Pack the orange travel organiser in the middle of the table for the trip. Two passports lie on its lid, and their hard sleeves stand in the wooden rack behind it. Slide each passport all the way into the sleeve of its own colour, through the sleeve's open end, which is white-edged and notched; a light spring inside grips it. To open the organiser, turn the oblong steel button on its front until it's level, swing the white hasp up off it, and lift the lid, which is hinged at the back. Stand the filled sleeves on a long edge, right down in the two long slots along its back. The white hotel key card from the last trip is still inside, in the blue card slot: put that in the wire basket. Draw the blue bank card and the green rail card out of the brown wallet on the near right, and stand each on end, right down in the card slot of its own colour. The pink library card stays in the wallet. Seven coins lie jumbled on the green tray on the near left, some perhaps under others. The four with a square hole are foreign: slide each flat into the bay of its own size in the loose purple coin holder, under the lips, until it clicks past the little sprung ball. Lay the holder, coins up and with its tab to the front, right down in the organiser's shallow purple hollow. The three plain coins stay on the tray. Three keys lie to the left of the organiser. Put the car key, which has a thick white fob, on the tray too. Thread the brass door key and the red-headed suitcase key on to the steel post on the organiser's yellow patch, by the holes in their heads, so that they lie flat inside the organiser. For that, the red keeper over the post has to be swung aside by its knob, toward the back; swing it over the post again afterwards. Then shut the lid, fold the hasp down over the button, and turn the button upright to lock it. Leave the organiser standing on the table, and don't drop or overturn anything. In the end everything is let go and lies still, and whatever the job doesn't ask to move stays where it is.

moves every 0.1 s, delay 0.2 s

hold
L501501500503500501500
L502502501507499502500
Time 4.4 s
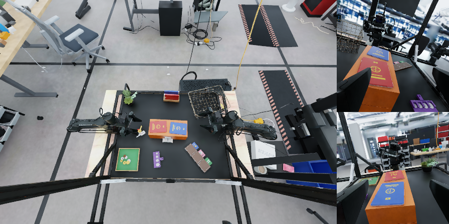C566 R553704327400491500499517599080 L451708317599498483483467407080

L503503502510499502500
L503504502512499503500
L504505502515499504500
L505505501518499505500
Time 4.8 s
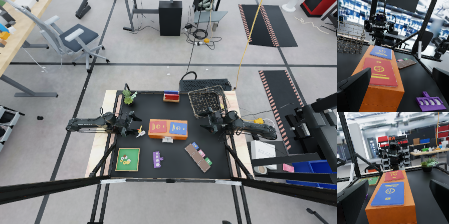C566 R553704327400491500499517599080 L452709318599503484485478404080

L506507502520499505500
L506508502522500506500
L507509503524501506500
L508509503526502507500
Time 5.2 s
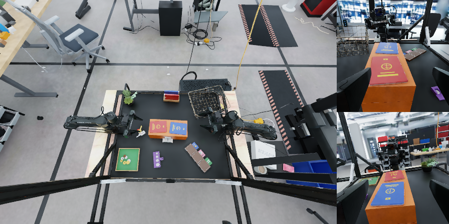C566 R553704327400491500499517599080 L454712319598516487486508401080

L508510503527503508500
L508510503527504508500
L508512503528506508500
L508512502528507509500
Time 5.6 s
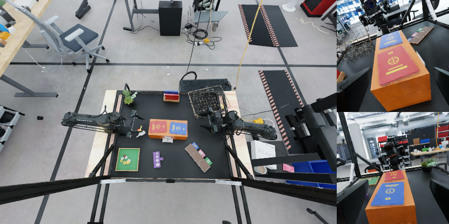C566 R553704327400491500499517599080 L457715320595529490479538410080

L509512502528508509500
L509513502527508509500
L508514502527509509500
L507514501526511510500
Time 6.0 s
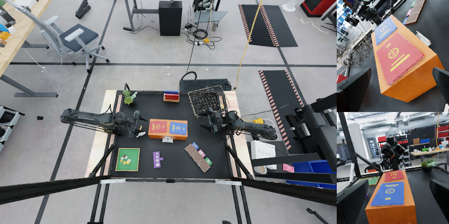C566 R553704327400491500499517599080 L460720322589544494463565434080

L508513502525511509500
L507512501523511508500
L506512501520510508500
L506511501518509508500
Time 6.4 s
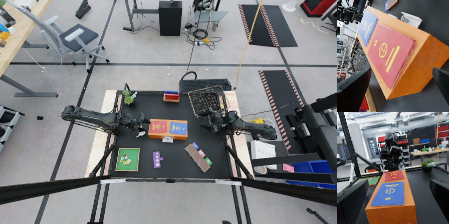C566 R553704327400491500499517599080 L463725322582557498445577467080

L505510501516509507500
L504509501514508506500
L503507500511507505500
L502505500508505503500
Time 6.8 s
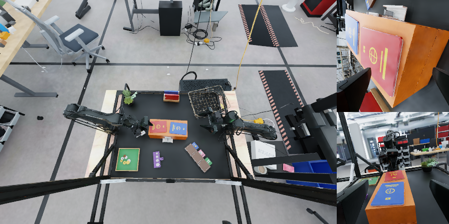C566 R553704327400491500499517599080 L465729323576565501435576492080

L501503501504502502500
hold
hold
hold
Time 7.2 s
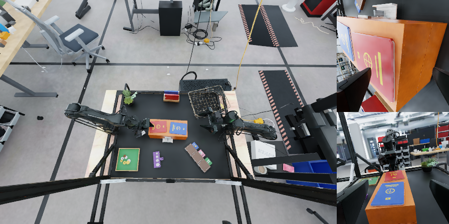C566 R553704327400491500499517599080 L466730323574568502432574500080

hold
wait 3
R500500500500500500460 L504505500
R500500500500500500460 L507509500499500498500
R500500500500500500461 L506508501
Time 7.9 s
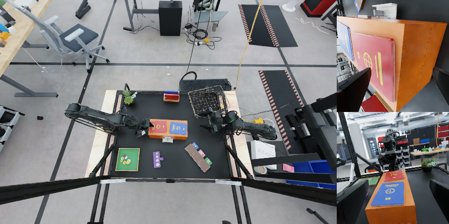C566 R553704327400491500499517599059 L467732323574567502433574500080

R500500500500500500480 L503505500
R500500500500500500492 L500506500
L495505500
L490504500
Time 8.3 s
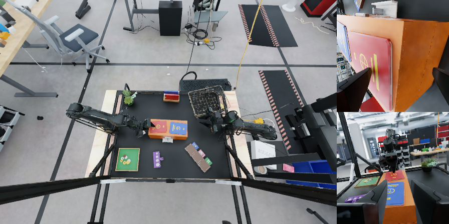C566 R553704327400491500499517599030 L468733323576565502435576499080

L489503500
L490503499
L490503500
L491503500
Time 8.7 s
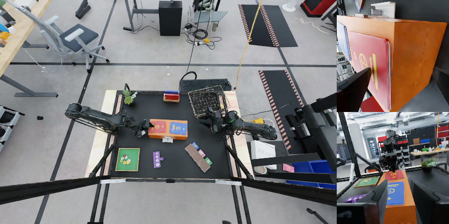C566 R553704327400491500499517599030 L465733323576565502435576499080

L491504499
L494503500
L494503500
L494503500
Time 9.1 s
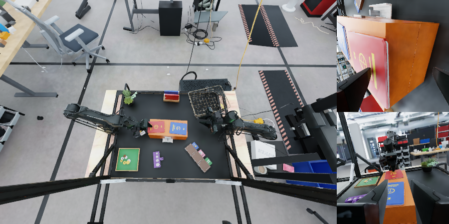C566 R553704327400491500499517599030 L463733323576565502435576500080

L493504500
L493504500
L493503499
L493503500
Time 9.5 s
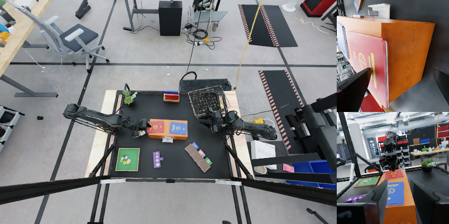C566 R553704327400491500499517599030 L461733323576565502435576499080

L495503500
L497503500
L498501500
L498499500
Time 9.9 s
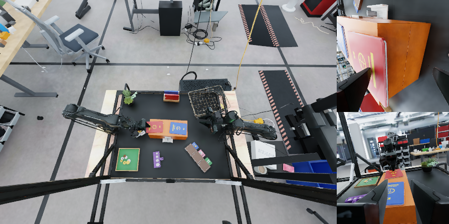C566 R553704327400491500499517599030 L460733323576565502435576499080

L499498500
L499497500
L500495500
L500497500
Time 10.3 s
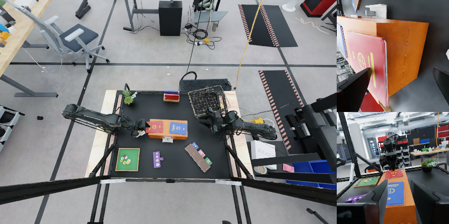C566 R553704327400491500499517599030 L459733323575566502434575500080

hold
hold
hold
hold
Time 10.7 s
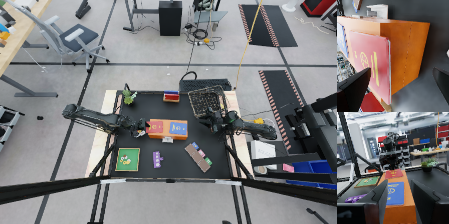C566 R553704327400491500499517599030 L459732323575567502433575500080

R500499501
R498498502501501498500
R497495504502502496500
R495491506502502495500
R492490509503503493500
R490488511504503491500
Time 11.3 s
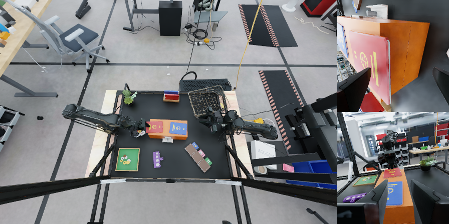C566 R552702329400497503502515599030 L459732323575567502433575500080

R487487514504503489500
R484487518504504488500
R481487520504503487500
R479489523504503486500
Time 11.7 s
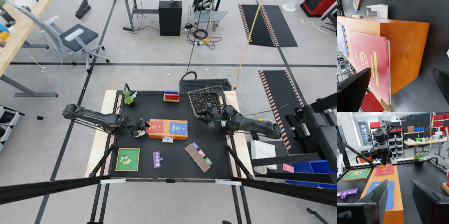C566 R547698334401510507508510599030 L459732323575566502434575500080

R476491527504503485500
R474496529504503484500
R472498533504502484500
R471501535503501484500
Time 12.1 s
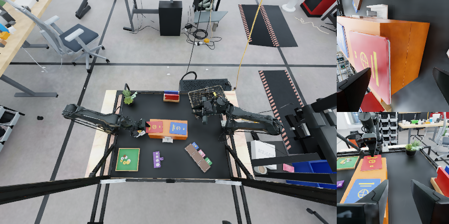C566 R538697345406533511513503599030 L459732323575566502434575500080

R472506538502501484500
R472511539501500484500
R473516541500500484500
R475520541500499485500
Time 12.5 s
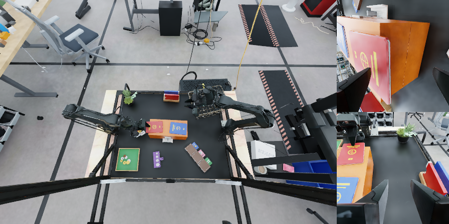C566 R527700359416553513514498599030 L459732323575566502434575500080

R479523541499499486500
R482525539498499487500
R484528537498499487500
R487529535498498489500
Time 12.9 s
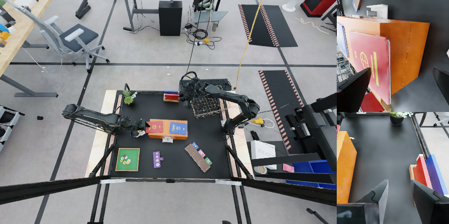C566 R518709376428569511512497599030 L459732323575566502434575500080

R490527531498498490500
R493526527498498492500
R495523522498498493500
R497519518498499495500
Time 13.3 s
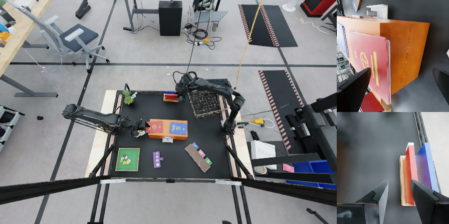C566 R514721388439579506509499600030 L459732323575566502434575500080

R498513513499499496500
R499508508
R499502503
hold
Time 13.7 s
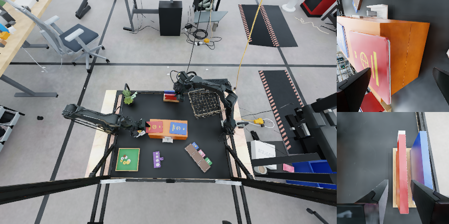C566 R513728393444583503507501600030 L459732323575566502434575500080

hold
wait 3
R500506502 L502497500500500498477
R500512503500500502500 L504496500500501495477
R500515503 L505494500500501494486
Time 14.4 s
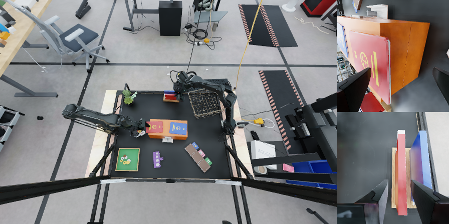C566 R513728393444582504507501600030 L459732323575566502434575500072

R500511503 L504495500500500495500
R500511502501500501491 L505494500501500494476
R500513501500500501491 L507493499501501492476
R500512500500500500494 L506493499501501492485
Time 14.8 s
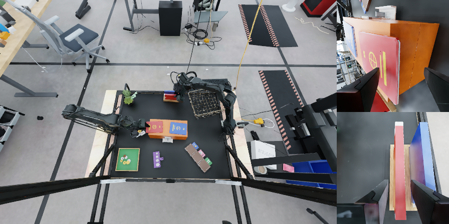C566 R513733394442581504508501600026 L461730323580560501440580500049

R500506500500500500479 L504491499500501491482
R500502500500500500480 L503488500500500489484
R500494499500500500490 L502489500500500491484
R500488499500500500490 L501492501501500494492
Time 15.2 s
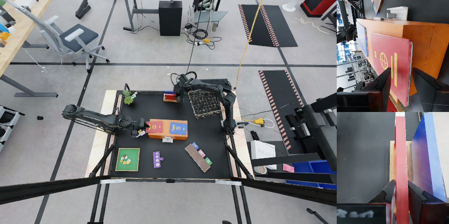C566 R513736394442581504508501600012 L463726323588548501452588500019

R500486500500500500490 L500495500501500496495
R500486500 L500495500500500496500
R501488500 L500496500500500496500
R500488500 L500497500500500497500
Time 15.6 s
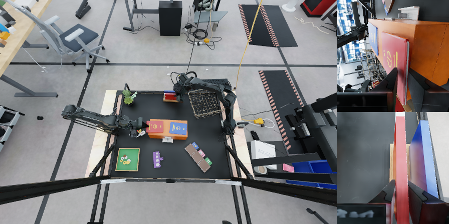C566 R514732394442581504508501600012 L464723323591542501458591501011

R500490500 L501496500500500497500
R500495500 L501494500500500496500
R500498500 L501493500500500495500
L501493500501500494500
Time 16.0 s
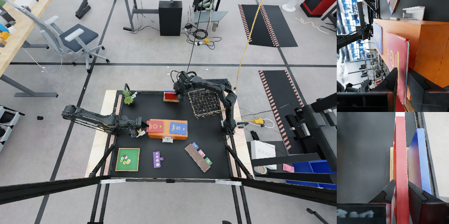C566 R514729394442581504508501600012 L464722323593537501463593501011

L501494500501500495500
L500495500500500496500
L500497500500500498489
L500499499500500499489
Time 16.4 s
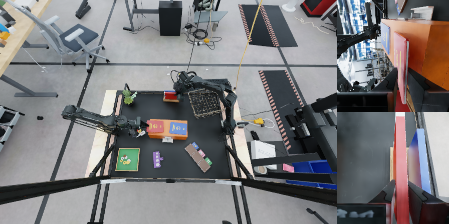C566 R514729394442581504508501600012 L464719323595531501469595501011

hold
hold
hold
L500499500
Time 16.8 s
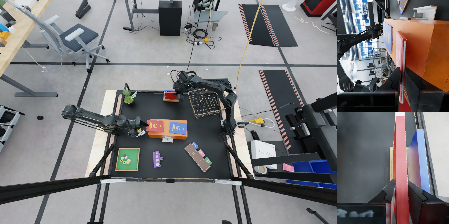C566 R514729394442581504508501600012 L464719323595530501470595501005

L500496500
L500495500
L500495500
L500494500
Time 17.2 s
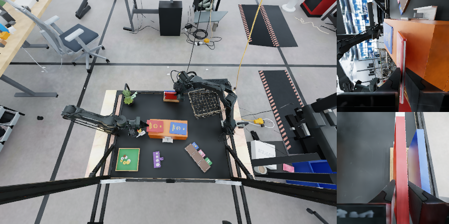C566 R514728394442581504508501600012 L464718323595530501470595501005

L500493500
L500494500
L500494500
L500494500
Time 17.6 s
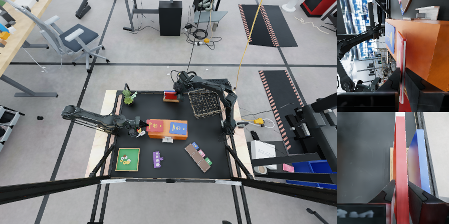C566 R514728394442581504508501600012 L464716323595530501470595501005

L500495500
L500498500
hold
hold
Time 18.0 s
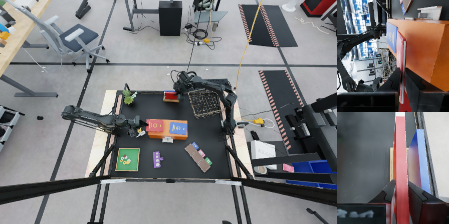C566 R514728394442581504508501600012 L464715323595530501470595501005

hold
L501498500
L502497502496499500496
L504495504491498500496
L506493506486497500496
L509491509482496500496
L510490511479496500496
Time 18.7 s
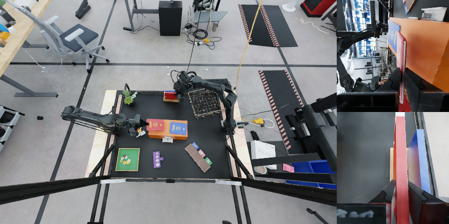C566 R514728394442581504508501600012 L466713324595530501470595490005

L510488513476495500496
L511487516474494500496
L511486518472494500496
L511485520471494500496
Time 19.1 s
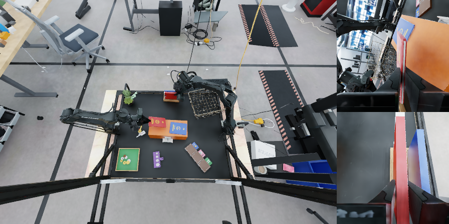C566 R514728394442581504508501600012 L470709329595530499472586457005

L510485522470494500496
L508485524469493500496
L507485524470494500496
L506485524471494500496
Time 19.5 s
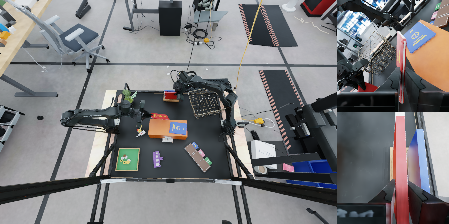C566 R514728394442581504508501600012 L474703339596529497480556420005

L504486524473494500496
L502487523475495500496
L501488522477496499496
L500490519480496499496
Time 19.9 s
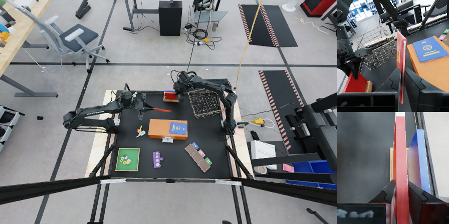C566 R514728394442581504508501600012 L476698347596527495488526404005

L500492516484497500496
L500494512489498500496
L499496506493499500496
L499499503497499500496
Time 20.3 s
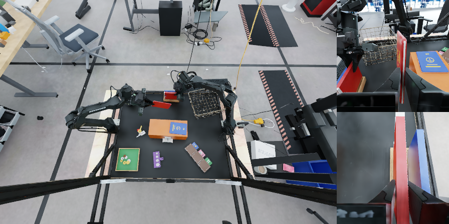C566 R514728394442581504508501600012 L476694354597525494493503400005

hold
hold
hold
hold
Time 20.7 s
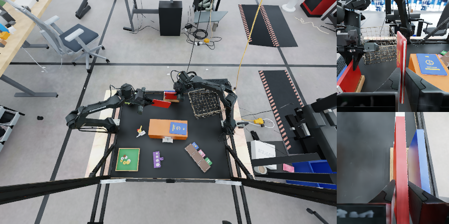C566 R514728394442581504508501600012 L476694354597525494494501400005

R500496497
R502488487501500502490
R504478474501500504490
R508470461500500506490
R512466453500500507490
R517466448501500508490
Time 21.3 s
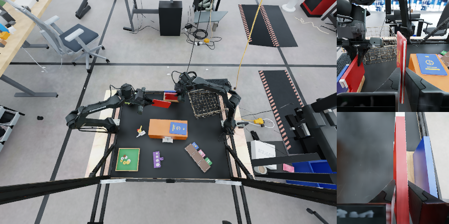C566 R515720385438578505507500600012 L476694354597525494494501400005

R522470447500500508490
R524476449499499508490
R524482454499499507490
R522487462499499507490
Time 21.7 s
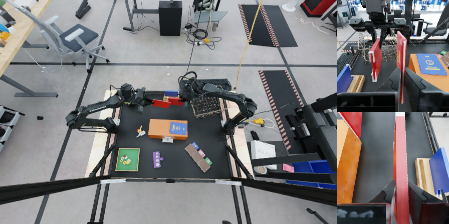C566 R524706362429570505507500600012 L476694354597525494494501400005

R518492471499499506490
R511497482499500503490
R505499493
hold
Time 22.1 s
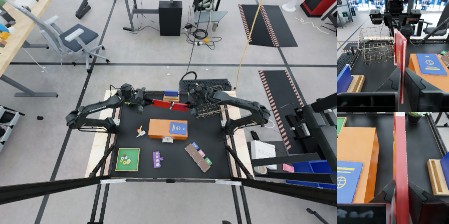C566 R529703352424565504506501600012 L476694354597525494494501400005

hold
hold
hold
hold
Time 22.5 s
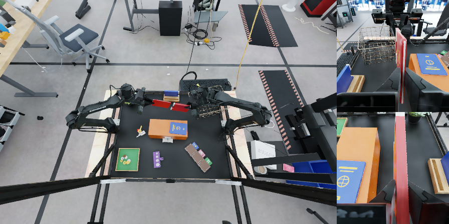C566 R530702352424565504507501600012 L476694354597525494494501400005

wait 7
L503502499
L505505499500500499496
L506505499
L506505499500501498496
L507503499
L507502499
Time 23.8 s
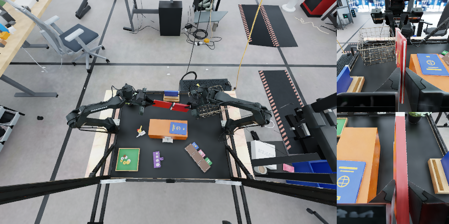C566 R530702352424565504507501600012 L478696354597524494493502400005

L508501499
L508501500
R497499500 L511501500
R493498500 L513502499
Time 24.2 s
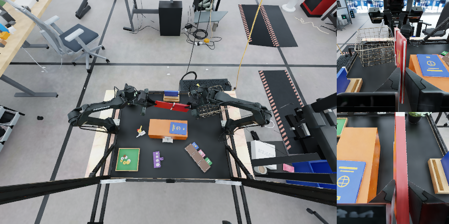C566 R530702352424565504507501600012 L481697354597523493493502400005

R491498500 L515502499
R491498501 L515503499
R492498501 L515502500
R492497501 L514502500
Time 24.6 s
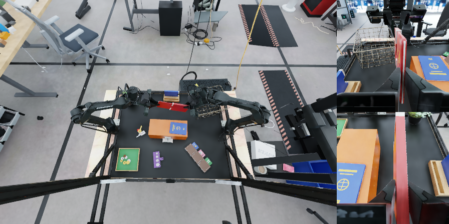C566 R527702352424565504506501600012 L486698353597523493492502400005

R494498501 L511501500
R492497500 L511502500
R489497501 L513503500
R486495501 L515502500
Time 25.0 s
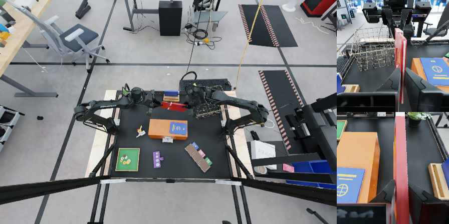C566 R524701352424565504506501600012 L491700353597524493492502400005

R487496501 L514502499499500499496
R491497500 L510501499
R497499500 L508501499
L508501500
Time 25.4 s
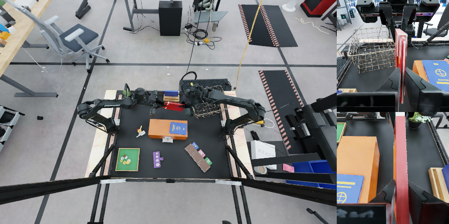C566 R519700353425566504507501600012 L496701353597523493492501400005

L509501499
L509500499
L506500499
L502499500
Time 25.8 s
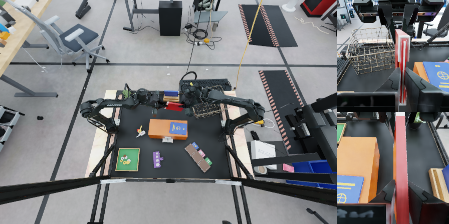C566 R519700353425566505507501600012 L499702353597523493493501400005

hold
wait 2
L501499500500500499516
L501499500500500500516
L501499500500500500513
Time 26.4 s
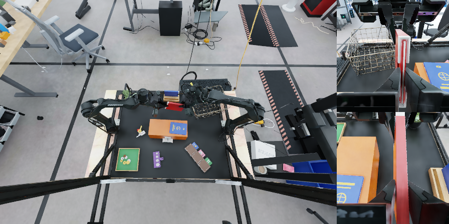C566 R519700353425566505507501600012 L500702353597523493492501400007

hold
hold
hold
hold
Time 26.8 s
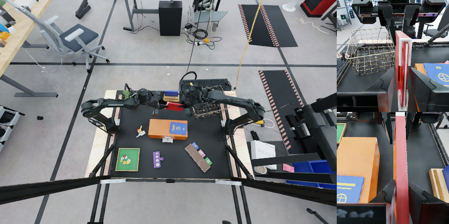C566 R519700353425565504506501600012 L500701353597523493492501400020

L497500500
L494499500
L493499501
L494499501
L494499500
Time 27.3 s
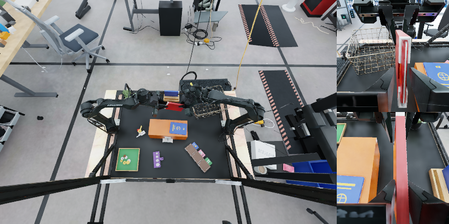C566 R519700353425565504506501600012 L498701353597523493493501400020

L495499500
L496499500
L496499501500500500508
L496499501500500500508
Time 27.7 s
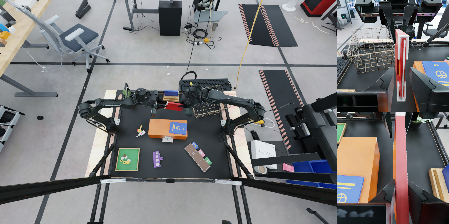C566 R519700353425565504506501600012 L496701353597523493493501400021

L495499501500500500505
L495499500
L495500500
L495499500
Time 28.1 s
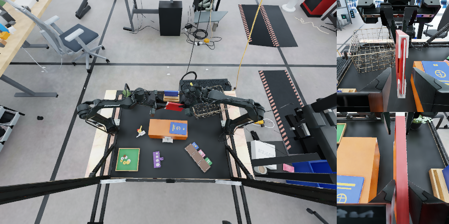C566 R519700353425565504506501600012 L495700353597523493493501400027

L495499500
L496499500
L498500500
hold
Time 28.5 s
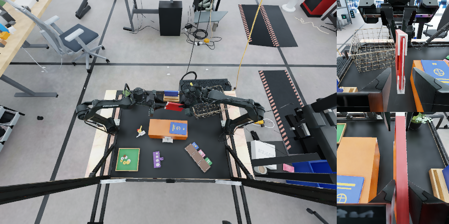C566 R519700353425565504506501600012 L493700353597523493493501400027

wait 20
R501498501
R502498502
R503497503
R504498503500501501490
R504498503
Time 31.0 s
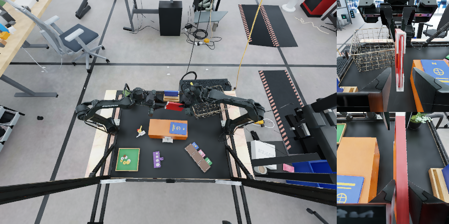C566 R520699353425566504507501600012 L493700353597523493493501400027

R503498503
R503497503
R503498504
R503498504
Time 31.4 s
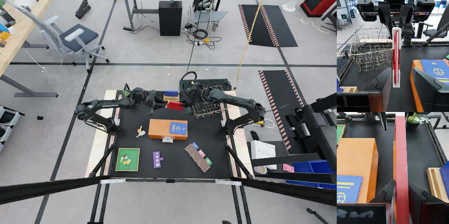C566 R521698355424565505508501600012 L493700353597523493493501400027

R503497503
R503498502
hold
hold
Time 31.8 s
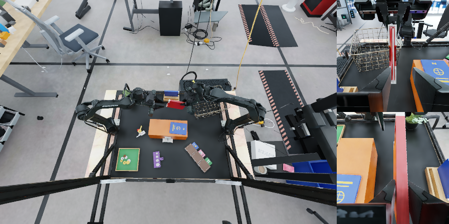C566 R522697356424565505507501600012 L493700353597523493493501400027

hold
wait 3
R497502504500501499490
R492507515501502496490
R486514530501501492490
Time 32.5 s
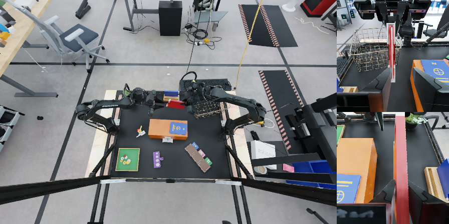C566 R522697356424565505508501600012 L493700353597523493493501400027

R482522544501501489490
R482530553501501487490
R485537557500501486490
R490542557499501486490
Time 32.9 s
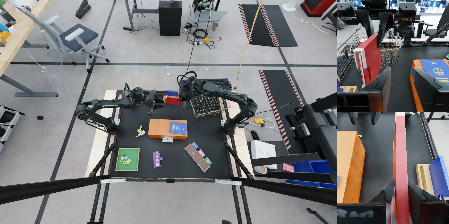C566 R515706372434574507509499600012 L493700353597523493493501400027

R494542550498500488490
R498535540498500491490
R500523524499500494490
R500510509
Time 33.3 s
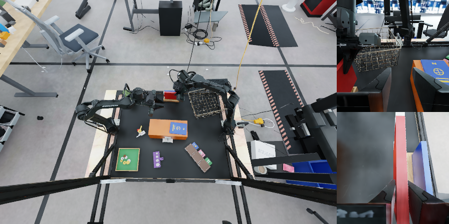C566 R513722392447585505510500600012 L493700353597523493493501400027

R500503501
hold
hold
hold
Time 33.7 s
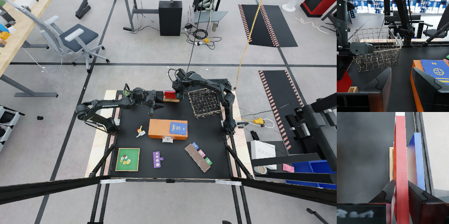C566 R513724394449586505510500600012 L493700353597523493493501400027

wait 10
R500505501500499499490
R500512500
R500516499499498498490
R500511499
R498507500500499500490
R497507501500500503490
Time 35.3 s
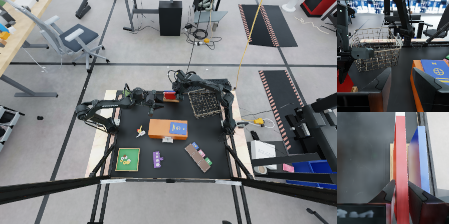C566 R514729394451587503508501600012 L493700353597523493493501400027

R499509500500500505490
R503509500500500506490
R504510500501500506490
R503513500500500504490
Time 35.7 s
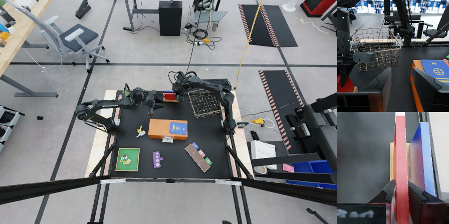C566 R513732394445584503507501600012 L493700353597523493493501400027

R502513499
R503510499
R503509499
R503509499499500499516
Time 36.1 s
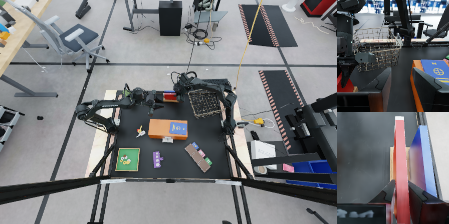C566 R513732394440580504507500600012 L493700353597523493493501400027

R503508500499500499516
R503509500499501498513
R499498500
R499496500
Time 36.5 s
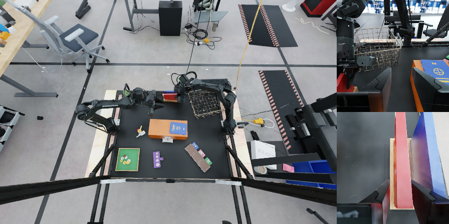C566 R515736394442582503508501600026 L493700353597523493493501400027

hold
hold
R501494500
R500489499
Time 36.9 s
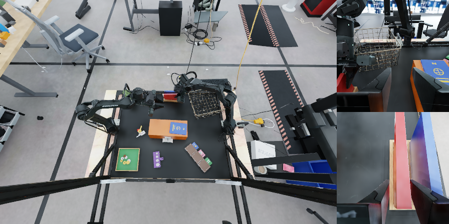C566 R515735394442581504508501600026 L493700353597523493493501400027

R500485500
R500484500
R500484499
R501486500
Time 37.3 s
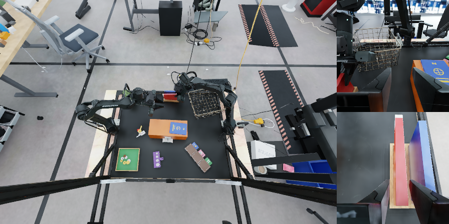C566 R515730394442581504508501600026 L493700353597523493493501400027

R500487500500500500540
R501486500500500500540
R500490500500500500540
R500496500500500500523
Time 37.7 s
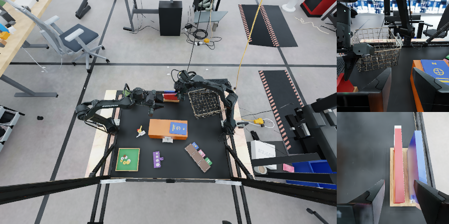C566 R515724394442581504508501600063 L493700353597523493493501400027

R500500500500500500511
hold
hold
hold
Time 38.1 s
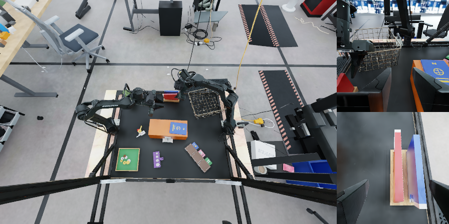C566 R515724394442581504508501600080 L493700353597523493493501400027

hold
R499498495502498500500
R499494480506494499500
R500489460512487498500
R503486444518481497500
R508485433522477497500
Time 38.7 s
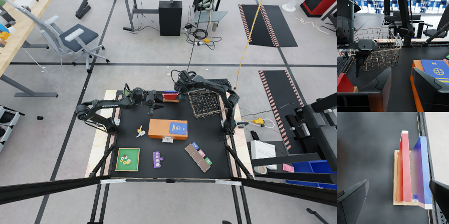C566 R514722386443582505499493600080 L493700353597523493493501400027

R516486427524475498500
R524490427526474499500
R530495432526474499500
R534499440525475500500
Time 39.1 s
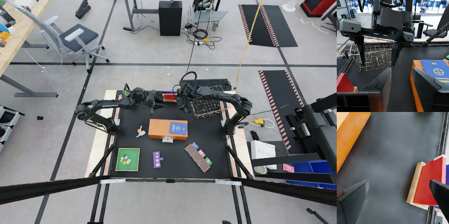C566 R520715357442581510464463586080 L493700353597523493493501400027

R535503452523478500500
R531505463519481501500
R524505475515486501500
R514504486509492501500
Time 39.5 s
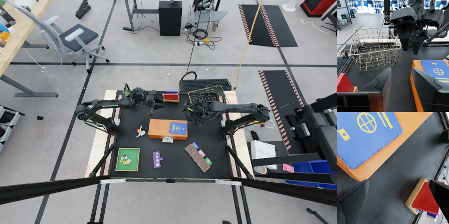C566 R533715336437576516440440554080 L493700353597523493493501400027

R506502495504497501500
hold
hold
hold
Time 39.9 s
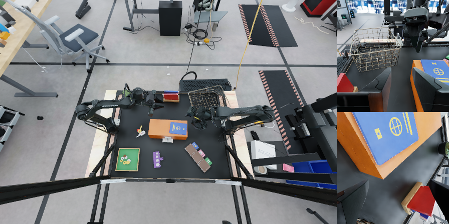C566 R536716333435574517438435544080 L493700353597523493493501400027

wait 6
R498503497501498500500
R493510488504493501500
R490520477509487502500
R491527468512483503500
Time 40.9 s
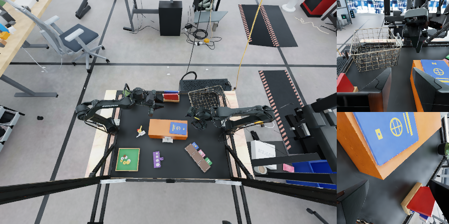C566 R535718331434574515436434540080 L493700353597523493493501400027

R494527467512482504500
R497523471510485504500
R500516481507491503500
R501507492503496501500
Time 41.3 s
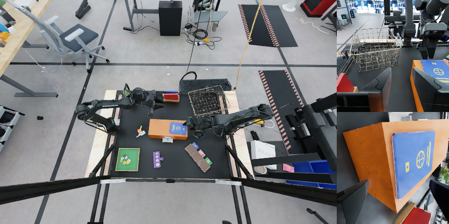C566 R533728318427568509433427513080 L493700353597523493493501400027

R500502499
hold
hold
hold
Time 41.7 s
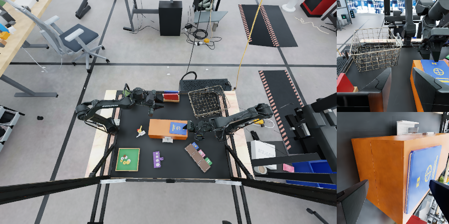C566 R533730317426567509434426510080 L493700353597523493493501400027

hold
R497505500
R494510500
R494510501
R497508500
R499507500
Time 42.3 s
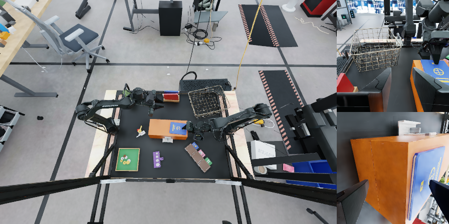C566 R531733317426567509434426509080 L493700353597523493493501400027

R505505500
R510504499
R512505499
R510504499
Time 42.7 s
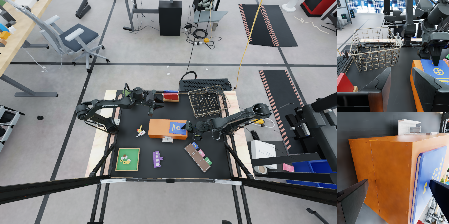C566 R532733317425566508435425509080 L493700353597523493493501400027

R510504499
R510504499
R509504499
R506504500
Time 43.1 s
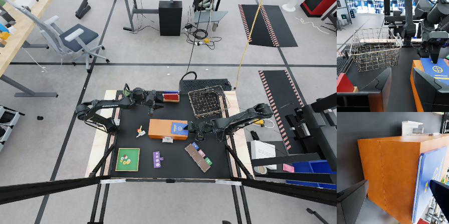C566 R535733316425566509435425509080 L493700353597523493493501400027

R506504500
R507504500
R507504500
R507504500
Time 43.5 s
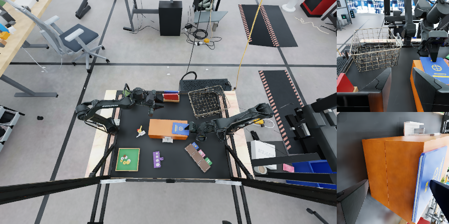C566 R537733316425566509435424509080 L493700353597523493493501400027

R507503499
R507503500
R505504500
R503504500
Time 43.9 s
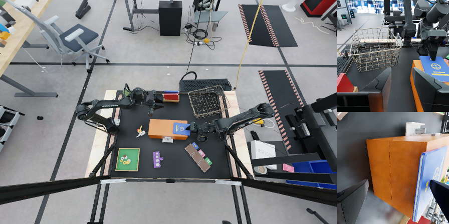C566 R539733316425566509435424509080 L493700353597523493493501400027

R502498500
R502494501
R501494500
R500497500
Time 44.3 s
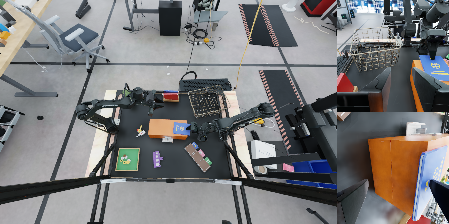C566 R540733316426567509433426509080 L493700353597523493493501400027

hold
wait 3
L501500502500499501500
L505500506501499502500
L510503515502498505500
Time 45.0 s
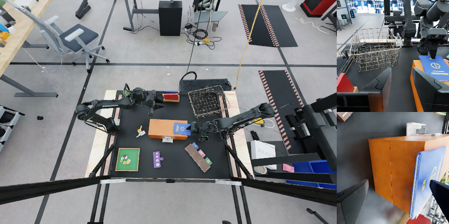C566 R540732316426567509434426509080 L493700353597523493493501400027

L514506522502498508500
L516508529502497511500
L518510533503497513500
L518513537503497514500
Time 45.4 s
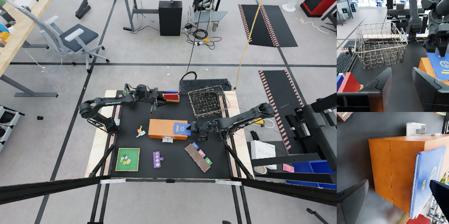C566 R540732316426567509434426509080 L499702363594535497495503400027

L516516540502498515500
L513518542502498516500
L509520542502499516500
L506523540501500516500
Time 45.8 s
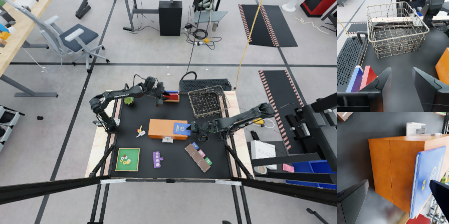C566 R540732316426567509434426509080 L504707377586552500497505400027

L502523538500500516500
L498523534500501516500
L494522531499501514500
L493521527498501513500
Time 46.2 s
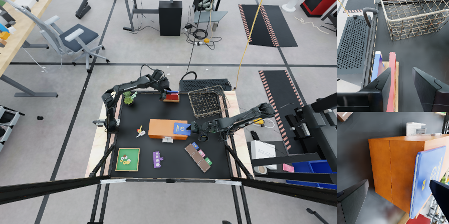C566 R540732316426567509434426509080 L504718393570571500495505400027

L492518522498501511500
L492515517499502509500
L493512511499502506500
L496507507499501503500
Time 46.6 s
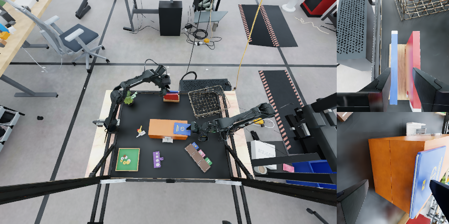C566 R540732316426567509434426509080 L502724401560580497493501400027

L498503503
hold
hold
hold
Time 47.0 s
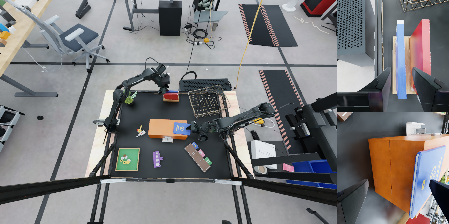C566 R540732316426567509434426509080 L500725403558581495492500400027

hold
R499498500501501502476 L501506500
R498497500501501504476 L501512500
R497496501501501505485 L501515500
R497497501501501505500 L501516499
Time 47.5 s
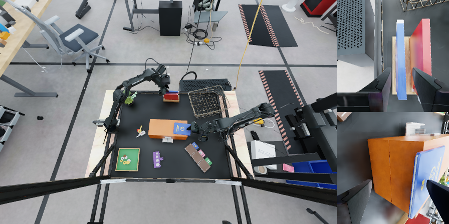C566 R539731315424564510436423509058 L501728403558581495492500400028

R497497501500500505500 L501513500
R496495501501500506476 L501514500500500501493
R495493501501501508476 L501514500500500501493
R495493500501501508485 L500513500500500500495
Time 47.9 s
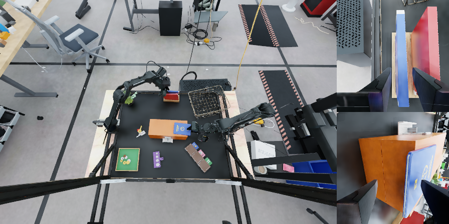C566 R538730316420559510442419509048 L501733403558581495492500400025

R497491501501501509482 L500507500500500500479
R498488501502500511484 L500502500500500500480
R499490501502500509484 L500493500500500500490
R499493500501500506492 L500488500500500500490
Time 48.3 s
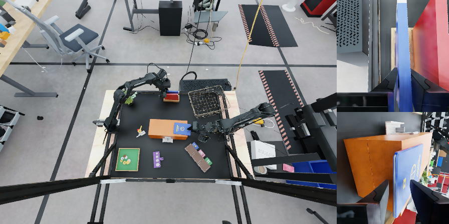C566 R536726316413547512453412508019 L501736402557582495491500400011

R500495499501500504500 L500486500500500500490
R500495500501500503500 L500487500
R500496500501500503500 L500488500
R500496500500500503500 L500489500
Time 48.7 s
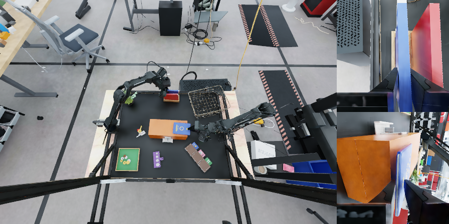C566 R536723316409541513460409506012 L501732402557582495492500400011

R500498500500500503500 L500491500
R500495501501500504500 L500494500
R500494500501500505500 L500497500
R499493500501501505500 L500498501
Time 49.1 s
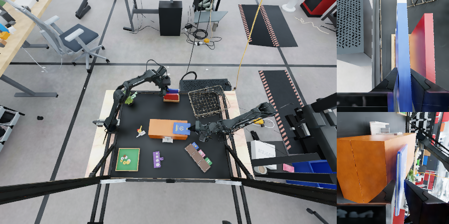C566 R536721316408537513464407506012 L501729402557582495492500400011

R499494500501500505500 L500499501
R499495501501500504500
R500499501501500502489
R500500499500500500489
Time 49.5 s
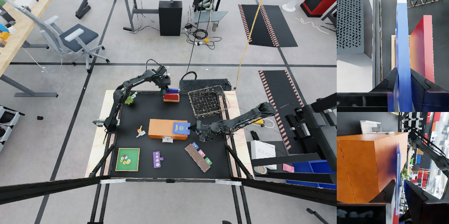C566 R535719316405530513470405504012 L501728402557582495492500400011

hold
hold
hold
R501499500
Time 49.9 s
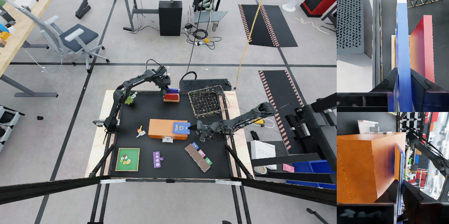C566 R535718316405529514471404504005 L501728402557582495492500400011

R501497500
R500495500
R500495500
R500494500
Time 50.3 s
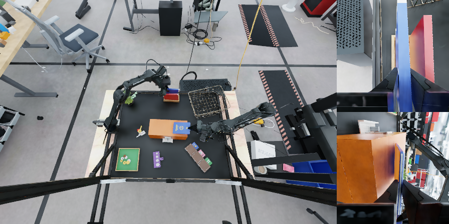C566 R536718316406530514470405504005 L501728402557582495492500400011

R500493500
R499493500
R499493499
R500494500
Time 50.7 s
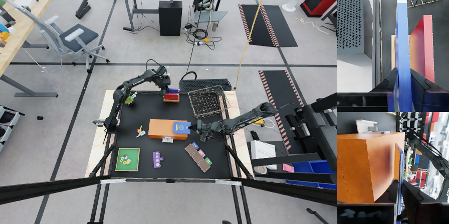C566 R536716316406530514470405504005 L501728402557582495491500400011

R500495500
R500498499
hold
hold
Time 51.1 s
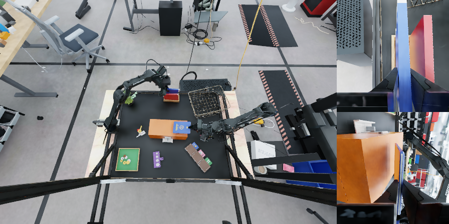C566 R536714316406530514470405504005 L501728402557582495491500400011

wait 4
R499498501499500501496
R496496502495501501496
R492492504491502501496
R489489506486503501496
R486485508482504502496
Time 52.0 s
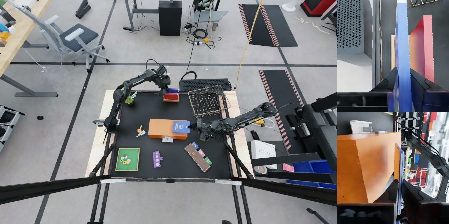C566 R534713317405530513472405511005 L501728402557582495491500400011

R483483510479505502496
R481481513477505502496
R480479516474505503496
R480477519472506503496
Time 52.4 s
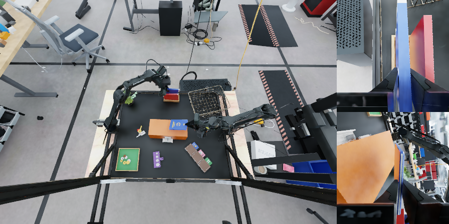C566 R527706321406531512476411539005 L501728402557582495491500400011

R480476521471506503496
R481475524470506504496
R483475527470506504496
R485475528471506504496
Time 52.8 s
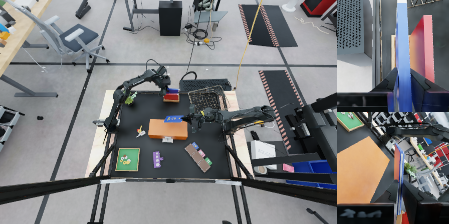C566 R519697330405530510486433573005 L501728402557582495491500400011

R487477528472506503496
R489477527473506503496
R491479526475505503496
R493482525478504503496
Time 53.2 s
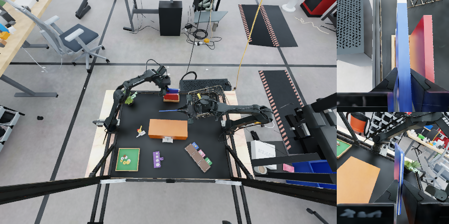C566 R513686344405529508499471596005 L501728402557582495491500400011

R495485522481503503496
R497487518484503502496
R499491513488502501496
R500495508493501500496
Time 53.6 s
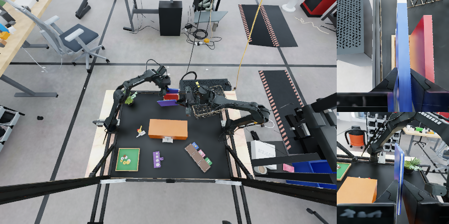C566 R511681352404527507506495600005 L501728402557582495491500400011

R499499502
R499500500
hold
hold
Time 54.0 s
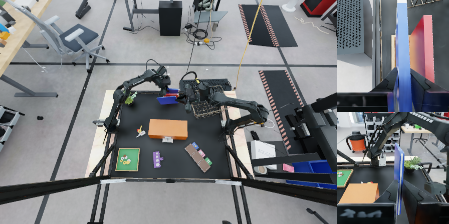C566 R511679354404527506507501600005 L501728402557582495491500400011

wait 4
L498495499501499499490
L494490498502498498490
L492487497502498498490
L492487498501498498490
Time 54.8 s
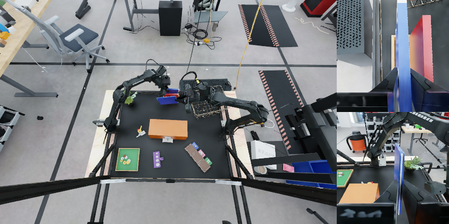C566 R511679354404527506507501600005 L500727402558581496492501400011

L492487498501498498490
L494490499
L494490498501499498490
L493489498502499498490
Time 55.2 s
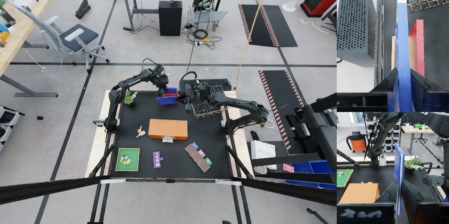C566 R511679354404527506507501600005 L497722401561580499495503400011

L492488498502498498490
L492487497502498498490
L492488497501498498490
L494490498
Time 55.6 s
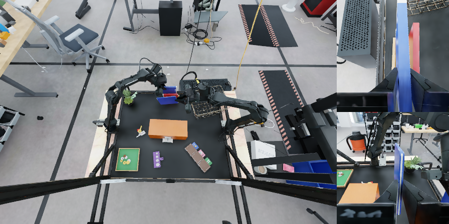C566 R511680354404527506507501600005 L494717400563578503497506400011

L494490498501499498490
L492489498502499498490
L492487498502498498490
L492488498501498498490
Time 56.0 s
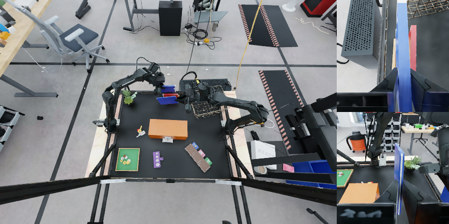C566 R511680354404527506507501600005 L492713400565576505498508400011

L492488498501498498490
L493491498
L497496499
hold
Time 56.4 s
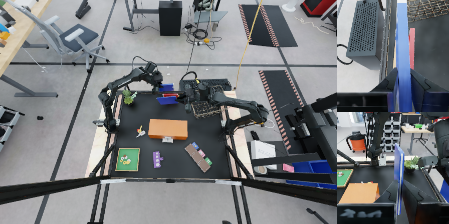C566 R511680354404527506507501600005 L489708399566574508501510400011

hold
hold
L498497496
L492490487500500499490
L483480475499501497490
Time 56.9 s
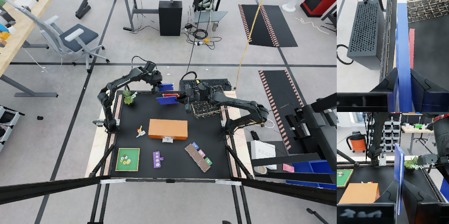C566 R511680354404527506507501600005 L488707398566574508501510400011

L475474463498502496490
L468472453497503496490
L463473448496503496490
L460478445496504495490
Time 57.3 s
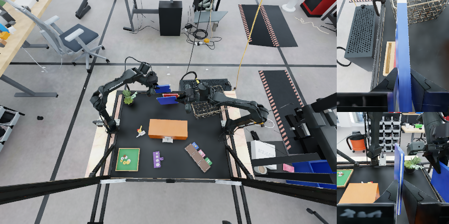C566 R511680354404527506507501600005 L477696383571571504499507400011

L461484446496504495490
L463490450497503496490
L468495458497503497490
L476498468498502497490
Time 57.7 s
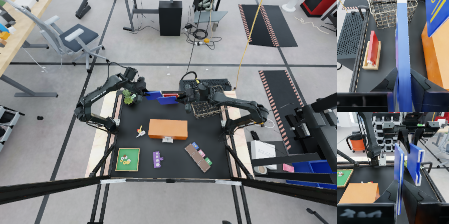C566 R511680354404527506507501600005 L464690364575566498495503400011

L486500481
L494500492
L498500498
hold
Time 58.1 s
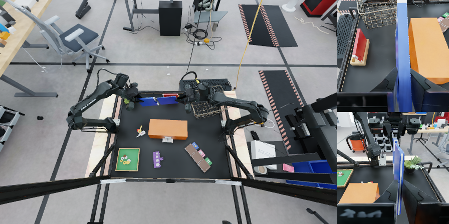C566 R511680354404527506507501600005 L457689355577564496493501400011

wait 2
R496500500
R491500500501500501496
R490500501
R491500501
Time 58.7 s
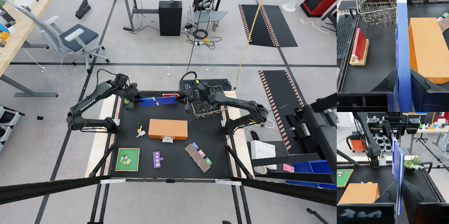C566 R509680354404527506507501600005 L457689355577564496493501400011

R492500500
R492502500
R490502500
R487502501
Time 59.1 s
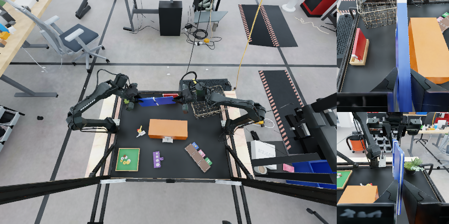C566 R506681354404527506506500600005 L457689355577564496493501400011

R485502501
R485502501
R485502501
R485502500
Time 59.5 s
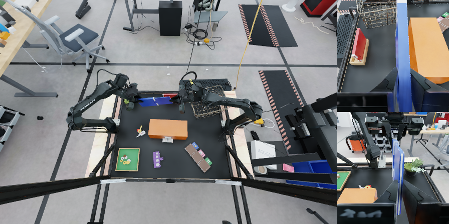C566 R500682354404527506506500600005 L457689355576564496493501400011

R488502500
R488502500
R486502500
R485502501
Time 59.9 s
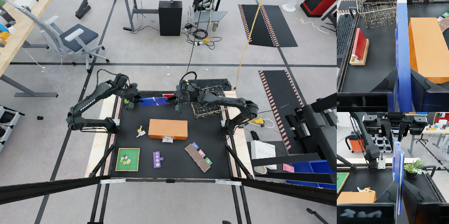C566 R495684355404527506506500600005 L457689355576564496493501400011

R486502501
R486503501
R485502501
R487501500
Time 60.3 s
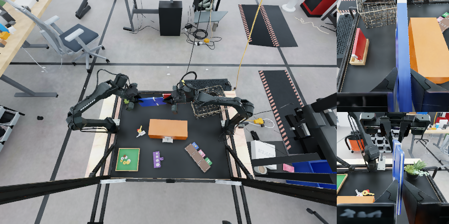C566 R489685355404527506506500600005 L457689355576564496493501400011

R488502500499500501496
R486502500
R485502501
R486502500
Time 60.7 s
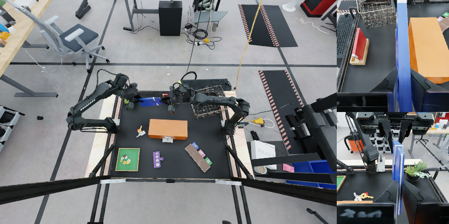C566 R485686355404527506507500600005 L457689356576564496494501400012

R488502500
R489502500
R490501500
R491501500
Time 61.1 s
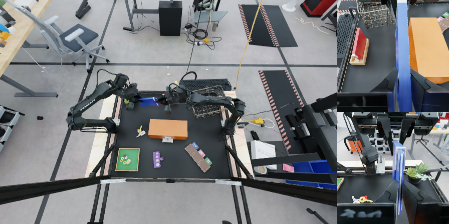C566 R480687356404527506507500600005 L457689355576564496493501400011

R491501500
R494501500
R498499500
hold
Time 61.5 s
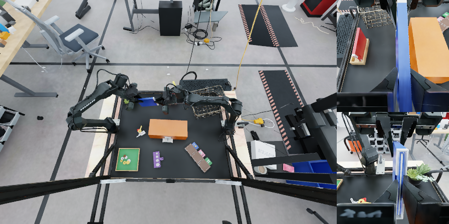C566 R477688356404527506506500600005 L457689356576565496494501400011

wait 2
R499499499500500501517
R499499499500500501517
R499499499500500500513
hold
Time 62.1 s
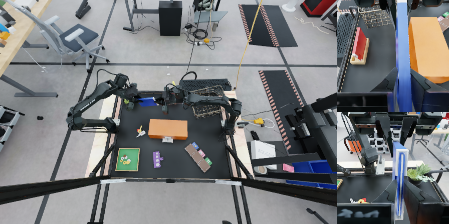C566 R476688356404526506507500600018 L457689355577564496493501400011

hold
hold
hold
R503500500
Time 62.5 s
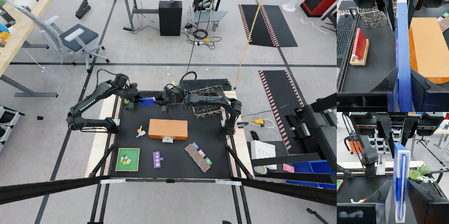C566 R476688355404527506506500600020 L457689355576564496493501400011

R506499500
R507499499
R506498500
R505499500
R505498499
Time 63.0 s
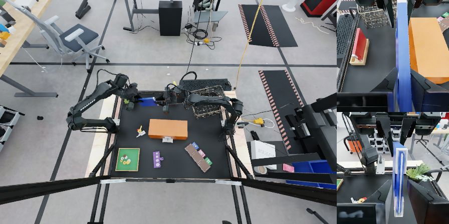C566 R479688356404527506507500600020 L457689355576564496493501400011

R504499499
R504498499500499500540
R505499499500499500540
R505498500500500500540
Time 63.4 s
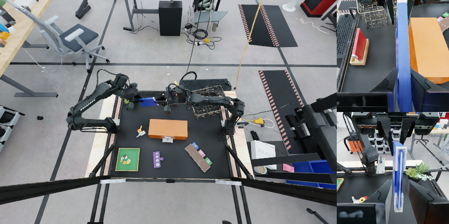C566 R480687355404527506507501600032 L457689355576564496493501400011

R505499499500500500529
R505498500501500500516
R505498499501500500506
R505498499
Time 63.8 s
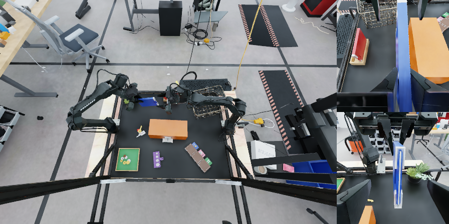C566 R482687355404527506506501600079 L457689355576564496493501400011

R505498500
R502500499
hold
hold
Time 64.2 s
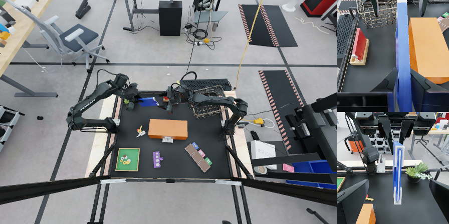C566 R484686355404527506507500600080 L457689355576564496493501400011

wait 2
R502498495501500500500
R503496489503499499500
R503495485504499499500
R503496486504499498500
R503496486504499498500
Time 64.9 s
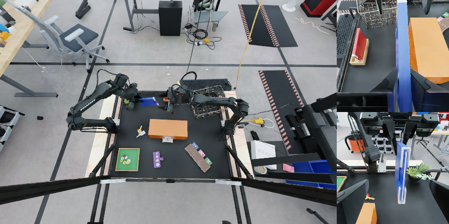C566 R485685351404527506505496600080 L457689355576564496493501400011

R504495487504499499500
R502496491503499500500
R502497491503499499500
R503497489503499498500
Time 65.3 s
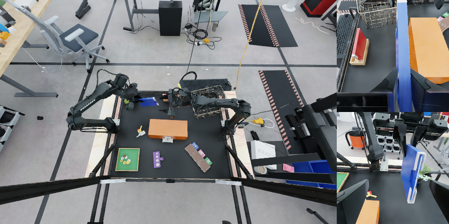C566 R485683347404528506503491600080 L457689355576564496493501400011

R504495486504499499500
R504495486504499499500
R503497486504499499500
R503496486504499499500
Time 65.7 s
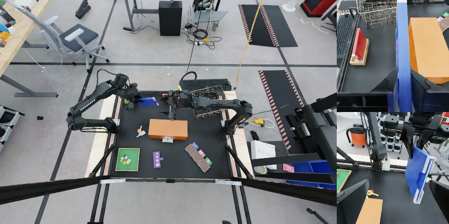C566 R487682342405530506501486599080 L457689355576564496493501400011

R502497491503499499500
R502497492503499499500
R503496489503499499500
R504494486504499499500
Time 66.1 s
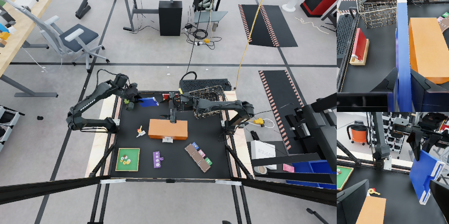C566 R487681338405531505500482598080 L457689355576564496493501400011

R504495487504499498500
R503496488504499499500
R503496488503499499500
R502497490503499499500
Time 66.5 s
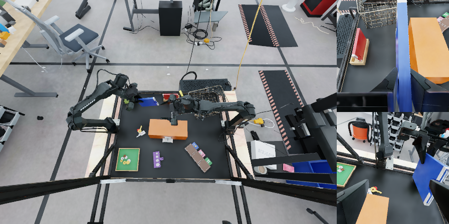C566 R489679331406533505497475597080 L457689355576564496493501400011

R502497491503499499500
R502496492
R502497493502499499500
R502497493
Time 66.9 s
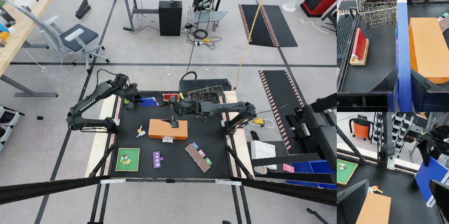C566 R489678328406533505496472596080 L457689355576564496493501400011

R502497494502500500500
R502498494502500500500
R501498495
R501499495501499499500
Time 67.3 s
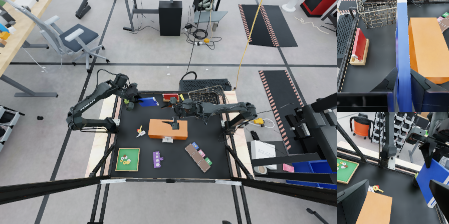C566 R490676326406534506495470595080 L457689355576564496493501400011

R501498496
R501498495502499499500
R501498495
R501498495
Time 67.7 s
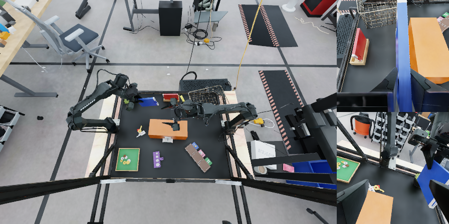C566 R490676324406535505493468595080 L457689355576564496493501400011

R501498496501500500500
R502498495502500500500
R502498495
R501498496
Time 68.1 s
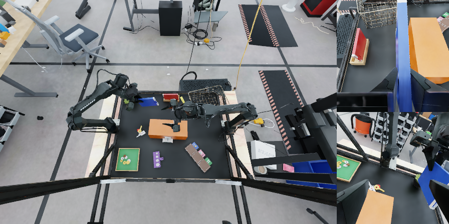C566 R491675322407535506493466594080 L457689355576564496493501400011

hold
hold
hold
hold
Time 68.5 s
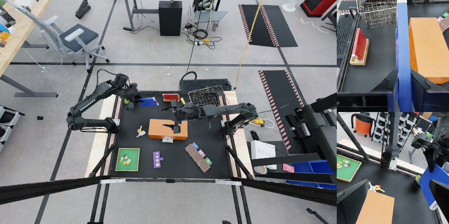C566 R491675321406535506493465593080 L457689355576564496493501400011

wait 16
R500505499503499498500
R497517494508498494500
R494534489514497488500
R492548483521495483500
R495559479527492480500
R499566476531489477500
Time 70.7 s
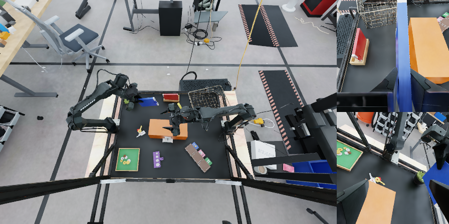C566 R489687317412547508482451586080 L457689355576564496493501400011

R504569475534486475500
R508566476535484475500
R512560478534483476500
R514552481531483478500
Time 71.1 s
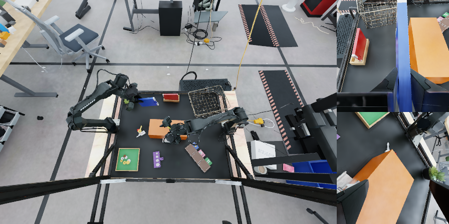C566 R491714307429568519447431550080 L457689355576564496493501400011

R514542484526485481500
R511531489520488485500
R507517494512492491500
R502506498505496497500
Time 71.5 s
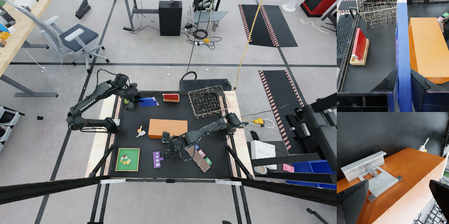C566 R498733300445577532421440508080 L457689355576564496493501400011

hold
hold
hold
hold
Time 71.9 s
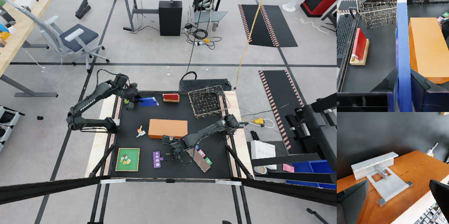C566 R498733299445577532420440505080 L457689355576564496493501400011

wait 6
R495502503
R490504504
R488505506
R492503504
R491502502
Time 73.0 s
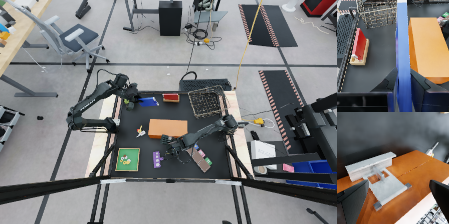C566 R495735301445577533420440505080 L457689355576564496493501400011

R488502503
R490501502
R492502501
R490502500
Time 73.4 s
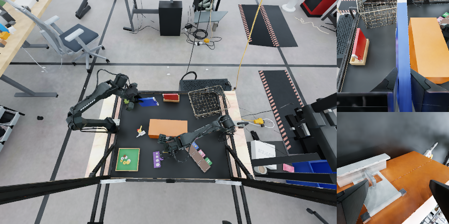C566 R491736302445577532420440505080 L457689355576564496493501400011

R490504500
R492505501
R496504500
R499502501
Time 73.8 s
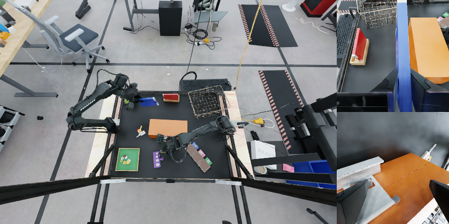C566 R488737302445577532420440505080 L457689355576564496493501400011

R504497500
R508493499
R512494498
R514497498
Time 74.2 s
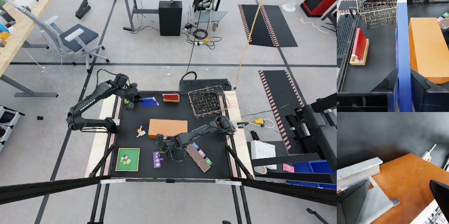C566 R489736302445577532420441505080 L457689355576564496493501400011

R515500498
R511500498
R509503498500500501500
R510507499500500502500
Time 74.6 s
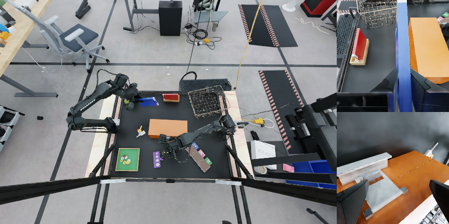C566 R494735301445577532420441505080 L457689355576564496493501400011

R511508499499500503500
R507511499
R502513499499499503500
R500513499499499503500
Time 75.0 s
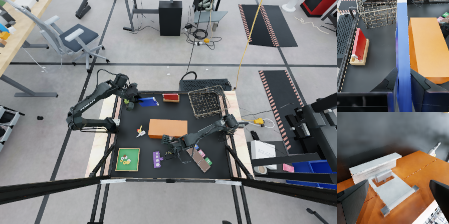C566 R498738301443576532422438505080 L457689355576564496493501400011

R500508500
R500503500
R502498494498498503500
R503495489497496507500
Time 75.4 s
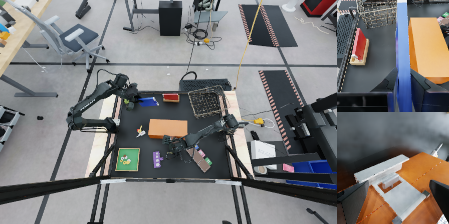C566 R498741301440574531423436505080 L457689355576564496493501400011

R503494488496495509500
R502492488496495509500
R503491488495494509500
R503492489496495508500
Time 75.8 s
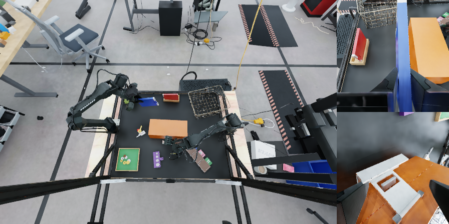C566 R498738298431568525430428504080 L457689355576564496493501400011

R503492489496495508500
R503488490497495509500
R503489492498496508500
R502488493498496508500
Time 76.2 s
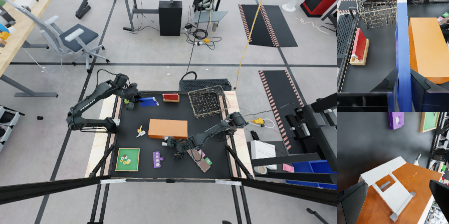C566 R499735294422561516439421504080 L457689355576564496493501400011

R502487493497496508500
R503487494498496507500
R502492496499498504500
R500497498
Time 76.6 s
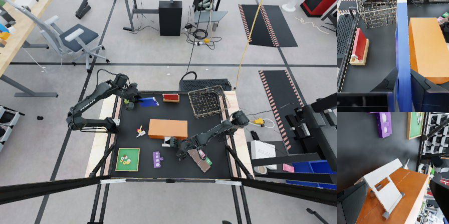C566 R500730291416553511447415503080 L457689355576564496493501400011

R500504503501501499500
R499508508502503498500
R499510511502505497500
R500507508501503498500
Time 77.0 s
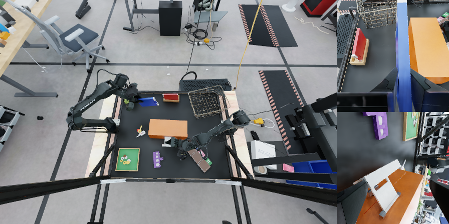C566 R500731292416553512447415503080 L457689355576564496493501400011

R500507508501503498500
R500509509502504498500
R499511511503505497500
R500508507502503498500
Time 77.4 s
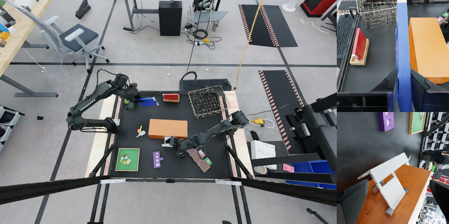C566 R500734296418555517445417503080 L457689355576564496493501400011

R495504505
R491503504501501500500
R489502503
R489501503
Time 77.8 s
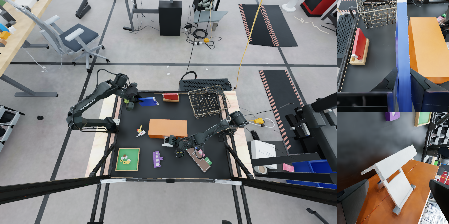C566 R498736298420556521444418504080 L457689355576564496493501400011

R493501501
R497500501
hold
R501495497500500503500
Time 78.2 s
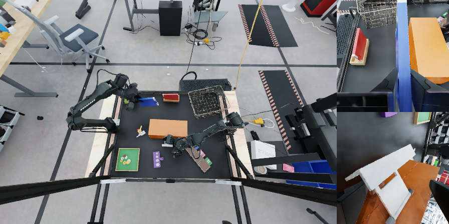C566 R496737299420556522444418504080 L457689355576564496493501400011

R502489495499500505500
R503485494499500507500
R502491496500500504500
R502491498498501504500
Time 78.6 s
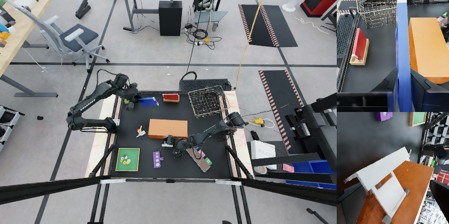C566 R496733297417551521449414504080 L457689355576564496493501400011

R502486498495501506500
R502484499493502507500
R501489499496501504500
R500495500
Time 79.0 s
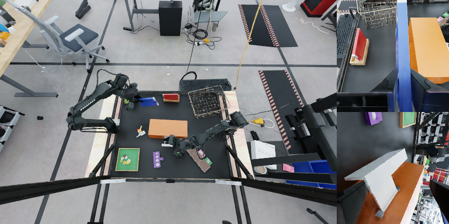C566 R497729296414547520454412509080 L457689355576564496493501400011

hold
hold
hold
R500493502497501501500
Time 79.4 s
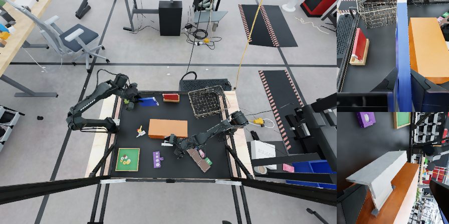C566 R497728296413546520455411510080 L457689355576564496493501400011

R501489505495502501500
R501486507495503501500
R501487506496503501500
R501488507496502501500
R501487508495502501500
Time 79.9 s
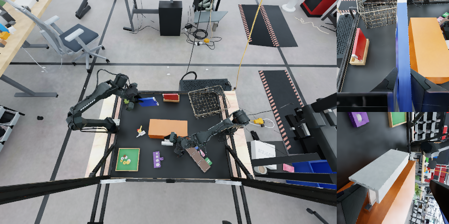C566 R497723298414546520457412517080 L457689355576564496493501400011

R501487509495502501500
R501486510495503501500
R500486510495503501500
R501486510495503501500
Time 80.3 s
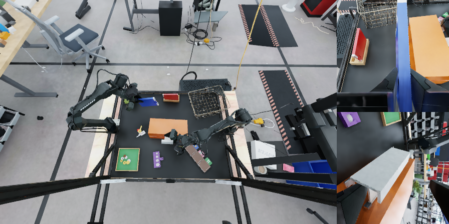C566 R498719301414547519458412524080 L457689355576564496493501400011

R501487511495502501500
R501488511496502501500
R501488511496502501500
R501488511496502501500
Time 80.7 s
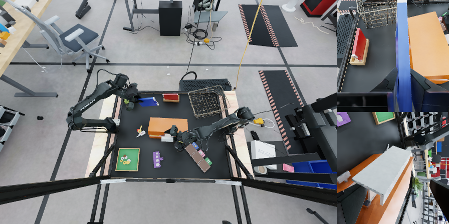C566 R498714304414547518460414531080 L457689355576564496493501400011

R501488512495502501500
R501489512495502501500
R500492508497501501500
R500492508498501501500
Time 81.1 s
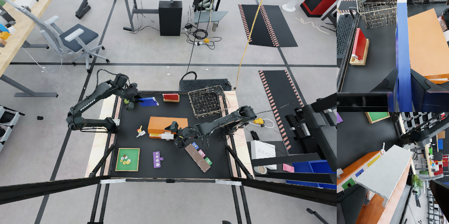C566 R498709308414547517461416538080 L457689355576564496493501400011

R501491510497501501500
R502490513496501501500
R501490513496501501500
R501490513497501501500
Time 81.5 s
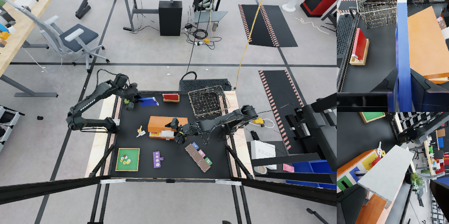C566 R499706312413547516463417542080 L457689355576564496493501400011

R501490512497501500500
R501493508
R501494509498501500500
R501493511497501501500
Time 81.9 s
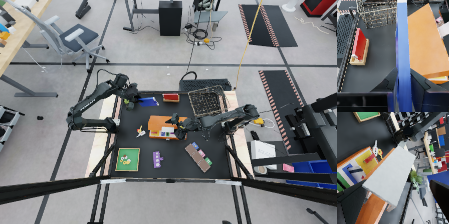C566 R499703316414548516464419546080 L457689355576564496493501400011

R501492514497501501500
R501492513497501501500
R501492513
R501491514497500501500
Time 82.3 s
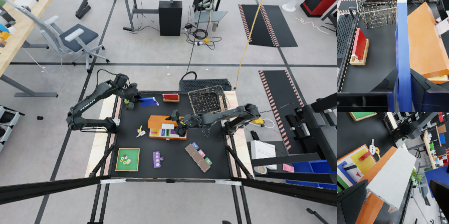C566 R499700321413548515465420549080 L457689355576564496493501400011

R500494509
R500495509
R501495512499501500500
R501494515498500500500
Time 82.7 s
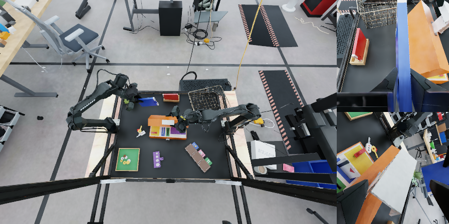C566 R499698325413547514465422552080 L457689355576564496493501400011

R501494515
R501495515498500500500
R501495515
R501496509
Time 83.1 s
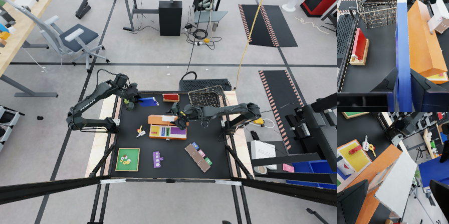C566 R500696331413548512465423554080 L457689355576564496493501400011

R501497509499500500500
R500497512
R500497516498500499500
R501498515
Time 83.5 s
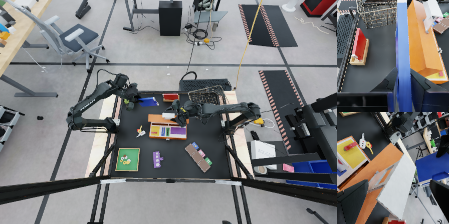C566 R500695335413548511465425556080 L457689355576564496493501400011

R501498515499500499500
R501498515499499499500
R500499510
R500500510
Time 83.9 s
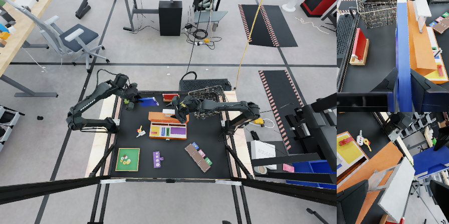C566 R500694341414550510464426557080 L457689355576564496493501400011

R500501512
R500501515499500499500
R500501515
R501500515499499499500
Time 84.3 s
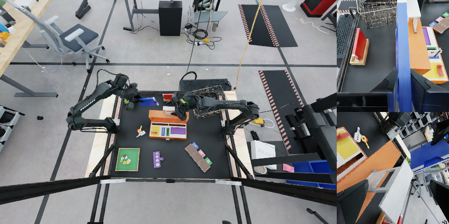C566 R500694346414550510464427558080 L457689355576564496493501400011

R501500515
R500500509
R500502509500499499500
R500504512
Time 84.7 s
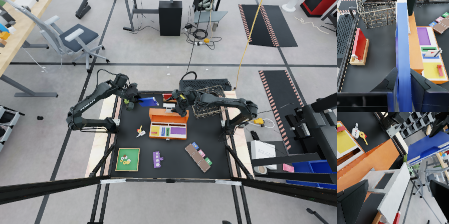C566 R501694351414551508463428559080 L457689355576564496493501400011

R500505515500499498500
R500505515
R500504514500499498500
R500504515
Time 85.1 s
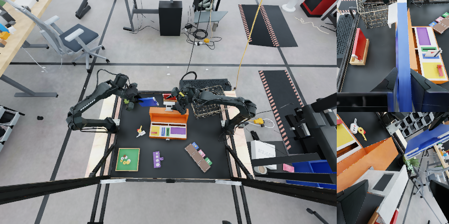C566 R501695356415553507461429559080 L457689355576564496493501400011

R500503508
R500505508500499499500
R500507510501498498500
R500508513501498497500
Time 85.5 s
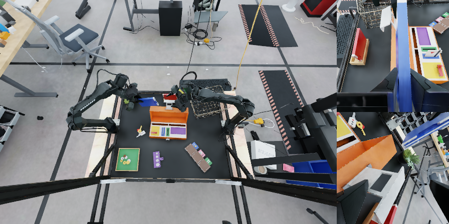C566 R501697360416554506459430558080 L457689355576564496493501400011

R500508513501499497500
R500508513501499498500
R499508514501499498500
R500505508
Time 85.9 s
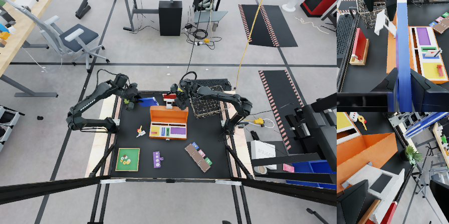C566 R501700366418557505455431557080 L457689355576564496493501400011

R500506507501499499500
R500510508502498498500
R499512510502498497500
R499512510503498497500
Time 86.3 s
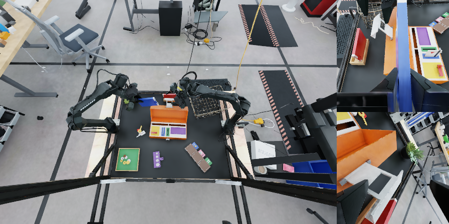C566 R501703370419558504453430554080 L457689355576564496493501400011

R499511510503499498500
R499512510502499498500
R500508506
R500508505502498498500
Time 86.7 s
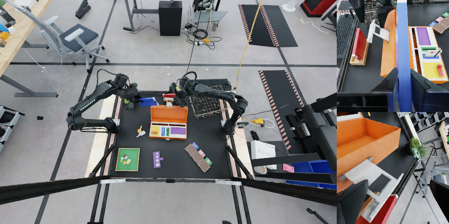C566 R501708373421561505450430551080 L457689355576564496493501400011

R499511505503498497500
R499514507503497497500
R499515507503497497500
R499514507503497497500
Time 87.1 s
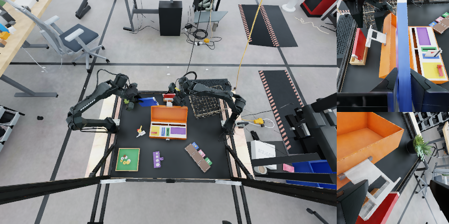C566 R500711375422563504446430548080 L457689355576564496493501400011

R499514506504498496500
R499509504502499498500
R499508503502498498500
R499511502503497498500
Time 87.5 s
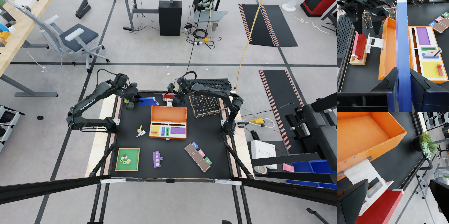C566 R500716377425566505442431543080 L457689355576564496493501400011

R498512503503497497500
R499511503503497497500
R499509503503498498500
R500509502502498498500
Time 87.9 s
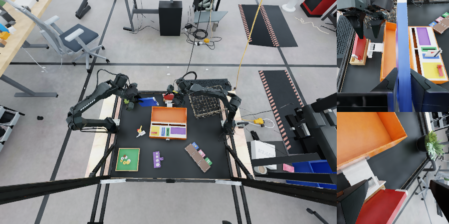C566 R500720378427568503438431538080 L457689355576564496493501400011

R499509503502498498500
R499508502502498498500
R500508502
R499506501502499499500
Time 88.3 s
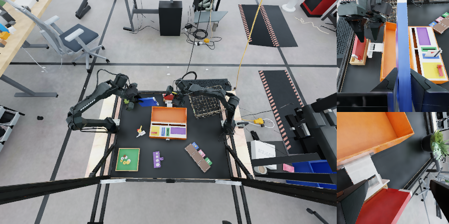C566 R500724379428570504435432534080 L457689355576564496493501400011

R500504501
hold
R503500499
R505498498
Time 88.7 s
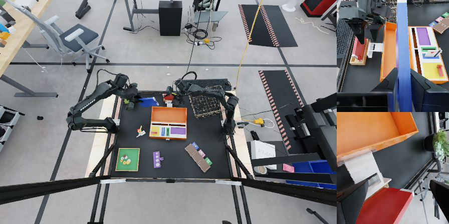C566 R500725379429570504434432532080 L457689355576564496493501400011

R508495497499500499460
R511493498500500500460
R509495498500500500461
R504498499500500500480
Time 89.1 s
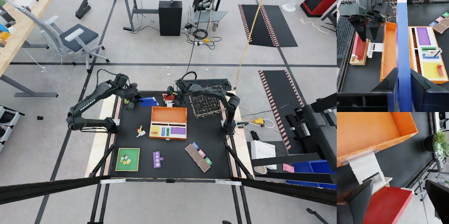C566 R502723379429571504434432533049 L457689355576564496493501400011

R501500500500500500491
hold
hold
hold
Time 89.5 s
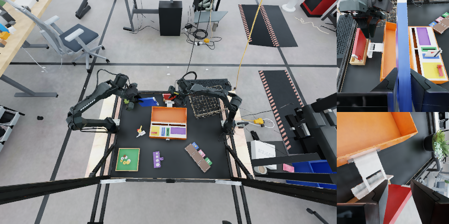C566 R503722379429570504434432532029 L457689355576564496493501400011

hold
L503503499499501501490
L511513495497501504490
L521524488497501509490
L528534481497500512490
L531540474498500514490
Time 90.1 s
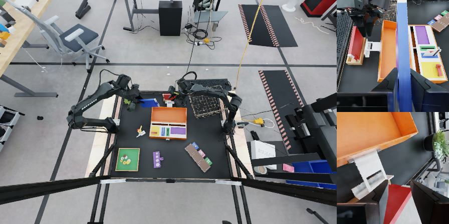C566 R503723378429570504434432532029 L461694353572569493492498400011

L531544468499500514490
L528542464502500513490
L522538464503500511490
L516528470503499507490
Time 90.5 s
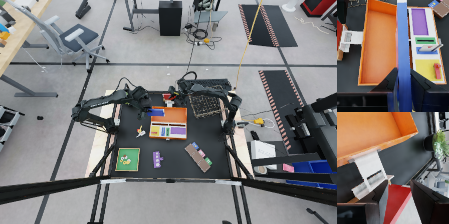C566 R503723378429570504434432532029 L474712339556583493491497400011

L509517481502499504490
L503507493
L501502499
hold
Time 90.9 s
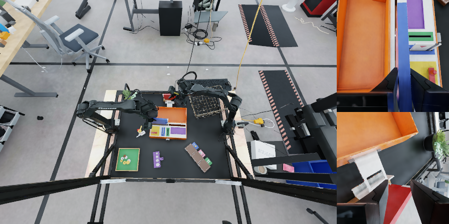C566 R503723378429570504434432532029 L477718332552586496492500400011

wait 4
R500500500499500500500
R501500502496503499500
R502501504492507499500
R504502507488511498500
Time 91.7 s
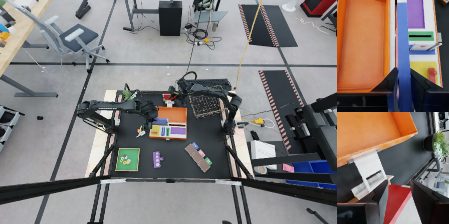C566 R503722379429570504435432534029 L477718332552586496493500400011

R505503509486514498500
R506502510483517498500
R507504511481520498500
R507503512480521498500
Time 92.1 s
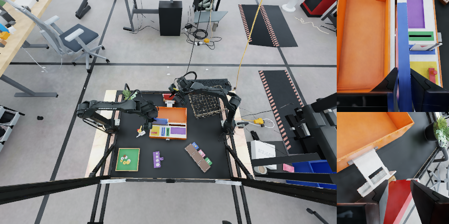C566 R506723383432574504444445562029 L477718332552586496493500400011

R508504512479522498500
R509503512479523498500
R509503512480523498500
R508502511481522498500
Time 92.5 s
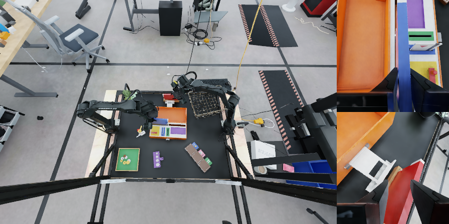C566 R509724387436577504463464586029 L477718332552586496493500400011

R508503511482521497500
R508502510483520498500
R507502508485518499500
R506502506488515499500
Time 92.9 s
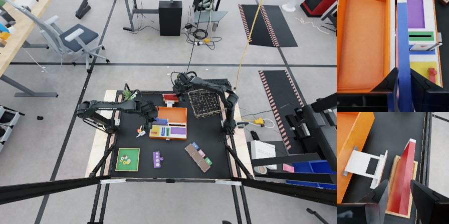C566 R512725392440580504491488599029 L477718332552586496493500400011

R505501505492511499500
R503501503495506499500
R501501502498503499500
hold
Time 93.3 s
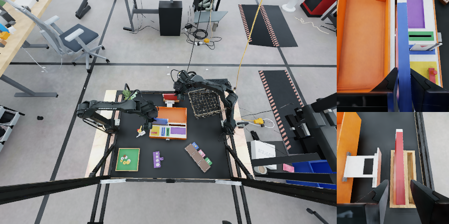C566 R514725394442581504507500600029 L477718332552586496493500400011

hold
hold
hold
R498500501
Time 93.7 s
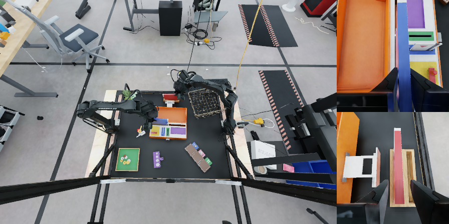C566 R514726394443582504508500600029 L477718332552586496493500400011

R492499501500499499500
R490499501
R494499500
hold
hold
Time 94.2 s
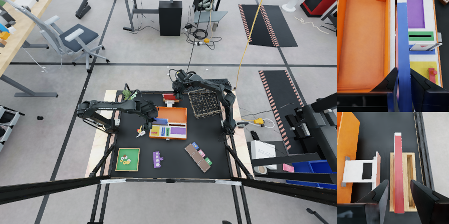C566 R511725394443582504507500600029 L477718332552586496493500400011

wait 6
R500506500 L500503500
R500512501 L500507500
R500515501500500499500 L499511500500500501490
R501515501 L499510499
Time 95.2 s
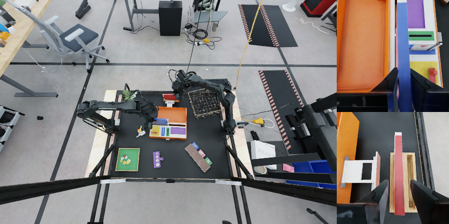C566 R511727394443582504507500600029 L477720332552586496493500400011

R501512500 L500507499
R500512500500500500492 L502506500
R500514501500500500492 L503506500
R500512501500500500495 L502506500500500499490
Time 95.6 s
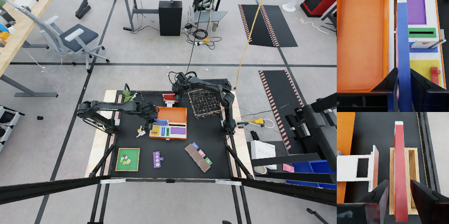C566 R511732394444583504507500600026 L477723332551586496492500400011

R499506500500500500479 L500506500500500496490
R500502499500500499479 L498507500500500495490
R501494500500500500490 L498506500500500495490
R501488500500500500490 L498504499500500497490
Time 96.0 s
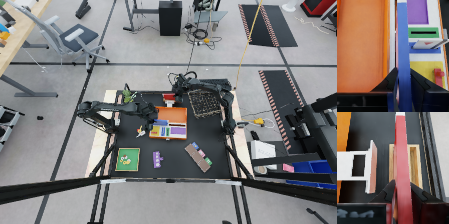C566 R511735394444583504507500600012 L477725332555584496492500400011

R500484500500500500490 L498503500500500498490
R500483500 L498503500500501498490
R500484500 L498504500500501498490
R500488500 L499503499
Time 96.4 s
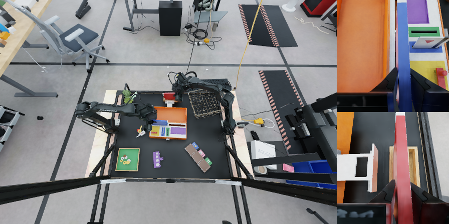C566 R511731394445583504507500600012 L476727332558582496493500400011

R500494500 L499507499
R500498500 L500512500
L499515500
L499515500
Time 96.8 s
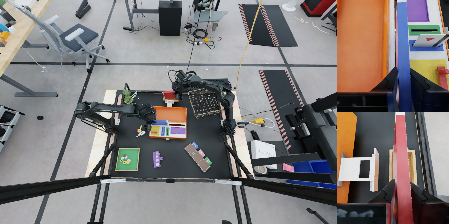C566 R511728394445583504507500600012 L476730332559581496492500400011

L500515500
L500515500
L499511500
L499505499
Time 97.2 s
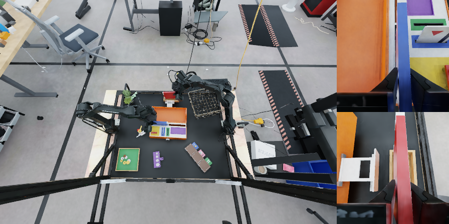C566 R511728394445583504507500600012 L476735332559581496492500400011

hold
L500502500500500500514
L500502500500500500507
L499501500500500500505
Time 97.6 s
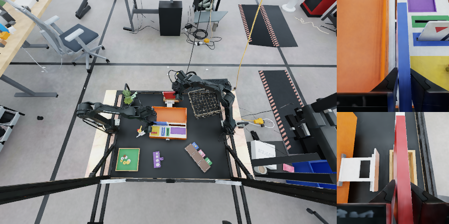C566 R511728394445583504507500600012 L476736332559581496492500400012

hold
hold
hold
hold
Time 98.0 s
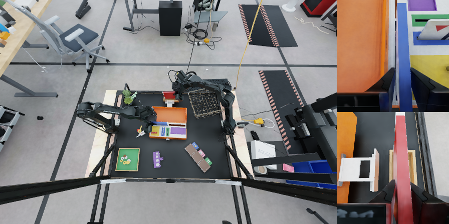C566 R511728394445583504507500600012 L476736332559581496492500400018

L500495500
L500491500
L500490500
L500491500
L500492500
L500493500
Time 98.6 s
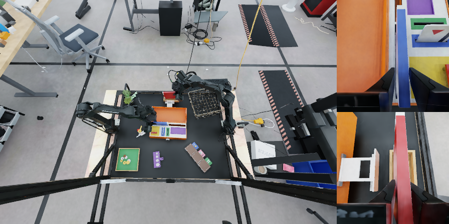C566 R511728394445583504507500600012 L476733332559581496492500400018

L500493500
L500494500
L500494500
L500495500
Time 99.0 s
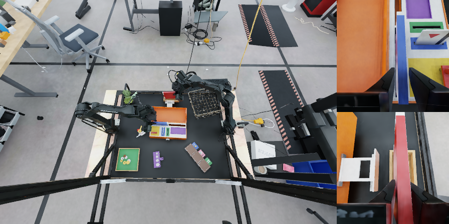C566 R511728394445583504507500600012 L476730332559581496492500400018

L500495500
L500494500
L500495500
L501495500
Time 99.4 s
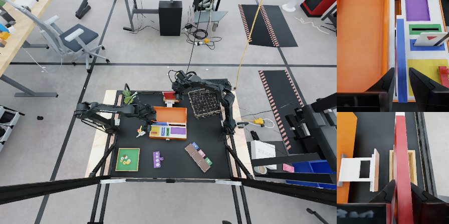C566 R511728394445583504507500600012 L476728332559581496492500400018

L500495500
L500495500
L500495500
L500495500
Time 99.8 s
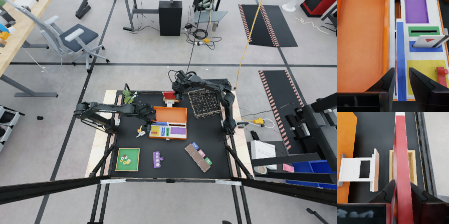C566 R511728394445583504507500600012 L476727332559581496492500400018

L500497500
L500498500
hold
hold
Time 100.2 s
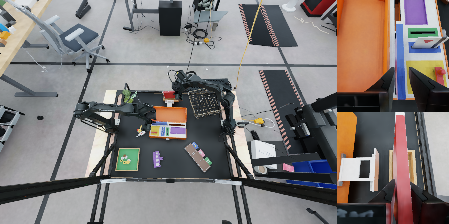C566 R511728394444583504507500600012 L476726332559581496492500400018

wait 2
L502499498498498502500
L503498496497496503500
L503498494497495503500
L502499495497495503500
L503498496497496503500
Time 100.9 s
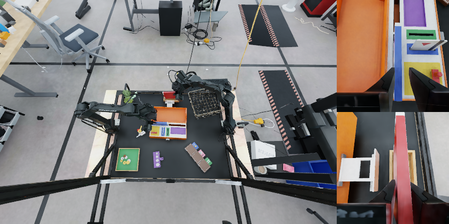C566 R511728394444583504507500600012 L477725330557582496496497400018

L503498496497496503500
L502499497499497503500
L501500498499497503500
L502499497498497502500
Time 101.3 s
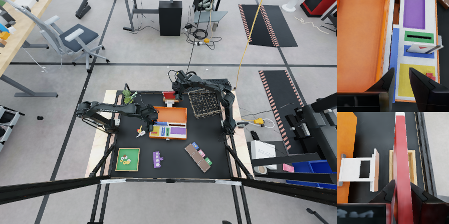C566 R511728394444583504507500600012 L478724329554584496502494400018

L503498496497497502500
L503498496497497503500
L502499496498497503500
L502499496498496503500
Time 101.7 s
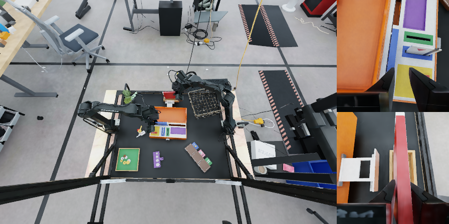C566 R511728394444583504507500600012 L479723328551586496506492401018

L503498496498496503500
L502499497498497502500
hold
hold
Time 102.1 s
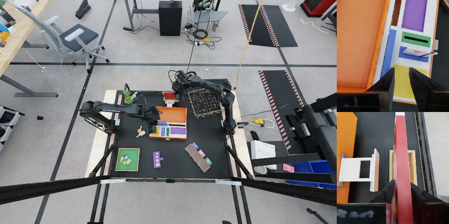C566 R511728394444583504507500600012 L480723326548588496511489401018

hold
hold
L500501499499499502500
L499503497497496505500
L499506492495492509500
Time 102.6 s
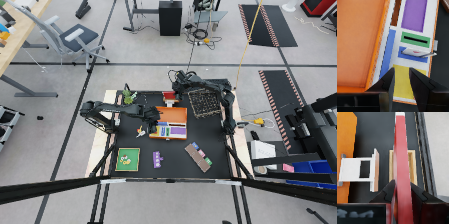C566 R511728394444583504507500600012 L480723326548588496512489401018

L499508489494487513500
L497510486493484516500
L495511485493482518500
L494511484495482519500
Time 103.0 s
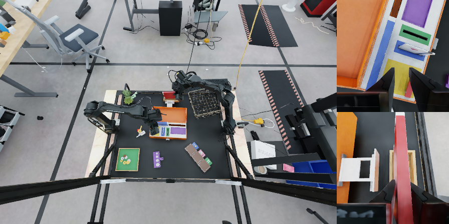C566 R511728394444583504507500600012 L479726321533594496529485406018

L493510485497482518500
L493508486499482517500
L494507488500484515500
L495505491501488511500
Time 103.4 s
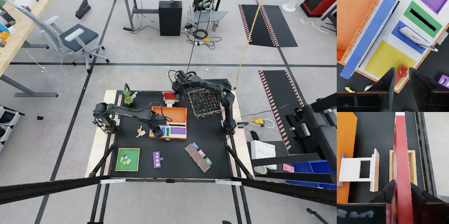C566 R511728394444583504507500600012 L477729315510599497555492417018

L496503495501493506500
L499500499501497502500
hold
hold
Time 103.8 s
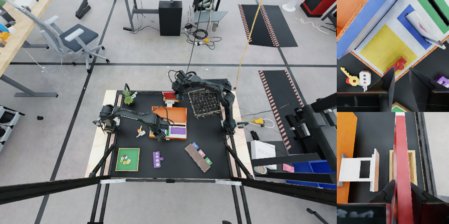C566 R511728394444583504507500600012 L476730313500600500565500424018

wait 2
L500506500
L500512500
L500516499
L500513499
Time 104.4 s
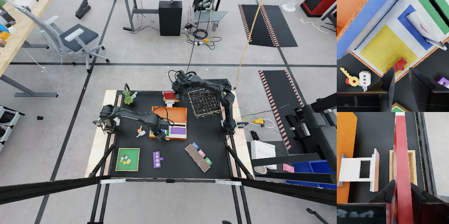C566 R511728394444583504507500600012 L476732313500600500565500424018

L500506500
hold
L498500505
L498500510
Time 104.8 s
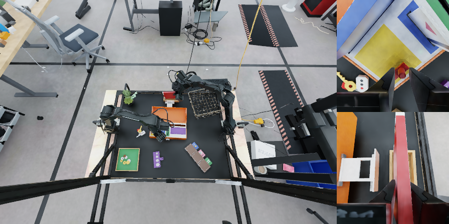C566 R511728394444583504507500600012 L476735312500600500565500424018

L497501512
L496500511
L494501510
L493500510
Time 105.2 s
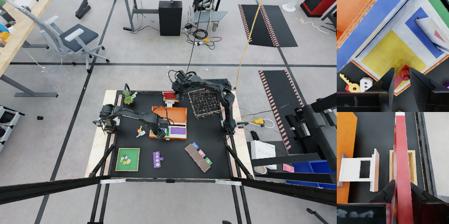C566 R511728394444583504507500600012 L475735317501600500565499424018

L491501508
L490500507
L489501505
L489500503
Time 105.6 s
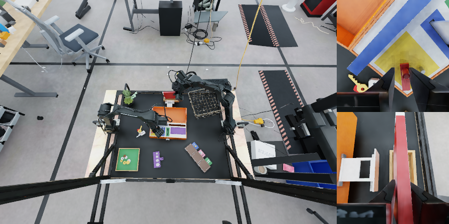C566 R511728394444583504507500600012 L472736320500600500565500424018

L488501502
L488501500
L493500500
L498500500
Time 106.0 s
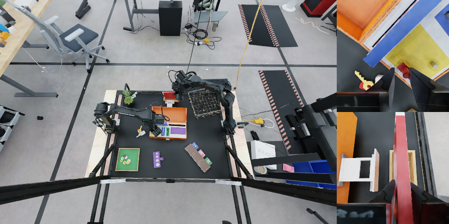C566 R511728394444583504507500600012 L467736321500600499565499424018

L500494499
L500488498
L502485497
L502485497
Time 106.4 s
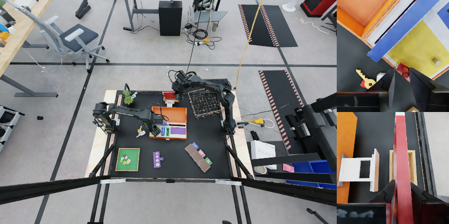C566 R511728394444583504507500600012 L467733321500600499565499424018

L497490494500501500500
L491494492500502500500
L489496491500502500500
L489496491499502499500
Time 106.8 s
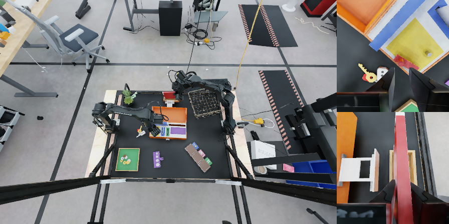C566 R511728394444583504507500600012 L465729318500600499563499423018

L489496490499502499500
L489496490499502499500
L489496490500503499500
L491497493
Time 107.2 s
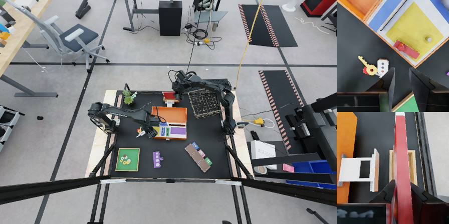C566 R511728394444583504507500600012 L461727315502600499561498421018

L492497492500502500505
L490496491499502500505
L489495490
L488496490499502499500
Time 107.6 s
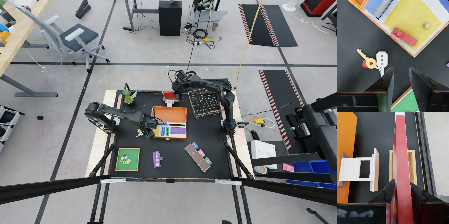C566 R511728394444583504507500600012 L458726312502600499559498419023

L489496490
L489496490499502499500
L490496491499502499500
L491497493
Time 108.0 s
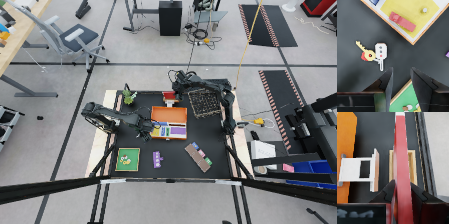C566 R511728394444583504507500600012 L453724308504600498557496418023

L491497493500502500500
L490496491
L489496490499503499500
L489496491
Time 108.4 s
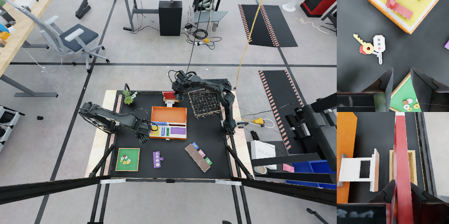C566 R511728394444583504507500600012 L449722304505600497554495416023

L489496490499502500500
L489495490500503499500
L489495490
L492497493500502499500
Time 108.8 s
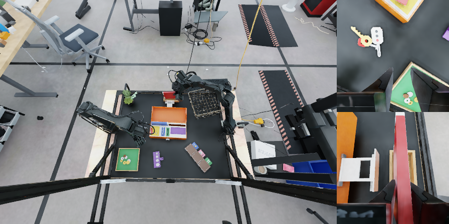C566 R511728394444583504507500600012 L445721301505600496552494415023

L492497493499502500507
L490497492499502500507
L488496490499502499505
L488496490500502499500
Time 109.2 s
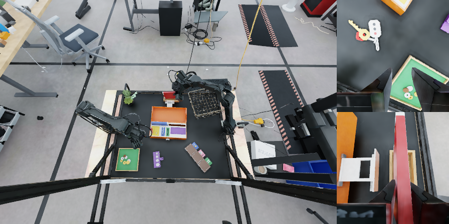C566 R511728394444583504507500600012 L442719298506600496549493413029

L489495490
L489495491500502500500
L490496491499502499500
L491497492
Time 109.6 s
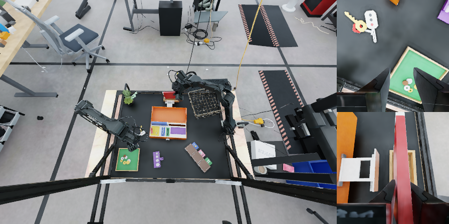C566 R511728394445583504507500600012 L437717294507600495547492412030

L492497493499502500500
L493497494
L493497494500502500500
L494497494
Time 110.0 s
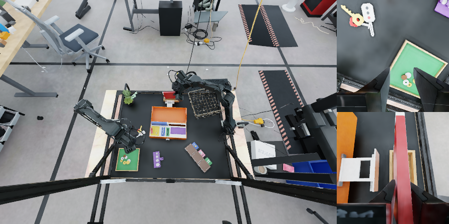C566 R511728394445583504507500600012 L434716292508600494545491411030

L494497495
L494497496500501499500
L495498496
L496499496
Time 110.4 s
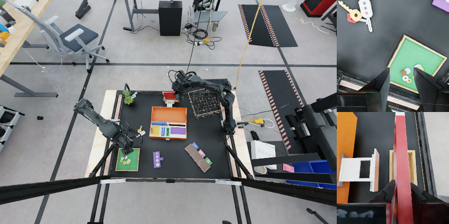C566 R511728394445583504507500600012 L432715289508599494543491410030

L496499497499501500500
L496498497
L496498497
L496498496
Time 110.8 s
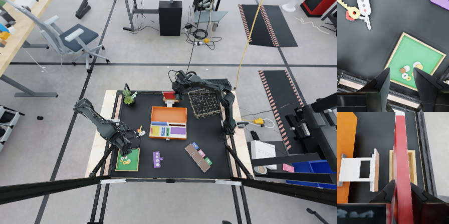C566 R511728394445583504507500600012 L430714288509599493542490410030

L496498496500501500500
L496498497
L497498497
L496499497500501499500
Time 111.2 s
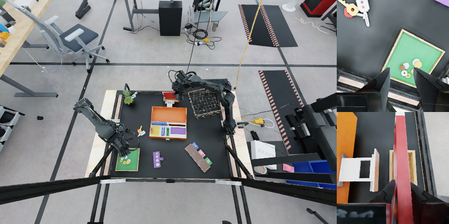C566 R511728394445583504507500600012 L429714287509599493541490409030

L496498497
L497499498
L499499498
hold
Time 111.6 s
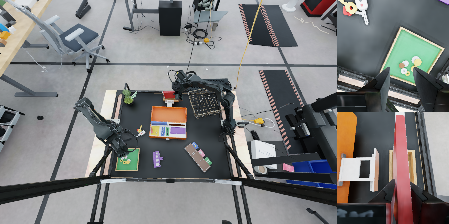C566 R511728394445583504507500600012 L427713286509599493540490409030

hold
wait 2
L498507493500504501500
L490523476502514503500
L478542459505525505500
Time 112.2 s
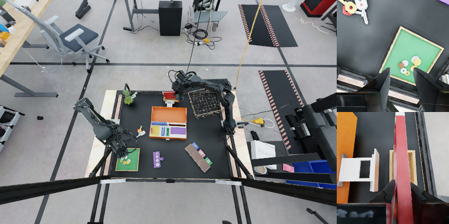C566 R511728394445583504507500600012 L427715284509599493536491407030

L466553454507531505500
L462551462506528504500
L471536477504519503500
L487516491502508502500
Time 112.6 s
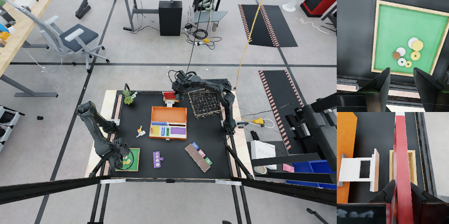C566 R511728394445583504507500600012 L415732269501600499503499400030

L497503498
hold
hold
hold
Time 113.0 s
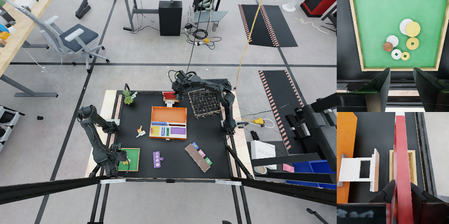C566 R511728394445583504507500600012 L412736267499600501497501400030

hold
R503496496
R506493492501499501490
R508493490
R508492490
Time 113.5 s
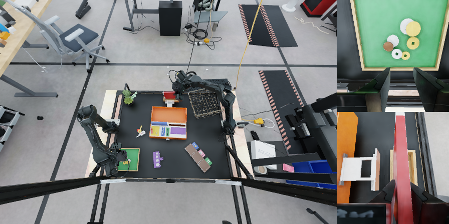C566 R513726393444583504507500600012 L412736267499600501497501400030

R507492490501500501490
R508492490
R507493491
R507493491501499501490
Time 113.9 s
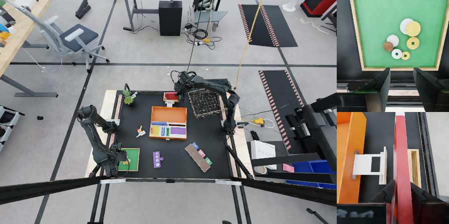C566 R515723389443582505506498600012 L412736267499600501496501400030

R508493491
R508493490502500500490
R507492490
R508492490501500501490
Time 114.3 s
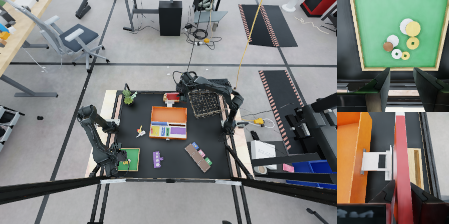C566 R518719385442581506506497600012 L412736267499600501496501400030

R508492491
R507493491501499501490
R507493491
R507493490
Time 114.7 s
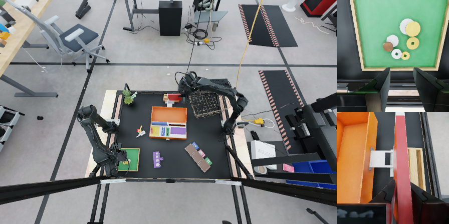C566 R521716382441581507505495600012 L412736267499600501496501400030

R508492491501500501490
R508492491
R508493490501500501490
R508493490
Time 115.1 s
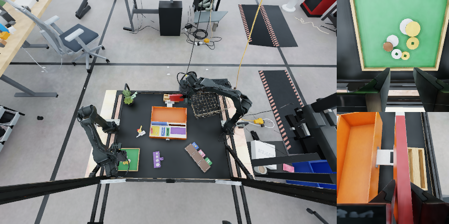C566 R524712378440580508505494600012 L412736267499600501496501400030

R507493491501500500490
R507493491
R507493490501499501490
R508493490
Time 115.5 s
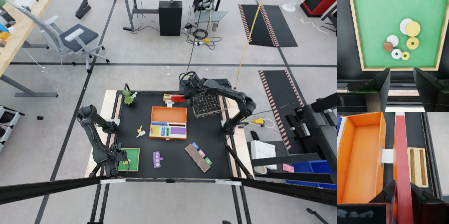C566 R527709374440579509505492600012 L412736267499600501496501400030

R508492490501500500490
R508491491502500501490
R508493491
R508494491
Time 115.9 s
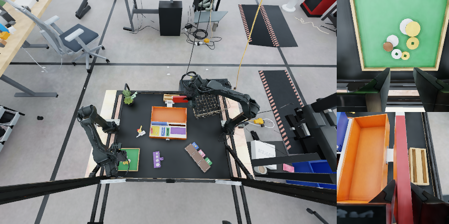C566 R530705370439578510504490599012 L412736267499600501496501400030

R507493491501500500490
R508492490
R508492491501500501490
R508492491
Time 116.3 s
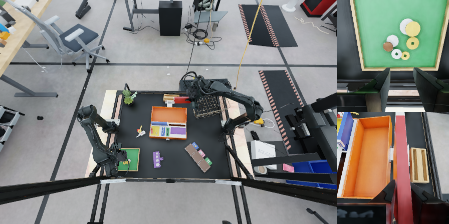C566 R532702367438578511504489599012 L412736267499600501496501400030

R507493490501499501490
R507492490
R507493491501500500490
R508492491502500500490
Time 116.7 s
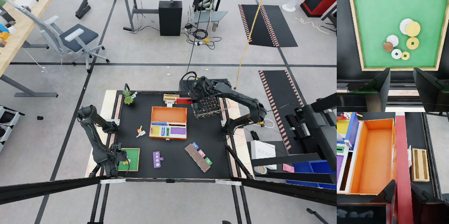C566 R535698363437577512503488599012 L412736267499600501496501400030

R508492491
R508493491501500501490
R507492491
R508492490501499501490
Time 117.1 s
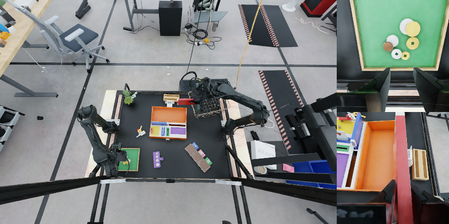C566 R538695359436576513503485599012 L412736267499600501496501400030

R508492490
R507493491
R504496495
R502499499
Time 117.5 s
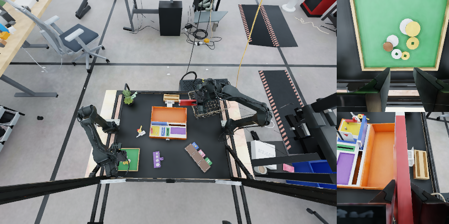C566 R541691355436575513502485599012 L412736267499600501496501400030

hold
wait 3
R494505496499500499490
R480520486495501496490
R464538470490502493490
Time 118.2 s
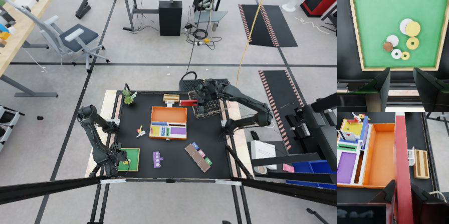C566 R541691354436576513502485599012 L412736267499600501496501400030

R458552456488503490490
R462556448489504489490
R471550450492503490490
R483533466496502493490
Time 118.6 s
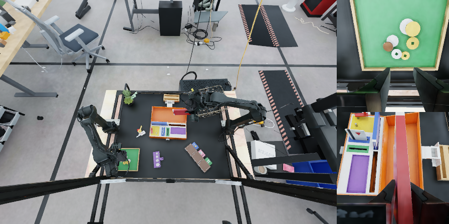C566 R527710338447584505505497600012 L412736267499600501496501400030

R494514486499501497490
R499503497
hold
hold
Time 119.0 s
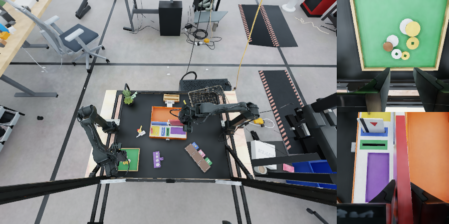C566 R523719330452588503506500600012 L412736267499600501496501400030

hold
R499505501500501501490
R499512502
R499515501501501501490
R498512500501501502490
R497510501
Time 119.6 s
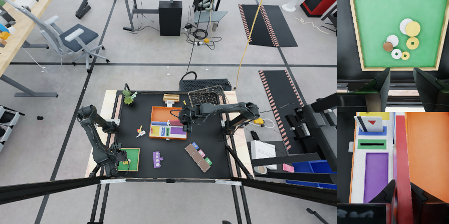C566 R523722330451587504507500600012 L412736267499600501496501400030

R499509500500500504490
R501508500500500506490
R503509500500500506490
R504509500500500506490
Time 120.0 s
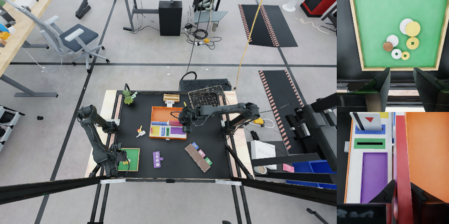C566 R522726330446584505508499600012 L412736267499600501496501400030

R502511500500500504490
R501514500
R501516500
R502519500
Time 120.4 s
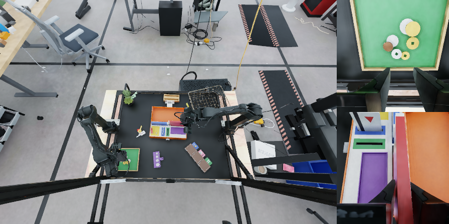C566 R522728330440580505508500600012 L412736267499600501496501400030

R503522500
R504522500500500497490
R504518500500500497490
R505514500500500496490
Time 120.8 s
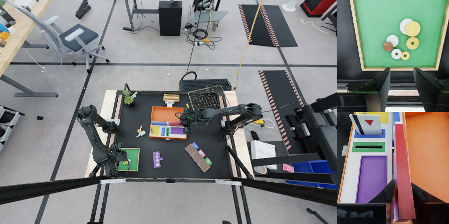C566 R521729330436576505508500600012 L412736267499600501496501400030

R505513500500500496490
R500500500500500500490
R500500500500500500490
R501504501
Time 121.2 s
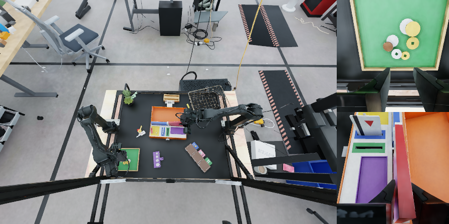C566 R521729330435576506508500600012 L412736267499600501496501400030

R503509500
R503507500
R503503500500499501490
R503500501500499504490
R503500501500499506490
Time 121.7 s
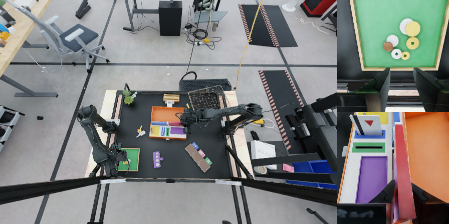C566 R521729330435576505508500600012 L412736267499600501496501400030

R503499500500499507490
R502499500500500508490
R502499500501500508490
R501500500501500504490
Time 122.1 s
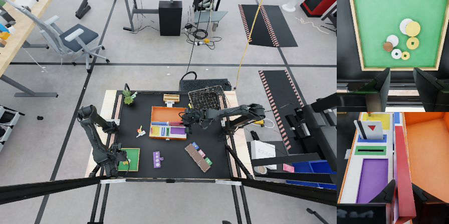C566 R522729330428569504507501600012 L412736267499600501496501400030

hold
R501502500
hold
R501502501
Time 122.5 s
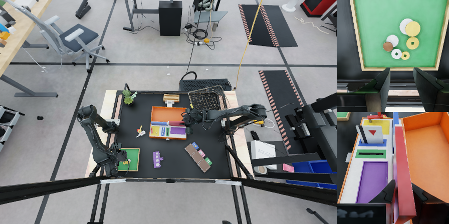C566 R522728330425566505507500600012 L412736267499600501496501400030

R501502500
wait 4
R500498500500500501490
R500496499500500502490
R499495500500500503490
R497495500500500504490
R496496500500500503490
R497496500
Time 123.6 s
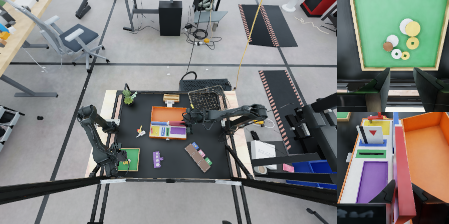C566 R522728330423564505507500600012 L412736267499600501496501400030

R498496500
R499497499
R498496499
R499497500
R499497500
R499498500
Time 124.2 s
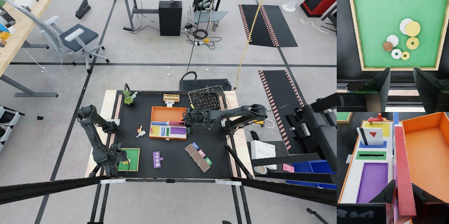C566 R522728330423563505507500600012 L412736267499600501496501400030

hold
hold
hold
hold
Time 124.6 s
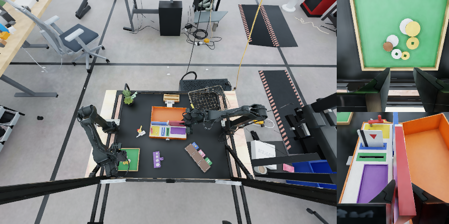C566 R521727330422563505507500600012 L412736267499600501496501400030

R500500500500500503490
R500499499500500506490
R502501500500500506490
R502503500500500505490
R502503500500500504490
R502504499501500503490
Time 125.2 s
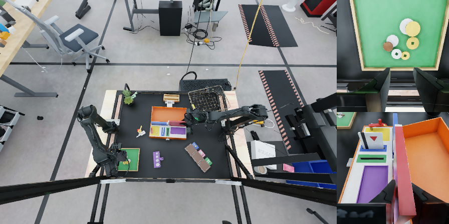C566 R522728330418557505507501600012 L412736267499600501496501400030

R501504499
R501505500500500502490
R501505500
R502504500500500502490
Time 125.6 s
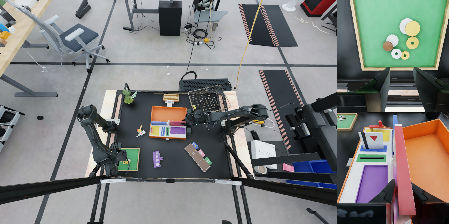C566 R522729330416554506507500600012 L412736267499600501496501400030

hold
hold
hold
hold
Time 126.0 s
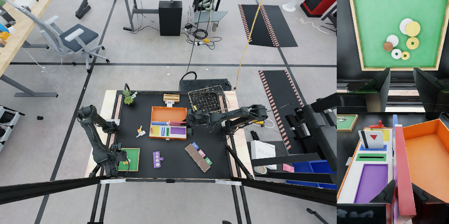C566 R523730330415553506507500600012 L412736267499600501496501400030

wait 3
R499506500
R499512500
R500515500
R500516500
R500516500
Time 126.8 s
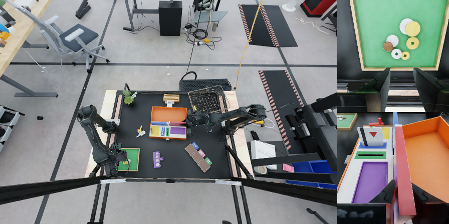C566 R523734330415552506507500600012 L412736267499600501496501400030

R500514501
R500508500
R500503500
R500501500500500499514
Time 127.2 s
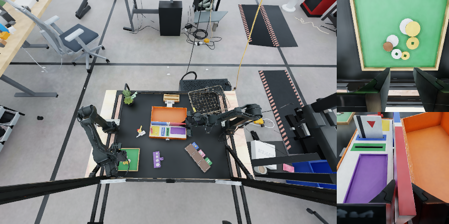C566 R523738330415552506507500600012 L412736267499600501496501400030

R500501501500500499514
R501500500500500500512
R501501500
hold
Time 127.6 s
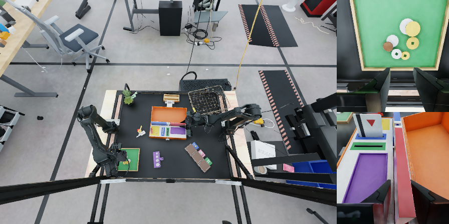C566 R523738330415553506507501600024 L412736267499600501496501400030

hold
hold
R501495500
R501488500
R500485500
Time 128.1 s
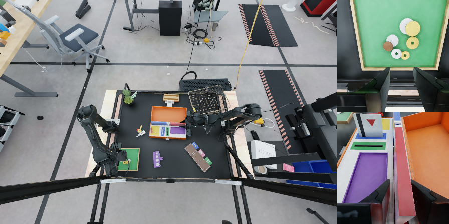C566 R523738330415553506507501600024 L412736267499600501496501400030

R500485500
R500485500
R501485500
R501484500
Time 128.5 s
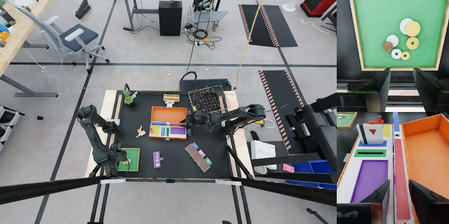C566 R523731330415553506507501600024 L412736267499600501496501400030

R501489500
R500490499500499500516
R500489500500500500516
R494489498500500499523
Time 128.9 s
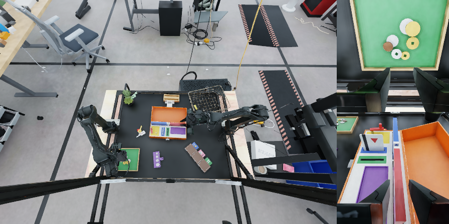C566 R523727330415553506507501600030 L412736267499600501496501400030

R489493497499500499515
R487495496499500499509
R489497497499500498500
R490497497
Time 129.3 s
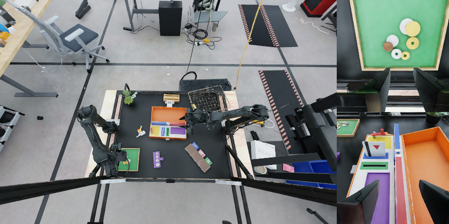C566 R519724329416554505507501600053 L412736267499600501496501400030

R491497497499500498500
R493497497
R494498498499500499513
R494498498499500499513
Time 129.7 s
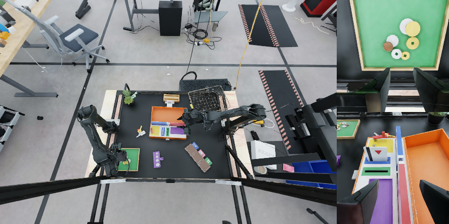C566 R516723328417556504507502600053 L412736267499600501496501400030

R494498498499500499508
R494498498
R495499499
R495498499499500500500
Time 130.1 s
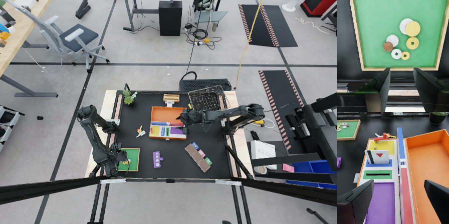C566 R513722327418557504507503600066 L412736267499600501496501400030

R495499499
R495498498499500499500
R496499498
R495498498
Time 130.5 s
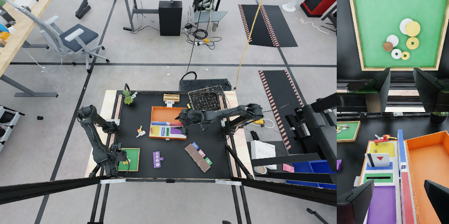C566 R512721327418558504507504600066 L412736267499600501496501400030

R495499498
R495498499499500499500
R496499499
R496499498
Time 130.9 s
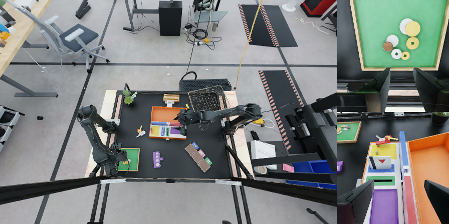C566 R510721326419558503507504600066 L412736267499600501496501400030

R497499499
hold
hold
hold
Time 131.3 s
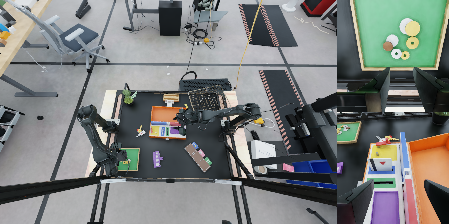C566 R509720326419559503507505600066 L412736267499600501496501400030

hold
R495501497500500498500
R483505492500500495500
R470508486501500492500
R464512481502500490500
R467513480503500490500
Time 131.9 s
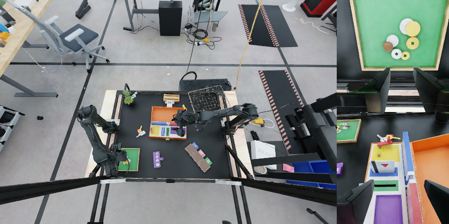C566 R502722323423564503507504600066 L412736267499600501496501400030

R478511486502500493500
R491504494
R498501500
hold
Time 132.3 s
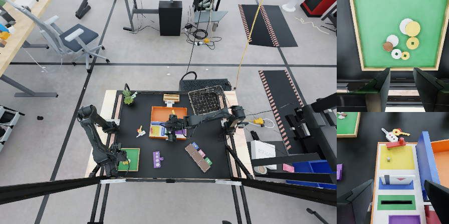C566 R493727317430571505507500600066 L412736267499600501496501400030

hold
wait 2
R496504499
R493509500
R491512500
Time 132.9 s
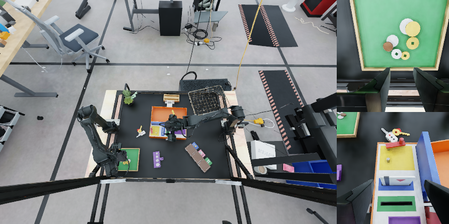C566 R493727318430571505507500600066 L412736267499600501496501400030

R491512501
R490512500
R494509500
R497504500500499501460
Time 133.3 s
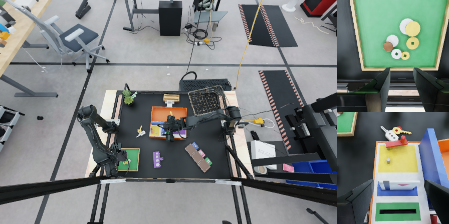C566 R489732318430571505508500600066 L412736267499600501496501400030

R499500501500500501460
R500501500500500500460
R500501500500500500460
R500499500500500500460
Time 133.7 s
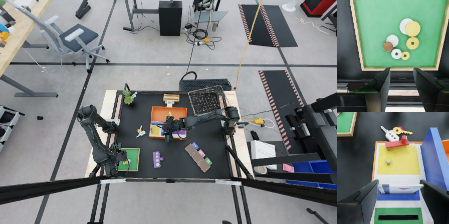C566 R488733318429570505507501600053 L412736267499600501496501400030

R501500500500500500460
R500494500
R501489500
R501484500
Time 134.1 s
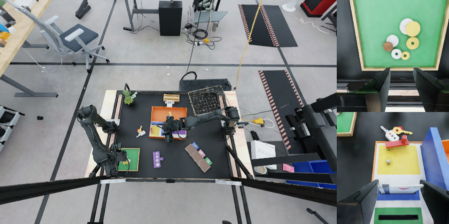C566 R488733318429571505507501600053 L412736267499600501496501400030

R500484500
R500488500
R500489500
R501486500
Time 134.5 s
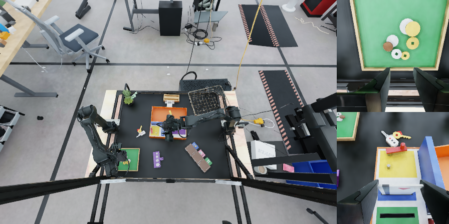C566 R488727318429571505507501600053 L412736267499600501496501400030

R501484500
R500484500
R500489500
R500494500
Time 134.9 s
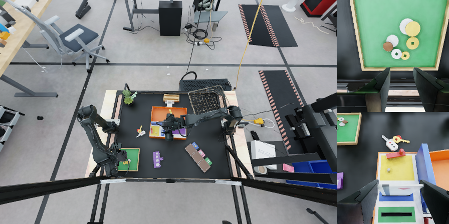C566 R488722318429571505507501600053 L412736267499600501496501400030

hold
hold
hold
R502494502499501500490
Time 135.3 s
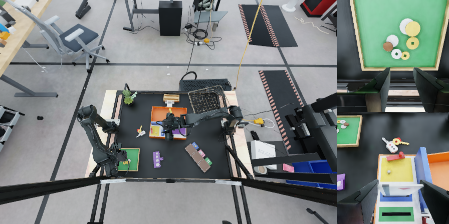C566 R488720318429571505507501600053 L412736267499600501496501400030

R503489505499502501490
R504486507499502502490
R504487507499502502490
R504487506498503501490
R504487506498503501490
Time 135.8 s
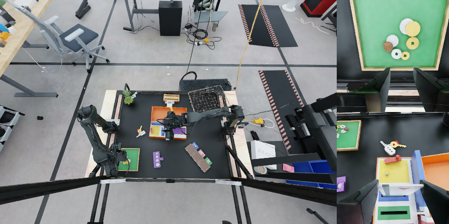C566 R490715320428569506510502600053 L412736267499600501496501400030

R504487507498503502490
R504488507498502502490
R504487506498502501490
R504486506498502501490
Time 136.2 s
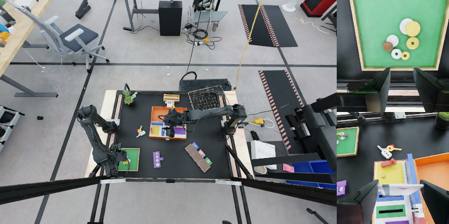C566 R491710323427568507514505599053 L412736267499600501496501400030

R504486507499503502490
R504487507499503502490
R504487506498502502490
R504487506498502501490
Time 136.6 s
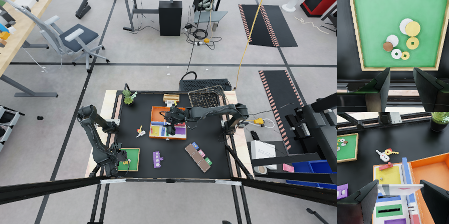C566 R492705325426566508517507598053 L412736267499600501496501400030

R504487506498503501490
R504487507499503502490
R504487507499502502490
R504487506498502502490
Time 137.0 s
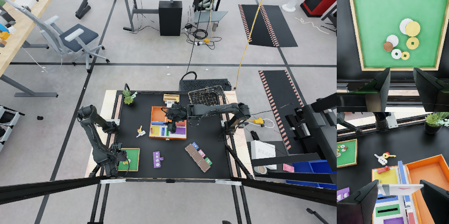C566 R494700327425565509520510597053 L412736267499600501496501400030

R502492503
R501497501
hold
hold
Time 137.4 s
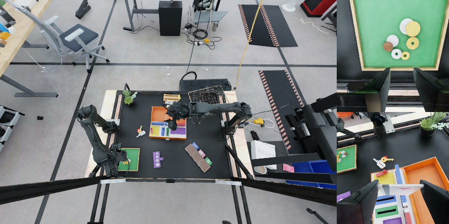C566 R495697330424564510522512597053 L412736267499600501496501400030

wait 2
R503501505500502499490
R511505518499506496490
R523508535497511492490
R538511551495517489490
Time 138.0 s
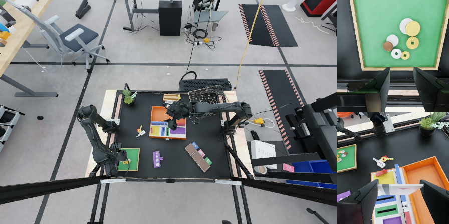C566 R496697332425565511525512596053 L412736267499600501496501400030

R552513559493521487490
R564514561492525485490
R575513557491528484490
R584512550489529484490
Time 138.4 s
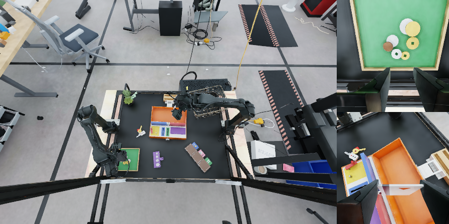C566 R516701354443579524553513584053 L412736267499600501496501400030

R589512539488530484490
R588510527488529485490
R582507514488527487490
R573504506490525489490
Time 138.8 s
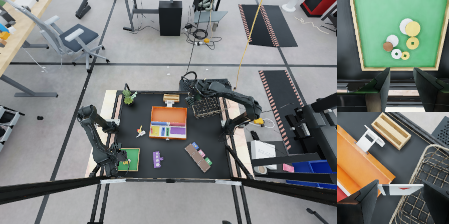C566 R555705371477593528587507549053 L412736267499600501496501400030

R561503499491521491490
R545502496493516493490
R527501496495509496490
R510500497498504498490
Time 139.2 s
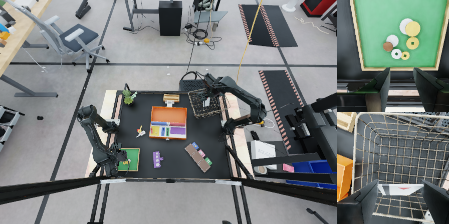C566 R576705371494598521597501525053 L412736267499600501496501400030

R502500499
hold
hold
hold
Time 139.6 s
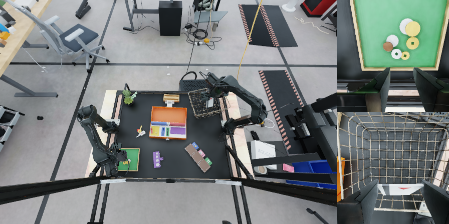C566 R579705370496598520598500521053 L412736267499600501496501400030

hold
R499506501
R496523504
R495543505
R496557504
R499560501
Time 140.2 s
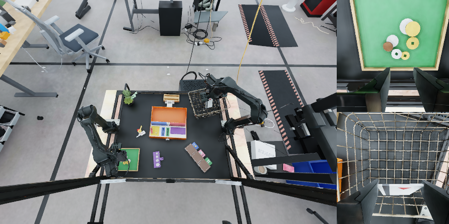C566 R578717372496598520598499521053 L412736267499600501496501400030

R502553498
R503535497
R502514498
R500502500
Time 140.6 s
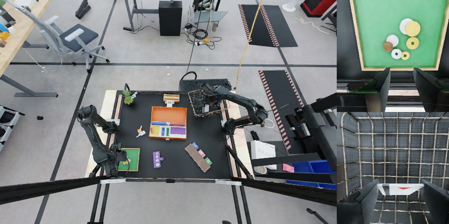C566 R579735371496598520598499521053 L412736267499600501496501400030

hold
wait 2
R500506500
R500512500
R500510500
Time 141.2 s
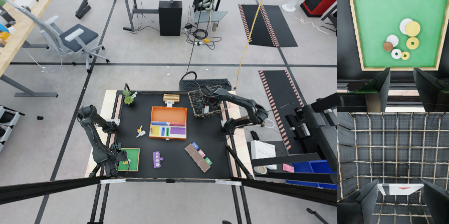C566 R579735371496598520598500521053 L412736267499600501496501400030

R500503500
hold
R500500500500500500514
R500500500500500500514
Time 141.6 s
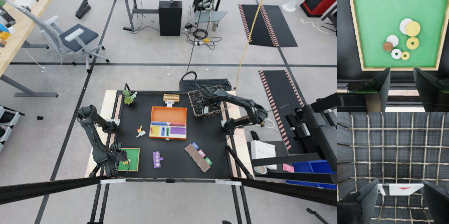C566 R579738371496598520598500521053 L412736267499600501496501400030

R500500500500500500512
hold
hold
hold
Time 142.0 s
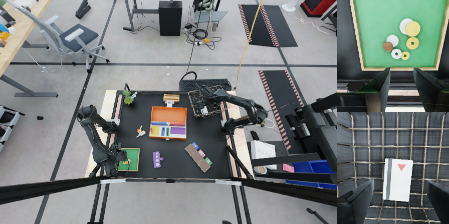C566 R579738371496598520598500521066 L412736267499600501496501400030

hold
R500494500
R500488500
R500485500
R500486499
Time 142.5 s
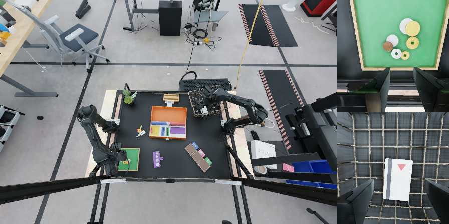C566 R579735371496598520598499521066 L412736267499600501496501400030

R500485499
R501485499
R501485500
R501490500
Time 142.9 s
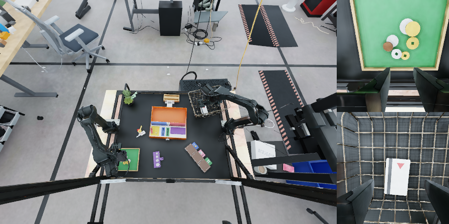C566 R578729371496598520598499521066 L412736267499600501496501400030

R498492496501498502500
R496491492501495503500
R495490490501494503500
R494489490501495503500
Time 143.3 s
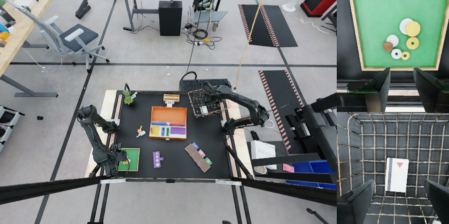C566 R578725369494598521597501524066 L412736267499600501496501400030

R494489490501495502500
R497493494501497502500
R496496493501496502500
R494497490501494503500
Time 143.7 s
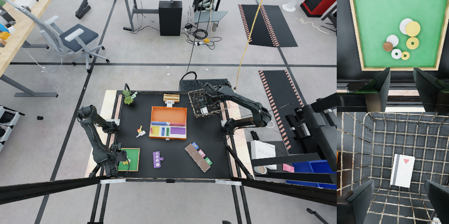C566 R576721366489597522595504530066 L412736267499600501496501400030

R492496487501492504500
R493496487501493504500
R494497489501494503500
R494496489501494503500
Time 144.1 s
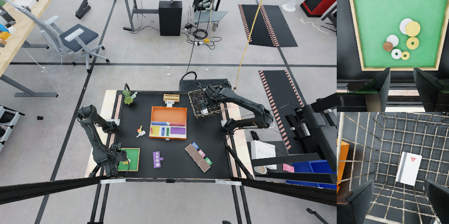C566 R573720362482596522592508538066 L412736267499600501496501400030

R493496488501494503500
R492496487502493504500
R493496487502493504500
R494497490501494503500
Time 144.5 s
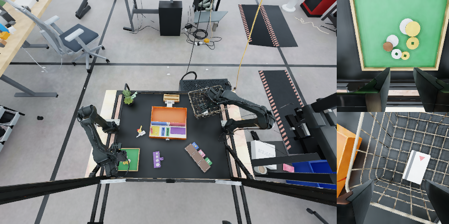C566 R570718358476595522588511546066 L412736267499600501496501400030

R494497489501494503500
R493496488501493503500
R493496487501493503500
R493495488501493504500
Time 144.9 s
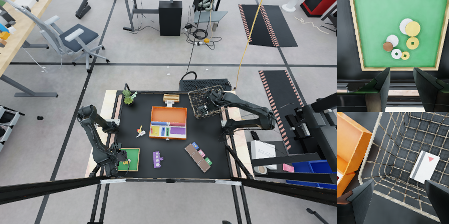C566 R567717353469593521582515555066 L412736267499600501496501400030

R494496489501494504500
R494497489501494503500
R494497489501494503500
R495497490501495503500
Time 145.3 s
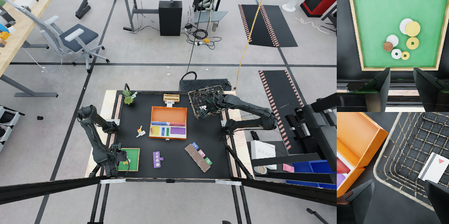C566 R565715349464591520577517561066 L412736267499600501496501400030

R495497491501495503500
R496497492501495502500
R496498492501496502500
R497499494501497502500
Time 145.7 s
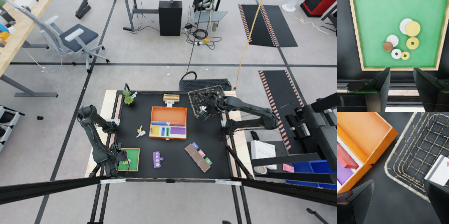C566 R562714345459589518572519567066 L412736267499600501496501400030

R497499495501497501500
R497498495501497501500
R497498494501497502500
R498499495
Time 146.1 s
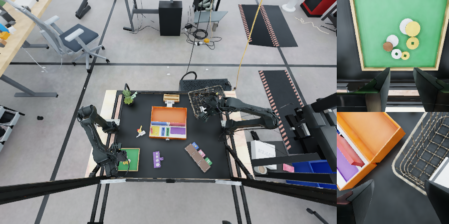C566 R561713343456588517568520571066 L412736267499600501496501400030

R498499496500498501500
R498499496500497501500
R498498496
R497498495501497501500
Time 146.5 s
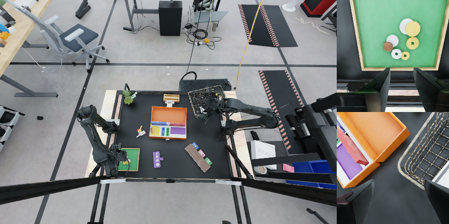C566 R560713341454587517566521572066 L412736267499600501496501400030

R497498496501497502500
R498499496
R498499496500498501500
R498499496501498501500
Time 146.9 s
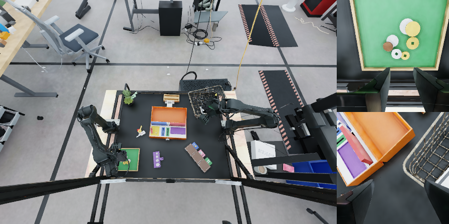C566 R559712340452586516563521575066 L412736267499600501496501400030

R498499496501498502500
R499499497
hold
hold
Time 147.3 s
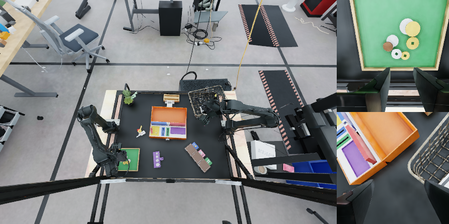C566 R558711338450585515560522577066 L412736267499600501496501400030

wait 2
R497503497500497499500
R490511489502489499500
R483522476504478499500
R479532464506468499500
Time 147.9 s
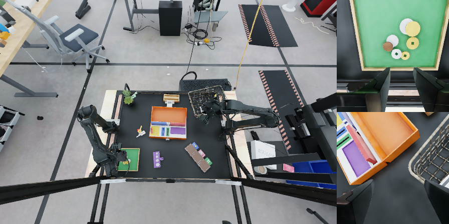C566 R557713337450585513556521580066 L412736267499600501496501400030

R479539454508461500500
R484544446509457501500
R493546443509455502500
R502545443508456503500
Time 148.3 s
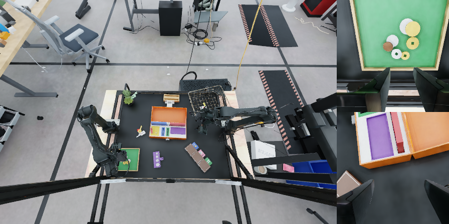C566 R549728319448585494509513599066 L412736267499600501496501400030

R510541447507458504500
R514534456506464504500
R515526468505473504500
R511516481503483502500
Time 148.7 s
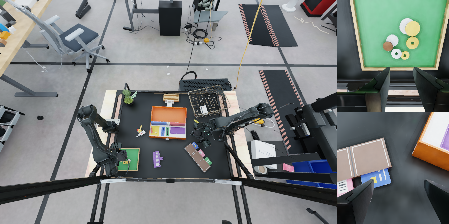C566 R552745297455584470448502585066 L412736267499600501496500400030

R505506492501493501500
R501501498
hold
hold
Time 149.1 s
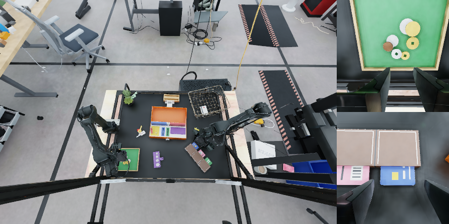C566 R554748294457584467440500580066 L412736267499600501496500400030

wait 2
R498505498500500500496
R495510497
R495514496
R495512496
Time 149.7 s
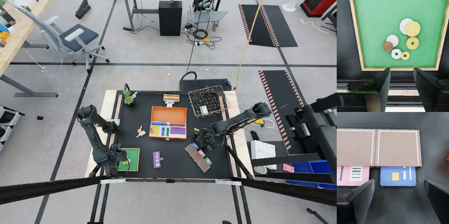C566 R554750293457584467440500580063 L412736267499600501496500400030

R497507498
R499502499
R501500500500501500495
R501500500500501500495
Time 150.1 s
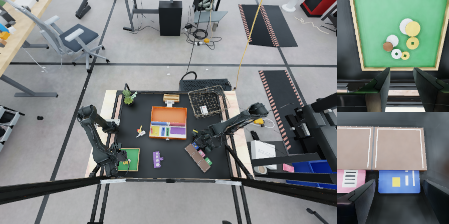C566 R552753292456584467440500580062 L412736267499600501496500400030

R500501500500500500495
R500500500500499500495
R500500500500500500495
R500500500500500500495
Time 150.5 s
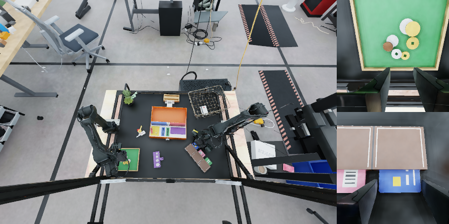C566 R553753292456584467440500580055 L412736267499600501496500400030

R500500500500500500495
R500500500500500500495
R500500500500500500495
R504500504500500500509
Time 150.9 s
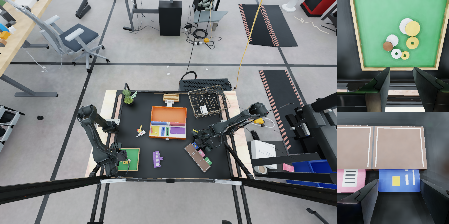C566 R553753292456584467440500580053 L412736267499600501496500400030

R509501508
R509501507
R509501506
R509500507
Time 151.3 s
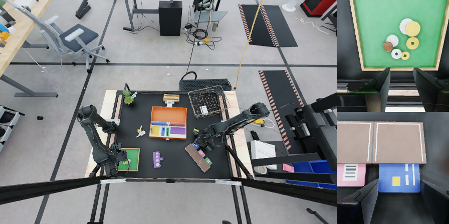C566 R555753294456584467440500580054 L412736267499600501496500400030

R510501507
R509500506
R508501506
R507501506
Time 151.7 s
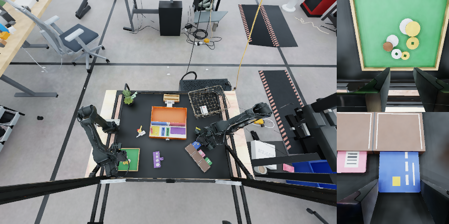C566 R559753296456584467440500580054 L412736267499600501496500400030

R506501504
R505500504
R505500504
R505500504
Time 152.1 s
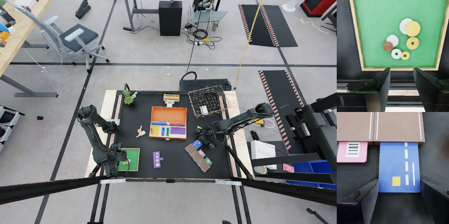C566 R561753298456584467440500580054 L412736267499600501496500400030

R505500503
R504500503
R504500503
R504501503
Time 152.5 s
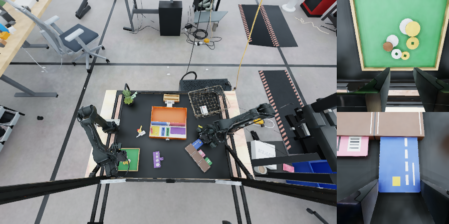C566 R563753300456584467440500580054 L412736267499600501496500400030

R504501503
R504500503
R505500503
R504500503
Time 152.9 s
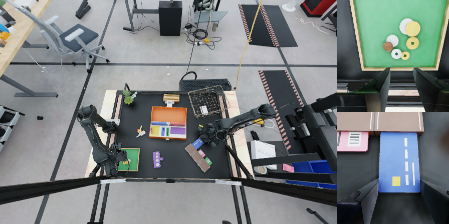C566 R564753301456583467440501580054 L412736267499600501496500400030

R503500503
R504500503
R503500502
R501501501
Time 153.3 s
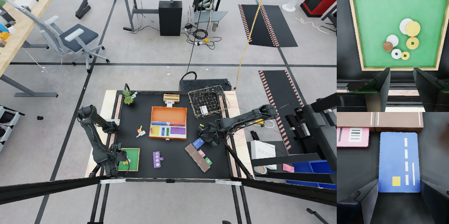C566 R566753302456583467440501580054 L412736267499600501496500400030

hold
hold
hold
hold
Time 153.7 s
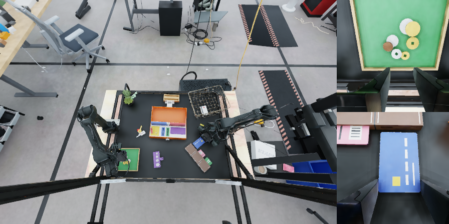C566 R566753302456583467440501580054 L412736267499600501496500400030

R501495500502500497490
R500488500504500495490
R499484500504500494490
R499485500504501495490
R497486499503500499490
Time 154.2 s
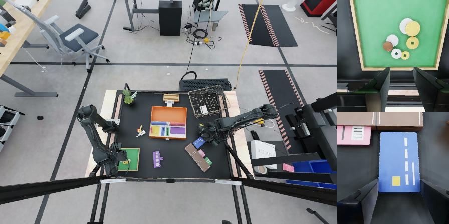C566 R566750302461587470440501580053 L412736267499600501496500400030

R495486499501498503490
R493485500500498506490
R493485500500498506490
R493486499501498506490
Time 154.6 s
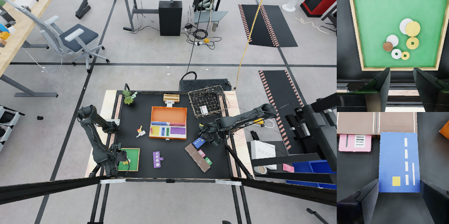C566 R564744302460587472439497579053 L412736267499600501496500400030

R495491499501499504490
R496491500501499504490
R495488500500498504490
R493485499500498505490
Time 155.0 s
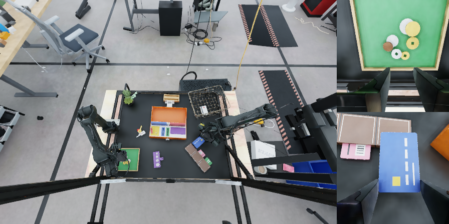C566 R562739302455584471437493578053 L412736267499600501496500400030

R493486499500498506490
R493485499501498506490
R495491500501499504490
R495490499500498504490
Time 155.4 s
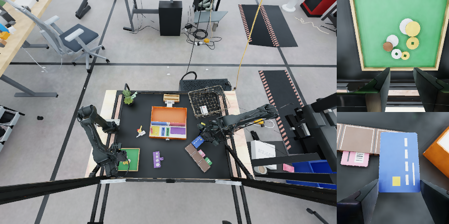C566 R559735302450581470436488576053 L412736267499600501496500400030

R495489500500498504490
R493485499501498506490
R493485499501498506490
R493485499500498506490
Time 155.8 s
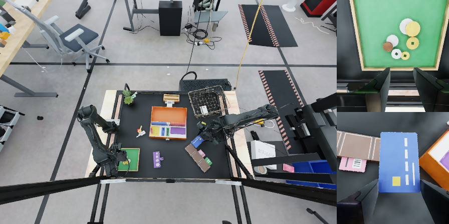C566 R557730301446578470435484574053 L412736267499600501496500400030

R495489500500499504490
R498496500514482509490
R500499500529465515490
R500500500536456519490
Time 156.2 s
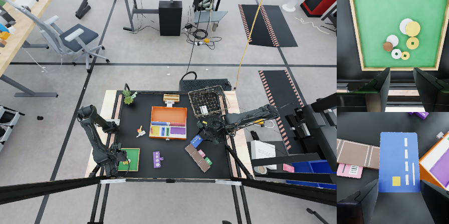C566 R555727301442576469431475568053 L412736267499600501496500400030

R500500500536456519490
R500500500536457519490
R500499500535457519490
R500499500521474511490
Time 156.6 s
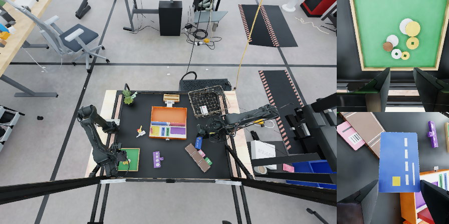C566 R556727300443576469422438493053 L412736267499600501496500400030

R500499500507492504490
hold
hold
hold
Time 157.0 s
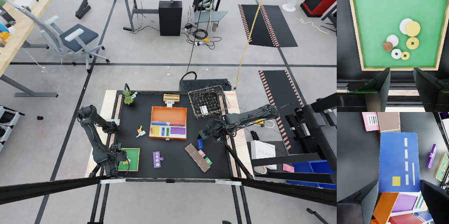C566 R556727300443576469432435465053 L412736267499600501496500400030

hold
R497499500501499501490
R491497501503498502490
R483493503507496505490
R476489504510493508490
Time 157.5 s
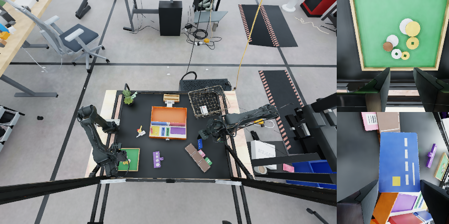C566 R555726300443576469434435463053 L412736267499600501496500400030

R468486506514492511490
R461485507517491512490
R455486508519490512490
R451486509521489513490
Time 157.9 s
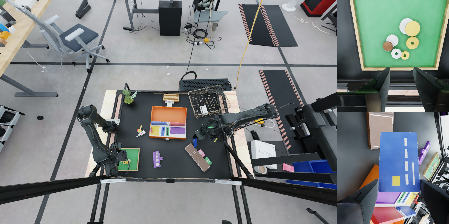C566 R543722302436573475447435445053 L412736267499600501496500400030

R449488510523489513490
R447489511525489512490
R447492513525490511490
R449495514525491510490
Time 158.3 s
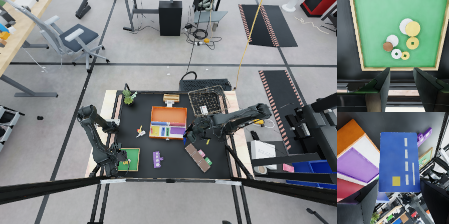C566 R520718307427567486472452417053 L412736267499600501496500400030

R451497513524492510490
R455499513523493508490
R460501513522494507490
R465502511519495506490
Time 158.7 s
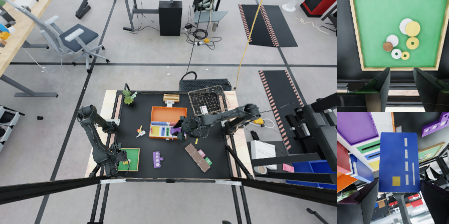C566 R503718311421561496486475404053 L412736267499600501496500400030

R472503510515496504490
R480503507511497503490
R488501505507499502490
R495501502503500501490
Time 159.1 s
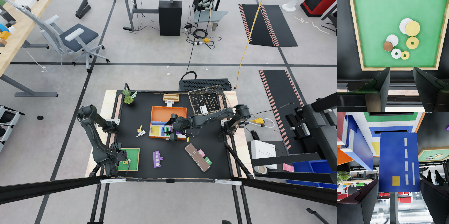C566 R492720316417556503494496400053 L412736267499600501496500400030

hold
hold
hold
hold
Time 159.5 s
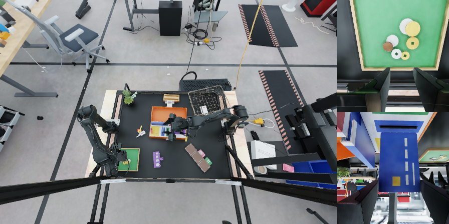C566 R490720316417555504494499400053 L412736267499600501496500400030

R499504500
R499508500500500499490
R499510500
R499509500
R499511500
R500514500
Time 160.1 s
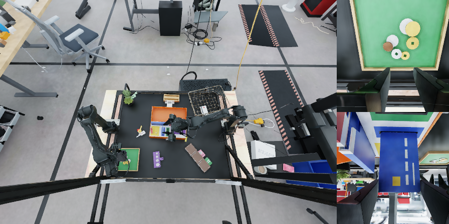C566 R490724316417556504494499400053 L412736267499600501496500400030

R500514500
R499514500
R499514500
R500515500
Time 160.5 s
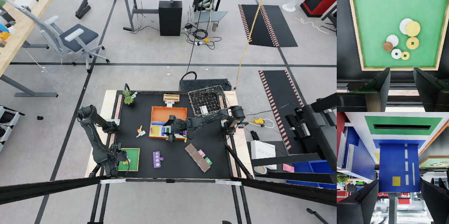C566 R490730316417556504494499400053 L412736267499600501496500400030

R500509500
R499503500
hold
R500500500500500500514
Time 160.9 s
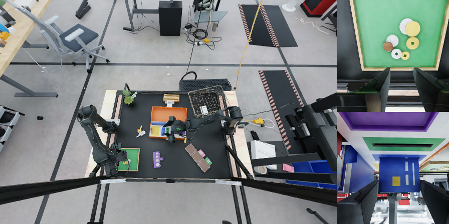C566 R490733316417556504494499400053 L412736267499600501496500400030

R500500500500500500510
R500500500500500500507
hold
hold
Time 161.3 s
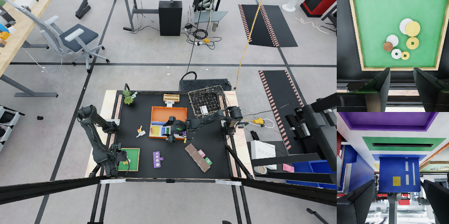C566 R490733316417556504494499400063 L412736267499600501496500400030

hold
R501494500
R503488499
R504485499499501500500
R504485499
R503485499
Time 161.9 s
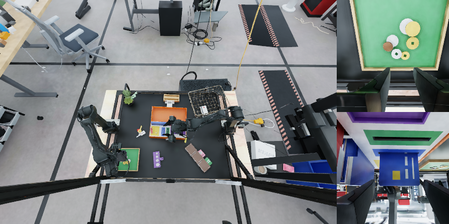C566 R491729316417556504494499400063 L412736267499600501496500400030

R503485499
R503488499
R500490495497502500500
R496490492495504500500
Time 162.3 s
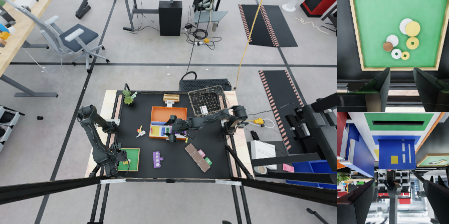C566 R492724316417556504493498400063 L412736267499600501496500400030

R495488490494504500500
R495489491494503499500
R495489491494503499500
R497495495476515501500
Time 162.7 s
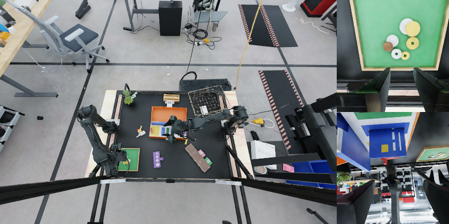C566 R490719312418557504488490401063 L412736267499600501496500400030

R499499499458526502500
R500500500449531503500
R500500500450531503500
R500500500450531503500
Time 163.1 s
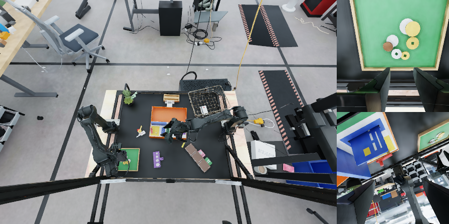C566 R489718311418557505460449424063 L412736267499600501496500400030

R500500500449531503500
R500500501449531503500
R500500500450530503500
R500500500450531503500
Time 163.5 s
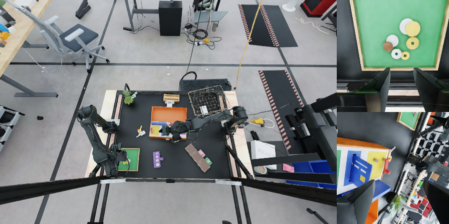C566 R489717311417556505444417506063 L412736267499600501496500400030

R500500500450531503500
R500500500470518502500
R500501500490506500500
hold
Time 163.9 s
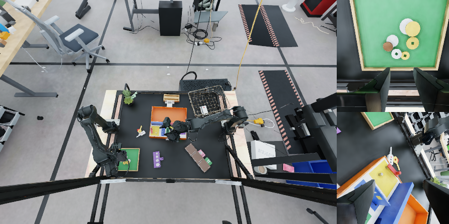C566 R489717312417556505460435565063 L412736267499600501496500400030

hold
hold
hold
R502502496
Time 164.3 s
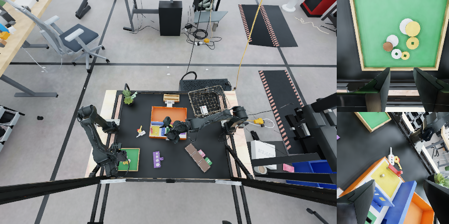C566 R488717312418556505459434563063 L412736267499600501496500400030

R507506486497499497500
R516513471493497493500
R525519457490496490500
R536525448488496487500
R546528443487496484500
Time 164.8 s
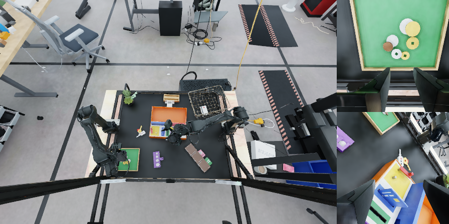C566 R494721302422563498452443567063 L412736267499600501496500400030

R556530442487497481500
R566532444489498478500
R573531450491500477500
R578529457494501476500
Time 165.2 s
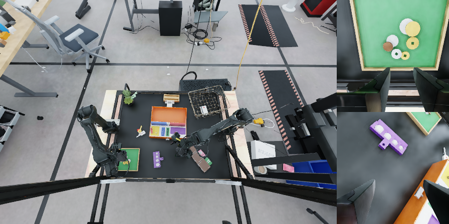C566 R520734276444581483438471573063 L412736267499600501496500400030

R580526467497502477500
R579522476499503478500
R575520487501503480500
R567516494503504483500
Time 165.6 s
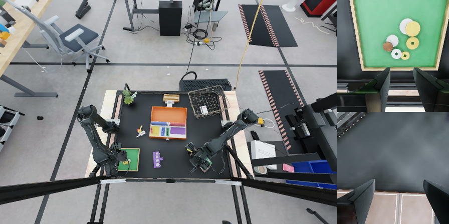C566 R551743264470594483436493576063 L412736267499600501496500400030

R558513500505504486500
R547509503505503489500
R534506504504502492500
R520503503503502495500
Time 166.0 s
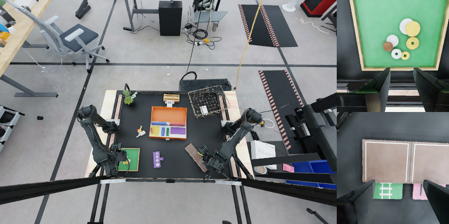C566 R571747264485598489439499579063 L412736267499600501496500400030

R508502502
R502501501
hold
hold
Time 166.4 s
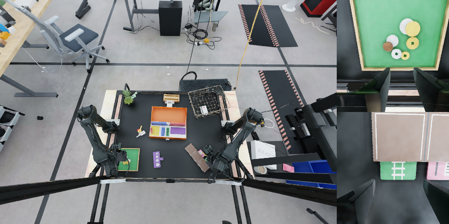C566 R576748265489599492440500580063 L412736267499600501496500400030

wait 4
R498505498
R495510497
R495513496
R495513496
R497508498
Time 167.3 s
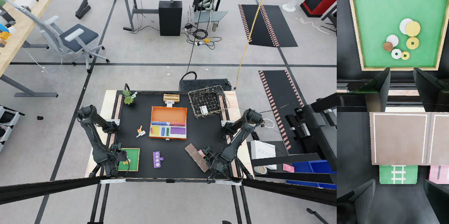C566 R575751264489599492440500580063 L412736267499600501496500400030

R499502499
R500500500499500500495
R500500500499500500495
R501500500500500500495
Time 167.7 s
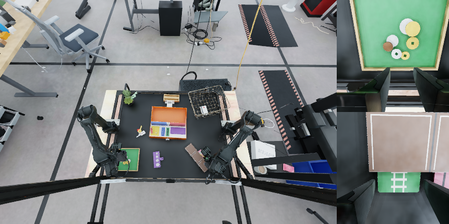C566 R574753264489599492440500580061 L412736267499600501496500400030

R500499500500500500495
R500499500500500500495
R500500500500500500495
R500500499500500500495
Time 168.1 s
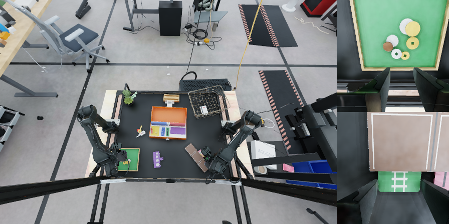C566 R574753264489599492440500580054 L412736267499600501496500400030

R500500500500500500495
R500500500500500500495
R505501504500500500509
R509501507
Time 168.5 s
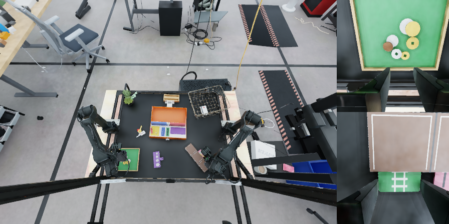C566 R574753264489599492440500580053 L412736267499600501496500400030

R508501506
R507500505
R508500506
R509500507
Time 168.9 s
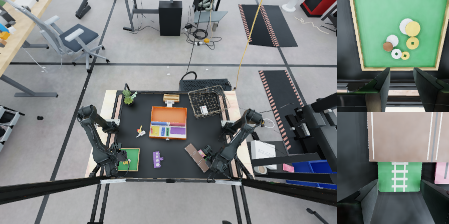C566 R577753266489599491440500580054 L412736267499600501496500400030

R508500506
R507500505
R506501506
R505501504
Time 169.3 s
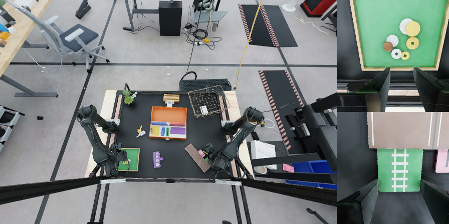C566 R580753268489599491440500580054 L412736267499600501496500400030

R505501504
R505500503
R504500504
R504500503
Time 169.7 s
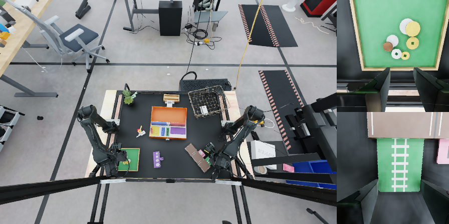C566 R582753270489599491440500580054 L412736267499600501496500400030

R504500503
R504500503
R504501504
R504501504
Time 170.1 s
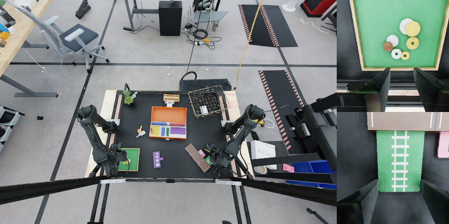C566 R584753271489599491440500580054 L412736267499600501496500400030

R504500503
R504500503
R504501504
R504501504
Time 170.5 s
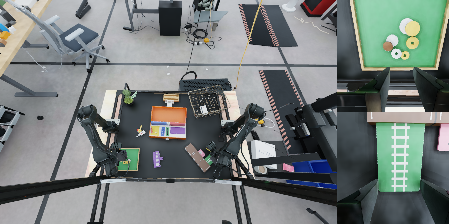C566 R586753272488599491440500580054 L412736267499600501496500400030

R503500502
hold
hold
hold
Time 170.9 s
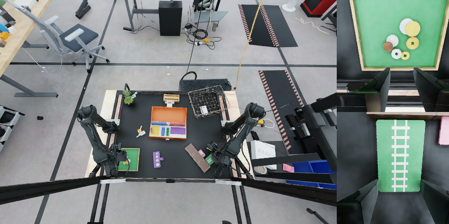C566 R587753273488599491440500580054 L412736267499600501496500400030

hold
R495497501500500500490
R489494500
R487492500
R487491499
R487492499
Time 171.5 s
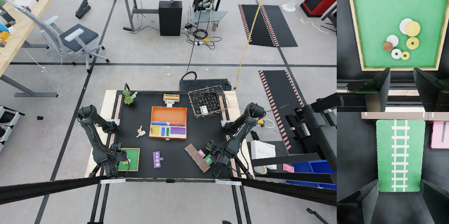C566 R583752273488599491440500580053 L412736267499600501496500400030

R491494499501500499490
R491497500
R489499500
R487499499
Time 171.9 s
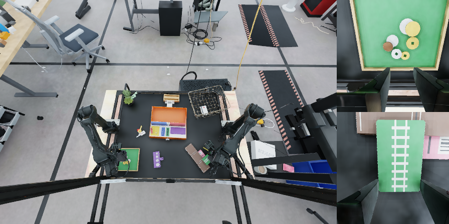C566 R579749273489599492441500580053 L412736267499600501496500400030

R489500499
R490500499
R491499499
R492499499
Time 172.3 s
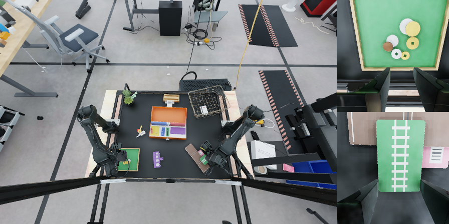C566 R575749273489599492440500580053 L412736267499600501496500400030

R493499499
R494500499
R494500499
R494500500
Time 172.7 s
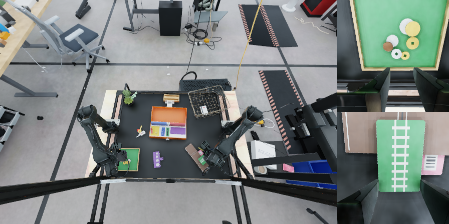C566 R572749273490599492440500580053 L412736267499600501496500400030

R495500499
R496500499
R497501499
R498503499
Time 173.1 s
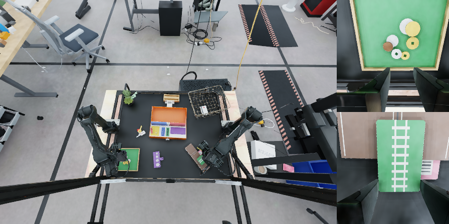C566 R570749273490599492440500580053 L412736267499600501496500400030

R498504499
R498505500
R498505499
R499503499
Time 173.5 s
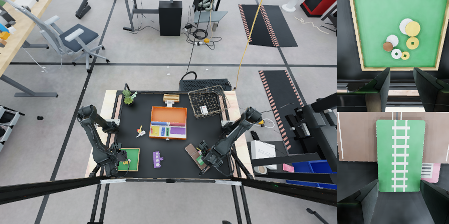C566 R569751273490599492440500580053 L412736267499600501496500400030

hold
hold
R500501500501500500514
R500500500500500500508
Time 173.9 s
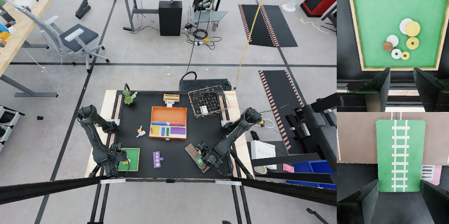C566 R569752272490599492440500580053 L412736267499600501496500400030

R500500500500500500505
hold
hold
hold
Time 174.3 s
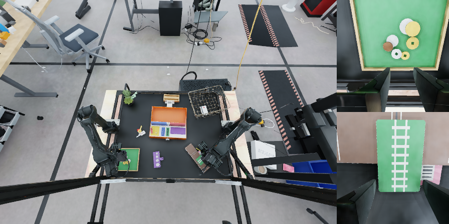C566 R569752272489599491440500580061 L412736267499600501496500400030

hold
R500500500496500505500
R500499500492500510500
R500500500491500513500
R499500500491500513500
R500500500490500513500
R500499500490500512500
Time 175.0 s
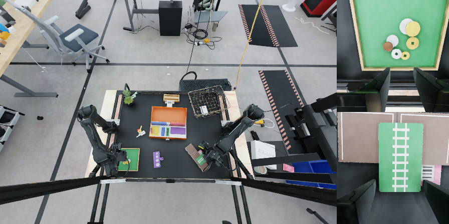C566 R569752272475595481439500580061 L412736267499600501496500400030

R500499500490500512500
R500499500490500513500
R501500501494501508500
R500500501499501503500
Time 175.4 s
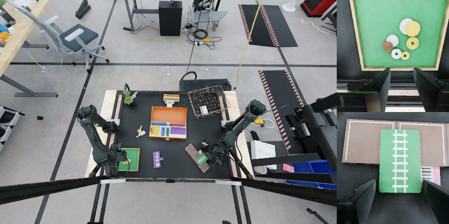C566 R569752272459585468439500579061 L412736267499600501496500400030

R499499500500500500460
R500500500500500500460
R500500500500500500460
R500500500500500500460
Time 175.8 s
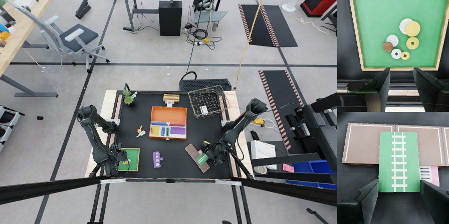C566 R569751272457584467440500580053 L412736267499600501496500400030

R500500500500500500460
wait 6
R500494500502500497490
R500489500504500495490
R500485500504500494490
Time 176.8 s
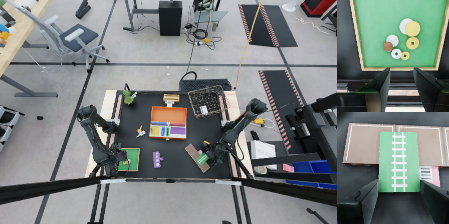C566 R569751272457584468440500580053 L412736267499600501496500400030

R500486500504500495490
R496487501503498500490
R493488502502497504490
R490488503502497507490
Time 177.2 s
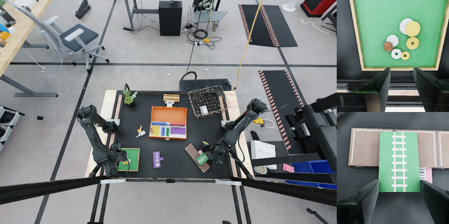C566 R569745272463589472439500580053 L412736267499600501496500400030

R490488502502497507490
R490488502501496507490
R491488502501496507490
R490488502501497507490
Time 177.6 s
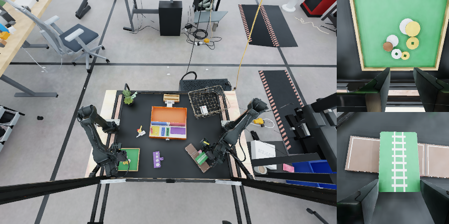C566 R564740274455585472435491576053 L412736267499600501496500400030

R490488502501497507490
R490488502501497507490
R490488502502497507490
R490487502502497507490
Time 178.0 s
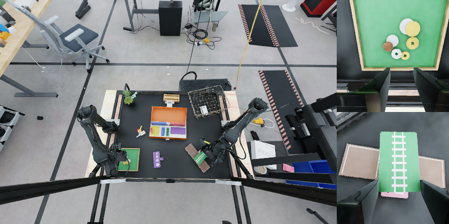C566 R560736274449581471433484573053 L412736267499600501496500400030

R490487503501496508490
R490488503501496508490
R490489503501496507490
R491488502501497507490
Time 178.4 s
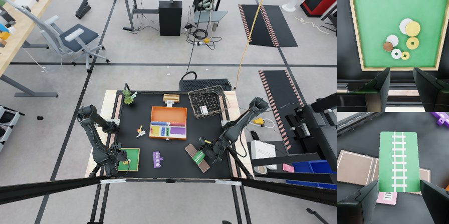C566 R556731275443576470431476569053 L412736267499600501496500400030

R491487502502497507490
R491487501502497507490
R490487502501496507490
R490487503501496508490
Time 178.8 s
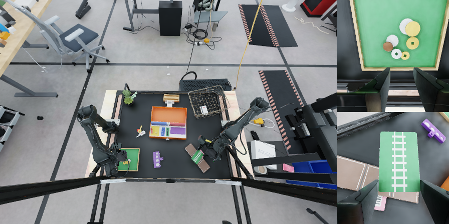C566 R553727276437571469431468565053 L412736267499600501496500400030

R491488502501497507490
R491489502501497507490
R490488502501497507490
R490487502502496507490
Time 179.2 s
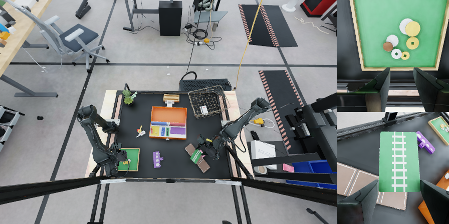C566 R549723277433566467431462562053 L412736267499600501496500400030

R491487502502496507490
R491488502501496507490
R495493501518485513490
R499498500535473519490
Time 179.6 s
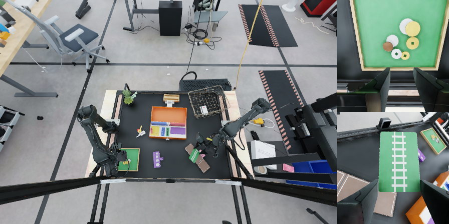C566 R545718278429560464432454557053 L412736267499600501496500400030

R500499499544466523490
R500499500544466523490
R500499500543467523490
R500500500543467522490
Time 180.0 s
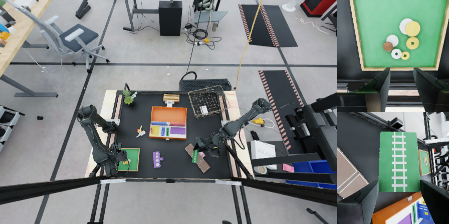C566 R545718277429560463438422493053 L412736267499600501496500400030

R500500499544467522490
R500500499544467522490
R500500499526480513490
R500500500508493505490
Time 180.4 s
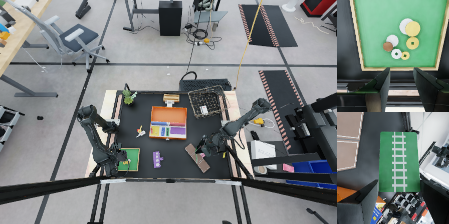C566 R546718277429560463487437423053 L412736267499600501496500400030

hold
hold
hold
hold
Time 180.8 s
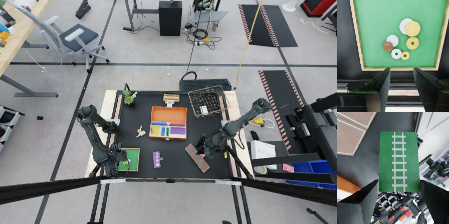C566 R546718277429560463490439421053 L412736267499600501496500400030

R496498501501500501490
R487497505504501503490
R474495511509501505490
R463495518513501507490
R454494525517501509490
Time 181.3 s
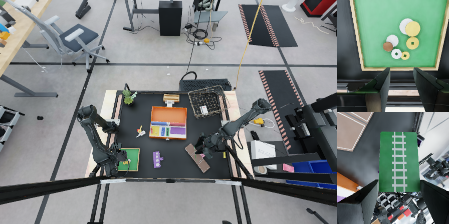C566 R541718279427559467491443418053 L412736267499600501496500400030

R448496532520502509490
R445498539522503508490
R445501545522503507490
R449503548522502506490
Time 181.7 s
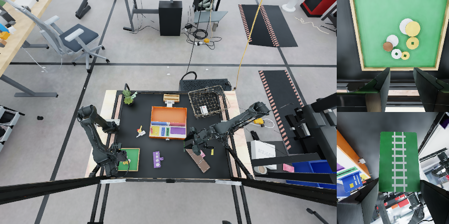C566 R521717291420557483495465406053 L412736267499600501496500400030

R456504548521502504490
R465506543518502502490
R474505535513502502490
R485505522508501501490
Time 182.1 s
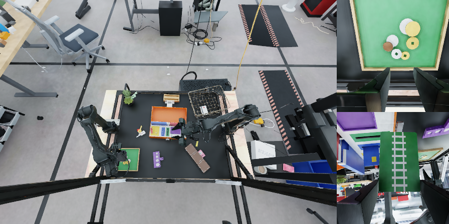C566 R503719310416555500495492400053 L412736267499600501496500400030

R494502508503500500490
hold
hold
hold
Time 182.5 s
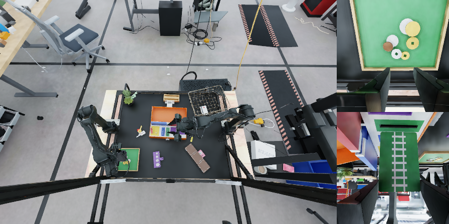C566 R499720316416554504494499400053 L412736267499600501496500400030

hold
R499504500500500499490
R499509500500500498490
R499509500
R499509500
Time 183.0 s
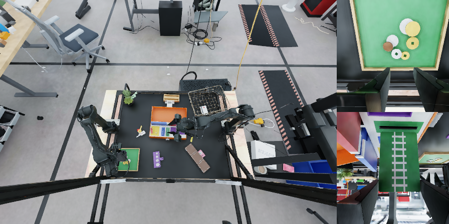C566 R499722316417555504494499400053 L412736267499600501496500400030

R499512500
R499514500
R500514500
R500513500
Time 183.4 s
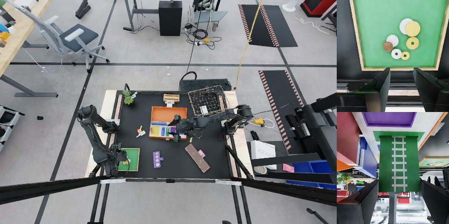C566 R499727316417556504494499400053 L412736267499600501496500400030

R500514500
R499516500
R499510500
R500504500
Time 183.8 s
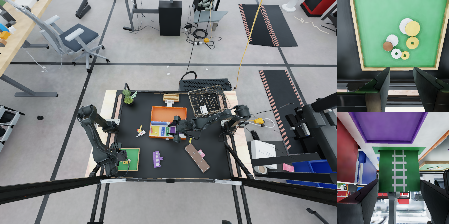C566 R499732316417556504494499400053 L412736267499600501496500400030

hold
R501501500500500499514
R500500500500500500510
R500500500500500500509
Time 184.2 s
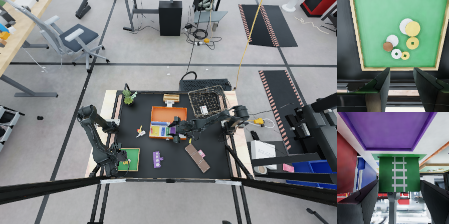C566 R499733316417556504494499400054 L412736267499600501496500400030

hold
hold
hold
R502495500500500500496
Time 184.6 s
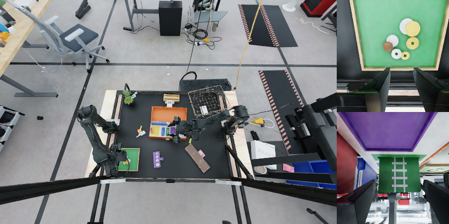C566 R499733316417556504494499400062 L412736267499600501496500400030

R504489499
R504485498499501500500
R504485499
R504485499
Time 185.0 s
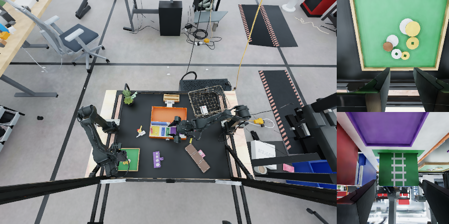C566 R500729315417556504494499400059 L412736267499600501496500400030

R504486499499500501500
R503489499
R501491495496501501486
R500492490493502502486
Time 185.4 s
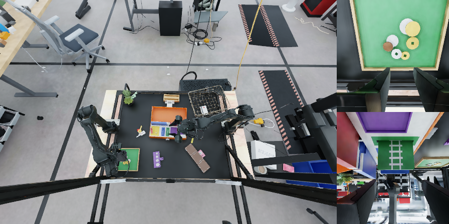C566 R501724315417555504493497400059 L412736267499600501496500400030

R500492487491503503491
R501493490493502503500
R501496493495501502485
R500497496497501501485
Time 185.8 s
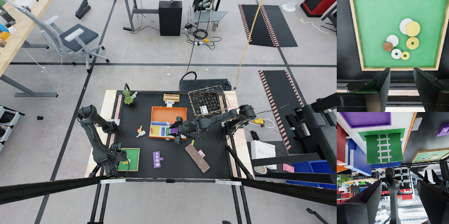C566 R501721310415553501490487401045 L412736267499600501496500400030

R500498496497501501491
R500496496497501501500
R500497496497501501500
R499496496497501502500
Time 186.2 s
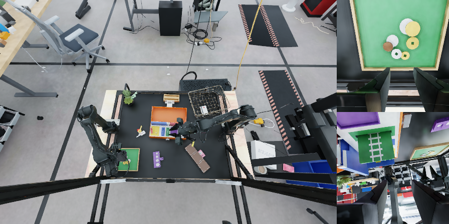C566 R501720308414552500489483402031 L412736267499600501496500400030

R500497496497501501500
R500497496497501501500
R500497496497501501500
R500498496497501501500
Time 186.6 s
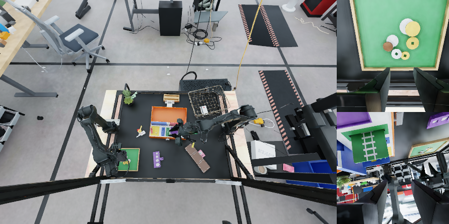C566 R501719307414551499488479403031 L412736267499600501496500400030

R500498497
R500499499478511500500
R500500500457522500500
R500499501446527500500
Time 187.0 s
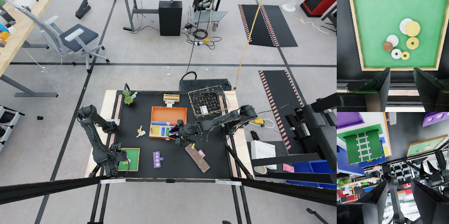C566 R501719305413550499484469406031 L412736267499600501496500400030

R500499501447526500500
R500500500447526500500
R500500500447527499500
R500500500447526499500
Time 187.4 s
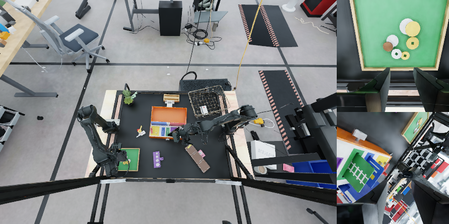C566 R501718305413549499455418465031 L412736267499600501496500400030

R499499500447526500500
R500500500447526500500
R500501501447527499500
R500500500469516500500
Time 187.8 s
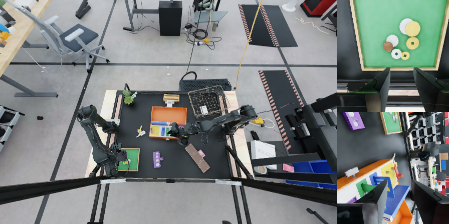C566 R501717306413548499456422545031 L412736267499600501496500400030

R500499500490505500500
hold
hold
hold
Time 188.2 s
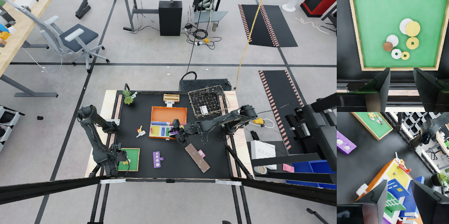C566 R501718306413549500465437570031 L412736267499600501496500400030

hold
R497501497498501500500
R493506491494502501500
R489512483489504501500
R485519473485505501500
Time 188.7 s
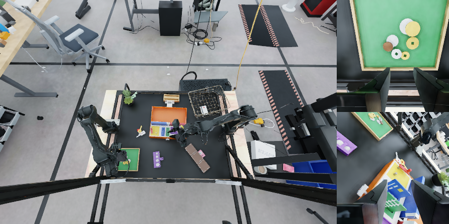C566 R500718305413548499466440572031 L412736267499600501496500400030

R483524465481506501500
R483529460478507501500
R486533458477507501500
R489534457476507501500
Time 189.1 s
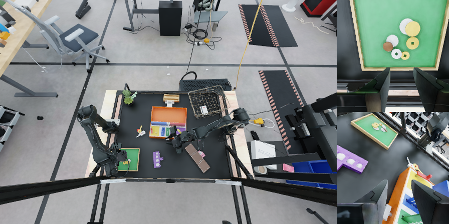C566 R493728292412546496474459587031 L412736267499600501496500400030

R493535458477507501500
R497533461479506500500
R500530467482505500500
R501523475486504500500
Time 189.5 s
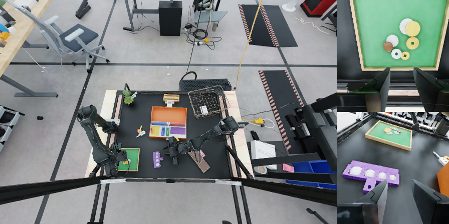C566 R491743274410543491485490598031 L412736267499600501496500400030

R501513486491503500500
R500506495496501500500
hold
hold
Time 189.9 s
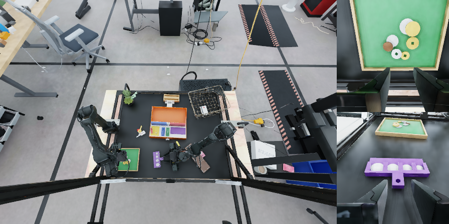C566 R491748269410542490489501599031 L412736267499600501496500400030

hold
hold
R498502500
R497503500
R496504500
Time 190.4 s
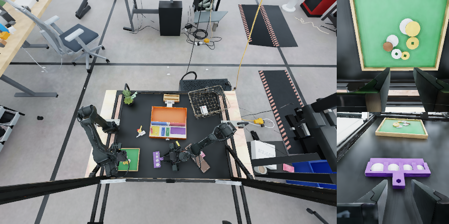C566 R491749269410542489489501599031 L412736267499600501496500400030

R496503499
R496503500
R496503500
R496504500
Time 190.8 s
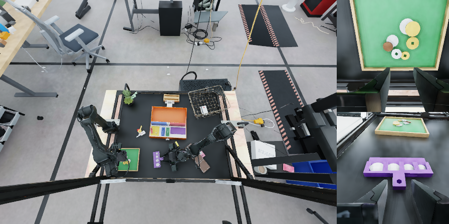C566 R489750269410542490489501599031 L412736267499600501496500400030

R496503500
R496503500
R496504500
R496503500500501500500
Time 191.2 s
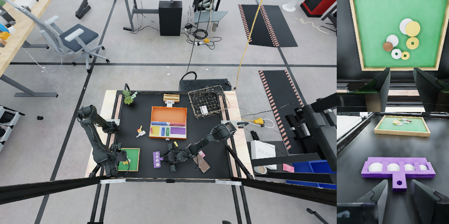C566 R488751269410542490489501599031 L412736267499600501496500400030

R496503500
R498502500
hold
hold
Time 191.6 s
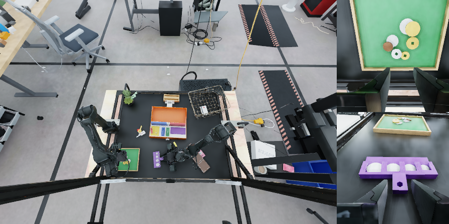C566 R487753269410542490489501599031 L412736267499600501496500400030

R499500501500500500470
R499500501500500500470
R500499500500500500482
R500501500500500500484
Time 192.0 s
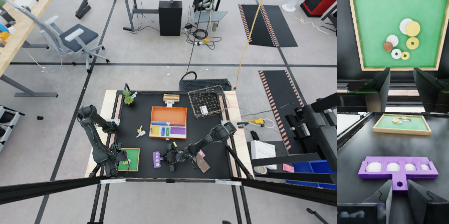C566 R487753269410542490489501599018 L412736267499600501496500400030

R500500500500500500483
R500500500500500500483
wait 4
L501502500500498500500
L503505497500493499500
L506510493501486498500
L508513490501480498500
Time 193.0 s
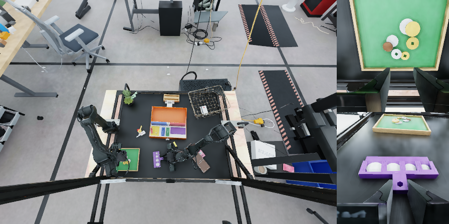C566 R487753269410542490490501599018 L413737267500600500499500400030

L509515489500476498500
L510516489500476498500
L509515490500478497500
L507512493500482498500
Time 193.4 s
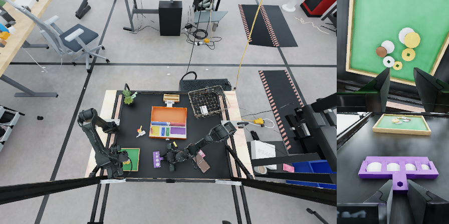C566 R487753269410542490490501599018 L416744262504600502533501406030

L504508496500488499500
L502504498500495499500
hold
hold
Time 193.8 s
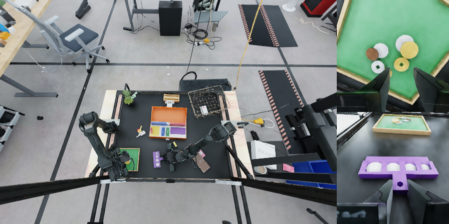C566 R487753269410542490490501599018 L418746260505600503546500411030

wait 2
L500505500500505500500
L500508499500510500500
L500510499500512500500
L500506500500507500500
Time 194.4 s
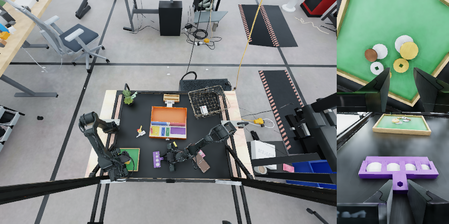C566 R487753269410542490490501599018 L418749260506600502539500408030

L501505500
L500506500500501500500
L500507499
L500505499
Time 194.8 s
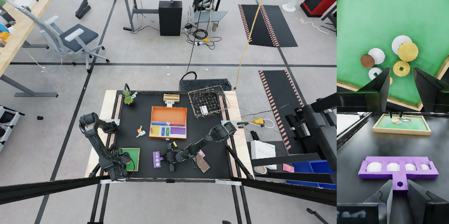C566 R487753269410542490490501599018 L418751261506600502534500406030

hold
hold
hold
hold
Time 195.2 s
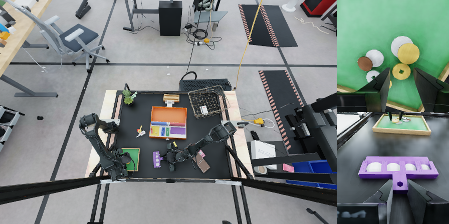C566 R487753269410542490490501599018 L418752260506600502534500406030

L500500500500501500470
L500500500500501500470
L500500501500500500478
L500500500500500500478
L500500500500500500478
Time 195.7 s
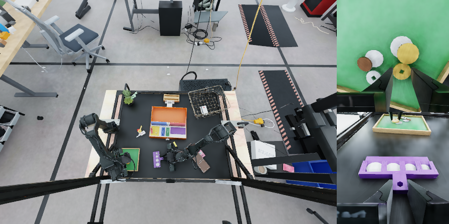C566 R487753269410542490490501599018 L418752260506600502533500406023

L500494500
L500488500
L500484500
L500486500
L501492499
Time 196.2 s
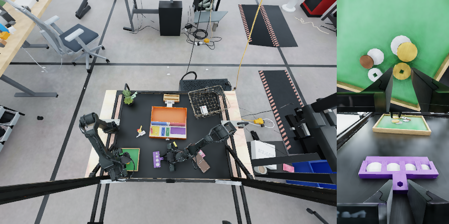C566 R487753269410542490490501599018 L418749261506600502533500406023

L501497499
hold
hold
L504499498
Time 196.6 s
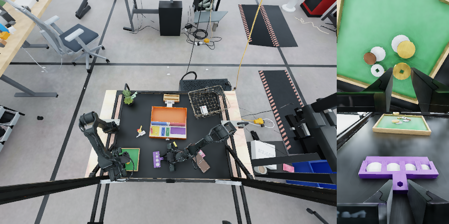C566 R487753269410542490490501599018 L418747260506600502533500406023

L515498495500502500490
L530497491500505500490
L545496489500507500490
L557497491500507500490
L566499496500508499490
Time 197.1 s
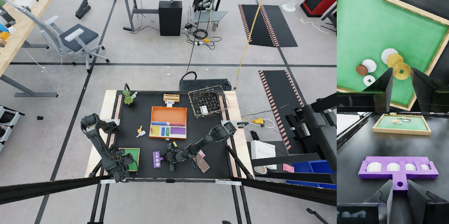C566 R487753269410542490490501599018 L429746257505600502528500404023

L571500502500509499490
L571502509500509499490
L566504515500508499490
L557505518500507499490
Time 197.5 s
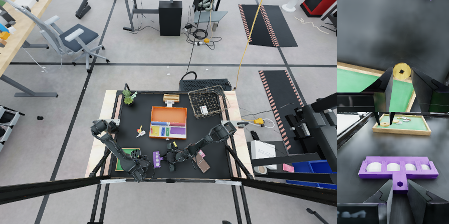C566 R487753269410542490490501599018 L456747258505600501517500402023

L544504516500506499490
L526503511501504500490
L511501504
L502500500
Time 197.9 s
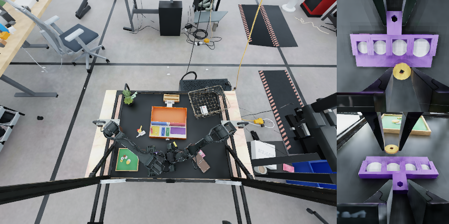C566 R487753269410542490490501599018 L474749264505600500509500400023

hold
hold
hold
hold
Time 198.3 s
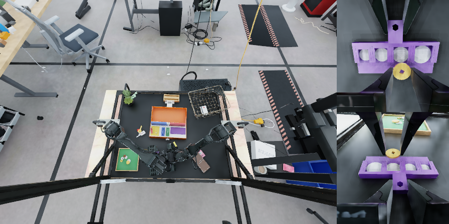C566 R487753269410542490490501599018 L474749264505600500509500400023

L500505500
L499512500
L499511501
L499505501
hold
L500500500500499500514
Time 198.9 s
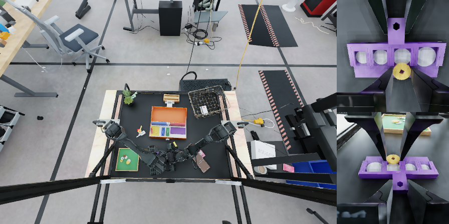C566 R487753269410542490490501599018 L474752264505600501509500400023

L500500500500500500508
L500500500500500500506
hold
hold
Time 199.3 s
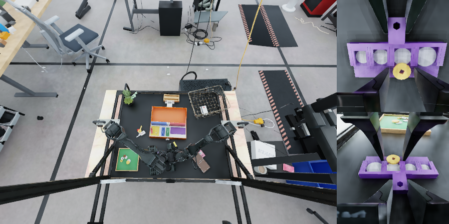C566 R487753269410542490490501599018 L474752264505600501509500400031

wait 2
L495501499
L490501499
L486500499
L487500499
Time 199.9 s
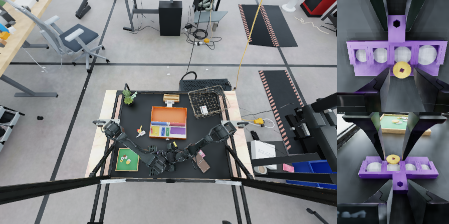C566 R487753269410542490490501599018 L472752264505600500509500400031

L492500498500500500470
L497500499500500500470
L500499500500500500483
hold
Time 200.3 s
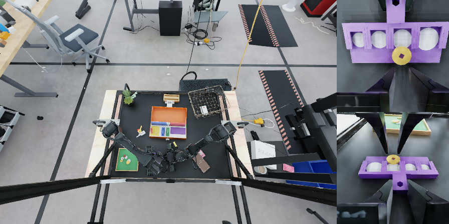C566 R487753269410542490490501599018 L468752263505600500509500400000

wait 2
L506501501
L511501501
L513500502
L508500501
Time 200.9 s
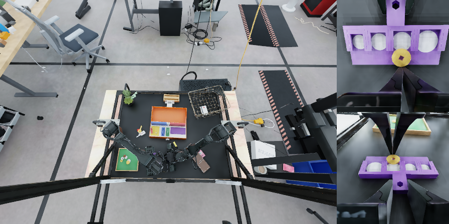C566 R487753269410542490490501599018 L471752264505600500510500400000

L508500501
L508500502
L508500501
L503500500
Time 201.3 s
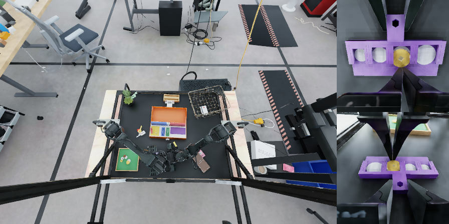C566 R487753269410542490490501599018 L474752264505600500509500400000

hold
hold
hold
L500500501
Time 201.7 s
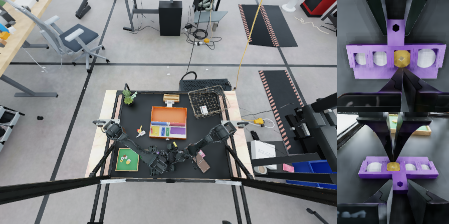C566 R487753269410542490489500599018 L474752264504600500509500400000

L499500501
L497500500
L496500500
L494499500
L493498499
L494498499
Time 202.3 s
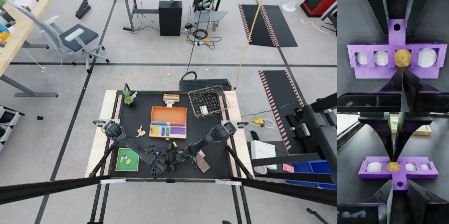C566 R487753269410542490489500599018 L474752264505600500509500400000

L495493499500500500533
L494488499500500500533
L494486499500500500525
L496490499500500500506
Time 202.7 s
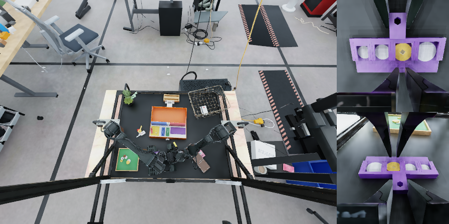C566 R487753269410542490489500599018 L472750264505600501509500400027

L498495499
L498499499
hold
hold
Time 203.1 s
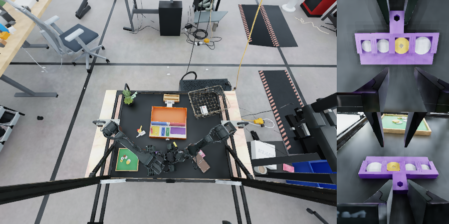C566 R487753269410542490489500599018 L471747264506600501509500400033

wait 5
L499500500499499501500
L496500499499497501500
L491499496499494500500
L486499495500491500500
L482498494499488501500
L478498493499486502500
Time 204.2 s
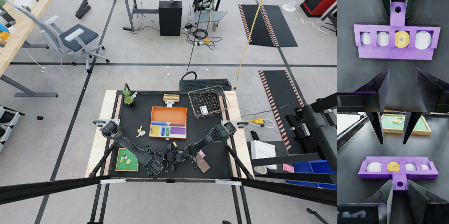C566 R487753269410542490489500599018 L468747262505600500517499401033

L475499493499484502500
L472498493499483501500
L470499495498481502500
L469499495498480502500
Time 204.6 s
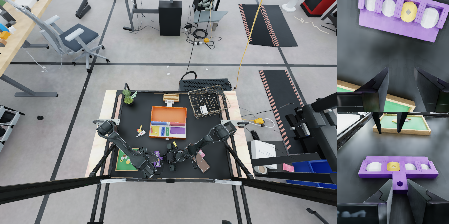C566 R487753269410542490489500599018 L458746260504600501537499407033

L468500496499479502500
L468499498499479502500
L468500499499479502500
L469501501500479502500
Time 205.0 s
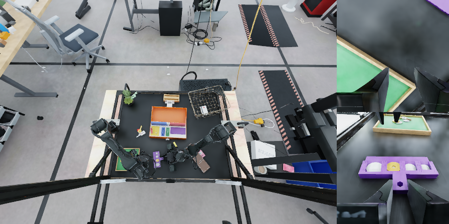C566 R487753269410542490489500599018 L444745258502600501565499424033

L471501502500480501500
L473501503500481501500
L476501503499483501500
L478502504500485501500
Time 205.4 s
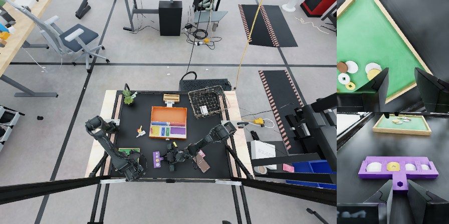C566 R487753269410542490489501599018 L434745259501600502581500441033

L481501504500487501500
L485502504500489501500
L490501503500492501500
L494500501500495500500
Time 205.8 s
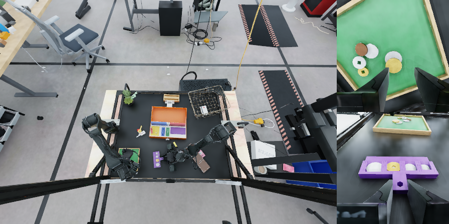C566 R487753269410542490489501599018 L427746261501600502591500458033

L497500501
hold
hold
hold
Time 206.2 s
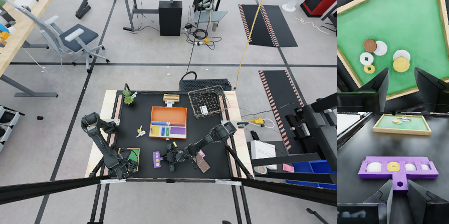C566 R487753269410542490489501599018 L425746261501600502592500461033

hold
L500505499
L500509499
L500510498
L500510498
L501509498
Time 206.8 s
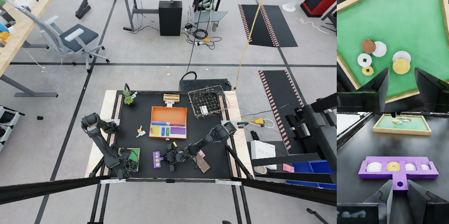C566 R487753269410542490489501599018 L425748260501600502592500461033

L500505500
L500504500499500500500
L500506500
L500505500
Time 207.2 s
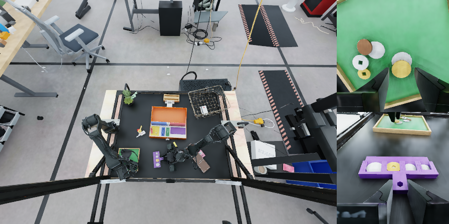C566 R487753269410542490489501599018 L425751260501600502592500461033

hold
hold
hold
hold
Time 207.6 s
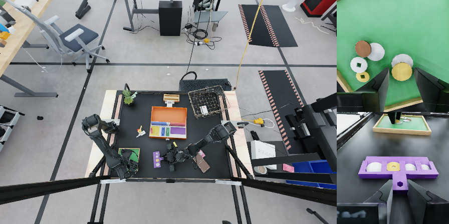C566 R487753269410542490489501599018 L425752260501600501592499462033

L500500500500500501467
L500500500500500500468
L500500500500499500476
L501500499500500500476
L500500500500500500476
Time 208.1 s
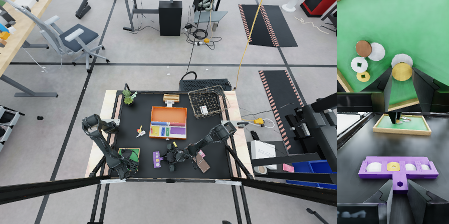C566 R487753269410542490489501599018 L425752260501600501592500462025

L500493500
L499488500
L500485499
L501487500
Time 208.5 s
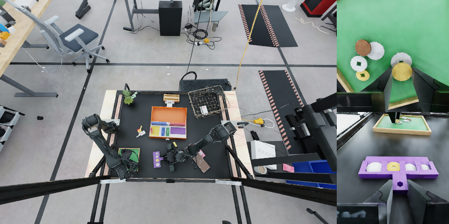C566 R487753269410542490489501599018 L425750260501600501592500462025

L501492500
L500497500
hold
hold
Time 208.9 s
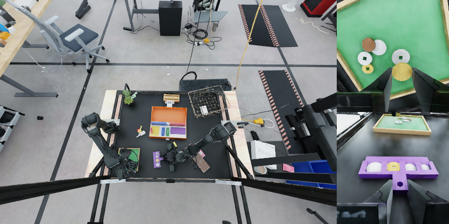C566 R487753269410542490489501599018 L425747260501600501592500462025

L504500495
L508501491501500500490
L510502489502500499490
L509502489
L509503491502500499490
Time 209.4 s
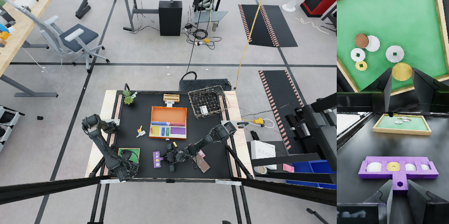C566 R487753269410542490489501599018 L428747257501600502593500462025

L507502492
L505504494
L503507496
L503508497
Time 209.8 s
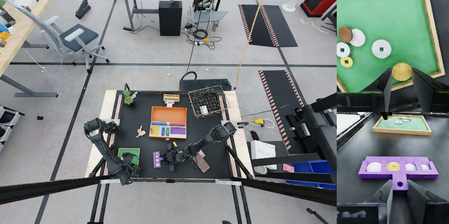C566 R487753269410542490489501599018 L430749254502600504593500462025

L503506497
L502505499
L501505500
L500503500
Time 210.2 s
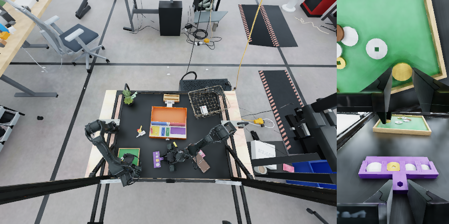C566 R487753269410542490489501599018 L431751253502600504593500462025

hold
L500500500501500500514
L501500500501500500508
L500500500500500500506
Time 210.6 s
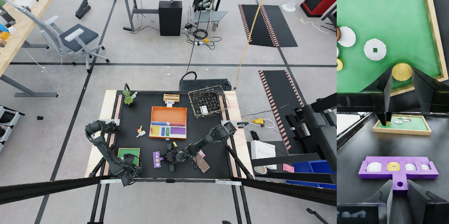C566 R487753269410542490489501599018 L431752253502600504593500462025

hold
hold
hold
hold
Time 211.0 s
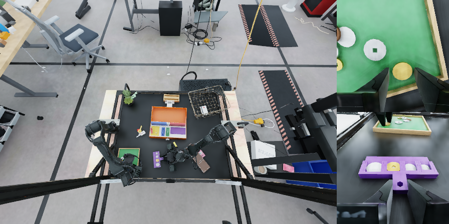C566 R487753269410542490489501599018 L431752253502600504593500462033

L500494500
L500488501
L500484500
L499484500
L500491500
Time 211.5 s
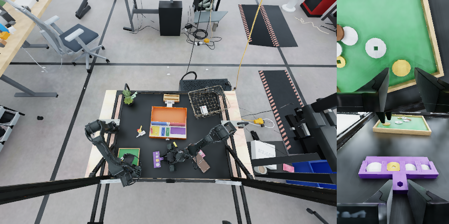C566 R487753269410542490489501599018 L431748253502600504593500462032

L500497500
hold
hold
hold
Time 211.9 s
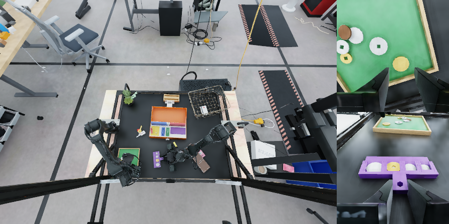C566 R487753269410542490489501599018 L431746253502600505592500461032

L500500501500501500500
L499500502500505500500
L498500503500510500500
L497500504500516500500
L496500506500520499500
L496500507500523499500
L496500508500526499500
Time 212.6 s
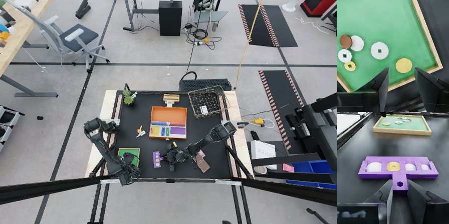C566 R487753269410542490489501599018 L430746255502600504583501444032

L496500509500527499500
L496501509500528499500
L495501509501528498500
L495501508501527498500
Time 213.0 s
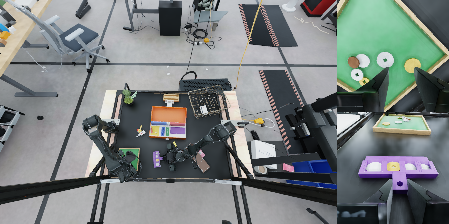C566 R487753269410542490489501599018 L428746259503600503558500418032

L496501508500524498500
L497501507500522499500
L497501506500518499500
L498501504501514499500
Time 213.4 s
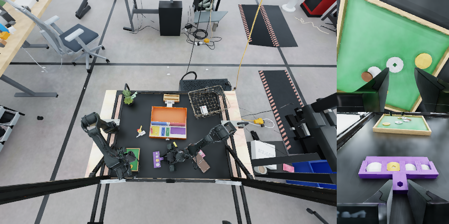C566 R487753269410542490489501599018 L426747262505600501526500403032

L499500503500508499500
L500500501500503500500
hold
hold
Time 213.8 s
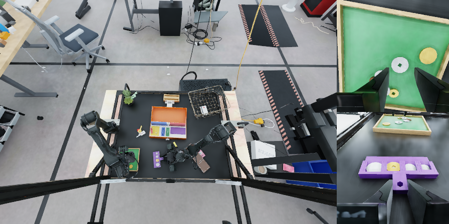C566 R487753269410542490489501599018 L425747264506600501513500401032

hold
hold
L499504500
L500508500
L500510501500500499500
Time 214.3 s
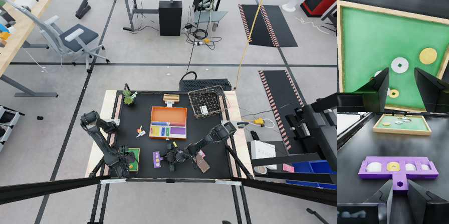C566 R487753269410542490489501599018 L425747264506600501513500401032

L500509500
L500507500
L501506500
L500506500
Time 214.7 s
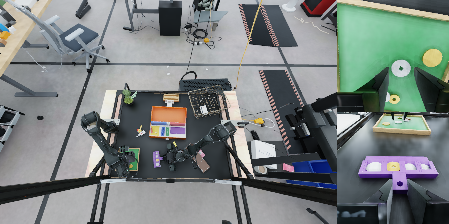C566 R487753269410542490489501599018 L425751264506600501513500401032

L500504500
hold
hold
hold
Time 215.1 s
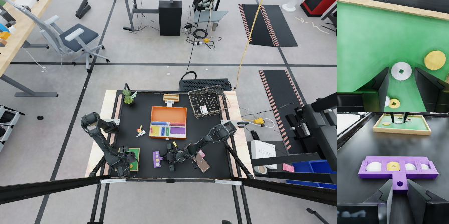C566 R487753269410542490489501599018 L425752264506600501513500401032

hold
L500500500500500499468
L500500500500500499468
L500500500500500500476
L500500500500500500476
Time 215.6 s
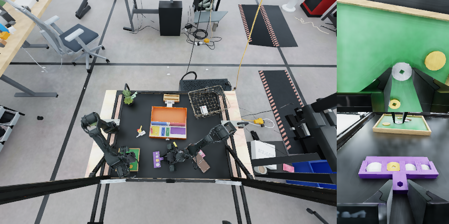C566 R487753269410542490489501599018 L425752264507600501513500401025

L500500500500500500476
L499494501
L500488501
L500484499
L500486500
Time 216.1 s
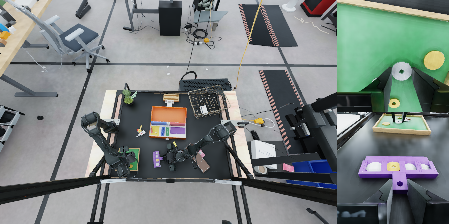C566 R487753269410542490489501599018 L425750264507600501513500401025

L500492499
L500497500
hold
hold
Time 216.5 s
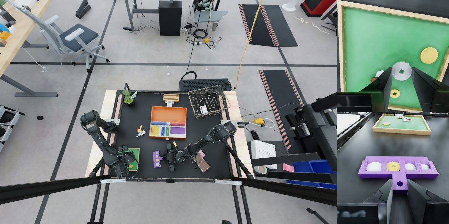C566 R487753269410542490489501599018 L425747264507600501513500401025

L504499498
L513497493
L526496487
L539495483500501500490
L550495483
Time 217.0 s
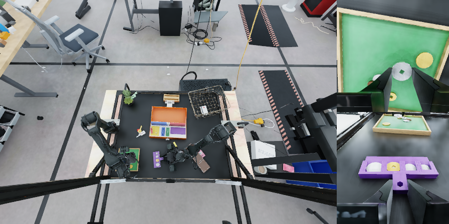C566 R487753269410542490489501599018 L430746261507600501513500401025

L557498486500502500490
L561501490
L561503496
L557505501500502500490
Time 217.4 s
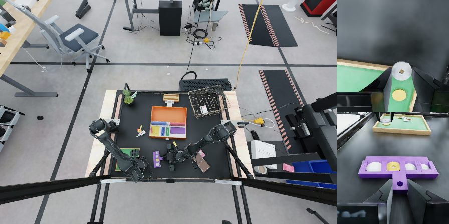C566 R487753269410542490489501599018 L452746255506600500511500401025

L549506504
L537506505
L523504504
L509502501
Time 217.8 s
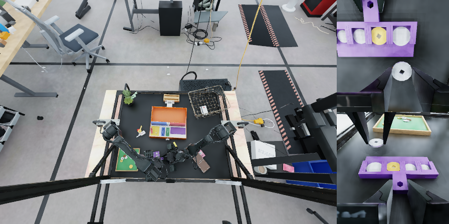C566 R487753269410542490489501599018 L472748256506600500510500400025

hold
hold
hold
hold
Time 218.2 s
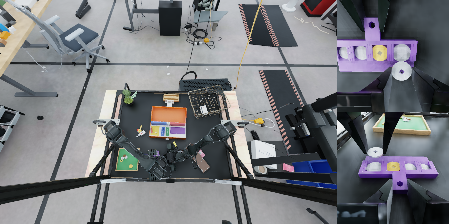C566 R487753269410542490489501599018 L474749257506600500510500401025

L501505500
L502511499
L501511500
L500505500
hold
L500500500500501500514
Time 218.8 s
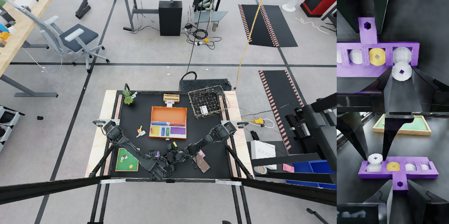C566 R487753269410542490489500599018 L475752256505600500510500401025

L500500500500501500508
L500500500500500500507
hold
hold
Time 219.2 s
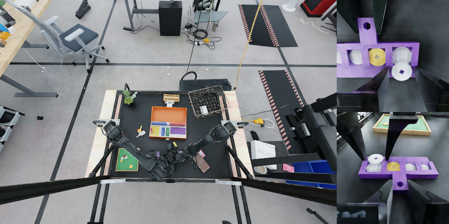C566 R487753269410542490489500599018 L475752256505600500509500400033

hold
L494500499
L489500499
L486500499
L486500498
L492500499500500500467
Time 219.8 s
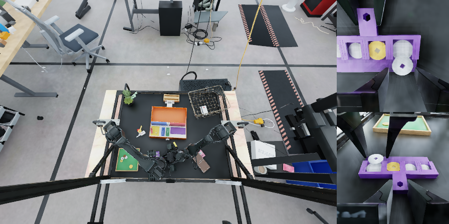C566 R487753269410542490489500599018 L471752256505600500509500400033

L497501500500500500467
L500500500500500500480
hold
hold
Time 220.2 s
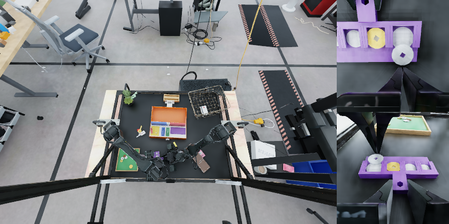C566 R487753269410542490489500599018 L469752256505600500509499400000

hold
L506500501
L511501502
L514500502
L509500501
L507500500
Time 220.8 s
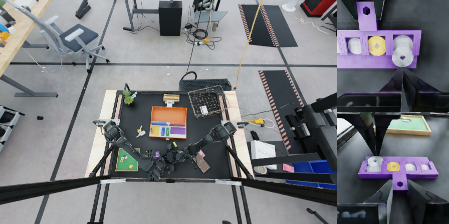C566 R487753269410542490489500599018 L473752256505600500510499400000

L508500501
L507500501
L503499500
hold
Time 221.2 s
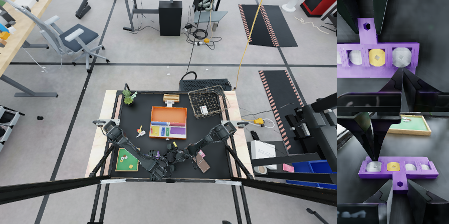C566 R487753269410542490489500599018 L475752256505600500509499400000

L502500501
hold
L500500500
L499500500
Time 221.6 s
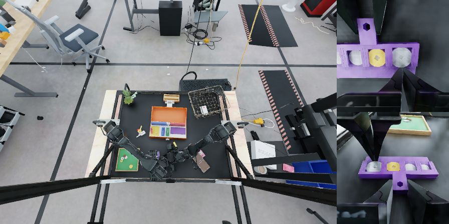C566 R487753269410542490489500599018 L475752256505600500509499400000

L498500500
L496499500
L495498499
L493498499
L494498499
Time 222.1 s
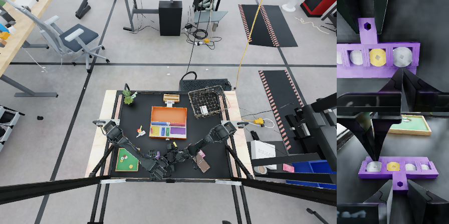C566 R487753269410542490489500599018 L474752257505600500509500400000

L494493499500500500533
L495488499500500500533
L494485499500500500525
L495489499500500501506
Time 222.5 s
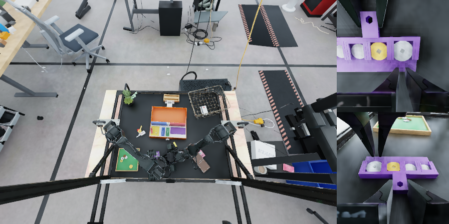C566 R487753269410542490489500599018 L472750257506600500509500400027

L497495499
L498499499
hold
hold
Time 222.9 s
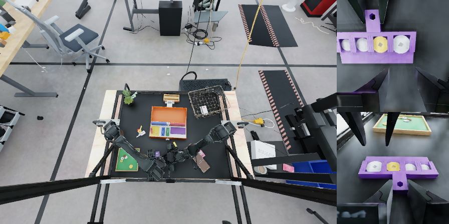C566 R487753269410542490489500599018 L472747256505600500509500400033

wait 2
L496499499
L488497497499499500500
L476494495498498499500
L464492494497497499500
L453491496497496500500
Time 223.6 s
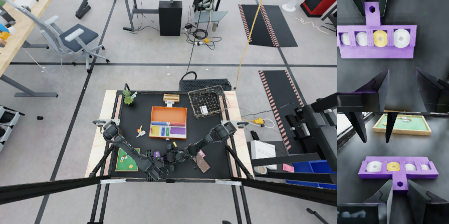C566 R487753269410542490489500599018 L467746256506600500511499401033

L446492500497495500500
L441495504496494500500
L439498509496494501500
L441501514496494501500
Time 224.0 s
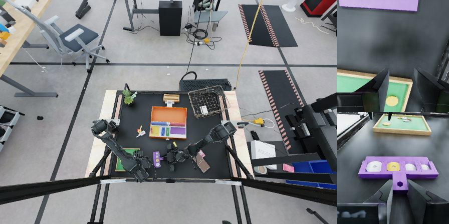C566 R487753269410542490489500599018 L446742255507600496517494402033

L444504518496495501500
L449507520495495501500
L456509521496495502500
L465509519497496502500
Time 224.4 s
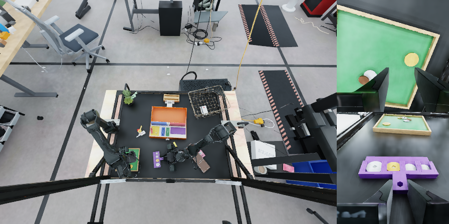C566 R487753269410542490489500599018 L424743262507599490525489404033

L475508515498497501500
L486505509
L494502503
hold
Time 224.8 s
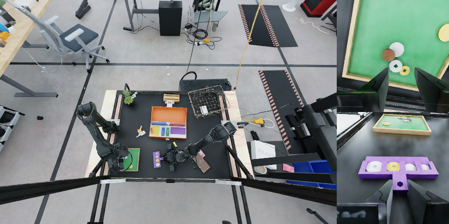C566 R487753269410542490489500599018 L413746268506599488530487405033

hold
hold
hold
L501504500500505499496
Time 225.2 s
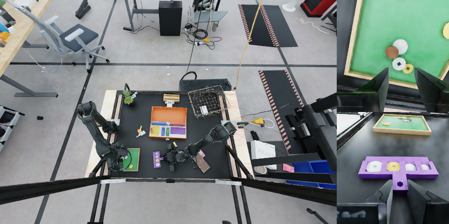C566 R487753269410542490489500599018 L413746268506599487529486405032

L501508500500509498500
L500510499500511498500
L500507500501507499500
L500506500500503499500
L500506500
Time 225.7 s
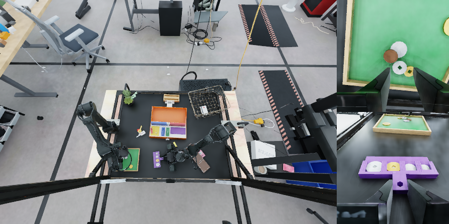C566 R487753269410542490489500599018 L413749268507599487518486403029

L500507500500501500500
L500505500
L500503500
hold
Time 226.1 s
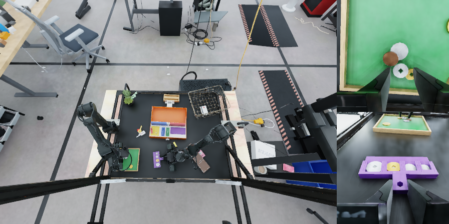C566 R487753269410542490489500599018 L413751268507599486517485403029

hold
hold
L500500501500501500471
L500500501500501500471
L499500500500500500482
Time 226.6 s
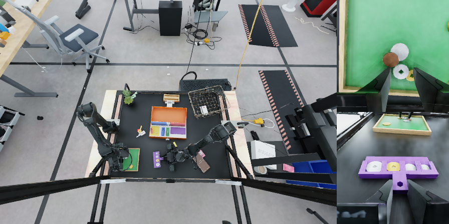C566 R487753269410542490489500599018 L413751268507599487517486403020

L499500500500500500482
L500500500500500500482
L500494501
L500488501
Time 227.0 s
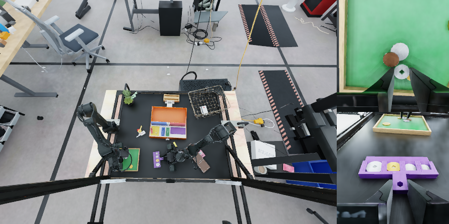C566 R487753269410542490489500599018 L413751268507599486516486402020

L500485500
L499487500
L500492499
L500497500
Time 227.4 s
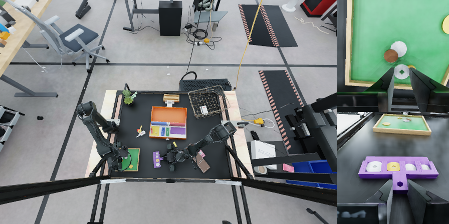C566 R487753269410542490489500599018 L413746268507599487516486402020

hold
hold
L504499498
L516496493502501499490
L532493488503501498490
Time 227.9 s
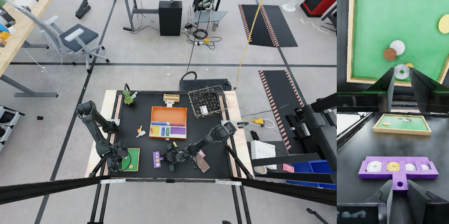C566 R487753269410542490489500599018 L413746268507599487517486403020

L547492486504502498490
L560494488504502499490
L570497493505502499490
L576502501505502499490
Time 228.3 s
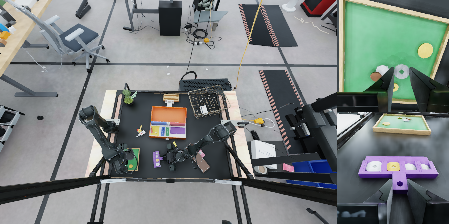C566 R487753269410542490489500599018 L430744263508599491515490402020

L576506508505503500490
L571509515505503501490
L561509518504502501490
L546509518503502501490
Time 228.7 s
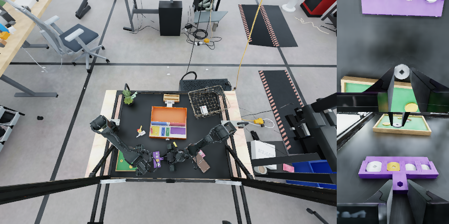C566 R487753269410542490489500599018 L460746265506600497511497401020

L528506512
L511503505
hold
hold
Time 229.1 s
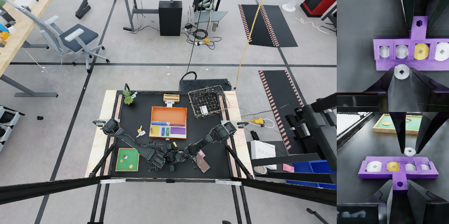C566 R487753269410542490489500599018 L473749271505600500509499400020

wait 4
L501506500
L502512499
L501510500
L501504501
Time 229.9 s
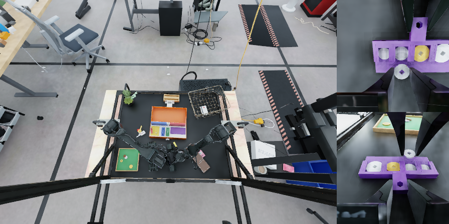C566 R487753269410542490489500599018 L473751270505600500509499400020

hold
L500501500500500500514
L499501500501500500508
L499501501501500500506
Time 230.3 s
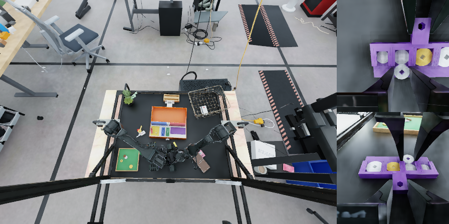C566 R487753269410542490489500599018 L473752270505600500509499400025

L500500501
hold
hold
hold
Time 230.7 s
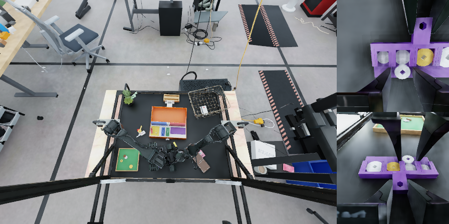C566 R487753269410542490489500599018 L473752270505600500509500400028

L495499499
L490500498
L488500498
L488500499
L493500500500500500473
L497501500500500500473
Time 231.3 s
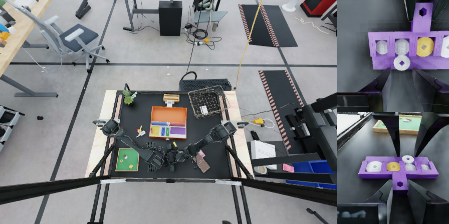C566 R487753269410542490489500599018 L469752270505600500509500400028

L500500500500500500486
hold
hold
hold
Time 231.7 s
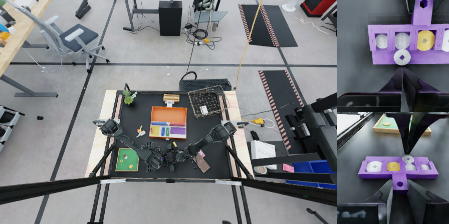C566 R487753269410542490489500599018 L468752270505600500509500400000

L505500500
L511501501
L513501502
L508501501
L507500501
L508500502
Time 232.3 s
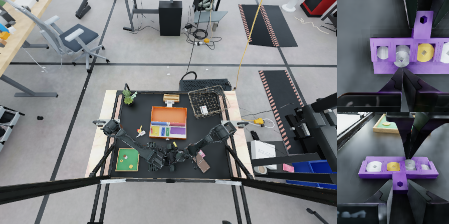C566 R487753269410542490489500599018 L472752270505600500510500400000

L508500502
L504500501
hold
hold
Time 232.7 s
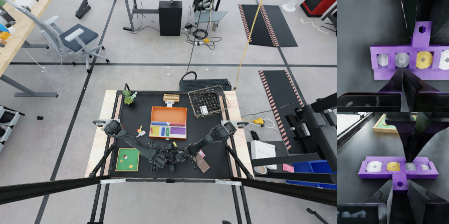C566 R487753269410542490489500599018 L474752270504600500509500400000

L502500500
L501500500
L499501500
L497500500
L496500500
L494499499
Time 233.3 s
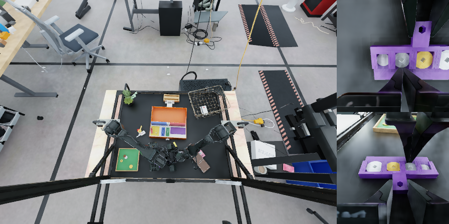C566 R487753269410542490489500599018 L474752270505600500509500400000

L493498499
L493499499
L495493499500500500533
L495488499500500500533
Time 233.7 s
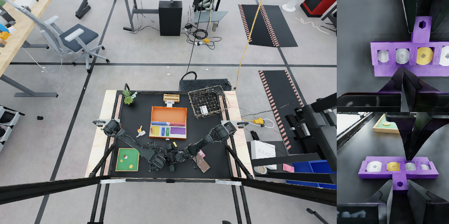C566 R487753269410542490489500599018 L472752270505600500509500400000

L495485500500500500525
L496490500500500501506
L497495499
L498499499
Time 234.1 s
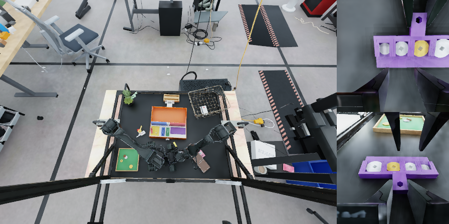C566 R487753269410542490489500599018 L471747270506600500510500400033

hold
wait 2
L492499496500502500500
L474497487500508500500
L450496477500516500500
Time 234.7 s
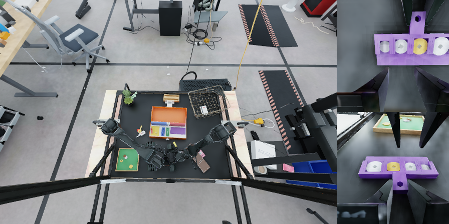C566 R487753269410542490489500599018 L470747270505600500509500400033

L428496474500522500500
L415498479500526500500
L411500488500528500500
L415503499500527500500
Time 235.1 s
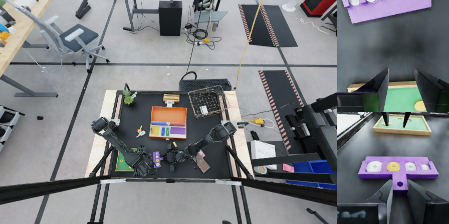C566 R487753269410542490489500599018 L444745261505600499482500402033

L427505508500524501500
L444506512501519501500
L467504509500512500500
L487502504500505499500
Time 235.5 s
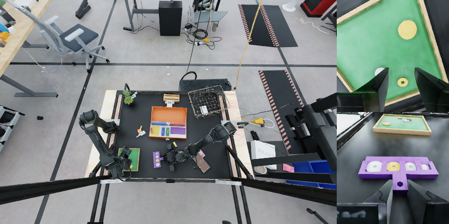C566 R487753269410542490489500599018 L415746264503600497450499413033

L498501501
hold
hold
hold
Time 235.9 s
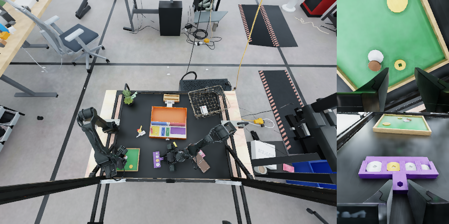C566 R487753269410542490489500599018 L412747265504600497446500416033

L500504500500500500492
L500508500499500499492
L500510501499500499495
L500509501
L500507500
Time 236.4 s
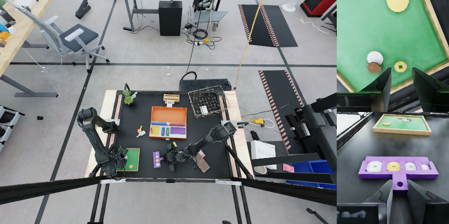C566 R487753269410542490489500599018 L412749265505600496446499416026

L500507500
L500506500
L500504501
L500502501
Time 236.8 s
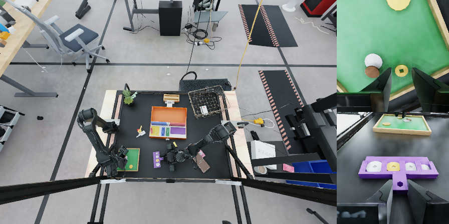C566 R487753269410542490489500599018 L412752265505600496446499416026

hold
hold
hold
L499501500500500499475
L499501500500500499475
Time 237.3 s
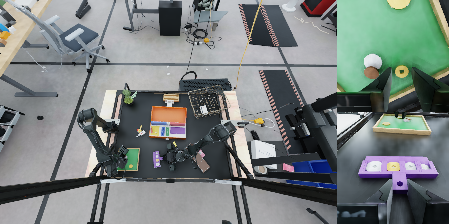C566 R487753269410542490489500599018 L412752265505600496446499416026

L500500500500500500484
L500501501500500500485
L500500500500500500485
L500494500
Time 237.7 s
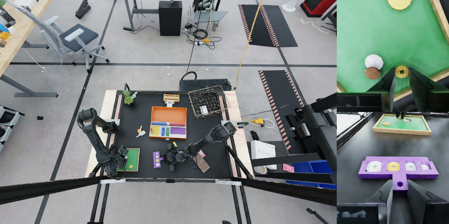C566 R487753269410542490489500599018 L412752265506600496446500416017

L500488500
L500484499
L500486500
L500492499
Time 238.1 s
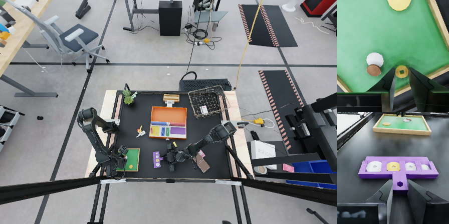C566 R487753269410542490489500599018 L412749265506600497446500416017

L500497499
hold
hold
hold
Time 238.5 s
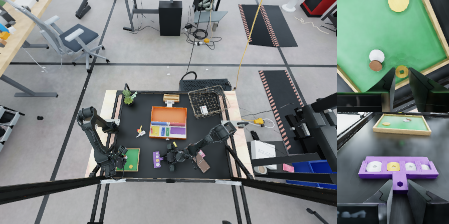C566 R487753269410542490489500599018 L412747265506600496446500416017

L507499498500498500490
L523497495500492500490
L547496492500484500490
L567496495500478500490
L583498503500475501490
L591501514500473501490
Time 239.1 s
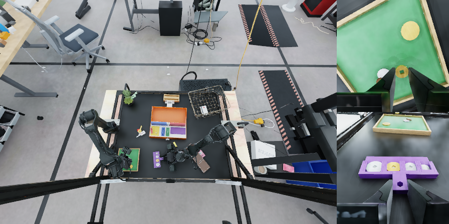C566 R487753269410542490489500599018 L428746262506600497463500407017

L591504526499473500490
L580507534500476500490
L563507533500481500490
L537505523500489501490
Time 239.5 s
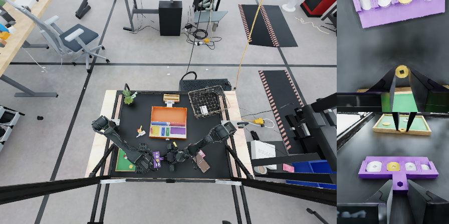C566 R487753269410542490489500599018 L463748271506600499500499400017

L514502510500496501490
L502500501
hold
hold
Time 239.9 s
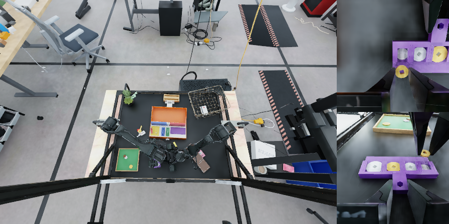C566 R487753269410542490489500599018 L472749276505600500510500400017

hold
hold
L501506500
L502511501
L502511501
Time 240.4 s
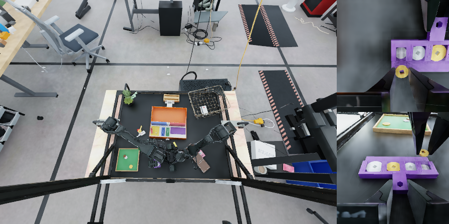C566 R487753269410542490489500599018 L472750276505600500510500400017

L501505500
L501500500
L500499500500500499514
L500500500500500499508
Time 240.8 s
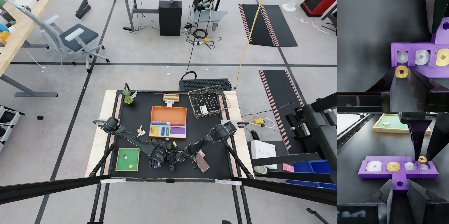C566 R487753269410542490489500599018 L473752276505600500510500400017

L500500500500500500506
hold
hold
hold
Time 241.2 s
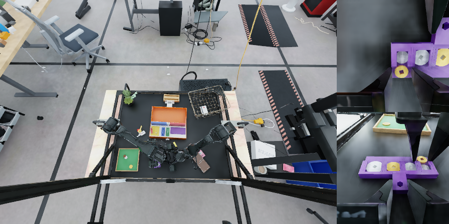C566 R487753269410542490489500599018 L472752276505600500510500400025

L495500500
L491500499
L489500499
L489500498
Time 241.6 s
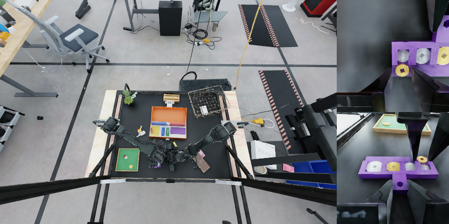C566 R487753269410542490489500599018 L470752276505600500509500400025

L494500499500500500476
L498500499500500500476
L500499499500500500488
hold
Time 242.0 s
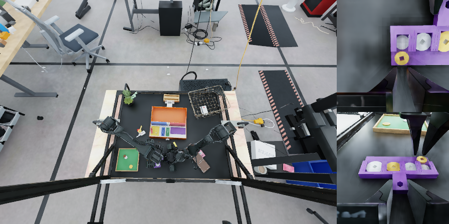C566 R487753269410542490489500599018 L468753276505600500509500400000

hold
hold
L506500501
L511501501
L513501502
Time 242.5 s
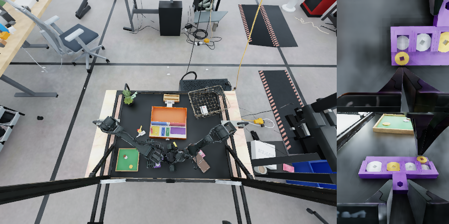C566 R487753269410542490489500599018 L469752275505600500509500400000

L512500502
L510500501
L508500501
L504500500
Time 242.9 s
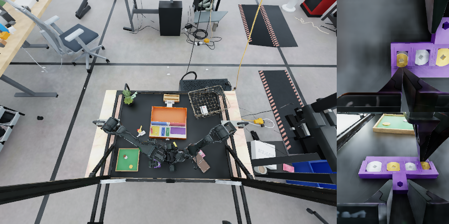C566 R487753269410542490489500599018 L474752276505600500510500400000

L502500500
hold
hold
L500500500
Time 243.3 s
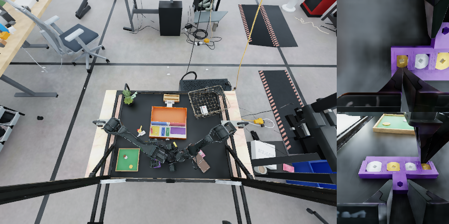C566 R487753268410542490489500599018 L474752276504600500509500400000

L499500500
L498500500
L497500500
L495499500
L493499499
L494499499
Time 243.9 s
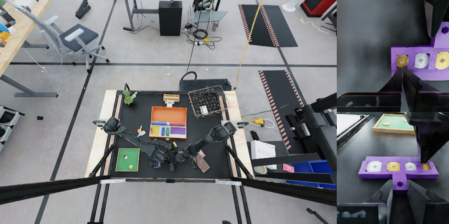C566 R487753269410542490489501599018 L473752276505600500509500400000

L494493499500500500533
L495488499500500500533
L495486500500500500525
L496490500500500500506
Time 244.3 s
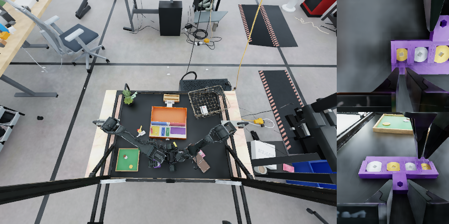C566 R487753269410542490489501599018 L471750276506600500509500400027

L497495500
hold
hold
hold
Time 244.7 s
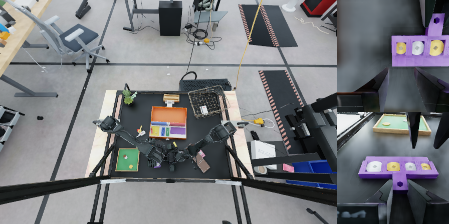C566 R487753269410542490489501599018 L471747276506600500509500400033

hold
L498498504
L493494514
L484488526500500502500
L475484538
L468483544500500502500
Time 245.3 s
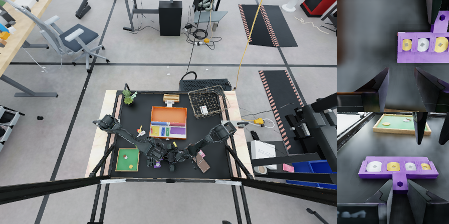C566 R487753269410542490489501599018 L468744281506600500510500400033

L460486548501500503500
L456489546
L453494542500501502500
L455498535
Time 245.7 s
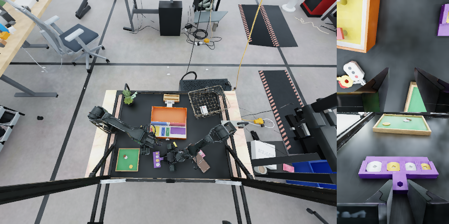C566 R487753269410542490489501599018 L453738300502600501510500401033

L461502528500500502500
L469504520
L481503512
L492501504
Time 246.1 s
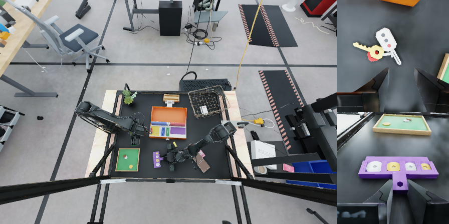C566 R487753269410542490489501599018 L437737312500600501510501401033

L498500501
hold
hold
hold
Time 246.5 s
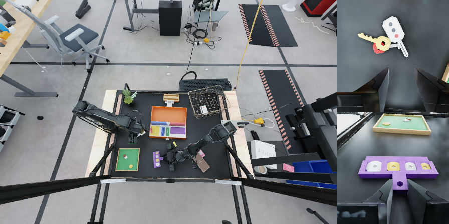C566 R487753269410542490489501599018 L436737313500600500510500401033

R500500500500500500514
R500500500500500500509
R500500500501500492508
R499499500502500485500
R499498500502500481500
R500499500502499481500
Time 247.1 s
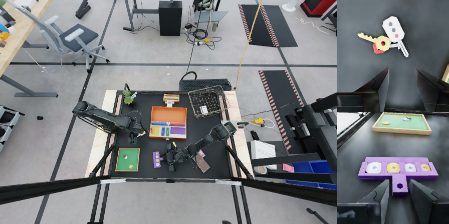C566 R487753269415551491490500599027 L435737313500600500510500400033

R499499500502499482500
R500500500502500481500
R500499500502500481500
R500499500502499481500
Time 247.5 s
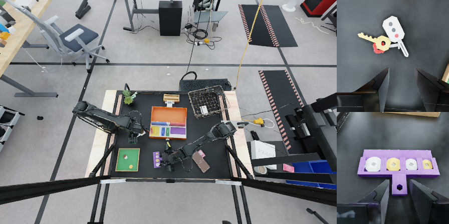C566 R486752269431572492489500599027 L435737313500600500510500400033

R500499500503499482500
R500499500503500482500
R500500500501500489500
R501500500500500496500
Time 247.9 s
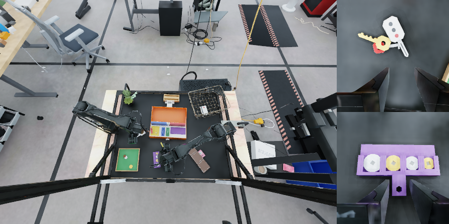C566 R486752269451587495489500599027 L435737313500600500510500400033

R500501500500500500474
R500500501500500500474
R500500500500500500484
R500501500500500500484
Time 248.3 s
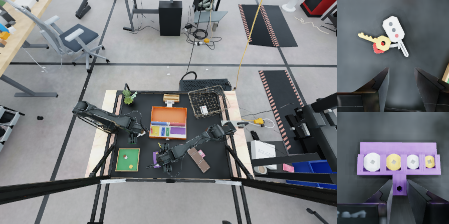C566 R486752269455589495489501599018 L435737313500600500510500401033

R500500500500500500484
R500495501
R500488500
R501485500
R500483500
R500488499
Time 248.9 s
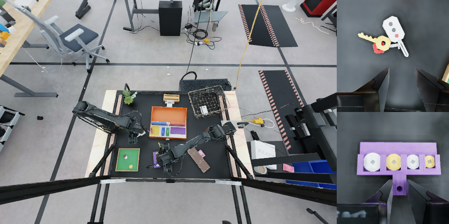C566 R486748269455589495489500599018 L435737313500600500510500401033

R500495501
hold
hold
hold
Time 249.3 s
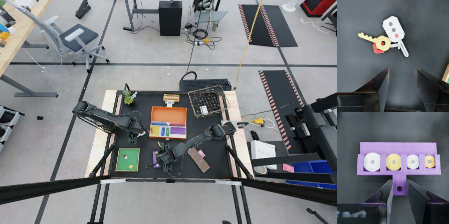C566 R487746269455589495489500599018 L435737313500600500510500401033

hold
R504496501500504499490
R510495503500507498490
R513494505500509498490
R513494506500509498490
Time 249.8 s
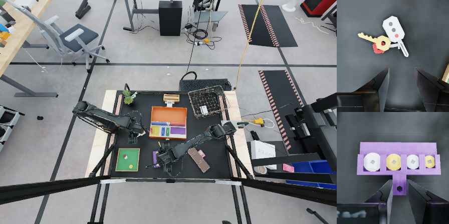C566 R488745269456590497494500600018 L435737313500600500510500401033

R508497503500505498490
R508496504500505498490
R510495505500507498490
R513494506500509498490
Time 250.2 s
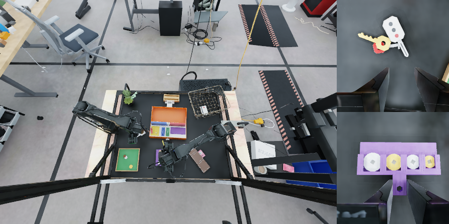C566 R492743271458591501503500600018 L435737313500600500510500401033

R514494505500509498490
R509496503500506499490
R508496503500506498490
R511495504500507498490
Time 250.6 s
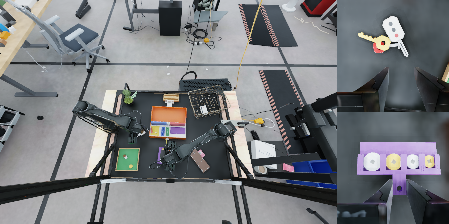C566 R497740272460591506515500599018 L435737313500600500510500401033

R513493505500509498490
R513494505500509498490
R508496504500506498490
R508496504500506499490
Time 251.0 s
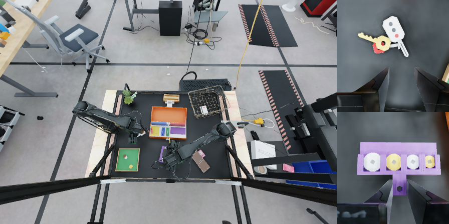C566 R501738274464592511525498597018 L435737313500600500510500401033

R510495504500507499490
R513495505500508497490
R513494505500509497490
R508496504500506498490
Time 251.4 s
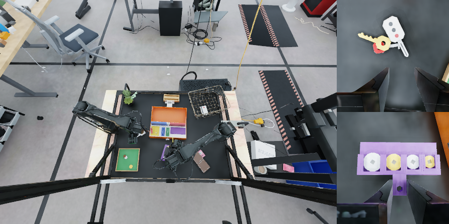C566 R506735276467593515535497594018 L435737313500600500510500401033

R508496504500506499490
R511494504500507499490
R514494506500509498490
R513493506500509497490
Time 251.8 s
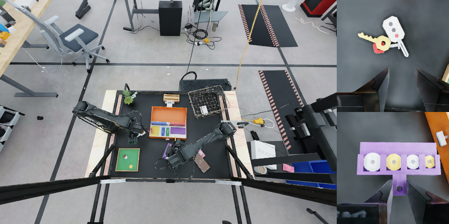C566 R509733277470594518543496590018 L435737313500600500510500401033

R508497503500505498490
R508496503500506499490
R511495505500507498490
R514494505500509497490
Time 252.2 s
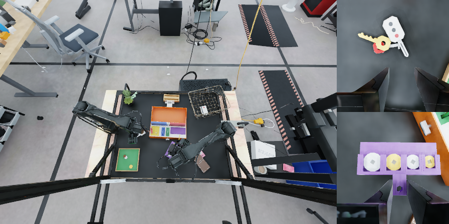C566 R513731279474594521551495586018 L435737313500600500510500401033

R513494504500508498490
R508496503500505499490
R507496503500505499490
R509496504500506498490
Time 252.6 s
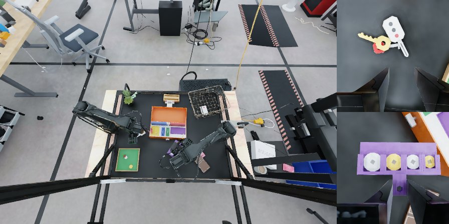C566 R518729280479595524560494580018 L435737313500600500510500401033

R510495504500507498490
R508496503500506499490
R507496502500505499490
R507497502500504499490
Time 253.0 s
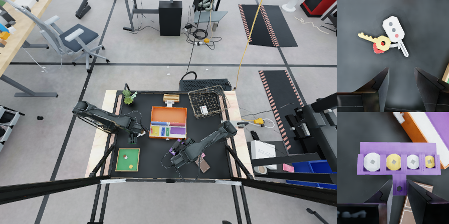C566 R521727282483595526566492574018 L435737313500600500510500401033

R506497502500504499490
R505498502500504499490
R505497502499503499490
R505498502500503499490
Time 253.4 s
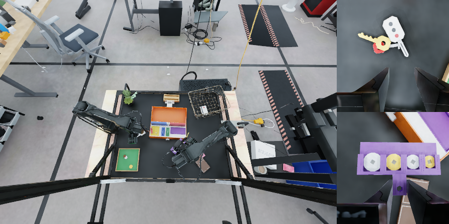C566 R524726282485595527570491571018 L435737313500600500510500401033

R504498502500503499490
R504499502500503499490
R505499502500503499490
R505498502500503499490
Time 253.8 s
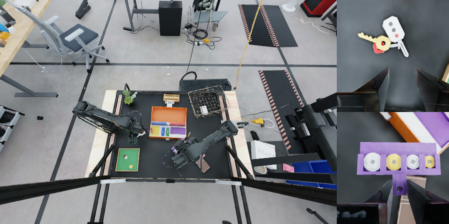C566 R525725283487595527573490568018 L435737313500600500510500401033

R505498502500503499490
R505498502500503499490
R504498501500503499490
R505498501500503499490
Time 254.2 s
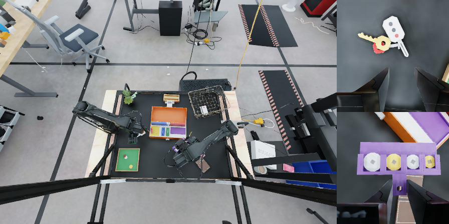C566 R527724284489595528575490565018 L435737313500600500510500401033

R505498502500503499490
R503499502
hold
hold
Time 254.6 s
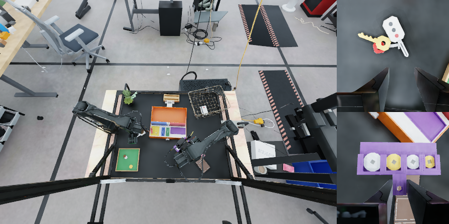C566 R529723284491595528578489562018 L435737313500600500510500401033

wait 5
R498502503501503501490
R493506512502511502490
R487512524503521504490
R483517535505529505490
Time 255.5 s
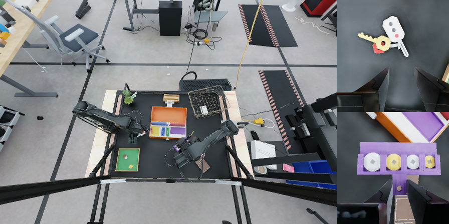C566 R527724287493595531584489554018 L435737313500600500510500400033

R482519541506533507490
R483519542507534508490
R487517540507531507490
R491514533505525506490
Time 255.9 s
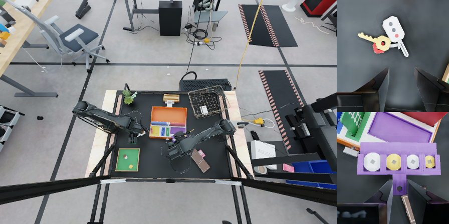C566 R521732303499591542599495511018 L435737313500600500510500400033

R495509521503516504490
R498504508502507502490
hold
hold
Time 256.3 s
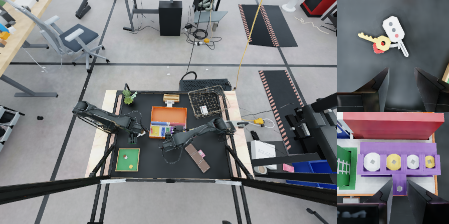C566 R519735310504589546600500492018 L435737313500600500510500400033

hold
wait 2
R500504500
R500507500
R501509501
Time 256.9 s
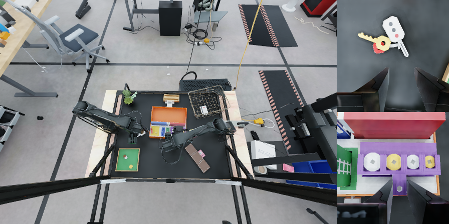C566 R519735310504589546600500492018 L435737313500600500510500400033

R501508500
R501507500
R500507500
R500504500
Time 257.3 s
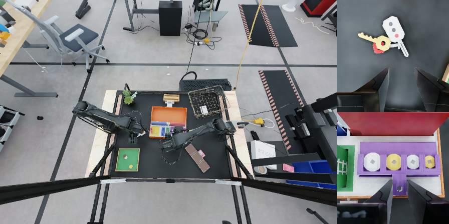C566 R519738310503589546600501492018 L435737313500600500510500400033

hold
R501500500500499499514
R501501500500499499511
R500501500500500500509
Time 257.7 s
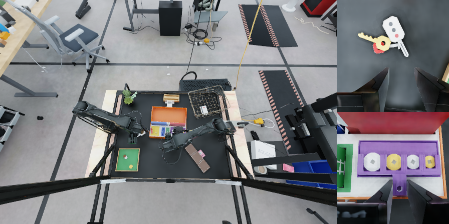C566 R519739310503589546600500493023 L435737313500600500510500400033

hold
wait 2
R500493501
R501487501
R501485500
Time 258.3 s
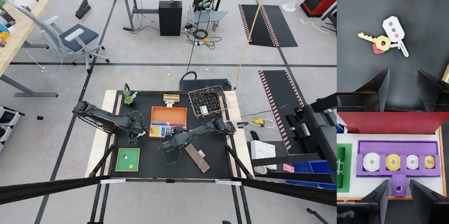C566 R519739310503589546600501493028 L435737313500600500510500400033

R501486500
R503491495498499503493
R507496491497499506493
R509498488497499507500
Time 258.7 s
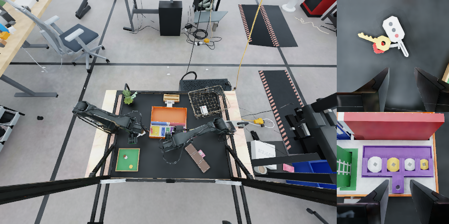C566 R520733310503589546600501493026 L435737313500600500510500400033

R509497488497499508500
R508497490498499507500
R508498491498500506493
R508498489497500507493
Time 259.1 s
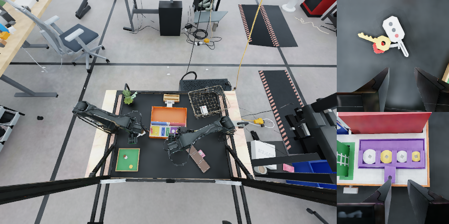C566 R523732305492590542599511494021 L435737313500600500510500400033

R509497489497499508500
R509497489497499508500
R508498490498499506500
R507498491498500506494
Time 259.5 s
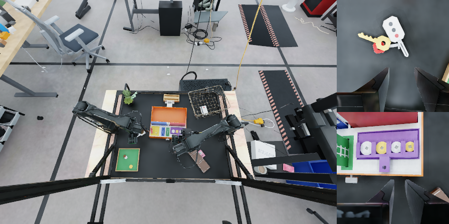C566 R527731301482590539597522495015 L435737313500600500510500400033

R507498491498500506494
R507497491498499506500
R507498492498499506500
R506498493498500505500
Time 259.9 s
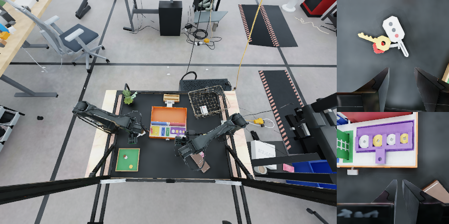C566 R530731297475590537596529494007 L435737313500600500510500400033

R506498493498500504500
R504498494498499504500
R504499496499499503494
R504499496499500503494
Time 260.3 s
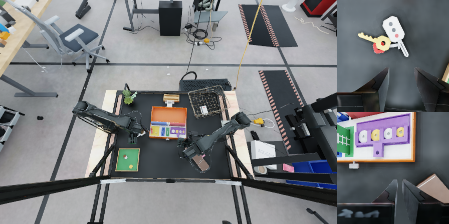C566 R532730295468588534593536495004 L435737313500600500510500400033

R504499496499500503500
R504499495499500503500
R504499496499499503500
R503499496
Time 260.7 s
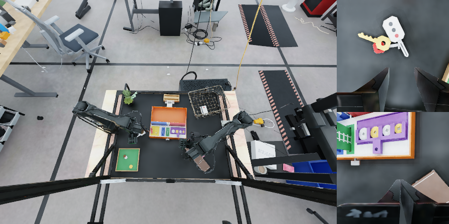C566 R534729293464587533592539495000 L435737313500600500510500400033

R503499497499500502500
R503499496499500503500
R503499496
R503499496499500503500
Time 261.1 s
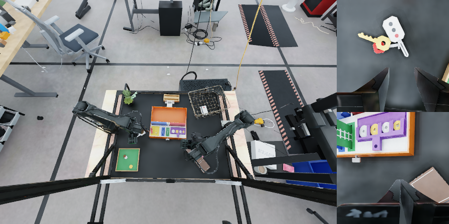C566 R535729292461587532590542494000 L435737313500600500510500400033

R503499496499500503500
R503499496499500503500
R503499496
R503499498
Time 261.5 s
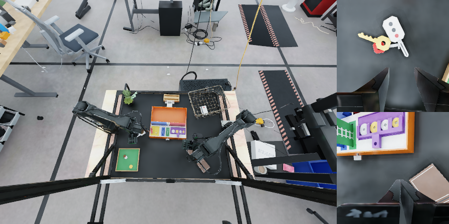C566 R536729290458585531589545494000 L435737313500600500510500400033

hold
hold
hold
hold
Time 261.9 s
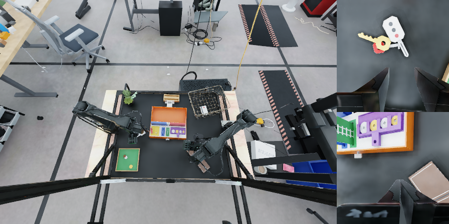C566 R536728290458585531588546494000 L435737313500600500510500400033

L503502501500496501500
L513507503499486500500
L524514506499474500500
L529519509499467501500
L527519509499469501500
L518513507499479500500
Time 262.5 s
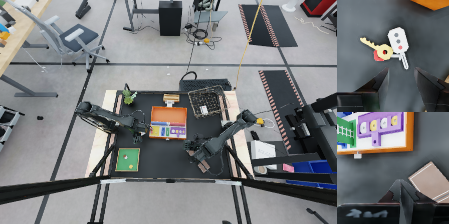C566 R536728290458585531588546494000 L443742315500600500539500408033

L507506503500491500500
L502501501
hold
hold
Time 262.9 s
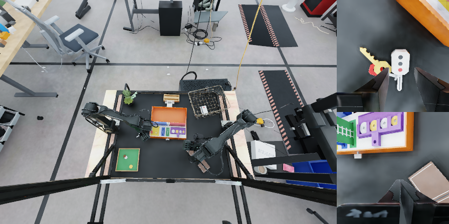C566 R536728290458585531588546494000 L448746316499600499555500417033

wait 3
L500505500
L500510500
L499511501500500499500
L500510501
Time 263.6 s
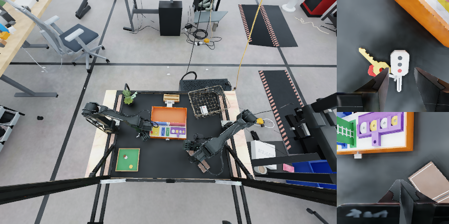C566 R536728290458585531588546494000 L448748316500600499555500417033

L500507501
L500507500
L499507500
L500505500
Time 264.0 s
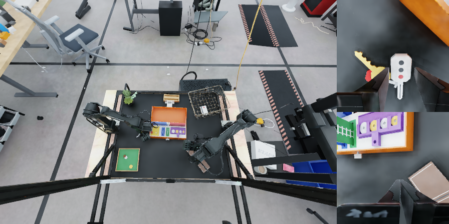C566 R536728290458585531588546494000 L448751316500600499556499417033

hold
hold
hold
hold
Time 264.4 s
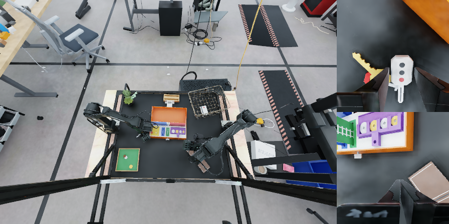C566 R536728290458585531588546494000 L448752316500600499556499417033

L500500500501499500467
L500500500501500500467
L500500501500500500474
L499500500500500500474
L499500500500499500474
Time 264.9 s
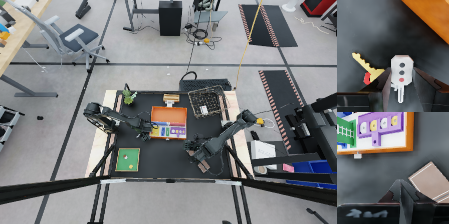C566 R536728290458585531588546494000 L448752316500600500556500417027

L499494500
L500488500
L501484500
L500485500
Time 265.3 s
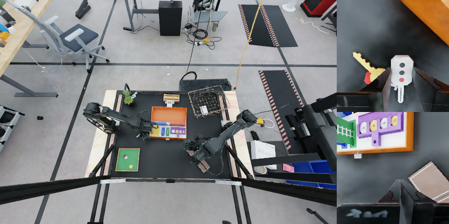C566 R536728290458585531588546494000 L448750316500600500556500417027

L500491500
L500497500
hold
hold
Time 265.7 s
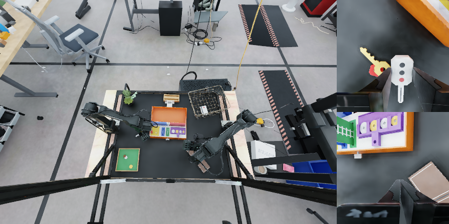C566 R536728290458585531588546494000 L447746316500600500556500417027

hold
L501500496500503500490
L500500483500510500490
L499500467500519500490
L495499454500526500490
L490500445500531500490
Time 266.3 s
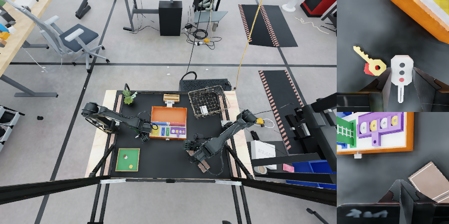C566 R536728290458585531588546494000 L447746310500600500545500411027

L484500442500533500490
L478500444500532501490
L476500451500529501490
L478501462500524500490
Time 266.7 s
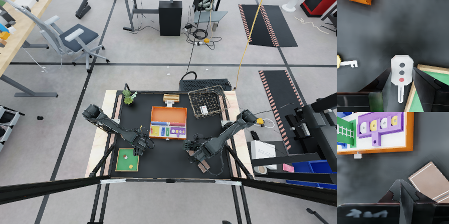C566 R536728290458585531588546494000 L442746288500600500502500400027

L485501478500515500490
L494500492500506500490
hold
hold
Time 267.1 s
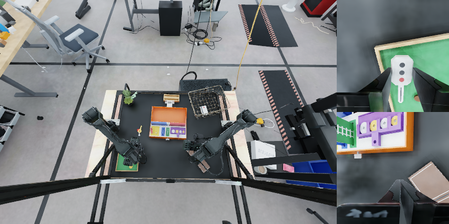C566 R536728290458585531588546494000 L435746278499600500480499402027

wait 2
L500506500
L500512499
L500514500
L500508500
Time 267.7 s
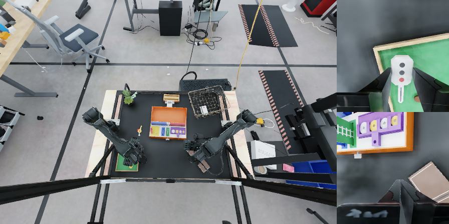C566 R536728290458585531588546494000 L435748278499600500480499402027

L499502500
L500500500500500500514
L500500500500500500509
L500500500500500500507
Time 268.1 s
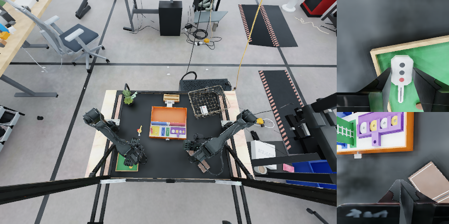C566 R536728290458585531588546494000 L435750278499600500479500402032

hold
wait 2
L500494500
L500488500
L500487500
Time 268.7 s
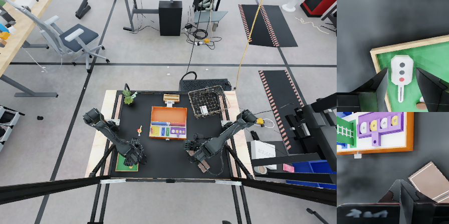C566 R536728290458585531588546494000 L435749278499600499479499402036

L500491506500498499500
L502495512500495499500
L502497515500494499500
L502497515499494498500
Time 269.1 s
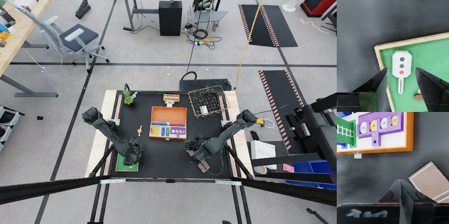C566 R536728290458585531588546494000 L436746280500600499482499402036

L502497515500494498500
L502497515500493498500
L501497510500495499500
L501497511500496499500
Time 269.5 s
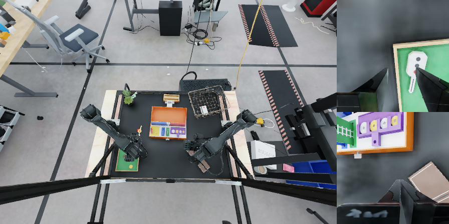C566 R536728290458585531588546494000 L436744286502600499491499400036

L501497512500495499500
L502497515500494498500
L502497515500494498500
L502496515499494498500
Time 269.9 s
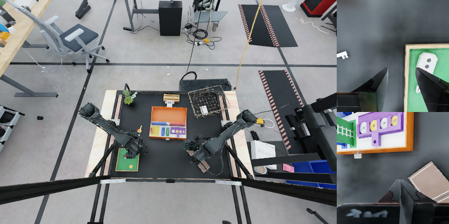C566 R536728290458585531588546494000 L437743290504600499497499400036

L501496515499494499500
L501498511500495499500
L501498510500495499500
L501497512500495498500
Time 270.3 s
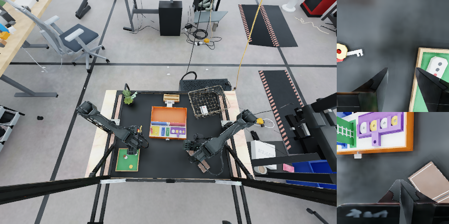C566 R536728290458585531588546494000 L438741296507600498506498400036

L502496515500494498500
L502497515500494499500
L502497514500494499500
L501497512500495499500
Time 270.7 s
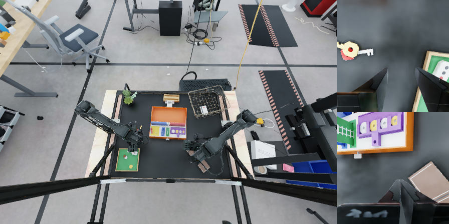C566 R536728290458585531588546494000 L439740301509600499513498401036

L501497511500496498500
L501498510500496499500
L500498509500496499500
L501498508500497499500
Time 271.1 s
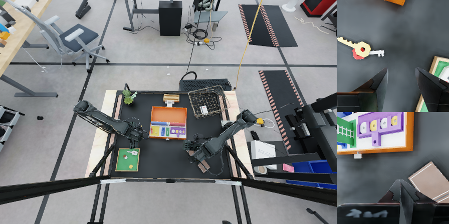C566 R536728290458585531588546494000 L439739305511599499520497402036

L500498508500497499500
L500498507
L500499506500498499500
L501499506500498499500
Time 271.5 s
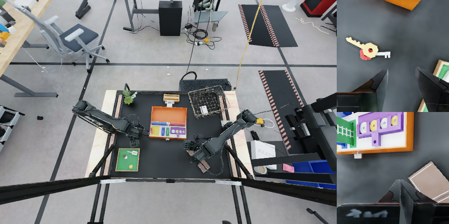C566 R536728290458585531588546494000 L439738308512599499524496403036

L501499505500498500500
L501499505500498500500
L500499505500498499500
L500499505500498499500
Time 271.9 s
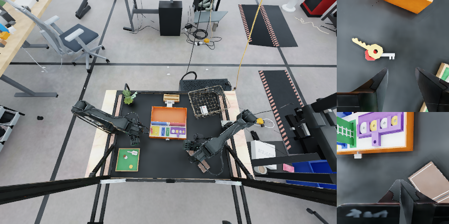C566 R536728290458585531588546494000 L440738310513599500527496404036

L500499505500498499500
L500499505500498500500
L500499505500498500500
L501499505
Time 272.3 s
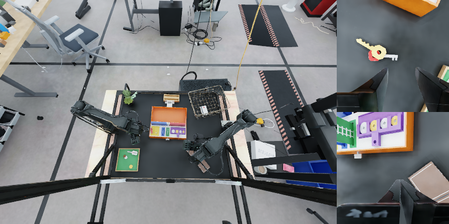C566 R536728290458585531588546494000 L440737312514599500529496405036

L501499505500498499500
L500499503
hold
hold
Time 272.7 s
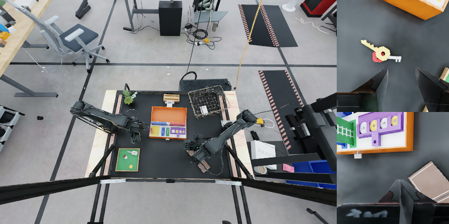C566 R536728290458585531588546494000 L440737313515599500531495405036

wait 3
L500503502500498503500
L502510508499494508500
L503518514497490514500
L502523517495488517500
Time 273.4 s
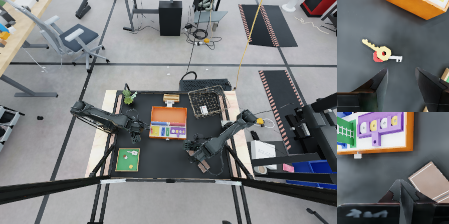C566 R536728290458585531588546494000 L440738315510599501535497406036

L501522516494488516500
L499516511495492511500
L500506505498497505500
L500501501
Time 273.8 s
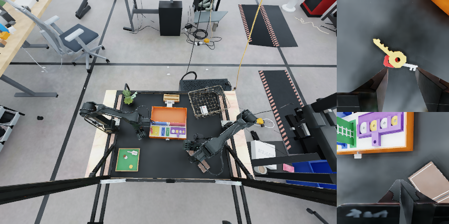C566 R536728290458585531588546494000 L441746321489599493550499414036

hold
hold
hold
L499506500
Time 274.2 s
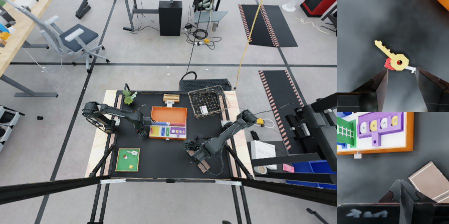C566 R536728290458585531588546494000 L441746321489599493550499413036

L500512500500499500500
L500515501
L501510501
L500506500
L500506500
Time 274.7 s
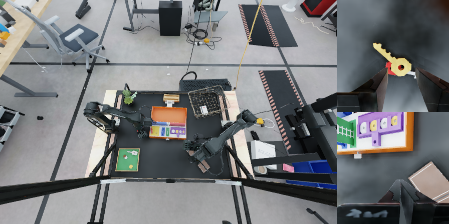C566 R536728290458585531588546494000 L441751321489599493550499414036

L499505500
hold
hold
hold
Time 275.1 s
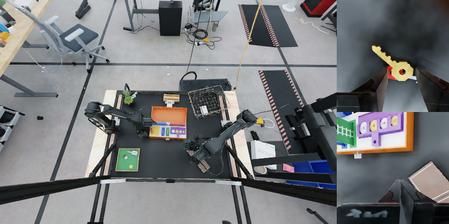C566 R536728290458585531588546494000 L441753321489599493551500414036

L500500500500500500465
L500500500500499500465
L500500500500500500473
L500500500500500500473
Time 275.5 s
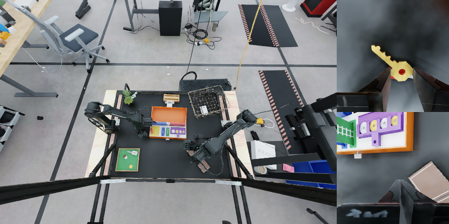C566 R536728290458585531588546494000 L441753321489599493551500414028

L500500500500500500473
L501494500
L502488499
L505485499
L504485499
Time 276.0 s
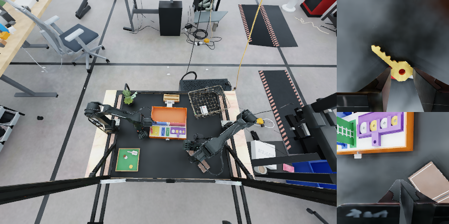C566 R536728290458585531588546494000 L441751321489599493551500414028

L504485499
L504485499
L504486499
L506487499
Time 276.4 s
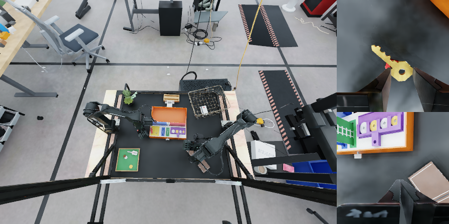C566 R536728290458585531588546494000 L443745320489599493551500414028

L508487498
L509487498
L509487498
L509488498
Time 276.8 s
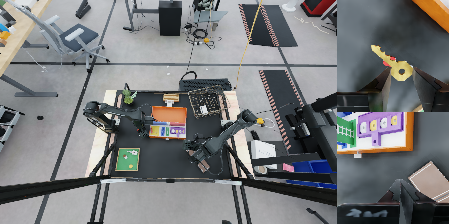C566 R536728290458585531588546494000 L446740320489599493551500414028

L509488498
L509488498
L506492499
L506491499
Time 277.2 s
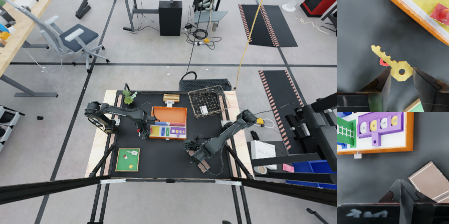C566 R536728290458585531588546494000 L449735319489599493551500414028

L507490499
L510487498
L509487498
L509487498
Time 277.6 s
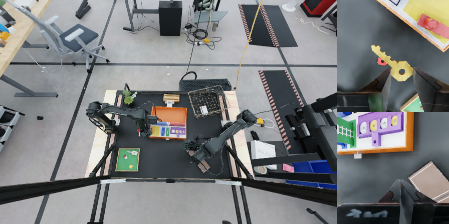C566 R536728290458585531588546494000 L452732318489599493551500414028

L509488498
L508487498
L505492499
L506492499
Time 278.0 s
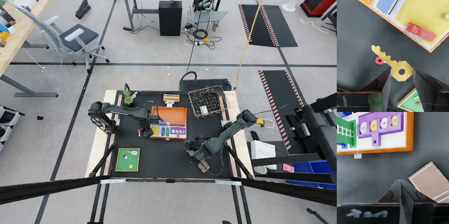C566 R536728290458585531588546494000 L456727318489599493551500414028

L507490499
L509487498
L508487498
L509487498
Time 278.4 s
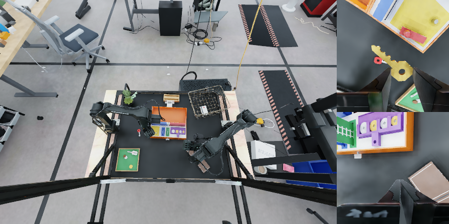C566 R536728290458585531588546494000 L458723317489599494551500414028

L509487498
L509487498
L505492499
L502497500
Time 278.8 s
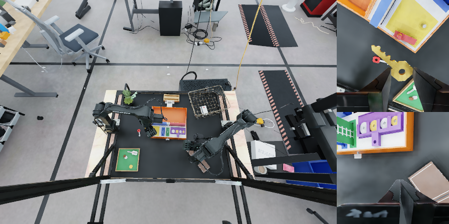C566 R536728290458585531588546494000 L462718316489599494551500414028

hold
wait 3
L504504499500499498490
L513514497501496496490
L523526495502493493490
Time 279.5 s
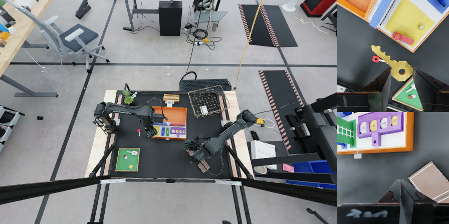C566 R536728290458585531588546494000 L462718316489599493551500414028

L529533494502490492490
L529534493501490491490
L524529494501491492490
L516519496500494494490
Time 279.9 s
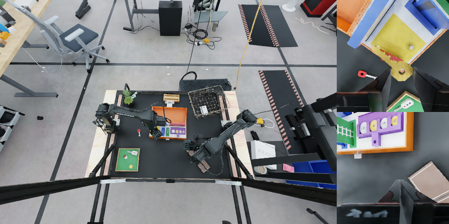C566 R536728290458585531588546494000 L472730313501600495561496421028

L507508499500497498490
L502502500
hold
hold
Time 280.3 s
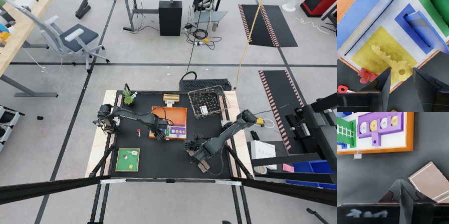C566 R536728290458585531588546494000 L476735312505600496565493424028

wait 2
L500503500
L500507500
L500509499
L499508500
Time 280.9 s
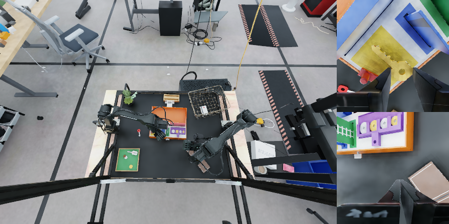C566 R536728290458585531588546494000 L476737312506600496565493424028

L499508500
L500509500
L500505499
hold
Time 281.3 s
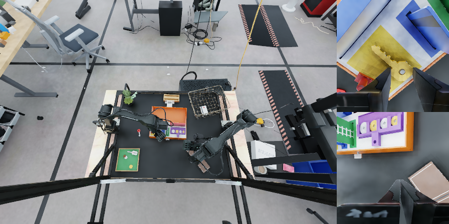C566 R536728290458585531588546494000 L476739312506600496565493424028

L499500500500501500514
L499500500500501500508
L499500500500500500506
hold
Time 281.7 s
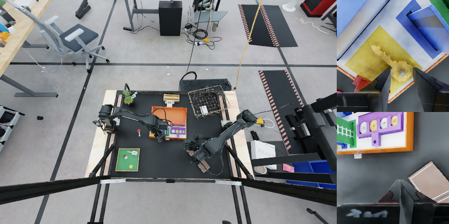C566 R536728290458585531588546494000 L476740312506600495565493424036

hold
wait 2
L500495500
L500488500
L500485500
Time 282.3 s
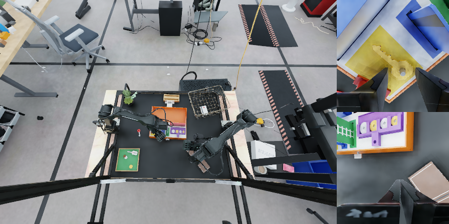C566 R536728290458585531588546494000 L476739312506600496565493424035

L500486500
L496489501500503500500
L492490503500506499500
L489491503500507499500
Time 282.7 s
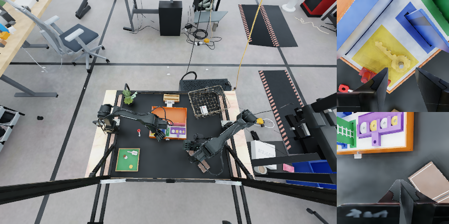C566 R536728290458585531588546494000 L475734312505600496564493424035

L489491503500507499500
L489491503500507499500
L490491503500507499500
L490491503500506499500
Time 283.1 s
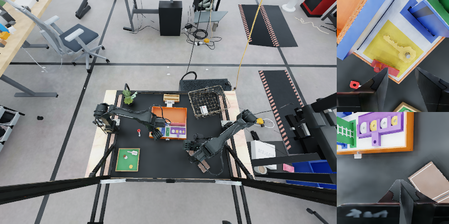C566 R536728290458585531588546494000 L470730314506600495555493417035

L489491504500506499500
L488491503500507499500
L489491503500507499500
L489491503500507499500
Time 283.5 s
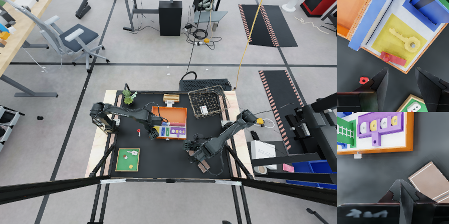C566 R536728290458585531588546494000 L466727315506600494548492413035

L490491503500506499500
L494494502503527498500
L498498500505549496500
L500499500506560495500
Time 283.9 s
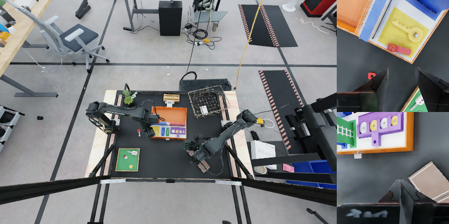C566 R536728290458585531588546494000 L463724317507600494534492406035

L501499500506559495500
L501499500503534497500
L501499500501511499500
hold
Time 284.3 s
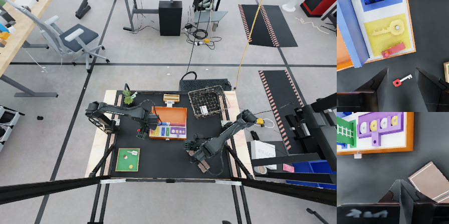C566 R536728290458585531588546494000 L462724317507600493458497409035

hold
hold
hold
L499501500500502500500
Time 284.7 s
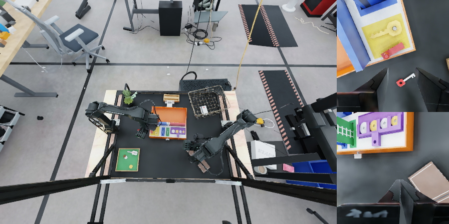C566 R536728290458585531588546494000 L462724317507600493461496408035

L496505501501505500500
L492510503502510500500
L488514504502515500500
L485517505503519500500
L482520505504522500500
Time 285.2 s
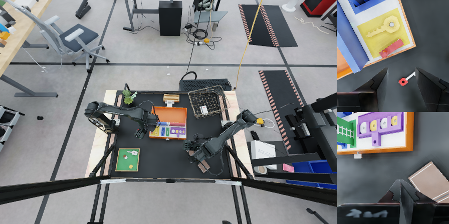C566 R536728290458585531588546494000 L459727318505600494449498414035

L479523506504524501500
L477524506503525501500
L476524506503526501500
L477523506503525500500
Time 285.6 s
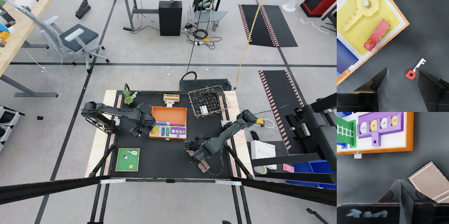C566 R536728290458585531588546494000 L451736321503600496424500435035

L477522505503524501500
L479520505502521501500
L482516504502517501500
L487512503501513500500
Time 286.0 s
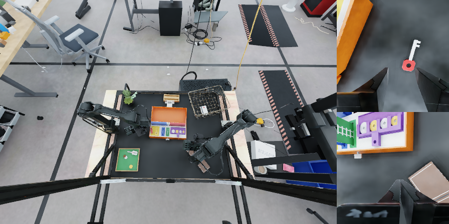C566 R536728290458585531588546494000 L442744323500600499407500463035

L492507502501508500500
L497503501500504500500
hold
hold
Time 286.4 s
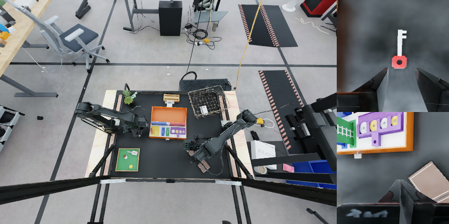C566 R536728290458585531588546494000 L438748324499600499403499475035

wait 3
L501506499500500500495
L503511498500499500495
L503514498
L502509499
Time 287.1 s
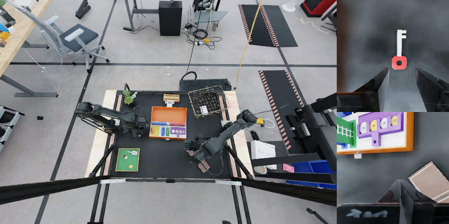C566 R536728290458585531588546494000 L439750324499600499403499475031

L500507500
L501506500
L500504500
hold
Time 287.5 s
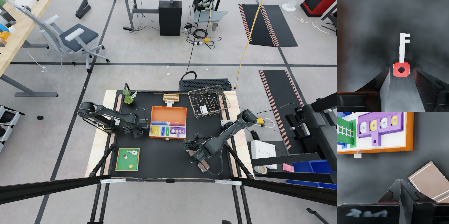C566 R536728290458585531588546494000 L439753324499600499403499475030

hold
hold
L500501500500500500470
L500501500500500500470
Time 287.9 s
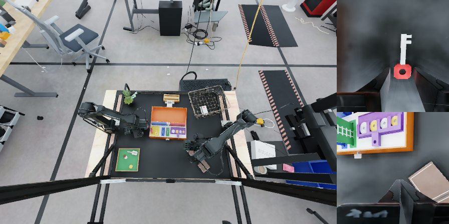C566 R536728290458585531588546494000 L439753324500600499403499475030

L499500500500500500480
L499500500500500500480
L499501500500500500480
L502495499
L504489498499499499490
L508485497498498497490
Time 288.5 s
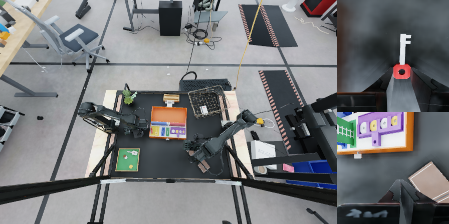C566 R536728290458585531588546494000 L440753324500600499403500475021

L506485498498497498490
L508485498499498497490
L507486498499498498490
L507486498499498498490
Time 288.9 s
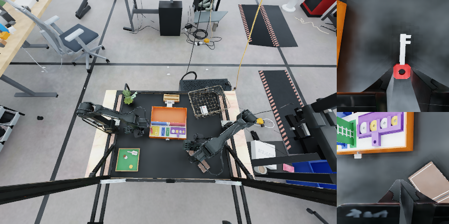C566 R536728290458585531588546494000 L441748323502600497404501472021

L509488497498497497490
L512489496497496496490
L513489496497496496490
L513489496498496496490
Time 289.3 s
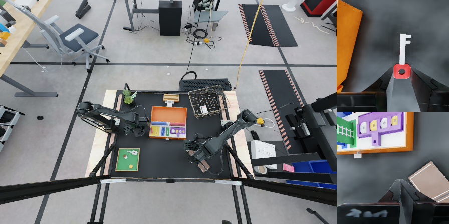C566 R536728290458585531588546494000 L445744321505600495405503468021

L513490495498496496490
L513490496497496496490
L512490496497496496490
L508493497498498497490
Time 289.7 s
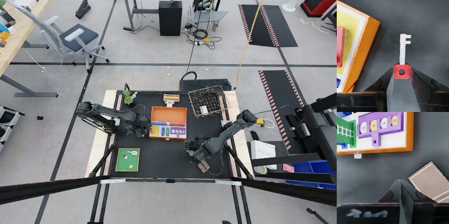C566 R536728290458585531588546494000 L449740320510599492407506463021

L509493497499498497490
L511491497498497496490
L513489496497496496490
L513490496497496496490
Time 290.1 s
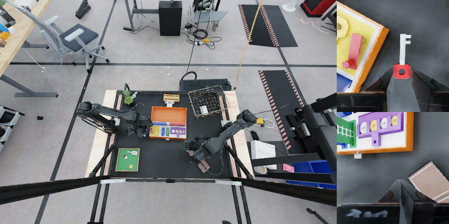C566 R536728290458585531588546494000 L453737318515598489409509459021

L513490496497496496490
L512490496498496496490
L512489496498496496490
L508493497498497498490
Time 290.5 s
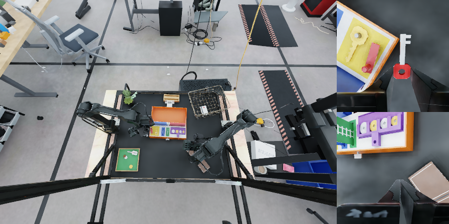C566 R536728290458585531588546494000 L457734317520597487412512454021

L508493497498497498490
L510492496498497497490
L513489496498496496490
L513489496497496495490
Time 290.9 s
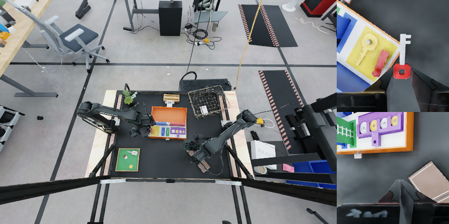C566 R536728290458585531588546494000 L460731315523596486415513450021

L512490496497496496490
L512489496497496496490
L513489496497496496490
L508493497498498497490
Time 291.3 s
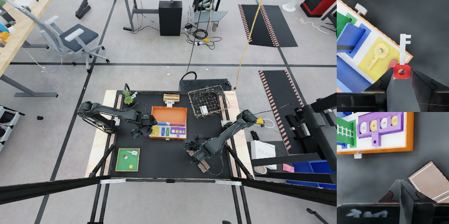C566 R536728290458585531588546494000 L465728314529594484418515444021

L503497499492478503490
L501498500484456508490
L501498500479444510490
L501499501480445510490
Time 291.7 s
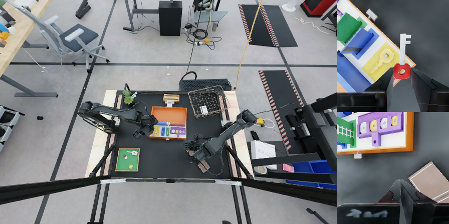C566 R536728290458585531588546494000 L467727312531593483439506421021

L501499500480446510490
L501498500480446510490
L501498500487467506490
L501498501496489502490
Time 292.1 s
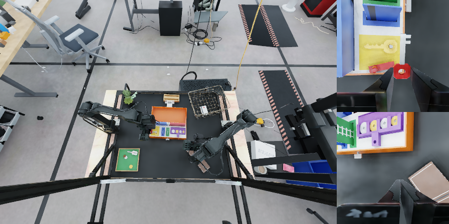C566 R536728290458585531588546494000 L467727311531594483519476405021

hold
L501498500
hold
L502499500
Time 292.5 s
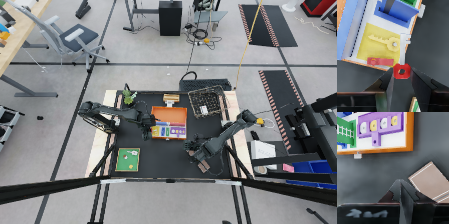C566 R536728290458585531588546494000 L467726311531594483522475406021

hold
hold
hold
hold
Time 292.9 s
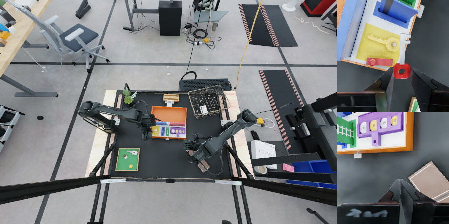C566 R536728290458585531588546494000 L467726311531593483522475406021

L501500501500498501490
L504502501499493506490
L509506502499485511490
L512510501500480515490
L514512502502477517490
L513514502503476517490
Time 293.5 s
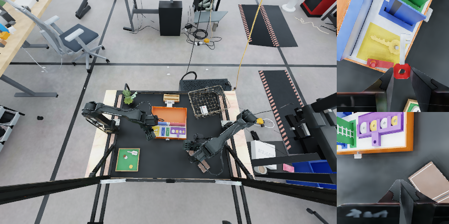C566 R536728290458585531588546494000 L471728312522597487541479411021

L512514502505478515490
L509512501505482512490
L506508501503488507490
L502503500501495503490
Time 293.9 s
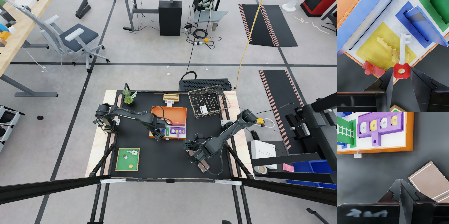C566 R536728290458585531588546494000 L476733312503600498569496427021

hold
hold
hold
hold
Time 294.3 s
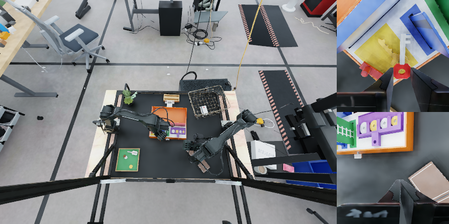C566 R536728290458585531588546494000 L476734312501600499572499430021

L500504500
L500508500
L500510500
L500509500
L500508500
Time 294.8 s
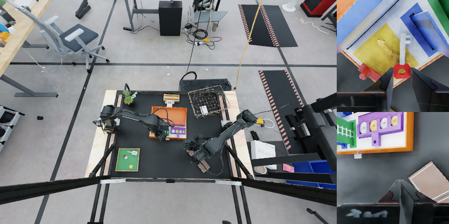C566 R536728290458585531588546494000 L476736312501600499572499430021

L500508500
L500505500
L500502500
L500501500501500500514
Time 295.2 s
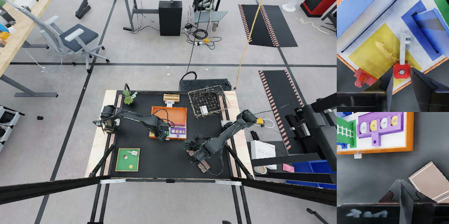C566 R536728290458585531588546494000 L476739312501600499572499430021

L500500500501500500508
L500500500500500500506
hold
hold
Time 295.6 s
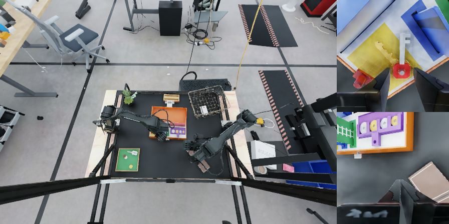C566 R536728290458585531588546494000 L476739312501600500572499430029

hold
hold
L499494500
L499488500
L500484500
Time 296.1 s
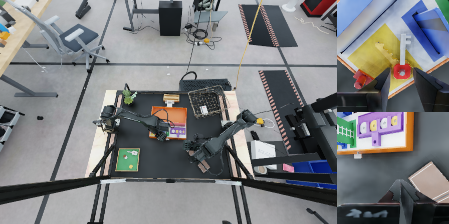C566 R536728290458585531588546494000 L476739312501600500572499430029

L500485500
L500485500500500500488
L499485500500500500488
L500485500500500500493
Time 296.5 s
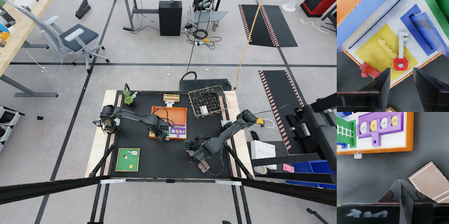C566 R536728290458585531588546494000 L476733312500600500572499430024

L500491500
L500496500
hold
hold
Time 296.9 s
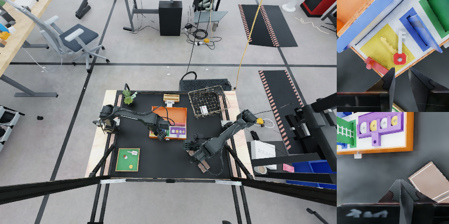C566 R536728290458585531588546494000 L476729312500600500572499430018

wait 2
L494502505500502500500
L482503516501506500500
L472505525501509500500
L475505521501507501500
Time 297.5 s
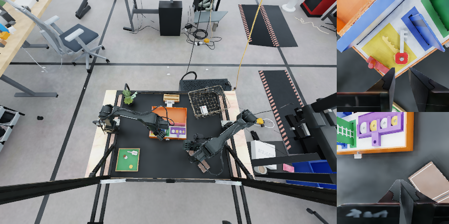C566 R536728290458585531588546494000 L473729315500600500570499428018

L487503510500503501500
L497500502
hold
hold
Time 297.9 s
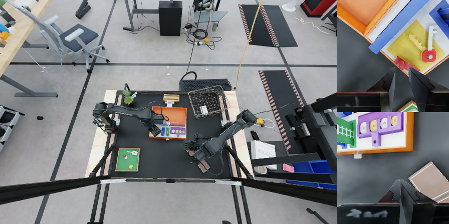C566 R536728290458585531588546494000 L467730320500600500565500424018

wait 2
L500506500
L500512499
L500515500
L500512500
L500506500
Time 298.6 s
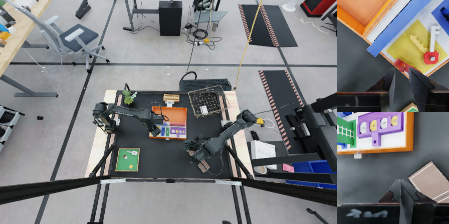C566 R536728290458585531588546494000 L467734320500600500565500424018

L500502500
L505501499
L510501499
L512500498
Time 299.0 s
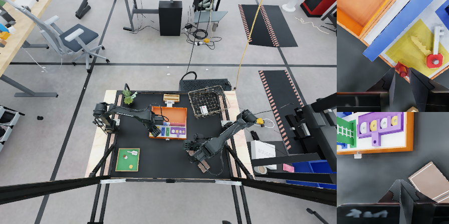C566 R536728290458585531588546494000 L467735320500600500565500424018

L511499497
L511499495
L511500493
L510500491
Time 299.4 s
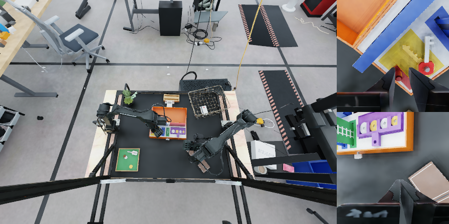C566 R536728290458585531588546494000 L472735319500600501565501424018

L508500490
L506500489
L505500489
L503500488
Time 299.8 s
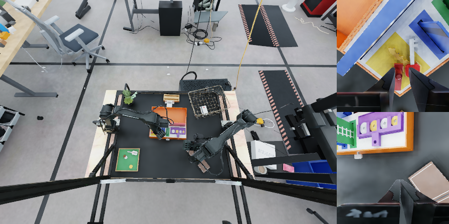C566 R536728290458585531588546494000 L476735315500600500565500424018

L501500487
L500501493
L500500498
L499495500
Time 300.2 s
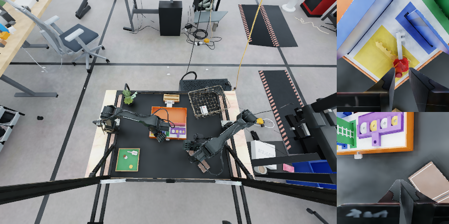C566 R536728290458585531588546494000 L476735311500600500565500424018

L498489501
L497486502
L497486503
L496490507500499498500
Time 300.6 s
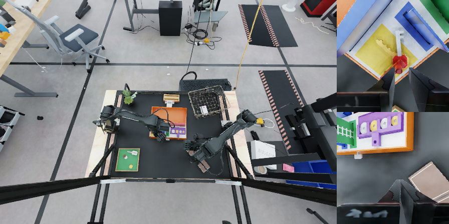C566 R536728290458585531588546494000 L476732312500600500565500424018

L495494510501499495500
L494497513501499495500
L494496513501499495500
L494496513501499495500
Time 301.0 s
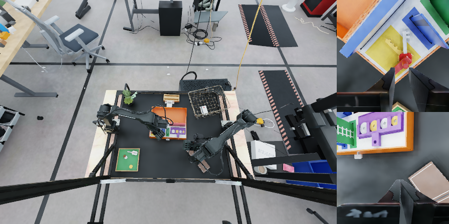C566 R536728290458585531588546494000 L474729315505600500566497425018

L493496513501499495500
L494496513501499495500
L495497510501500497500
L495497510501500497493
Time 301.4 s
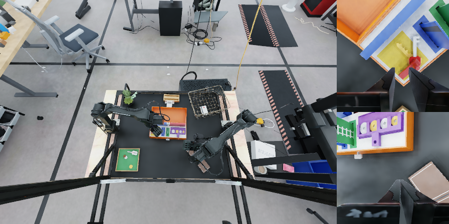C566 R536728290458585531588546494000 L471727320512599501567493426018

L494496511501499496493
L494496513501499495500
L494496513501499495500
L493496513501499495500
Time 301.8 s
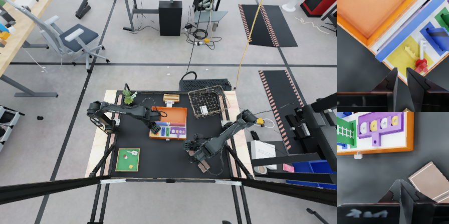C566 R536728290458585531588546494000 L469725324517598503567490426011

L493496513502499495500
L494496513502499495500
L495497510501499496500
L495497510500499496500
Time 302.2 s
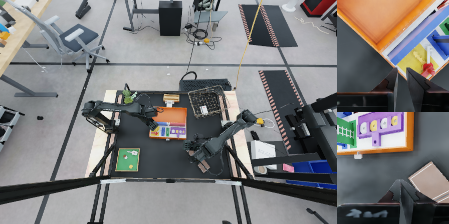C566 R536728290458585531588546494000 L467724330524597505567487427011

L494497511501499496500
L494496513501499496500
L494496512501500496500
L494496513501500495500
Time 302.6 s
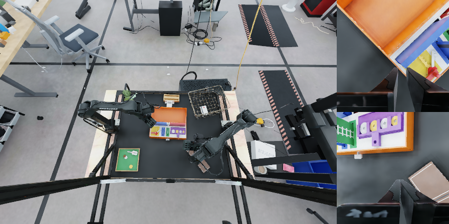C566 R536728290458585531588546494000 L464722335530595506567483428011

L493496512501499495500
L493496512501499495500
L495497510501499496500
L495497510501500496500
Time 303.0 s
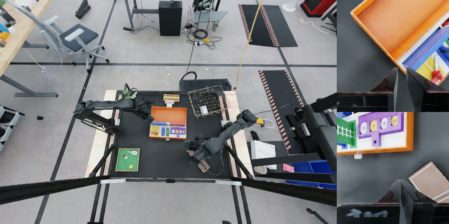C566 R536728290458585531588546494000 L462720340537593508567479429011

L494496511501499496500
L493496513501499496500
L494496513501499495500
L494496513501499495500
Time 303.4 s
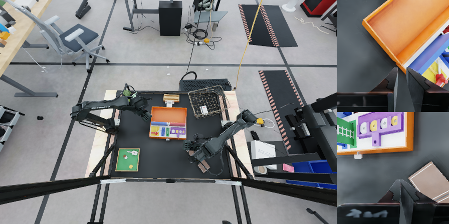C566 R536728290458585531588546494000 L459719344542590509567476429011

L494495512501499495500
L494496512501499496500
L495497510501500497500
L495497509501500497489
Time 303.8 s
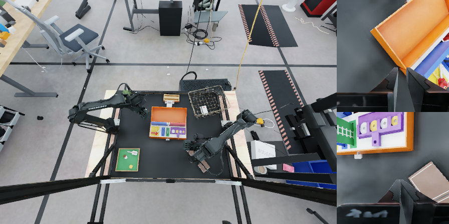C566 R536728290458585531588546494000 L457717349548587511566473430011

L495497509501499496489
L495498508501499497500
L496498507501500497500
L497498506
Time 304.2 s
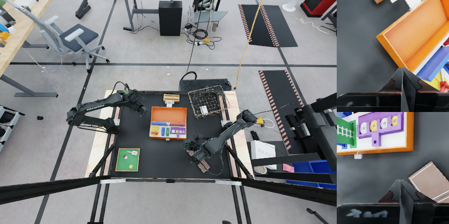C566 R536728290458585531588546494000 L455716352552585513565470430000

L497498506500499498500
L497498505500499498500
L497498505
L498498505501500498500
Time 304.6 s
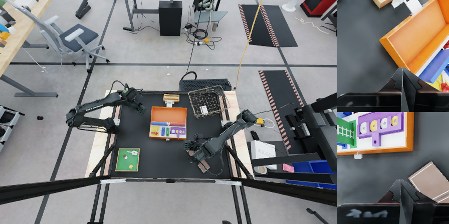C566 R536728290458585531588546494000 L454715354554583513565469431000

L498499505
L498499504500500498500
L498498504
L498499504500500498500
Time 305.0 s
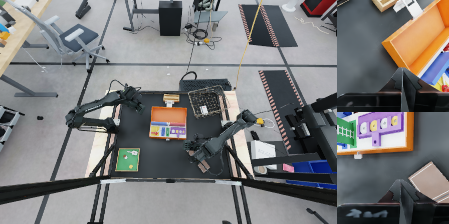C566 R536728290458585531588546494000 L454715356556582514564468431000

L498498504
L498499503501500499500
L498499504
L497499504500500498500
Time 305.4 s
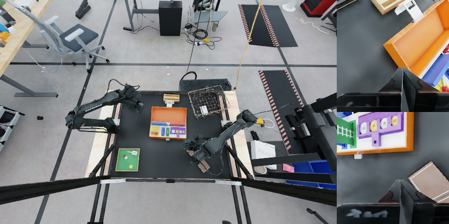C566 R536728290458585531588546494000 L453714358558580514564466431000

L498499504
hold
hold
hold
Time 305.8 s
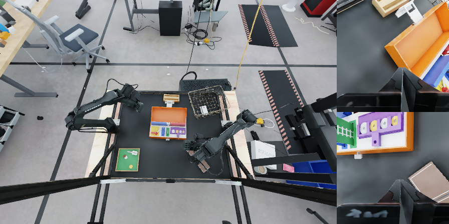C566 R536728290458585531588546494000 L452713359559579514563465431000

hold
L501502501501501500500
L505507504503504499500
L508514508506508499500
L511521511509513499500
L512525513511516498500
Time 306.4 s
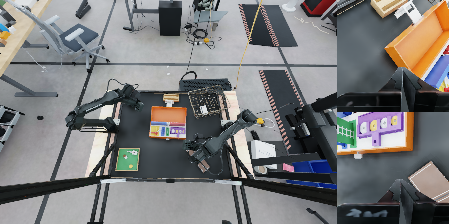C566 R536728290458585531588546494000 L454716361561578514559467426000

L511529513513518497500
L509531512515518497500
L507530511515518497500
L504529509515517497500
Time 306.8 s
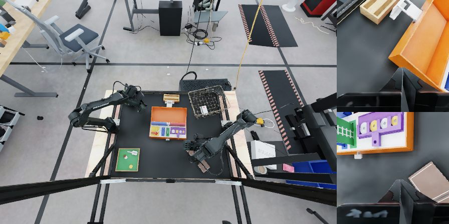C566 R536728290458585531588546494000 L458729366567573511535482408000

L501526506514516496500
L499521504513513497500
L499515502510510498500
L499510501506506499500
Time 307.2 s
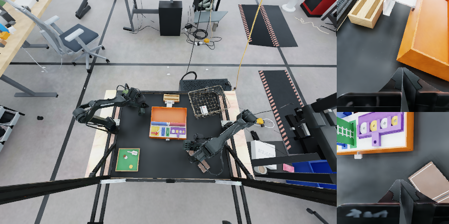C566 R536728290458585531588546494000 L458738369573568509516496401000

L500504501502502499500
hold
hold
hold
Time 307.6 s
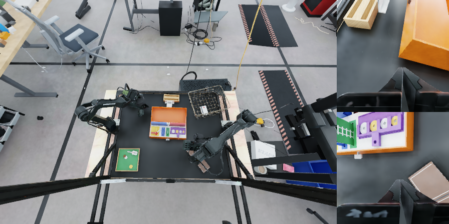C566 R536728290458585531588546494000 L458741369574567509510501401000

hold
L502505500500500498500
L504511499500500496500
L504514499501500495500
L505514499501500494500
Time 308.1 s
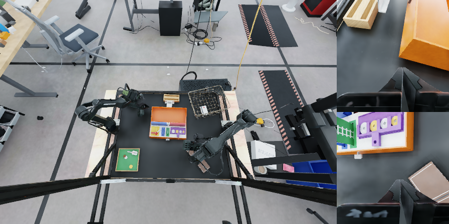C566 R536728290458585531588546494000 L459744369576564509511501401000

L505513500500500494500
L504510500500500496500
L506510499500500496500
L508510500501500494500
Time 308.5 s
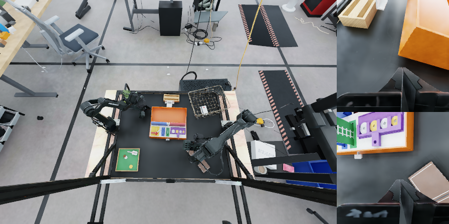C566 R536728290458585531588546494000 L461748369580559509511501401000

L509511500501500493500
L510511500501501493500
L508508500500500495500
L510503500500500497500
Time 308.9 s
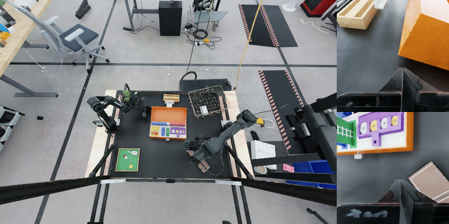C566 R536728290458585531588546494000 L465753369585551510511502401000

L513500501500500498500
L511499502
L505499501
hold
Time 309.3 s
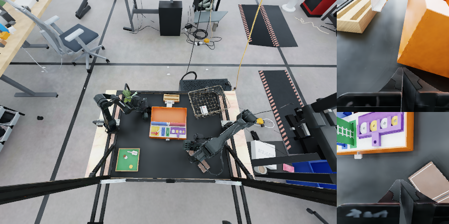C566 R536728290458585531588546494000 L469753369587549510511501401000

L500494500500501500500
L500488501
L501485501500502500500
L502484501501503500500
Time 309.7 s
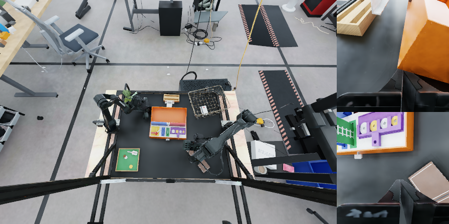C566 R536728290458585531588546494000 L468751369586550509511500401000

L503483501501503499500
L503483501501503499500
L502482501500503499500
L502486501
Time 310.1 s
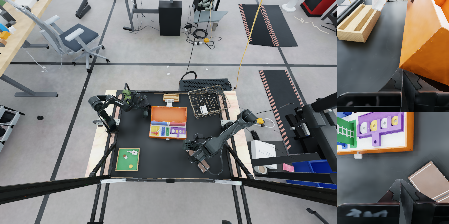C566 R536728290458585531588546494000 L469746370586550507508500400000

L502487499501503500500
L501485497501503500500
L501482497501503499500
L501483496501503499500
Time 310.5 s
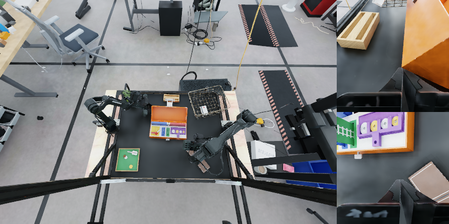C566 R536728290458585531588546494000 L469741370586551504505501400000

L501484495500504500500
L501483495500504500500
L501482496501503499500
L501487497
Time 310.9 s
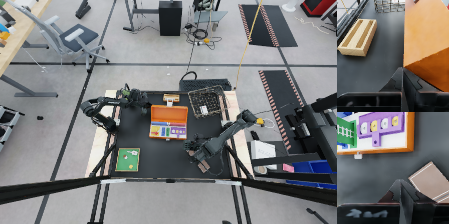C566 R536728290458585531588546494000 L469735369586551501501500400000

L501488495501502499500
L501487493
L501485491500503500500
L501485491
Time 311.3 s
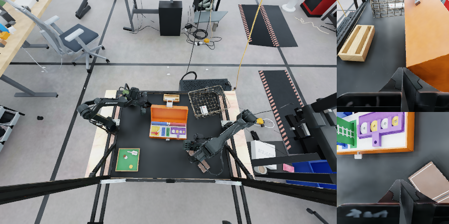C566 R536728290458585531588546494000 L469730367586550499499501400000

L500485491
L500485491500502499500
L501486491500503499500
L501490493
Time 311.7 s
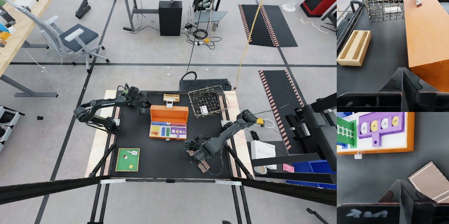C566 R536728290458585531588546494000 L469726364586551498497501400000

L500490492
L500490489
L500489488
L500490487
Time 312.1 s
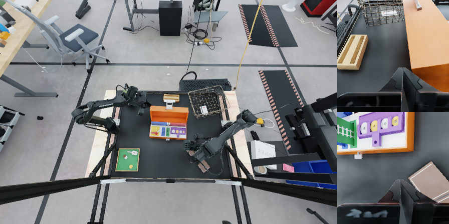C566 R536728290458585531588546494000 L469722361586550496495501400000

L500490487
L500490487
L499490487
L500492491
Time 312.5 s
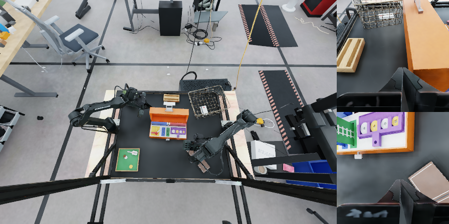C566 R536728290458585531588546494000 L469718356586550496495501400000

L500494490
L500494488
L499494485
L499495485
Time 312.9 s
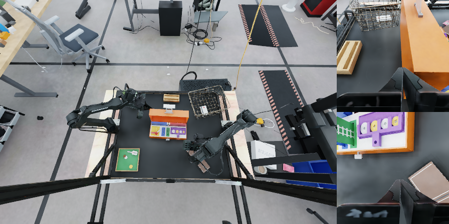C566 R536728290458585531588546494000 L469715352587550496495501400000

L499494485
L499494486
L499495486
L500496489
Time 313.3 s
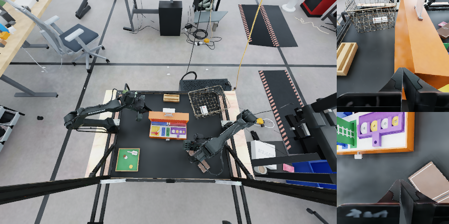C566 R536728290458585531588546494000 L468713347586550496495502400000

L500498489499501500500
L499499487
L499499484
L499501484
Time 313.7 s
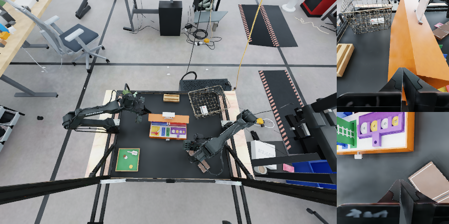C566 R536728290458585531588546494000 L468712341587550495494501400000

L499500485
L499500485
L499500485
L499500489
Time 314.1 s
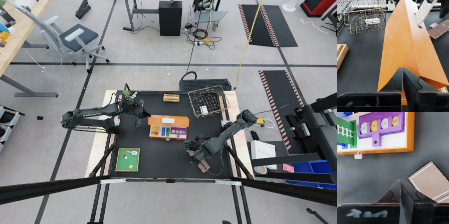C566 R536728290458585531588546494000 L468712336586550495494502400000

L499502489
L499504487
L499505485
L499506486
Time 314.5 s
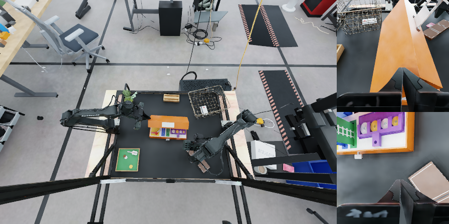C566 R536728290458585531588546494000 L467712331586550495494502400000

L499506486
L499505486499500500500
L499505486
L500504490
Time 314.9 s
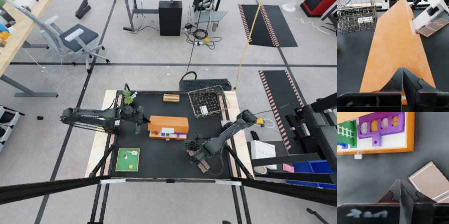C566 R536728290458585531588546494000 L467714325586550495493502400000

L500505491
L499508490
L499510488
L500509489
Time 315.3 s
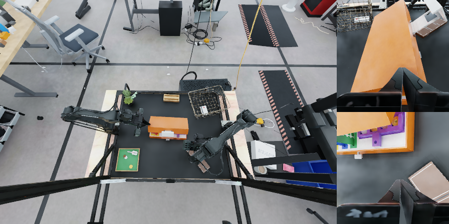C566 R536728290458585531588546494000 L467717320587550495493502400000

L500509490
L499508491
L499507492
L500507493
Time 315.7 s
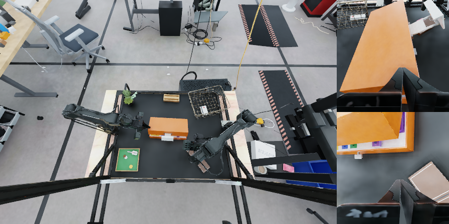C566 R536728290458585531588546494000 L467720317587550495493502400000

L500506493
L500503496
L500504497
L500505497499500500500
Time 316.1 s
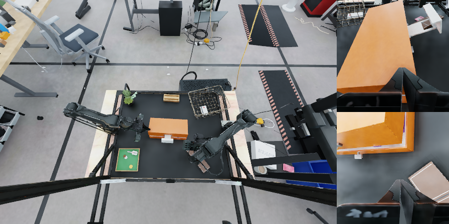C566 R536728290458585531588546494000 L467722314587550495493502400000

L500505497
L499505497
L500504497
L500505498
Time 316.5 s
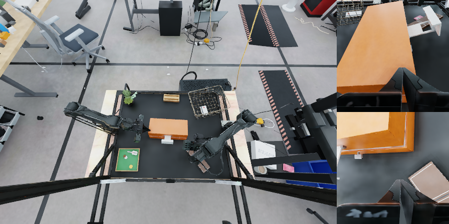C566 R536728290458585531588546494000 L466724313587550494493501400000

L500505498
L500504497
L500504497
L500503498
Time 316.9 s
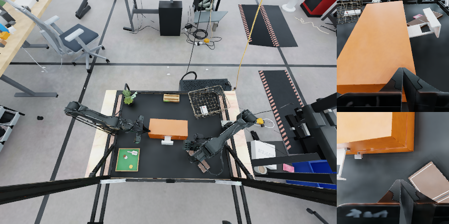C566 R536728290458585531588546494000 L466725312587550495493501400000

L499504498
L499505498
L500505498
L500504499
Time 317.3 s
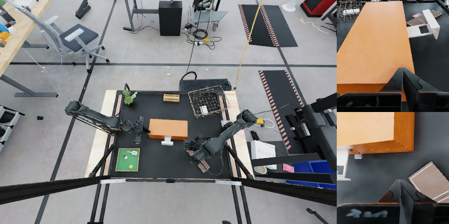C566 R536728290458585531588546494000 L466727311587550494493502400000

L500503499
L499502500
hold
L499502500
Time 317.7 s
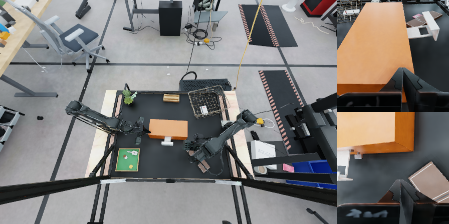C566 R536728290458585531588546494000 L467727311587549495493501400000

L499503500
L499502500
hold
hold
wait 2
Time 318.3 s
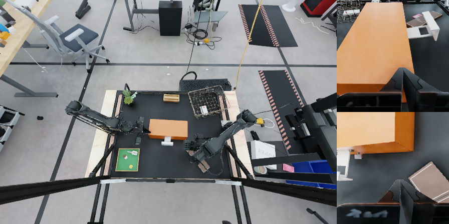C566 R536728290458585531588546494000 L467727311587549495493502400000

R495498500500499500500
R489496499
R486495499
R486495500500499500500
R487494500
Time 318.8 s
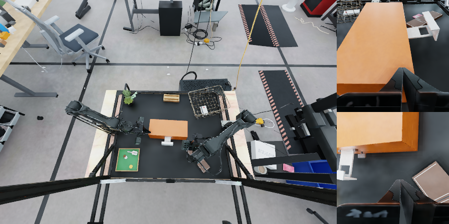C566 R533727289457585530588547494000 L467727311587549495493502400000

R487495500
R487495499500499499500
R487495500
R487495500
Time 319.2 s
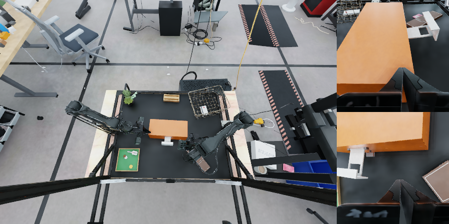C566 R527725289457585529589546495000 L467727311587549495493502400000

R488495500500499499500
R489495500
R490496500
R492497499500499499500
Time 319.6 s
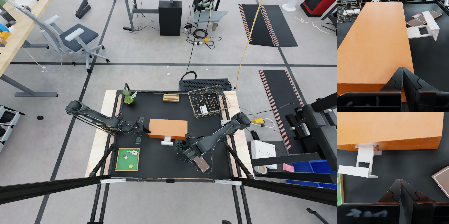C566 R522723289458586529589545496000 L467727311587549495493502400000

R493497500
R493497500
R493498500
R493498500
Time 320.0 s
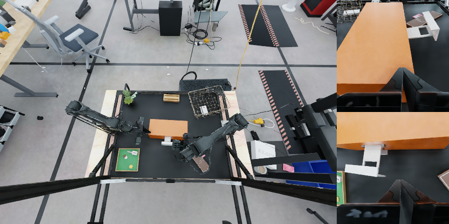C566 R519722289458586529590544497000 L467727311587549495493502400000

R494498500501499500500
R495498500
R496498500
R496498500
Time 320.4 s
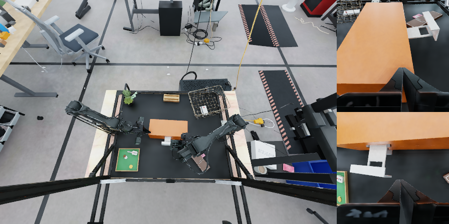C566 R516721289458586529590544498000 L467727311587549495493502400000

R496498500
R495498500
R495498500500500499500
R495498500
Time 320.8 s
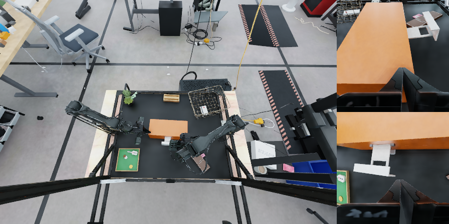C566 R515721289458586529590544498000 L467727311587549495493502400000

R496498500
R496499500
R495499500500499499500
R497499500
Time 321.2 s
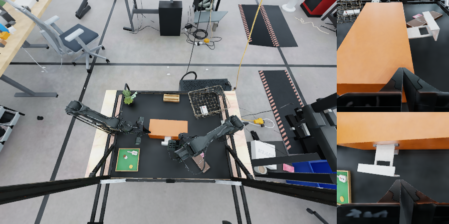C566 R513720289459586529590544498000 L467727311587549495493502400000

hold
hold
hold
hold
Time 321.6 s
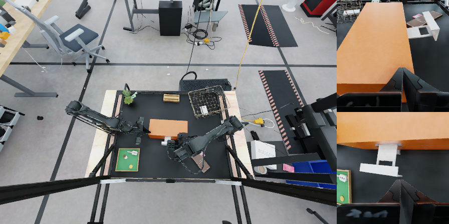C566 R512720289459587529590543499000 L467727311587549495493502400000

hold
R488502505500502502500
R467503515500504504500
R461503520499505504500
R478501512500503502500
R494499502
hold
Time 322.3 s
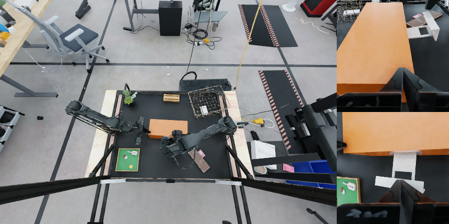C566 R501721295457585530588546494000 L467727311587549495493502400000

hold
hold
hold
hold
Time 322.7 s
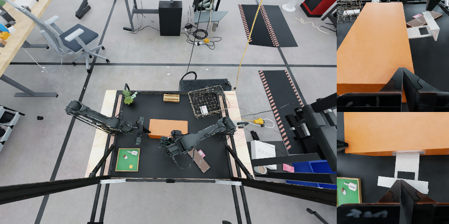C566 R501721294457585530588546494000 L467727311587549495493502400000

R500506499
R499511496500500499500
R499514494500501498500
R499514494
R499512495501501498500
R499513495501500497500
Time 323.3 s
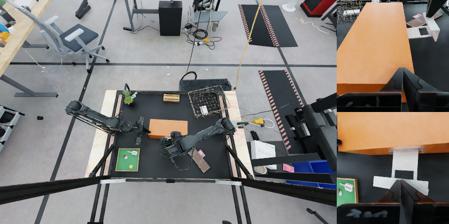C566 R501726292459586531589545493000 L467727311587549495493502400000

R499512493501500497500
R498513493501501497500
R498514492501501497500
R499513493501500497500
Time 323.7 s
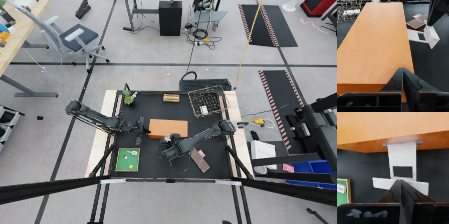C566 R500731290463587533591541493000 L467727311587549495493502400000

R500513497501500496500
R500514501501500496500
R500515502501501496500
R500515502501501495500
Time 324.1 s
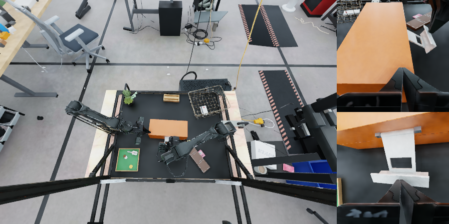C566 R500736289467588534593537493000 L467727311587549495493502400000

R500513502501500496500
R501512505501500496500
R501513507501500495500
R501513509502500495500
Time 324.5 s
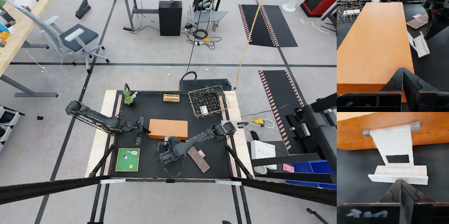C566 R500741290472589536594532492000 L467727311587549495493502400000

R501512508502500495500
R501511508501500495500
R501510509501500495500
R500508511501500496500
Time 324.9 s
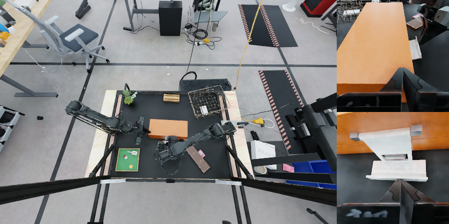C566 R501746294479590537596526493000 L467727311587549495493502400000

R500506508501500497500
R500503503
hold
R500494500
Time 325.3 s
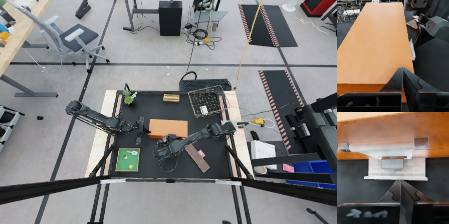C566 R501748296483591538597522493000 L467727311587549495493502400000

R500488498
R500485497
R501490498
R500495502500500499532
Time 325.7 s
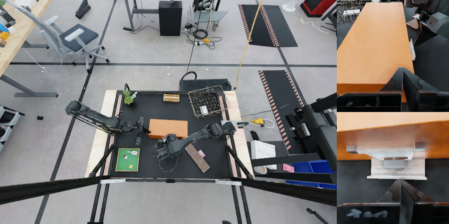C566 R501745296483591538598521493000 L467727311587549495493502400000

R497497504499500499532
R497497506499500499524
R497498505499500499506
R498499504
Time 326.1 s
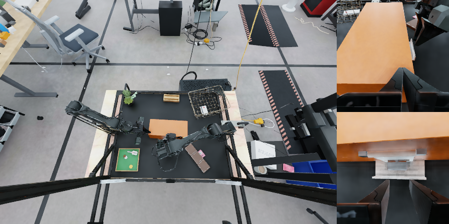C566 R500743298484591538598520492031 L467727311587549495493502400000

R498499504500500499500
R498498504
R498498503499499499500
R498499504
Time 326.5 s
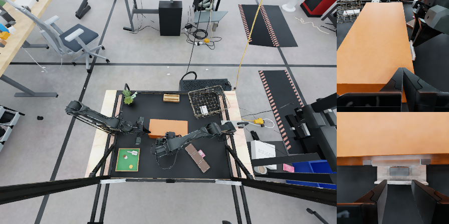C566 R499742299485592538598519492032 L467727311587549495493502400000

R498499503
R497498504499500499500
R498498504
R498498504500500499500
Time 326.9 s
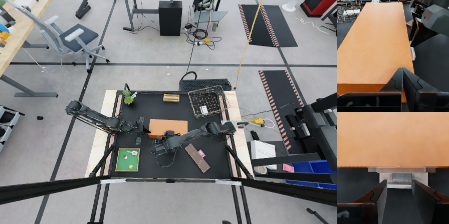C566 R498741301486592536598518492032 L467727311587549495493502400000

R498499503
R498499502500500499500
hold
hold
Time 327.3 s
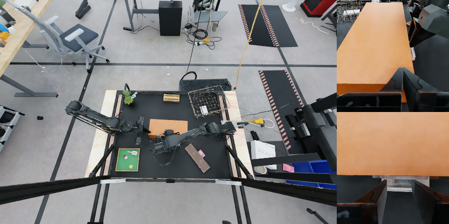C566 R498741302487592536598517492032 L467727311587549495493502400000

hold
hold
hold
hold
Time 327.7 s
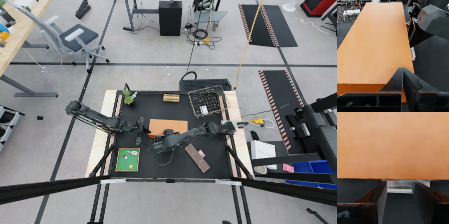C566 R498741302488592536598516492032 L467727311587549495493502400000

R500504500500500499500
R500506500500499498500
R500506500
R500505499
R500506500500500498500
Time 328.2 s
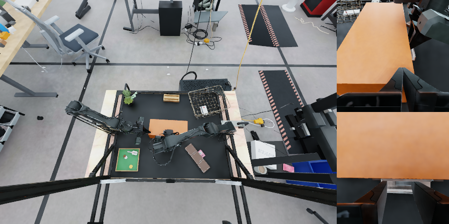C566 R498743302489593536599514493032 L467727311587549495493502400000

R500505500
R500505500
R501506500500500498500
R500505499
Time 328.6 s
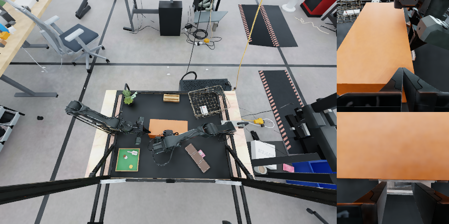C566 R498745302491593536599512493032 L467727311587549495493502400000

R500505500
R500504500500500499500
R502502500500498498482
R503501500500496498481
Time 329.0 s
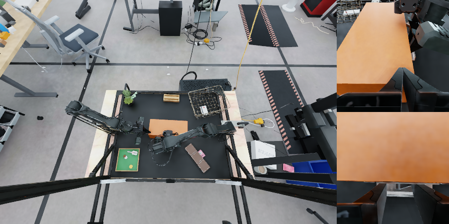C566 R498747302492593536599511493032 L467727311587549495493502400000

R505501500500495498488
R502498500501496500500
R501499500502490497494
R500499500502484494495
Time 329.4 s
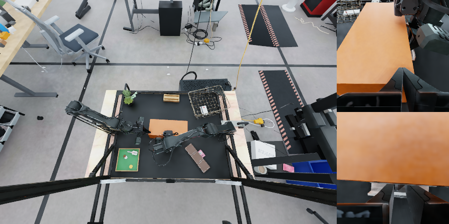C566 R499747302493593535600509498014 L467727311587549495493502400000

R501500500501488495500
R500499501501497499500
hold
hold
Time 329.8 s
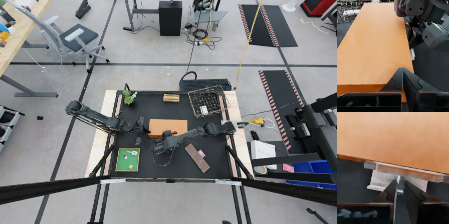C566 R500747302493593535599503513008 L467727311587548495493501400000

hold
hold
R500500501500500500509
R500500501500500500509
R500501501500500499506
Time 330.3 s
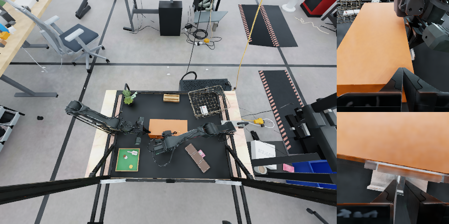C566 R500747302492593536599503512013 L467727311587548495493501400000

hold
hold
hold
R500497500499504503500 L497495501
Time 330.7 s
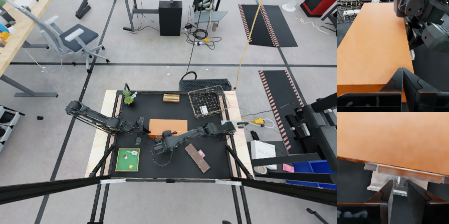C566 R500747302493593536599503512016 L467727311587548495493501400000

R500492499499508506500 L493491501
R500491498499509506500 L493488500
R500492498499507505500 L494486500500500500540
R501494498499505504500 L494483500499500499540
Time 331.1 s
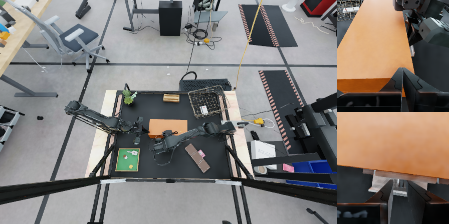C566 R500745302491593536600509504017 L464726311586551495493502400000

R500494498499504504500 L493482500499499498540
R500495498499504503500 L493483500499499498521
R500495498499504503500 L493482500500500498507
R500495497499505503500 L493483501
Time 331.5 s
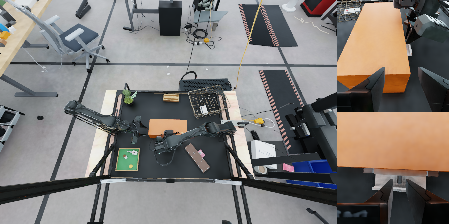C566 R500743302488593536599513498017 L461721311586551495493502400049

R500495498499503503500 L495486500
R501493494499501505517 L499491500
R502492491500500506517 L501494500
R502491489499500507511 L502495500
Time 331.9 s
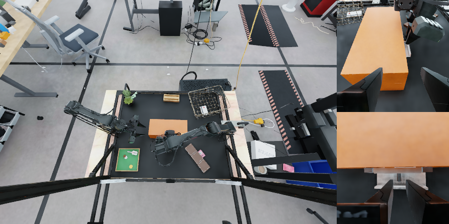C566 R500741300485592536598519494027 L458718311586551495492502400050

R502492491499500507500 L501495500
R502493492500500506500 L501495500
R502493492500500505500 L501495500
R501495494499500504500 L501496500
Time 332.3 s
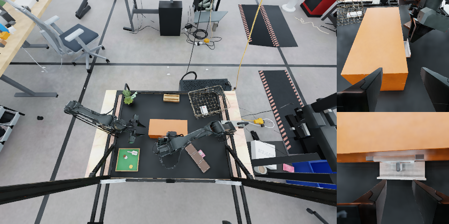C566 R501739298477591536596526494034 L458718311586551495493502400050

R501495495499500504517 L501498500
R501494495500500504517
R501495494500500504510
R501495494500500504500
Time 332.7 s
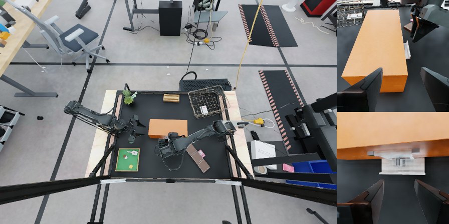C566 R501737296472589535595532494049 L459717311587550495493502400050

R501496495499500503500
R501496496499500503500
R501495495500500503500
R501496495500501503500
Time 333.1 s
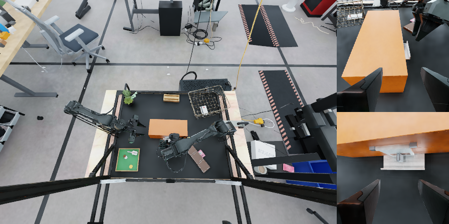C566 R502736294468588535593536494050 L459717311587550495493502400050

R501495495499500503500
R501496496499500503500
R501495496500500503500
R501496495500500503500
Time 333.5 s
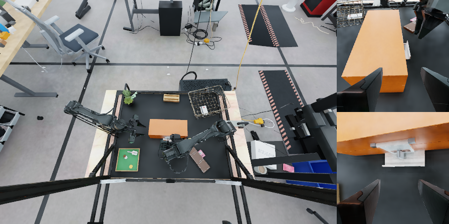C566 R502735292465587535592540494050 L459717311587550495493502400050

R501495494499500503500
R500497496
R500498498
hold
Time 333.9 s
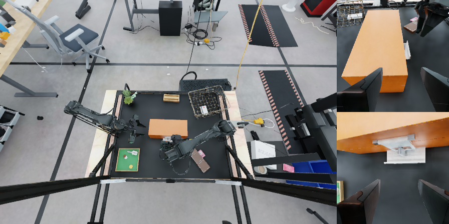C566 R502734291462586534590542494050 L459717311587550495493502400050

hold
R500498499
R500498499
hold
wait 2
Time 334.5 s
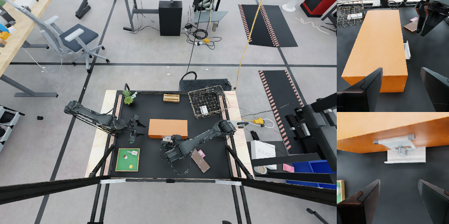C566 R502734291462586534590543494050 L459717311587550495493502400050

hold
hold
hold
hold
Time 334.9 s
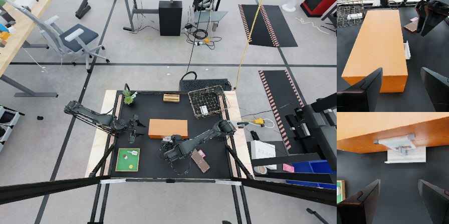C566 R502733291462586534590543494050 L459717311587550495493502400050

hold
hold
hold
hold
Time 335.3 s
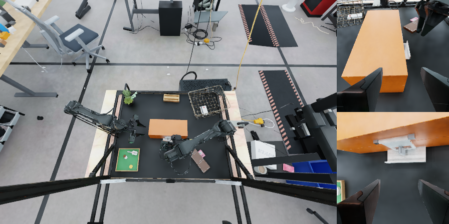C566 R502733291462586534590543494050 L459717311587550495493502400050

hold
hold
hold
hold
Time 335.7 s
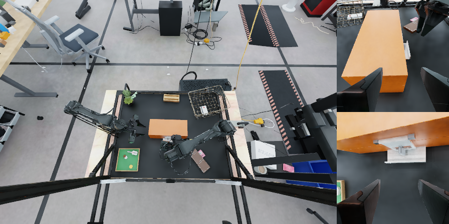C566 R502733291462586534590543494050 L459717311587550495493502400050

done
